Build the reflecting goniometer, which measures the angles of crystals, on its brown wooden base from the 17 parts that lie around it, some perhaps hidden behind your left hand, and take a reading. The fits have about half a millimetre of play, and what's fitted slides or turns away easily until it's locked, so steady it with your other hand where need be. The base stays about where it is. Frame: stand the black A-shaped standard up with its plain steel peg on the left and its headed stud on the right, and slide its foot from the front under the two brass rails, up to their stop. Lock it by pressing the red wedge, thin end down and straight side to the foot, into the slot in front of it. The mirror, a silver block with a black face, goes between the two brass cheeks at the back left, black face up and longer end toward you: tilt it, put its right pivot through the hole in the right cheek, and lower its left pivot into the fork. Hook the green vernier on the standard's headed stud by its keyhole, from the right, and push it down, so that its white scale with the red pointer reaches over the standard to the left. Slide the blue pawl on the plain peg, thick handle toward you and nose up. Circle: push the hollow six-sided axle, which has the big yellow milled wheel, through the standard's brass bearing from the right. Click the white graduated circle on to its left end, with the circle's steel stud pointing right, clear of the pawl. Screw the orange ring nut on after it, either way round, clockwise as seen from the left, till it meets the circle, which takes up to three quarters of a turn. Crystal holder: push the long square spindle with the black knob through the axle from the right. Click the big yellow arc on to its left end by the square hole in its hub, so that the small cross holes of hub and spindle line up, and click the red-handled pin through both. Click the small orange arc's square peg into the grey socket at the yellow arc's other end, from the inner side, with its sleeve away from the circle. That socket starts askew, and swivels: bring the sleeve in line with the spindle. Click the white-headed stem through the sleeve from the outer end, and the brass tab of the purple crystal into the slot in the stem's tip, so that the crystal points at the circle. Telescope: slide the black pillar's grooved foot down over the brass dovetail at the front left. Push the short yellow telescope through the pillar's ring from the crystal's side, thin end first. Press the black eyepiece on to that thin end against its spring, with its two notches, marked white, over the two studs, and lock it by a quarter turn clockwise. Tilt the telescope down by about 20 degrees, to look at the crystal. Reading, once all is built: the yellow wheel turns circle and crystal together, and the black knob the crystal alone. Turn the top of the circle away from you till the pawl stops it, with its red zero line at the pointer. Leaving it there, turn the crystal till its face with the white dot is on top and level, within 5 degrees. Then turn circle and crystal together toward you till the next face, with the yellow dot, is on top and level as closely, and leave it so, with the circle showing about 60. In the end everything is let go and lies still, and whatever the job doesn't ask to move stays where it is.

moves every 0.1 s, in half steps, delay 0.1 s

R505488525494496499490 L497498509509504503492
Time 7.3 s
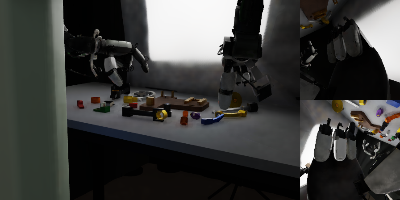C511 R555551517448578534475525406094 L486548582568554450570473566097

R512474553487494499490 L489498522519506506491
R517462568483494497493 L485496527523508506494
R526464570481494496487 L483498531523508506492
R522472567477494499488 L484498533524508507493
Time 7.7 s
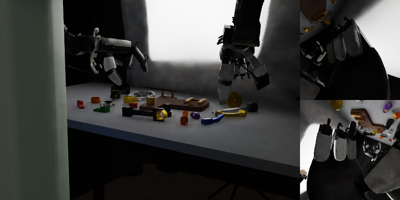C511 R556546529448582524480516403084 L485546585564561453575467558089

R522478567477494499491 L483500531523508509495
R512488571472492502488 L481502532526508509492
R510498575467492501491 L479504536530510511494
R502502559475494502493 L483504528521508510495
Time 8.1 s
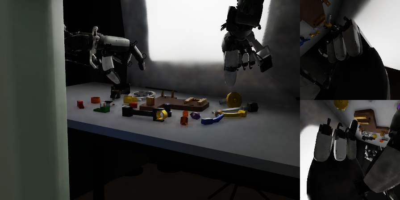C511 R561542542447585506485498401070 L482546590557572461580462546081

R506510559473492492493 L483504531524508510492
R507514563467494494494 L482506537530510511493
R508516572463496492495 L479510541532512515489
R496516573463496492500 L478514542532512515493
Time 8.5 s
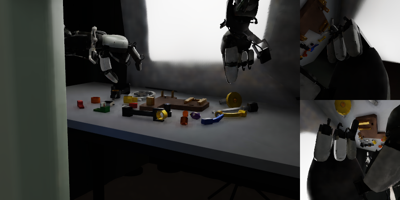C511 R564544553452587487488479403064 L480547596549582471586460532072

R494522565460496488500 L477518540532514515490
R491522562462500487500 L477520540533514516493
R487514541477500494500 L478524539533514516490
R485506520492500498500 L480526538530514516493
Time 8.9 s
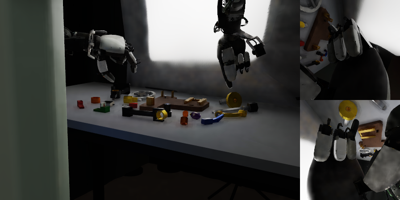C511 R565547563460586467487459410064 L476549603539591487592463515062

R491502504 L479530536528514517494
R502500496 L482532537530514519500
R502500496 L482534534528512517500
R502500496 L485532527522510514500
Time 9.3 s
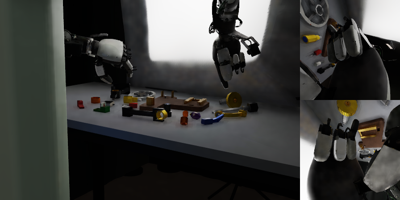C511 R563547564460585466487459410064 L473553610528596504596472499057

L486528522518510512500
L492518513510506508500
L492516510507504507500
L492516510509504506500
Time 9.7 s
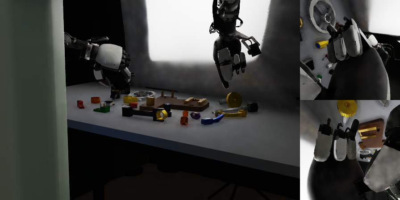C511 R563547563460585467487458410064 L471556613523597510597477492057

L490518514510504508500
L491520511510504508500
L492518513510504508500
L491518511507504507500
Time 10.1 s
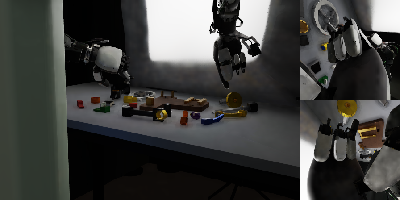C511 R563547563460585467487458410064 L470558615520597516598482487057

L491514508506504505500
L495510506
L497506502
L498506501
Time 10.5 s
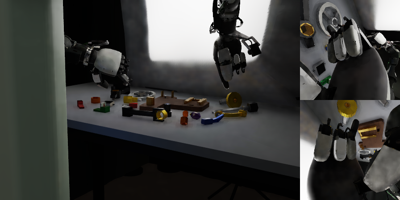C511 R563547563460585467487458410064 L469559616518597518598484485057

L498504501
L498506501
L498504501
hold
hold
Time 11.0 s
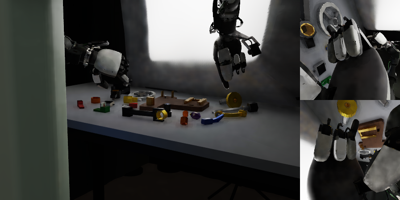C511 R563547563460585467487458410064 L469560616518597519598484485057

hold
L500514500
L500522500
L501528497
L502520496
L502516499
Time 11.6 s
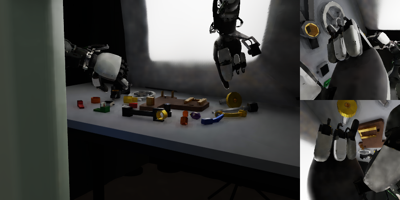C511 R563547563460585467487458410064 L469564616517597519598485485057

L502516499
L502516499
L502518499
L502518499
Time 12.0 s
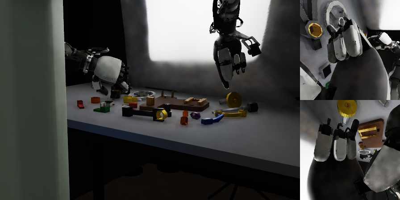C511 R563547563460585467487458410064 L469567616517597519598485485057

L502512499
L502504499498500501460
L502500499498500501460
L501498502500500500460
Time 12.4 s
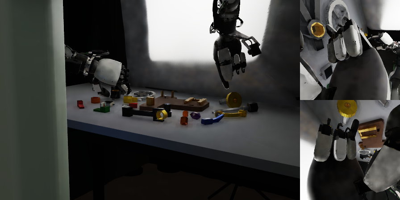C511 R563547563460585467487458410064 L469568616517597518598486485033

L500498500500500500470
L498498501500500500470
L500498500500500500470
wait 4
L503454501499498498490
L504410499498498497490
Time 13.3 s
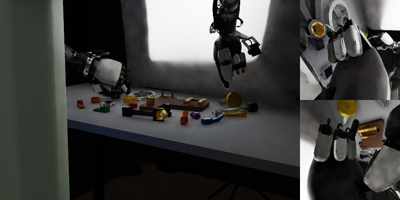C511 R563547563460585467487458410064 L469568615516597517598487486033

L522402493492492484490
L533418487486484476490
L537446477480480475490
L544460465475482474490
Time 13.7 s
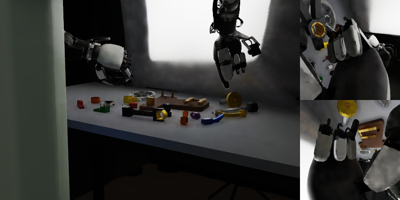C511 R563547563460585467487458410064 L474554613526596510597474496033

L548464460475484474490
L546464461475484474490
L545464462473484475490
L545466462473484475490
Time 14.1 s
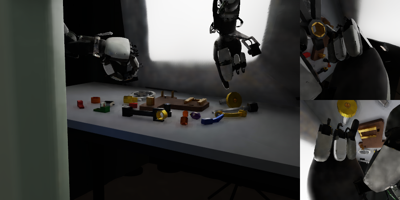C511 R563547563460585467487458410064 L482548605541591496591460514033

L546468461473484475490
L546470461471486476490
L548472460471486476490
L549476459470486477490
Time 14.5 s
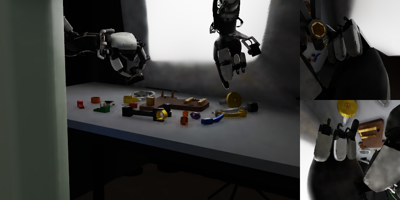C511 R563547563460585467487458410064 L490544599555582485581452533033

L552478455470488477490
L552480455470488477490
L552480455468488478490
L552480455468488478490
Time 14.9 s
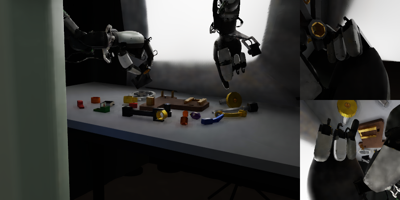C511 R563547563460585467487458410064 L498541592567569474570451552033

L553482457468488478490
L553484457468486478490
L554488456468486481490
L555488453468488481490
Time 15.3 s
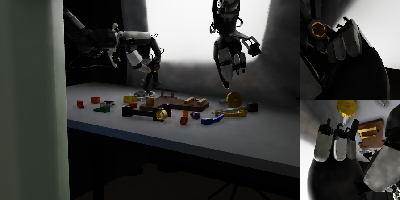C511 R563547563460585467487458410064 L506539585578554469558457570033

L557490452465488480490
L555492453466488482490
L555494453467486484490
L557494452465486485490
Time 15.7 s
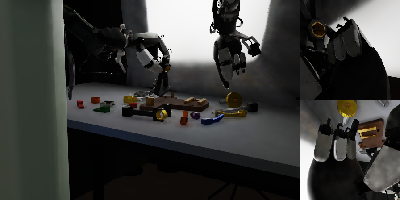C511 R563547563460585467487458410063 L514539578586539467546470584033

L557498449464486486490
L557500449467486487490
L541498465480492492490
L536498468483494492490
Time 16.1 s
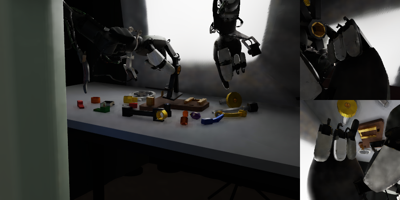C511 R563547563460585467487458410063 L523540570591526467537486592033

L532498473481492494490
L530500477481490494490
L526498478487494495490
L521502481491496497490
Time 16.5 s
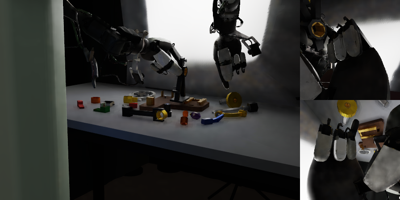C511 R563547563460585467487458410063 L527541566593520470531497595033

L515504487493498497490
L513506491493498497490
L513506491493496497490
L513508491494496499490
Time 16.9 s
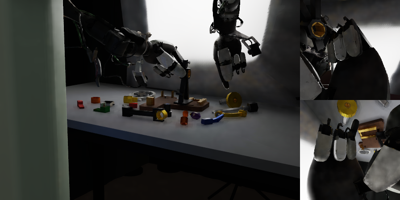C511 R563547563460585467487458410063 L529542565594518471529501596033

L512510489494498499490
L509508489
L506506491
L504504492
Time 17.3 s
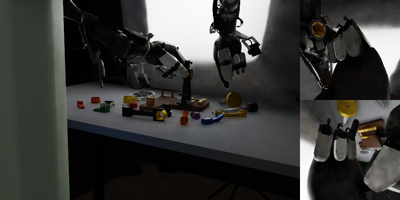C511 R563547563460585467487458410063 L530542564595517472528501596033

L503504493
L502504492
L503504493
L501504494
L501502494
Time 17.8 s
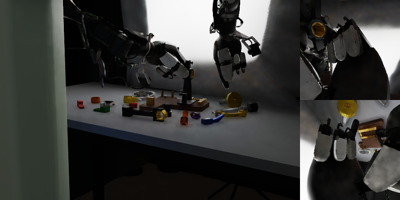C511 R563547563460585467487458410063 L531542564595516472528501596033

L501502497
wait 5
L500500493
L501498487497500499490
L500496490
L502500492
L503498498
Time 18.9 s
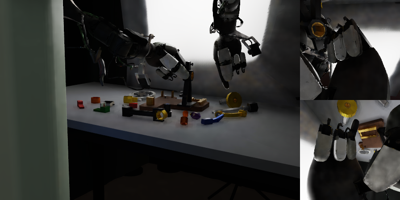C511 R563547563460585467487458410063 L530545561594517471528506596033

L505496507
L505502507
L503500508
L503496508
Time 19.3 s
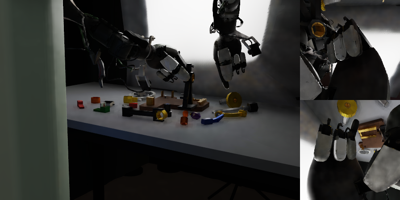C511 R563547563460585467487458410063 L531545561594516471529505596033

L500494507
L500494507
L500494507
L500494510
L500496507
L500496507
L499498506
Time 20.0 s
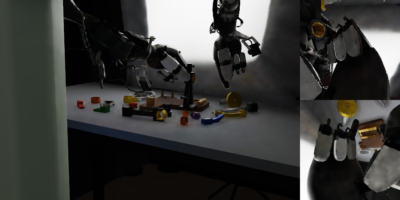C511 R563547563460585467487458410063 L532545560594516471529505596033

L499498506
L498500504
hold
L502498503
L502498503502500496490
L503498505
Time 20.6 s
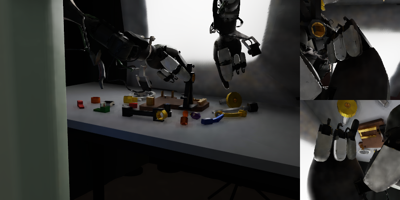C511 R563547563460585467487458410063 L532545561595516471528503596033

L505500507
L505498504
L504498499
L502498496
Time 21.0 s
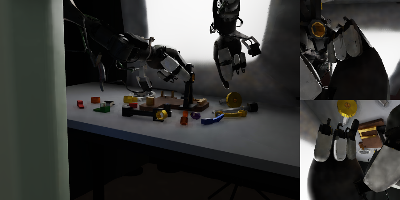C511 R563547563460585467487458410063 L532545563595515472528503596033

L502498496
L502498496
L502498496
L502498496
L502498496
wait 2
L504498502
L505500507
L505500511
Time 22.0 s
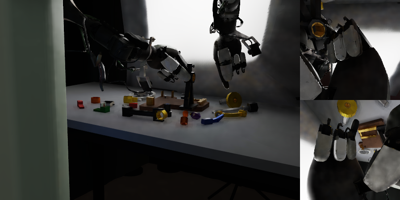C511 R563547563460585467487458410063 L532545562595515471529503596033

L505500514
L506500515
L506500515
L505500514498500501490
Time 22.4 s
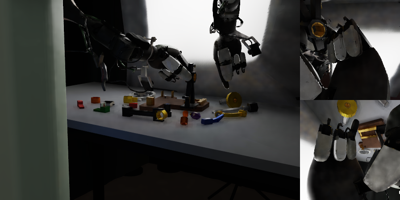C511 R563547563460585467487458410063 L533545564594515470529503596033

L500500500500500500490
L500500500
hold
hold
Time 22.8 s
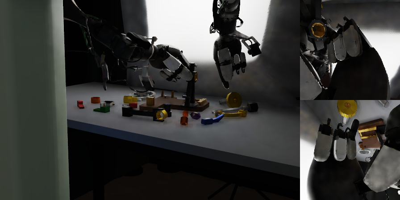C511 R563547563460585467487458410063 L534545564594515470530503595033

hold
L496500498501500497490
L493500497501500494490
L496500501501500494490
hold
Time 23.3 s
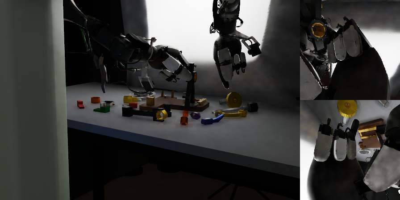C511 R563547563460585467487458410063 L533545564595512470530502596033

L502498506
L504498509
L506498513
L507498517
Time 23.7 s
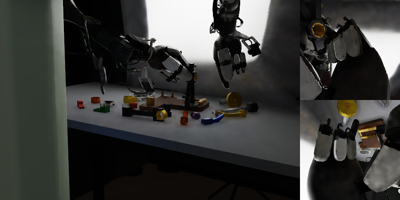C511 R563547563460585467487458410063 L534545564595512470530502595033

L505500518
L500500500500500500490
L500500500
hold
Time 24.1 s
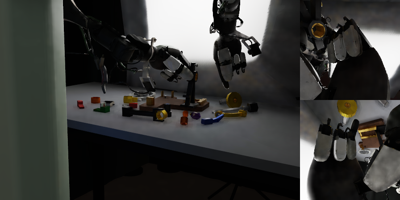C511 R563547563460585467487458410063 L534545565595511470530503595033

hold
L497500499502500499490
L495500496502500496490
L492502496
L493502497502500496490
L494500495
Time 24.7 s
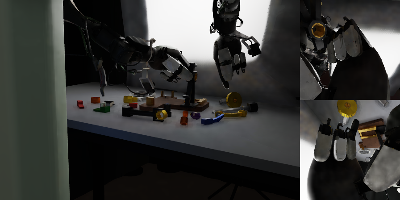C511 R563547563460585467487458410063 L534545564595509469531501595033

L491500494502500496490
L493500493501502494490
L492500496501500494490
L493500500
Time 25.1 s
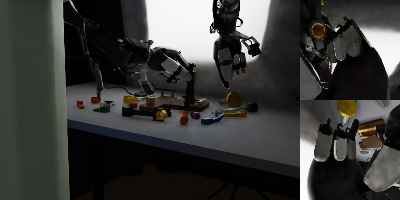C511 R563547563460585467487458410063 L533545563595507469532499595033

L496500501
hold
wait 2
L501498504
L500498507
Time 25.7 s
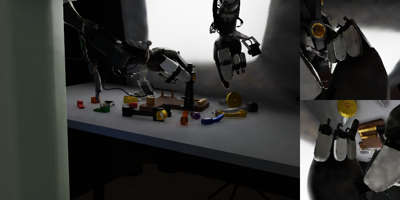C511 R563547563460585467487458410063 L532545563595507469531499595033

L502498511
L503498512
L505498514
L505498514
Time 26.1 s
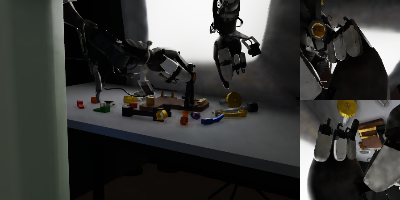C511 R563547563460585467487458410063 L533545564595507469531499595033

L506498515
L508498516
L507498514
L507498514
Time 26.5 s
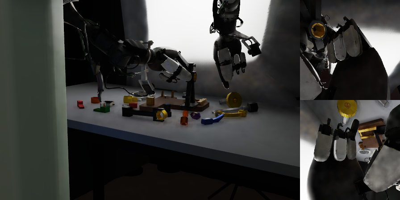C511 R563547563460585467487458410063 L534545566595507469531499595033

L508498516
L507498514
L507498517
L507498517
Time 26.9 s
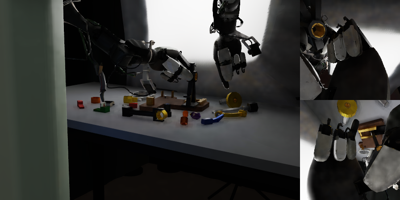C511 R563547563460585467487458410063 L535545569595507469531499595033

L506498515
L507498514
L508498516
L508498516
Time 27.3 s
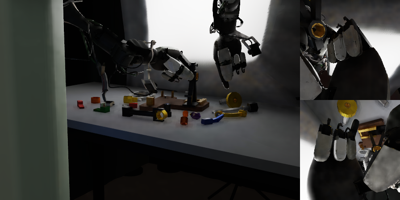C511 R563547563460585467487458410063 L536545571595507469531499595033

L507498514
L506498515
L506498515
L507498514
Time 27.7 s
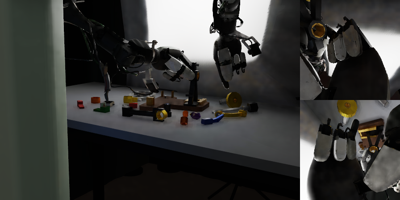C511 R563547563460585467487458410063 L537545573595507469531499595033

L508498516
L508498516
L507498517
L507498517
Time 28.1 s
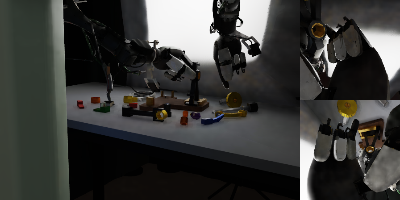C511 R563547563460585467487458410063 L538545576595507469531499595033

L506498515
L503498512
L500500500500500500490
hold
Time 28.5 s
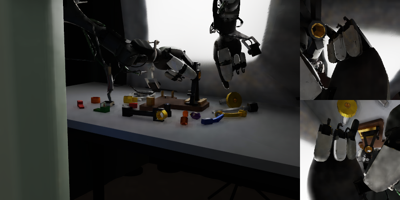C511 R563547563460585467487458410063 L538545577595506468532499595033

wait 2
L502500506
L504500509
L503500512
L500500500
hold
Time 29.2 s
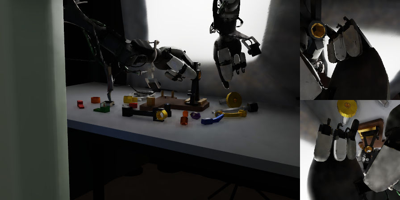C511 R563547563460585467487458410063 L539545577594506468532499595033

hold
hold
hold
L501500502499500498524
L501500502500502500524
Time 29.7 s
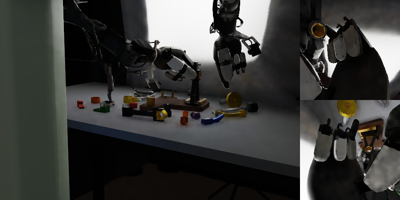C511 R563547563460585467487458410063 L539545577595506468532499595033

L501500502500502500521
L500502500498500501512
L499506498498500501508
L498504497500502500506
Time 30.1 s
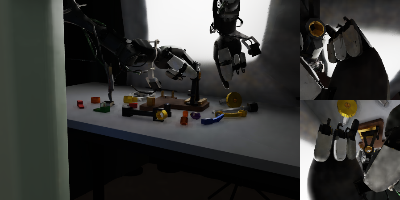C511 R563547563460585467487458410063 L539544577595506468532499595046

L499502498500502500506
L498502501500500500505
L500500500500500500505
L471498508
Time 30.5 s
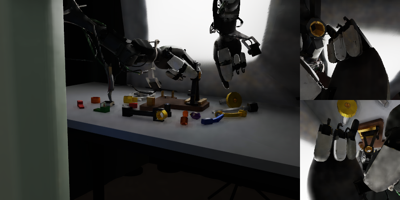C511 R563547563460585467487458410063 L539544577594505468532499595047

L442494515503502501500
L423494526504502502500
L416492526511506502500
L413490521517512503500
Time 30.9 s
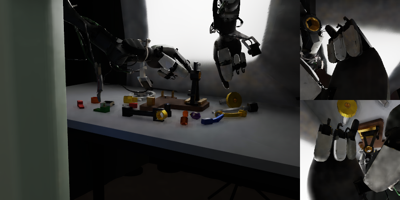C511 R563547563460585467487458410063 L529543579593505465536496593048

L414490513518514505500
L413492514517512508496
L411494512517514508500
L413496511517514508500
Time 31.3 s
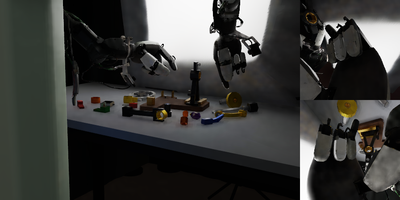C511 R563547563460585467487458410063 L514541578589512455546487588048

L414502513518512512500
L414502513516512513500
L417502510516514513500
L416506511517514515493
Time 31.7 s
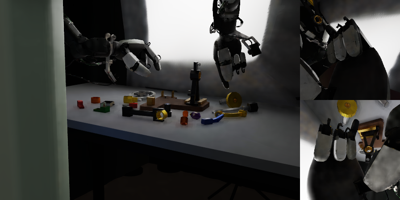C511 R563547563460585467487458410063 L499543579582523448556483581048

L415508510517514515493
L422508510516514516495
L424512509516516516495
L424514509515516519500
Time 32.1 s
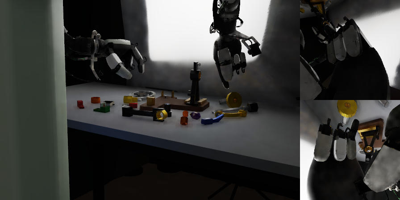C511 R563547563460585467487458410063 L485545579573535442567481572041

L431516509514514517500
L430516511512514518500
L428520508512518518500
L438518508511514517500
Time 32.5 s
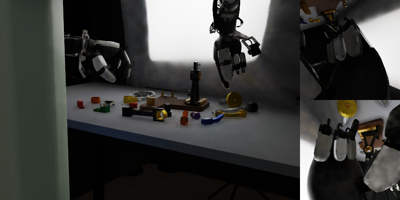C511 R563547563460585467487458410063 L472549578561548437577484562039

L438520508510514518500
L433524505509518520500
L438524506510516518500
L440526507507516517500
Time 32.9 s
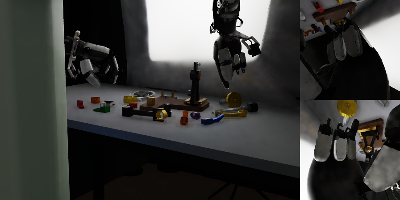C511 R563547563460585467487458410063 L461553579547559434585491553039

L440526505505518518500
L443528505505516518500
L466516504504508509500
L472514502503508508500
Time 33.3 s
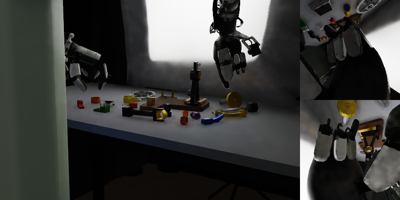C511 R563547563460585467487458410063 L451558580535565433590498544039

L473514496500510507500
L472516498501508509500
L477514499500506507500
L482510498499506506500
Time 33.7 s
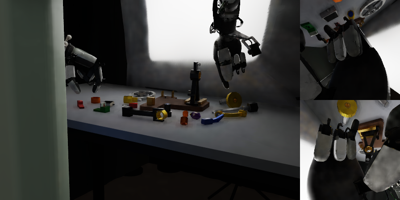C511 R563547563460585467487458410063 L446560580528567431592502540039

L484510499501504504500
L484508499501504504500
L485508496501504504500
L486508497501504504500
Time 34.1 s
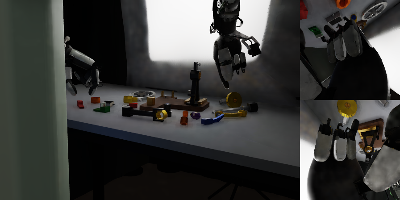C511 R563547563460585467487458410063 L443562580524568431593505537039

L489506498
L494504499
L498502497
hold
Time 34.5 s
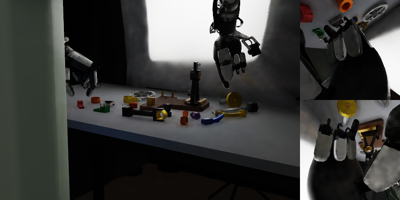C511 R563547563460585467487458410063 L442562580523569431593506536039

hold
L501514497499502498500
L501522497
L499528496498504501500
L499520496
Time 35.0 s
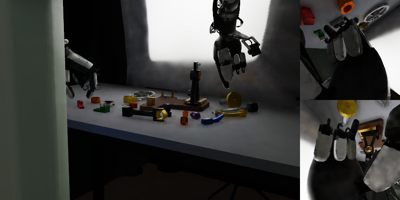C511 R563547563460585467487458410063 L442565580522569431594506535039

L501516497
L499516498
L499518498
L501518497
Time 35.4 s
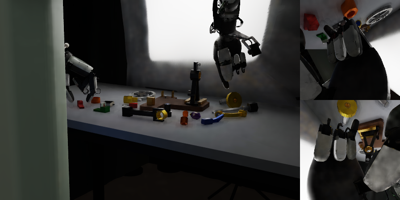C511 R563547563460585467487458410063 L442568579520569430594506534039

L501516497
L501510497500500500463
L500506500500500500463
L500502500500500500477
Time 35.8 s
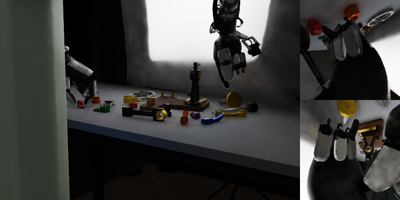C511 R563547563460585467487458410063 L442570579520569430594506533014

L500502500500500500489
L500500500500500500489
L500502500500500500489
L500502500
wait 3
L517464496504504499490
L534426494507510500490
L557422495515516497490
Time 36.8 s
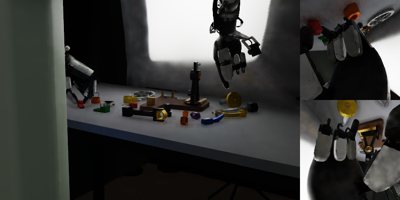C511 R563547563460585467487458410063 L444566577517569430595507530014

L568438504523518494490
L563460500521516495490
L566466494521518495490
L571468490524520496490
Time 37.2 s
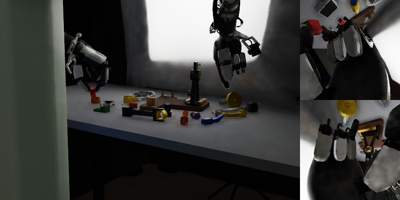C511 R563547563460585467487458410063 L456558577510578439598502519014

L559472494519514496490
L559476491521514495490
L566476491528518498490
L549480491519512496490
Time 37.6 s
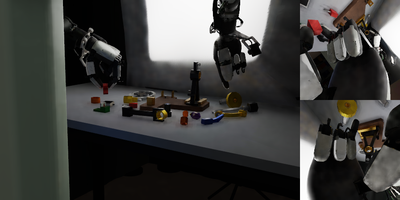C511 R563547563460585467487458410063 L466555576504588452600500507014

L556482486519512496490
L561486487526516499490
L578484486532520497490
L581486476532520497490
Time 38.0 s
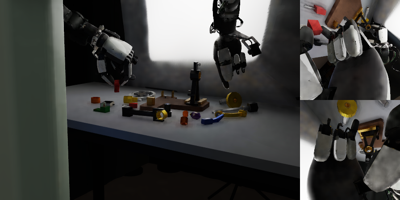C511 R563547563460585467487458410063 L477552575500595468600499497014

L578490476534518496490
L578490476534518496490
L574496474532516497490
L576496477534516496490
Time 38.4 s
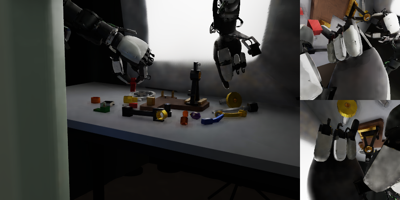C511 R563547563460585467487458410063 L491550574499600494599500485014

L576502473531514496490
L576504473533514495490
L578506473535514491490
L580506475538516488490
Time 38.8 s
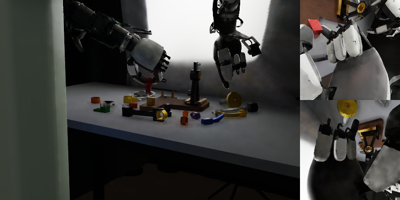C511 R563547563460585467487458410063 L503550570501599515597503478014

L582508478543516488490
L580516475537514487490
L576520470533510487490
L570520474533508487490
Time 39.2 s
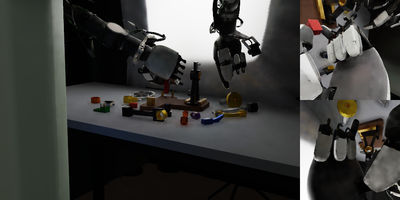C511 R563547563460585467487458410063 L518551569511590542595502470014

L547516477519506492490
L539514478516506492490
L536510485519504489490
L534512489519502489490
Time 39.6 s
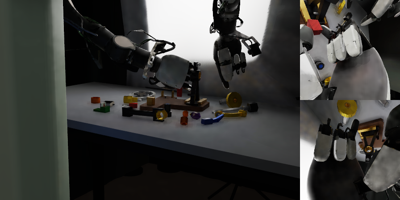C511 R563547563460585467487458410063 L526553566519582555595500467014

L526512485513502494490
L521514488509502496490
L515512494507502495490
L513512498507502495490
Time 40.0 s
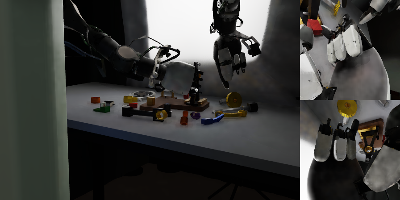C511 R563547563460585467487458410063 L530555564523577560594499466014

L512512499508502497490
L512512499508500497490
L511512498505500497490
L509508496
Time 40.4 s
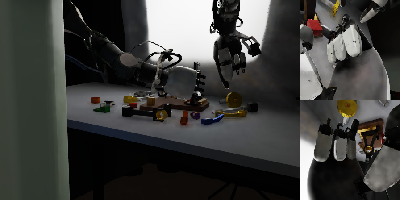C511 R563547563460585467487458410063 L532558564525574563594498465014

L504504499
hold
hold
hold
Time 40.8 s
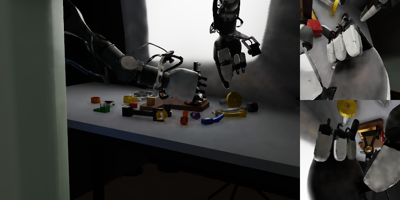C511 R563547563460585467487458410063 L533558564525573563594498465014

hold
L501504504504500502490
L502508506503502505490
L505512507502502506490
L505512507502502506490
L507508507
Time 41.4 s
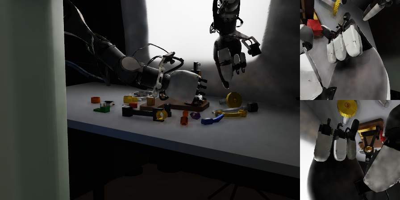C511 R563547563460585467487458410063 L533560565524572565593502464014

L507504507
L506500508
L505498511
L504500509
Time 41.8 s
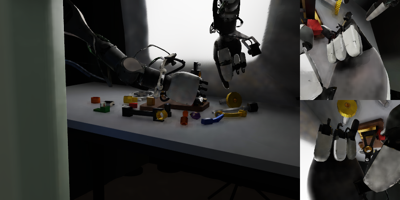C511 R563547563460585467487458410063 L534561566523573564593503464014

L503500508
L501500504
hold
hold
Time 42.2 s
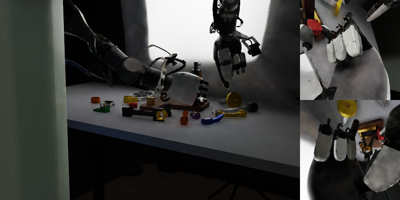C511 R563547563460585467487458410063 L534561567523573565593503464014

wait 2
L500502500
L502504499504502502490
L500508500
L500510500
L498512501
L498514501
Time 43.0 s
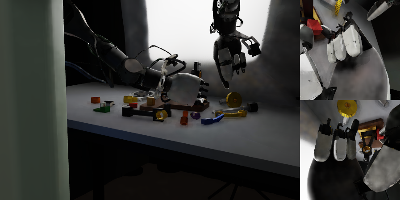C511 R563547563460585467487458410063 L535562567523571566593504463014

L500500500
L500500500
hold
hold
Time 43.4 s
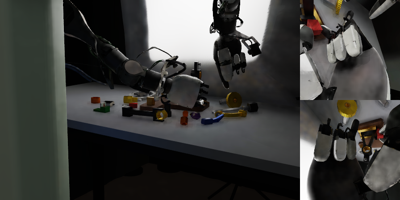C511 R563547563460585467487458410063 L535563567523572566593505463014

hold
hold
L499502498488500503490
L499504498477500509490
L497504499484502508490
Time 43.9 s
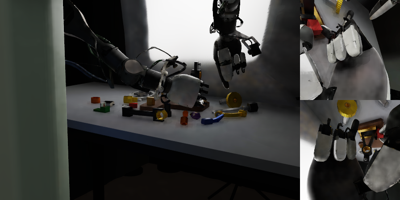C511 R563547563460585467487458410063 L535563567521576561593504463014

L496510498493502505490
L494514495
L494518495498500504490
L493520493
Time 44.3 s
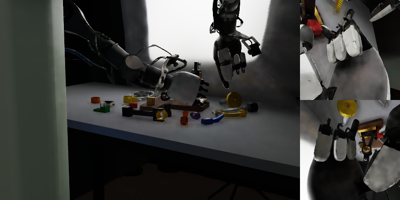C511 R563547563460585467487458410063 L535563567521578559592504462014

L492524491496500505490
L490528490495500506490
L489532488493500507490
L489530488492500506490
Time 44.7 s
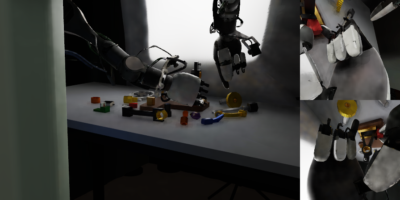C511 R563547563460585467487458410063 L535564567521577560592504462014

L488528489492500506490
L488526489493500507490
L488526489493500507490
L489526488493500507490
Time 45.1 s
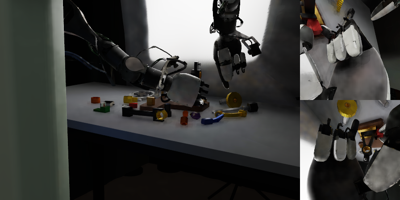C511 R563547563460585467487458410063 L535564567521577560592504462014

L490526490492500506490
L490524490493500505490
L490522490495500506490
L490518490496500505490
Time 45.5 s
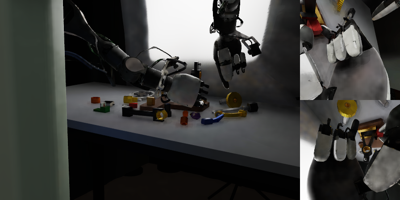C511 R563547563460585467487458410063 L535564567521577560592504462014

L490518492495500503490
L491518494495500503490
L491518494496500505490
L491516494496500505490
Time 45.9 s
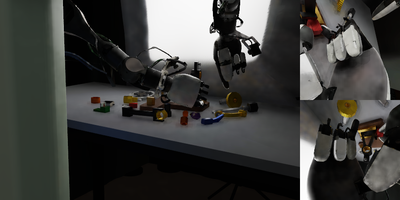C511 R563547563460585467487458410063 L535564567521577560593504462014

L491516494495500503490
L491516494495500503490
L491518494496500505490
L491518494496500505490
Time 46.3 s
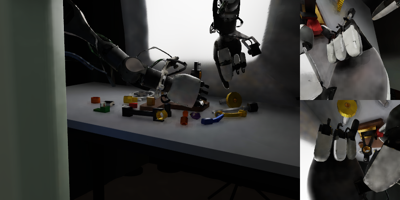C511 R563547563460585467487458410063 L535564567521577560593504462014

L495512496
L498506497497500502490
L501500497497500499490
L504496499
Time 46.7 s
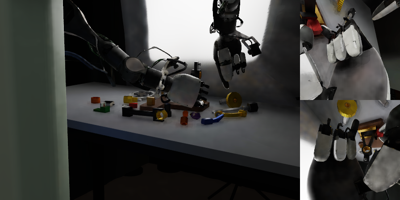C511 R563547563460585467487458410063 L535564567520578560593504463014

L503496501499500498524
L503498501500502500524
L502498499500502500519
L509482506507500495512
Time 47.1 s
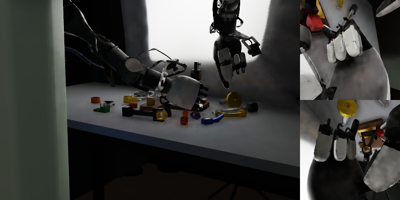C511 R563547563460585467487458410063 L534567565519580557592505462025

L508482509505500494508
L510482510505500494507
L508482509507500495506
L508484509505500497505
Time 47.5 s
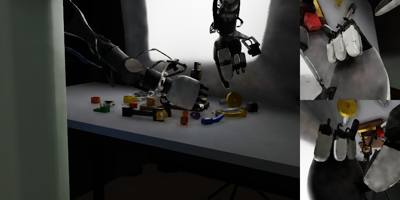C511 R563547563460585467487458410063 L534567565520580557592505462029

L506486505502500496505
L484464484498494494505
L464442464493486493505
L450444466480478489505
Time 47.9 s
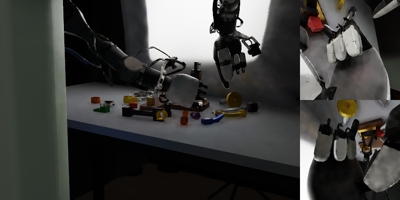C511 R563547563460585467487458410063 L531562564518579558594503467030

L446456481475474485505
L440466500475470485506
L437470507478468486505
L436476505478468489506
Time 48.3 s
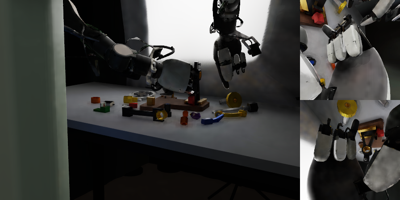C511 R563547563460585467487458410063 L521555561516587546598489486031

L436480498476468490505
L436482498477468491506
L437484500479468490506
L438488501479468490506
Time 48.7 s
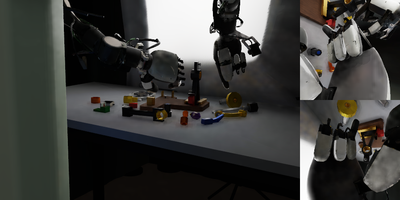C511 R563547563460585467487458410063 L509553561513593534598482511032

L438490501479468490506
L438494501479466490506
L437496500478466493505
L437502500479466495506
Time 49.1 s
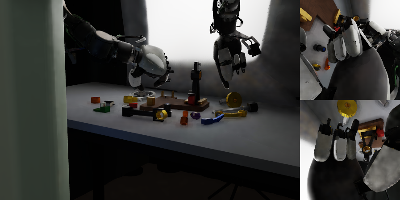C511 R563547563460585467487458410063 L497553561513597521591480536034

L438504501480466492505
L439508503481466494506
L438510501482466495505
L440514500481464494505
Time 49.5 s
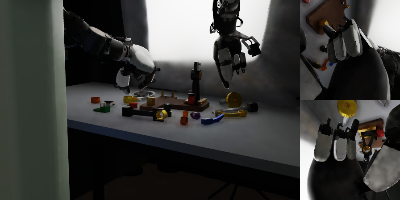C511 R563547563460585467487458410063 L486555560514599509579483559035

L440516500482464495505
L443518502485468496505
L451516502488472496500
L460512501492476498500
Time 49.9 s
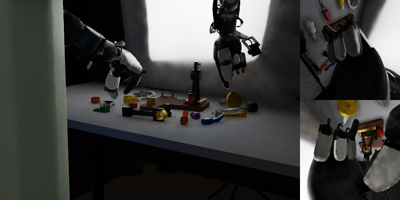C511 R563547563460585467487458410063 L475559560517599500563489577036

L477506501497488499500
L483504500497490499500
L482508498494490499500
L482506498496488498500
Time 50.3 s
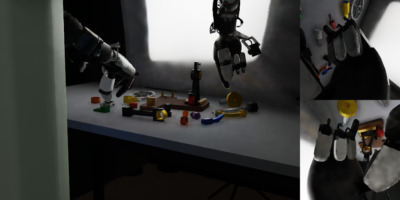C511 R563547563460585467487458410063 L471561560518598498555492583036

L483506500496490498500
L484506499497492499500
L484504499497492499500
L487504499497492499500
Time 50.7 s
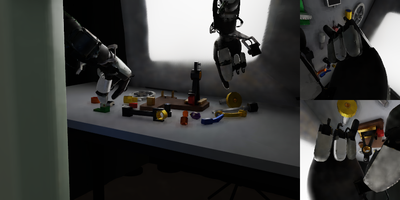C511 R563547563460585467487458410063 L468563560519598497549493587036

L489504498497494499500
L494502499
hold
hold
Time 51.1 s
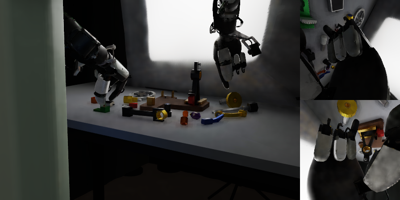C511 R563547563460585467487458410063 L466563560519598496547494588036

hold
L500510500
L499520498
L496524498
L501518497
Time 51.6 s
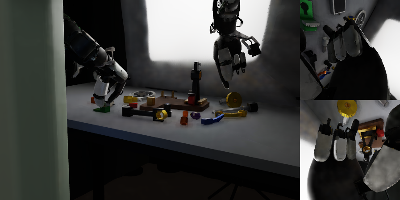C511 R563547563460585467487458410063 L465566559519598496546495588036

L502514496
L503514498
L502516496
L501518497
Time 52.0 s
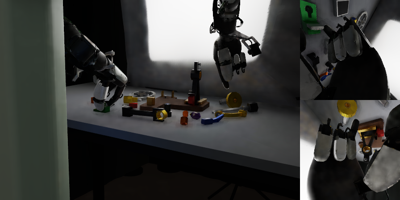C511 R563547563460585467487458410063 L465568560519598496546495588036

L502516496
L503510498498502501462
L503504498498502501462
L503500498500502500476
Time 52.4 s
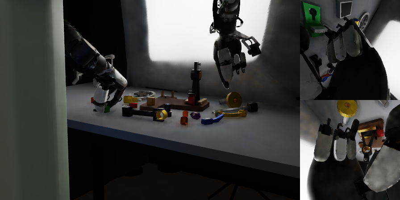C511 R563547563460585467487458410063 L465570559518598496547495588023

L503500498500502500481
L503500498500500500481
L503500498500500500481
hold
hold
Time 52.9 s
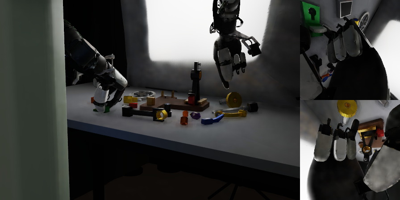C511 R563547563460585467487458410063 L465570559518598496547495588023

hold
hold
L512458504499500491490
L524414507499500481490
L542388519502498467490
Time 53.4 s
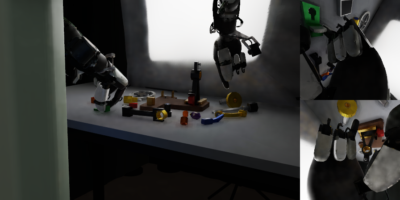C511 R563547563460585467487458410063 L468565558523597494547495588023

L549390529502494460490
L548398528501494458490
L549400525501496458490
L547404523499496460490
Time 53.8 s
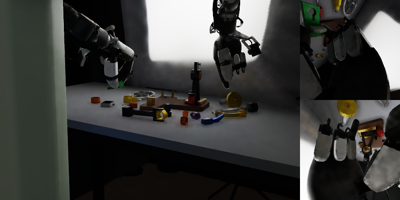C511 R563547563460585467487458410063 L479546561549587493542484589022

L546406522499498460490
L546412522498498458490
L546416522496498459490
L546422522495500460490
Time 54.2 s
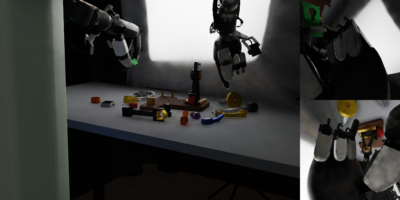C511 R563547563460585467487458410063 L489530563571570490536476590022

L551426521492500460490
L552434523490502461490
L556440525490502464490
L557450527488504465490
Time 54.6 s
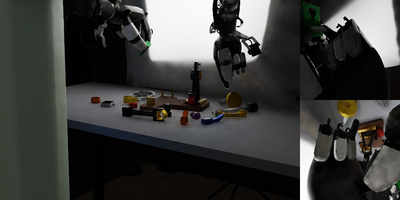C511 R563547563460585467487458410063 L500518565587546483531475592022

L561456526485504464490
L538476517491502480490
L543484517489504481490
L560484517482506474490
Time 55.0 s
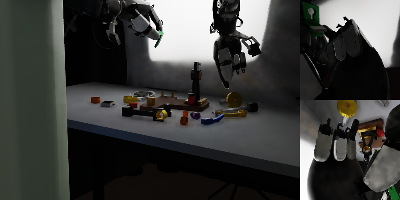C511 R563547563460585467487458410063 L510512568594526477529479593022

L546490514489506483490
L547500516488506486490
L560502517481506479490
L552506516486506483490
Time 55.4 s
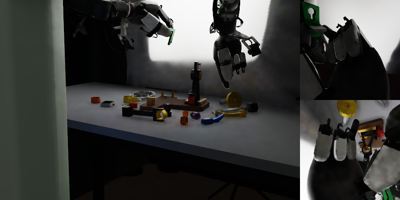C511 R563547563460585467487458410063 L520510571595509471530486594022

L552518516485504486490
L559528515480506485490
L559532513482506488490
L557540512483504490490
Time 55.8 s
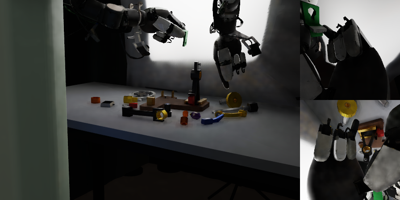C511 R563547563460585467487458410063 L530513574594495467533495594022

L552544508483504490490
L546546507485504493490
L538538506488502496490
L527526504493502497490
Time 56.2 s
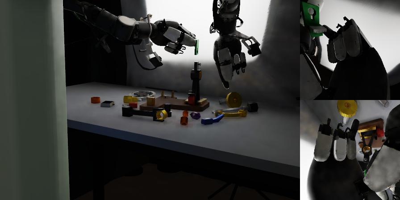C511 R563547563460585467487458410063 L539521576593485466534504594022

L518522502496502498490
L511522502497500499490
L507520503
L506516501499500498490
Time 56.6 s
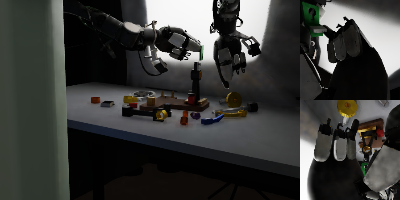C511 R563547563460585467487458410063 L541524576593484466535506593022

L505514504
L503514505499500498490
L503514505
L504510502
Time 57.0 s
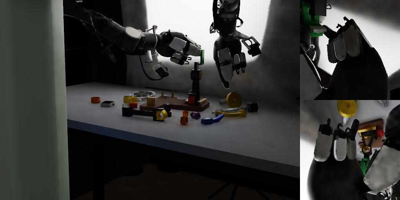C511 R563547563460585467487458410063 L542527576592482466536506593022

L503506501
hold
hold
L498498504
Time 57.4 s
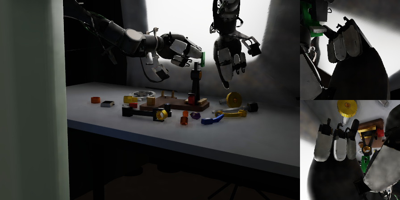C511 R563547563460585467487458410062 L543528576592482466536507593022

L498498504
L498498504
hold
L501500504496498501490
L500504507492498503490
L502502506
L501498504
L501496502
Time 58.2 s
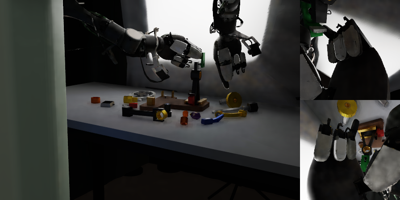C511 R563547563460585467487458410062 L543529576593482466536510593022

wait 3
L497500502
L495500503
L492502503
L492502503
L492504503
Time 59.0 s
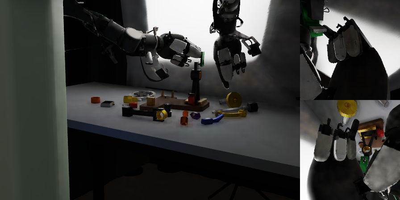C511 R563547563460585467487458410062 L542528578593482467535509593022

L491504501
L491504501
L491504504
L487504509
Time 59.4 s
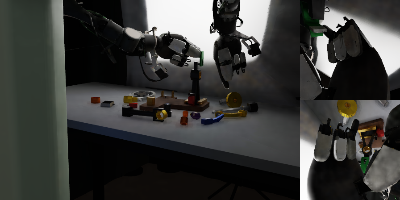C511 R563547563460585467487458410062 L542528577592481467535510593022

L483506511
L486506512
L489506512
L489506512
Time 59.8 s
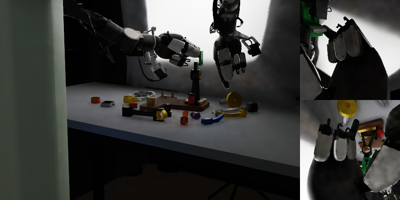C511 R563547563460585467487458410062 L541528576592481465537510592022

L491506511
L490506514
L490506514
L500500500500500500490
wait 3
L504500499
L509500496
L514498493
L513496491
L517498489
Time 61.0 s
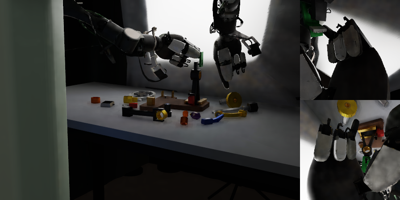C511 R563547563460585467487458410062 L541529576592482466536510593022

L521502488501504502490
L514502493
L509500492500504500490
L505500489
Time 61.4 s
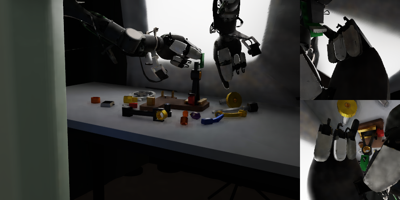C511 R563547563460585467487458410062 L542530577593484466536509593022

L507498488
L508498487
L508498487
L508498487
L506498491
L504498492
L502498496
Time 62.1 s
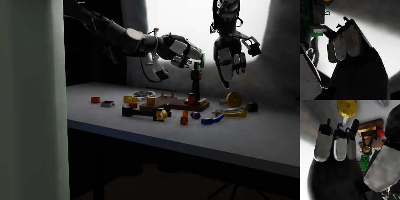C511 R563547563460585467487458410062 L543530577592484465536510593022

L501498497
hold
L500496500501498497490
L500494500499498496490
hold
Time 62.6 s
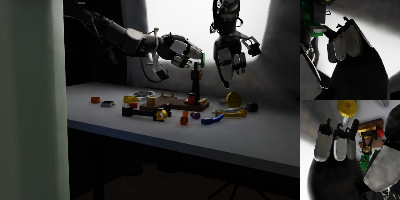C511 R563547563460585467487458410062 L543529577592482466536509593022

hold
hold
hold
L499502496
L499504496502500503490
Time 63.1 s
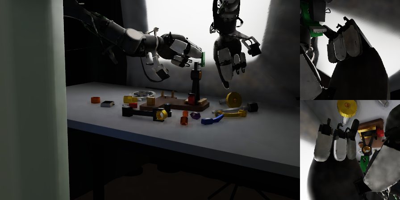C511 R563547563460585467487458410062 L543529577592482466536509593022

L501502497
hold
hold
hold
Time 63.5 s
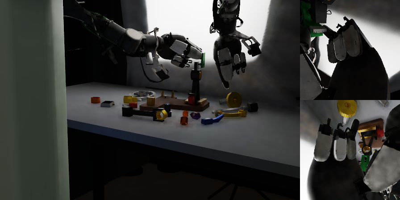C511 R563547563460585467487458410062 L543529576592484465536508593022

L498500501499500498490
L498500504498500497490
L495502506
L492502506
L489502505
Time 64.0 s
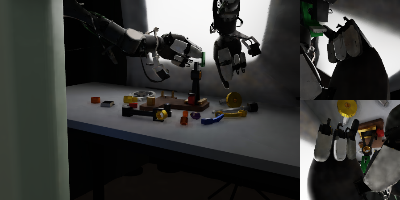C511 R563547563460585467487458410062 L543529576592481466537509593022

L488500508
L485500510
L484500508
L488500508
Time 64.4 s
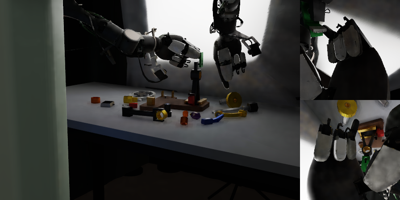C511 R563547563460585467487458410062 L541529577592481466536509593022

L500500500
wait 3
L499500503
L500500507502500503490
L497502507
L493502505
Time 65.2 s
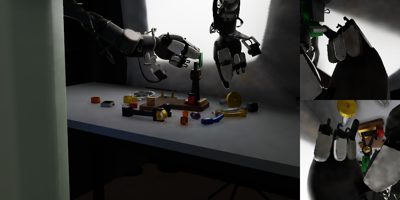C511 R563547563460585467487458410062 L541529577592483465537508593022

L490502507
L487500509
L490500510
L495500506
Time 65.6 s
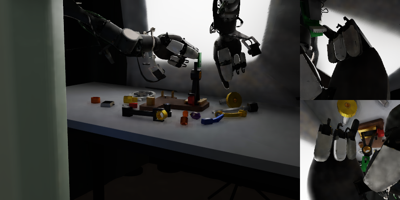C511 R563547563460585467487458410062 L539529578592483466536509593022

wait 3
L498502501
L497506499501500502490
L499510498
L500512500
L500516500
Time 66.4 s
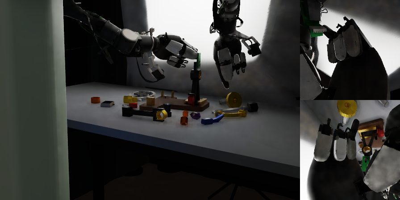C511 R563547563460585467487458410062 L539530578592483465537509593022

L500516500
L500512500
L502506499
L502504499
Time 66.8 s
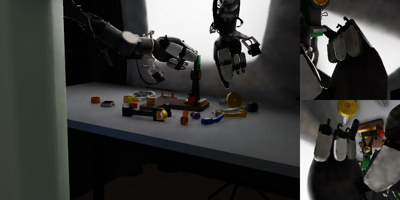C511 R563547563460585467487458410062 L539531578592483465537509593022

L500504500
L500504500
hold
hold
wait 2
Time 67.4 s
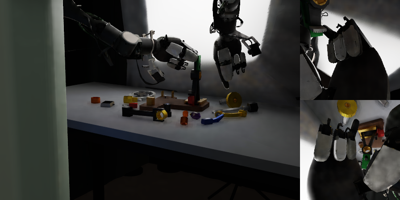C511 R563547563460585467487458410062 L539531578592484465537508593022

L498502501500500500523
L498502501500500500523
L498502501500500500519
L502498499500500500512
L502496499500500500508
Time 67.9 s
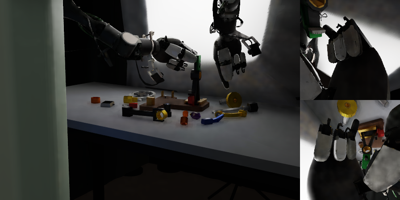C511 R563547563460585467487458410062 L539533578592485465537508593034

L502496499499500498506
L501498497500502500505
L501500497500502500505
L502500499500500500505
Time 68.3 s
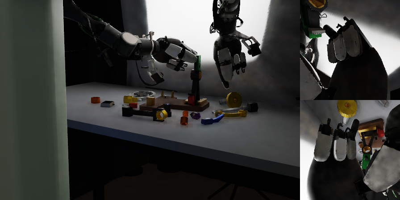C511 R563547563460585467487458410062 L539533578592484465536508593036

L472504509502500503505
L444506521504502509500
L435506530504500509500
L447502529511502519500
L460502520516508530500
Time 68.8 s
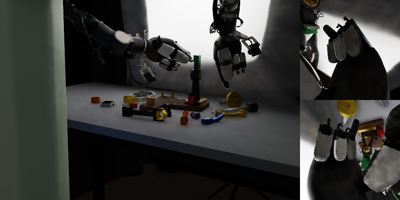C511 R563547563460585467487458410062 L530535581593495463537507593036

L468492507514512531505
L469486504515514529505
L462488502516518528505
L460488501516520528505
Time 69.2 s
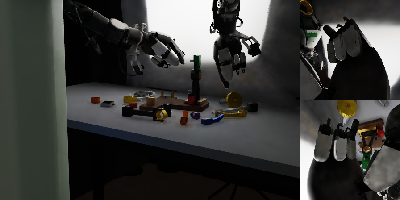C511 R563547563460585467487458410062 L524535581586521454546505589037

L457490500517520525505
L457488500515522521505
L454492500516524520505
L454492500518524519505
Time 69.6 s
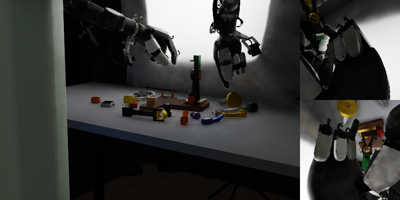C511 R563547563460585467487458410062 L515535581572543445559503581038

L453496498520526515505
L456496496519528514505
L453504498522530514505
L457502498518528509505
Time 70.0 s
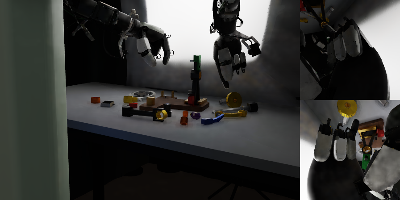C511 R563547563460585467487458410062 L507536580555558440574499568039

L454508500523530509505
L454508500523530513505
L471504500516518509500
L487500502504506502500
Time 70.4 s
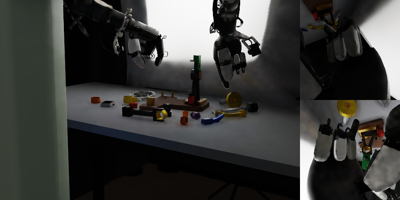C511 R563547563460585467487458410062 L500537580540570441585497553039

hold
hold
hold
L484504501512510504500
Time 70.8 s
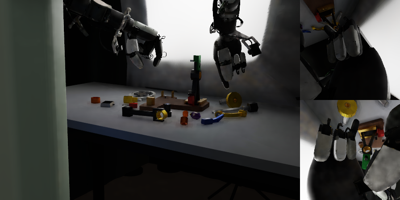C511 R563547563460585467487458410062 L499537580539571441585497552040

L484506501512510504500
L490504500504506495500
L479510502510514493500
L467518498518522495505
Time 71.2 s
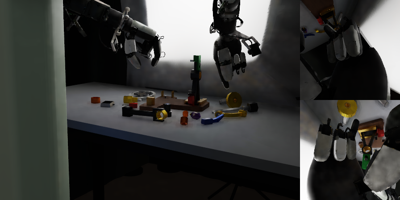C511 R563547563460585467487458410062 L497537580533577445589494544040

L457522498525526495505
L451526499530528494505
L450528498531528496505
L451530495528524498505
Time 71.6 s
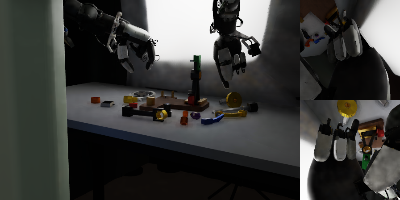C511 R563547563460585467487458410062 L490542581526586456595484525040

L454530497529522500505
L457534493529520500505
L458536495530518501505
L457538490530518501500
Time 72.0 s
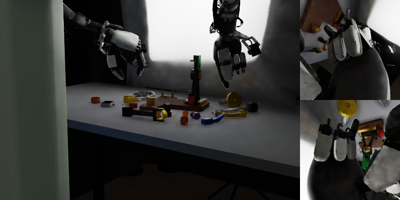C511 R563547563460585467487458410062 L483548582521595476598480506041

L457540490531516503500
L454542490531514503500
L454546486532512505500
L455544484531508506500
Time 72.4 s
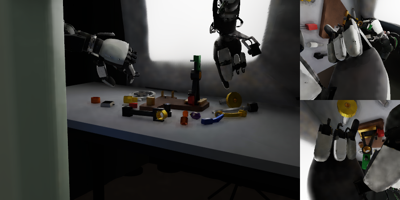C511 R563547563460585467487458410062 L475554583518598501598482490041

L461542478521506505500
L468536478515506504500
L473528485515504504500
L478522489509502503500
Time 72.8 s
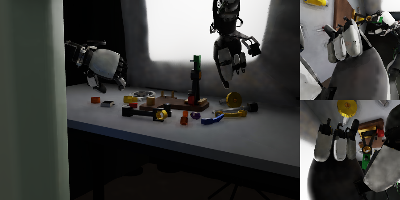C511 R563547563460585467487458410062 L468559582515597517598487484041

L482518488507502503500
L484514491508502502500
L487512492507500503500
L487514492507500503500
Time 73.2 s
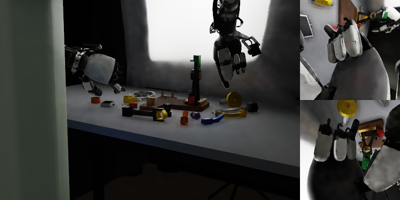C511 R563547563460585467487458410062 L465561581514596523598490482041

L489512491507502503500
L489512491
L495508493
L498504497
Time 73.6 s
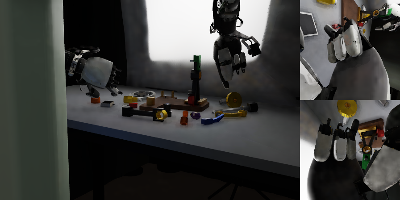C511 R563547563460585467487458410062 L463563580513596526598492481042

hold
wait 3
L502514496
L503524493
L504530492
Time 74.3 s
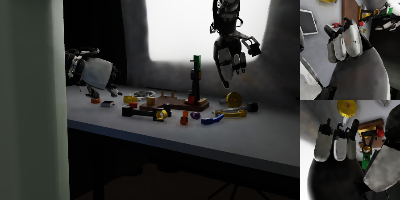C511 R563547563460585467487458410062 L464565579513596526598492481042

L503522493
L502518496
L502516499
L500518500
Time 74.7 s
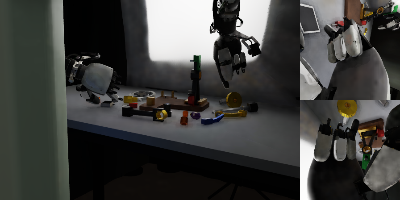C511 R563547563460585467487458410062 L464568579513596525598492481042

L502518499
L501518497
L499514498
L497516499498498504460
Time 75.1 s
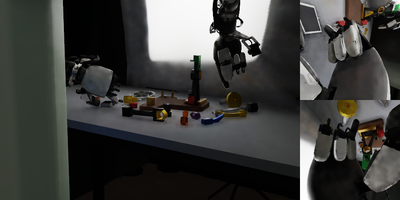C511 R563547563460585467487458410062 L464569578515595526598490480042

L497516499498498504460
L501514497497498502470
L498512494498500504474
L495512493498500504474
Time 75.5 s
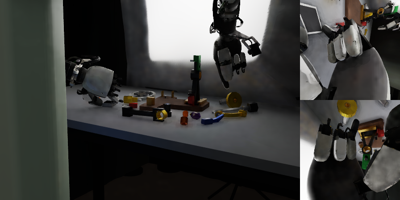C511 R563547563460585467487458410062 L465569579515595527598490481029

L495512493498500504474
L495510493
L494510495
L494510495
L495510493
L495510493
L495510493
L495510493
L494510495
L496504498
L497500502498500501490
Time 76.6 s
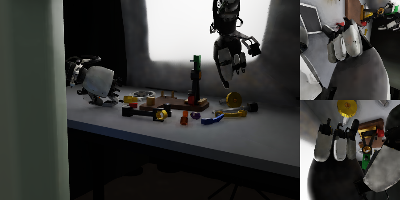C511 R563547563460585467487458410062 L465570579515595527598490481029

L495500503498500501521
L497502502500500500521
L497502502501500502518
L497502502501498502511
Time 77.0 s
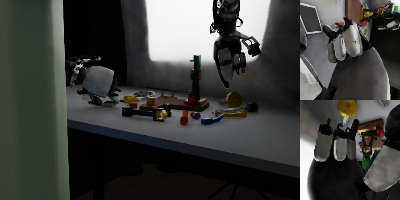C511 R563547563460585467487458410062 L465569579516595527597489480037

L493502505499498503508
L492502503499498503507
L492502503499498503506
L492502503499498503506
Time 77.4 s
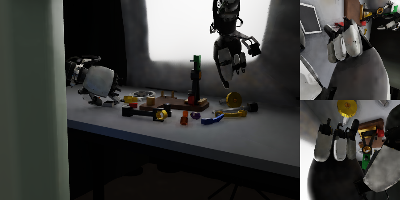C511 R563547563460585467487458410062 L466569579516595527598489481040

L496472501501500502505
L499444498503500501505
L504448502503500498505
L513458508506502491505
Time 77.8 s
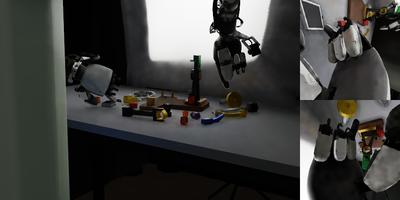C511 R563547563460585467487458410062 L462566578510596525598494482041

L517472508506502491505
L517478503504502492500
L517480503503502491500
L518480505503502491500
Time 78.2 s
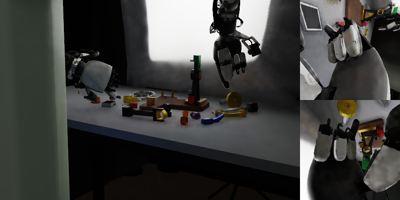C511 R563547563460585467487458410062 L462565579511596526598494483042

L514486503503502493500
L507492500
L503496501
hold
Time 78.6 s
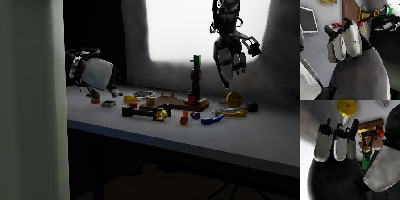C511 R563547563460585467487458410062 L464564579513595527598491482042

hold
hold
L503512501500504500500
L506522501498508501500
L504528502498508504500
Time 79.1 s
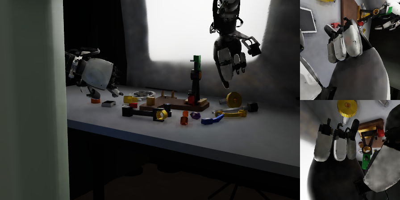C511 R563547563460585467487458410062 L465564579515595526597490480042

L503522501
L502518499
L501518497
L501520497
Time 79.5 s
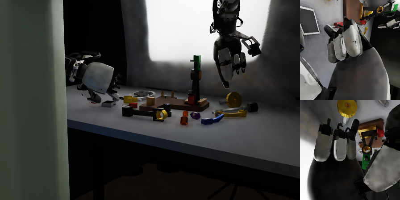C511 R563547563460585467487458410062 L465568580514596525597492478042

L501520497
L499520496
L499516496
L499510496498502501460
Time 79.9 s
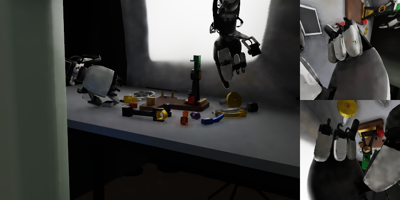C511 R563547563460585467487458410062 L465569580515595526597491476042

L501510494498500501460
L499508496498500501470
L501508494498500501473
L501508494497500502473
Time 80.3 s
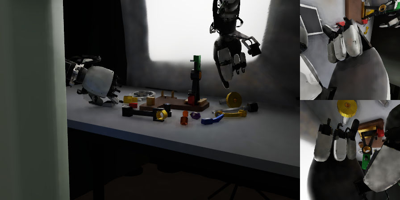C511 R563547563460585467487458410062 L465570580515595526597491476031

L501506494498500501473
L499506496
L497506495
L497506495
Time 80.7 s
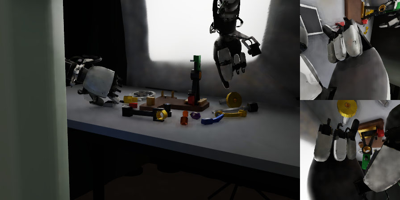C511 R563547563460585467487458410062 L466570580515595526597491476031

L498506497
L498506497
L498504497
L498504497
L498506497
L512470504497506502490
L526434509495512503490
L552418530499520506490
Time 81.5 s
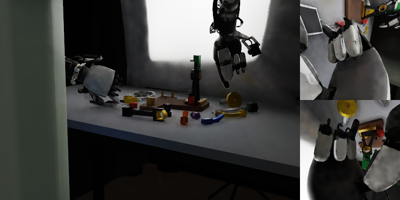C511 R563547563460585467487458410062 L467569578512598519596493474031

L576410555505526504490
L580420571512520504490
L574432573517514503490
L567446556514510503490
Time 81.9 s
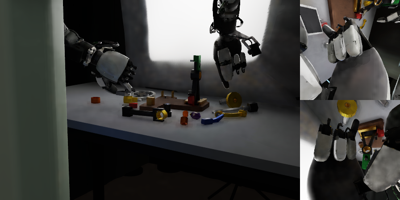C511 R563547563460585467487458410062 L479558584507599516592500460031

L573458547514508503490
L579466541513506505490
L577472535515506507490
L580480532516506509490
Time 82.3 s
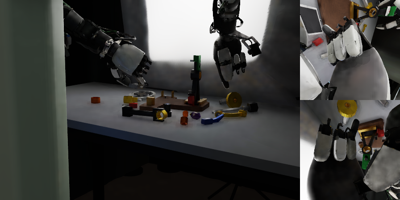C511 R563547563460585467487458410062 L491554591500598521590509458031

L582488531518504512490
L581492530518504512490
L575498521517502510490
L563504515515500511490
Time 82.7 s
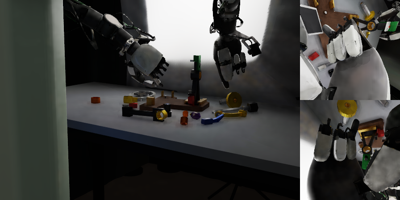C511 R563547563460585467487458410062 L503554596489595529589522461031

L552506513514502510490
L543504510510502508492
L527504508507500507500
L500500500500500500500
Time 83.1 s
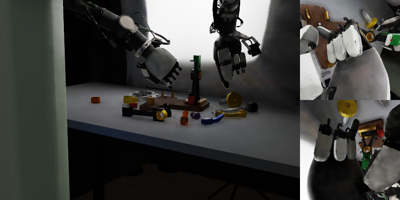C511 R563547563460585467487458410062 L511556599483592536589530465000

L500500500500500500500
L494498509
L495498511
L495498506
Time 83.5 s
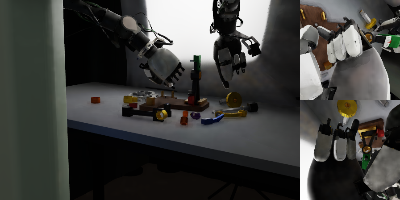C511 R563547563460585467487458410062 L512556598484592535589529465000

L493496507
L493496507
L493496507
L492498506492488496514
L490498507484476491508
L490498510482470488510
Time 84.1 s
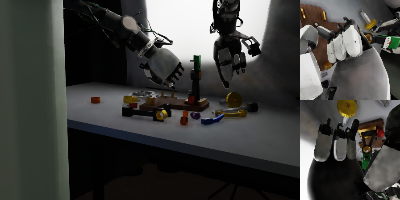C511 R563547563460585467487458410062 L511556598484594529592525470002

L491498508483470485508
L491498508483468485513
L490500507481468486511
L492500506481472486515
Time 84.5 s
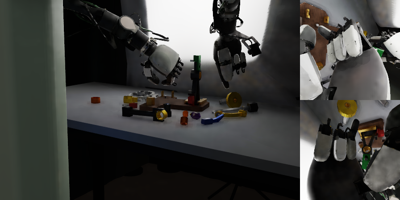C511 R563547563460585467487458410062 L510556599489598513598513488009

L490500507481470486512
L488502508481470486516
L488500508481472486513
L489502505478470486516
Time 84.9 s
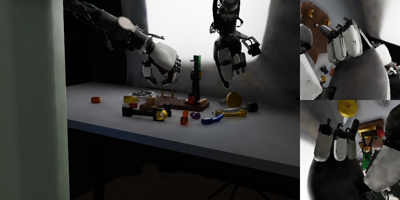C511 R563547563460585467487458410062 L509556599498600497600502507020

L488502508480470485513
L490502507480470485516
L489504505480472485513
L490502507481470486516
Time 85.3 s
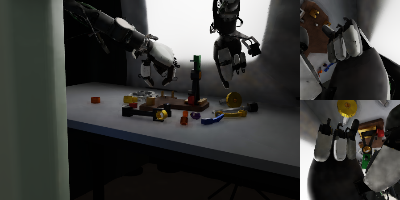C511 R563547563460585467487458410062 L508557599509598482596496528031

L491502508489484488513
L491502508489486488510
L490504510487482485513
L486504512484476484511
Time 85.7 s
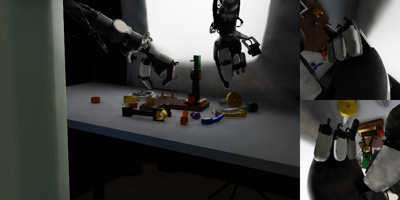C511 R563547563460585467487458410062 L508557599523593471589492544040

L486504515485474486514
L488502511480472485512
L490504507479472483513
L490502510480472482511
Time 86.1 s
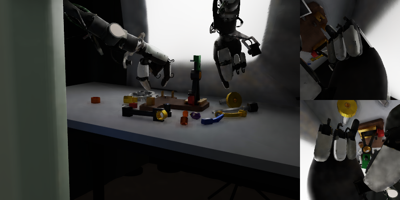C511 R563547563460585467487458410062 L506558601538586466579489560050

L488504511482472484510
L488504511482474484508
L490504510480474482506
L488506511482472484505
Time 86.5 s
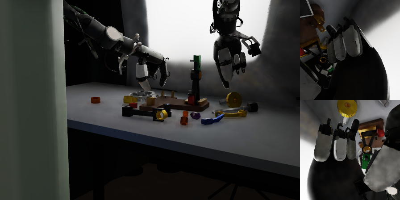C511 R563547563460585467487458410062 L505558602556574462565490575055

L487510509480472485505
L486512505479474483505
L488514501480476485500
L488516501481476486500
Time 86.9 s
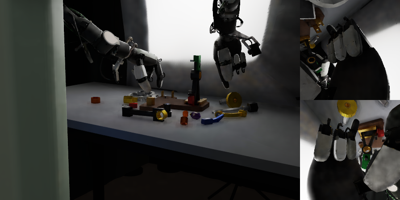C511 R563547563460585467487458410062 L503560602571561464549495587056

L492512498488484489500
L494506499495494496500
L499504496
hold
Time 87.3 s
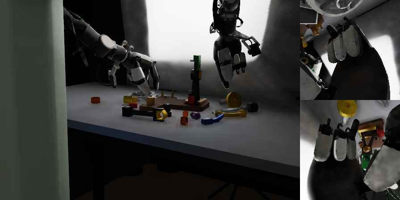C511 R563547563460585467487458410062 L502562603576556466542498591056

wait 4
L502512496500498500500
L504520492499496498500
L505526489
L503520491
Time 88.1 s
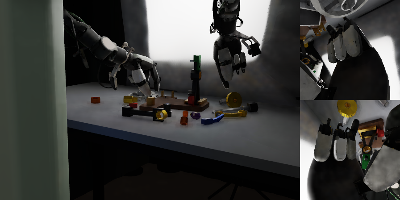C511 R563547563460585467487458410062 L503564601577554466541499591056

L502516499
L499514503
L498516504
L499518503498498501500
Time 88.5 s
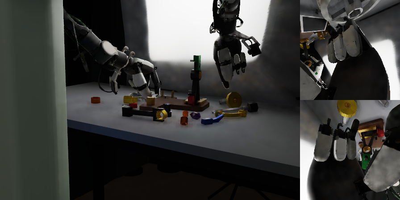C511 R563547563460585467487458410062 L503567600577554466541499591056

L501518502
L500512500
L500508500500500500460
L502504499500500500460
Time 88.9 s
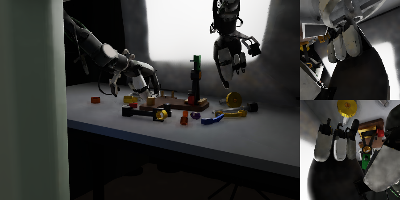C511 R563547563460585467487458410062 L503569601577554467540500592048

L502502499500500500460
L501502497500500500460
L502502499500500500460
L500500500500500500460
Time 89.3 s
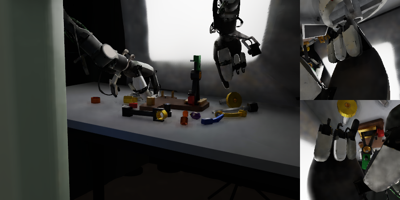C511 R563547563460585467487458410062 L503569601577554467540499592044

hold
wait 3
L499484498
L498468494
L500456493
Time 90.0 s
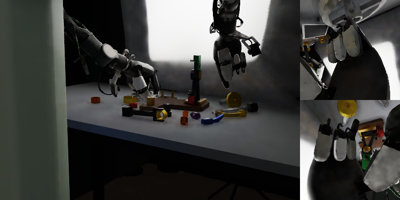C511 R563547563460585467487458410062 L503569599576556466541500591044

L500448500
L497462507
L497478509
L496492508
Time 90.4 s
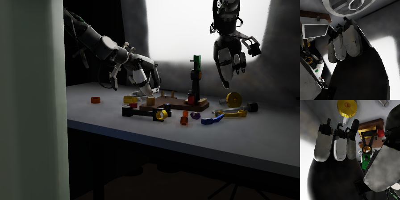C511 R563547563460585467487458410062 L503563598576555466541500591044

L497494507
L499494506
L497494507
L499494506
L499496503
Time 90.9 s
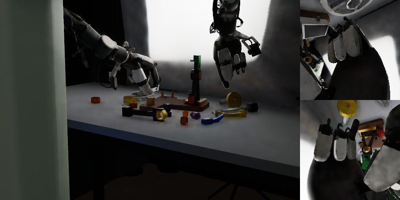C511 R563547563460585467487458410062 L503562599576555467540500592044

hold
hold
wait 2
L509486506511498509490
L519472506520496518490
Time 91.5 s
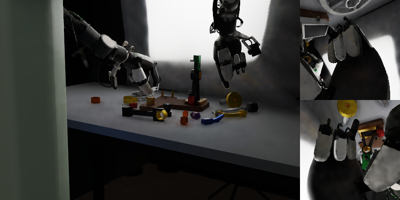C511 R563547563460585467487458410062 L502562600574560469540498592044

L534468501521494520490
L540478495521494524490
L544490490518494526490
L544496487515494529490
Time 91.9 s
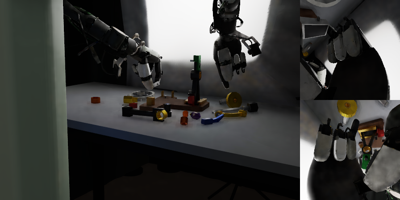C511 R563547563460585467487458410062 L505557603562577485537489592044

L545500488513496530490
L542500493514494531490
L542502493511494534490
L542504491509494535490
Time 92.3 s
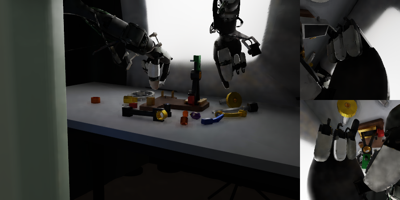C511 R563547563460585467487458410062 L509557604541591495535489593044

L543504488508496533490
L541506486509496535490
L533512485504498524490
L529516482502498513490
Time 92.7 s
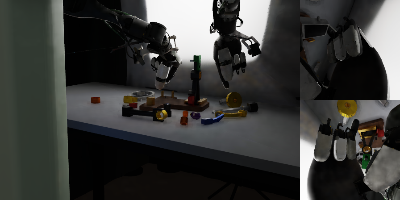C511 R563547563460585467487458410062 L514558605519598503534491594044

L518518488502500511490
L513518494502500511490
L509516496501500509490
L507510495
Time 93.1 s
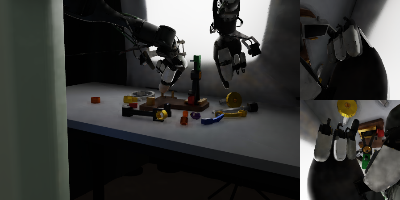C511 R563547563460585467487458410062 L515561603512599503533493594044

L507506495
L504504495
L502502496
L502502496
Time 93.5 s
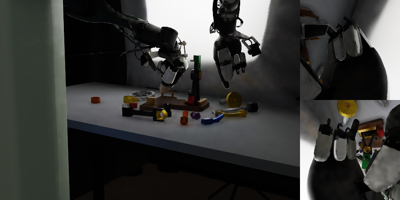C511 R563547563460585467487458410062 L516561603512599503533493594044

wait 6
L503504501
L506508501501502497490
L506506498
hold
hold
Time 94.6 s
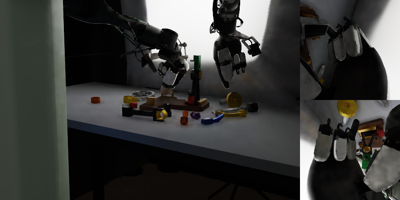C511 R563547563460585467487458410062 L517562603513599503535492593044

hold
L502502499
L505504497
L507506495495500493490
L507506495493500486490
L502504499490502478490
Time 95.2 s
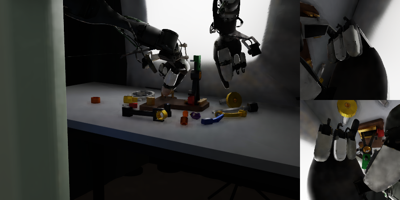C511 R563547563460585467487458410062 L518563602517599502533493594044

L498502501488502472490
L497502502486502469490
L493502505486502469490
L493504505487502470490
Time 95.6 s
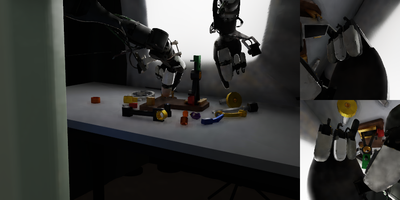C511 R563547563460585467487458410062 L518564602537593493531494595044

L493504505487502470490
L493502505492502481490
L493500505497502495490
hold
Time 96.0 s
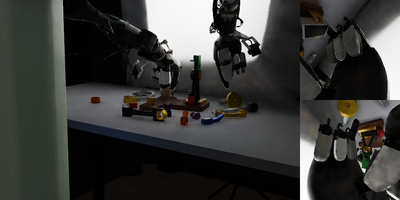C511 R563547563460585467487458410062 L518564602549587488533495594044

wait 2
L500498500
L501496502
L501496502499500498520
L501496502501500497520
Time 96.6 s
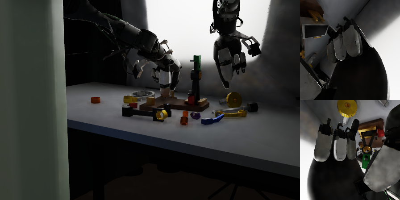C511 R563547563460585467487458410062 L518564602548587488533495594044

L501496502502500499517
L500500500500500500510
L502500499500500500507
L502500499500500500506
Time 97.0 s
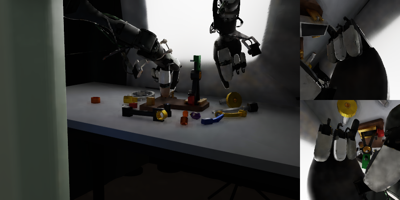C511 R563547563460585467487458410062 L518564602549586488533495594053

L502500499500500500505
L500500500500500500505
L491468494501508502500
L484436487502516503500
L480436475501528502500
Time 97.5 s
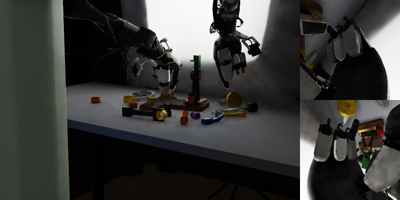C511 R563547563460585467487458410062 L517559600546587486539495592054

L474456469500534500500
L472474459501538502496
L470478455503538501500
L473478450503538501500
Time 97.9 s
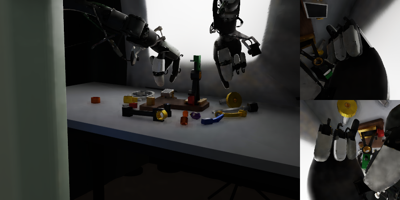C511 R563547563460585467487458410062 L514552592542588476560494580054

L472478449504540502500
L477480448504540502500
L480482446506538501500
L483486446506538501494
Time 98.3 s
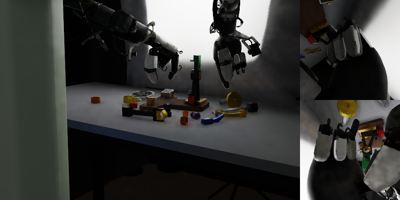C511 R563547563460585467487458410062 L511548581533589469579492560054

L486488444506540501494
L492490445506540501493
L494492446506540501495
L499496445507540500494
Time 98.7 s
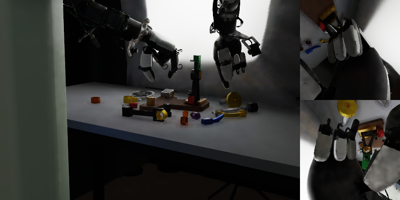C511 R563547563460585467487458410062 L510546571523591465593490536048

L503500444507540500500
L508504444507540500495
L512504443506538501500
L516508445507540500495
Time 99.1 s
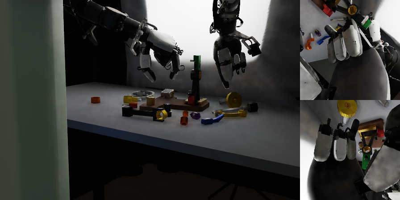C511 R563547563460585467487458410062 L511546561514593466599489510043

L520510440506542498500
L526514439506542498494
L530516441504540495500
L535520437502538496500
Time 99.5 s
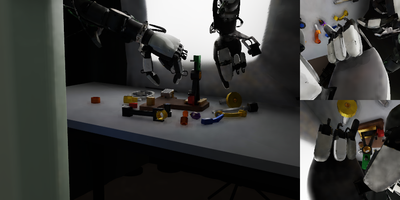C511 R563547563460585467487458410062 L516547552506596472597488480037

L535524435502538499500
L542528437508540497500
L546530437508540497500
L551532436509540499500
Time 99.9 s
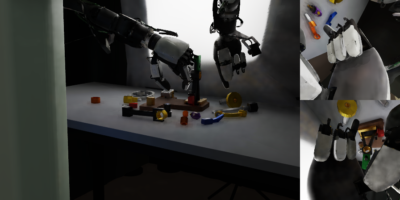C511 R563547563460585467487458410062 L523552541501597475589488457037

L553534435511540498500
L538522452505526497500
L538524452503524498500
L538526457508524497500
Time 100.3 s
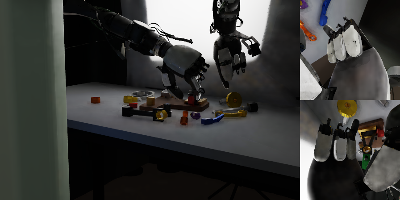C511 R563547563460585467487458410062 L530556533498598480578489439037

L539528459509524499500
L533522456506522498500
L527518462503518498500
L522516473503512498500
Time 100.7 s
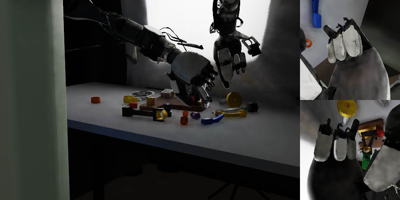C511 R563547563460585467487458410062 L537560527498599486569492428037

L517514479503510501500
L514512481503508501500
L513510484503508501500
L511508485502506499500
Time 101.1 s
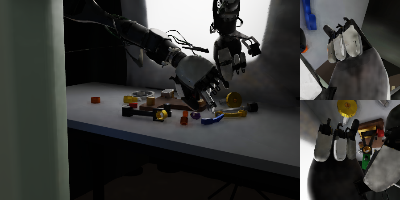C511 R563547563460585467487458410062 L540562524497599489565493424037

L511508488502506499500
L510508486502506499500
L508506490
L503504493
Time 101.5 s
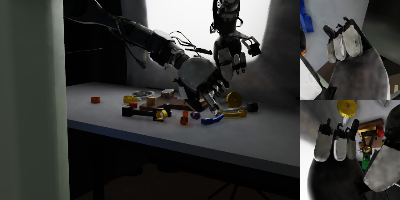C511 R563547563460585467487458410062 L542563523498600490563494422037

L501504497
hold
hold
hold
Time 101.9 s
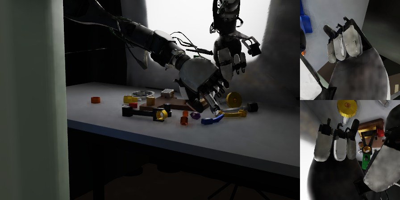C511 R563547563460585467487458410062 L542563522498600490562494422037

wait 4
L497512499
L496522498
L496528498
L496520498
L499514498499500503500
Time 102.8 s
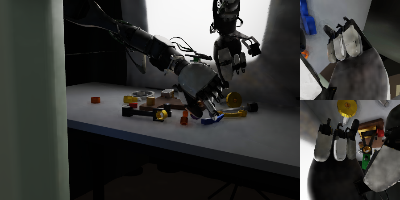C511 R563547563460585467487458410062 L541568523498600491562494422036

L502512499
L502514499
L499516498
L499518498
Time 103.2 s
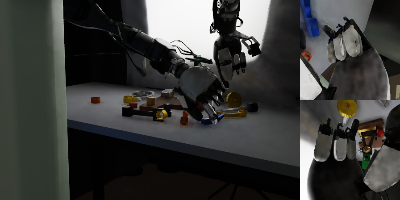C511 R563547563460585467487458410062 L541570523497600491562495421036

L499512498
L498510497500500500465
L498508497502502499465
L498506494500500500479
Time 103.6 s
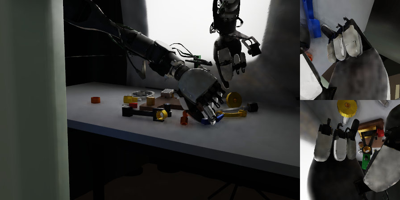C511 R563547563460585467487458410062 L541571523498600491561494421012

L501502497500500500491
L499502498500500500491
L499502498498500501491
hold
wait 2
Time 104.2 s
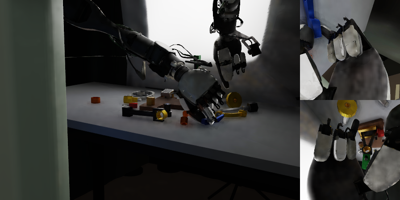C511 R563547563460585467487458410062 L541571522498600490562494422012

hold
L479460502497498499491
L462420504493496500491
L435410530492488496491
L426414565494478492491
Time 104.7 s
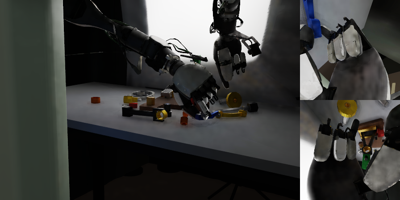C511 R563547563460585467487458410062 L535562520497599485563490423012

L433448590499470496491
L450472600503470498491
L464482597504470499491
L477486566504480499491
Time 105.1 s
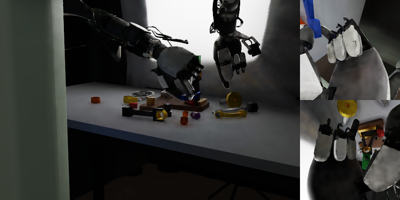C511 R563547563460585467487458410062 L525555535502599485575488435012

L488492564504484499491
L495498571506480498491
L498502582506476498491
L497502567507482500491
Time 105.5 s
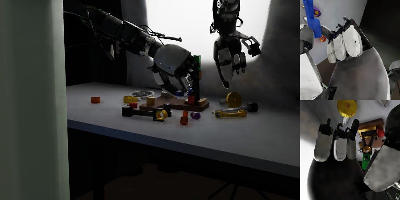C511 R563547563460585467487458410062 L524555545504599487582489444012

L500504563507484500491
L503504561507484500491
L503506558507484500491
L506504554506486498491
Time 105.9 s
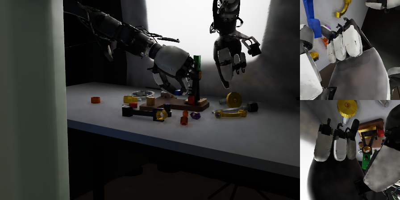C511 R563547563460585467487458410062 L523557557505600492587492452012

L504502541504490499491
L502500525503494501491
L508498519502494499491
L513498515503494498491
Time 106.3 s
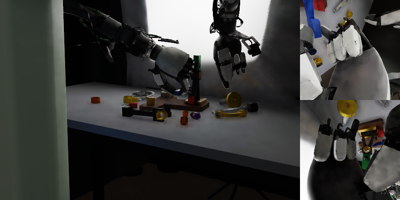C511 R563547563460585467487458410062 L524558562505600494590493456012

L514498517503494498491
L515498514
L513498515503496501491
L513498515503494501491
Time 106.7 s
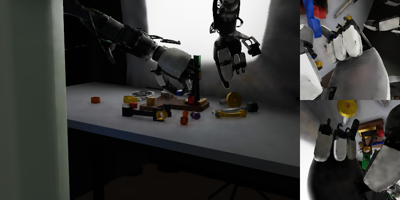C511 R563547563460585467487458410062 L525559564504600495591494460012

L513496513
L510494508
L506494505
L505494504
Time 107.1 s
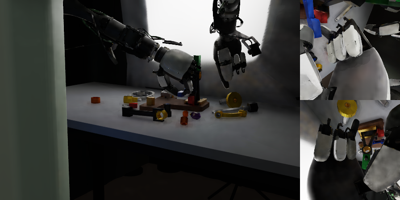C511 R563547563460585467487458410062 L526559565504600496592495461012

L503494505
L504492502
L502492503
L502494503
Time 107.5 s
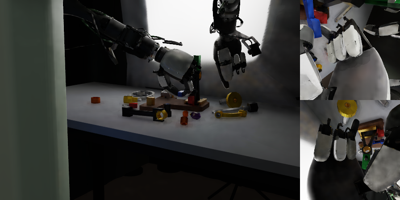C511 R563547563460585467487458410062 L527559566504600496592494461012

hold
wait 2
L504498502
L505496504502500499491
L507496503
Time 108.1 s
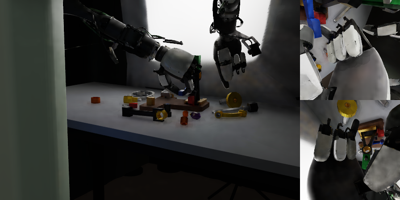C511 R563547563460585467487458410062 L527558566505600496592494461012

L507498500
L506500498
L503502498
hold
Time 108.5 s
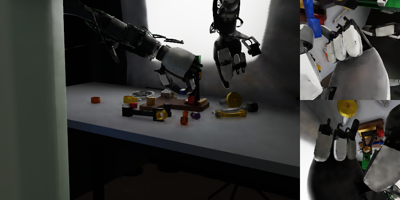C511 R563547563460585467487458410062 L528558566505600497592494461012

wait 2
L502500496
L504500495
L505500494
L508500494
L511498495
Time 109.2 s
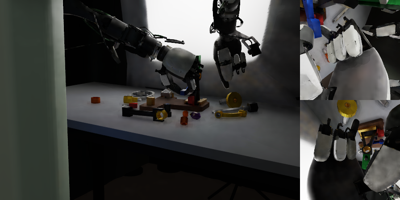C511 R563547563460585467487458410062 L529558566505600497592494461012

L513498494
L514498493
L516498492
L513498494
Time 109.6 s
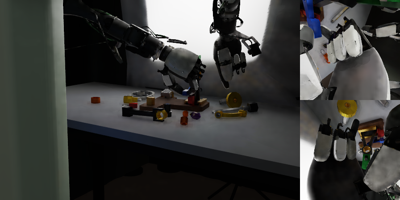C511 R563547563460585467487458410062 L531558565505600497592494461012

L507498495
L503498498
L503498498
L503498498
L502498496
L502498496
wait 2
R505502507502514499500 L501500502
R508502512505530497500 L498502501
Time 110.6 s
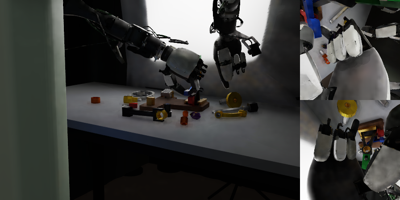C511 R563547563457585469483458411062 L531558565505600497592494462012

R513504513507534493504 L498502501501502502520
R513504515508532490500 L498502501501500502521
R512506514506526491505 L485474503499500498516
R506506513507522493500 L467450505498500497511
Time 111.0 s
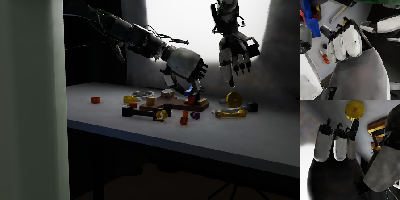C511 R566548566455588484460465416062 L532557564505600497592494461021

R503506512507520495500 L460438513498500497508
R510508508505518494506 L442456528499496496509
R506508508505520494506 L427474535500494493508
R507508507505520494505 L411484536497492495507
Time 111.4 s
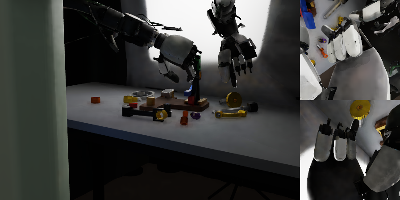C511 R567549568455589497446470421062 L525547566511599498591489459026

R503506505504512495505 L430496529496492501506
R503506505504512495507 L435500540500488500508
R505508507507518495507 L435500547502488496508
R507512507507520495506 L423504550501486497507
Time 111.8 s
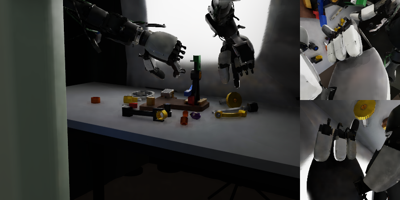C511 R568549569457590507436475427064 L514545571515599499592486463029

R504510502502512496505 L442506542500488500506
R504508502504512495506 L449510549501486502508
R505510507508518494506 L452514557504484499507
R506512505508520494506 L446520563504482499506
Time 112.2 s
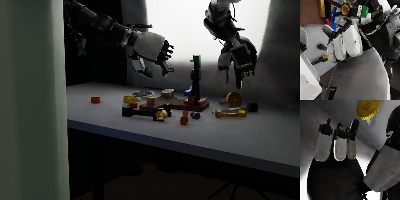C511 R569551571461591516427480435066 L506546579518598502594484469032

R502510503502512496505 L456518549501486502505
R501510504504510495506 L464520554504486502506
R503512508508516494506 L468522563507484500506
R505516504510518493505 L466528571507482500506
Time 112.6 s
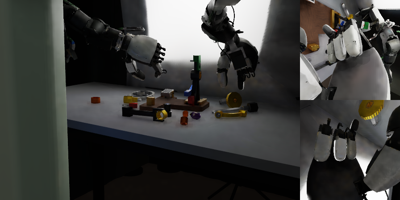C511 R570553572465590525420485442067 L500548590518598508596484477034

R501512502507512495505 L472524548504486502505
R504510502505512494505 L479526548506486501505
R503512505510516493505 L482530556507486500505
R502516506510516493505 L481536561507484500505
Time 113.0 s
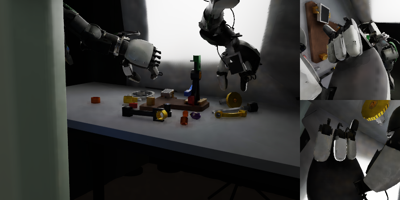C511 R571555573472589535413492451068 L497552600518597515598484485035

R501512502507510495500 L482528548506488501500
R501510502505508497500 L489524537504490499500
R502508503507508495500 L490522536504490499500
R501510502505508497500 L491524530503490501500
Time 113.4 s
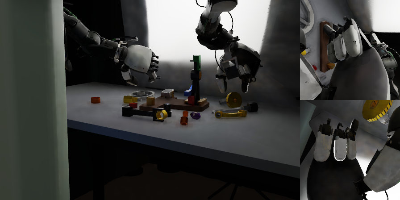C511 R571556574477588542410497457068 L495556609517596522598484492035

R498510501505506497500 L489520527504492502500
R499508503503506498500 L490516521503494501500
R500506500502504496500 L491512518503494501500
R499504503 L492510517
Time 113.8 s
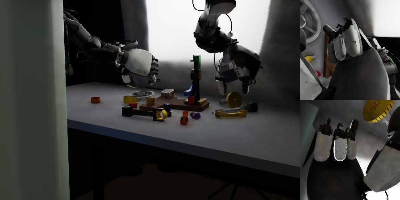C511 R572557574480587546408500461068 L494559613516595525599485496035

R500504500502502499500 L491510516500496500500
R500506500502504499500 L491510516503496501500
R500506500503504498500 L490512517503494501500
R500504500 L492510510
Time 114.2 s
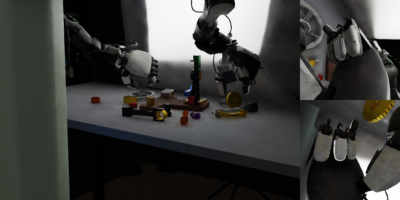C511 R572558574482586548407501463068 L494560616515595528599485498035

L493506505
L494504502
L494502502
L492502503
L492502503
L495502503
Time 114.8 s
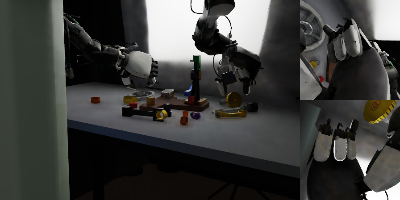C511 R572558574483586548407502463068 L493560616515595527599485498035

hold
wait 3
R500512500
R499522498
R496526498
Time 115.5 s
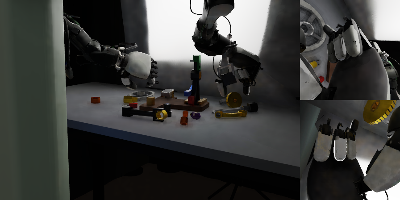C511 R572560574483586548407502464068 L493561617515595527599485499035

R497518499
R498514501
R499512503
R501516502
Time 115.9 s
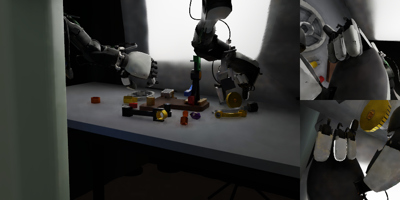C511 R572563574483586548407502464068 L493561617515595527599485499035

R498516501
R498514501
R498508501498498501460
R499502503500498500460
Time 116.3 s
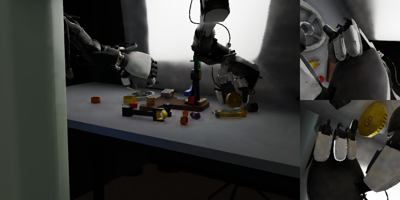C511 R571566574482586548407502463061 L493561617515595527599485499035

R501500502500500500460
R500500500500500500460
R500500500500500500460
R500500500500500500460
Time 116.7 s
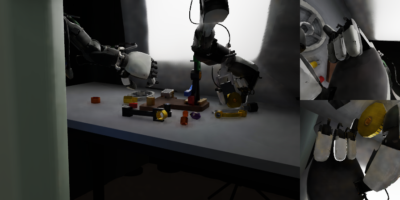C511 R571566574483586548407502463055 L493561617515595527599485499035

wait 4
R499466498505494497490
R499432498509488496490
R502432496519482492490
R514446495527478486490
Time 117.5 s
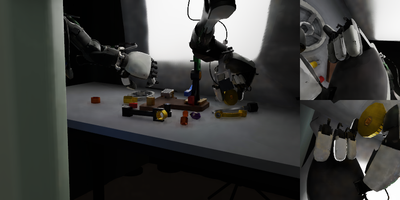C511 R568559575479583552411505455055 L493561617515595527599485499035

R516466482525474483490
R509474477523472484490
R503472479523470487490
R502470482523470487490
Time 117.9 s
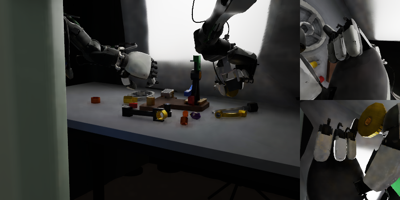C511 R568555573475575562421521443055 L493561617515595527599485499035

R505470479523470487490
R507470478523470487490
R510472479520470486490
R508474480520468486490
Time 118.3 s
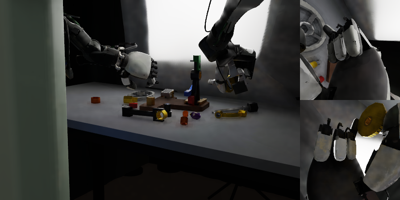C511 R566551570465566567436535432055 L493561617515595527599485499035

R506474481518468488490
R508476480515466487490
R507478488512476489490
R507484495508488490490
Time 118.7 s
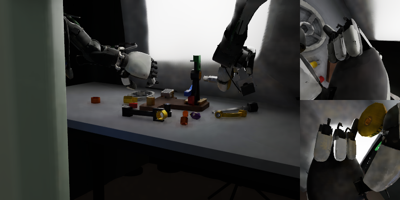C511 R564549567453561563454544423055 L493561617515595527599485499035

R501482502507494495490
R493484505508492497490
R495486503506494498490
R501488502
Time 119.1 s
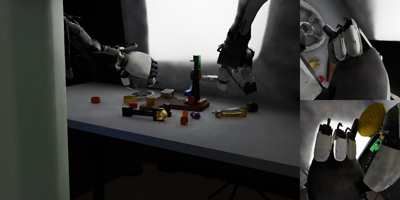C511 R563548567451561562459547422055 L493561617515595527599485499035

R504488502
R507488503
R507488503
R507488503
R507488503
R505490504
R502492503
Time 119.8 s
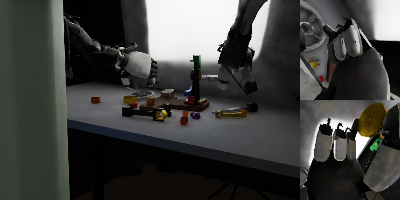C511 R564547567451561563459548422055 L493561617515595527599485499035

R501496502
hold
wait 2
R497496502500496500490
R492494506
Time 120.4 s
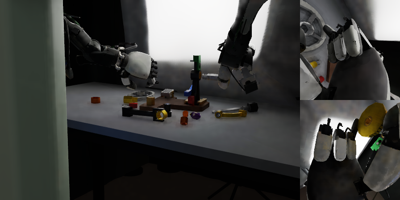C511 R563546567450560563460548422055 L493561617515595527599485499035

R489496505500496500490
R487500506
R485502506
R483502507
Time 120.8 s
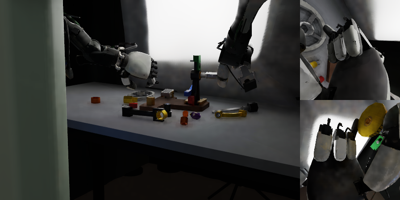C511 R562545568450560563461549422055 L493561617515595527599485499035

R483504504
R483504504
R481504508
R485502506
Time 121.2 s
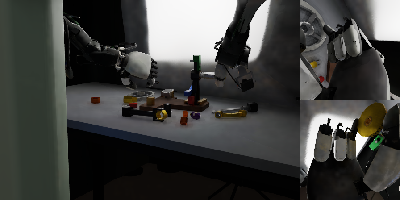C511 R560545569450560562461549422055 L493561617515595527599485499035

R489502502
R496502501
R497502502
R497502502
R496502501
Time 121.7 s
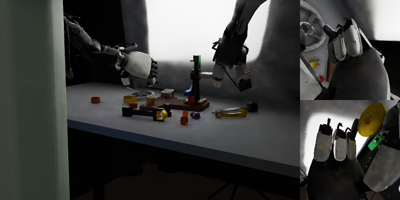C511 R559545570450560562461549422055 L493561617515595527599485499035

hold
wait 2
R497500502
R491500504
R487500506502498499490
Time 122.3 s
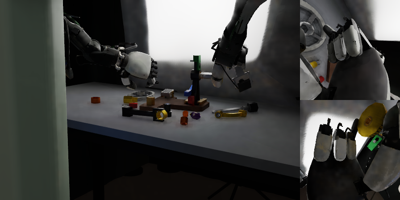C511 R559546570450560562461549422055 L493561617515595527599485499035

R483500507
R483500507
R483500507
R485502506
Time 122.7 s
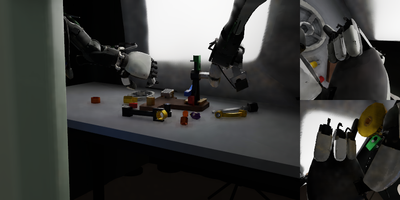C511 R556545571450560562462550422055 L493561617515595527599485499036

R485500506
R483500507
R483502507
R483500507
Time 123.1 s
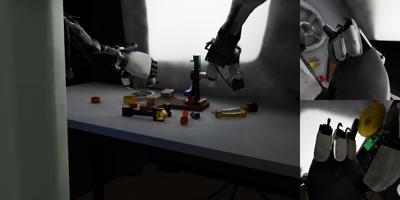C511 R554545572450560563462550422055 L493561617515595527599485499036

R483500507
R485500506
R485502506
R482502505
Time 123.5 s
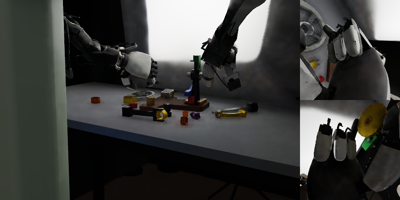C511 R551546573450560563462550422055 L493561617515595527599485499036

R483500504
R483500507
R483500507
R483500507
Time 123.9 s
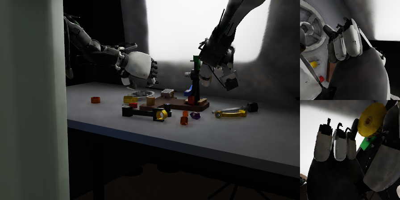C511 R550545574450560563462550422055 L493561617515595527599485499036

R483500507
R483500507
R485500506
R488500503
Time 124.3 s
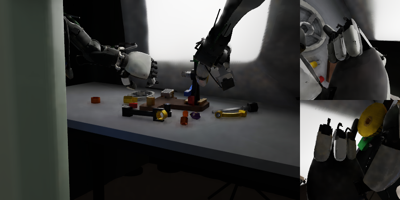C511 R547545575450560563462550422055 L493561617515595527599485499036

R494500502
R496500501
R496502501
R496500501
R496500501
L498500501488502501500
L498500501476502500500
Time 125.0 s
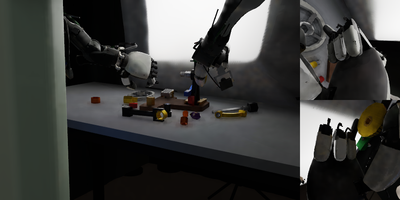C511 R546545575450560563462550422055 L493562615515597521599485500036

L497494509477502501500
L497488517478502503500
L497488517489502502500
L500490517
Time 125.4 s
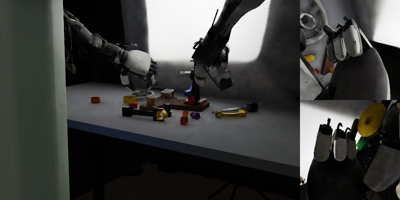C511 R546545575450560563462550422055 L492562616513599505599487500036

L502496506
hold
hold
L501510502
L502518503
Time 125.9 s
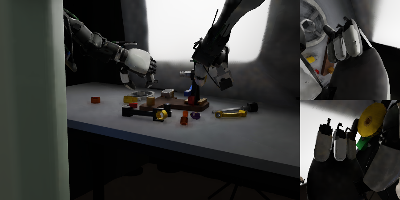C511 R546545575450560563462550422055 L492561617514599507599486500036

L504522502500502500500
L503520498
L503518498
L502518496
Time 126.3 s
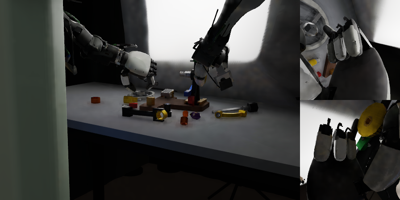C511 R546545575450560563462550422055 L493564618514599507599486499036

L501518497
L502520496
L503516498
L502510496500502500463
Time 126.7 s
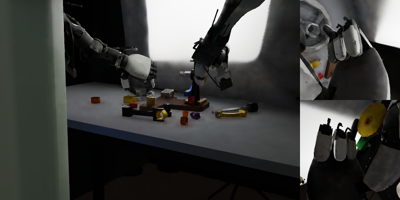C511 R546545575450560563462550422055 L493567618514599507599486499036

L502504496499502498463
L499502498500500500476
L500502500500500500478
L500502500500500500478
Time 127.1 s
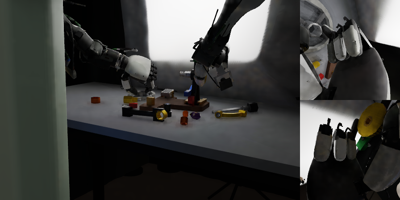C511 R546545575450560562462550422055 L493567618514599507599486499025

L500500500500500500478
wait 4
L504466495494498495490
L508430490489496491490
L512428489482492484490
L513440494479486476490
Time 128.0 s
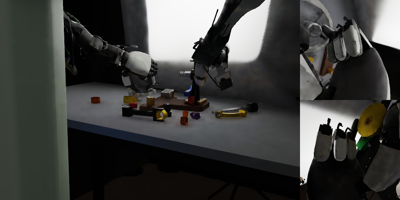C511 R546545575450560562462550422055 L495560614520598498598480502025

L512462489476484475490
L513468484474486476490
L519472478471488476490
L519472478471488476490
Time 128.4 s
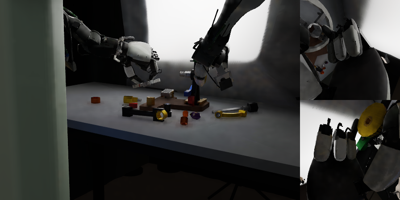C511 R546545575450560562462550422055 L498554611536592483593467518025

L517474479471488476490
L517476479471488476490
L519478478471488476490
L519478478471488476490
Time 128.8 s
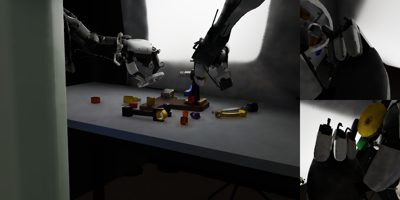C511 R546545575450560562462550422055 L501550607552580470584458534025

L519480475471490476490
L521482474471490479490
L521486474471488479490
L522486473470488477490
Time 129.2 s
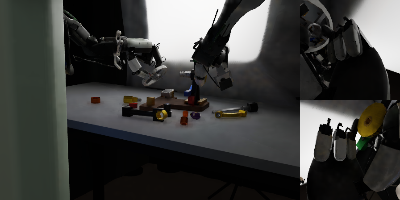C511 R546545575450560562462550422055 L505547603566564461574455550025

L524488471469488475490
L524492471470488477490
L524494471470488477490
L525494469470490477490
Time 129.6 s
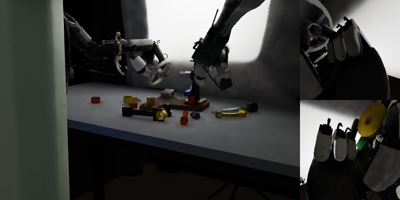C511 R546545575450560562462550422055 L509545599578544456562456566025

L525496469470488477490
L523496470470488477490
L525498469468488478490
L525500469469488480490
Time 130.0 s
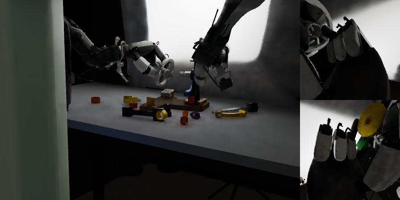C511 R546545575450560562462550422055 L512545594587523456549463579025

L525502469469486480490
L523504470470486481490
L516502474479492487490
L515500480489496491490
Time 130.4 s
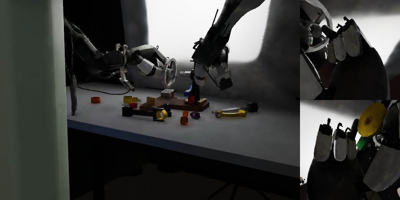C511 R546545575450560562462550422055 L516546590592505462538475589025

L515498487493498493490
L515498490494498495490
L516496492494496495490
L516496492494496495490
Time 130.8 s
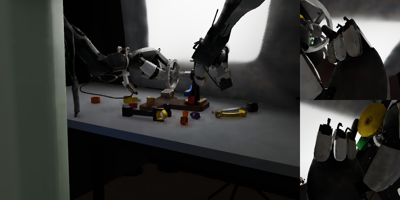C511 R546545575450560562462550422055 L518546588593501463536477591025

L516494492495498493490
L511494495
L508494497
L503494501
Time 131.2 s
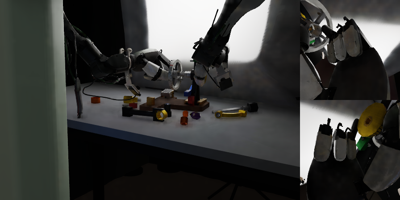C511 R546545575450560562462550422055 L520546585593499463535479591025

L502494503
L501494504
L501494504
L501494502
L501496502
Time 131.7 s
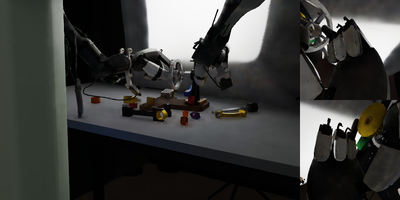C511 R546545575450560562462550422055 L520546586593498464535479591025

hold
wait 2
L506500498500498500490
L509500496
L514500493
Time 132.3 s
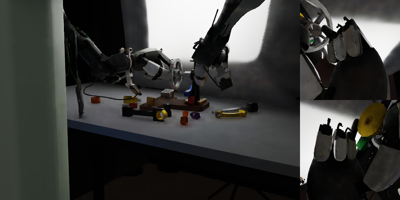C511 R546545575450560562462550422055 L521545587594498466533479592025

L517502489
L513502491
L513502491
L514500493
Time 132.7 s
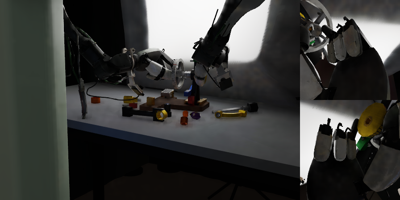C511 R546545575450560562462550422055 L523546585594498466533479592025

L513500494
L514500493
R496500501 L515500490
R494500502 L517500489
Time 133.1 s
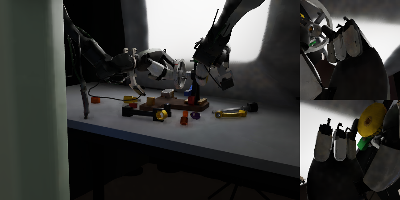C511 R547545575451560563462550422055 L524546585594498466533478592025

R494500502 L500500500500500500490
R494500502
R494500502
R494500502
R494500502 L497502499
R494500502 L493502500
R496502501 L488504501499500503490
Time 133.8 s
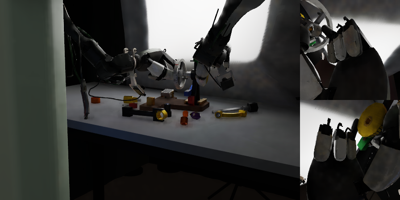C511 R547545575451560563462550422055 L524546585594497466533479592025

L487506502
L494504499
R503500498 L503504498
R503500498 L508504494
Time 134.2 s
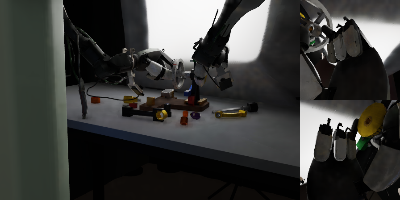C511 R546545575450560563462550422055 L523546586594498466533478592025

R503500498 L512502492
L510502493
L507502493
L505502494
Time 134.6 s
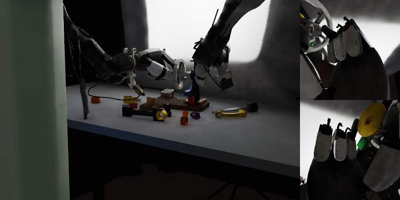C511 R547545575450560563462550422055 L523546585594498467532478592025

L505502494
L505502494
L505502494
L504502495
L502502496
hold
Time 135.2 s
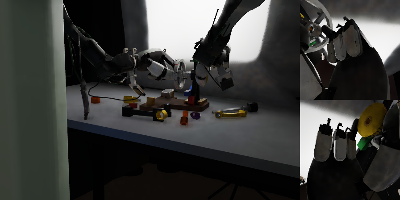C511 R547545575451560563462550422055 L524546585594498467532479592025

L501502497
L496502501
L489502502
L489502502
L484502508
R504500499 L479500515
R504500499 L480498514
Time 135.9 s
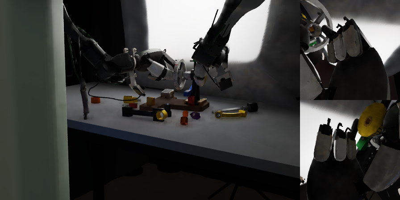C511 R546545575450560563462550422055 L523546585594498466533479592025

R504500499 L483498514
R504500499 L488498511
R504500499 L490498510
R504500499 L490498510
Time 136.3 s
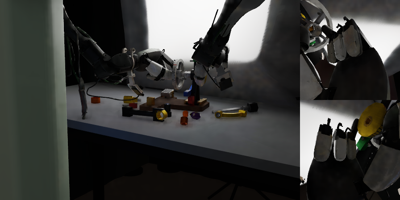C511 R546545575450560563462550422055 L522546585594498466533479592025

R504500499 L490498510
R504500499 L491498508
R504500499 L495498506
R504500499
R504500499
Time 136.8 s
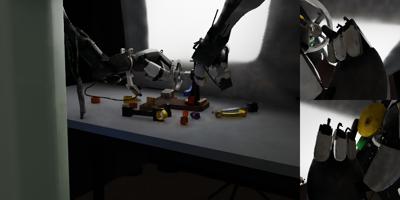C511 R546545575450560563462550422055 L521546586594499466533479592025

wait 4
L503498498
L504498495500502500490
L507498495
L505498497
L503500498
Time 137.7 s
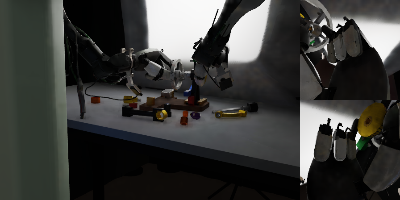C511 R546545575450560563462550422055 L521546586594499466533479592025

L503500498
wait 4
L503502498
L507500495
L512500492
L513500491
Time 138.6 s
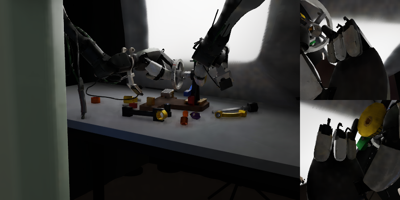C511 R546545575450560563462550422055 L523546585594499465534478592025

L515500490
L515500490
L515500490
L515502490
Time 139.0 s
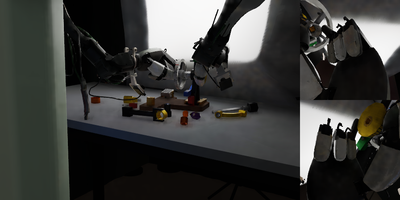C511 R546545575450560563462550422055 L525546584594499466533479592025

L515502490
L515502490
L510502490
L506502491
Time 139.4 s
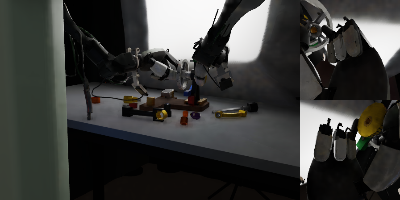C511 R546545575450560563462550422055 L526546584594499466533479592025

L503500493
L502500496
L504500495
L504500495
L502500496
L502500496
L502500496
L502500496
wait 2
R494500502 L507500495
R489500502 L512498492
R489500502501498502490 L512498492
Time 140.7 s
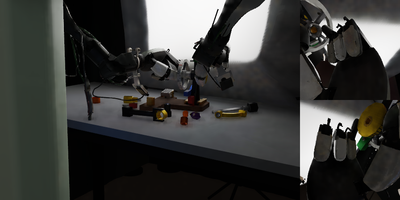C511 R547545575451560563461550422055 L527546584594499467532478592025

R483500504 L515498490
R479502505501494502490 L520498486
R500500500500500500490 L500500500
L500500500500500500490
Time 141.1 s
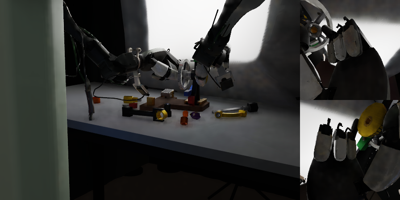C511 R547545575451560563461550423055 L527546584594499467532478592025

hold
hold
hold
hold
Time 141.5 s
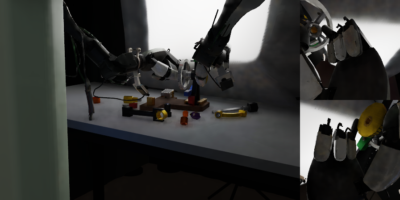C511 R547545575451560563461550423055 L527546584594499467532478592025

L499502498
L495504496498502501490
L499504496
L503504493
L506502491
L510502490
L514502488
L517502486
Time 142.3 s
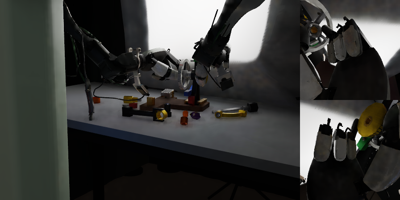C511 R547545575451560563461550423055 L527546584594499467532478592025

L500500500500500500490
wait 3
L497504499
L493506500
L493506500
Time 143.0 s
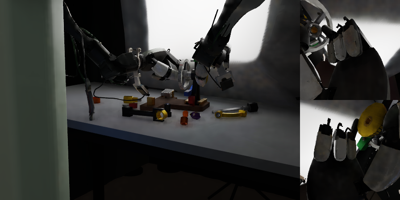C511 R547545575451560563461550422055 L527546583595499467532478592025

L494506502
L496506501
L496506501
L496506501
L496506501
L496504501
L496502501
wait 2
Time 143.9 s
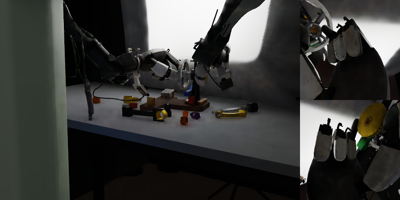C511 R547545575450560563461550422055 L527546584594499467532478592025

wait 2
R498500501 L502500496
R496500501 L504500492
R494500502500498500490 L508500490500502500490
R491500501 L510500486
R489502502 L512500482497504499490
R486502505501496502490 L514502478
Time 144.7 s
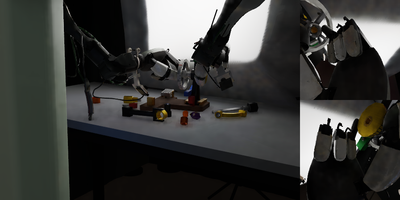C511 R547545575451560563461550422055 L527546584595499468531478592025

R486502505 L513502479
R488500503 L511502480
R487500502 L513502479
R487500502 L511502480
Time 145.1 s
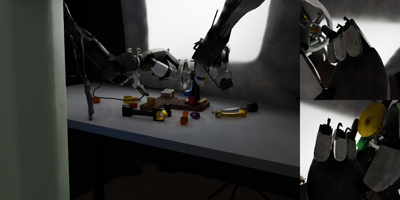C511 R547546575451560563461550422055 L527546583595499468531478592025

R487500502 L511502478
R485500503 L511502480
R487500502 L509502482
R488500503 L509502482
R487502502 L509500484497508499490
R487500502 L510498486497510499490
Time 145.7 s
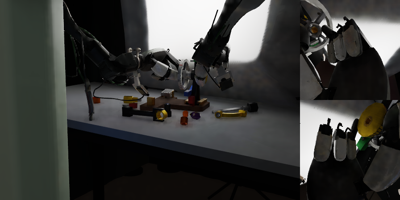C511 R547545575451560563462550422055 L527546583595499468531478592025

R488500503 L510494490497512499490
R488500503 L510492490499512498490
R491502501 L507494493500508500490
R491500501 L503494493
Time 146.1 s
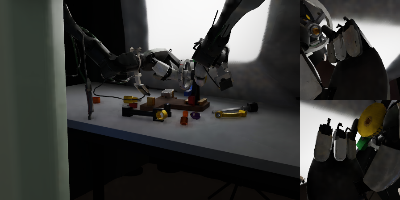C511 R546545575450559563462550422055 L528546583593499463536480591025

R492500503 L503494493
R491502501 L503494493
R492500503 L503494493
R494500502 L503494493
R492500503 L503494493
R494500502 L503494493
R494500502 L502494499
R494500502 L501494504501498497490
R494500502 L502494506
R492500503 L503494508501496497490
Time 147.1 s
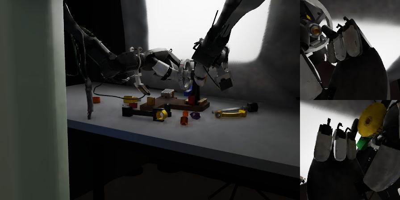C511 R546545575450559563462550422055 L528546583593499462537480591025

R492500503 L508494504
R494500502 L512494499
R494500502 L515494497
R491500501 L518494495
R491500501 L519494492
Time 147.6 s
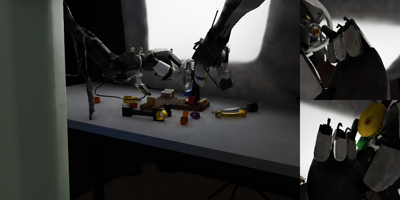C511 R547545575450559563461550423055 L529546583593499464535479591025

R491500501 L520494491
R491500501 L517494493
R491500501 L513494494
R491500501 L511494495
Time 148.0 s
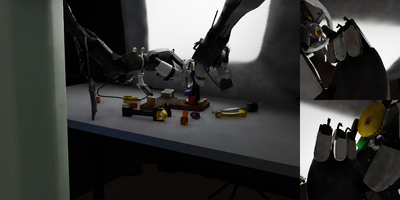C511 R546545575450559563461550423055 L531546582593499464535479591025

R491500501 L508494497
R493500500 L508494497
R494500502 L506494498
R494500502 L506494498
R494500502 L506494498
R493500500 L504494499
R502500499500500500490 L498496508502498499490
R511500498499502498490 L492498517503496501490
R518498495 L492498517503496501519
R524498493499504496490 L494498516503496501519
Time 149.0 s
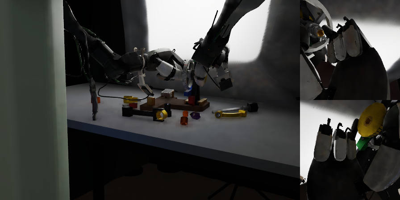C511 R546545575450559563461550423055 L531545582593499464535479591025

R524498493499504496490 L465496524502502506516
R523500494498504497490 L431500537498506511510
R523500494 L426502544501506512507
R523500494499506496490 L430504553503508522507
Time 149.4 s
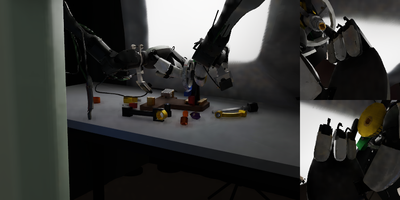C511 R546545575450559563462550422055 L527543580590500456544481588034

R523498494499506496490 L436498556501514530506
R523500494 L433492555500516536506
R521500495 L424490559500512539505
R521500495 L420490560500506539505
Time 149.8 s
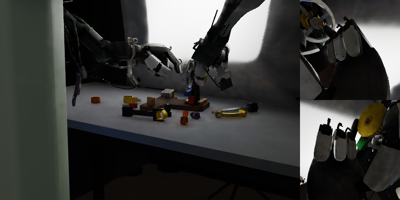C511 R546545575450560563462550422055 L518544582579517441560495580036

R517500496 L420488560500502539505
R514500495 L420490552498500540506
R512500497 L420492550499498542506
R511500498 L422494546499494542506
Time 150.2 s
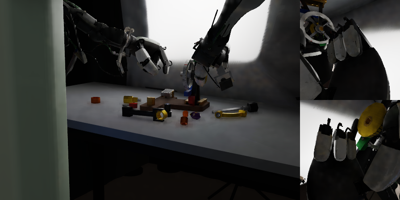C511 R546545575450560563461550422055 L507544586568536436564513575037

R509500499 L424496542498490540505
R506500498 L428500537501486540505
R506500498 L429506539508486543505
R504500499 L434508531505486540506
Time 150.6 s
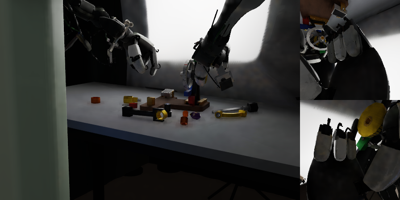C511 R547545575450560563461550422055 L496545589557554438556529578038

R504498499 L439508527504484538505
R504498499 L441512523504482538506
R504498499 L443514522504482538505
L447516514506484537506
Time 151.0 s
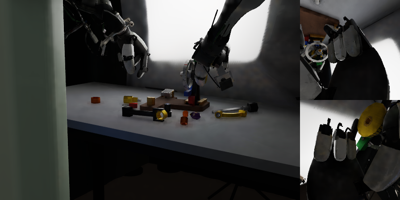C511 R547545575450560563461550422055 L486547593546570446539538584040

L451518514508482536505
L451520514510482536505
L452522511510484536505
L452522508510484536505
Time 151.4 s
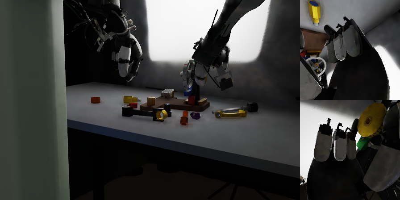C511 R547545575450560563461550422055 L478550595532584457521538590041

L452524508512482535505
L451526509515482536505
L447528507515484536505
L447528504515484536500
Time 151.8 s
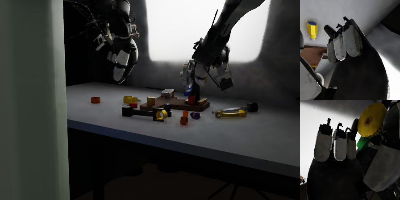C511 R547545575450560563461550422055 L471553596516594470504530595042

L447530504515484536500
L447532504516484535500
L446532503518484534500
L447530500517486532500
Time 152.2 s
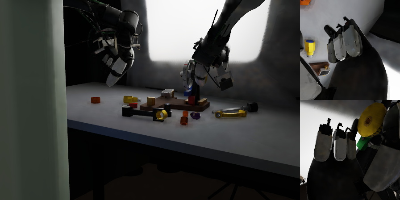C511 R547545575450560563461550422055 L464557598498599485490515598042

L451528499515488529500
L458524499513488523500
L468518500505492514500
L471514500503494512500
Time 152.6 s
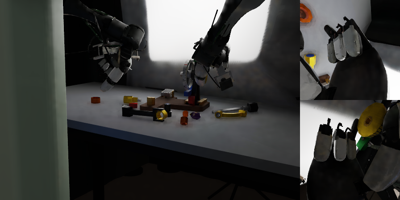C511 R547545575450560563461550422055 L459560597485599494484503599042

L468512503506492513500
L465512502506492513500
L467514501506492513500
L466514504506492513500
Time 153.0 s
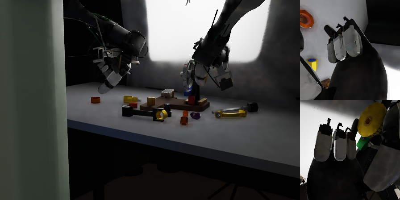C511 R547545575451560563461550422055 L457561597479598500483496598042

L465514502505492514500
L471510503501492509500
L476506504499494506500
L479504505498494504500
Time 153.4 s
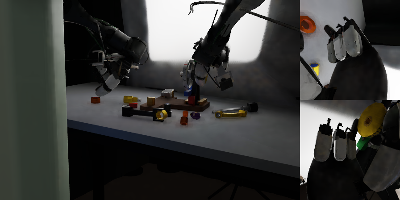C511 R547545575451560563461550422055 L456563597475597503482493598042

L477502506498494504500
L477502506498494504500
L477502506498494501500
L483502504
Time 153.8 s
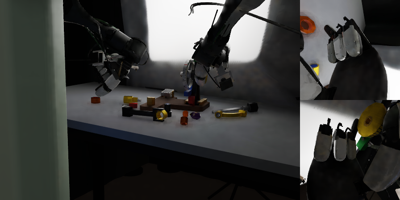C511 R547545575451560563461550422055 L455563597474597503481492598042

L488500503
L494500502
hold
hold
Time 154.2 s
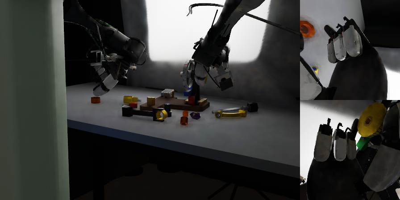C511 R547545575451560563461550422055 L453563598474597502479492598042

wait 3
L501512497
L499522496
L498526494
L503518493
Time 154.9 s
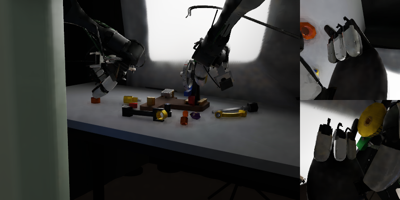C511 R547545575451560563461550422055 L452565598474597502479492597042

L504516495
L505516497
L503518498
L503518498
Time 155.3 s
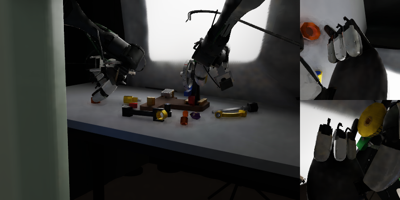C511 R547545575451560563461550422055 L452568597474597502479492597042

L503516498
L503510498498500501460
L503506498499500498460
L502504499499502498469
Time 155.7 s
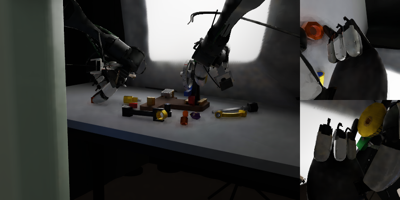C511 R547545575451560563461550422055 L452570597474596502479492597030

L502504499500502500474
L502504499500500500474
L503504498500500500474
L503504498
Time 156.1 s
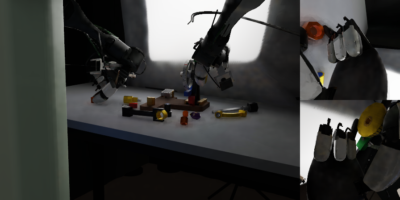C511 R547545575451560563461550422055 L452570597474596502479492597030

L503502498
L503502498
L503502498
L503502498
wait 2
R498500501501500502490 L513474498494500492490
R495500503 L524446496491498487490
R493500505 L521436503494496487490
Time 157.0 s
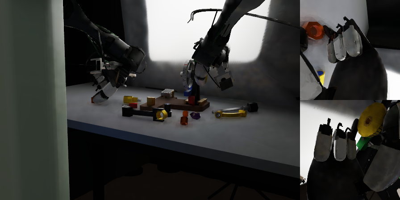C511 R547545575450560563461550422055 L455568594478597496479499598030

R494500502 L530436511491492480490
R494500502 L538440510485490474490
R492500503 L547442509481490469490
R494500502 L552444508482492466490
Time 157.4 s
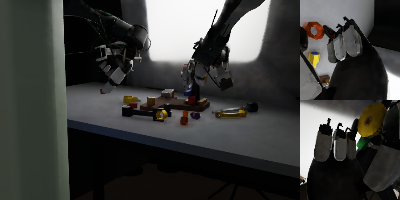C511 R547545575451560563461550423055 L465559594495599486476513596030

R494502502 L549450505481492465490
R494502502 L548452506482494466490
R494500502 L545456506482496466490
R494502502 L545462506484496465490
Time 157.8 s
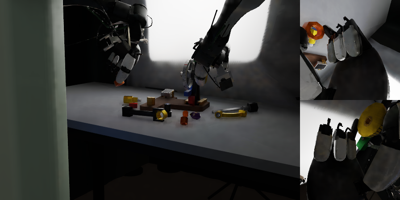C511 R547545575451560563461550423055 L477551592519594471480533592030

R496502501 L543466507484494465490
R496502501 L543468507482494466490
R496502501 L543472507481494465490
R496502501 L544476508482494464490
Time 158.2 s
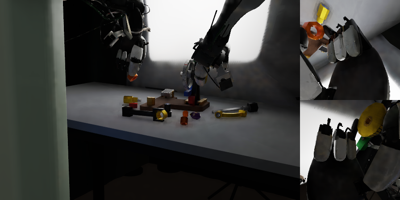C511 R546545575451559564461550423055 L488547590541581458489550586030

L544480508484494465490
L544484508485494467490
L548488506484494465490
L549492505484494465490
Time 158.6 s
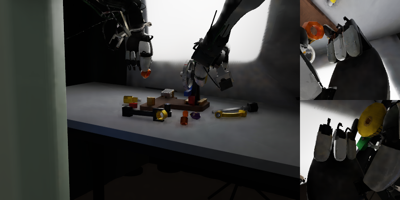C511 R546545575451559564461550423055 L500544589561562450502562579030

L549498505486492466490
L549504505486492466490
L547506502486492469490
L541508503490494475490
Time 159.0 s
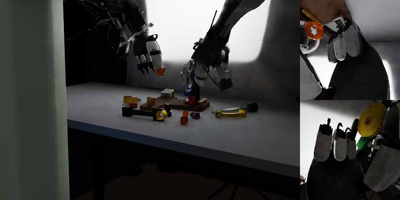C511 R546545575451559564461550423055 L512543588576538448515568571030

L531510503492494481490
L518508502495496489490
L511506502498498494490
L511504502499498496490
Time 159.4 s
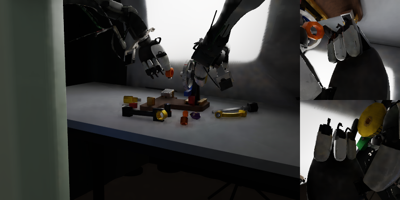C511 R546545575451559564461550423055 L517545587581527448520570569030

L512502499
L511502498499500498490
L509502499499500498490
L508502502499498498490
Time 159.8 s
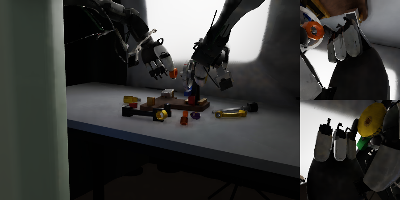C511 R546545575451559564461550423055 L521545586582524449522570568030

L508504502499498498490
L504502502
hold
L496500505
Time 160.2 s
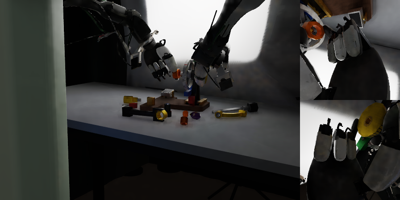C511 R546545575451559564461550423055 L523545586583522449523570568030

L495500506
L493500505
L495500503
hold
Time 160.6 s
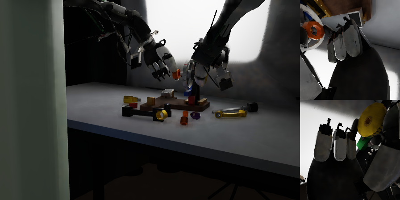C511 R546545575451559564461550423055 L522546586583523449522570568030

hold
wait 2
L501500497504502502490
L503498491508502504490
L509496489507502503490
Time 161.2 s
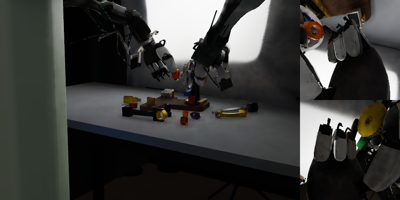C511 R546545575451559564461550423055 L522546587583526450520569570030

L514496485
L514496488
L517498489
L517498489
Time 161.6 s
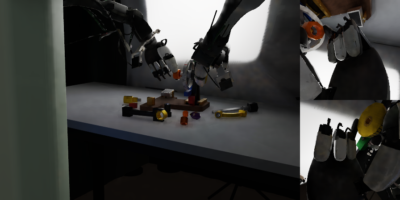C511 R546545575451559564461550423055 L523546585582526450521568570030

L518498488
L517498489
L518500488
L515500487
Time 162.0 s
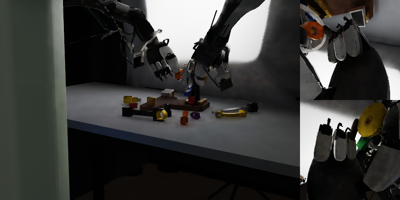C511 R547545575451559564461550423055 L525546585582527450520568570030

L500500500500500500490
L500500500
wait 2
L501500497
L498498497
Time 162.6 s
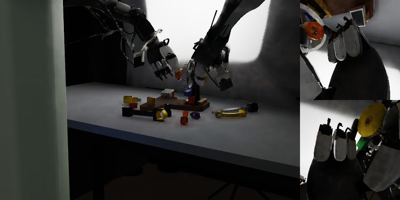C511 R547545575451559564461550423055 L525545585583527450520568570030

L499500496
L502500496
L505500497
L507500495
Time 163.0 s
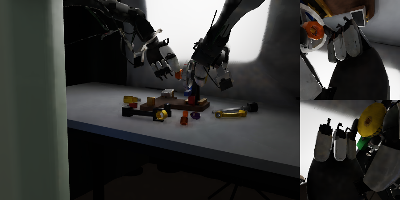C511 R546546575451559564461550423055 L525545585583527451520568571030

L510500493
L512500492
L512500489
L512500489
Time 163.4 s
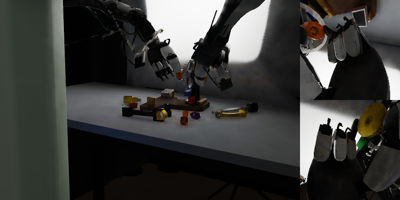C511 R547546575451559564461550423055 L526545584583527451520568571030

L510502490
L509502489
L500500500500500500490
L500500500
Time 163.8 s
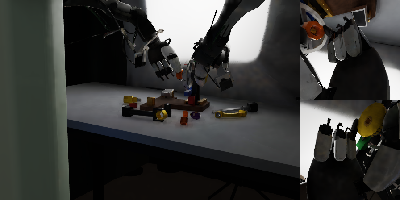C511 R547545575451559564461550423055 L526545584583528451519568571030

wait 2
L504498495514500493490
L504498492527502486490
L503498491536506482490
L500498493538504484490
L494500492536504485490
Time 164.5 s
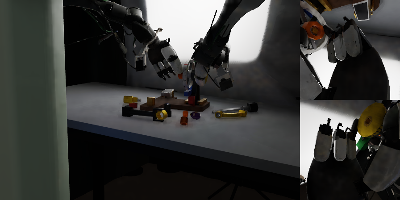C511 R547545575451559564461550423055 L527545583586528458524550583030

L493504493537506487490
L493504490537506487490
L493504493538502488490
L492506496536502490490
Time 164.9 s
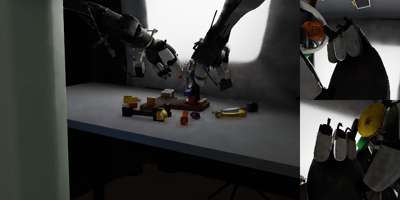C511 R546546575451559564461550423055 L527546583589529465529525593030

L494506495535502488490
L495506496537500487490
L497506495537500487490
L497504495537500487490
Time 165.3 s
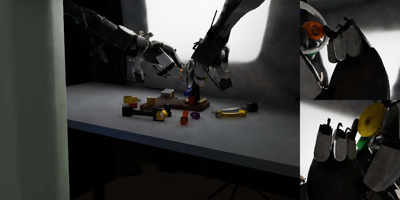C511 R546545575451559564461550423055 L527546583592527471530498595030

L498504497536500485490
L499504496536498485490
L498504497538498484490
L499504496538498484490
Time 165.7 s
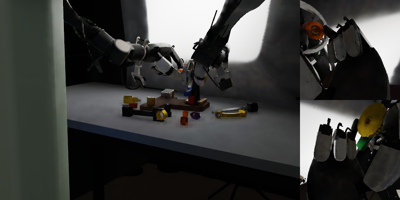C511 R546546575451559564461550423055 L527545583595523478529472592030

L501504497538498484490
L499504498536498482490
L499504498536498482490
L501504497535498484490
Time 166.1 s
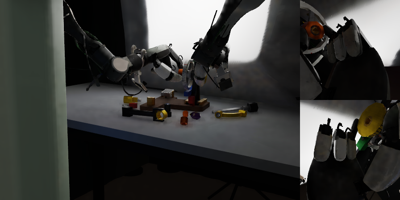C511 R546546575451559564461550423055 L527546583597519482525450583030

L499506496535498484490
L499506496536500482490
L499504496536498482490
L499504496524498489490
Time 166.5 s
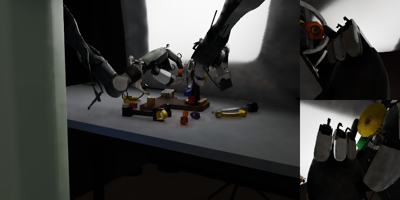C511 R546546575451559563461550423055 L527546583598511486517427566030

L499504496509498496490
L500500500500500500490
hold
hold
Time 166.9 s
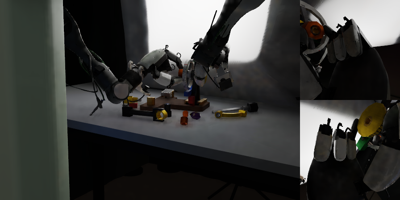C511 R546546575451560563461550423055 L527546583599509487515424564030

hold
L500500500502500499525
L500500500502500499525
L500500500500500500522
L500500500500498500513
L500500500500500500509
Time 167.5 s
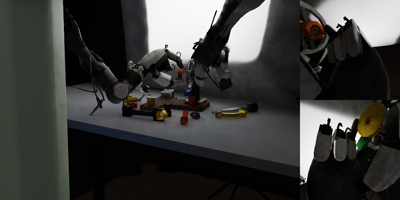C511 R546546575451559563461550423055 L527546583599509487515424564043

L502500499502500499506
L500500500500500500505
L500500500500500500505
L500500500500500500505
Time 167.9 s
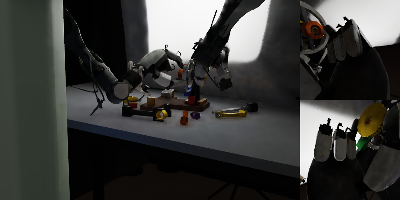C511 R546546575451559563461550423054 L527545583599509487515424563046

L500500500487500506500
L500500500472500512500
L500498500462502516500
L497496502462502516500
L496492505464502515500
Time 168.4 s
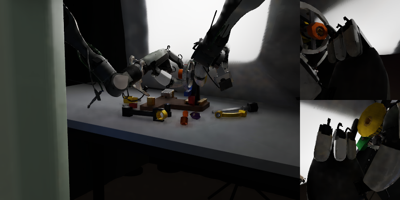C511 R546546575451560563461550423054 L528547582597515484522442578046

L497490507466502514500
L497490507467502515500
L496490508467502515500
L497490507466502514500
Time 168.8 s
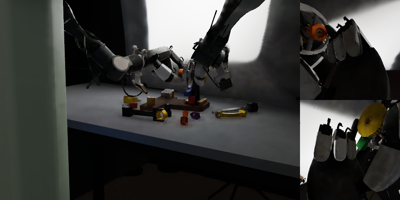C511 R546546575451560563461550423054 L527547582595521478528465589046

L497490507466502514500
L497490507466502514500
L497490507466502514500
L498488508464502515500
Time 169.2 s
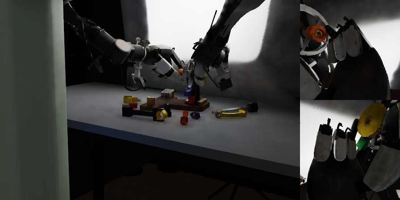C511 R546546575451560563461550423054 L527547583593525472531490595046

L500488507463502513500
L502488506465500512500
L502490506465500512500
L503488508465500512500
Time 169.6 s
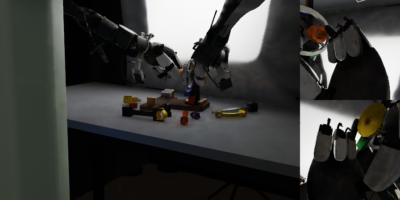C511 R546546575451560563461550423054 L527547582589528464532518593046

L504488509465500509500
L505486511465498509500
L506488508464498510500
L510488508462498509500
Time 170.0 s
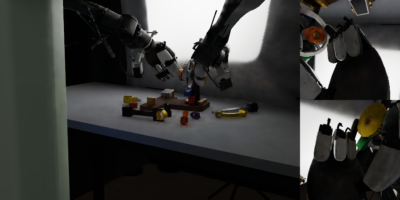C511 R546546575451560563461550423054 L525547583585529457529543586046

L512488507462498509500
L513490508464496510500
L511492509464496510500
L512494507477496506460
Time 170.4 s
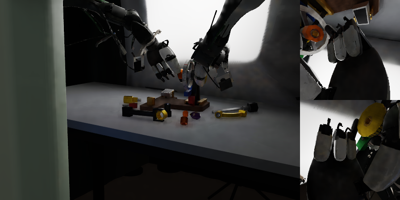C511 R546546575451560563461550423054 L526546583582525449526565572046

L511496505491494501460
L506498501500498500465
L505498497500500500474
L505498497499502498474
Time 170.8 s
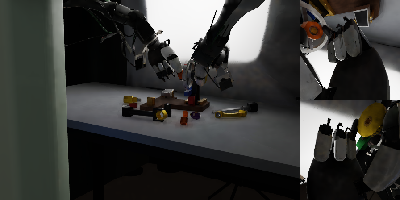C511 R546545575451559564461550423054 L526546584584523450523568570030

L503498498499502498474
hold
hold
hold
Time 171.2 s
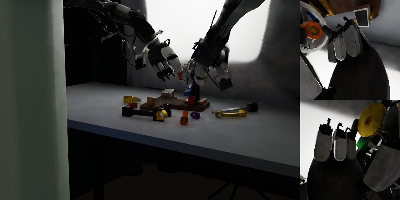C511 R546545575451559564461550423054 L526546584583523450523568570030

hold
L500498500514500493490
L498498501530498487490
L499496498531502486490
L499496498524506489490
L496500498519504492490
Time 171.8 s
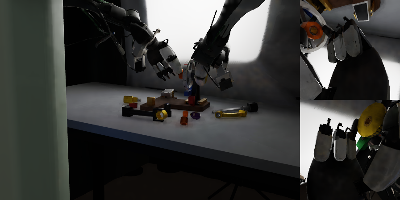C511 R547545575451559564461550423054 L527546584586525455527554580030

L496500498519502492490
L496500498520502494490
L496500498518502495490
L496500498518502495490
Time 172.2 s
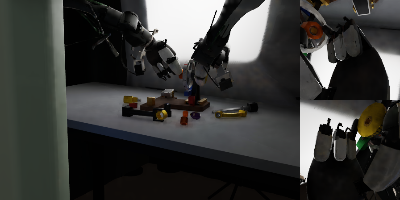C511 R547545575451559564461550423054 L527546584587525458530542586030

L496500501520500494490
L496500501527500489490
L496500501533500487490
L496502501537500487490
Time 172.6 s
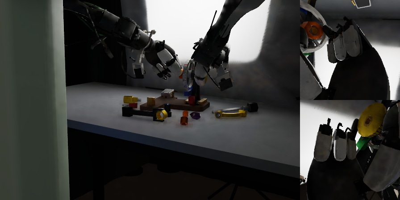C511 R547545575451559564461550423054 L527546584589524462532525591030

L496502501538500488490
L496502501538500488490
L496502501537500487490
L496502501537498487490
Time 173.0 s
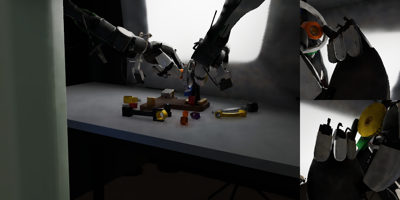C511 R546545575451559564461550423054 L527546584591524467534498594030

L497502502539498486490
L498502501538498484490
L497502502538498484490
L498502501539498486490
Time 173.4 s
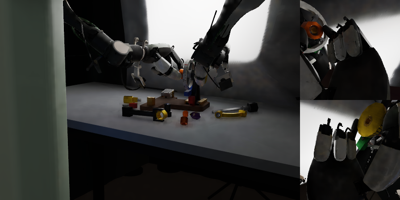C511 R546545575451559564461550423054 L527546584594521473532473591030

L498502501539498486490
L500500500540500485490
L500500500500500500490
L500500500500500500490
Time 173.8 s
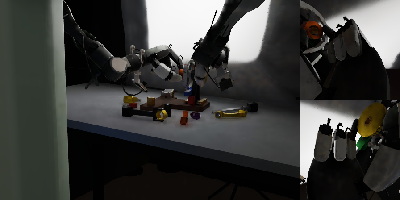C511 R546545575451559564461550423054 L527546584596518477529454584030

hold
L498498501506500498490
hold
hold
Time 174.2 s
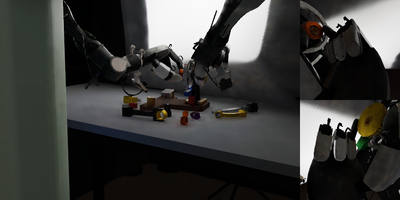C511 R546545575451559564461550423054 L527546584596518477529455584030

hold
R501498502 L499498503502500499522
R504496502 L499498503502500499522
R504496502500498500523 L473494514502500499519
R503496501502498499523 L443492527500498500512
R503496501502500499520 L439492535501496502508
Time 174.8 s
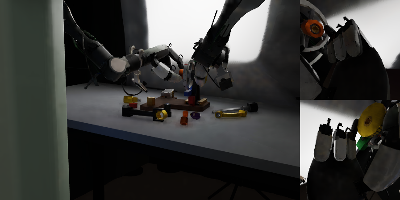C511 R547545575450559563461550423060 L524545583595517475531454584041

R519484485495502496510 L433488543504496502506
R535472469488502493506 L429484541503498501505
R539468468488502493505 L438486537503496501505
R542482481480504489500 L461492529
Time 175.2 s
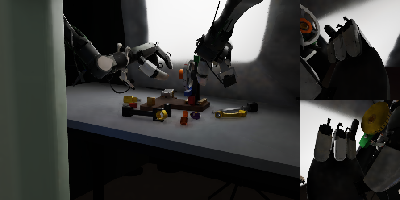C511 R551542572453564560462547420066 L513544589595518476529454584043

R538496491471504486500 L484494516
R532502497466498489496 L495498506
R529504497464494490500 L497498502
R537508494466490489495 L497498502
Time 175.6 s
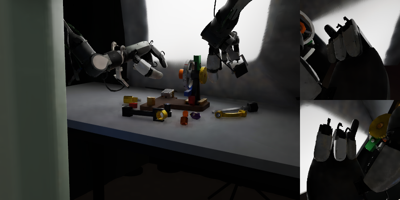C511 R558542570461582543467532411066 L511543591596518477529454584043

R539508493468488493500 L498498504
R543516492469482490492
R544518494471480493493 L498498504
R546530493477474491491
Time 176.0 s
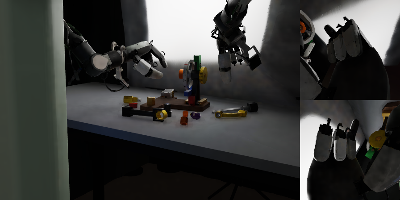C511 R568545567466592519480513403060 L511543591596518477529454584043

R544532494476474493493
R537524494482478488495
R516512499499490498500
R517524500507486500500
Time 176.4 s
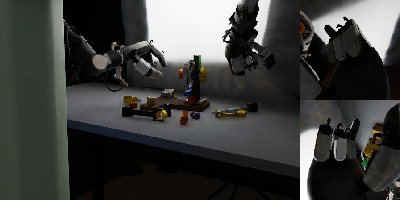C511 R576548567472596505493503400055 L511543591596518477528454584043

R521540495507480500500
R533550495506476498500
R532534497508486497500
R525524498507494500500
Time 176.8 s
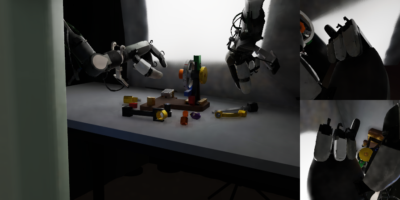C511 R578554566473596503505505400055 L511543591596518477528454584043

R514520500505492497500
R512524499504490495500
R511524498502492496500
R508518497502494496500
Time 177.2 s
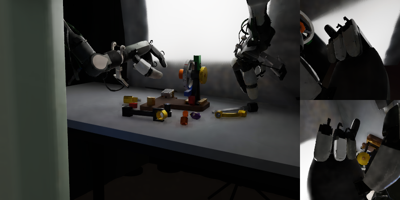C511 R582558566476597506511509401055 L511543591596518478528454584043

R508516497501496494500
R508516497502496496500
R508516497502494496500
R508514497501494497500
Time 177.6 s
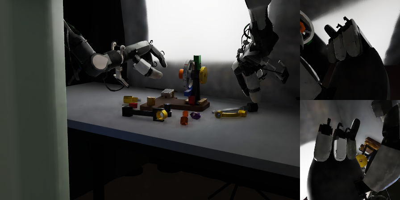C511 R584560566479597507514510402055 L511543591596518478528454584043

R503510498
R500506500
R497504499
hold
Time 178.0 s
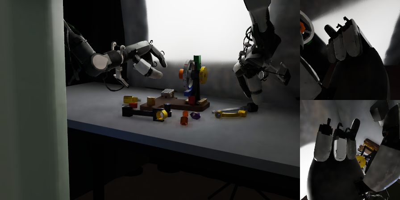C511 R585561566480598507516510402055 L511543591596518478528454584043

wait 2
R497516499
R497524499
R497528499
R498518501
R498514501
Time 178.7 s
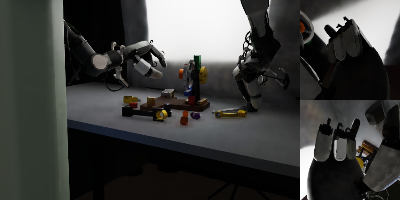C511 R584565565479598507516510402055 L511543591596518478528454584043

R500514500
R500518500
R500518500
R498516501499498498500
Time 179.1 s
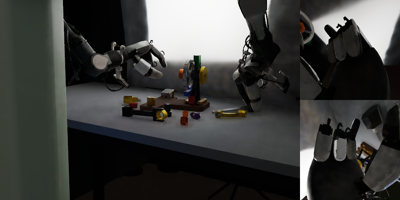C511 R585568565479598507516510402055 L511543591596518478528454584043

R500510500499498498460
R500504500500500500460
R497504499500500500460
R500502500500500500473
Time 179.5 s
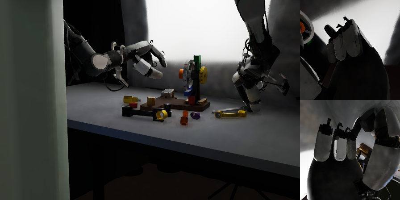C511 R585569566480598507516510402030 L511543591596518478528454584043

R500502500500500500473
R499502498500500500473
hold
hold
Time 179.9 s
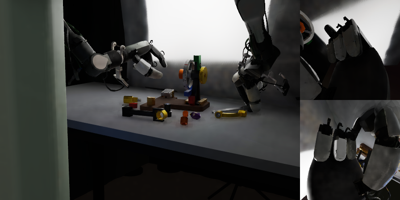C511 R585569566480598507516510402030 L511543591596518478528454584043

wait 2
R500466500497506499490
R500432500497514499490
R504432502494524499490
R513450501493534497490
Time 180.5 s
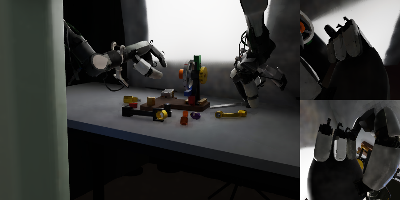C511 R583561566480598505509507401030 L511543591596518478528454584043

R511470495487538499490
R497474492483538504490
R495470496482532502490
R495470496479530505490
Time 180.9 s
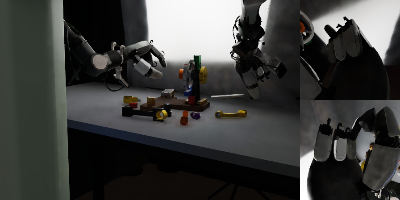C511 R586556564483599499485497401030 L511543591596518478528454584043

R491472494475530510490
R486474497476530514490
R490472500475526512490
R493470497473524514490
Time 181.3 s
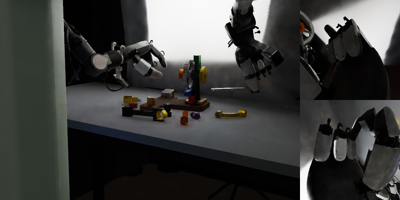C511 R585552562477596485468478408030 L511543591596518478528454584043

R492470496474524518490
R491468497475524520490
R485476503483518514490
R481484508491510508490
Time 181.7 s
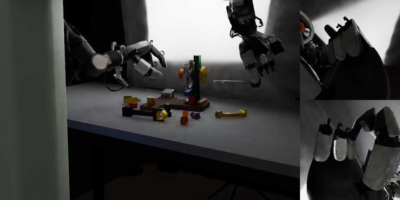C511 R585546560465590473458459419030 L511543591596518478528454584043

R480490509495504506490
R480490509495504506490
R486488507496504505490
R492492506
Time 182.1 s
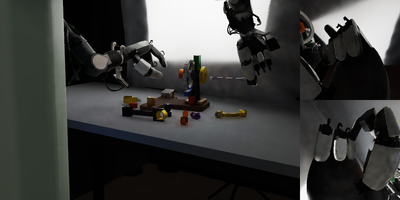C511 R581545560461587470458454421030 L511543591596518478528454584043

R496494505
R499494503
R499494503
R499496503
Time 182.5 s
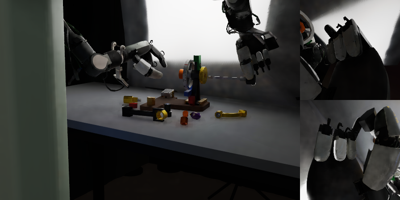C511 R581545561460587470458454422030 L511543591596518478528454584043

hold
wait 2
R498498504500502500490
R495496506498504501490
R490498507
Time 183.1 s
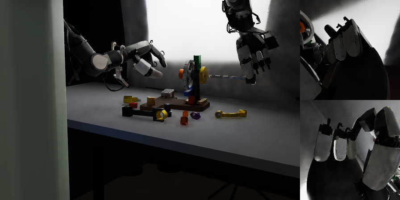C511 R581544561460587471457454422030 L511543591596518478528454584043

R486500507
R491502504
R497500502
hold
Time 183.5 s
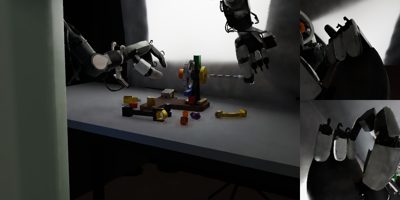C511 R580544562459587470457453423030 L511543591596518478528454584043

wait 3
R497502499
R494502499
R494502499
R491502501
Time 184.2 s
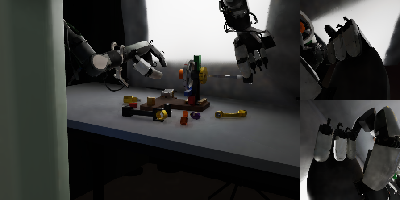C511 R579544562460587470457454422030 L511543591596518478528454584043

R489502502
R488502503
R486502505
R481502508
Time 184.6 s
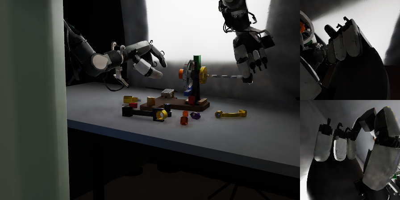C511 R579544562461587470456454423030 L511543591596518478528454584043

R477502509
R472502512
R469502514
R465502516
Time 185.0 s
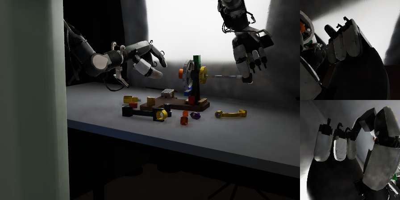C511 R578544562462587470455454424030 L511543591596518478528454584043

R460502520
R457504522503498505490
R451504524503498505490
R448504526505496507490
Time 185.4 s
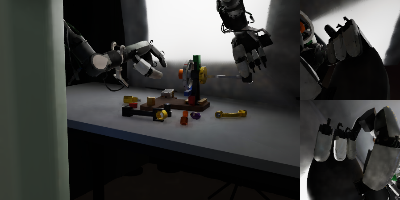C511 R578544561464588469453454425030 L511543591596518478528454584043

R444506528504496509490
R439506532505496511490
R434506535505496511490
R500500500500500500490
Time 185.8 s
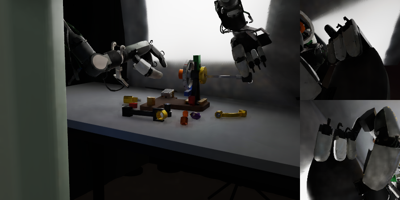C511 R578543561465588468452453426030 L511543591596518478528454584043

hold
R493502505
R492502506
R493500505
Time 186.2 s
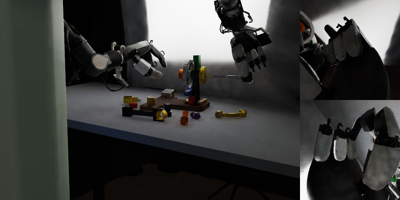C511 R578543561464588468452453426030 L511543591596518478528454584043

R497502502
R500502500
R503502501
R504502502502496503490
R502506503505494504490
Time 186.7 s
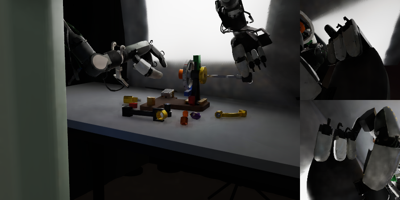C511 R578544561464588468454453424030 L511543591596518478528454584043

R504506502506492505490
R503504501503496505490
hold
R505502497
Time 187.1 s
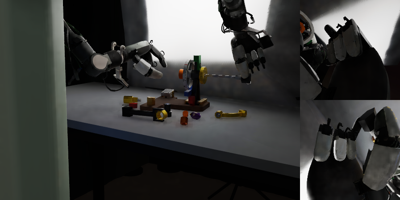C511 R577545562462587470458454421030 L511543591596518478528454584043

R505500497
R505500497
R505500497
R505500497
R503500498
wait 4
R498500501
R494500502
R492502503
R491500504
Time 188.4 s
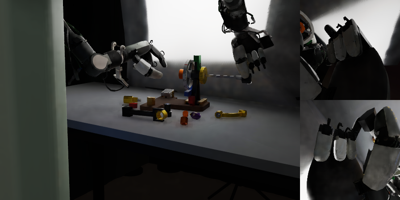C511 R578545562462587470457454422030 L511543591596518478528454584043

R489500505
R487502506
R486502507
R484500508
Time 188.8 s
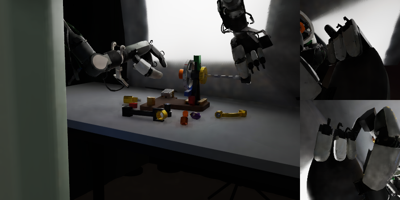C511 R577545562462587469457454422030 L511543591596518478528454584043

R483500511
R481502511
R481502511
R482502512
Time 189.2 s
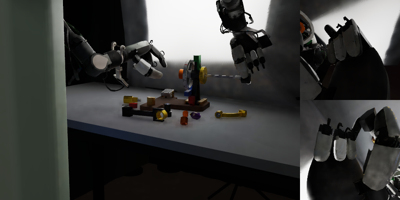C511 R577544562463587469456454423030 L511543591596518478528454584043

R483502511
R483502511
R483502511
R483502511
R485502510
R485502510
R500500500500500500490
R500500500
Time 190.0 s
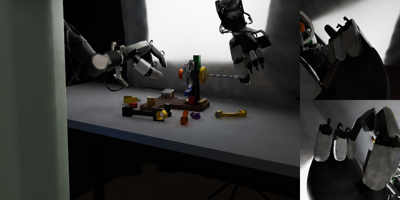C511 R577545562463587469457454423030 L511543591596518478528454584043

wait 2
R503500498
R505500494
R507498493
R508496490
R508494490
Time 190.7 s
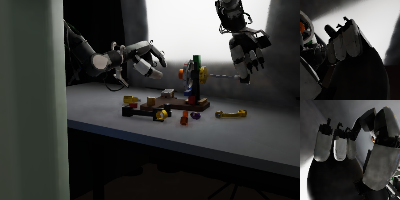C511 R577545562463588469457454422030 L511543591596518478528454584043

R509496492
R509496492
R509496492
R509496492
R509496492
R510496493
R508496494
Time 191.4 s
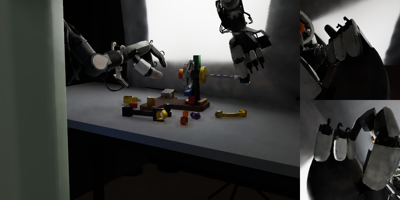C511 R577544562463588469457454422029 L511543591596518478528454584043

R508498494
R508498494
R507500495
R505500497
R503500498
hold
R498500501
R492500503
R489500505
R487500506
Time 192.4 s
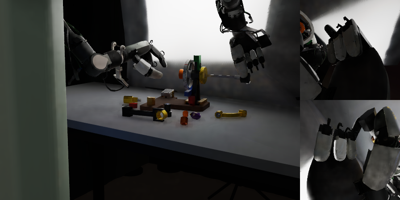C511 R577544562463587469456454423029 L511543591596518478528454584043

R484500508
R481502511
R479502512
R473502514
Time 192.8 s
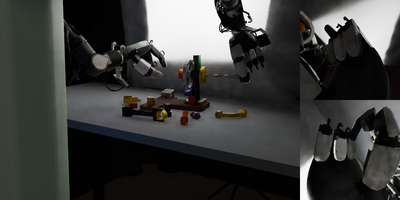C511 R576544561463588469455454423029 L511543591596518478528454584043

R470504516
R466504518
R468504517
R469504519503498505490
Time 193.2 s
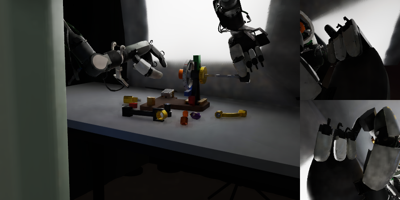C511 R576543561465588468454454424029 L511543591596518478528454584043

R500500500500500500490
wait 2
R497500502
R498502508498496504490
R503504512495492506490
R496504515496494505490
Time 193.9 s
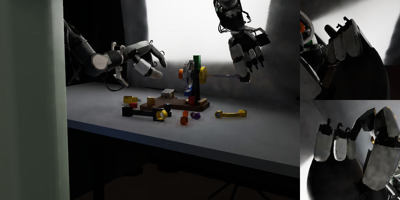C511 R577544562464587465458452423029 L511543591596518478528454584043

R490504514501498502490
R493502507506498498490
R491502508512496497490
R493504507514496495490
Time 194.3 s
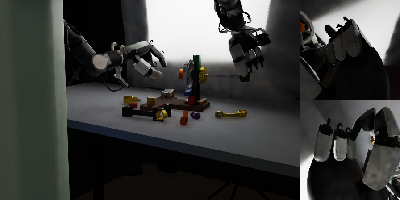C511 R577544562465587466458453422029 L511543591596518478528454584043

R492502506515496494490
R490502507515496494490
R493502505515494494490
R503502498512496492490
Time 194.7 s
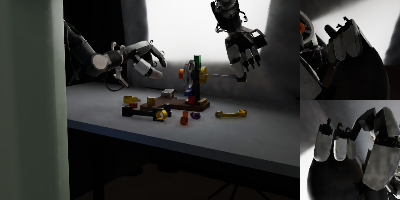C511 R573544565467591475458463417029 L511543591596518478528454584043

R510500493512500492490
R508500494505500494490
R505500497
R500502500496498501490
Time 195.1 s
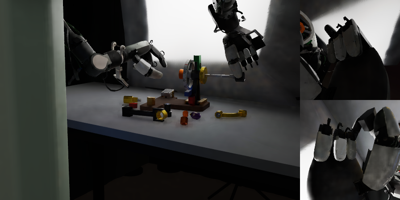C511 R573544564469593480457468415029 L511543591596518478528454584044

R498502501489500502490
R495502503488502503490
R489502505489502502490
R486502507492500503490
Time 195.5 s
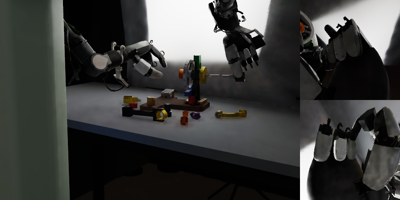C511 R573544564467591474458462418029 L511543591596518478528454584044

R484502508494500502490
R488500508
R496500505
hold
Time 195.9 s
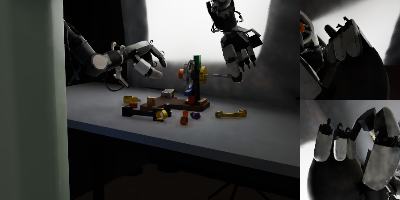C511 R571544565467590472458459419029 L511543591596518478528454584044

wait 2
R497502502
hold
R492500503
R488500503
R486500505
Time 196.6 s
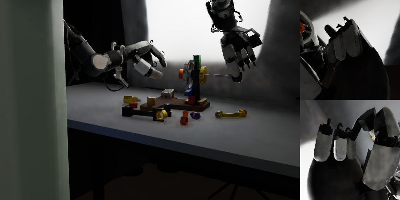C511 R571544565467590471457459419029 L511543591596518478528454584044

R483500507
R477500509
R475500510
R470502513
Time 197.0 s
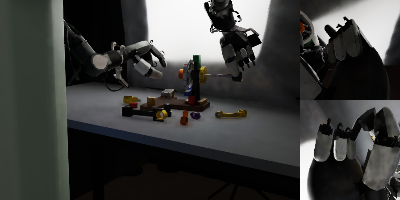C511 R571543565469590471456459420029 L511543591596518478528454584044

R465502516
R464502518502498506490
R459502518502498506490
R454502522503498508490
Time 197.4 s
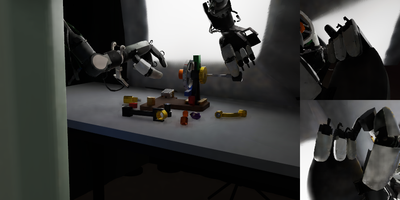C511 R571543565470591470455459421029 L511543591596518478528454584044

R451502524503498508490
R500500500500500500490
R500500500
R505498497
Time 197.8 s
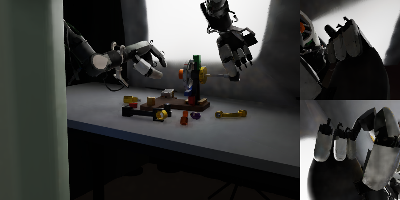C511 R568543566470590470456459420029 L511543591596518478528454584044

R507498495
R507500495
R502498496
R501498497499498503490
R496500501
R491498504
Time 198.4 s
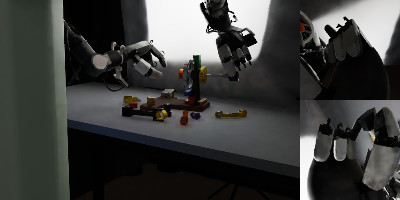C511 R568544566469590470457459420029 L511543591596518478528454584044

R486498505
R485498506
R485500506
R480500509
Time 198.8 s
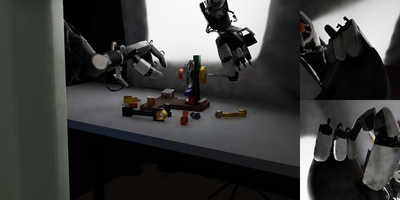C511 R568543566470590470456459420029 L511543591596518478528454584044

R475500510
R473500511
R470500513
R465500516
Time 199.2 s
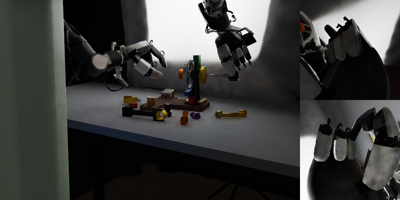C511 R568543566471590469455458421028 L511543591596518478528454584044

R465502516
R461502517503498505490
R456502520503498505490
R456502520503496508490
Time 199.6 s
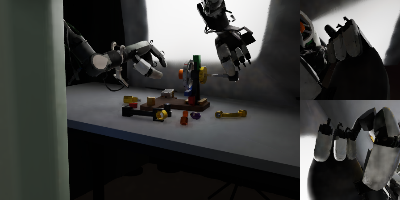C511 R568543566472591469454459422028 L511543591596518478528454584044

R450502522503496508490
R445502526504496509490
R445502526504496509490
R500500500500500500490
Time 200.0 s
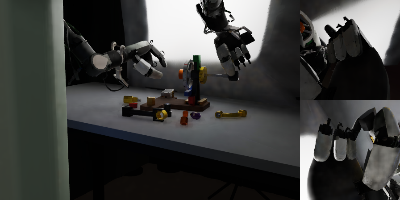C511 R568543566473591468453459422028 L511543591596518478528454584044

hold
R494500502
R492500503
R492500503
R492500503
R497502502
R499506503501498504490
R502508503
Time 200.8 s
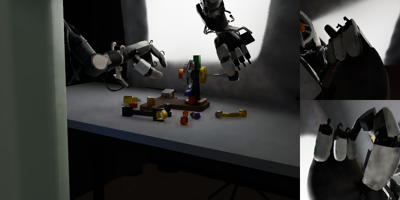C511 R568543566472591468454458422028 L511543591596518478528454584044

R506508501499496503490
R506506501504496499490
R506504498508500497490
R506502498510500493490
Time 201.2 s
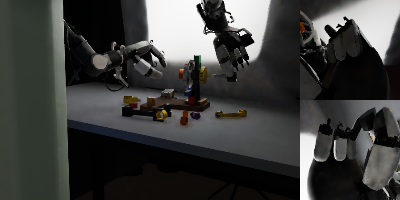C511 R566544567471591471456460419028 L511543591596518478528454584044

R509500496512498492490
R509500496513498491490
R508500497513498491490
R506500498513498491490
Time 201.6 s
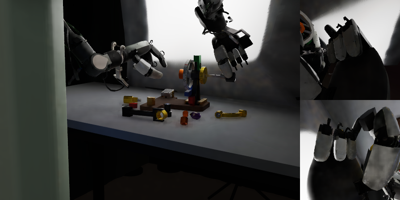C511 R566544567474594479455469417028 L511543591596518478528454584044

R504502499515498490490
R503502501513498491490
R500502500512498492490
R495500503507498495490
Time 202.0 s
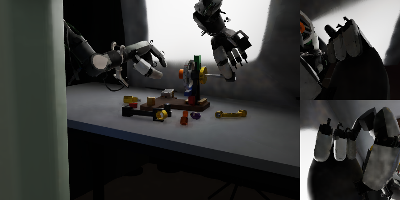C511 R566544567479597487453479415028 L511543591596518478528454584044

R500500500500500500490
R500500500500500500490
hold
hold
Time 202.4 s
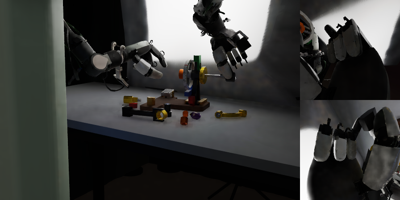C511 R566544567480597488453480414028 L511543591596518478528454584044

hold
hold
R500500500496500501490
R501498502491500501490
R493500505494500502490
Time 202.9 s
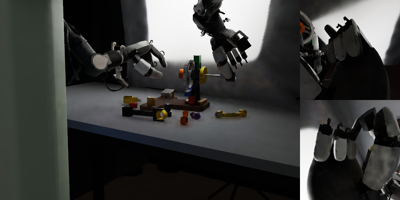C511 R566544567479597486453477415028 L511543591596518478528454584044

R490500507
R491498504
R487498506
R484500508
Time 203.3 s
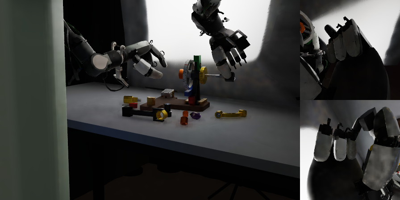C511 R565544567479597484452476415028 L511543591596518478528454584044

R481500511
R482500510
R479500512
R481500511
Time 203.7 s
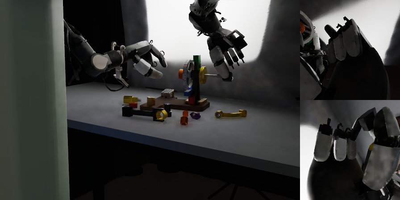C511 R563544568479597484452476415028 L511543591596518478528454584044

R484498508
R487498509
R488498508
R492498506
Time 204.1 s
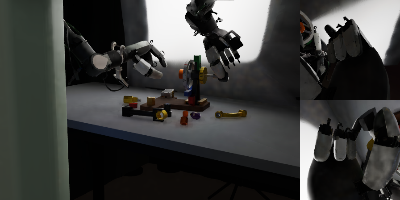C511 R560544569479597485453476415028 L511543591596518478528454584044

R489498505
R489498505
R492498506
R490498507
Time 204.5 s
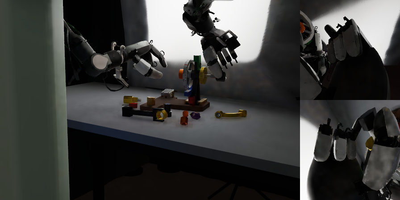C511 R558544570479597484453476415028 L511543591596518478528454584044

R486500507
R486500507
R482500510
R477500513
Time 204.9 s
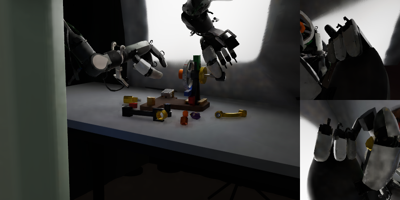C511 R557544570479597485452476415028 L511543591596518478528454584044

R484500508
R493498505
hold
hold
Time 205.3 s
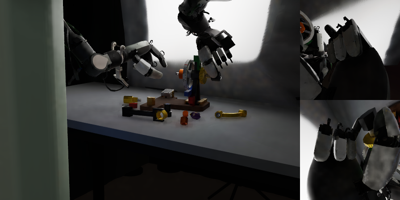C511 R555544572479597485453476415028 L511543591596518478528454584044

hold
R500500500500500500521 L507498471505508514500
R500500500500500500521 L515494444509516528500
R519478489502498503518 L518486430508520526496
R537456477506496505511 L514482435507518522500
R548452475508498504508 L509488453505514518500
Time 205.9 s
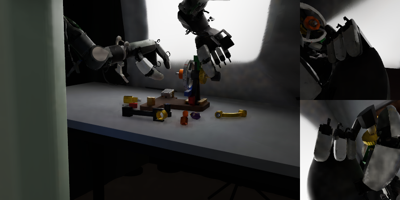C511 R554541572476596486457476413037 L513543580588538470546454576044

R552464474514496510507 L508488448508516519500
R545476477521492520506 L509488443514520524500
R541480475527490522505 L511486434514524524500
R545478474529490521505 L513486433513526523500
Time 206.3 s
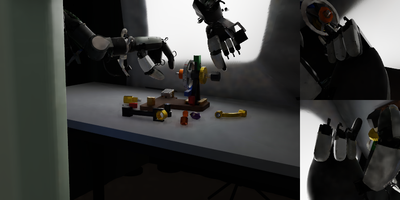C511 R560535569466594496464484408039 L515541570576554464562456565044

R547480470530492519505 L510488440516526523500
R546482471531494517505 L512490443517526522500
R546486468533496513505 L513492445516526520495
R545488467535498515505 L514494447517528518495
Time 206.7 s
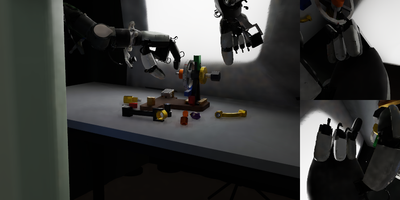C511 R566531566454588514472501404039 L517540560559571462578460547043

R546490464534498511505 L518496449517530518500
R547490466536502510505 L519498453518530516500
R548494465536504502505 L523498453517530515500
R545494467539510505505 L523502453517530515500
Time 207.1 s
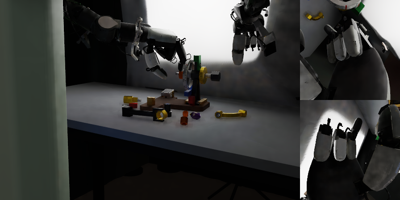C511 R573530561448580530475520405039 L519540553543583463590465526040

R539496468543518510505 L526504456517532515500
R544500465539518507505 L527506458516532513500
R542502466536518502505 L530506465518532512500
R539506468533518499505 L531508467518534512500
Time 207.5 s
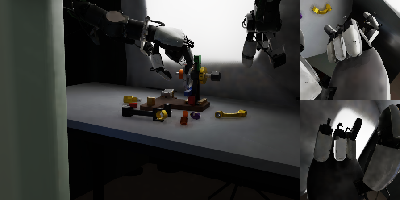C511 R580530556449564557463543418039 L523541546527591468596472502040

R523506480519510499505 L532510469517534510495
R509502492506502498505 L534512472518534509495
R499500498501500497505 L539514476520534508495
R501502497499500498505 L541516475520532511500
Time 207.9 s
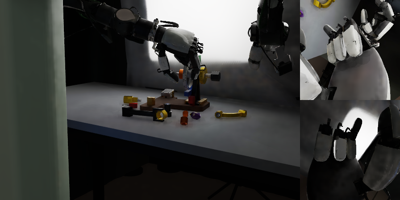C511 R583531553452560564459550423039 L529544542514596476595481477036

R501500497500500500505 L528510481508524504500
R503500498499500498505 L531512481508526502500
R502500499499500498505 L535518481507530503500
R502500499500500500505 L546526483509534503500
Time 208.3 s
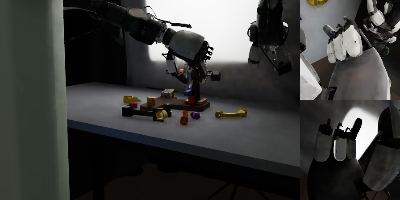C511 R582531553452560564459550423039 L534546541507598484590487459035

R502500499500500500505 L554528480514538503500
R502500499500500500505 L561530483514536500500
R499502498500500500505 L565532485513536498500
R500502500500500500505 L570538489514534495500
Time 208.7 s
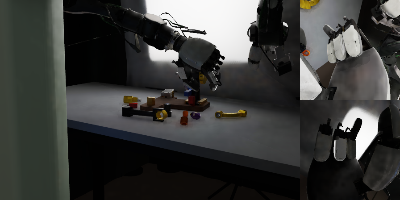C511 R582531553452560564459550423039 L545551540506600495577493436035

R500500500500500500505 L572540492515534494500
R500500500500500500505 L548528489508520497500
R500500500500500500505 L541528489507516495500
R500500500500500500505 L543528492510520493500
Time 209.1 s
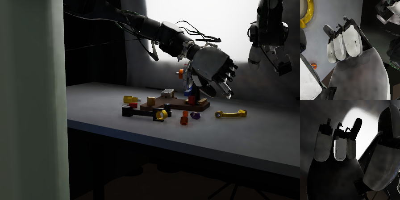C511 R582531553452560564459550423039 L555555541511599503564496424035

R500500500500500500505 L543530500510516493500
R500500500500500500505 L531522496507510495500
R500500500500500500505 L524518493505508497500
R500500500500500500505 L522516497505510494500
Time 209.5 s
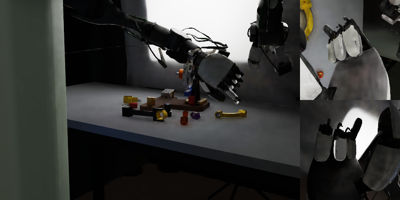C511 R582531553452560564459550423039 L562560542515598509558498418035

R500500500500500500505 L521516498505508494500
R500500500500500500505 L516514499505506497500
R500500500500500500505 L515512497503506498500
R500500500500500500505 L515510497502506496500
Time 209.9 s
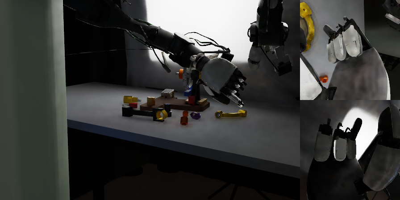C511 R582531553452560564459550423039 L565562543519597512554500416035

R500500500500500500505 L515510497504506495500
R500500500500500500505 L513512498505504497500
R500500500500500500505 L509508496
R500500500500500500505 L504504492
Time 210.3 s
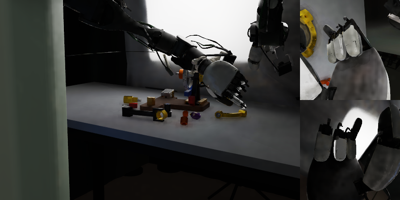C511 R582531553452560564459550423039 L567563544522596514552501415035

R500500500500500500505 L502502492
R500500500500500500505 L501502494
R500500500500500500505
R500500500500500500505 L501502494
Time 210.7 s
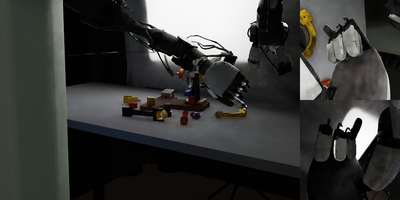C511 R582531553452560564459550423039 L567563543522596514552501414035

hold
hold
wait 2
L501512502501498504500
L502524503503496508500
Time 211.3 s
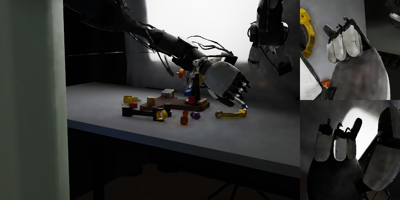C511 R582531553452560564459550423039 L568564543522597514552501415035

L504528499504494509500
L504520495503498508500
L504514492
L502514496
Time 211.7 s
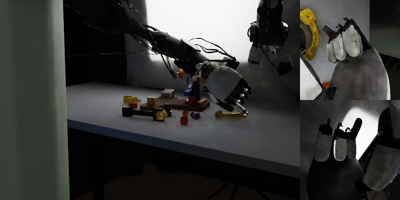C511 R582531553452560564459550423039 L568568543517597516554504416035

L501516497
L501518497
L501512497
L499508491
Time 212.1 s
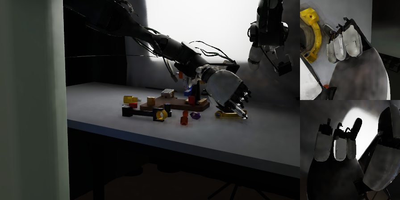C511 R582531553452560564459550423039 L568570544516597517554505416035

L498504489
L495504493500500500467
L494504499501498502467
L497502502501498502480
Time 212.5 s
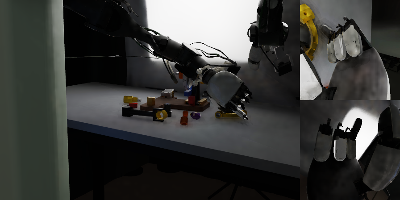C511 R582531553452560564459550423039 L568571542517597516554505416008

L497500507
L497500507
L499500506
L501500504
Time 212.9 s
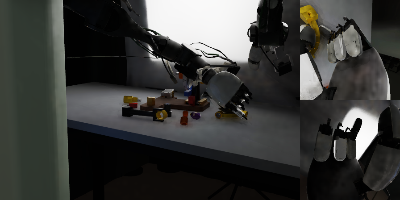C511 R582531553452560564459550423039 L568571542516597516554505416008

hold
hold
hold
hold
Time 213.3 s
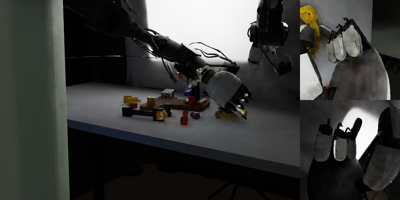C511 R582531553452560564459550423039 L568571543516597517554505416008

L494474495
L489450491
L489458498
L496470515
L498490518
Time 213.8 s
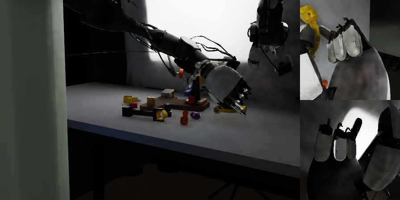C511 R582531553452560564459550423039 L566565540516597516553505415008

L499498513
L499500506
hold
hold
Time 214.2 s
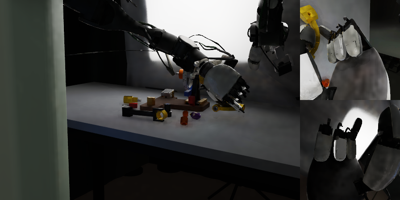C511 R582531553452560564459550423039 L565566542515597517554506416008

hold
R484500508509498496500 L481476496500504493496
R469500519518494495500 L461454493498508487496
R458504524522492497500 L449444496497510485496
R454514524521492498500 L442444518499506481496
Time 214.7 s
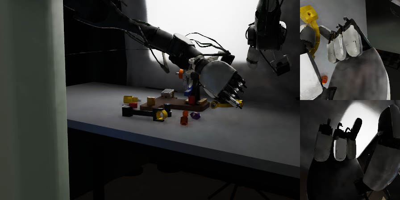C511 R579530556452555569463558428039 L561560537523596514549501413008

R454516524521494495500 L439444527501504477496
R455516526521494495500 L432448532501502480496
R450524527522494497500 L429452531502500482496
R450532527524496496500 L428456532505498482496
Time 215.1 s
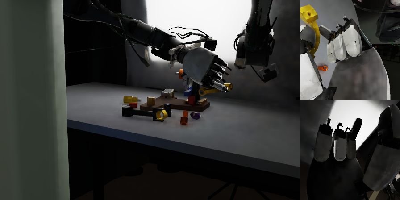C511 R571532560451546574468569436039 L552548540540591514545495411008

R448538526522496497500 L426458534505496482496
R443546527521498495500 L426464541508494483496
R443550527521500495500 L426468544510490483496
R442554525521500498500 L427472545513488484496
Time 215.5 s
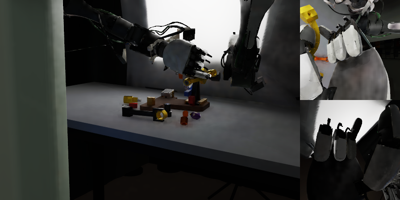C511 R563539565453537580472580447039 L540540544552583520545493411008

R461538517512500499500 L428480551515486487496
R478518507 L430488557518482490496
R495502503 L439494556517482493496
R506496501 L443504558517484496496
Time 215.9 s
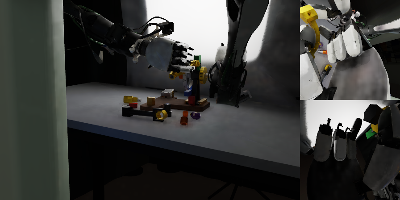C511 R557544567452533581472582450039 L529536553558574535553499415008

R504496499 L448510562519482496496
L456514559519482499496
L460522561518484502496
L464528564520484501496
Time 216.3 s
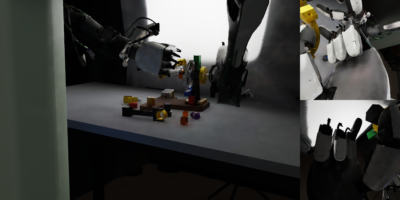C511 R558544567453533582472582451040 L521538563556566550561508421008

L468530563518484502496
L470534559516484506496
L476532553515486507496
L480528545511490505496
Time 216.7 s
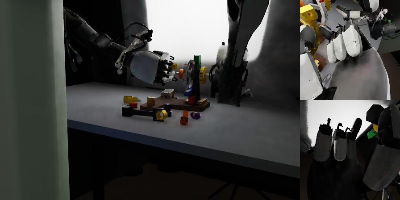C511 R558544567453533582472582451040 L516543574549560563568519429008

L486522536509492503496
L489518527507494503496
L492514517504496502496
L499512513507496503496
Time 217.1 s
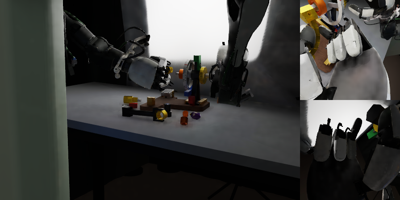C511 R558544567453533582472582451040 L513546580545558568571524433008

L502512513507496503496
L504514509504496502496
L504514509504496502496
L504514509
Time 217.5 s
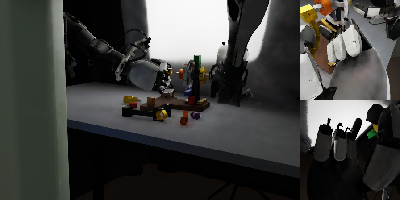C511 R558544567453533582472582451040 L514548583542555572572528436008

L504512509504498502496
L503506505
L501504502
hold
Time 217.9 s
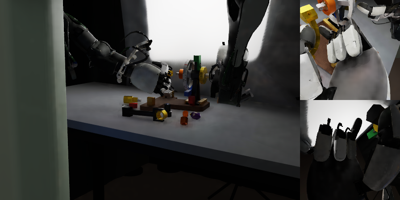C511 R558544567453533582472582451040 L514550584541554573572529438008

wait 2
R494504509
R490506517
R486508519
R487506513
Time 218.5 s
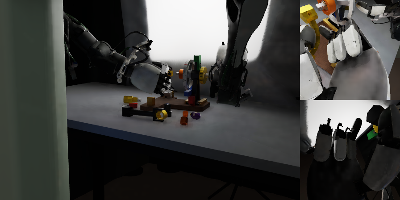C511 R558544568454533582472583451040 L514550584541554573572529438008

R491506511500496500500
R492506513
R491506516
R487506516
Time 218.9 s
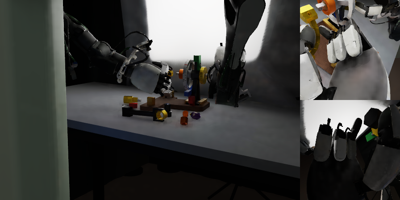C511 R557545570453533582473583451040 L514550584541554573572529438008

R487506513
R491504508501498502460
R495504503501500502460
R497502502500500500472
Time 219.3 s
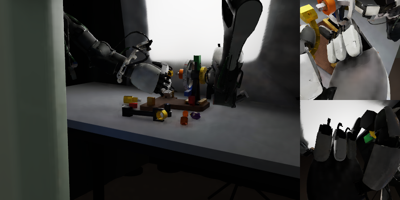C511 R556545572453533582472583451027 L514550584541554573572529438008

R496502501498500501477
R496502501498498501477
R498500501500500500477
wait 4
R498500501 L503500501
R495500503 L504500499498500501496
R497500502486500507490 L507500500
R497500502472500512490 L510498500
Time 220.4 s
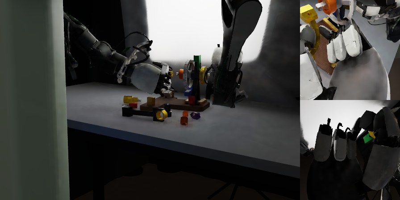C511 R555545572453534581471581449027 L515550584540556573573529438008

R496500501462498516490 L506498501
R497498499461498517490
R499498498461500517490
R500498500461500517490
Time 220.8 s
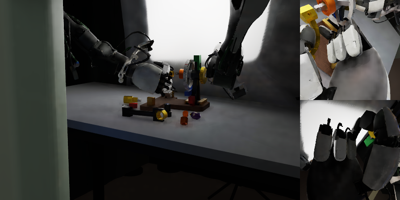C511 R555545572448548571464563431027 L515550584541555573573529437008

R498498501462500519490
R497500499462500519490
R496500501462500519490
R496500501462500519490
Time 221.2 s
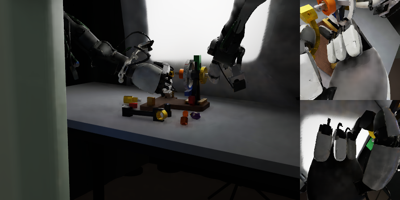C511 R555545572443559557458539418027 L515550584540555573573529438008

R496500501464500518490
R496500501465500519490
R496500501479500515490
R494500502491500508490
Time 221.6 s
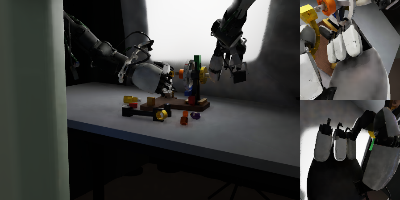C511 R555545572437565543456516412027 L515550584541555573573529438008

R496502501
R496500501
hold
hold
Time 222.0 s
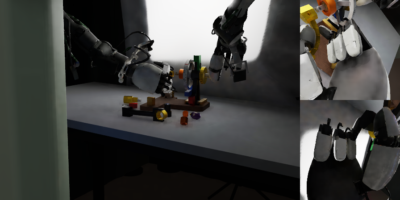C511 R555545572437565543455515412027 L515550584541555573573529438008

R494502502 L503498498499502503496
R491502501 L505496497
R488502501501498502490 L509494496
R487504502 L509496496
R488504501 L509500496
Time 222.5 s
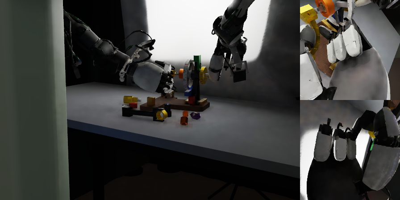C511 R555546572437564543455515412027 L516549584540556573572530437008

R488504501 L511500495
R488504501 L514502493
R488504501 L515500490
R488502501 L512500492
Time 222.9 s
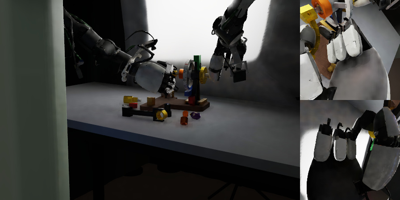C511 R555545572437564543455515412027 L518549583540556572572530437008

R488502501 L513500491
R491502501 L518500490
R491502501 L518498488
R500500500500500500490 L500500500500500500496
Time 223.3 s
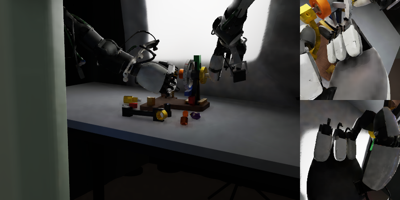C511 R555545572437564544455516412027 L519550583539556573572531438008

L500500500
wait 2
R496500501 L503498498503508501496
R490502500 L502498496506514501496
R490502500 L505498494506512501496
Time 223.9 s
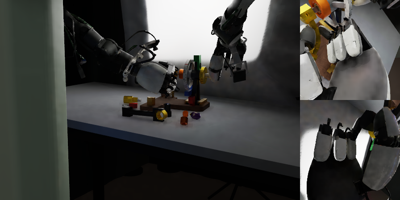C511 R555545572438565544455516412027 L519550583541556572569532435007

R493502500 L508498494503508501496
R493502500 L510498493
R493502500 L514496488
R493502500 L515498487500504500496
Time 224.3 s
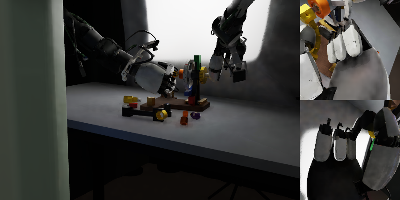C511 R555545572438565544454516412027 L519550583542555572567534434007

R493502500 L517496486
R493502500 L516496484500506500496
R491502501 L518496483500506500496
R491502501 L518496483501506497496
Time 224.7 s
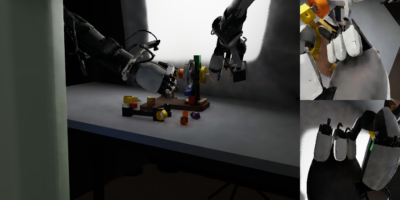C511 R555545572438565544455516412027 L519550583542556571566535434007

R491502501 L518496483
R491502501 L516496484
R491502501 L518496483
R491502501 L518496483
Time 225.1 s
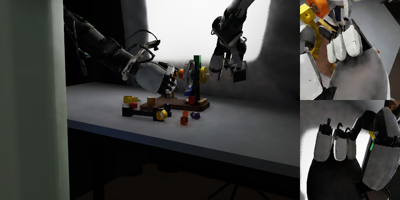C511 R555545572438565544454516413026 L519550583542556571566535433007

R491502501 L518496483
R500500500500500500490 L500500500500500500496
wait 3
L500498500501500502496
L498498501502502506496
L498496501504502509496
L498496501506502508496
L501496502505500504496
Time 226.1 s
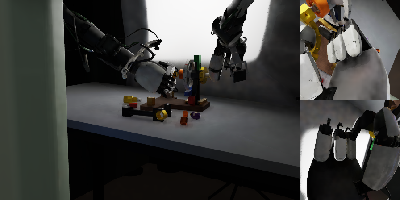C511 R555545572438565544454516413026 L519550583540557572563539433007

L503496501
L503498498
L505498497501500502496
L503498498
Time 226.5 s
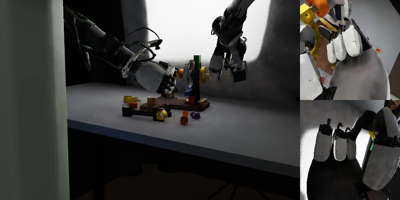C511 R555545572438565544454516413026 L519550583540557572563541434007

L503496498
L503498498
L503498498
L503498498
L503498498
L503498498
L503498498
R494500502 L505496497
R487502502499498503490 L508494494500504500496
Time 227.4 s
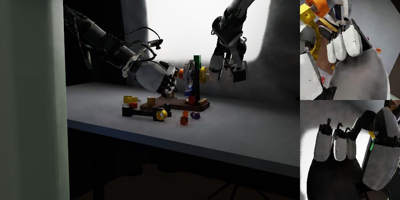C511 R555545572438565544454516413026 L520550583539557572563541434007

R482502502 L510494493
R479504505499496503490 L509492492502506499496
R479504505 L509492492
R481502504 L509492492
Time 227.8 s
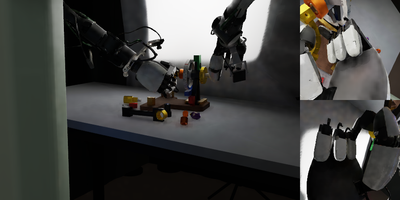C511 R555545572438565544454516413026 L520550583539557572562542433007

R479502502 L509492492
R481502504 L509492492501506497496
R481502504 L510490490502506499496
R481502504 L509490489502506499496
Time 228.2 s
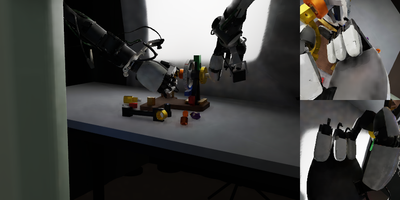C511 R555545572438565544454516413026 L520550583539558572561542433007

R481502504 L511490488501506497496
R481502504 L511490488501506497496
R482502502 L511490488501506497496
R482502502 L509490489502506499496
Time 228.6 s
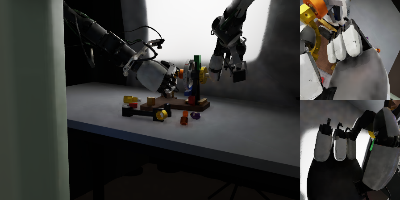C511 R555545572438565544454516413026 L520550583539558572561542433007

R482502502 L509490489502506499496
R482502502 L509490489502506496496
R482502502 L509490489502506496496
R482502502 L508492490502506499496
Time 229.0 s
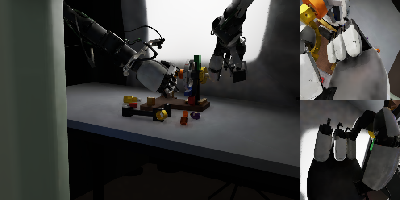C511 R555546572438565544454516413026 L520550582539558571561542433007

R482502502 L508492490
R482502502 L508492490
R482502502 L508494490
R482502502 L507494493
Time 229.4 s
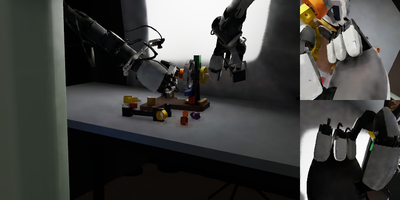C511 R555546572438565544454516412026 L520549582540558571560542432007

R482502502 L508494490
R482502502 L508496490
R482502502 L509496489
R482502502 L508498487
R482502502 L510498486
R482502502 L511498488
R482502502 L513498487500504500496
R482502502 L513498487
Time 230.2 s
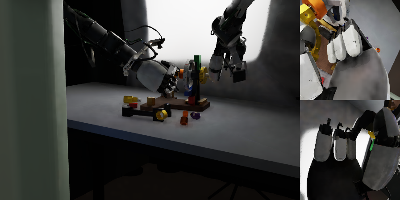C511 R555546572438565544454516413026 L520549582540558572560542432007

R482502502 L513498487
R482502502 L510498486
R482502502 L510498486
R482502502 L510498486
R482502502 L510498486
R482502502 L510498486
R482502502 L510498486
R482502502 L510498486
R476502504 L510500486
R472504505501496504490 L511500485500504500496
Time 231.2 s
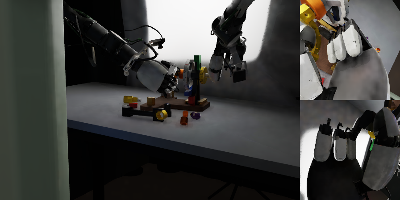C511 R555546572439565544454517413026 L521549582540557572560543432007

R466504506499494506490 L510500483
R461504507500494507490 L512500482
R461504507500494507490 L512500482498506501496
R463504506500494507490 L511500480498506501496
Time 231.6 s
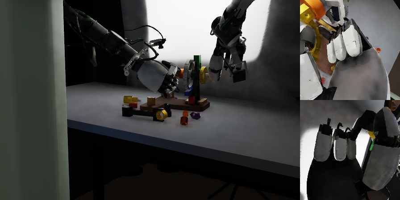C511 R555546572439566544455517413026 L521549582540557572559543432007

R463504506500494507490 L511500480500506500496
R463504506500494507490 L513502479
R463504506498494508490 L513502479497506499496
R463504506498494508490 L514502478498506501496
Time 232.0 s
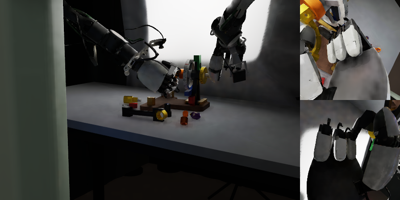C511 R555546572439566545455517413026 L521549582540557572559544432007

R463504506498494508490 L514502478498506501496
R463504506500494507490 L513500479
R463504506500494507490 L513500479
R463504506498494508490 L513500479
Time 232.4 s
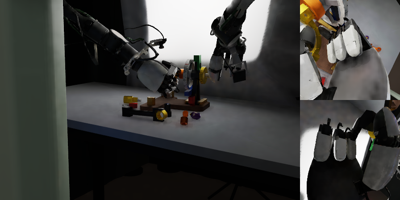C511 R555546572439566545455517412026 L521549582540557572558545432007

R463504506498494508490 L511502478
R463504506498494508490 L513502479
R463504506498494508490 L513502479
R463504506498494508490 L513500479
R472504502499496506490 L507502485
R483502500 L503504493497502499496
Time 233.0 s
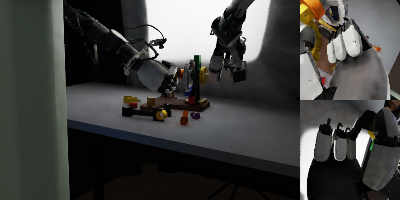C511 R555546572439566544455517412026 L521549582540557571558544432007

R492502496499498503490 L497504499498500501496
R502502492498500501490 L493504505
R500502493 L493504505499498503521
R499502496 L495504503499498503521
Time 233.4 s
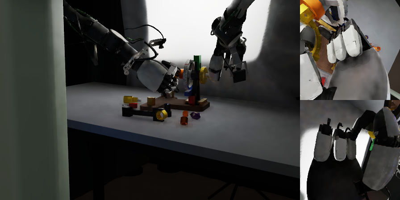C511 R555546572439565544455517412026 L521549582541558571557544431008

R499502496 L496504505498498501515
R499502496 L493506512500496500510
R499502496 L493506515501494502507
R499500496 L493506515501494502505
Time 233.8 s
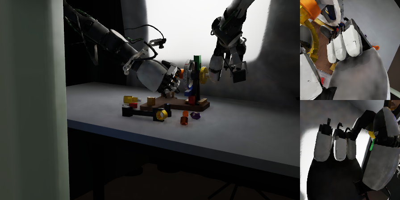C511 R555546572438565544455517412026 L522549580543558570555544429018

R499502496 L493504515501494502505
R499500496 L493504512501496502505
L482486488494494499505
L471468464489492498505
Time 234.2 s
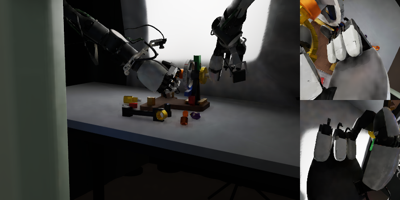C511 R555546572438565544455517412026 L521549580541558570557544431019

L472470466490494500500
L470492481480492499505
L470506501469486497505
L465512512462480497505
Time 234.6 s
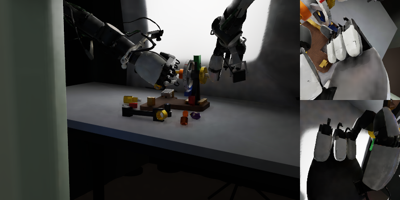C511 R555545572438565544455517412026 L519543575541564565562532429019

L464514508462480497505
L467514505463480496505
L468514503462480494505
L470514501462480494506
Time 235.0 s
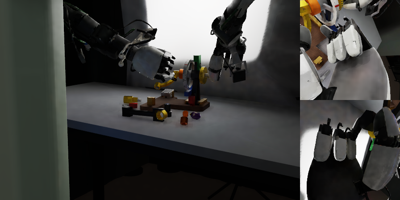C511 R555545571438565544455516412026 L515543576537576553573511433020

L470514501464480493505
L470514501466478492506
L470516499466478492505
L472516498466478492506
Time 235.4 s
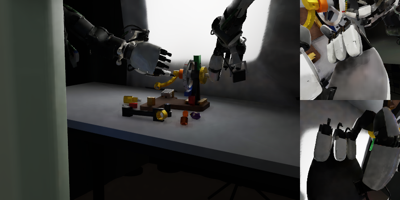C511 R555545571438565544455516412026 L511544577536584540582492443022

L472514498466476492505
L472514498467474491505
L473512496469474490505
L475514495469474490506
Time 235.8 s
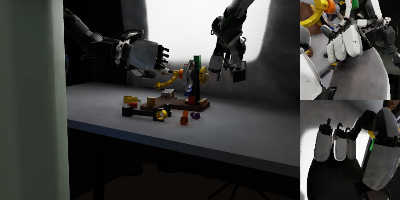C511 R555545571438565544455516412026 L508545577537588528589475462023

L477514494469474490505
L477514494469474490505
L478514496470472489505
L478512496472472490506
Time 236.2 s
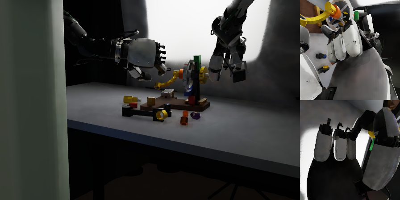C511 R555545571438565544455516412026 L504546578540590519591462485024

L478514493472472490505
L480514492472470490505
L479514495472468490505
L479514495474468491506
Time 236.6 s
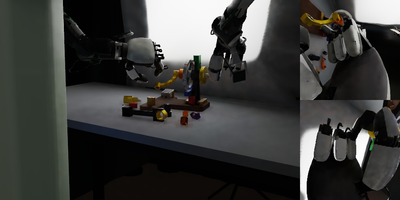C511 R555545571438565544455516412026 L501548578543589511589456511025

L481514496476468493505
L481518496476468493505
L481518496476468493505
L482518498477466494505
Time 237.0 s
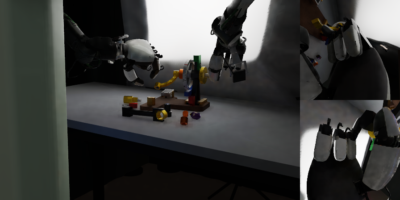C511 R555545571438565544455516412026 L498550579545589508581455537026

L482520498478466496505
L485520496478466496505
L487522495476466497505
L491524494476466497505
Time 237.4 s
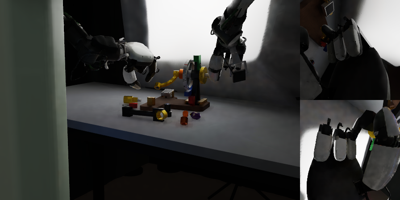C511 R555545571438565544455516412026 L495554579545589505569461561027

L491524494478464496505
L491524494479464497500
L491522497480464499500
L490522500481464501500
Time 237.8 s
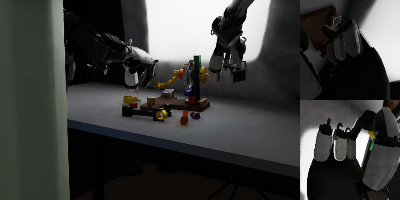C511 R555545571438565544455516412026 L493558578545589503552471581027

L490522500481464501500
L487520499482462502500
L487518499485462503500
L493512500491476501500
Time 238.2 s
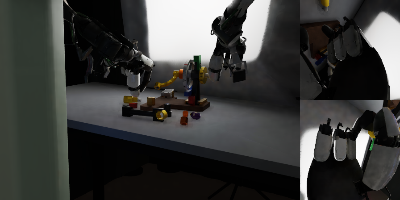C511 R555545571438565544455516412026 L491561578543590503530483594027

L492512498491478501500
L486514497488474503500
L486512500491474504500
L487508499491476504500
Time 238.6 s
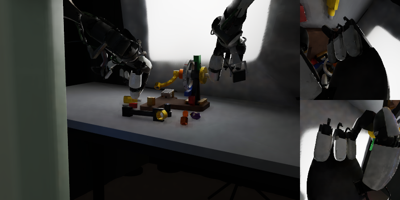C511 R555545571438565544455516412026 L490562577541591502517490598028

L485510496489472505500
L483510497491474504500
L490508500497486502500
L493506500498494501500
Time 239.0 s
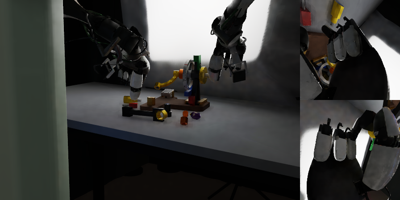C511 R555545571438565544455516412026 L489563576539592502504496600028

L491506501
L491506504
L491506504
L491506504
L492504503
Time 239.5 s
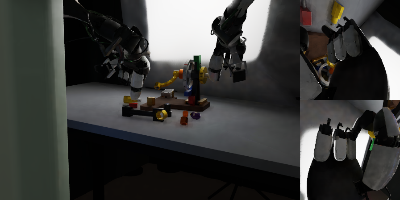C511 R555545571438565544455516412026 L489563576539592502503496600028

L494502502
L496502501
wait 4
R506500501 L498512501
R508498502500502500490 L498520501
R509498503 L498524501
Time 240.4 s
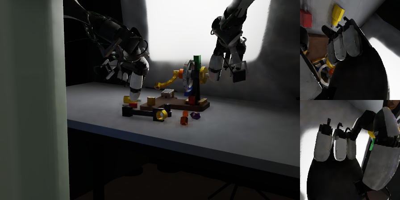C511 R555545571438565544455516412026 L487565577538592503501496600028

R509498503 L502518496
R509498503 L503514498
R509498503 L503514498
R508498502 L503516498
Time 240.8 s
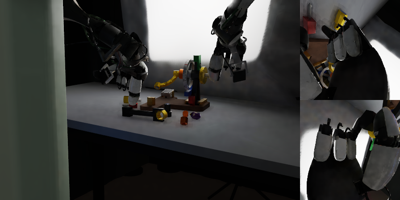C511 R555545571437565543455515412026 L487568577538592503501497600028

R508498502 L503518498
R509498503 L503516498
R508498502 L503510498500502500471
R508498502 L505504497500502500471
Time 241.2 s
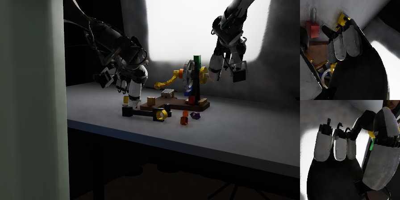C511 R555545572437565543455515412026 L487571577538592502501497600024

R508498502 L505500497500502500482
R507498500 L503500498500502500490
R507498500 L503500498500502500490
R506498501 L503500498500500500490
R506498501
R506498501
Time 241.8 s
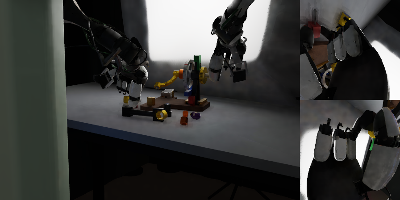C511 R555545572437565543455515412026 L487571577538592503502496600013

R506498501
hold
L507470500503504491491
L511440502508510483491
L516440506511514473491
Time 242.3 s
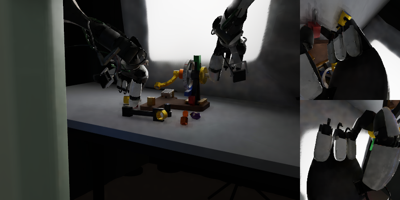C511 R555545572437565543455515412026 L489567576543590502505495600013

L515456514513514467491
L511470509512516468491
L505474504510518469491
L507472500509518467491
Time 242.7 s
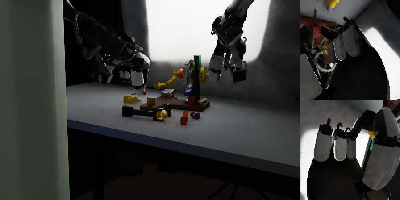C511 R555545572437565543455515412026 L495559577565576503514484598013

L507470503510518469491
L505470504509520470491
L507470503509522470491
L506470505507522471491
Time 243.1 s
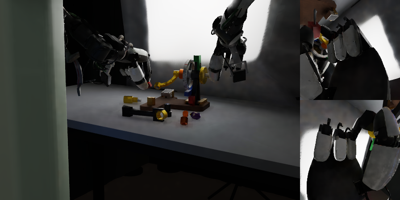C511 R555545572437565543455515412026 L499552576582557496523474594013

L507472507507522471491
L508474509508522473491
L510476510508524473491
L512478514506524474491
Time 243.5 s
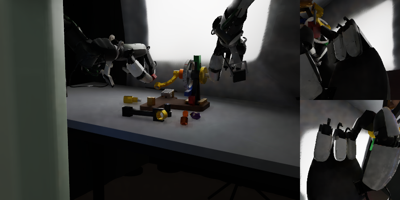C511 R555545572437565543455515412026 L503547574590540484531467589013

L513480515507526476491
L515482514507526476491
L515484514506526477491
L516484513506528477491
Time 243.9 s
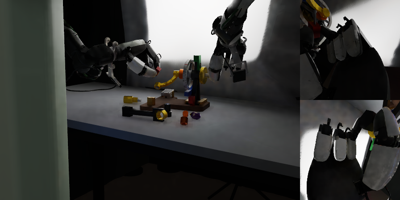C511 R555545572437565543455515412026 L507541575591520464541457581013

L521484510507530478491
L521488510505530479491
L522486511504532481491
L524488510504532481491
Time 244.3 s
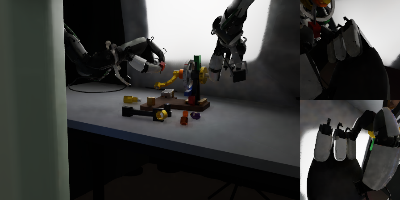C511 R555545572437565543455515412026 L511538574582506443552450569013

L525486512505532482491
L527486508506534484491
L528486505504536485491
L524494510505524489491
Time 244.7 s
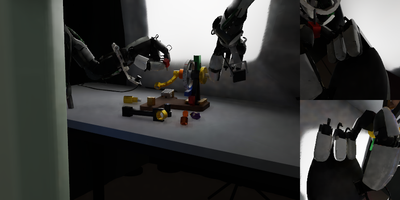C511 R555545572437565543455515412026 L515535574565497424562444555013

L522504514505514494491
L517508510502512496491
L517508508501512497491
L513504505501506497491
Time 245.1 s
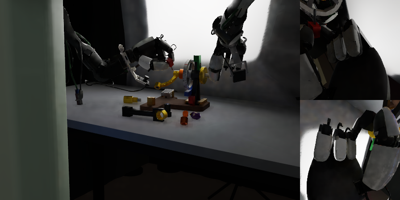C511 R555545572437565543455515412026 L518536576557496418565442548013

L509502503
hold
hold
hold
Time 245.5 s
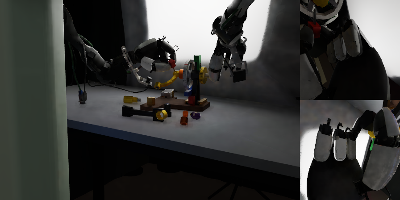C511 R555545572437565543455515412026 L519536577557497418565441548013

L498496501
hold
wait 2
L501500502502502499491
L505502504
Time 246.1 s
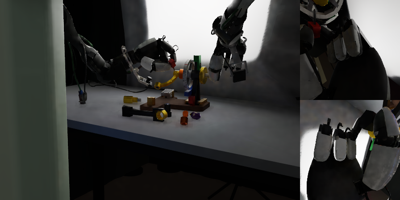C511 R555545572437565543455515412026 L519536577556496417565441547013

L506504505503500498491
L508506502503502498491
L506504498
L503504498
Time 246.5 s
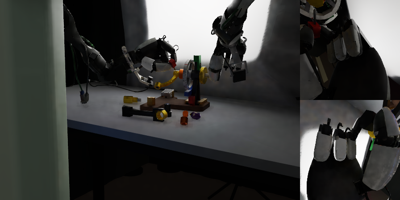C511 R555545572437565543455515412026 L520536578556497417565439545013

hold
hold
hold
L502504499
L500506500
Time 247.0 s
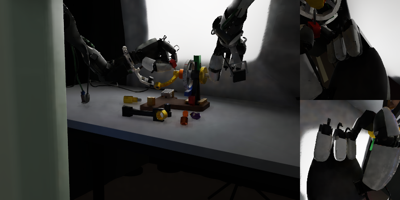C511 R555545572437565543455515412026 L520536578556497417565439545013

L502508503
L502508503
L503508505
L503508505
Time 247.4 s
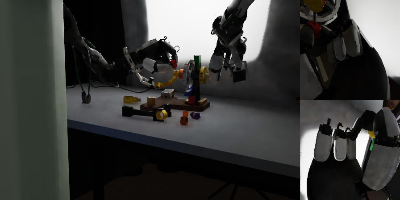C511 R555545572437565543455515412026 L520537579555497417565438545013

L505510507
L505510507
L506512508
L507516510
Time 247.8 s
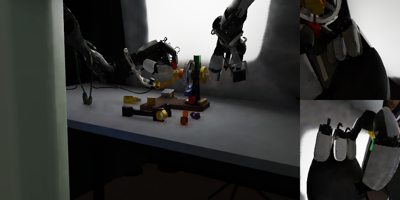C511 R555545572437565543455515412026 L520538579553496416565438544013

L509518513
L510516510
L508514509
L508514509
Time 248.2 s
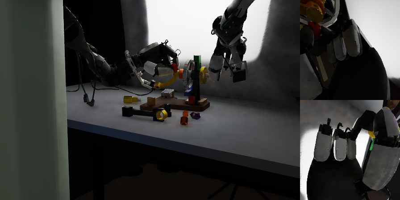C511 R555545572437565543455515412026 L521540581554497416565439544013

L506512505
L505510504
L503504501
hold
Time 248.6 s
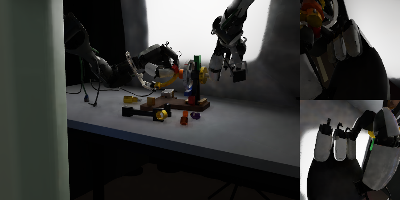C511 R555545572437565543455515412026 L522541582555498416565438544013

hold
hold
hold
L499504503501500502491
L497506507
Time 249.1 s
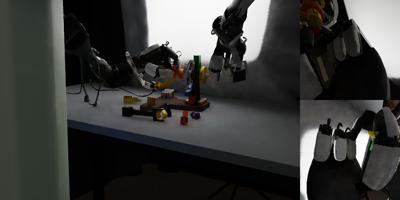C511 R555545572437565543455515412026 L522541582555498416565438544013

L497504507
L497504507
L499502506
L501498502
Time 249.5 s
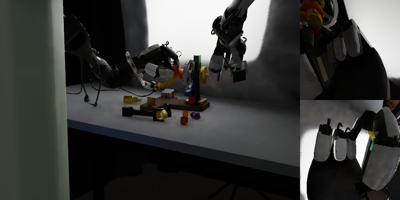C511 R555545572437565543455515412026 L522541582555498416565438545013

L501498502502500499520
L501498502502500499520
L499498503502500499515
L500498500499500498510
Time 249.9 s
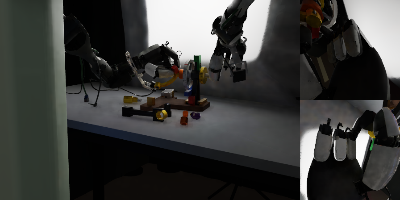C511 R555545572437565543455515412026 L522542583555498417565438544020

L500498500499502498507
L501498497499502498506
L502498499499502498505
L502498499500502500505
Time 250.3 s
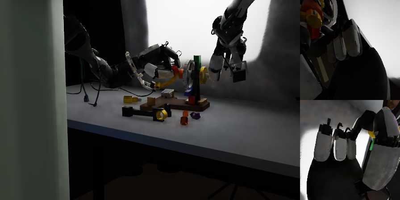C511 R555545572437565543455515412026 L522542583555498417565438545023

L491494504500498500505
L472484498498494501505
L470482491499494503505
L450470481503486508500
L444486461500474517505
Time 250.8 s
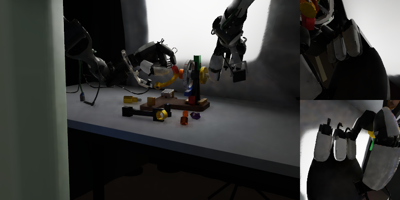C511 R555545572437565543455515412026 L518538585556497417564438546024

L427496450495464528505
L410502446494452538506
L387506441495438549506
L371516435494428562506
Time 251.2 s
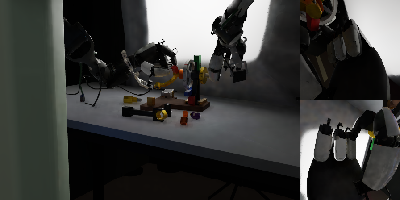C511 R555545572437565543455515412026 L519540582555497417564438545026

L371514435496428561506
L395518428501418584505
L444502422503408597505
L441510407503400607505
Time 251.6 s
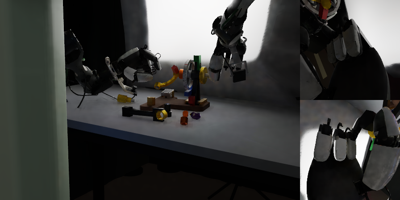C511 R555545572437565543455515412026 L505544583556493417562438548027

L427524397502392620506
L421538387502386637505
L418552377500380653505
L429552372500382655505
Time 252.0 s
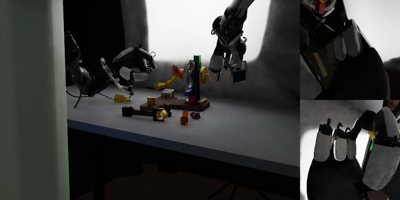C511 R555545572437565543455515412026 L500543584557491419559436549028

L435548373502382651505
L500500500500500500505
L500500500500500500500
L507508500
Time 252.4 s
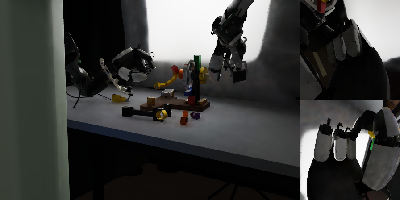C511 R555545572437565543455515412026 L500544583556489418560437550029

L505504504
L500502507
L497500507
L497500507
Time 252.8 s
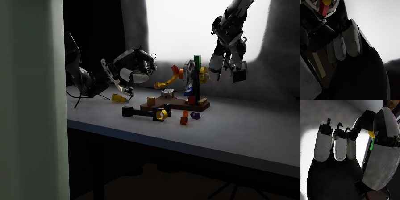C511 R555545572437565543455515412026 L501544583556490418561438549029

L499482520504498502496
L498466533
L496452544
L494440552506496498500
L494438555506494498500
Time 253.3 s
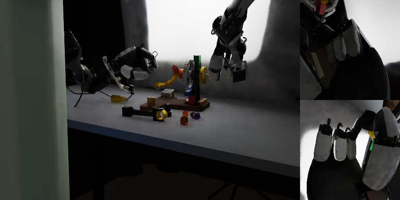C511 R555545572437565543455515412026 L502540586555489417562440550029

L494440555509494499500
L494442552507496500500
L493440553506496498500
L493458536
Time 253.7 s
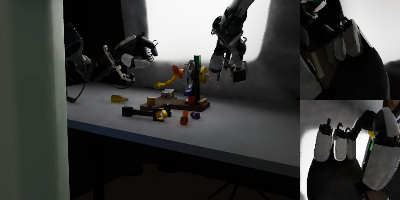C511 R555545572437565543455515412026 L502530594556491418562438549029

L497480517
L499494503
hold
L502500499
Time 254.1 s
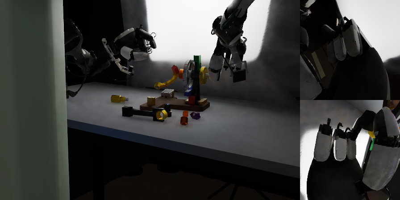C511 R555545572437565543455515412026 L501527597557491418560437549029

L506502501
L506502508500498500500
L505502514500494500500
L506500520501492497500
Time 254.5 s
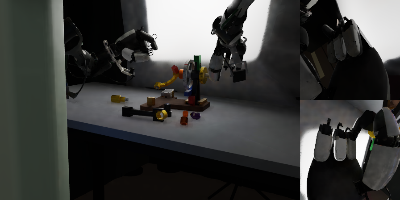C511 R555545572437565543455515412026 L502529597558491419560438550029

L509502520501492497500
L509502520499492498500
L507500524499490498500
L509500523500488500500
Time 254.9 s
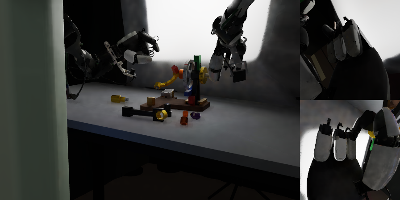C511 R555545572437565543455515412026 L504530601563492423556436553029

L509502520500488500500
L511504517501488502500
L513508505499488503500
L514508500501486504500
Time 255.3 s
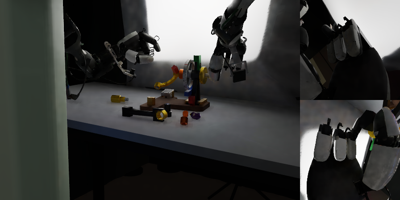C511 R555545572437565543455515412026 L505530605569493428553437557029

L516512492502486506500
L515510483500488507500
L510506476498488511500
L506504467499484516500
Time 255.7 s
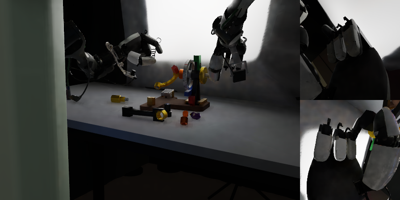C511 R555545572437565543455515412026 L507532604572494431551438559029

L504502456499480520500
L501502441500478524500
L499502423501476530500
L496502406502474535500
L493502384501474540500
L490500364503474547500
L486498345505474550500
L484496327506474554500
L480494311505474557500
L476492298507474560500
L476494298507474560500
L476494298507474560500
L476494298507474560500
L476494298507474560500
L476494298507474560500
L476494298507474560500
L476494298507474560500
L476494298507474560500
L476494298507474560500
L476494298507474560500
L476494298507474560500
L476494298507474560500
L476494298507474560500
L476494298507474560500
L476492298507474560500
L476494298507474560500
L476494298507474560500
L476494298507474560500
L476494298507474560500
L476494298507474560500
L476494298507474560500
L476494298507474560500
L476494298507474560500
L476494298507474560500
L476494298507474560500
L476494298507474560500
L476494298507474560500
L476494298507474560500
L476494298507474560500
L476494298507474560500
L476494298507474560500
L476494298507474560500
L476494298507474560500
L476494298507474560500
L476494298507474560500
L476494298507474560500
L476494298507474560500
L476494298507474560500
L476494298507474560500
L474492288507474563500
L472492282507474563500
L473490279508474565500
L473490279508474565500
L471492277508474565500
L473490279508474565500
L473490279508474565500
L473490279508474565500
L473492279508474565500
L473490279508474565500
L473490279508474565500
L473490279508474565500
L473492279508474565500
L473490279508474565500
L473490279508474565500
L473490279508474565500
L473490279508474565500
L473490279508474565500
L473490279508474565500
L473490279508474565500
L473490279508474565500
L473492279508474565500
L473492279508474565500
L471492277508474565500
L473492279508474565500
L473490279508474565500
L473490279508474565500
L473490279508474565500
L473492279508474565500
L502506511506496501500
L505512521508492502500
L503510522508494502500
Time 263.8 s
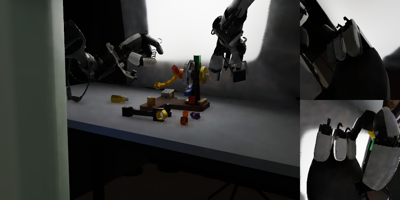C511 R555545572437565543455515412026 L508534606574498433550435558029

L499504520506496501500
L497498517
L496498515
L494492499492506498500
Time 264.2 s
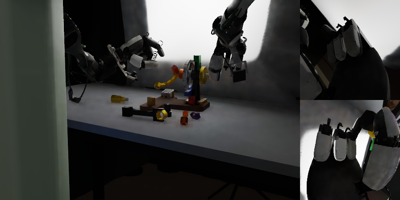C511 R555545572437565543455515412026 L509535608576500435549434557029

L494488487485512496500
L494486480482516495500
L494486477482516495500
L493486478482516495500
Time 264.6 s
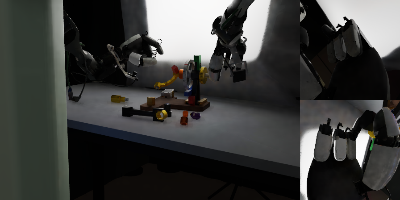C511 R555545572437565543455515412026 L508532605570489429552440561029

L493486478481514496500
L493486478482514498500
L491482480481516496500
L486478483481516496500
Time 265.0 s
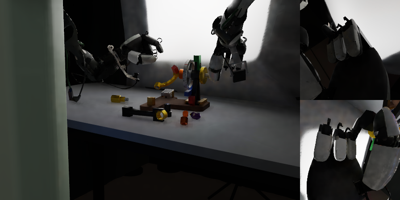C511 R555545572437565543455515412026 L507530599561477424558448562029

L488482486483514497500
L491484487489508498500
L495490489
L494490492
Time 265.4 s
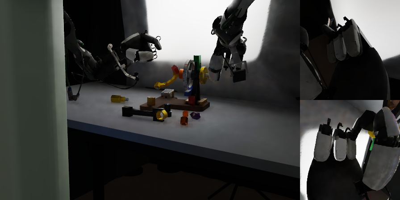C511 R555545572437565543455515412026 L506527596556470423560451563029

L494492502
L496496505
L498500501
hold
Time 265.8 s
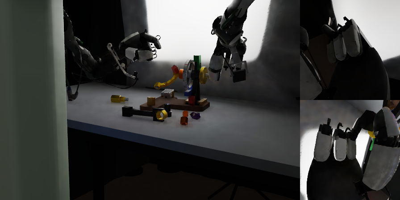C511 R555545572437565543455515412026 L505527596556470423561451563029

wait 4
R499502498514500493490 L491510487503492508500
R499502498514500493490 L485512479505490511500
R502500499521500488490 L466512458500488517500
R500500500516500492490 L471506471502488513500
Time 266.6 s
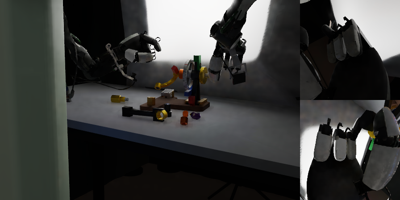C511 R555546572440563549456525414026 L504530593564478426559452565029

R503500501523500487490 L466508465499486520500
R500500500530500487490 L466518460504478527500
R500500500538500484490 L463520453501478530504
R500500500538500484490 L465520452500480532500
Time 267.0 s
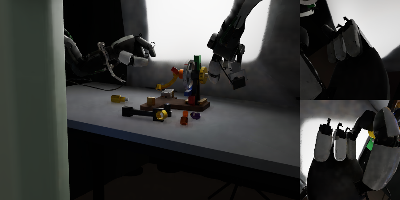C511 R555545572445558560459544420026 L499535586576492436556458572029

R498500501538500484490 L470522455500480532500
R498500501538500484490 L471524457501478533500
R498502501538500484490 L472530456501480533500
R498502501538500484490 L474530455498482533500
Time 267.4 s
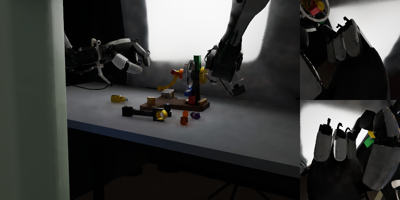C511 R555545572450547573465567434026 L494541579585513449552468579029

R498502501538500484490 L477536455499484534505
R498502501538500484490 L478538454498484536505
R497502502538500484490 L480540453496486534500
R497502502538500484490 L482540452496490534500
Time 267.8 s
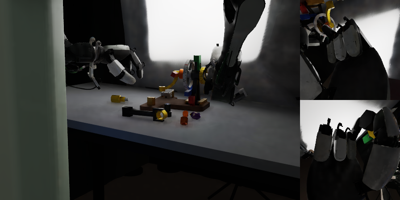C511 R555545572454533583474584452026 L489550573584537461549479585029

R498502501523500491521 L482544452495492535500
R498502501509502496521 L480544453493494536500
R508494473499498496518 L483544454492496534500
R516486445496494491511 L484542452493498532500
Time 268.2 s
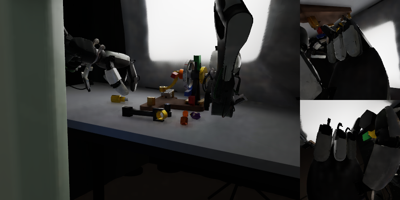C511 R555545571455526585477589461034 L483560567573559465547493588029

R520484448495494489508 L494528463495500521500
R512486460492492481506 L505512475495500506500
R491488470488484475505 L507502488
R476490468487480470500 L504500495
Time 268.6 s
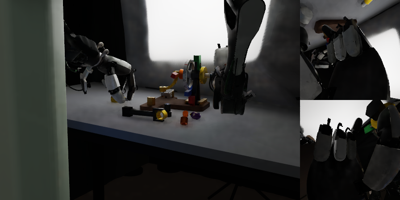C511 R555543563453535581491589456036 L482563562568564464547499588029

R478492464487480467500
R480492460489480466500
R479494459489480466500
R478496457490480468500
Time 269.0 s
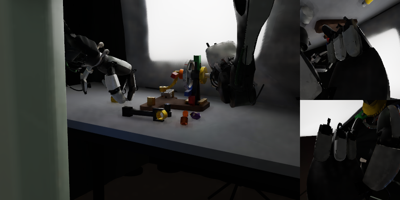C511 R550542556453552571517585450036 L482563562568564464547500588029

R476498458490480468500
R476502458490480468500
R476506458490480468500
R478510457492480467500
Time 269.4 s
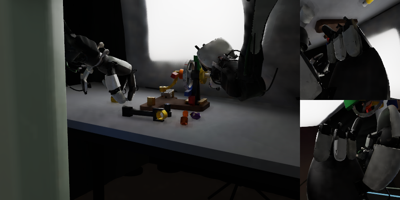C511 R545542548457566562542575449036 L482563562568564464547500588029

R476512458492480467500
R476514458492480467500
R475516459492480467500
R476520458492480467500
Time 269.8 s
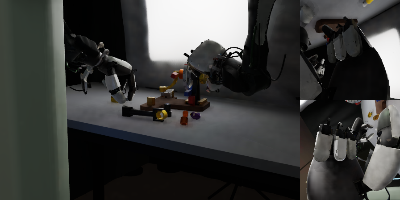C511 R540545541466577553564561453036 L482563562568564464547500588029

R475524459490480468500
R475528459492480467500
R475528459492480467500
R475532459492478467500
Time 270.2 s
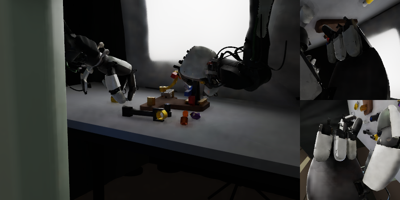C511 R534550534477586546582542461037 L482563562568564464547500588029

R475534459492478467500
R478534461494480470500
R481530465495482475500
R485526471496486481500
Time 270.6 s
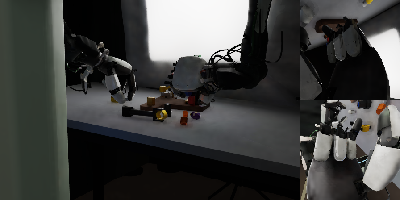C511 R529556527490591540593523472037 L482563562568564464547500588029

R492514484498492489500
R494512487496494491500
R493512486498492489500
R493514486498492489500
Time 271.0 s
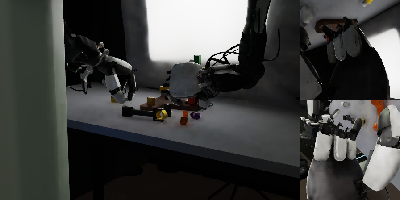C511 R528559524495592538596515476037 L482563562568564464547500588029

R492512488499494491500
R494512487499494491500
R494510487500494493500
R494510487498494494500
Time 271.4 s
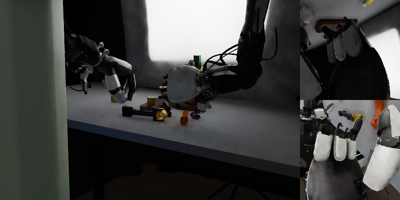C511 R526561522498592538598510480037 L482563562568564464547500588029

R496508491498496494500
R497504495
hold
hold
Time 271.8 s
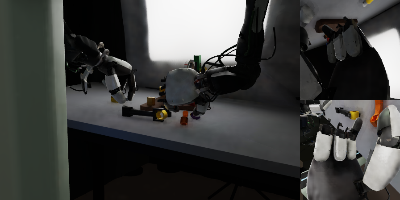C511 R526562521500593537598508482037 L482563562568564464547500588029

hold
R497512499
R496522501499498498500
R493528500
R493520500497498499500
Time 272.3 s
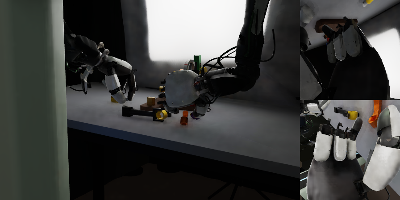C511 R525564521500593537598507483037 L482563562568564464547500588029

R496518501
R498516501
R498518501
R497518499
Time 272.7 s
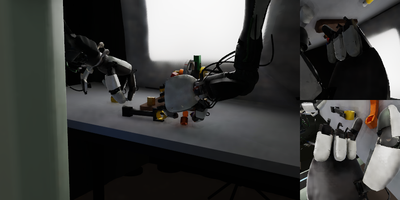C511 R525567521501593537598506483037 L482563562568564464547500588029

R496518498
R496512498498500501461
R497506499498500501461
R497502499500500500475
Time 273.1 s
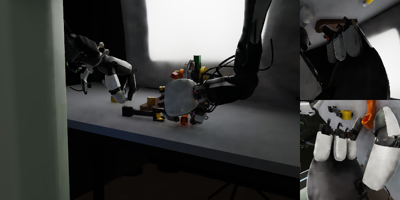C511 R525569521501593536598506483018 L482563562568564464547500588029

R498502501500500500485
R500502500500500500485
R500502500500500500485
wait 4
R500476500
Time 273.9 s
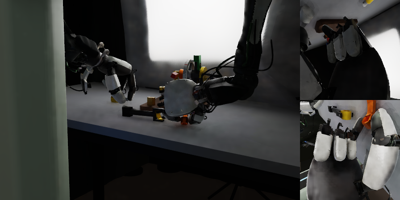C511 R525569521501593537598506484018 L482563562568564464547500588029

R499452498
R502458499
R505474504
R505490504
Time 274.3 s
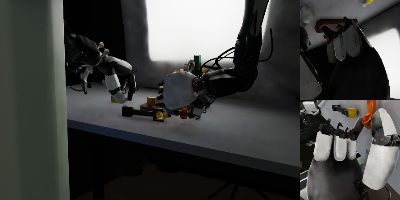C511 R525564520501593536598506483018 L482563562568564464547500588029

R502494503
R501494502
R501494502
R501496502
hold
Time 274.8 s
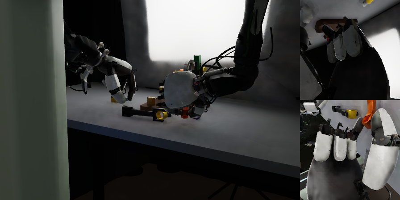C511 R525564521501593536598505483018 L482563562568564464547500588029

hold
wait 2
R482474512490508507490
R465448524482516512490
R454432536484522516490
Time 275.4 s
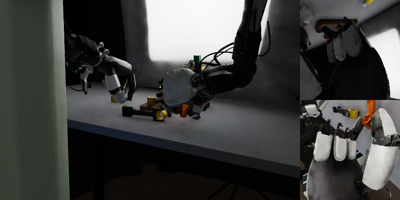C511 R522560523498596529597509478018 L482563562568564464547500588029

R455436538481524515490
R457446539479526515490
R459448543481524515490
R463452545481526515490
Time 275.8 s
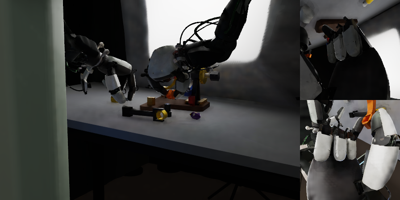C511 R513549530490598515590516460018 L482563562568564464547500588029

R467456547483528514490
R469460550483528514490
R468466553481528515490
R468470560483528514490
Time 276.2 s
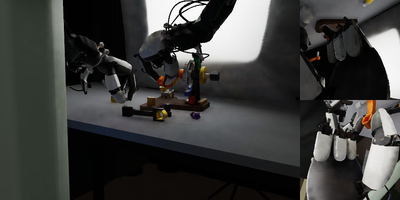C511 R508541540481598504578518440018 L482563562568564464547500588029

R471474564485528513490
R473480567485528513490
R475484570482530512490
R479488572482532512490
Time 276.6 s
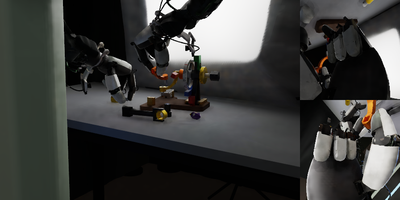C511 R504537552472596498562517423018 L482563562568564464547500588029

R478490573483532511490
R480494577487534509490
R489496583493532500490
R493496585494532499490
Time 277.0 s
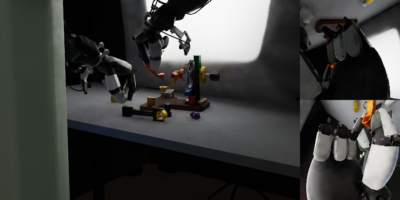C511 R502536565463593495541511409018 L482563562568564464547500588029

R489498580491534504490
R489502576491534504490
R489502568493534505490
R490502546497522502490
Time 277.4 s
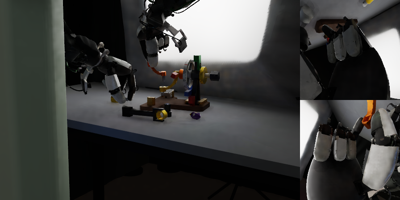C511 R502535579458591499517507402018 L482563562568564464547500588029

R493502539497518499490
R494502538497520502490
R499502537497522502490
R495500528498516501490
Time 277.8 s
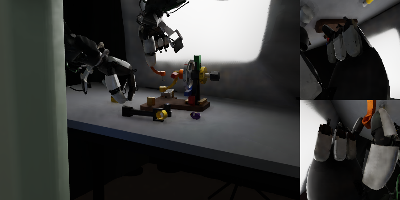C511 R502536585457590503504505400018 L482563562568564464547500588029

R495506521498510501490
R496510515500508500490
R497512514499508498490
R498512511499506498490
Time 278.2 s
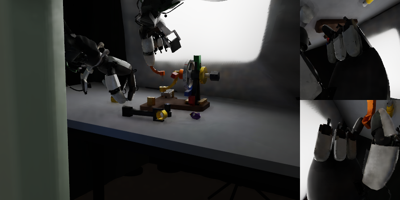C511 R502536589457590506497505400018 L482563562568564464547500588029

R497516509498506501490
R498516508498506501490
R499510506
R499506503
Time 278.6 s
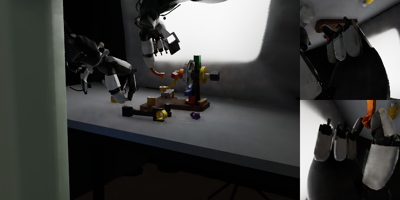C511 R502538591456590507494505400018 L482563562568564464547500588029

R497504499
R497504499
R497504499
R497504499
hold
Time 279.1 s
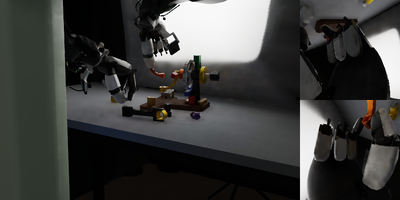C511 R501538591456590507494505400018 L482563562568564464547500588029

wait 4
R502506499
R503510501
R503512501
R504510502
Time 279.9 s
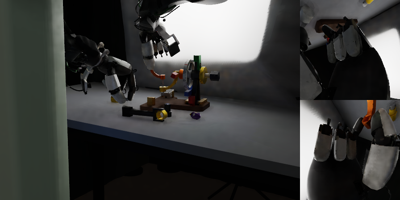C511 R502540591457590507493504400018 L482563562568564464547500588029

R501510502
R498510501
R498510501
R497510499
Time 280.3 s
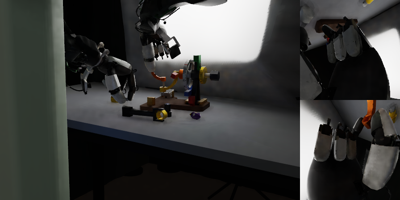C511 R502541591457590507493505400018 L482563562568564464547500588029

R497512499
R498516497
R500500500500500500490
R500500500
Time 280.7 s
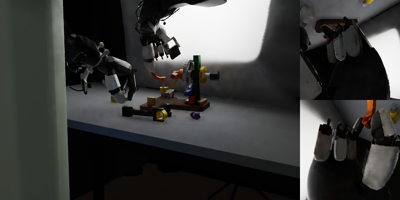C511 R502541592458590508493506400018 L482563562568564464547500588029

hold
hold
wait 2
R499496498
R500492500
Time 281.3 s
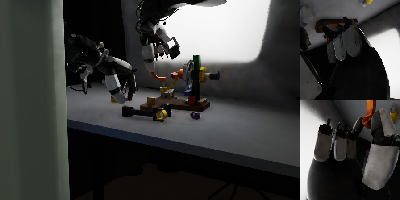C511 R502541592457590508493505400018 L482563562568564464547500588029

R496492498
R494496495503500501490
R495498496
R498498497
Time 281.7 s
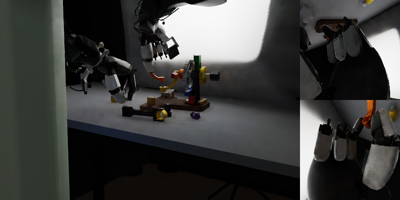C511 R501541591457590508493506400018 L482563562568564464547500588029

hold
hold
hold
hold
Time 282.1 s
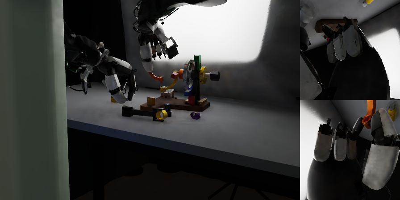C511 R501541591457590508494506400018 L482563562568564464547500588029

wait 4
R501500502
R503502501
hold
R502504499
R502506499
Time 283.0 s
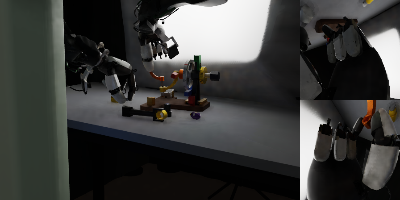C511 R501541591457590509493506400018 L482563562568564464547500588029

R503506501
R501508502
R500510500
R500512500
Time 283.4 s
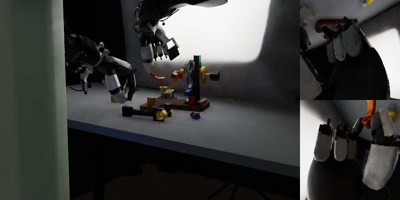C511 R502542591457590509493506400018 L482563562568564464547500588029

R500512500
R500516500
R501520497
R501526497
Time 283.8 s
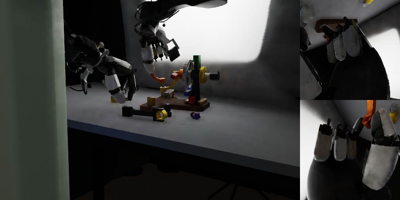C511 R502543591457590510494508400018 L482563562568564464547500588029

R502526496
R499516498
R499508498
R501506497
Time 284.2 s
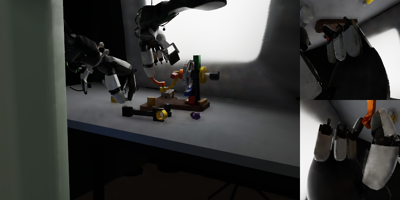C511 R502546591457590509494507400018 L482563562568564464547500588029

R499506498
R499506498
R501506497
R501504497
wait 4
R502506499499500503490
R503508498
R504512495
R504512495
R504510495
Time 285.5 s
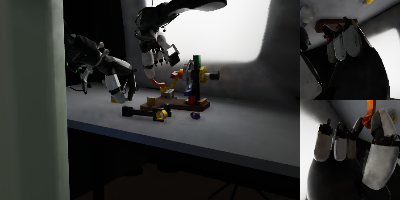C511 R502547591457590509494507400018 L482563562568564464547500588029

R502508496
R501508494
R501508494
R501508494
R502506496
R502506496
R501506497
R501506497
R501506497
R499496503499502503490
R498488508501504502490
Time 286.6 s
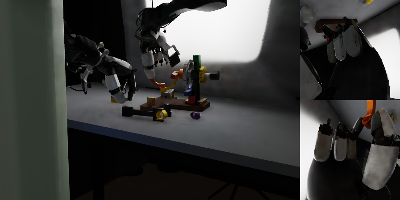C511 R502547591456589509494507400018 L482563562568564464547500588029

R499490513501518502490
R501490516504532502490
R504492517504536499490
R501492516504536499490
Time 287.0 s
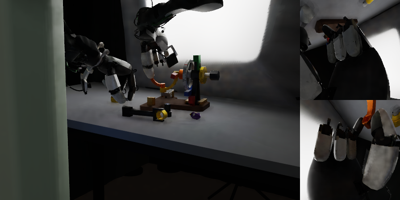C511 R502547593456588517477508403018 L482563562568564464547500588029

R501492516504536499490
R504492517503536501490
R504492517503536501490
R506490515503538501490
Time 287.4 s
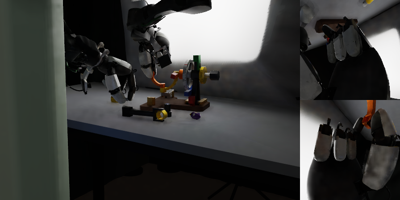C511 R503547595460587529455509411018 L482563562568564464547500588029

R502492511502524499490
R502492506502510499490
R501492504
R501490504
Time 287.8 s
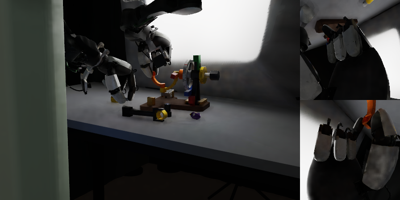C511 R503547596464587533446509416018 L482563562568564464547500588029

R501490504
R502492503
R501492504
R502492503
R501492504
R499494503
R499494503
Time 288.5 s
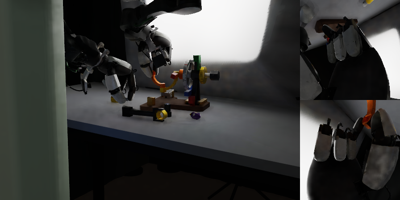C511 R503546596464587534445509417018 L482563562568564464547500588029

R499494503
R499496503
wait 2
R500498500500498500523 L500516500
R500498500500498500523 L502530499
R510480479500502500520 L502536499
R514462457497504499512 L502534499
R518452449497504499508 L500528500
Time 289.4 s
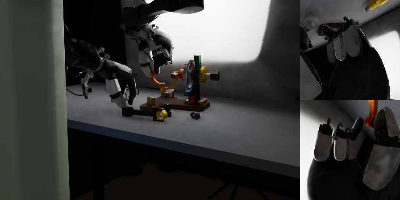C511 R504544592464587533444508418030 L483568561568563464547500588029

R516468438496506501507 L499518498501500502469
R511486427494506502506 L499508498501500502469
R504496420493506500506 L500502500500500500481
R502498446494504499505 L501502502500500500489
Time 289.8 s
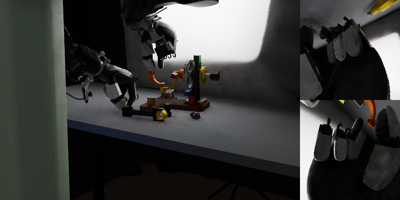C511 R507539580466588532441506420032 L483570561568564464547500588014

R506502445494506499506 L499502503500500500489
R509504436494506499506 L499500503500500500489
R515506422492508498505 L498500501
R510506444494506499505
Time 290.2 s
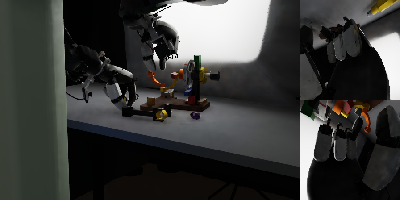C511 R508539568468590530437504422033 L483570561568563464547500588014

R516510448496506501506
R520516440494508499506
R528520428493512497505
R521514449494508499505
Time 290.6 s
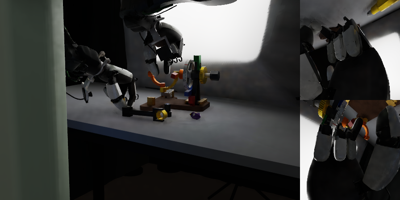C511 R512542557471591529432502426033 L483570561568563464547500588014

R526520456496508498505
R534530455496510498505
R544538443493512497505
R531526460494508499505
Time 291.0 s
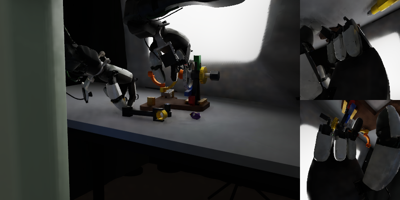C511 R517547548473592528428500431033 L483570561568563464547500588014

R534530472498508497505
R542538476498510497505
R546548468495512496505
R537534477498510497505
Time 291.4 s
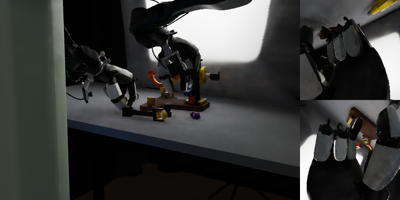C511 R524553543477593528423500436034 L483570561568563464547500588014

R533528485499506498505
R528526491499504498505
R529526492501504497505
R523522491499504498505
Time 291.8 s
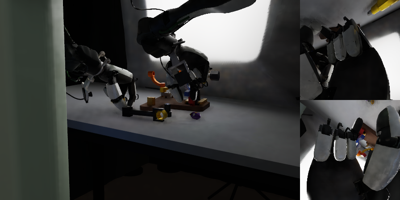C511 R530558540480594529420501440034 L483570561568563464547500588014

R517518493499502498505
R514514495500502500505
R512512497500502500505
R512512497500502500505
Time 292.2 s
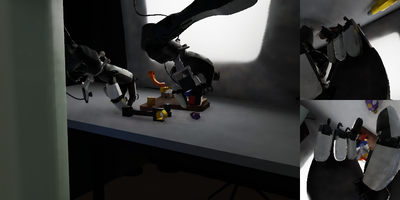C511 R533561539481594529419502441034 L483570561568563464547500588014

R512512497499502498505
R511512495499502498505
R506508498500500500505
R500504500500500500505
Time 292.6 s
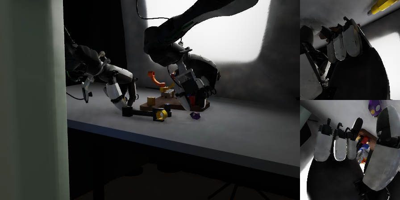C511 R535563539482594529418502443034 L483570561568563464547500588014

R498502501500500500505
R498502501500500500505
R498502501501498502505
R498502501501498502505
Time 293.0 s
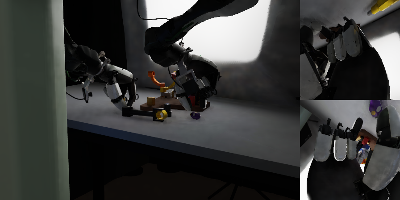C511 R535563539482594529418502443034 L483570561568563464547500588014

R497502499500500500505
R500500500500500500505
R498500501500500500505
R500500500500500500505 L501464512501500497490
R499500498500500500505 L502428525501500494490
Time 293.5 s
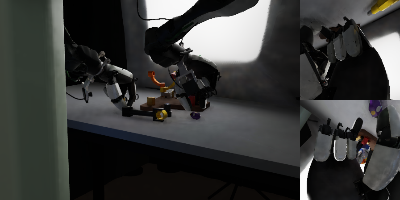C511 R535563539482594529418502443034 L482570561568563463548501588014

L503412558503498486490
L501414587505496482490
L492430605506496484490
L490436613505494487490
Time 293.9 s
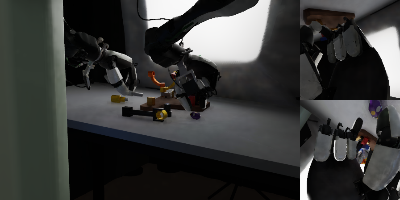C511 R535563539482594529418502443034 L484555570574554461548498588014

L491452608505494489490
L494462598503496491490
L496474583504496495490
L496484573502496496490
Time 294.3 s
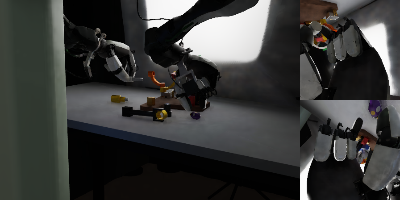C511 R535563539482594529418502443035 L483549587578550463546495589014

L500488563501496494490
L500494556
L502496545502498499490
L504498534
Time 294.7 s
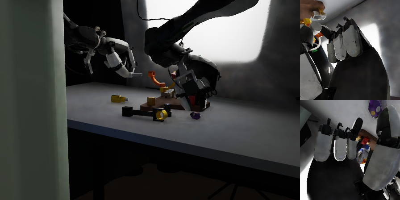C511 R535563539482594529418502443035 L483547597580548464544494590014

L504498524499498498490
L508498519
L512498514
L515498514
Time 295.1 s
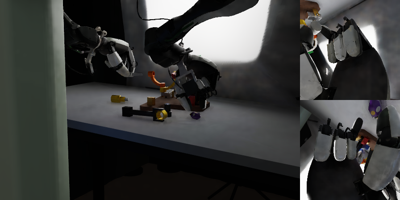C511 R535563539482594529418502443035 L483548601580548464543495590014

L516498513
L516498513501498497490
L514498510
L509498506
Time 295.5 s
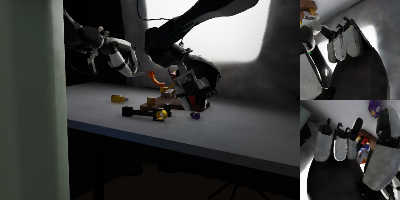C511 R535563539482594529418502443035 L485548603580548465543495590014

L505498504
L504498502
L504496502
L503496501
L503496501
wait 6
R501512502 L504500499498498501490
R502522503500498500500 L507500500499496503490
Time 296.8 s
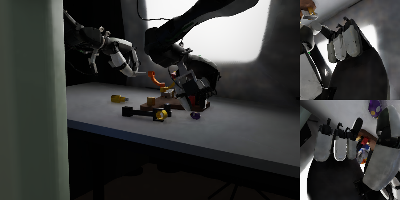C511 R535563539482594530418503443035 L486547604581548466542494591014

R501526502 L511498498
R499520503 L510500493497500502490
R497516502 L507502493
R498514504 L505500494498500501490
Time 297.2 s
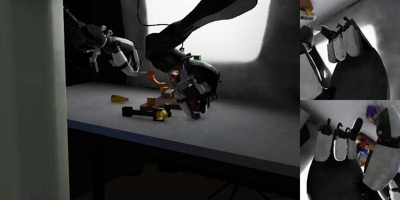C511 R536567539482594529418503442035 L487547604580549467541495591014

R498516501 L504500495
R498518501 L507500495498498501490
R498518501 L507502495
R498510501501498502463 L505500494
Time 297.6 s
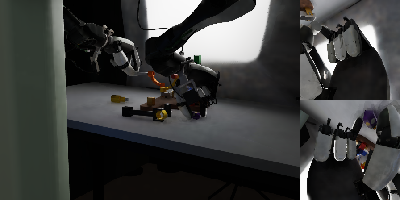C511 R536570539483594529418503442035 L487547604581550468539495592014

R497508502501498502463 L504502495
R501506502500500500476
R503504501500500500484
R504504499500500500484
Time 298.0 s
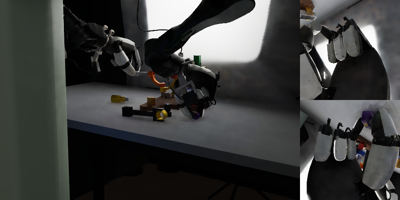C511 R535570539482594530419503442019 L488547603580550468540496592014

R504504499498500501484
R503504501
hold
hold
hold
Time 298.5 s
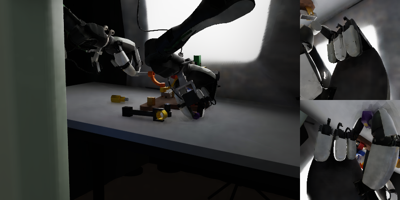C511 R535570539482594530419503441018 L488547603580550467540496592014

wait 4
R500492500 L499500498
R500482500
R502476499
R501476502 L499500498
R501478502
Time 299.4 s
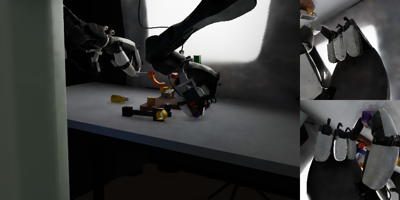C511 R535568539481594529419502441018 L488547603580550467540496592014

R501480502
R501480502
R501484502 L500500500
R500490500 L502500499
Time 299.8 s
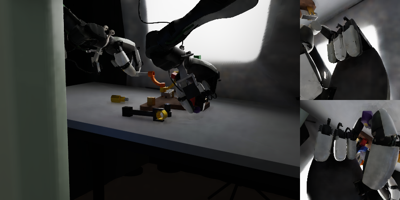C511 R535565539481594530419502441018 L488547603580550467540496592014

R500494500 L502500496
R500496500
R501496502
R501496502
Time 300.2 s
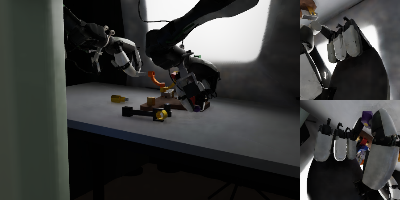C511 R535565539481594530419502441018 L488547602580550467540496592014

R499496503
hold
hold
hold
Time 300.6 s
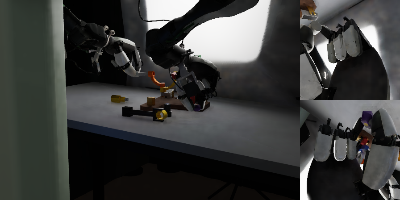C511 R535564539481594530419502442018 L488547602580550467540496592014

hold
L503500498
L508500497
L511498495
L513498494
L514498493
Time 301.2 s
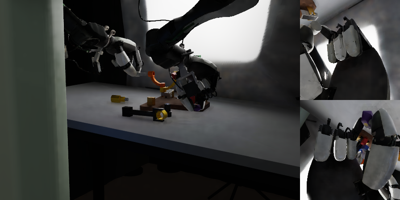C511 R535564539481594530419502442018 L489547602580550468539496592014

L516498492
L518500488
L518498488
L516498492
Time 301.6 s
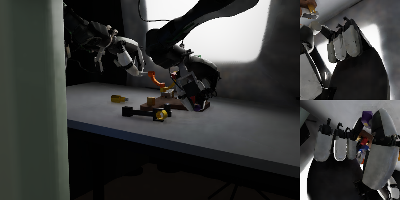C511 R535564539481594530419502442018 L491547601580550468539496592014

L516498492
L516498492
L514498493
L514498493
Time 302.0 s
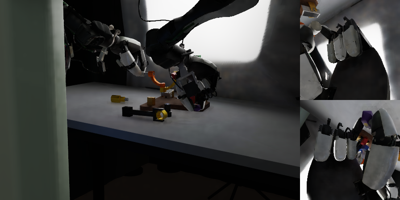C511 R535564539481594530419502442018 L494547600580550468539496592014

L515500490
L517500489
L520500486
L500500500500500500490
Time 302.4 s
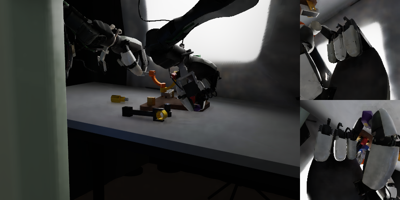C511 R535564539481594530419502442018 L494546601580552469539495592014

L500500500
hold
hold
hold
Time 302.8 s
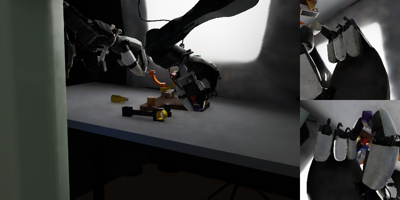C511 R535564539481594530419502442018 L494547601580551469538495592014

L499500496501504502490
L499498491502508503490
L502498492501506504490
L506498491
L510498490
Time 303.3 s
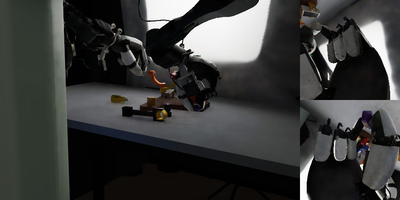C511 R535564539481594530419502442018 L494546600578554468541495591014

L512500489
L514502488
L517500489
L517500489
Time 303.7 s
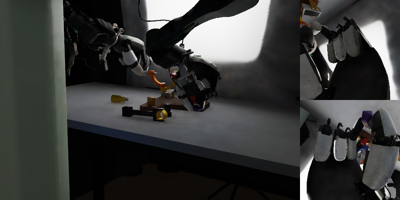C511 R535564539481594530419502442018 L496546599578554468541495591014

L517500489
L514500488
L514500488
L510500490
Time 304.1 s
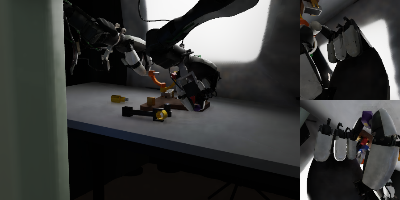C511 R535564539481594530419502442018 L498546598578554468541495591014

L507500493
L504502495
L504502495
L504502495
L504502495
L504502495
L504502495
L504502495
L501500494
L501500494
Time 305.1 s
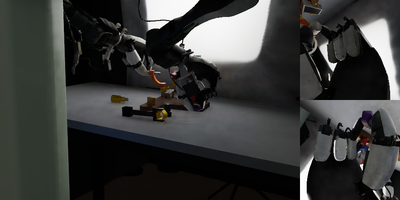C511 R535564539481594530419502442018 L498546598578554468541495591014

L502500496
L502500496
L502500496
L502500496
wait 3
R493462522508494494490
R485422542517488489490
R477402562525484483490
R475404566526482482490
R468414570526482482490
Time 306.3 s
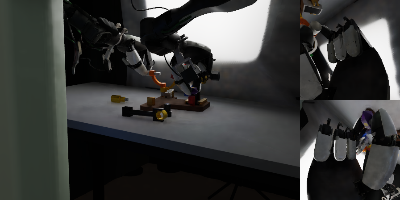C511 R533548549488591540425518436018 L498546598578554468541495591014

R461420578528480484490
R460440573525480483490
R464458568523482484490
R471470556518486488490
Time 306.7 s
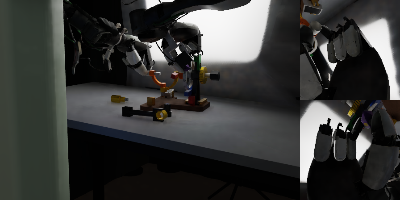C511 R527535563492584554437538432018 L498546598578554468541495591014

R470486559515484487490
R469496567516482484490
R467502566516484484490
R467518561513484487490
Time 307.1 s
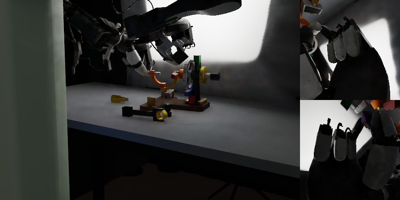C511 R523532575495578563448552432018 L498546598578554468541495591014

R470528555509484489490
R476530546505486489490
R479526536506490491490
R485518527505492494490
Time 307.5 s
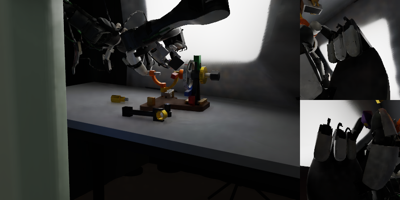C511 R518536584495574567458559431018 L498546598578554468541495591014

R488522518501494494490
R491522511
R493522507501496497490
R493520507
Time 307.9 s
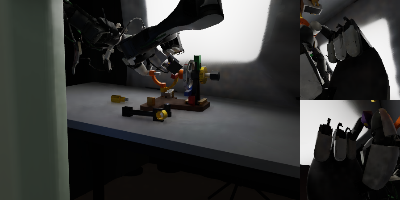C511 R517539587495573568462561431018 L498546598578554468541495591014

R495520506
R495518506501498497490
R493518507
R493514505
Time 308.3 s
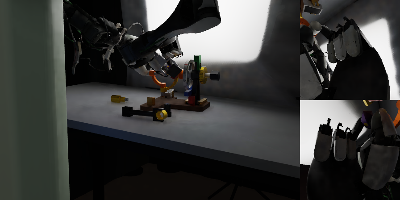C511 R517542588495573568463562431018 L498546598578554468541495591014

R496510501
R497504499
R497504499
hold
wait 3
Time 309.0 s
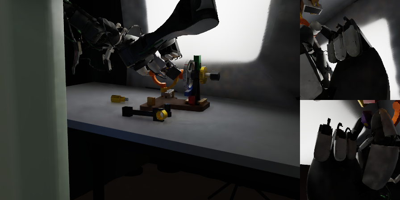C511 R516543589495573568463562431018 L498546598578554468541495591014

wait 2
R502506499500496500490 L498500501
R502510499 L496500505
R503514498500496500490 L495500506
R506512498 L493500507503498501490
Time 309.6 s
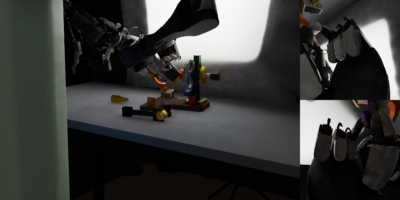C511 R515544589492573568465562430018 L498546598578553467541495591014

R506508498 L493500507
R504508499 L495500506
R503504501 L496498508
L496498508
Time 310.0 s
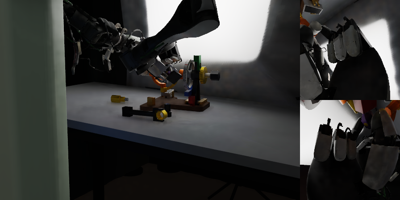C511 R516546588493573568465562430018 L498546598578553468541495591014

L496500508
L496500508
L496498508
L496498508
L495500506
L495500506
L497498507
L499498506
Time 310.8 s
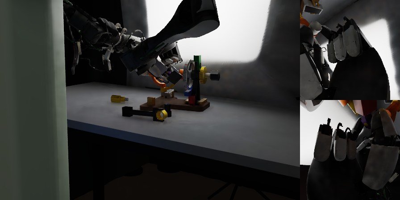C511 R516546588493573568465562430018 L498546598578553468541495591014

L496498505
L496500505
L498500504
L498498504
L498498504
L498498504
hold
R498498501
R494498502
R492500503
R492500503
R495500503
R495500503
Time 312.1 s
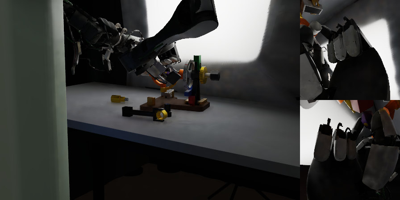C511 R515546589492573568465562430018 L498546598578553468541495591014

R493498505
R491498504
R489498505
R486498505
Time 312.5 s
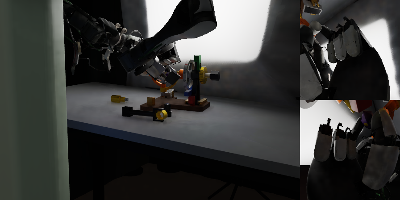C511 R515546589493573568465562430018 L498546598578554468541495591014

R485498506
R485498506
R485498506
R486498505
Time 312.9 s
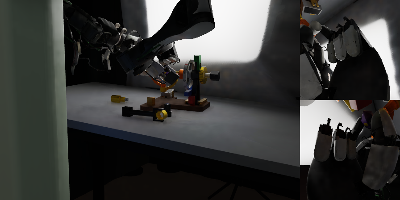C511 R514546590495573568465562430018 L498546598578554468541495591014

R488498503
R488498503
R488498503
R488498503
R493500500
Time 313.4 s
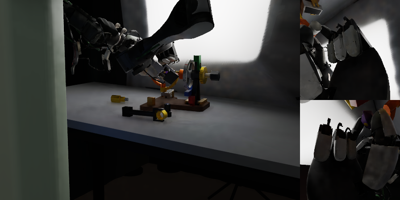C511 R513546590494573568465562430018 L498546598578554468541495591014

R500500500
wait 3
R501498502498498501490 L502500499
R502498503497496502490 L503500498
R498498504 L504502495499502498490
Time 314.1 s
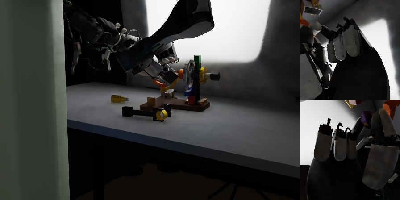C511 R513546590492574567465561429018 L498546598578554468541495591014

R494498502499496503490 L504502492
R489500502 L504504492
R485500503 L504502492
R485500503 L504502492
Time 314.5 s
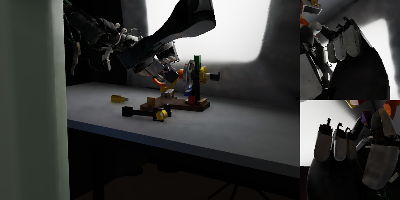C511 R514546591491574567465561429018 L498546598579553468541494591014

R488500503 L504502492
R488498503 L504502492
R488500503 L504502492
R488498503 L504502492
R488498503 L503502493
R488500503 L503502493
R489500502 L503502493
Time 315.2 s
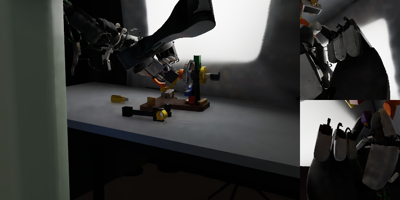C511 R513546591491574567465561428018 L498546598579553468541494591014

R496500501
R496500501
R496500501
R496500501
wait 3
R508500497500502500490
R517502496499504498490
R517502496499502498519
R515502497499502498519
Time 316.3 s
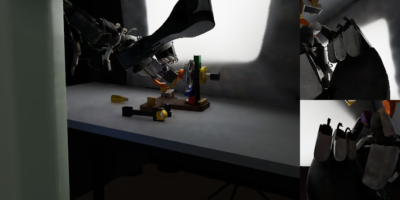C511 R513546591491574567465561428018 L498546598579553468541494591014

R515502497499502498516
R525502495499506496510
R538500496499510496507
R542500493498510494506
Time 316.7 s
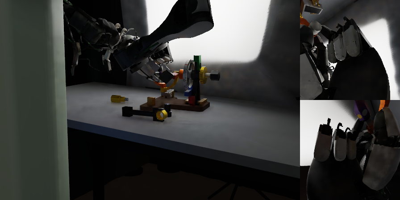C511 R508546592487573567467560427026 L498546598579553468541495591014

R535500495499508496506
R525500498501506497505
R511472473495498496505
R502444450489490495505
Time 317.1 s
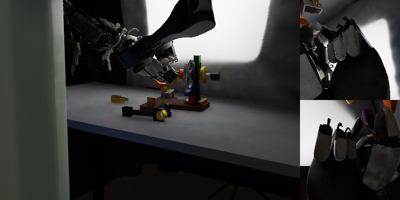C511 R513546589491575565467559427027 L498546598579553468541495591014

R508446456483482492505
R521464471476478490505
R526484475472476488506
R528486474471474486506
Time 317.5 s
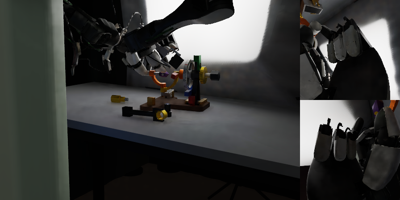C511 R515538583489585552482550415028 L498546598579553468541495591014

R524486471474472486506
R521482471477472487505
R523486467477470484506
R522488465478470486505
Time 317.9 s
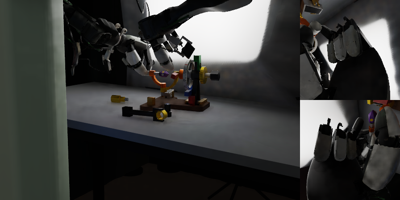C511 R518535577491594534505535406029 L498546598579553468541495591014

R523490463480468485506
R525492461481468486506
R525494461484466487506
R527494462485466489505
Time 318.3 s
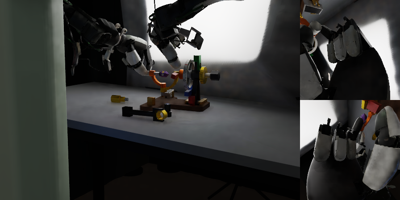C511 R521534571495598520530521407030 L498546598579553468541495591014

R527498462487464487506
R526500460489464488506
R528502459492462488506
R529502461490462485505
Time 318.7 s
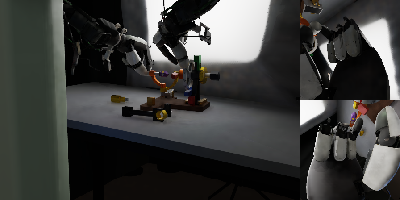C511 R525534564499599511554510416031 L498546598579553468541495591014

R524504474499476491505
R522506475503476498505
R518514463502470503505
R521520452501462502506
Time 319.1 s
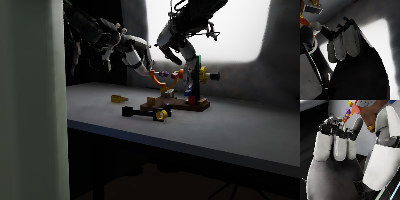C511 R527534560505599513572505431032 L498546598579553468541495591014

R533520453503464498506
R537520458507464493506
R531522457508462494506
R530526455509462496505
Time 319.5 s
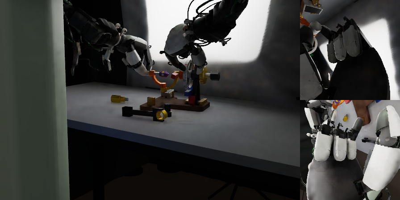C511 R532538552505598519588505452033 L498546598579553468541495591014

R531530453512464497505
R531532453512468497505
R527530458511472498505
R521526466509478499505
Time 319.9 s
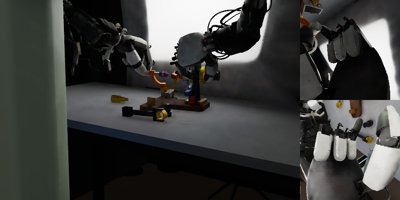C511 R538543543503595530597505474033 L498546598579553468541495591014

R514522474506482501505
R506518477506486501505
R506514481506488501505
R505514482503492501505
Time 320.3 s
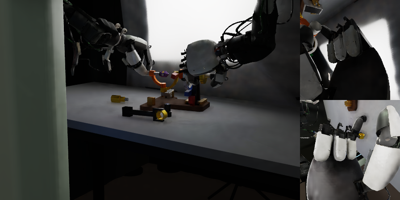C511 R541546539500594535599506485033 L498546598579553468541495591014

R504512488503492501505
R504510488503492501505
R504510488504492499505
R503510486504492499505
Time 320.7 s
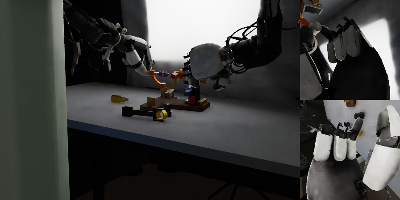C511 R542547536499593538599506490034 L498546598579553468541495591014

R499508491
R498506497
hold
hold
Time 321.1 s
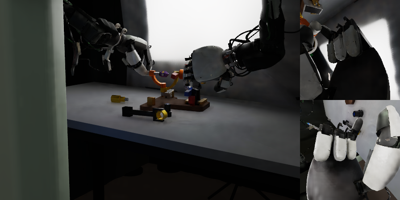C511 R542548535498592539599506492034 L498546598579553468541495591014

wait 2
L497498507
L492496513501498502490
L493496512501498502523
L495496511503498501523
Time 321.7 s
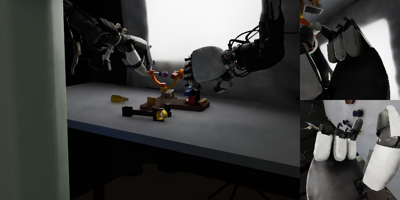C511 R542548535498592539600506492034 L498546598578553467542495591014

L494496509503498501517
L491494518504494499511
L487492523504494499508
L487492523504494499506
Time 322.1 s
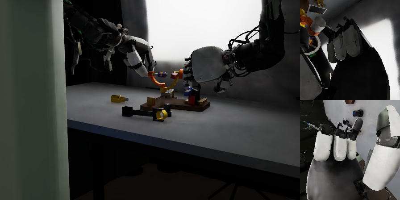C511 R542548535498592539600506492034 L499546596578553465543496590026

L489492522504494499505
L491494516503496501505
L494498509503498501505
L483476482508500504505
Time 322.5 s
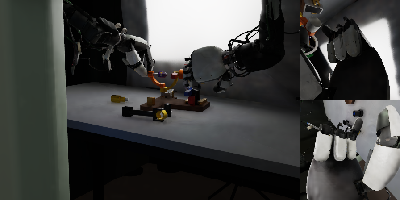C511 R542548535498592539600506492034 L498546597578553467541495591027

L469456458513500508505
L478460433513500513505
L491480424514500517505
L505494415510500518505
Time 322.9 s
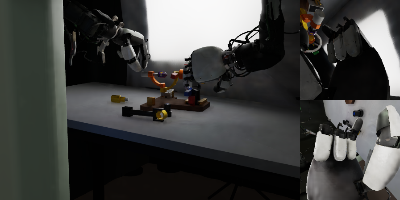C511 R542548535498592539600506492034 L493541590572565476541488590028

L512506407505502521505
L515512408504502524505
L516510421504502519505
L518514420501504523505
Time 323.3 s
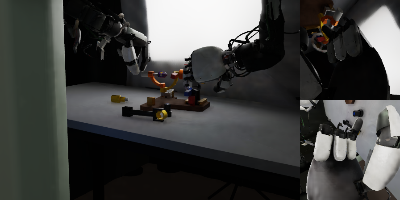C511 R542548535498592539600506492034 L493542576560577480542491590029

L514522418501506530505
L517516433499506520505
L520522430499508523505
L513530431501508530505
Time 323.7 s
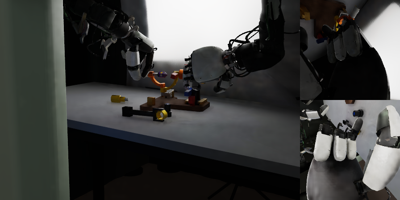C511 R542548535498592539600506492034 L493546565544588480546497589030

L515522444499506520500
L519526439499508523500
L512534436501508533500
L514526449500504522500
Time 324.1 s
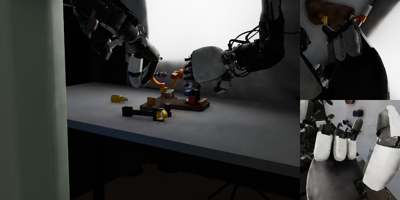C511 R542548535498592539600506492034 L493551556524595481547506588030

L519528443498506518500
L509530450501506523500
L508530451500506524500
L509520460499506513500
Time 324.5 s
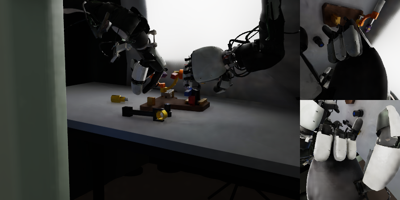C511 R542548535498592539600506492034 L495556548511597480548512587030

L507516468500504510500
L502516474502502513500
L501516477502502513500
L504516473498502511500
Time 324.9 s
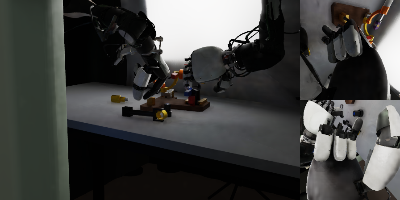C511 R542548535498592539600506492034 L495559544503598481548515586030

L503514476498502508500
L502512482500502507500
L500510483501502509500
L500510483501502509500
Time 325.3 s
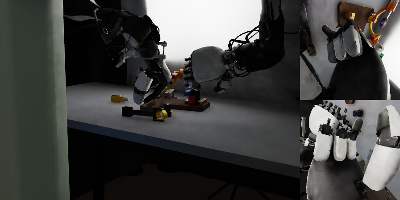C511 R542548535498592539600506492034 L495561541498598481548518586030

L501508484500502507500
L502506489
L501504494
hold
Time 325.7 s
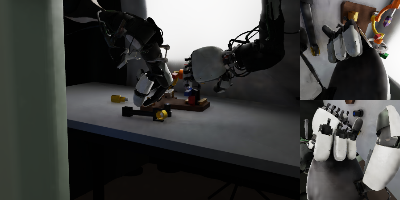C511 R542548535498592539600506492034 L495562539495598481548519586030

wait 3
L498512497
L498522497
L495526496
L498518497
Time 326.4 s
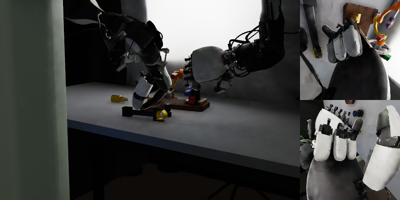C511 R542548535498592539600506492034 L494565539494598481548520586030

L501514497
L503514498
L502516499
L502516499
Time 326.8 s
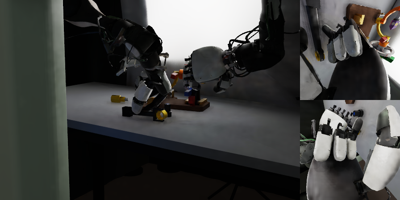C511 R542548535498592539600506492034 L494568538493598481548520586030

L502516499
L502510499500500500468
L502504499500500500468
L502500499499500498480
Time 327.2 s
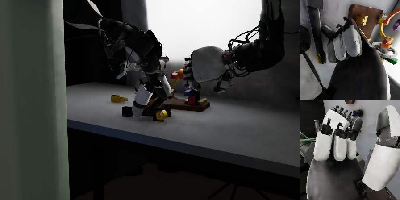C511 R542548535498592539600506492034 L494570538493598481547520586014

L502500499499500498489
L502500499499500498489
L502500499500500500489
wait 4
L500486500
L500470500
L501460502
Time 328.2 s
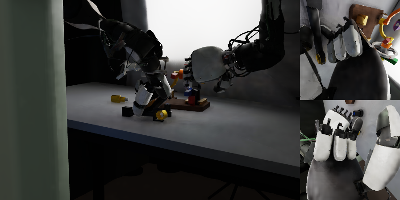C511 R542548535498592539600506492034 L494569537493598479547522585014

L502454506
L500470507
L499486506
L496496505
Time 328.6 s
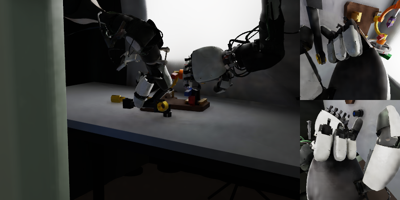C511 R542548535498592539600506492034 L495563538494598480548521585014

L496498505
L498498504
L498498504
L498498504
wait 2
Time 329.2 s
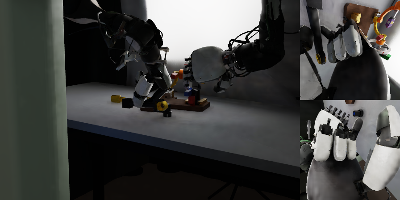C511 R542548535498592539600506492034 L494563538493598480547521586014

hold
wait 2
L503486505497498485490
L506474513495498472490
L504472524495498465490
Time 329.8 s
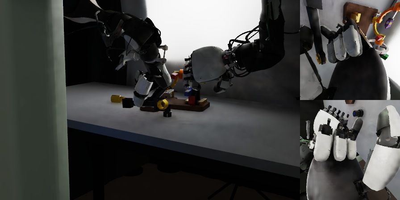C511 R542548535498592539600506492034 L495561538502598478549518586014

L501478530496496462490
L497480531496494462490
L493480529494496463490
L492480527492496464490
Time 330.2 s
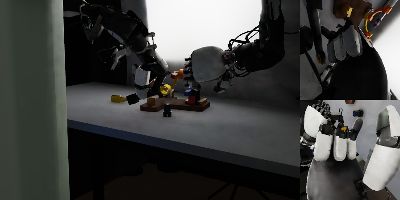C511 R542548535498592539600506492034 L498556542531592475549507587014

L492480527492496464490
L491480530492494464490
L491480530491494465490
L490480531491496465490
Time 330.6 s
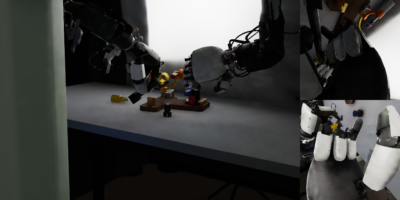C511 R542548535498592539600506492034 L499552545555578470547501588014

L491482533491498465490
L489484534490498468490
L490484536489498469490
L492486537489500469490
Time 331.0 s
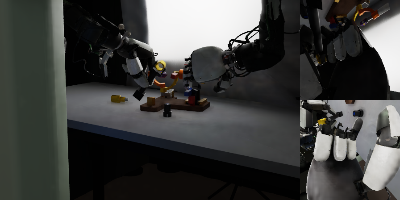C511 R542548535498592539600506492034 L500548549574558465545497589014

L493488539487502470490
L492492542485504471490
L493494546485504471490
L493496546485506474490
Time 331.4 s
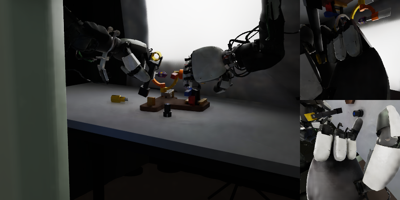C511 R542548535498592539600506492034 L501544553584532455548497588014

L493500546483508475490
L492504534492504488490
L493508532493504493490
L497500524484506487490
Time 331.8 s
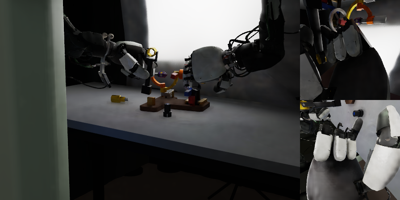C511 R542548535498592539600506492034 L501543559585515450551500586014

L497502524487508487490
L495512525492504491490
L496518519494504495490
L500520510492504496490
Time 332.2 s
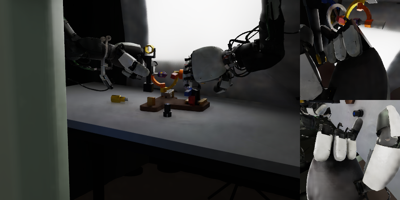C511 R542548535498592539600506492034 L500543563584503445555503584014

L500520507492504496490
L501516504495504496490
L499510503
L501504502
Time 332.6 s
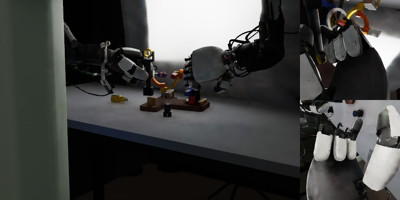C511 R542548535498592539600506492034 L500545564582500443557504582014

hold
hold
L501502502
L502504503
L502506503
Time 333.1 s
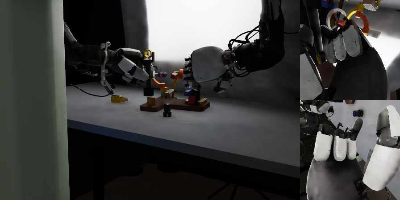C511 R542548535498592539600506492034 L501546564582499443557504582014

L504506502
L503506501
L503506501
L500504500
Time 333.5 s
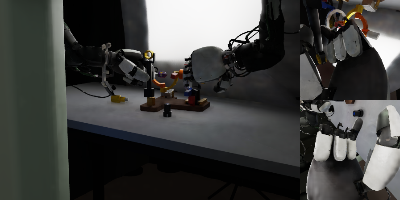C511 R542548535498592539600506492034 L501546564582499443557504582014

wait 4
L500504500
L500506500
L500508500
L500508500
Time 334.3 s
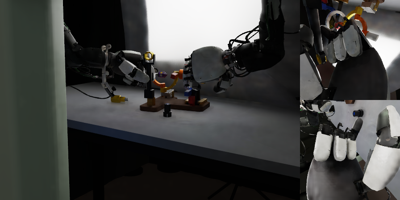C511 R542548535498592539600506492034 L501548564582499443557504582014

L500508500
L500508500
L500510500
L500514500
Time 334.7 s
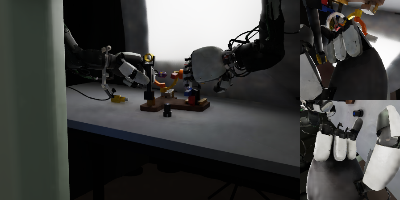C511 R542548535498592539600506492034 L501549564582499443557504582014

L500516500
L500516500
L500516500
L500516500
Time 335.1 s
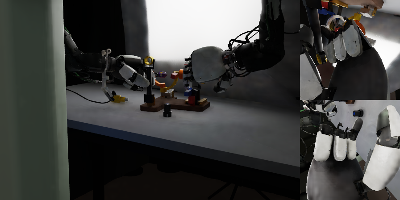C511 R542548535498592539600506492034 L501552564582499443557504582014

L500518500
L502518499
L502512499
L500504500
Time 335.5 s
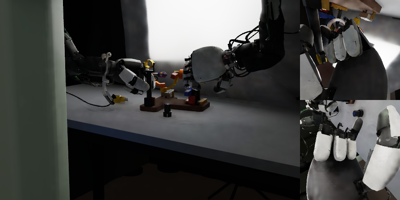C511 R542548535498592539600506492034 L501554564582499443557504582014

hold
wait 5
R475498512501500502500 L499502498501502502524
R446498524502500503500 L499502498501502502524
R427496531505498507500 L500502500500500500519
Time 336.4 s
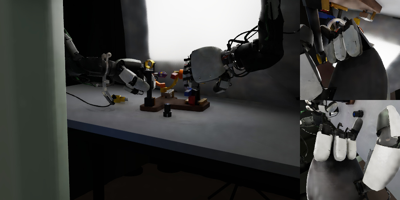C511 R539548537498592540599506491034 L501554564582499443557504582021

R423510529502498506500 L477488513501498502513
R427522531 L456476525503496505509
R428528530 L443468537506492505506
R430534529497498499500 L454474539512488511507
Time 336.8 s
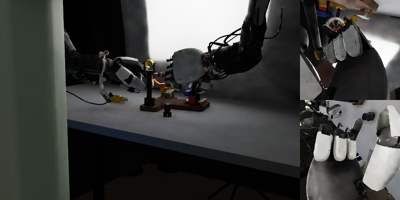C511 R526551543496591540599508492034 L496551567583501444556504583029

R433542526496498498500 L468482534516486516506
R438546526496500498500 L476484526513488515506
R457528515 L474484525515486519506
R477510506 L470488530519482524506
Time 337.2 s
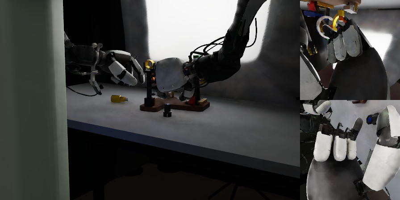C511 R515559547497593538599506492034 L490550573586519453547500588031

R495500503 L468490534517482525507
L469492533514482524506
L470498538515482526507
L474502540514482527506
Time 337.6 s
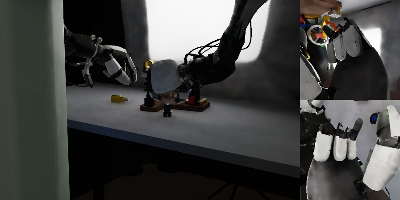C511 R514558547496593538599507492034 L483551581585542469536497593034

L475508539512484528507
L477512537511484527506
L479518536509484528506
L479524536509486530505
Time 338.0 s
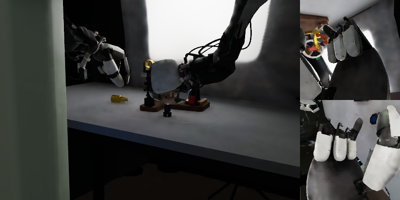C511 R514558547496592538599507492034 L476555589576562483526495596036

L494514519504492517505
L497512517502492513505
L488518518502492521505
L489518520502492518505
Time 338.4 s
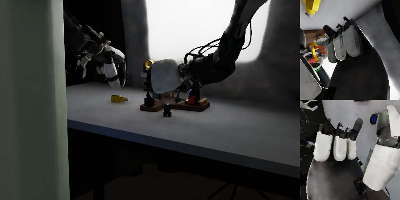C511 R514558547497592538599507492034 L473558594566574489521496598037

L498510511501496509500
L497508509501496509500
L494510509500496510500
L495510511501496509500
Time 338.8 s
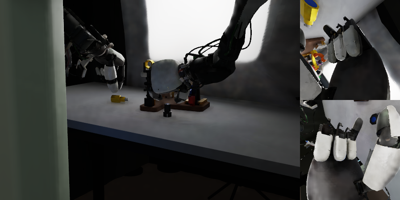C511 R514558547497592538599507492034 L471561596560579492518497598037

L497508509501496509500
L496508508501496509500
L497508509501498509500
L496508508501498509500
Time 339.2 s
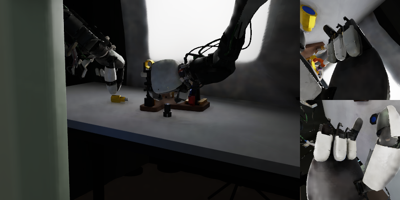C511 R514558547497592538599507492034 L470562598555583493516497599037

L501504504
hold
hold
hold
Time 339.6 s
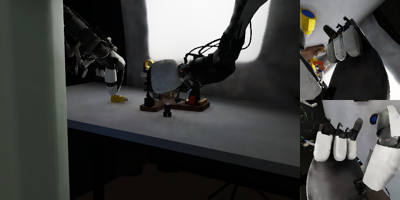C511 R514558547497592538599507492034 L470563598553584494516497599037

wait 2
R498512501 L501512502
R497522502 L502520503
R494526502 L503524501
R492520498 L502520499500502500500
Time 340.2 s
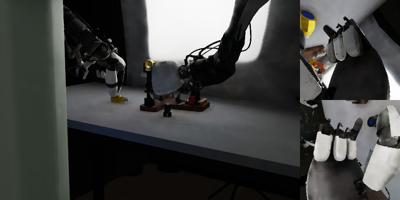C511 R515561548497592538599506492034 L470565599554584494514497599037

R494516499 L502516499
R497516499 L500516500
R496520498 L499516498
R496520498 L501518497
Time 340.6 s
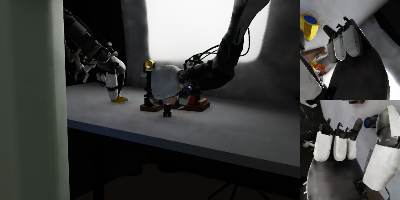C511 R515564548498592538599506492034 L470568599554584495515497599037

R495518496 L501516497
R496512498499498498464 L499510498500502500461
R496506498499498498464 L499506498500502500461
R496502498500500500477 L500504500500500500475
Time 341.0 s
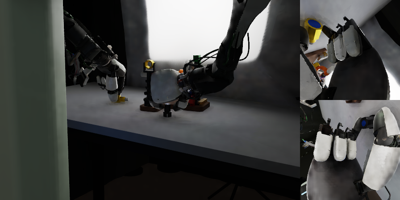C511 R514565548498592538600506492017 L470570599554584494516497599023

R496502498500500500486 L500502500500500500481
R499502498500500500486 L499502498498500501481
R499502498500500500486 L499502498498500501481
hold
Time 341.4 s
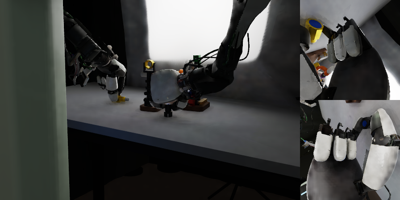C511 R514565548498592538600506492017 L471570599554584494516496599023

hold
hold
hold
L508462497499508498490
L514424495496516498490
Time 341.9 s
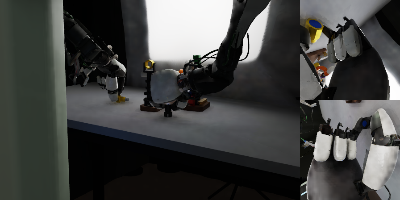C511 R514565548498592538599506492017 L470569598552585492518498598023

L525418498497528495490
L529428507499534491490
L526444502498538494490
L523448499498538494490
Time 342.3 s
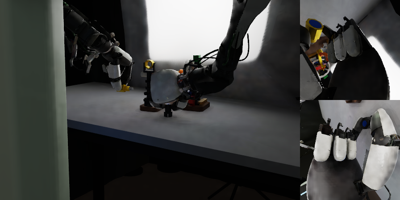C511 R514565548498592539600506492017 L476557596551583477540501592023

L525448498498538494490
L524450496499540496490
L525452498501540494490
L524454496503538493490
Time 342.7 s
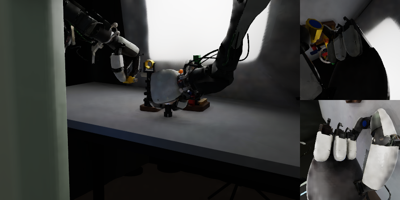C511 R514565548498592539600506492017 L482549593544581461565501576023

L524458493503538493490
L528462491501540494490
L529466492502540496490
L532468493504540495490
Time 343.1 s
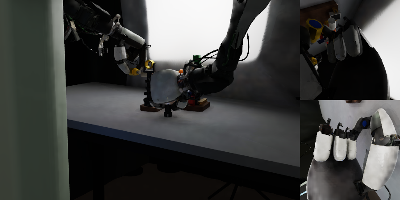C511 R514565548498592539600506492017 L487542591534580451583499556023

L535470488503540493490
L539472483498540494490
L539474486501540494490
L540476487502542496490
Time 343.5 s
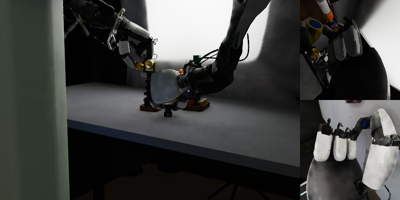C511 R514565548498592539600506492017 L493538588521581445595495530023

L539478486502542496490
L541480486503542498490
L542482483503542498490
L544484482505542497490
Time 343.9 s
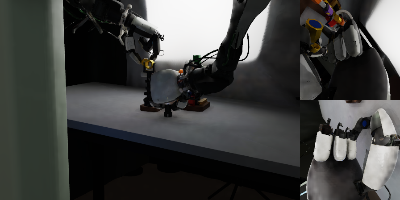C511 R514565548498592539600506492017 L499534586506582443600494502023

L531490486502526496490
L527492486502522499490
L525492488503524501490
L526490492503524498490
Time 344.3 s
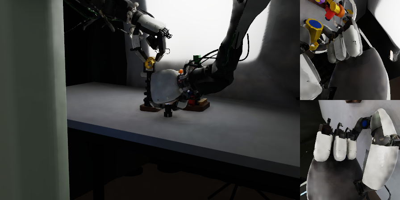C511 R514565548498592539600506492017 L503533584496583445598494483023

L520494491502516499490
L512502489500510500490
L509506492500508500490
L506510491500508500490
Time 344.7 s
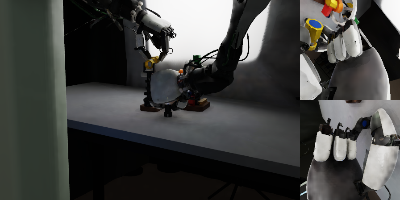C511 R514565548498592539600506492017 L506533582491584446596493474023

L506512491500508500490
L506512491500508500490
L505506494
L502502496
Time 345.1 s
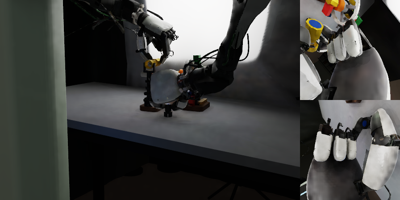C511 R514565548498592539600506492017 L506535581488584447595494469023

hold
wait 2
L501496497499502498490
L503494493
L502494492499504498490
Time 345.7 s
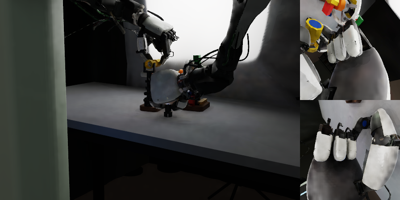C511 R514565548498592539600506492017 L507535580488584447595493469023

L502494492
L499496491
L498498489
L497498495
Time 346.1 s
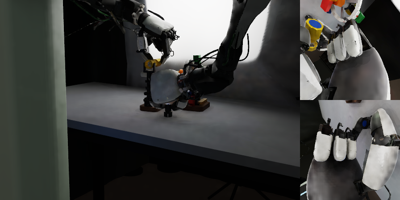C511 R514565548498592539600506492017 L507535578488584447594493467023

hold
L498500504
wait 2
L497500499
L496500498
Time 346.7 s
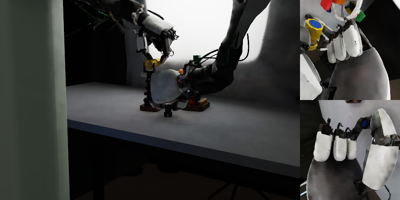C511 R514565548498592539600506492017 L506534578488584447594493467023

L494500492
L492500488
L493500486
L491500487
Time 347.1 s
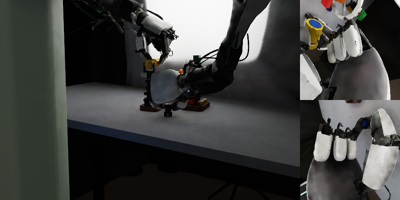C511 R514565548498592539600506492017 L506534576488584447594492467023

L493500486
L493500486
L493500486
L491500487
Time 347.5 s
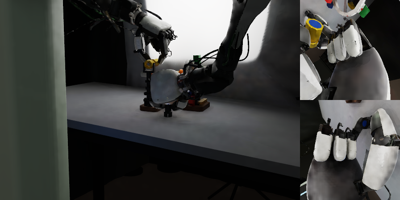C511 R514566548498592539600506492017 L505534574488584447594493467023

L492500484
L493500483
L495500489
L497500495
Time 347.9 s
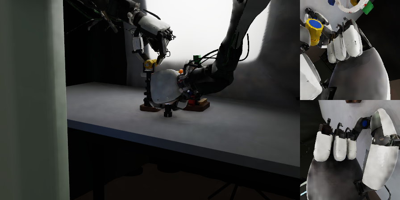C511 R514566548498592539600506492017 L503534571488584447594493467023

hold
hold
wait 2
L499500496
L497500492498502501490
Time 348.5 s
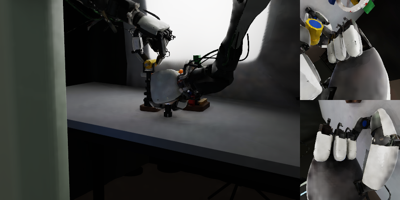C511 R514566548498592539600506492017 L503535571488584447594493467023

L498500489
L498500489
L499500491
L499500491
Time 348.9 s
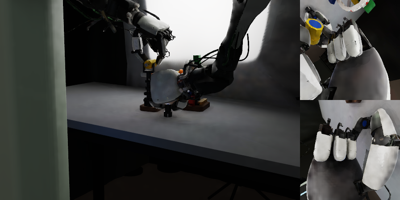C511 R514566548498592539600506492017 L503535570488584447594493468023

L499500491
L499500491
L499500491
L499500491
L500500493
L498500494
L497500495
L499500496
L499500496
L499500496
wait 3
R491472497492504503490 L501502497491502504490
R483444492486508507490 L500504500483502507490
R484442494492506506490 L503502501485500506490
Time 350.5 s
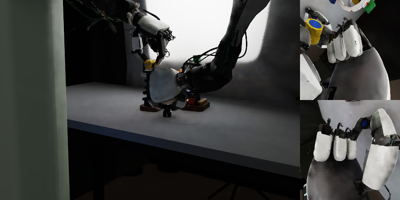C511 R512563546496595531599507489017 L503535570486581443594493467023

R485450496487510506490 L503502501485500506490
R479464490475518510490 L501504502481500508490
R474464491476522514490 L501506502480500509490
R474464494477522516490 L501506502480500509490
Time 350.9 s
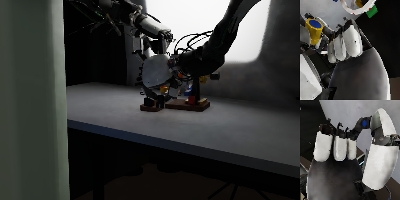C511 R507556544491598517597512478017 L503536570483573434595494468023

R481470494477524516490 L503506501480500509490
R486470497479524515490 L503506501478500510490
R489476495477524516490 L503506501478500510490
R493478497478526517490 L503508501480500509490
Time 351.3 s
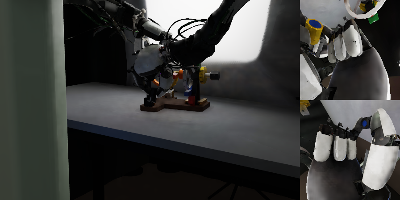C511 R503553542481598501590517460017 L503537570478562424595496469023

R496482498478526517490 L503506501486500505490
R496482498476526519490 L503504501
R496484498478526517490
R497482499478526517490
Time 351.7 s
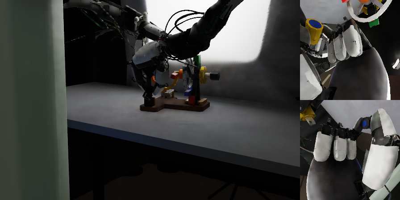C511 R501551541468594488579519442017 L503537570477557421595496469023

R498484497477526520490
R499484498479524519490
R499488496477526520490
R501488497479526519490
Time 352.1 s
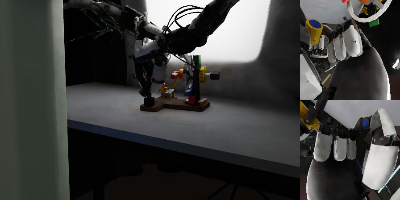C511 R500549539453585479565518426017 L503537570477557421595496469023

R501488497477526520490
R499488498477524520490
R501488497479524519490
R501488497479526519490
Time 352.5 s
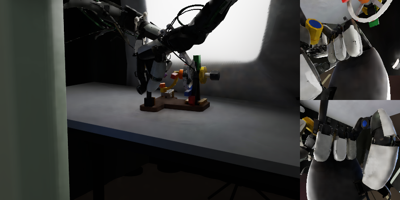C511 R499549537437573474550512414017 L503537570477556421595496469023

R501488497477526520490
R499488496476526521490
R501488497477524520490
R501490497479524519490
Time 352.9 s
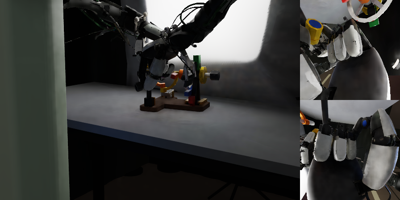C511 R497547535423558474533502406017 L503537570477556421595496469023

R502490499478526517490
R501488497477526520490
R500488500477526520490
R502488503477526520490
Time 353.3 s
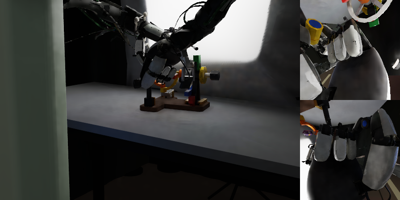C511 R496546534412543480517490402017 L503537570477556421595496469023

R503490505477526520490
R505490504480526521490
R505490504480526521490
R505490504479528522490
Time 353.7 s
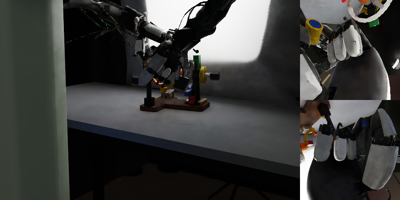C511 R495544534404526490504476403017 L503537570477556421595496469023

R504492502477528520490
R504492502477528520490
R504492502477528520490
R504492502477528520490
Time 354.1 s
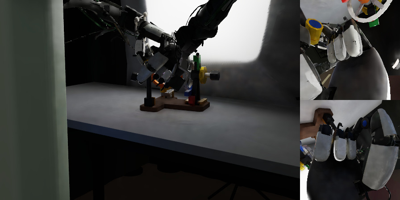C511 R494543534401511504492459409017 L503537570477556421595496469023

R506492501478528517490
R504494499478526517490
R506496498480524514490
R503496498480524516490
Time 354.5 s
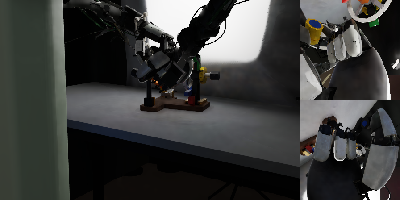C511 R494542534402497522484442420017 L503537570477556421595496469023

R503496498480524516490
R503494501478526517490
R504494502478524517490
R503494505477524520490
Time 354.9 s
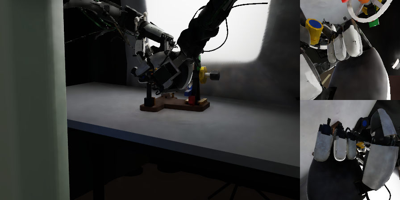C511 R494541534408490539480428433017 L503537570477556421595496469023

R503494508477528520490
R503494508477528520490
R502496503478524517490
R503494505476526519490
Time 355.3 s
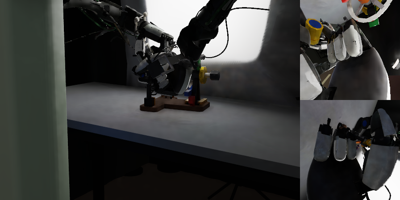C511 R493540535419486557480416450017 L503537570477556421595496469023

R503494505476526519490
R502494506477526520490
R502492506477526520490
R502492506477524520490
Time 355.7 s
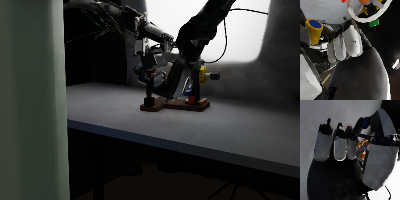C511 R493540536433486573485406468017 L503537570477556421595496469023

R502492506477524520490
R501492509477526520490
R500492510476526519490
R497492507475524517490
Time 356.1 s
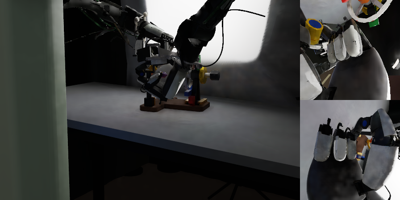C511 R493539537448492585494401488017 L503537570477556421595496469023

R497490507475524517490
R497490507475524517490
R496490508475524517490
R496492508476524519490
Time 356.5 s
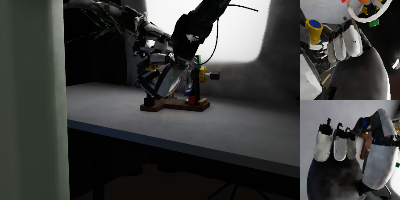C511 R493538538465504594505400506017 L503537570477556421595496469023

R491488508477524516490
R492488510473524514490
R489482512473522511490
R489480515473522511490
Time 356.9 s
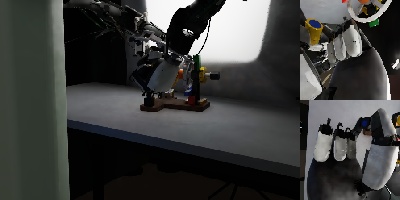C511 R492537540482520596518404523017 L503537570477556421595496469023

R491472526476518500490
R493468532480514492490
R493468532488508489490
R495480521495502493490
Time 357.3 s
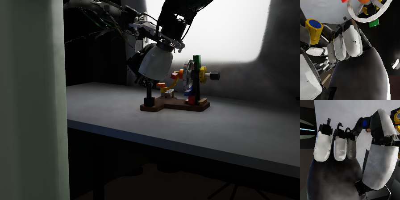C511 R491532544494535594519408535017 L503537570477556421595496469023

R500490517498500494490
R506492520498502494490
R507490522
R505490521502502496490
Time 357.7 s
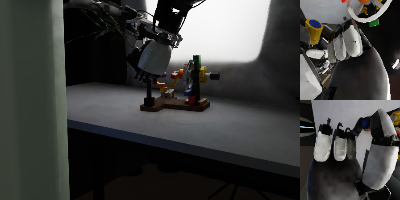C511 R491531547495537593516408537017 L503537570477556421595496469023

R505492518501502494490
R505492518
R505492518499500496490
R505494514
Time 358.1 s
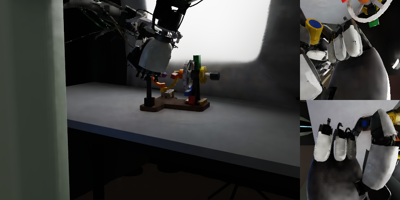C511 R492531550497538593513408538017 L503537570477556421595496469023

R501492509
R501494504
R501494504
R501494504
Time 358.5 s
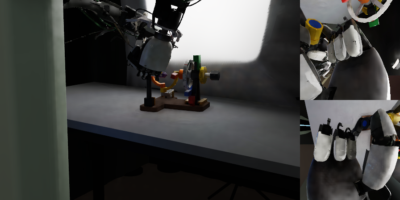C511 R492531550497538592512408538017 L503537570477556421595496469023

R501494504
R502496503
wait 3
R503498505496502501490
R505498511490504500490
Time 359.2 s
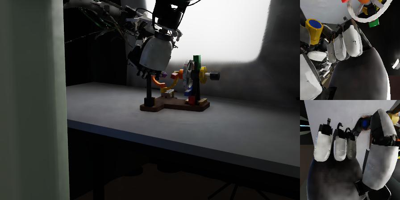C511 R493530551498538592512408538017 L503537570477556421595496469023

R505498514490504500490
R502500513494502499490
R502504511
R502504506
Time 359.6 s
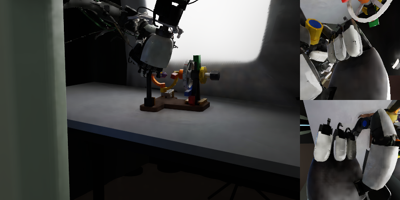C511 R494530553500542591513410542017 L503537570477556421595496469023

hold
hold
hold
R499502503 L499498498
R499504506 L501496497
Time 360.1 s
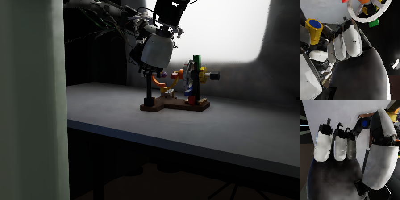C511 R494530554501543590513410542017 L503537570477556421595496469023

R500504507
R503506508
R505506511
R505506511
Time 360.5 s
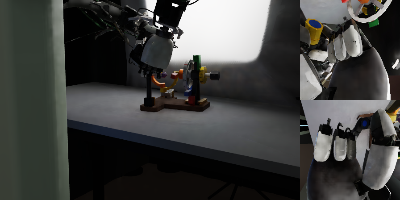C511 R494531555501543590513410542017 L503537570477557421595496470023

R503504508
hold
hold
hold
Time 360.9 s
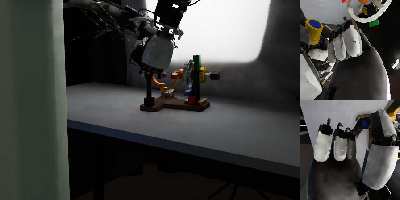C511 R494531556500543590513410543017 L503537570477557421595496470023

R504500502
R508500504500502500490 L499498498
R507500503505508514490
R505500504511514527490
R506500501515516533490
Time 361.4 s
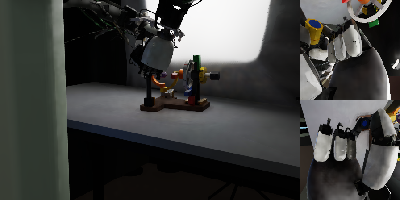C511 R494531557500540592522411539017 L503537570477557421595496470023

R507498500516518535490
R508498502516518535490
R508498502514518534490
R508500502514518534490
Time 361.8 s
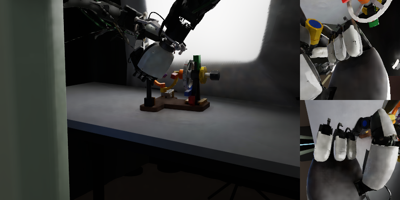C511 R495531557500530595545415527017 L503537570477557421595496470023

R508500502514520534490
R509500503514520534490
R508500504512520535490
R507502503509516530490
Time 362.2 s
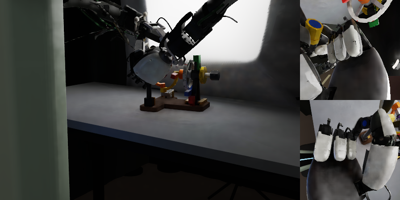C511 R495531556504520598566426513017 L503537570477557421595496470023

R506504501504514524490
R504502502504512519490
R504500502505510518490
R504502502505510518490
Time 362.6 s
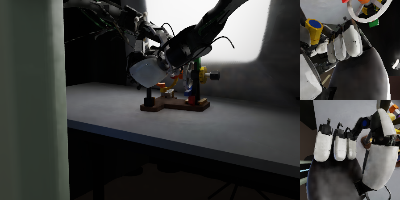C511 R495531556507515599576435504017 L503537570477557421595496470023

R504502502504510519490
R502502503503510522490
R502502503505510521490
R502502503506512527490
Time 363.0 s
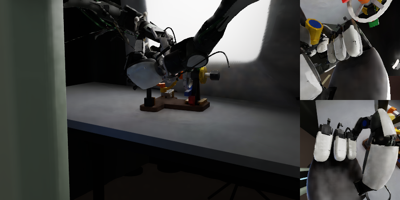C511 R495531556511511599583444497017 L503537570477557421595496470023

R502502503509514535490
R502502503512516538490
R502502503510516539490
R501502502510516539490
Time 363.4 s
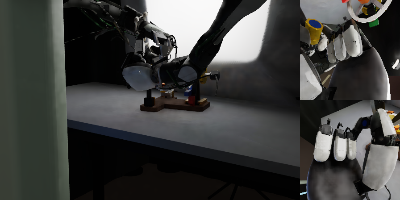C511 R496531556518505598592464485017 L503537570477557421595496470023

R499502503513516540490
R499502503514516539490
R499502503514516539490
R499502503514514539490
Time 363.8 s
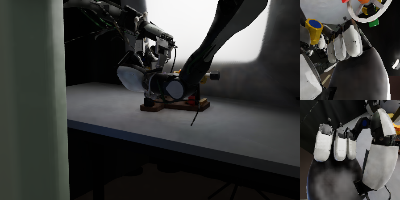C511 R496531556527501596596489474017 L503537570477557421595496470023

R499500503514514539490
R499500503507510524490
R499500503502506511490
R500500500500500500490
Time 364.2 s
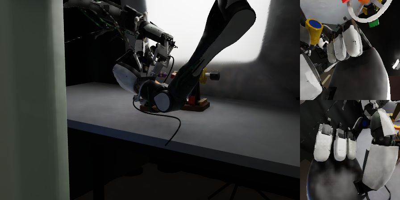C511 R496531556532499595594505468017 L503537570477557421595496470023

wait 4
R501498502 L499500503
R501496502502502499490 L499502506
R501496502502502499526 L499502506500500500524
R501498502500500500526 L501502504500500500524
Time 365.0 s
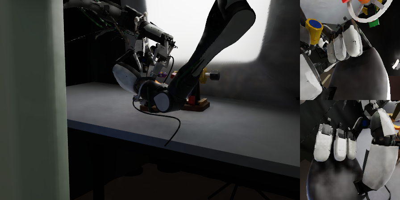C511 R496531556532499595595504468017 L503537570477556421595496469023

R501498502500500500521 L501502504502500499520
R500496500502500499513 L500512517508496502512
R500496500502500499509 L495512518507496503508
R500498500502500499507 L495512518507496503506
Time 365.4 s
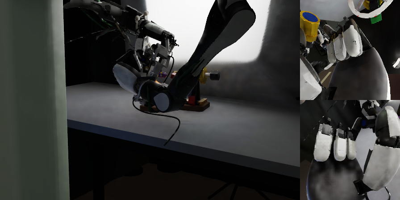C511 R496531557533500595594505467032 L503535568476554419594494468036

R500498500502500499506 L497510517506496501506
R500500500500500500506 L497506514506496501505
R500500500500500500505 L500504510503496501505
R504494471495498496508 L498476511505494504506
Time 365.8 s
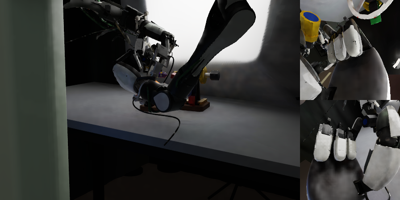C511 R496531557533500595594505467033 L503536569476555420595495468038

R508486441493496493508 L497448509507490507506
R512486439493494493507 L498440511508490502505
R536480456488494482510 L497458514512484507507
R556470472484494470509 L491482516517478518507
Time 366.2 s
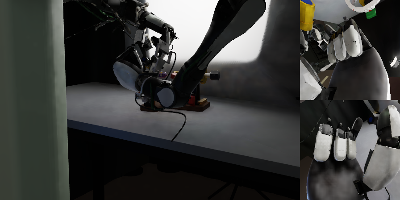C511 R497528547528503596596497472037 L503528570479557420597502476040

R564468480487496460511 L491492516521474517510
R558470485492498457510 L496492515522472511509
R542478491497498456510 L497490517523470509510
R533482492500496457509 L497492517523470506508
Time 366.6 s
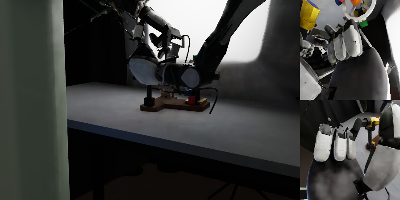C511 R506523544526501596592471475042 L501528573486565425598517496045

R530486494501496456509 L497494517523468501510
R527488494504496456508 L498496518522468497509
R524492496508498458508 L498498518523470491511
R519494496508496458507 L497498521522470490509
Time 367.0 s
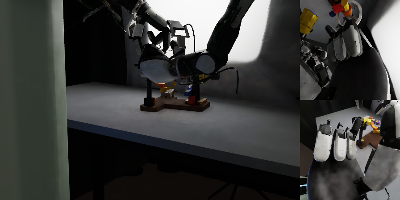C511 R510521543522492597581447477046 L502527576501575434596517521051

R518494498509496460508 L497500521521472485511
R518492498509496460507 L497504524524472481510
R518496498509496460507 L496506522520476476512
R517494496508494458507 L494504523521484474510
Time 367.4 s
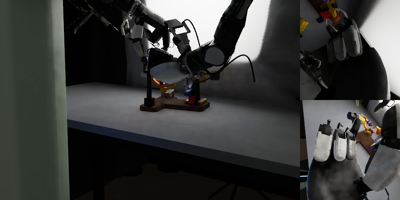C511 R512520543515481597565428476049 L503528580523581446591501541058

R517498496509494460507 L491504530520492469513
R516498499512494460506 L489504534521500466512
R516502499512494460507 L490498536511506470513
R512500499507498476506 L487502523504512485511
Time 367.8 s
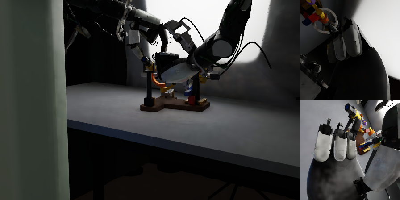C511 R514520542503471596546415473051 L503528584542578454587479544067

R512502499507498476506 L483508528511526488508
R511502498509494470506 L481512530507536493507
R513502498511492463506 L476516536501538502506
R516502499512492460507 L480514538500534510506
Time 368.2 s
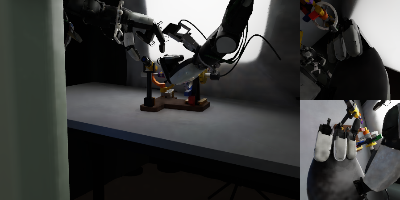C511 R516521542493465593530410469052 L499529588535576446593474525071

R516502499512494460506 L486514529494532516505
R513502498512494460507 L491512526491528523505
R514502500511494463506 L494512523491524526505
R516502499510492462506 L505504514496514515500
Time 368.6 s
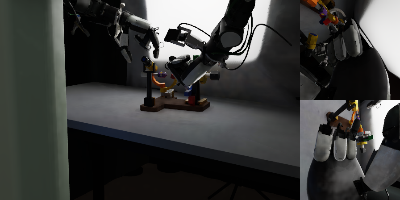C511 R518522541478462590507408462054 L494533593513576436599491509072

R520504501510492462506 L511500502499506503500
R520506501512492460506 L508498494
R520508501512492460506 L503500493
R523506501512492460506
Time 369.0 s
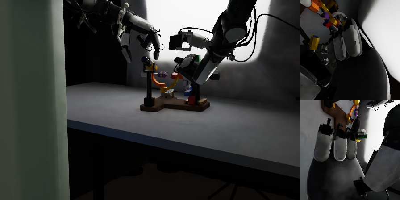C511 R521523541462463585486412455056 L495533595510577436599493507072

R523506501510492462506
R521506503510492462506
R521506503510492462506
R521504503510492462506
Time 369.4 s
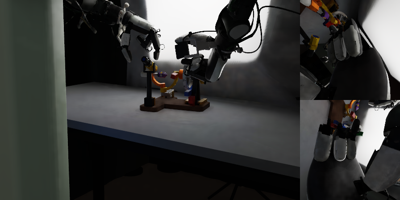C511 R525525541448468579467422447058 L495533594510576436599493507072

R521504503510492462505
R521504505510494462506
R519504504510494464506
R519502506510494464506
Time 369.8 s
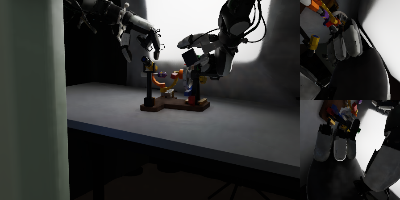C511 R528527542436479574451437439059 L495533594510576436599493507072

R519504506510492462505
R518502509511492463506
R516502509510490462506
R514502510510490462506
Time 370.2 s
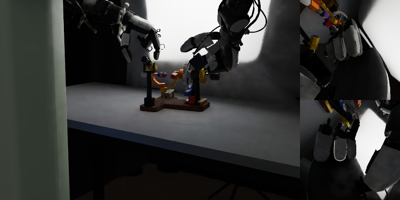C511 R532528543427493568441456432061 L495533594510576436599493507072

R513500513511492463506
R513502513511492463506
R512504511511490463506
R510504510510490462506
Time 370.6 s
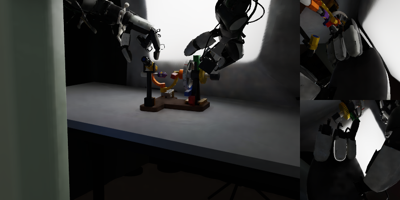C511 R536528545423507564437477426062 L495533594510576436599493507072

R510504510510490462506
R509502513510492464506
R508504516511490463506
R508504519512492465507
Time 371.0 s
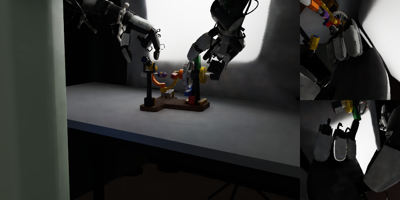C511 R539528548423524560438500421064 L495533594510576436599493507072

R506504520513492462506
R506506520510492462507
R506504520511492463506
R506506523512494465506
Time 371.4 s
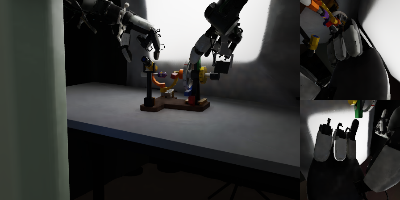C511 R540528552428538558446522419066 L495533594510576436599493507072

R509510523513494462506
R508514529514496464505
R507518532514496464505
R509524538517500464505
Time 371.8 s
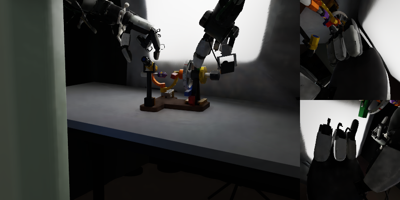C511 R544530557439551561456543421067 L495533594510576436599493507072

R510528539518502466505
R509534542519504470505
R507536539517506476500
R505534533515506483500
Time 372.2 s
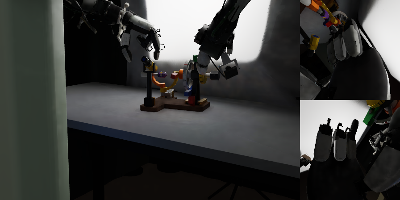C511 R547534564453555569465561429068 L495533594510576436599493507072

R501532526512506489500
R502528521510506490500
R500524517509506492500
R499520513505504494500
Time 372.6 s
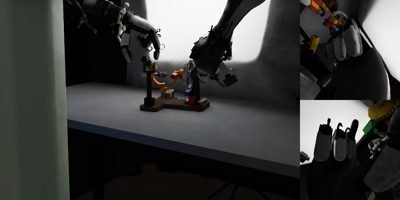C511 R549538568460552575467568435068 L495533594510576436599493507072

R498518511505504497500
R501516509507504495500
R501516509507504495500
R500516510504504495500
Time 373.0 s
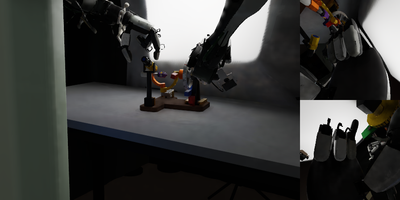C511 R549540570464550579467572439068 L495533594510576436599493507072

R499512506
R497508502
R499504498
hold
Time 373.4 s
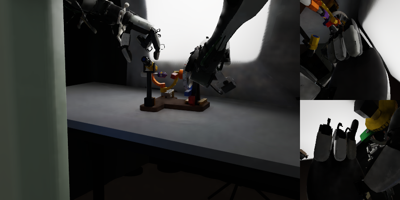C511 R549542571466550579467573440068 L495533594510576436599493507072

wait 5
L508490480491512501491
L515480458481522501491
L525480444478528503483
L528486442479530505485
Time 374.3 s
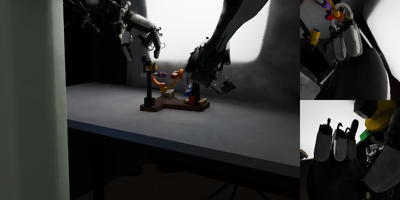C511 R549542571466550579467573440068 L496530588502569428600494497065

L529496444482530505485
L528504449483526507492
L522508458487520506495
L518510466492516506495
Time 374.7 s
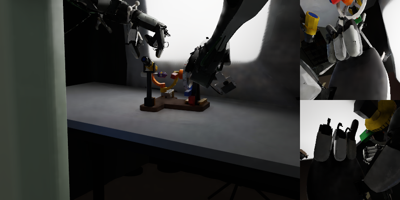C511 R549542571466550579467573440068 L500529579487560421598496481051

L514510471492512506500
L511510478493510505500
L509510482495508503500
L509508484495506503500
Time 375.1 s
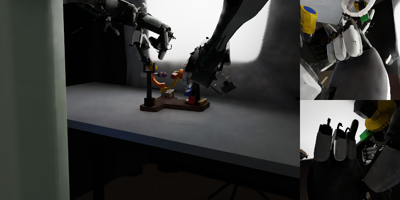C511 R549542571466550579467573440068 L502530574480557420596498474047

L507508485495506503500
L507508485495506503500
L507508485498506504500
L503506491
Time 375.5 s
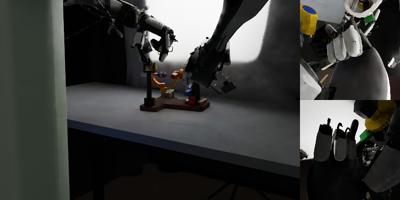C511 R549542571466550579467573440068 L503532572476554419595499470047

L504502495
hold
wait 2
L498512501
L498520501
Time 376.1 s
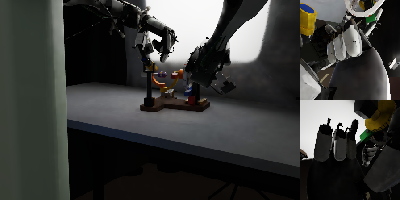C511 R549542571466550579467573440068 L504532571475554419595499470047

L499522498
L499518498
L502516499
L502516499
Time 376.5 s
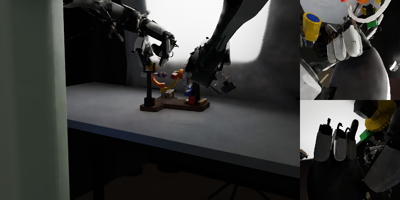C511 R549542571466550579467573440068 L503536571474554420595500469047

L500518500
L500512500
L500506500498500501460
L502500499498500501460
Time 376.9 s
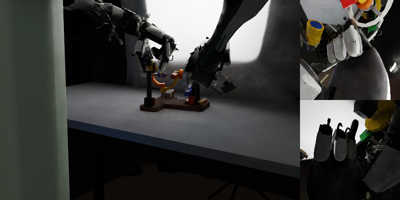C511 R549542571466550579467573440068 L503538571474554420595500469034

L502500499500500500468
L500500500500500500481
L500500500500500500481
L500500500500500500481
L501498502511500495490
L499496503520500491490
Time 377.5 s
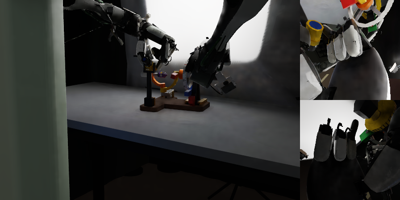C511 R549542571466550579467573440068 L504538571475555420595499470023

L496496501515500494490
L494496502506498498490
L497498502
hold
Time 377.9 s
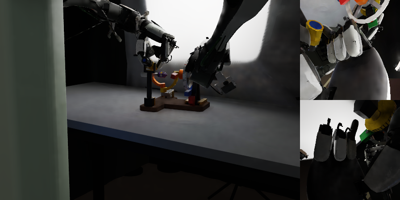C511 R549542571466550579467573440068 L503538571477561424595499469023

hold
hold
R495508511 L499500503500500500525
R489514520501498497500 L499500503500500500525
R485518525 L497472509502496499527
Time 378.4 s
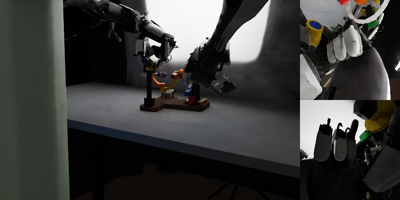C511 R549543572466550580468573440068 L503538571477561424595499470031

R484518523 L494444516502492496518
R488512518500498500500 L494440519504492495513
R492504510500498500460 L487460541509482492523
R498500504500498500460 L478480561512474489520
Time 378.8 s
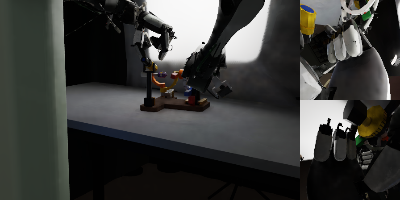C511 R547546575466551579469574440061 L503529574483564425597497476047

R499498503500500500460 L471496568513470491525
R501500502500500500460 L470504562513472494519
R498498501500500500460 L475506549512476497514
R498498501500500500460 L480508535509482499514
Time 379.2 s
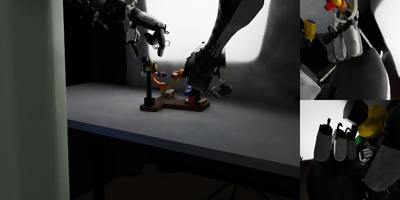C511 R547545576466551579470574440056 L499529586500571430600494493065

L486510526506486498511
L489512520504490499509
L491510516503492501507
L493508515503494501506
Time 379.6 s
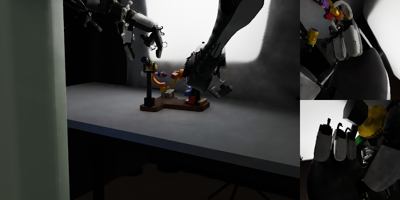C511 R547545576466551579470574440056 L497531590505574433600493500071

L495506513504494499505
L493506512504492499500
L493506512503492501500
L493506507
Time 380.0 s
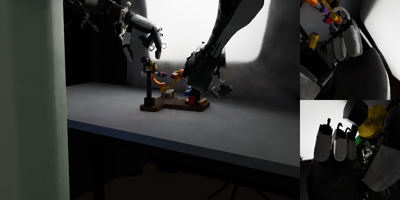C511 R547545576466551579470574440056 L496532593508576435600493504072

L498502504
hold
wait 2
R500500500485500506490
R500500500470500513490
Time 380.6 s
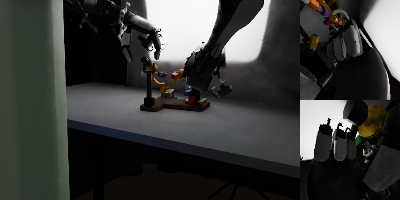C511 R547545576466552578469572438056 L496532593509576435600493505072

R497502499462498519490
R500500500461500517490
R500500500461500517490
R500500500462500519490
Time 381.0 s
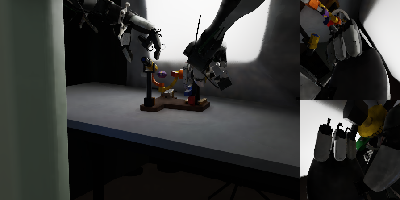C511 R547545576460567563462550422056 L496532593509576435600493505072

R498500501462500519490
R498500501462500519490
R498500501463500520490
R498500501466500521490
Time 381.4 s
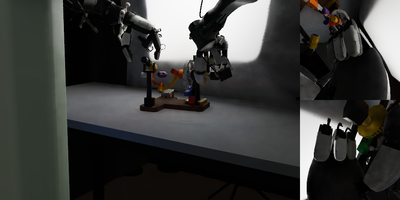C511 R547545576452576544458524413056 L496532593509576435600493505072

R498500504475500517490
R495500503485500513490
R497500502490502510490
R498500501488502508490
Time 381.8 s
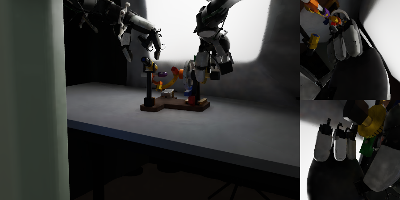C511 R547545575447578533456508410056 L496532593509576435600493505072

R499500503488502508490
R499500503488502508490
R499500503488502508490
R498500501488502508490
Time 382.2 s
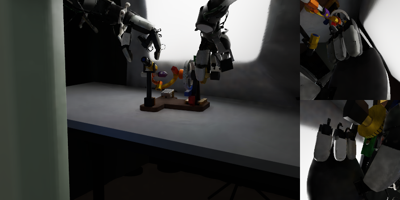C511 R547545576444579526456499410056 L496532593509576435600493505072

R500500500500500500490
R500500500500500500490
hold
hold
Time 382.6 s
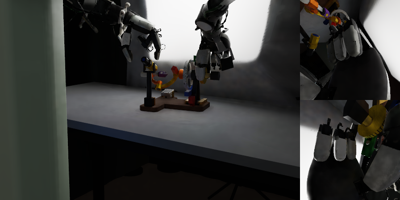C511 R547545576444579524457497410056 L496532593509576435600493505072

hold
hold
hold
R500500500500500500520
R502500499500500500520
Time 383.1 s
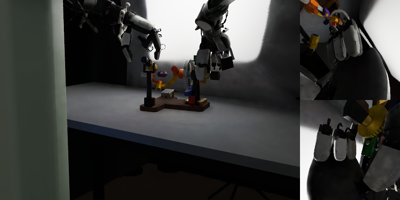C511 R547545576444579524457497410056 L496532593509576435600493505072

R500500500500500500516
R500500500500500500510
R500500500500500500507
R503500501500500500506
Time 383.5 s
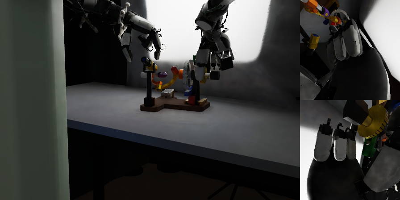C511 R547545576444579524457497410065 L496532593509576435600493505072

R501500502500500500505
R500500500500500500505
R509500496508500497505
R517500493518498495505
R524504486523496491505
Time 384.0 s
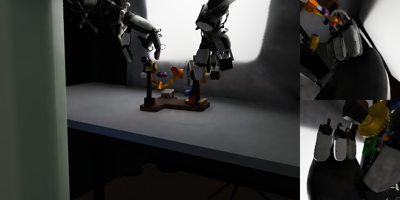C511 R547545576443576530456502410066 L496532593509576435600493505072

R529504482524496486500
R526504485528494484500
R519502489530494484500
R517504489534494482500
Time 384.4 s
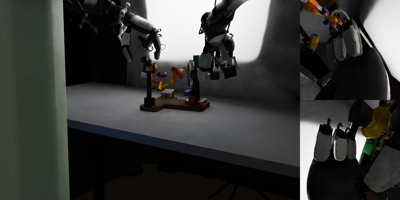C511 R550545575445571545458522412066 L496532593509576435600493505072

R516504492536496482500
R516504492538496484500
R513502494539496486500
R511502495539498486500
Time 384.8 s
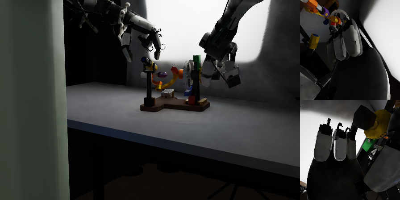C511 R552545573449561561463548421066 L496532593509576435600493505072

R507504495538498488500
R505506497539496490491
R508506497539496490491
R508506497541498489485
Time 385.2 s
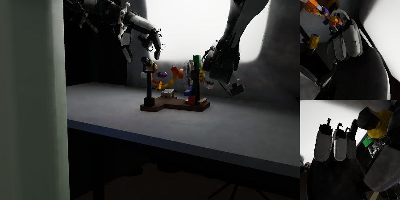C511 R554545573451546574468570436064 L496532593509576435600493505072

R506506498541498489488
R500508500524498493460
R496508501508498497460
R496504501500498500460
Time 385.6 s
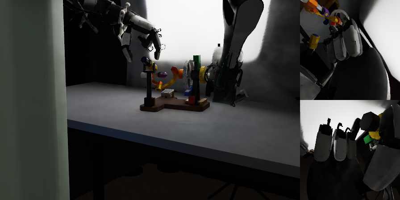C511 R555546572452534581472581449029 L496532593509576435600493505072

R497502499500500500475
R498500501500500500475
R498500501500500500475
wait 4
R500500500486500507490
R500500500470500513490
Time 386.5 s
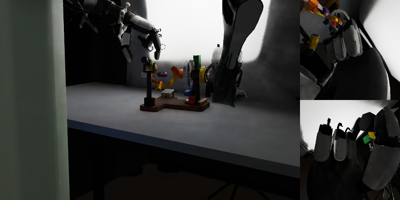C511 R555546572452535581471580448028 L496532593509576435600493505072

R499500498462500516490
R502498499461500517490
R502498499461500517490
R502498499461500517490
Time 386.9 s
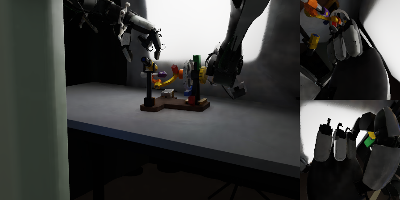C511 R555546572447549569463560429028 L496532593509576435600493505072

R502498499461502517490
R502498499461502517490
R500498500462500519490
R499498498462500519490
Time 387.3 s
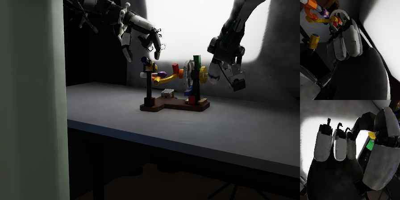C511 R555546572442560555457535417028 L496532593509576435600493505072

R500498500462502519490
R498498501462502519490
R498496501472502516490
R497496502484502516490
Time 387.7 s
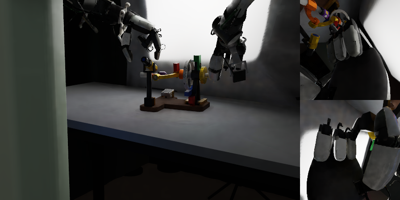C511 R555546572437566540455510411028 L496532593509576435600493505072

R497498502489502512490
R495498503490500510490
R495498503490502510490
R495498503489502512490
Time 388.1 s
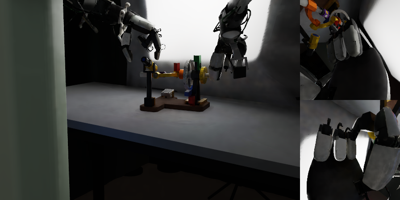C511 R555546572434567534455501411028 L496532593509576435600493505072

R495498503495502511490
R493498505498502508490
hold
hold
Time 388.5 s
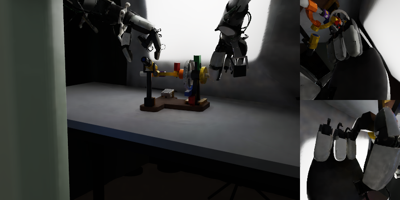C511 R555546572432566532455496411028 L496532593509576435600493505072

hold
hold
R500500500501502502525
R500500500501500502525
R500500500500500500522
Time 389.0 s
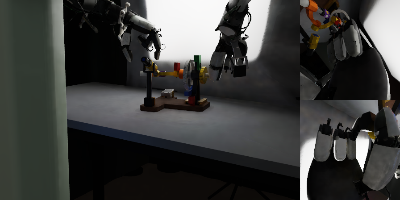C511 R555546572431565533454496411035 L496532593509576435600493505072

R500500500499500498513
R502500499500500500509
R500498500500500500507
R500500500500500500506
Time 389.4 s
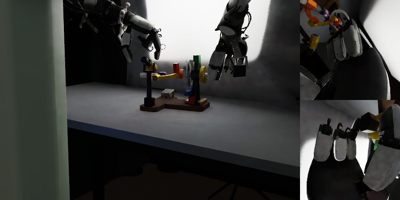C511 R555546572431565532454496411042 L496532593509576435600493505072

R500500500500500500505
R500500500502500499505
R496502501498498497528
R492504503494498492528
R478500510495500493523
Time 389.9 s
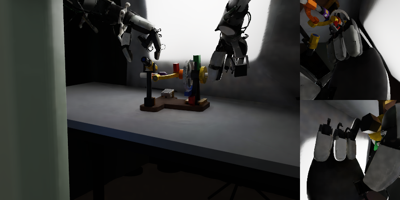C511 R556546572434568531454496411058 L496532593509576435600493505072

R469498514495496489513
R466498514495496489509
R472498509497498495507
R480500506497498495506
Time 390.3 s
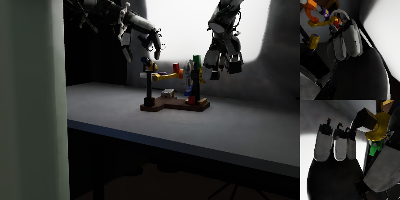C511 R551546574438574527456496410066 L496532593509576435600493505072

R485500506497500492505
R484498508497500492505
R480500509497498492500
R475498510498498494500
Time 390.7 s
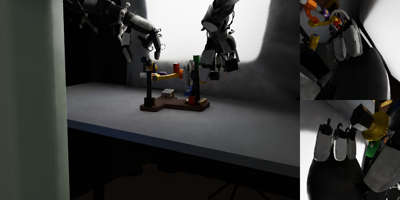C511 R549546574442578525456496410067 L496532593509576435600493505072

R483500507
R491498504
hold
hold
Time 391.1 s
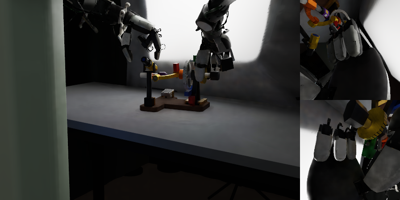C511 R547546575443579524456496410067 L496532593509576435600493505072

hold
R508500497509500499500
R517500493519500499500
R527504486524496493500
R535506481528496488500
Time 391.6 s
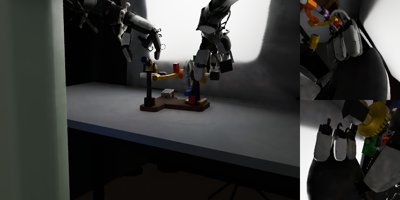C511 R547545576442574534456507411067 L496532593509576435600493505072

R531504481531496486500
R523504484534494486500
R520504486536494485500
R519504489536496485500
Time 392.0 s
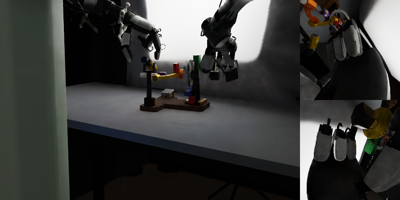C511 R551545574444566550458529414067 L496532593509576435600493505072

R518502490535496488490
R516502492535498491490
R514504493535498491483
R511504495536498492485
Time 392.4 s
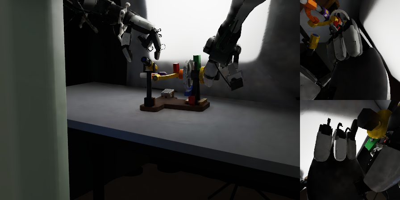C511 R554545573447555564461552424060 L496532593509576435600493505072

R503506498523498494460
R499506498508498497460
R497502499500498500460
R498500501500500500477
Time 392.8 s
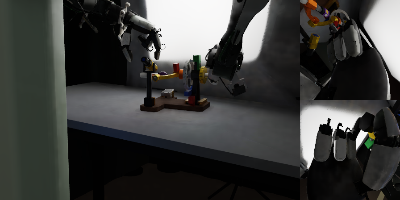C511 R555546572448550569463559429026 L496532593509576435600493505072

R498500501501500502477
R498500501501498502477
hold
hold
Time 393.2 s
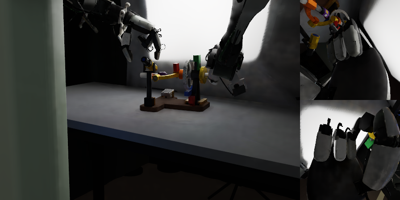C511 R555546572448550569463559428026 L496532593509576435600493505072

hold
hold
R497500499487500506490
R499502498473500511490
R500500500467500515490
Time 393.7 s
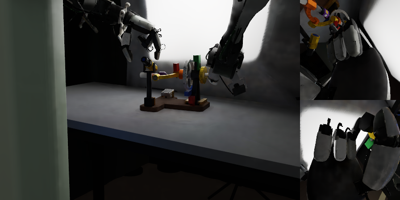C511 R555546572446553565461553424026 L496532593509576435600493505072

R502500499467502515490
R500498500470502513490
R499498498475500512490
R499498498484500508490
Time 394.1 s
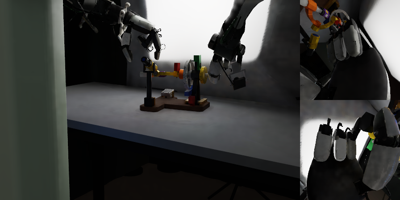C511 R555546572442561554457533416026 L496532593509576435600493505072

R500500500493500505490
R500500500512500497490
R500500500525500490490
R502500499528500488490
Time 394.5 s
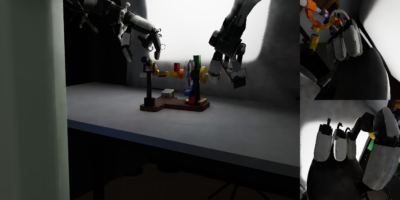C511 R555546572442559557458538418026 L496532593509576435600493505072

R500500500524500489490
R498500501519500492490
R498500501515500494490
R498500501508500497490
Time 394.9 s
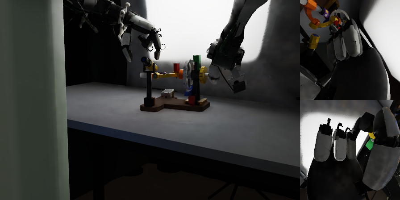C511 R555546572446554564461551424026 L496532593509576435600493505072

hold
hold
hold
R497502499500500500527
R499502498500500500527
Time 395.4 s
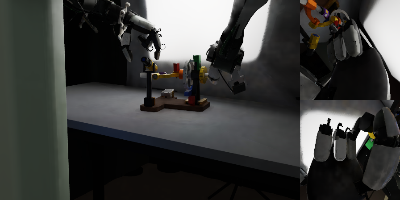C511 R555546572446554565461552424026 L496532593509576435600493505072

R500500500500500500524
R502500499500500500514
R502500499500500500510
R502500499500500500507
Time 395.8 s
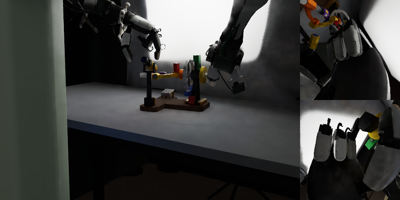C511 R555546572446553565461552424042 L496532593509576435600493505072

R502500499500500500506
R502500499500500500506
R500500500500500500505
R500500500490500500517
R498500501481502501517
R498494504478502503526
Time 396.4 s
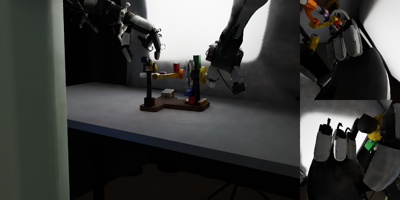C511 R554547572446558561461547421050 L496532593509576435600493505072

R498492504479502505522
R497494502479500505516
R492496503478500503510
R492496503478502503507
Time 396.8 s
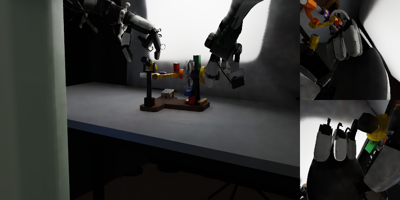C511 R554546573446566552460535415066 L496532593509576435600493505072

R489494505480502506506
R483496507473502506505
R478496510466502506505
R467492515470502513505
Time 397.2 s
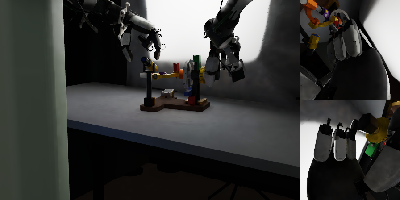C511 R554546572449577539458518411067 L496532593509576435600493505072

R461494517477500513505
R467496515485502513505
R471496515488502511505
R478496510487502506500
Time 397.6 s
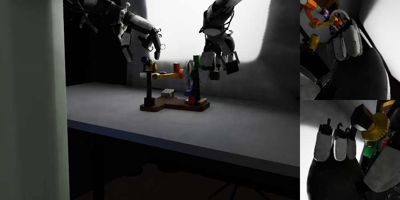C511 R549546574445579528458503409068 L496532593509576435600493505072

R479496512487502506500
R482496510493502505500
R488498508
R495498503
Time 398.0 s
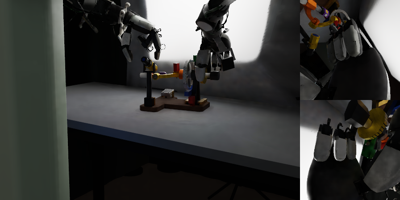C511 R547546575444579524458497409068 L496532593509576435600493505072

hold
hold
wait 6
R500500500500500500460
R500500500500500500460
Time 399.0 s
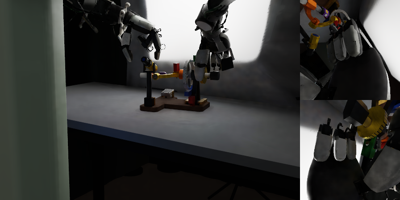C511 R547546575444579524458497409061 L496532593509576435600493505072

R500500500500500500460
R502500499500500500460
R502500499500500500460
R502500499500502500460
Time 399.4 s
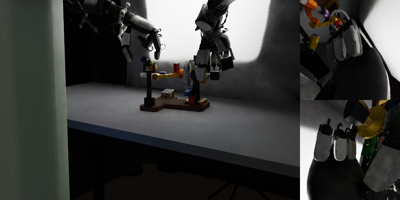C511 R547546575444580524458497409055 L496532593509576435600493505072

R500500500506500498490
R500500500513500494490
R502502499516498492490
R502500499518498490490
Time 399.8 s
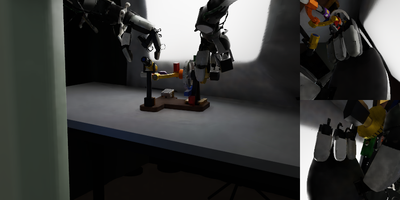C511 R547546575446579530457505410055 L496532593509576435600493505072

R501500497524498486490
R501500497530498484490
R503500498534498482490
R503500498535498481490
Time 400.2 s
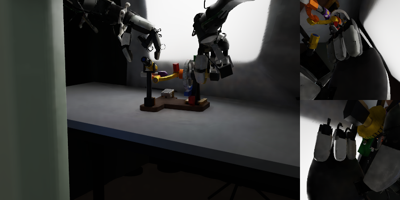C511 R547546576452575545459525413055 L496532593509576435600493505072

R503500498534500479490
R502500499535500481490
R502500499535500481490
R502500499536500482490
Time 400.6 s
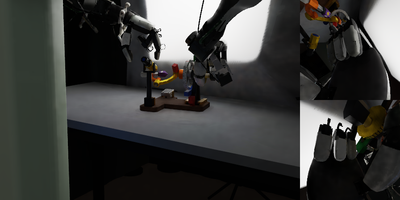C511 R547546576459567562463550422055 L496532593509576435600493505072

R502500499536500482490
R498500501536500482490
R498500501536500482490
R498502501536500482490
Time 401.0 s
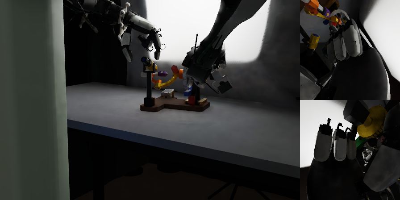C511 R547546576466555577470571436055 L496532593509576435600493505072

R499502498538500484490
R499502498538500484490
R497502499522500490490
R498502501509500496490
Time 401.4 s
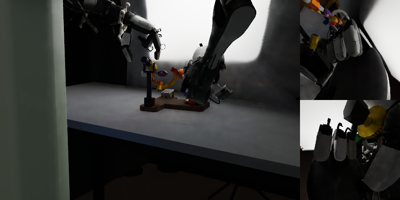C511 R547545576470540587477585453055 L496532593509576435600493505072

hold
hold
hold
hold
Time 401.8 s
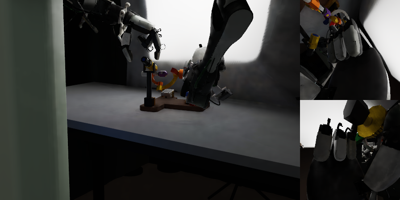C511 R547546576470539587477586454055 L496532593509576435600493505072

R500500500496500501490
R500500500491500504490
R499502498492500503490
hold
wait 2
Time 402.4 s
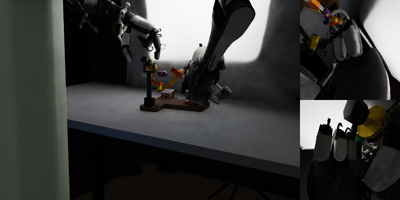C511 R547546576470542586477584451055 L496532593509576435600493505072

R500500500498500501523
R500500500498500501523
R500500500500500500520
R500500500500500500512
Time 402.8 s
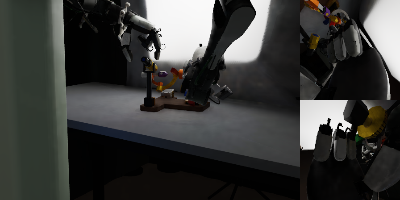C511 R547546576470542586476584451065 L496532593509576435600493505072

R500500500500500500508
R500500500500500500506
R500500500500500500505
R500500500500500500505
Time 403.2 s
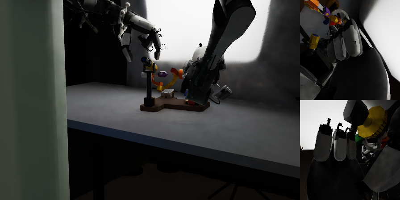C511 R547546576470542586476584451068 L496532593509576435600493505072

R500500500500500500505
R510488476500500500505
R519476453500500500505
R526472446
R522480465
R523486477
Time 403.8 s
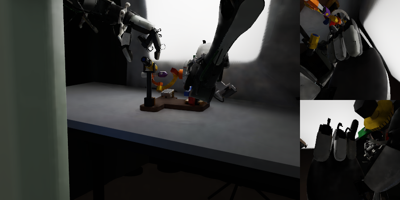C511 R550542568470542586476584451069 L496532593509576435600493505072

R523488480
R521492478
R523490480
R519492485
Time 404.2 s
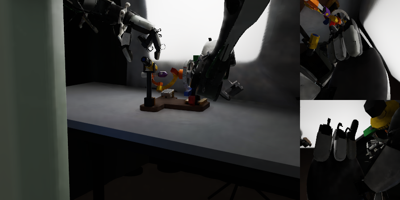C511 R553540565470542586476583450069 L496532593509576435600493505073

R515494487
R514494488
R511496488
R511494488
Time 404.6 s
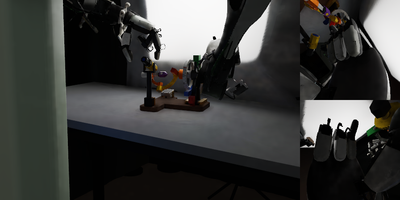C511 R556539563470542586476583450069 L496532593509576435600493505073

R509496492
R505498497
hold
hold
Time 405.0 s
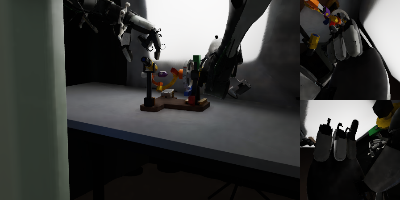C511 R557539562470542586476583450069 L496532593509576435600493505073

hold
L501504504499486496495
L501510509499470491495
L493514512499462491489
L487516513498458494491
L488516511496458498488
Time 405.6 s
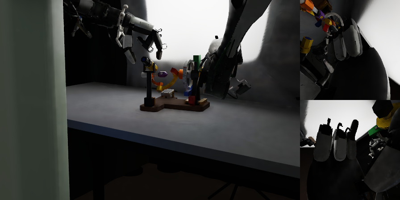C511 R557539562470542586476583450069 L498534595529574439595485527066

L488516508494458502493
L492516506495460506491
L495516506491460508493
L496516508491462511491
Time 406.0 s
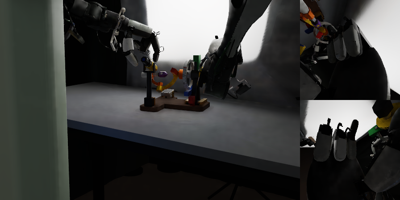C511 R557539562470542586476583450069 L497536597543573447584489553055

L497516507490462514493
L500516507490466517491
L503514505486468519493
L507516500480470521493
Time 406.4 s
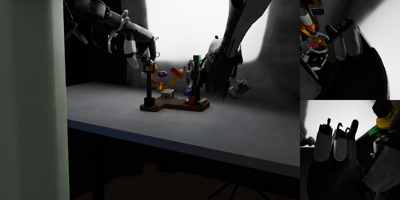C511 R557539562470542586476583450069 L495540600547575454569502572045

L509514499479472522495
L508514504480476524500
L508512504480478524500
L509508503486486515500
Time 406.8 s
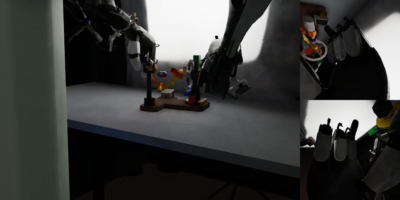C511 R557539562470542586476583450069 L494543601544575451554522582041

L508508502485488517500
L503510501480486524500
L501510502475484527500
L506508501474484525500
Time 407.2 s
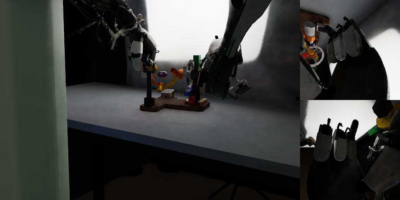C511 R557539562470542586476583450069 L493545602537575445542539582041

L509504499484490516500
L512502497495496506500
L509500496
L505500497
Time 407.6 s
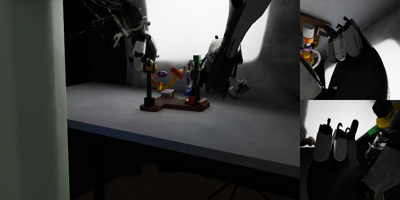C511 R557539562470542586476583450069 L494545602535574442535547581041

hold
hold
hold
L505506494
L510514486501500497500
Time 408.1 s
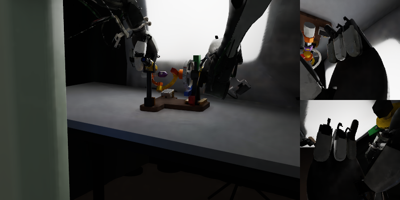C511 R557539562470542586476583450069 L495545602535573442535548581041

L514518481
L510520479502502499500
L507514485
L504508492502502499461
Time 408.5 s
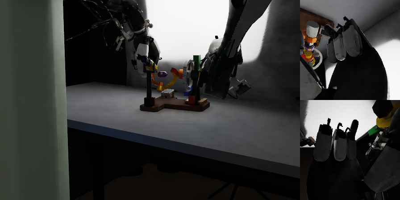C511 R557539562470542586476583450069 L497548599536573442535547581041

L502502499502502499461
L500502500500502500475
L499502498500500500488
L498502501500500500488
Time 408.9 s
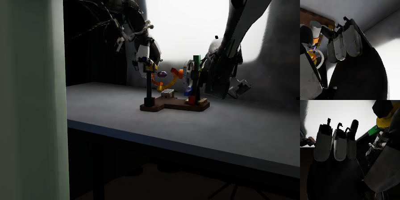C511 R557539562470542586476583450069 L497548599536573442536546581015

L498502501500500500488
L497498495503492505490
L495494489504482509490
L493492486503482512490
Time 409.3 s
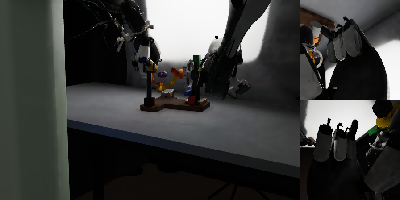C511 R557539562470542586476583450069 L497548598539575446529546584015

L493492486505482514490
L493494486505480514490
L494492485505480514490
L497494488501488509490
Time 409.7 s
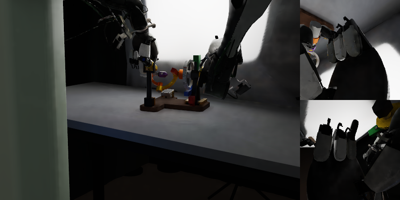C511 R557539562470542586476583450069 L496546595540579453513545588015

L498498494
hold
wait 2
L501504504498508497490
L501506509497518492490
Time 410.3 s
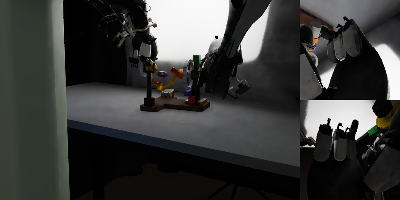C511 R557539562470542586476583450069 L496546595538580453514545588015

L502508511496518491490
L503506512496514491490
L501504509498506494533
L501502504499500496533
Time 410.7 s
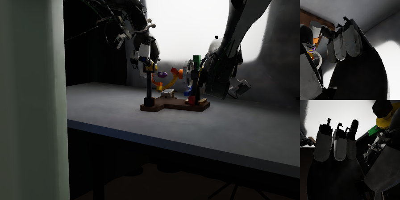C511 R557539562470542586476583450069 L497547597537577448525546585017

L499502503499500498527
L499500503499500498516
L501500502502500499510
L501500502502500499507
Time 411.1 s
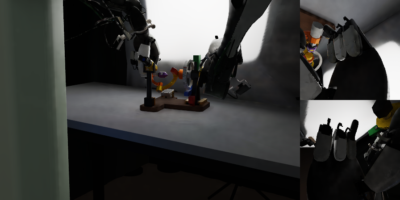C511 R557539562470542586476583450069 L497547597538576447525547585037

L500500500500500500506
L500500500500500500505
hold
L494486509500500500511
L486472519500500500511
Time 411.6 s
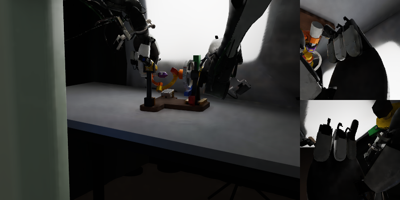C511 R557539562470542586476583450069 L496547597537577447525546585040

L482464527500498500516
L481462530499498498514
L487476521499496498511
L495488511501496497508
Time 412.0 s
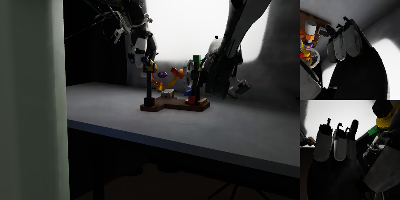C511 R557539562470542586476583450069 L493541601537577447526546585051

L498496501500498500506
L500498500500500500505
L500500500500500500505
hold
L507498495508506487500
L514496493516512474500
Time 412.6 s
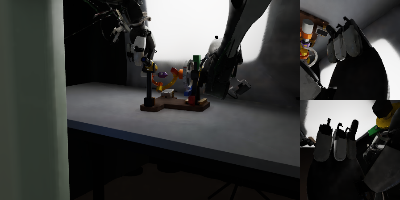C511 R557539562470542586476583450069 L494540601540576448527544586053

L513492487517520469496
L503492486517520469500
L500488483516520467500
L498488479516522470500
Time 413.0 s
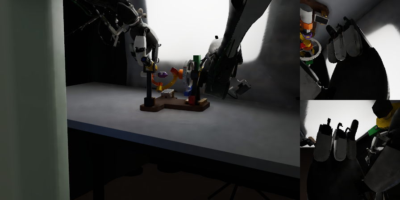C511 R557539562470542586476583450069 L498539598550572451546526585053

L498486475513524469500
L496484476513526469500
L496484476511530473500
L493484476510532476500
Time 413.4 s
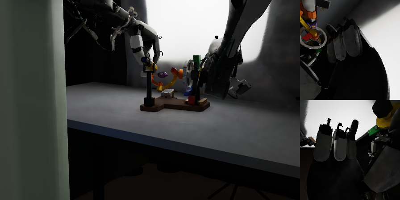C511 R557539562470542586476583450069 L499536593555565448564507577053

L498484475509532477500
L498486475508534480500
L499488474505536482500
L500490476503538483500
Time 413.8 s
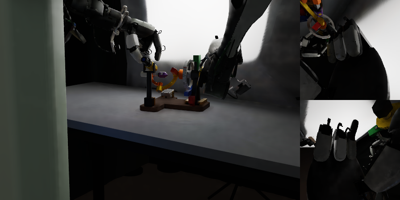C511 R557539562470542586476583450069 L500532587551558437580494560053

L499494481504540488495
L501494480502540492495
L505496475503542493495
L509498474501544494500
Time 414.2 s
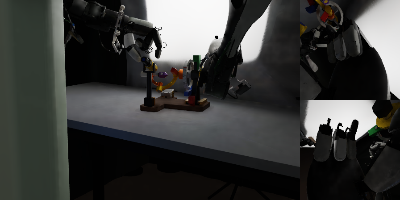C511 R557539562470542586476583450069 L499531583536557426592488536049

L511500473498544497500
L513500477497542499500
L516500474499542503500
L518500473501544504500
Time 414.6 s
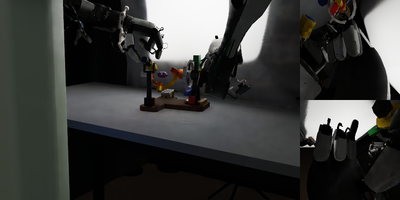C511 R557539562470542586476583450069 L499531579514556419599489509048

L520500469499544506500
L522502468498542508500
L521508466498542511500
L521510466499542513500
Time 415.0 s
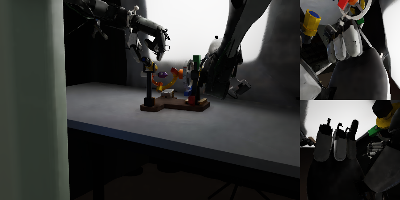C511 R557539562470542586476583450069 L500532574488556418598495482048

L519518475498528508500
L516520482499512503500
L509520489
L502520496
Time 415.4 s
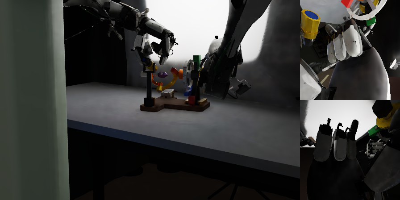C511 R557539562470542586476583450069 L503535571476555420595499470048

L502518499
L502518499498502501500
L502510496498502501460
L502506496500502500460
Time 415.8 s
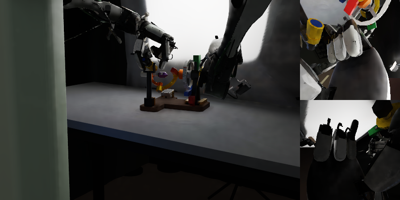C511 R557539562470542586476583450069 L503538572475555420595500470035

L502502496500502500467
L501500497500502500480
L501500497500502500480
L501500497500500500480
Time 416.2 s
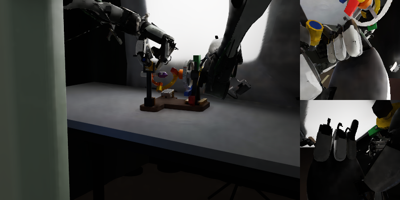C511 R557539562470542586476583450069 L503538571475555421595500470023

L500498500513500494490
L501494502527500489490
L496494501522500493490
L494496502509498496490
L495498503
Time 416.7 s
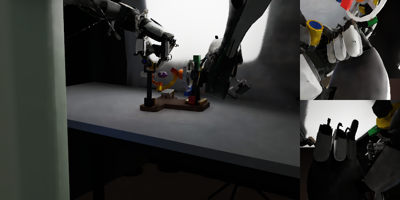C511 R557539562470542586476583450069 L503537571478565427595498469023

L498500504
L498500504
hold
hold
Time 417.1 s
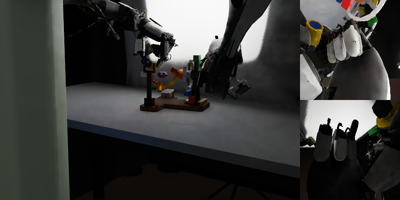C511 R557539562470542586476583450069 L503537571478565428595498470023

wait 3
R479510519506500498500 L500500500500500500525
R459520540509500496500 L500500500500500500525
R450526544509498499500 L500500500500500500521
R452524543506496501500 L498472508500496500518
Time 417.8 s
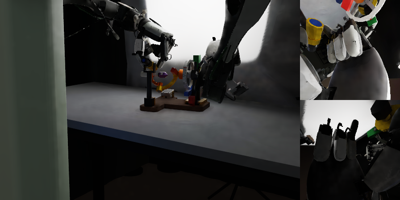C511 R553541566471539587478586454069 L503537572479566428595498470035

R463522542 L496442515501492497514
R479514534 L497442517503492493510
R484512533 L487462538506484491521
R485516535502500499500 L479480558509474492519
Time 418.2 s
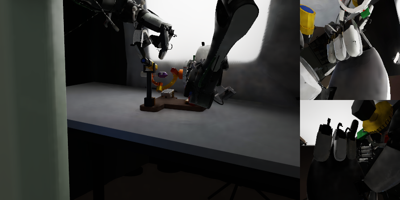C511 R548544573470538588478587455069 L503528574485567427597495475047

R488512525502500499460 L473496567510470493525
R491508511500500500460 L474504561509472496520
R495502503500500500460 L478508549508476497515
R498500501500500500460 L483510536506482498514
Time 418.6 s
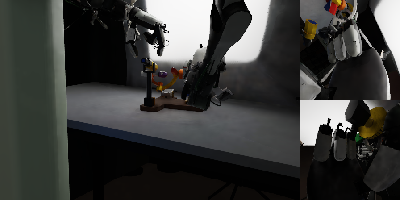C511 R547545575472538588479587456055 L499529586500572431599493493065

R497500502500500500460 L488512525504486499511
R497500502501500502460 L489512520503490501509
L491510516503492501507
R496500501 L493508515503494501505
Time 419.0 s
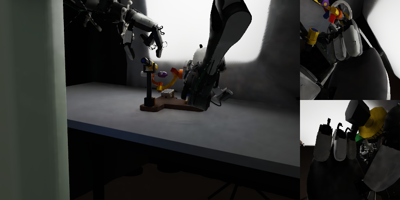C511 R547545575472537588479587456055 L497531590506574433600492500071

R496500501 L493508512503494501505
L493508512503494501505
L493508512503492501500
L496506508
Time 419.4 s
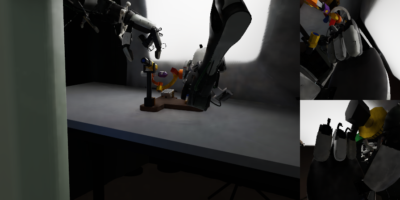C511 R547545575472537588479587456055 L496532593508576435600492504072

hold
hold
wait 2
R503500501485500506490
R506500498471500510490
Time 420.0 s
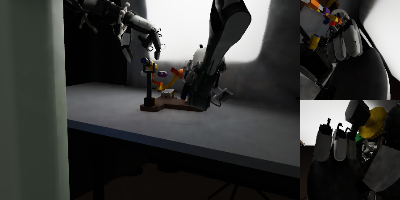C511 R547545575471539588477586455055 L496532593509576436600493505072

R506500498463500513490
R504498499461500514490
R504500499461500514490
R504498499462500516490
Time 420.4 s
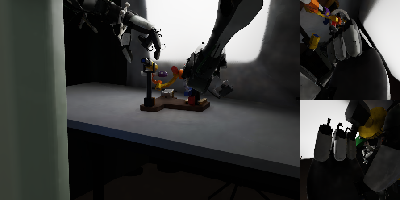C511 R548545575467555576469570436055 L496532593509576435600493505072

R502498499462500516490
R500500500462500516490
R500500500462500516490
R500500500464500518490
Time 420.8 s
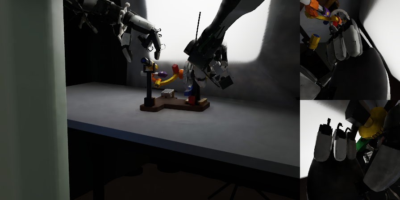C511 R548546575461569561463549421055 L496532593509576435600493505072

R500500500464500518490
R500500500464500518490
R500500500465500516490
R500500500466500518490
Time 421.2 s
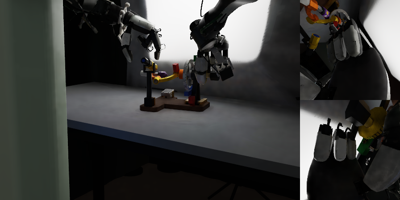C511 R547545575453578542459523412055 L496532593509576435600493505072

R501500502476502514490
R501500502483502511490
R503502501488502508490
R502502499488502508490
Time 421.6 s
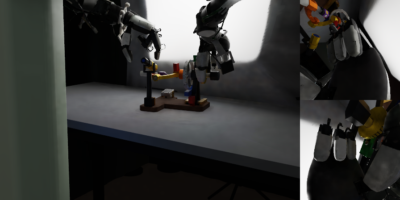C511 R547545575448580531458508410055 L496532593509576435600493505072

R502502499487502506490
R502502499488502508490
R503502501495502506490
hold
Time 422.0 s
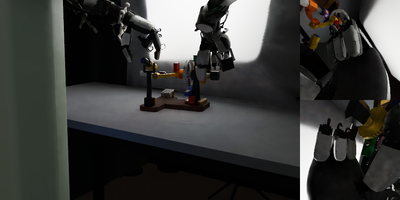C511 R548546575446580526458500409055 L496532593509576435600493505072

R500500500
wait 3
R502500499
R503500498
R505502497
R508502497
R508502497
R507502495
R505502497
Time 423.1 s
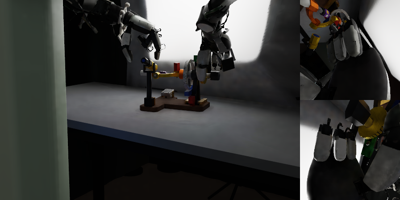C511 R548546575445580526458500409055 L496532593509576435600493505072

R505502497
R507502495
R505500497
hold
R503500498507502495490
R503502498513502494490
R505502497517498489490
R507502495515498487490
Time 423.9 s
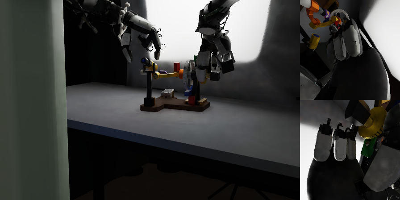C511 R548546575447578533457508410055 L496532593509576435600493505072

R507502495523500484490
R505502497529500482490
R507500495533500480490
R508500497534500479490
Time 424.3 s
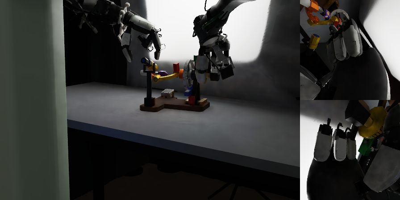C511 R547546575453575547459528413056 L496532593509576435600493505072

R506500498534500479490
R503502498534500479490
R503502498535500481490
R503502498535500481490
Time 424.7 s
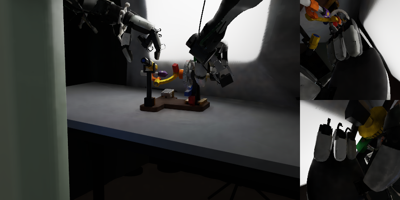C511 R547546575460566564463552423056 L496532593509576435600493505072

R503502498535502481490
R503502498535502481490
R502502499536500482490
R502504499536500482490
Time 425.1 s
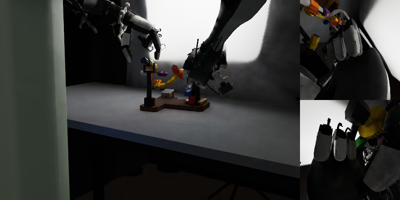C511 R547545575466552578470573438056 L496532593509576435600493505072

R504504499536502482490
R503504498536502482490
R503504498521502488490
R503504498508504494490
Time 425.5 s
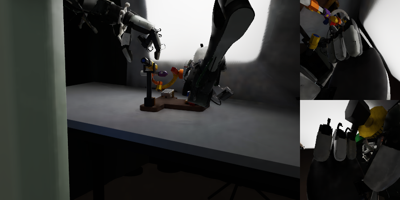C511 R547545575470537588478587456056 L496532593509576435600493505072

R503502498
R503502498
R505502497
R506502498
R504502499
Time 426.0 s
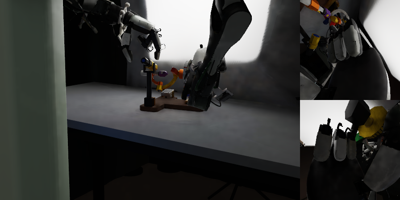C511 R547545575471537588478587456056 L496532593509576435600493505072

R503502498
hold
hold
R502502499498500501522
R502502499498500501522
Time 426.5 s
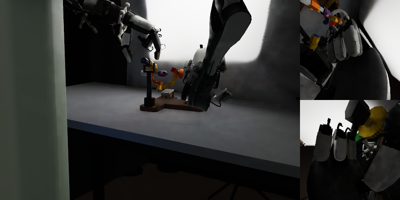C511 R547545575471537588478587457056 L496532593509576435600493505072

R502500499500500500519
R497496502502498499511
R493496505502496499508
R495498503500498500506
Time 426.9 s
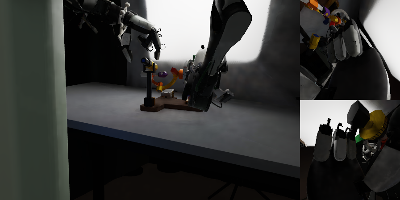C511 R549546575472537588478587456067 L496532593509576435600493505072

R497498502500500500505
R497498502500500500505
R498498501500498500505
R509488474500500500505
R521480452
R529476444
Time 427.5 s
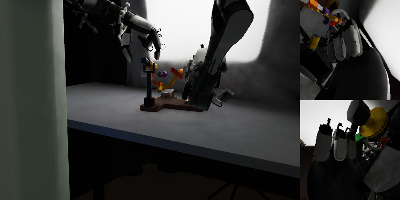C511 R548545571470537588478587456068 L496532593509576435600493505072

R527482462
R527484472
R526488478
R523492477500502500500
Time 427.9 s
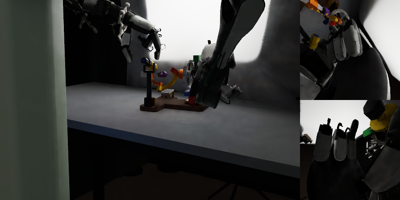C511 R553542565472538588478587456068 L496532593509576435600493505072

R523492480
R518492483
R515496487
R515494487
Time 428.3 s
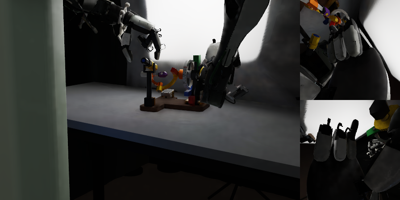C511 R556540562472537589478587456068 L496532593509576435600493505072

R515496487
R515496487
R512496489
R505498494
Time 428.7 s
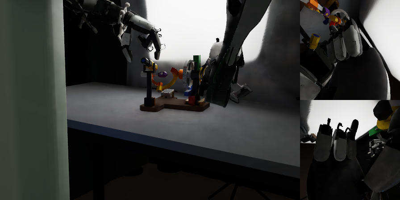C511 R559540561473537589478587456068 L496532593509576435600493505072

R503498498
hold
hold
hold
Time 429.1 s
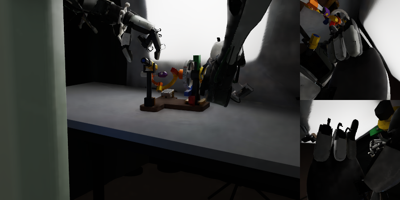C511 R559539560473537589478587457068 L496532593509576435600493505072

hold
hold
hold
hold
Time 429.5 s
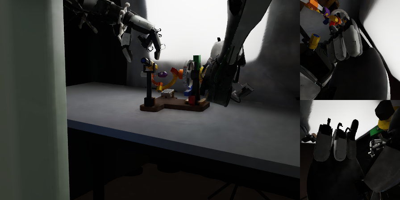C511 R559539560473537589478587457068 L496532593509576435600493505073

hold
hold
hold
hold
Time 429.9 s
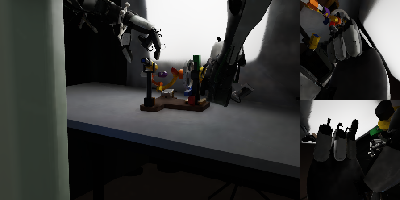C511 R559539560473537589478587456068 L496532593509576435600493505073

done
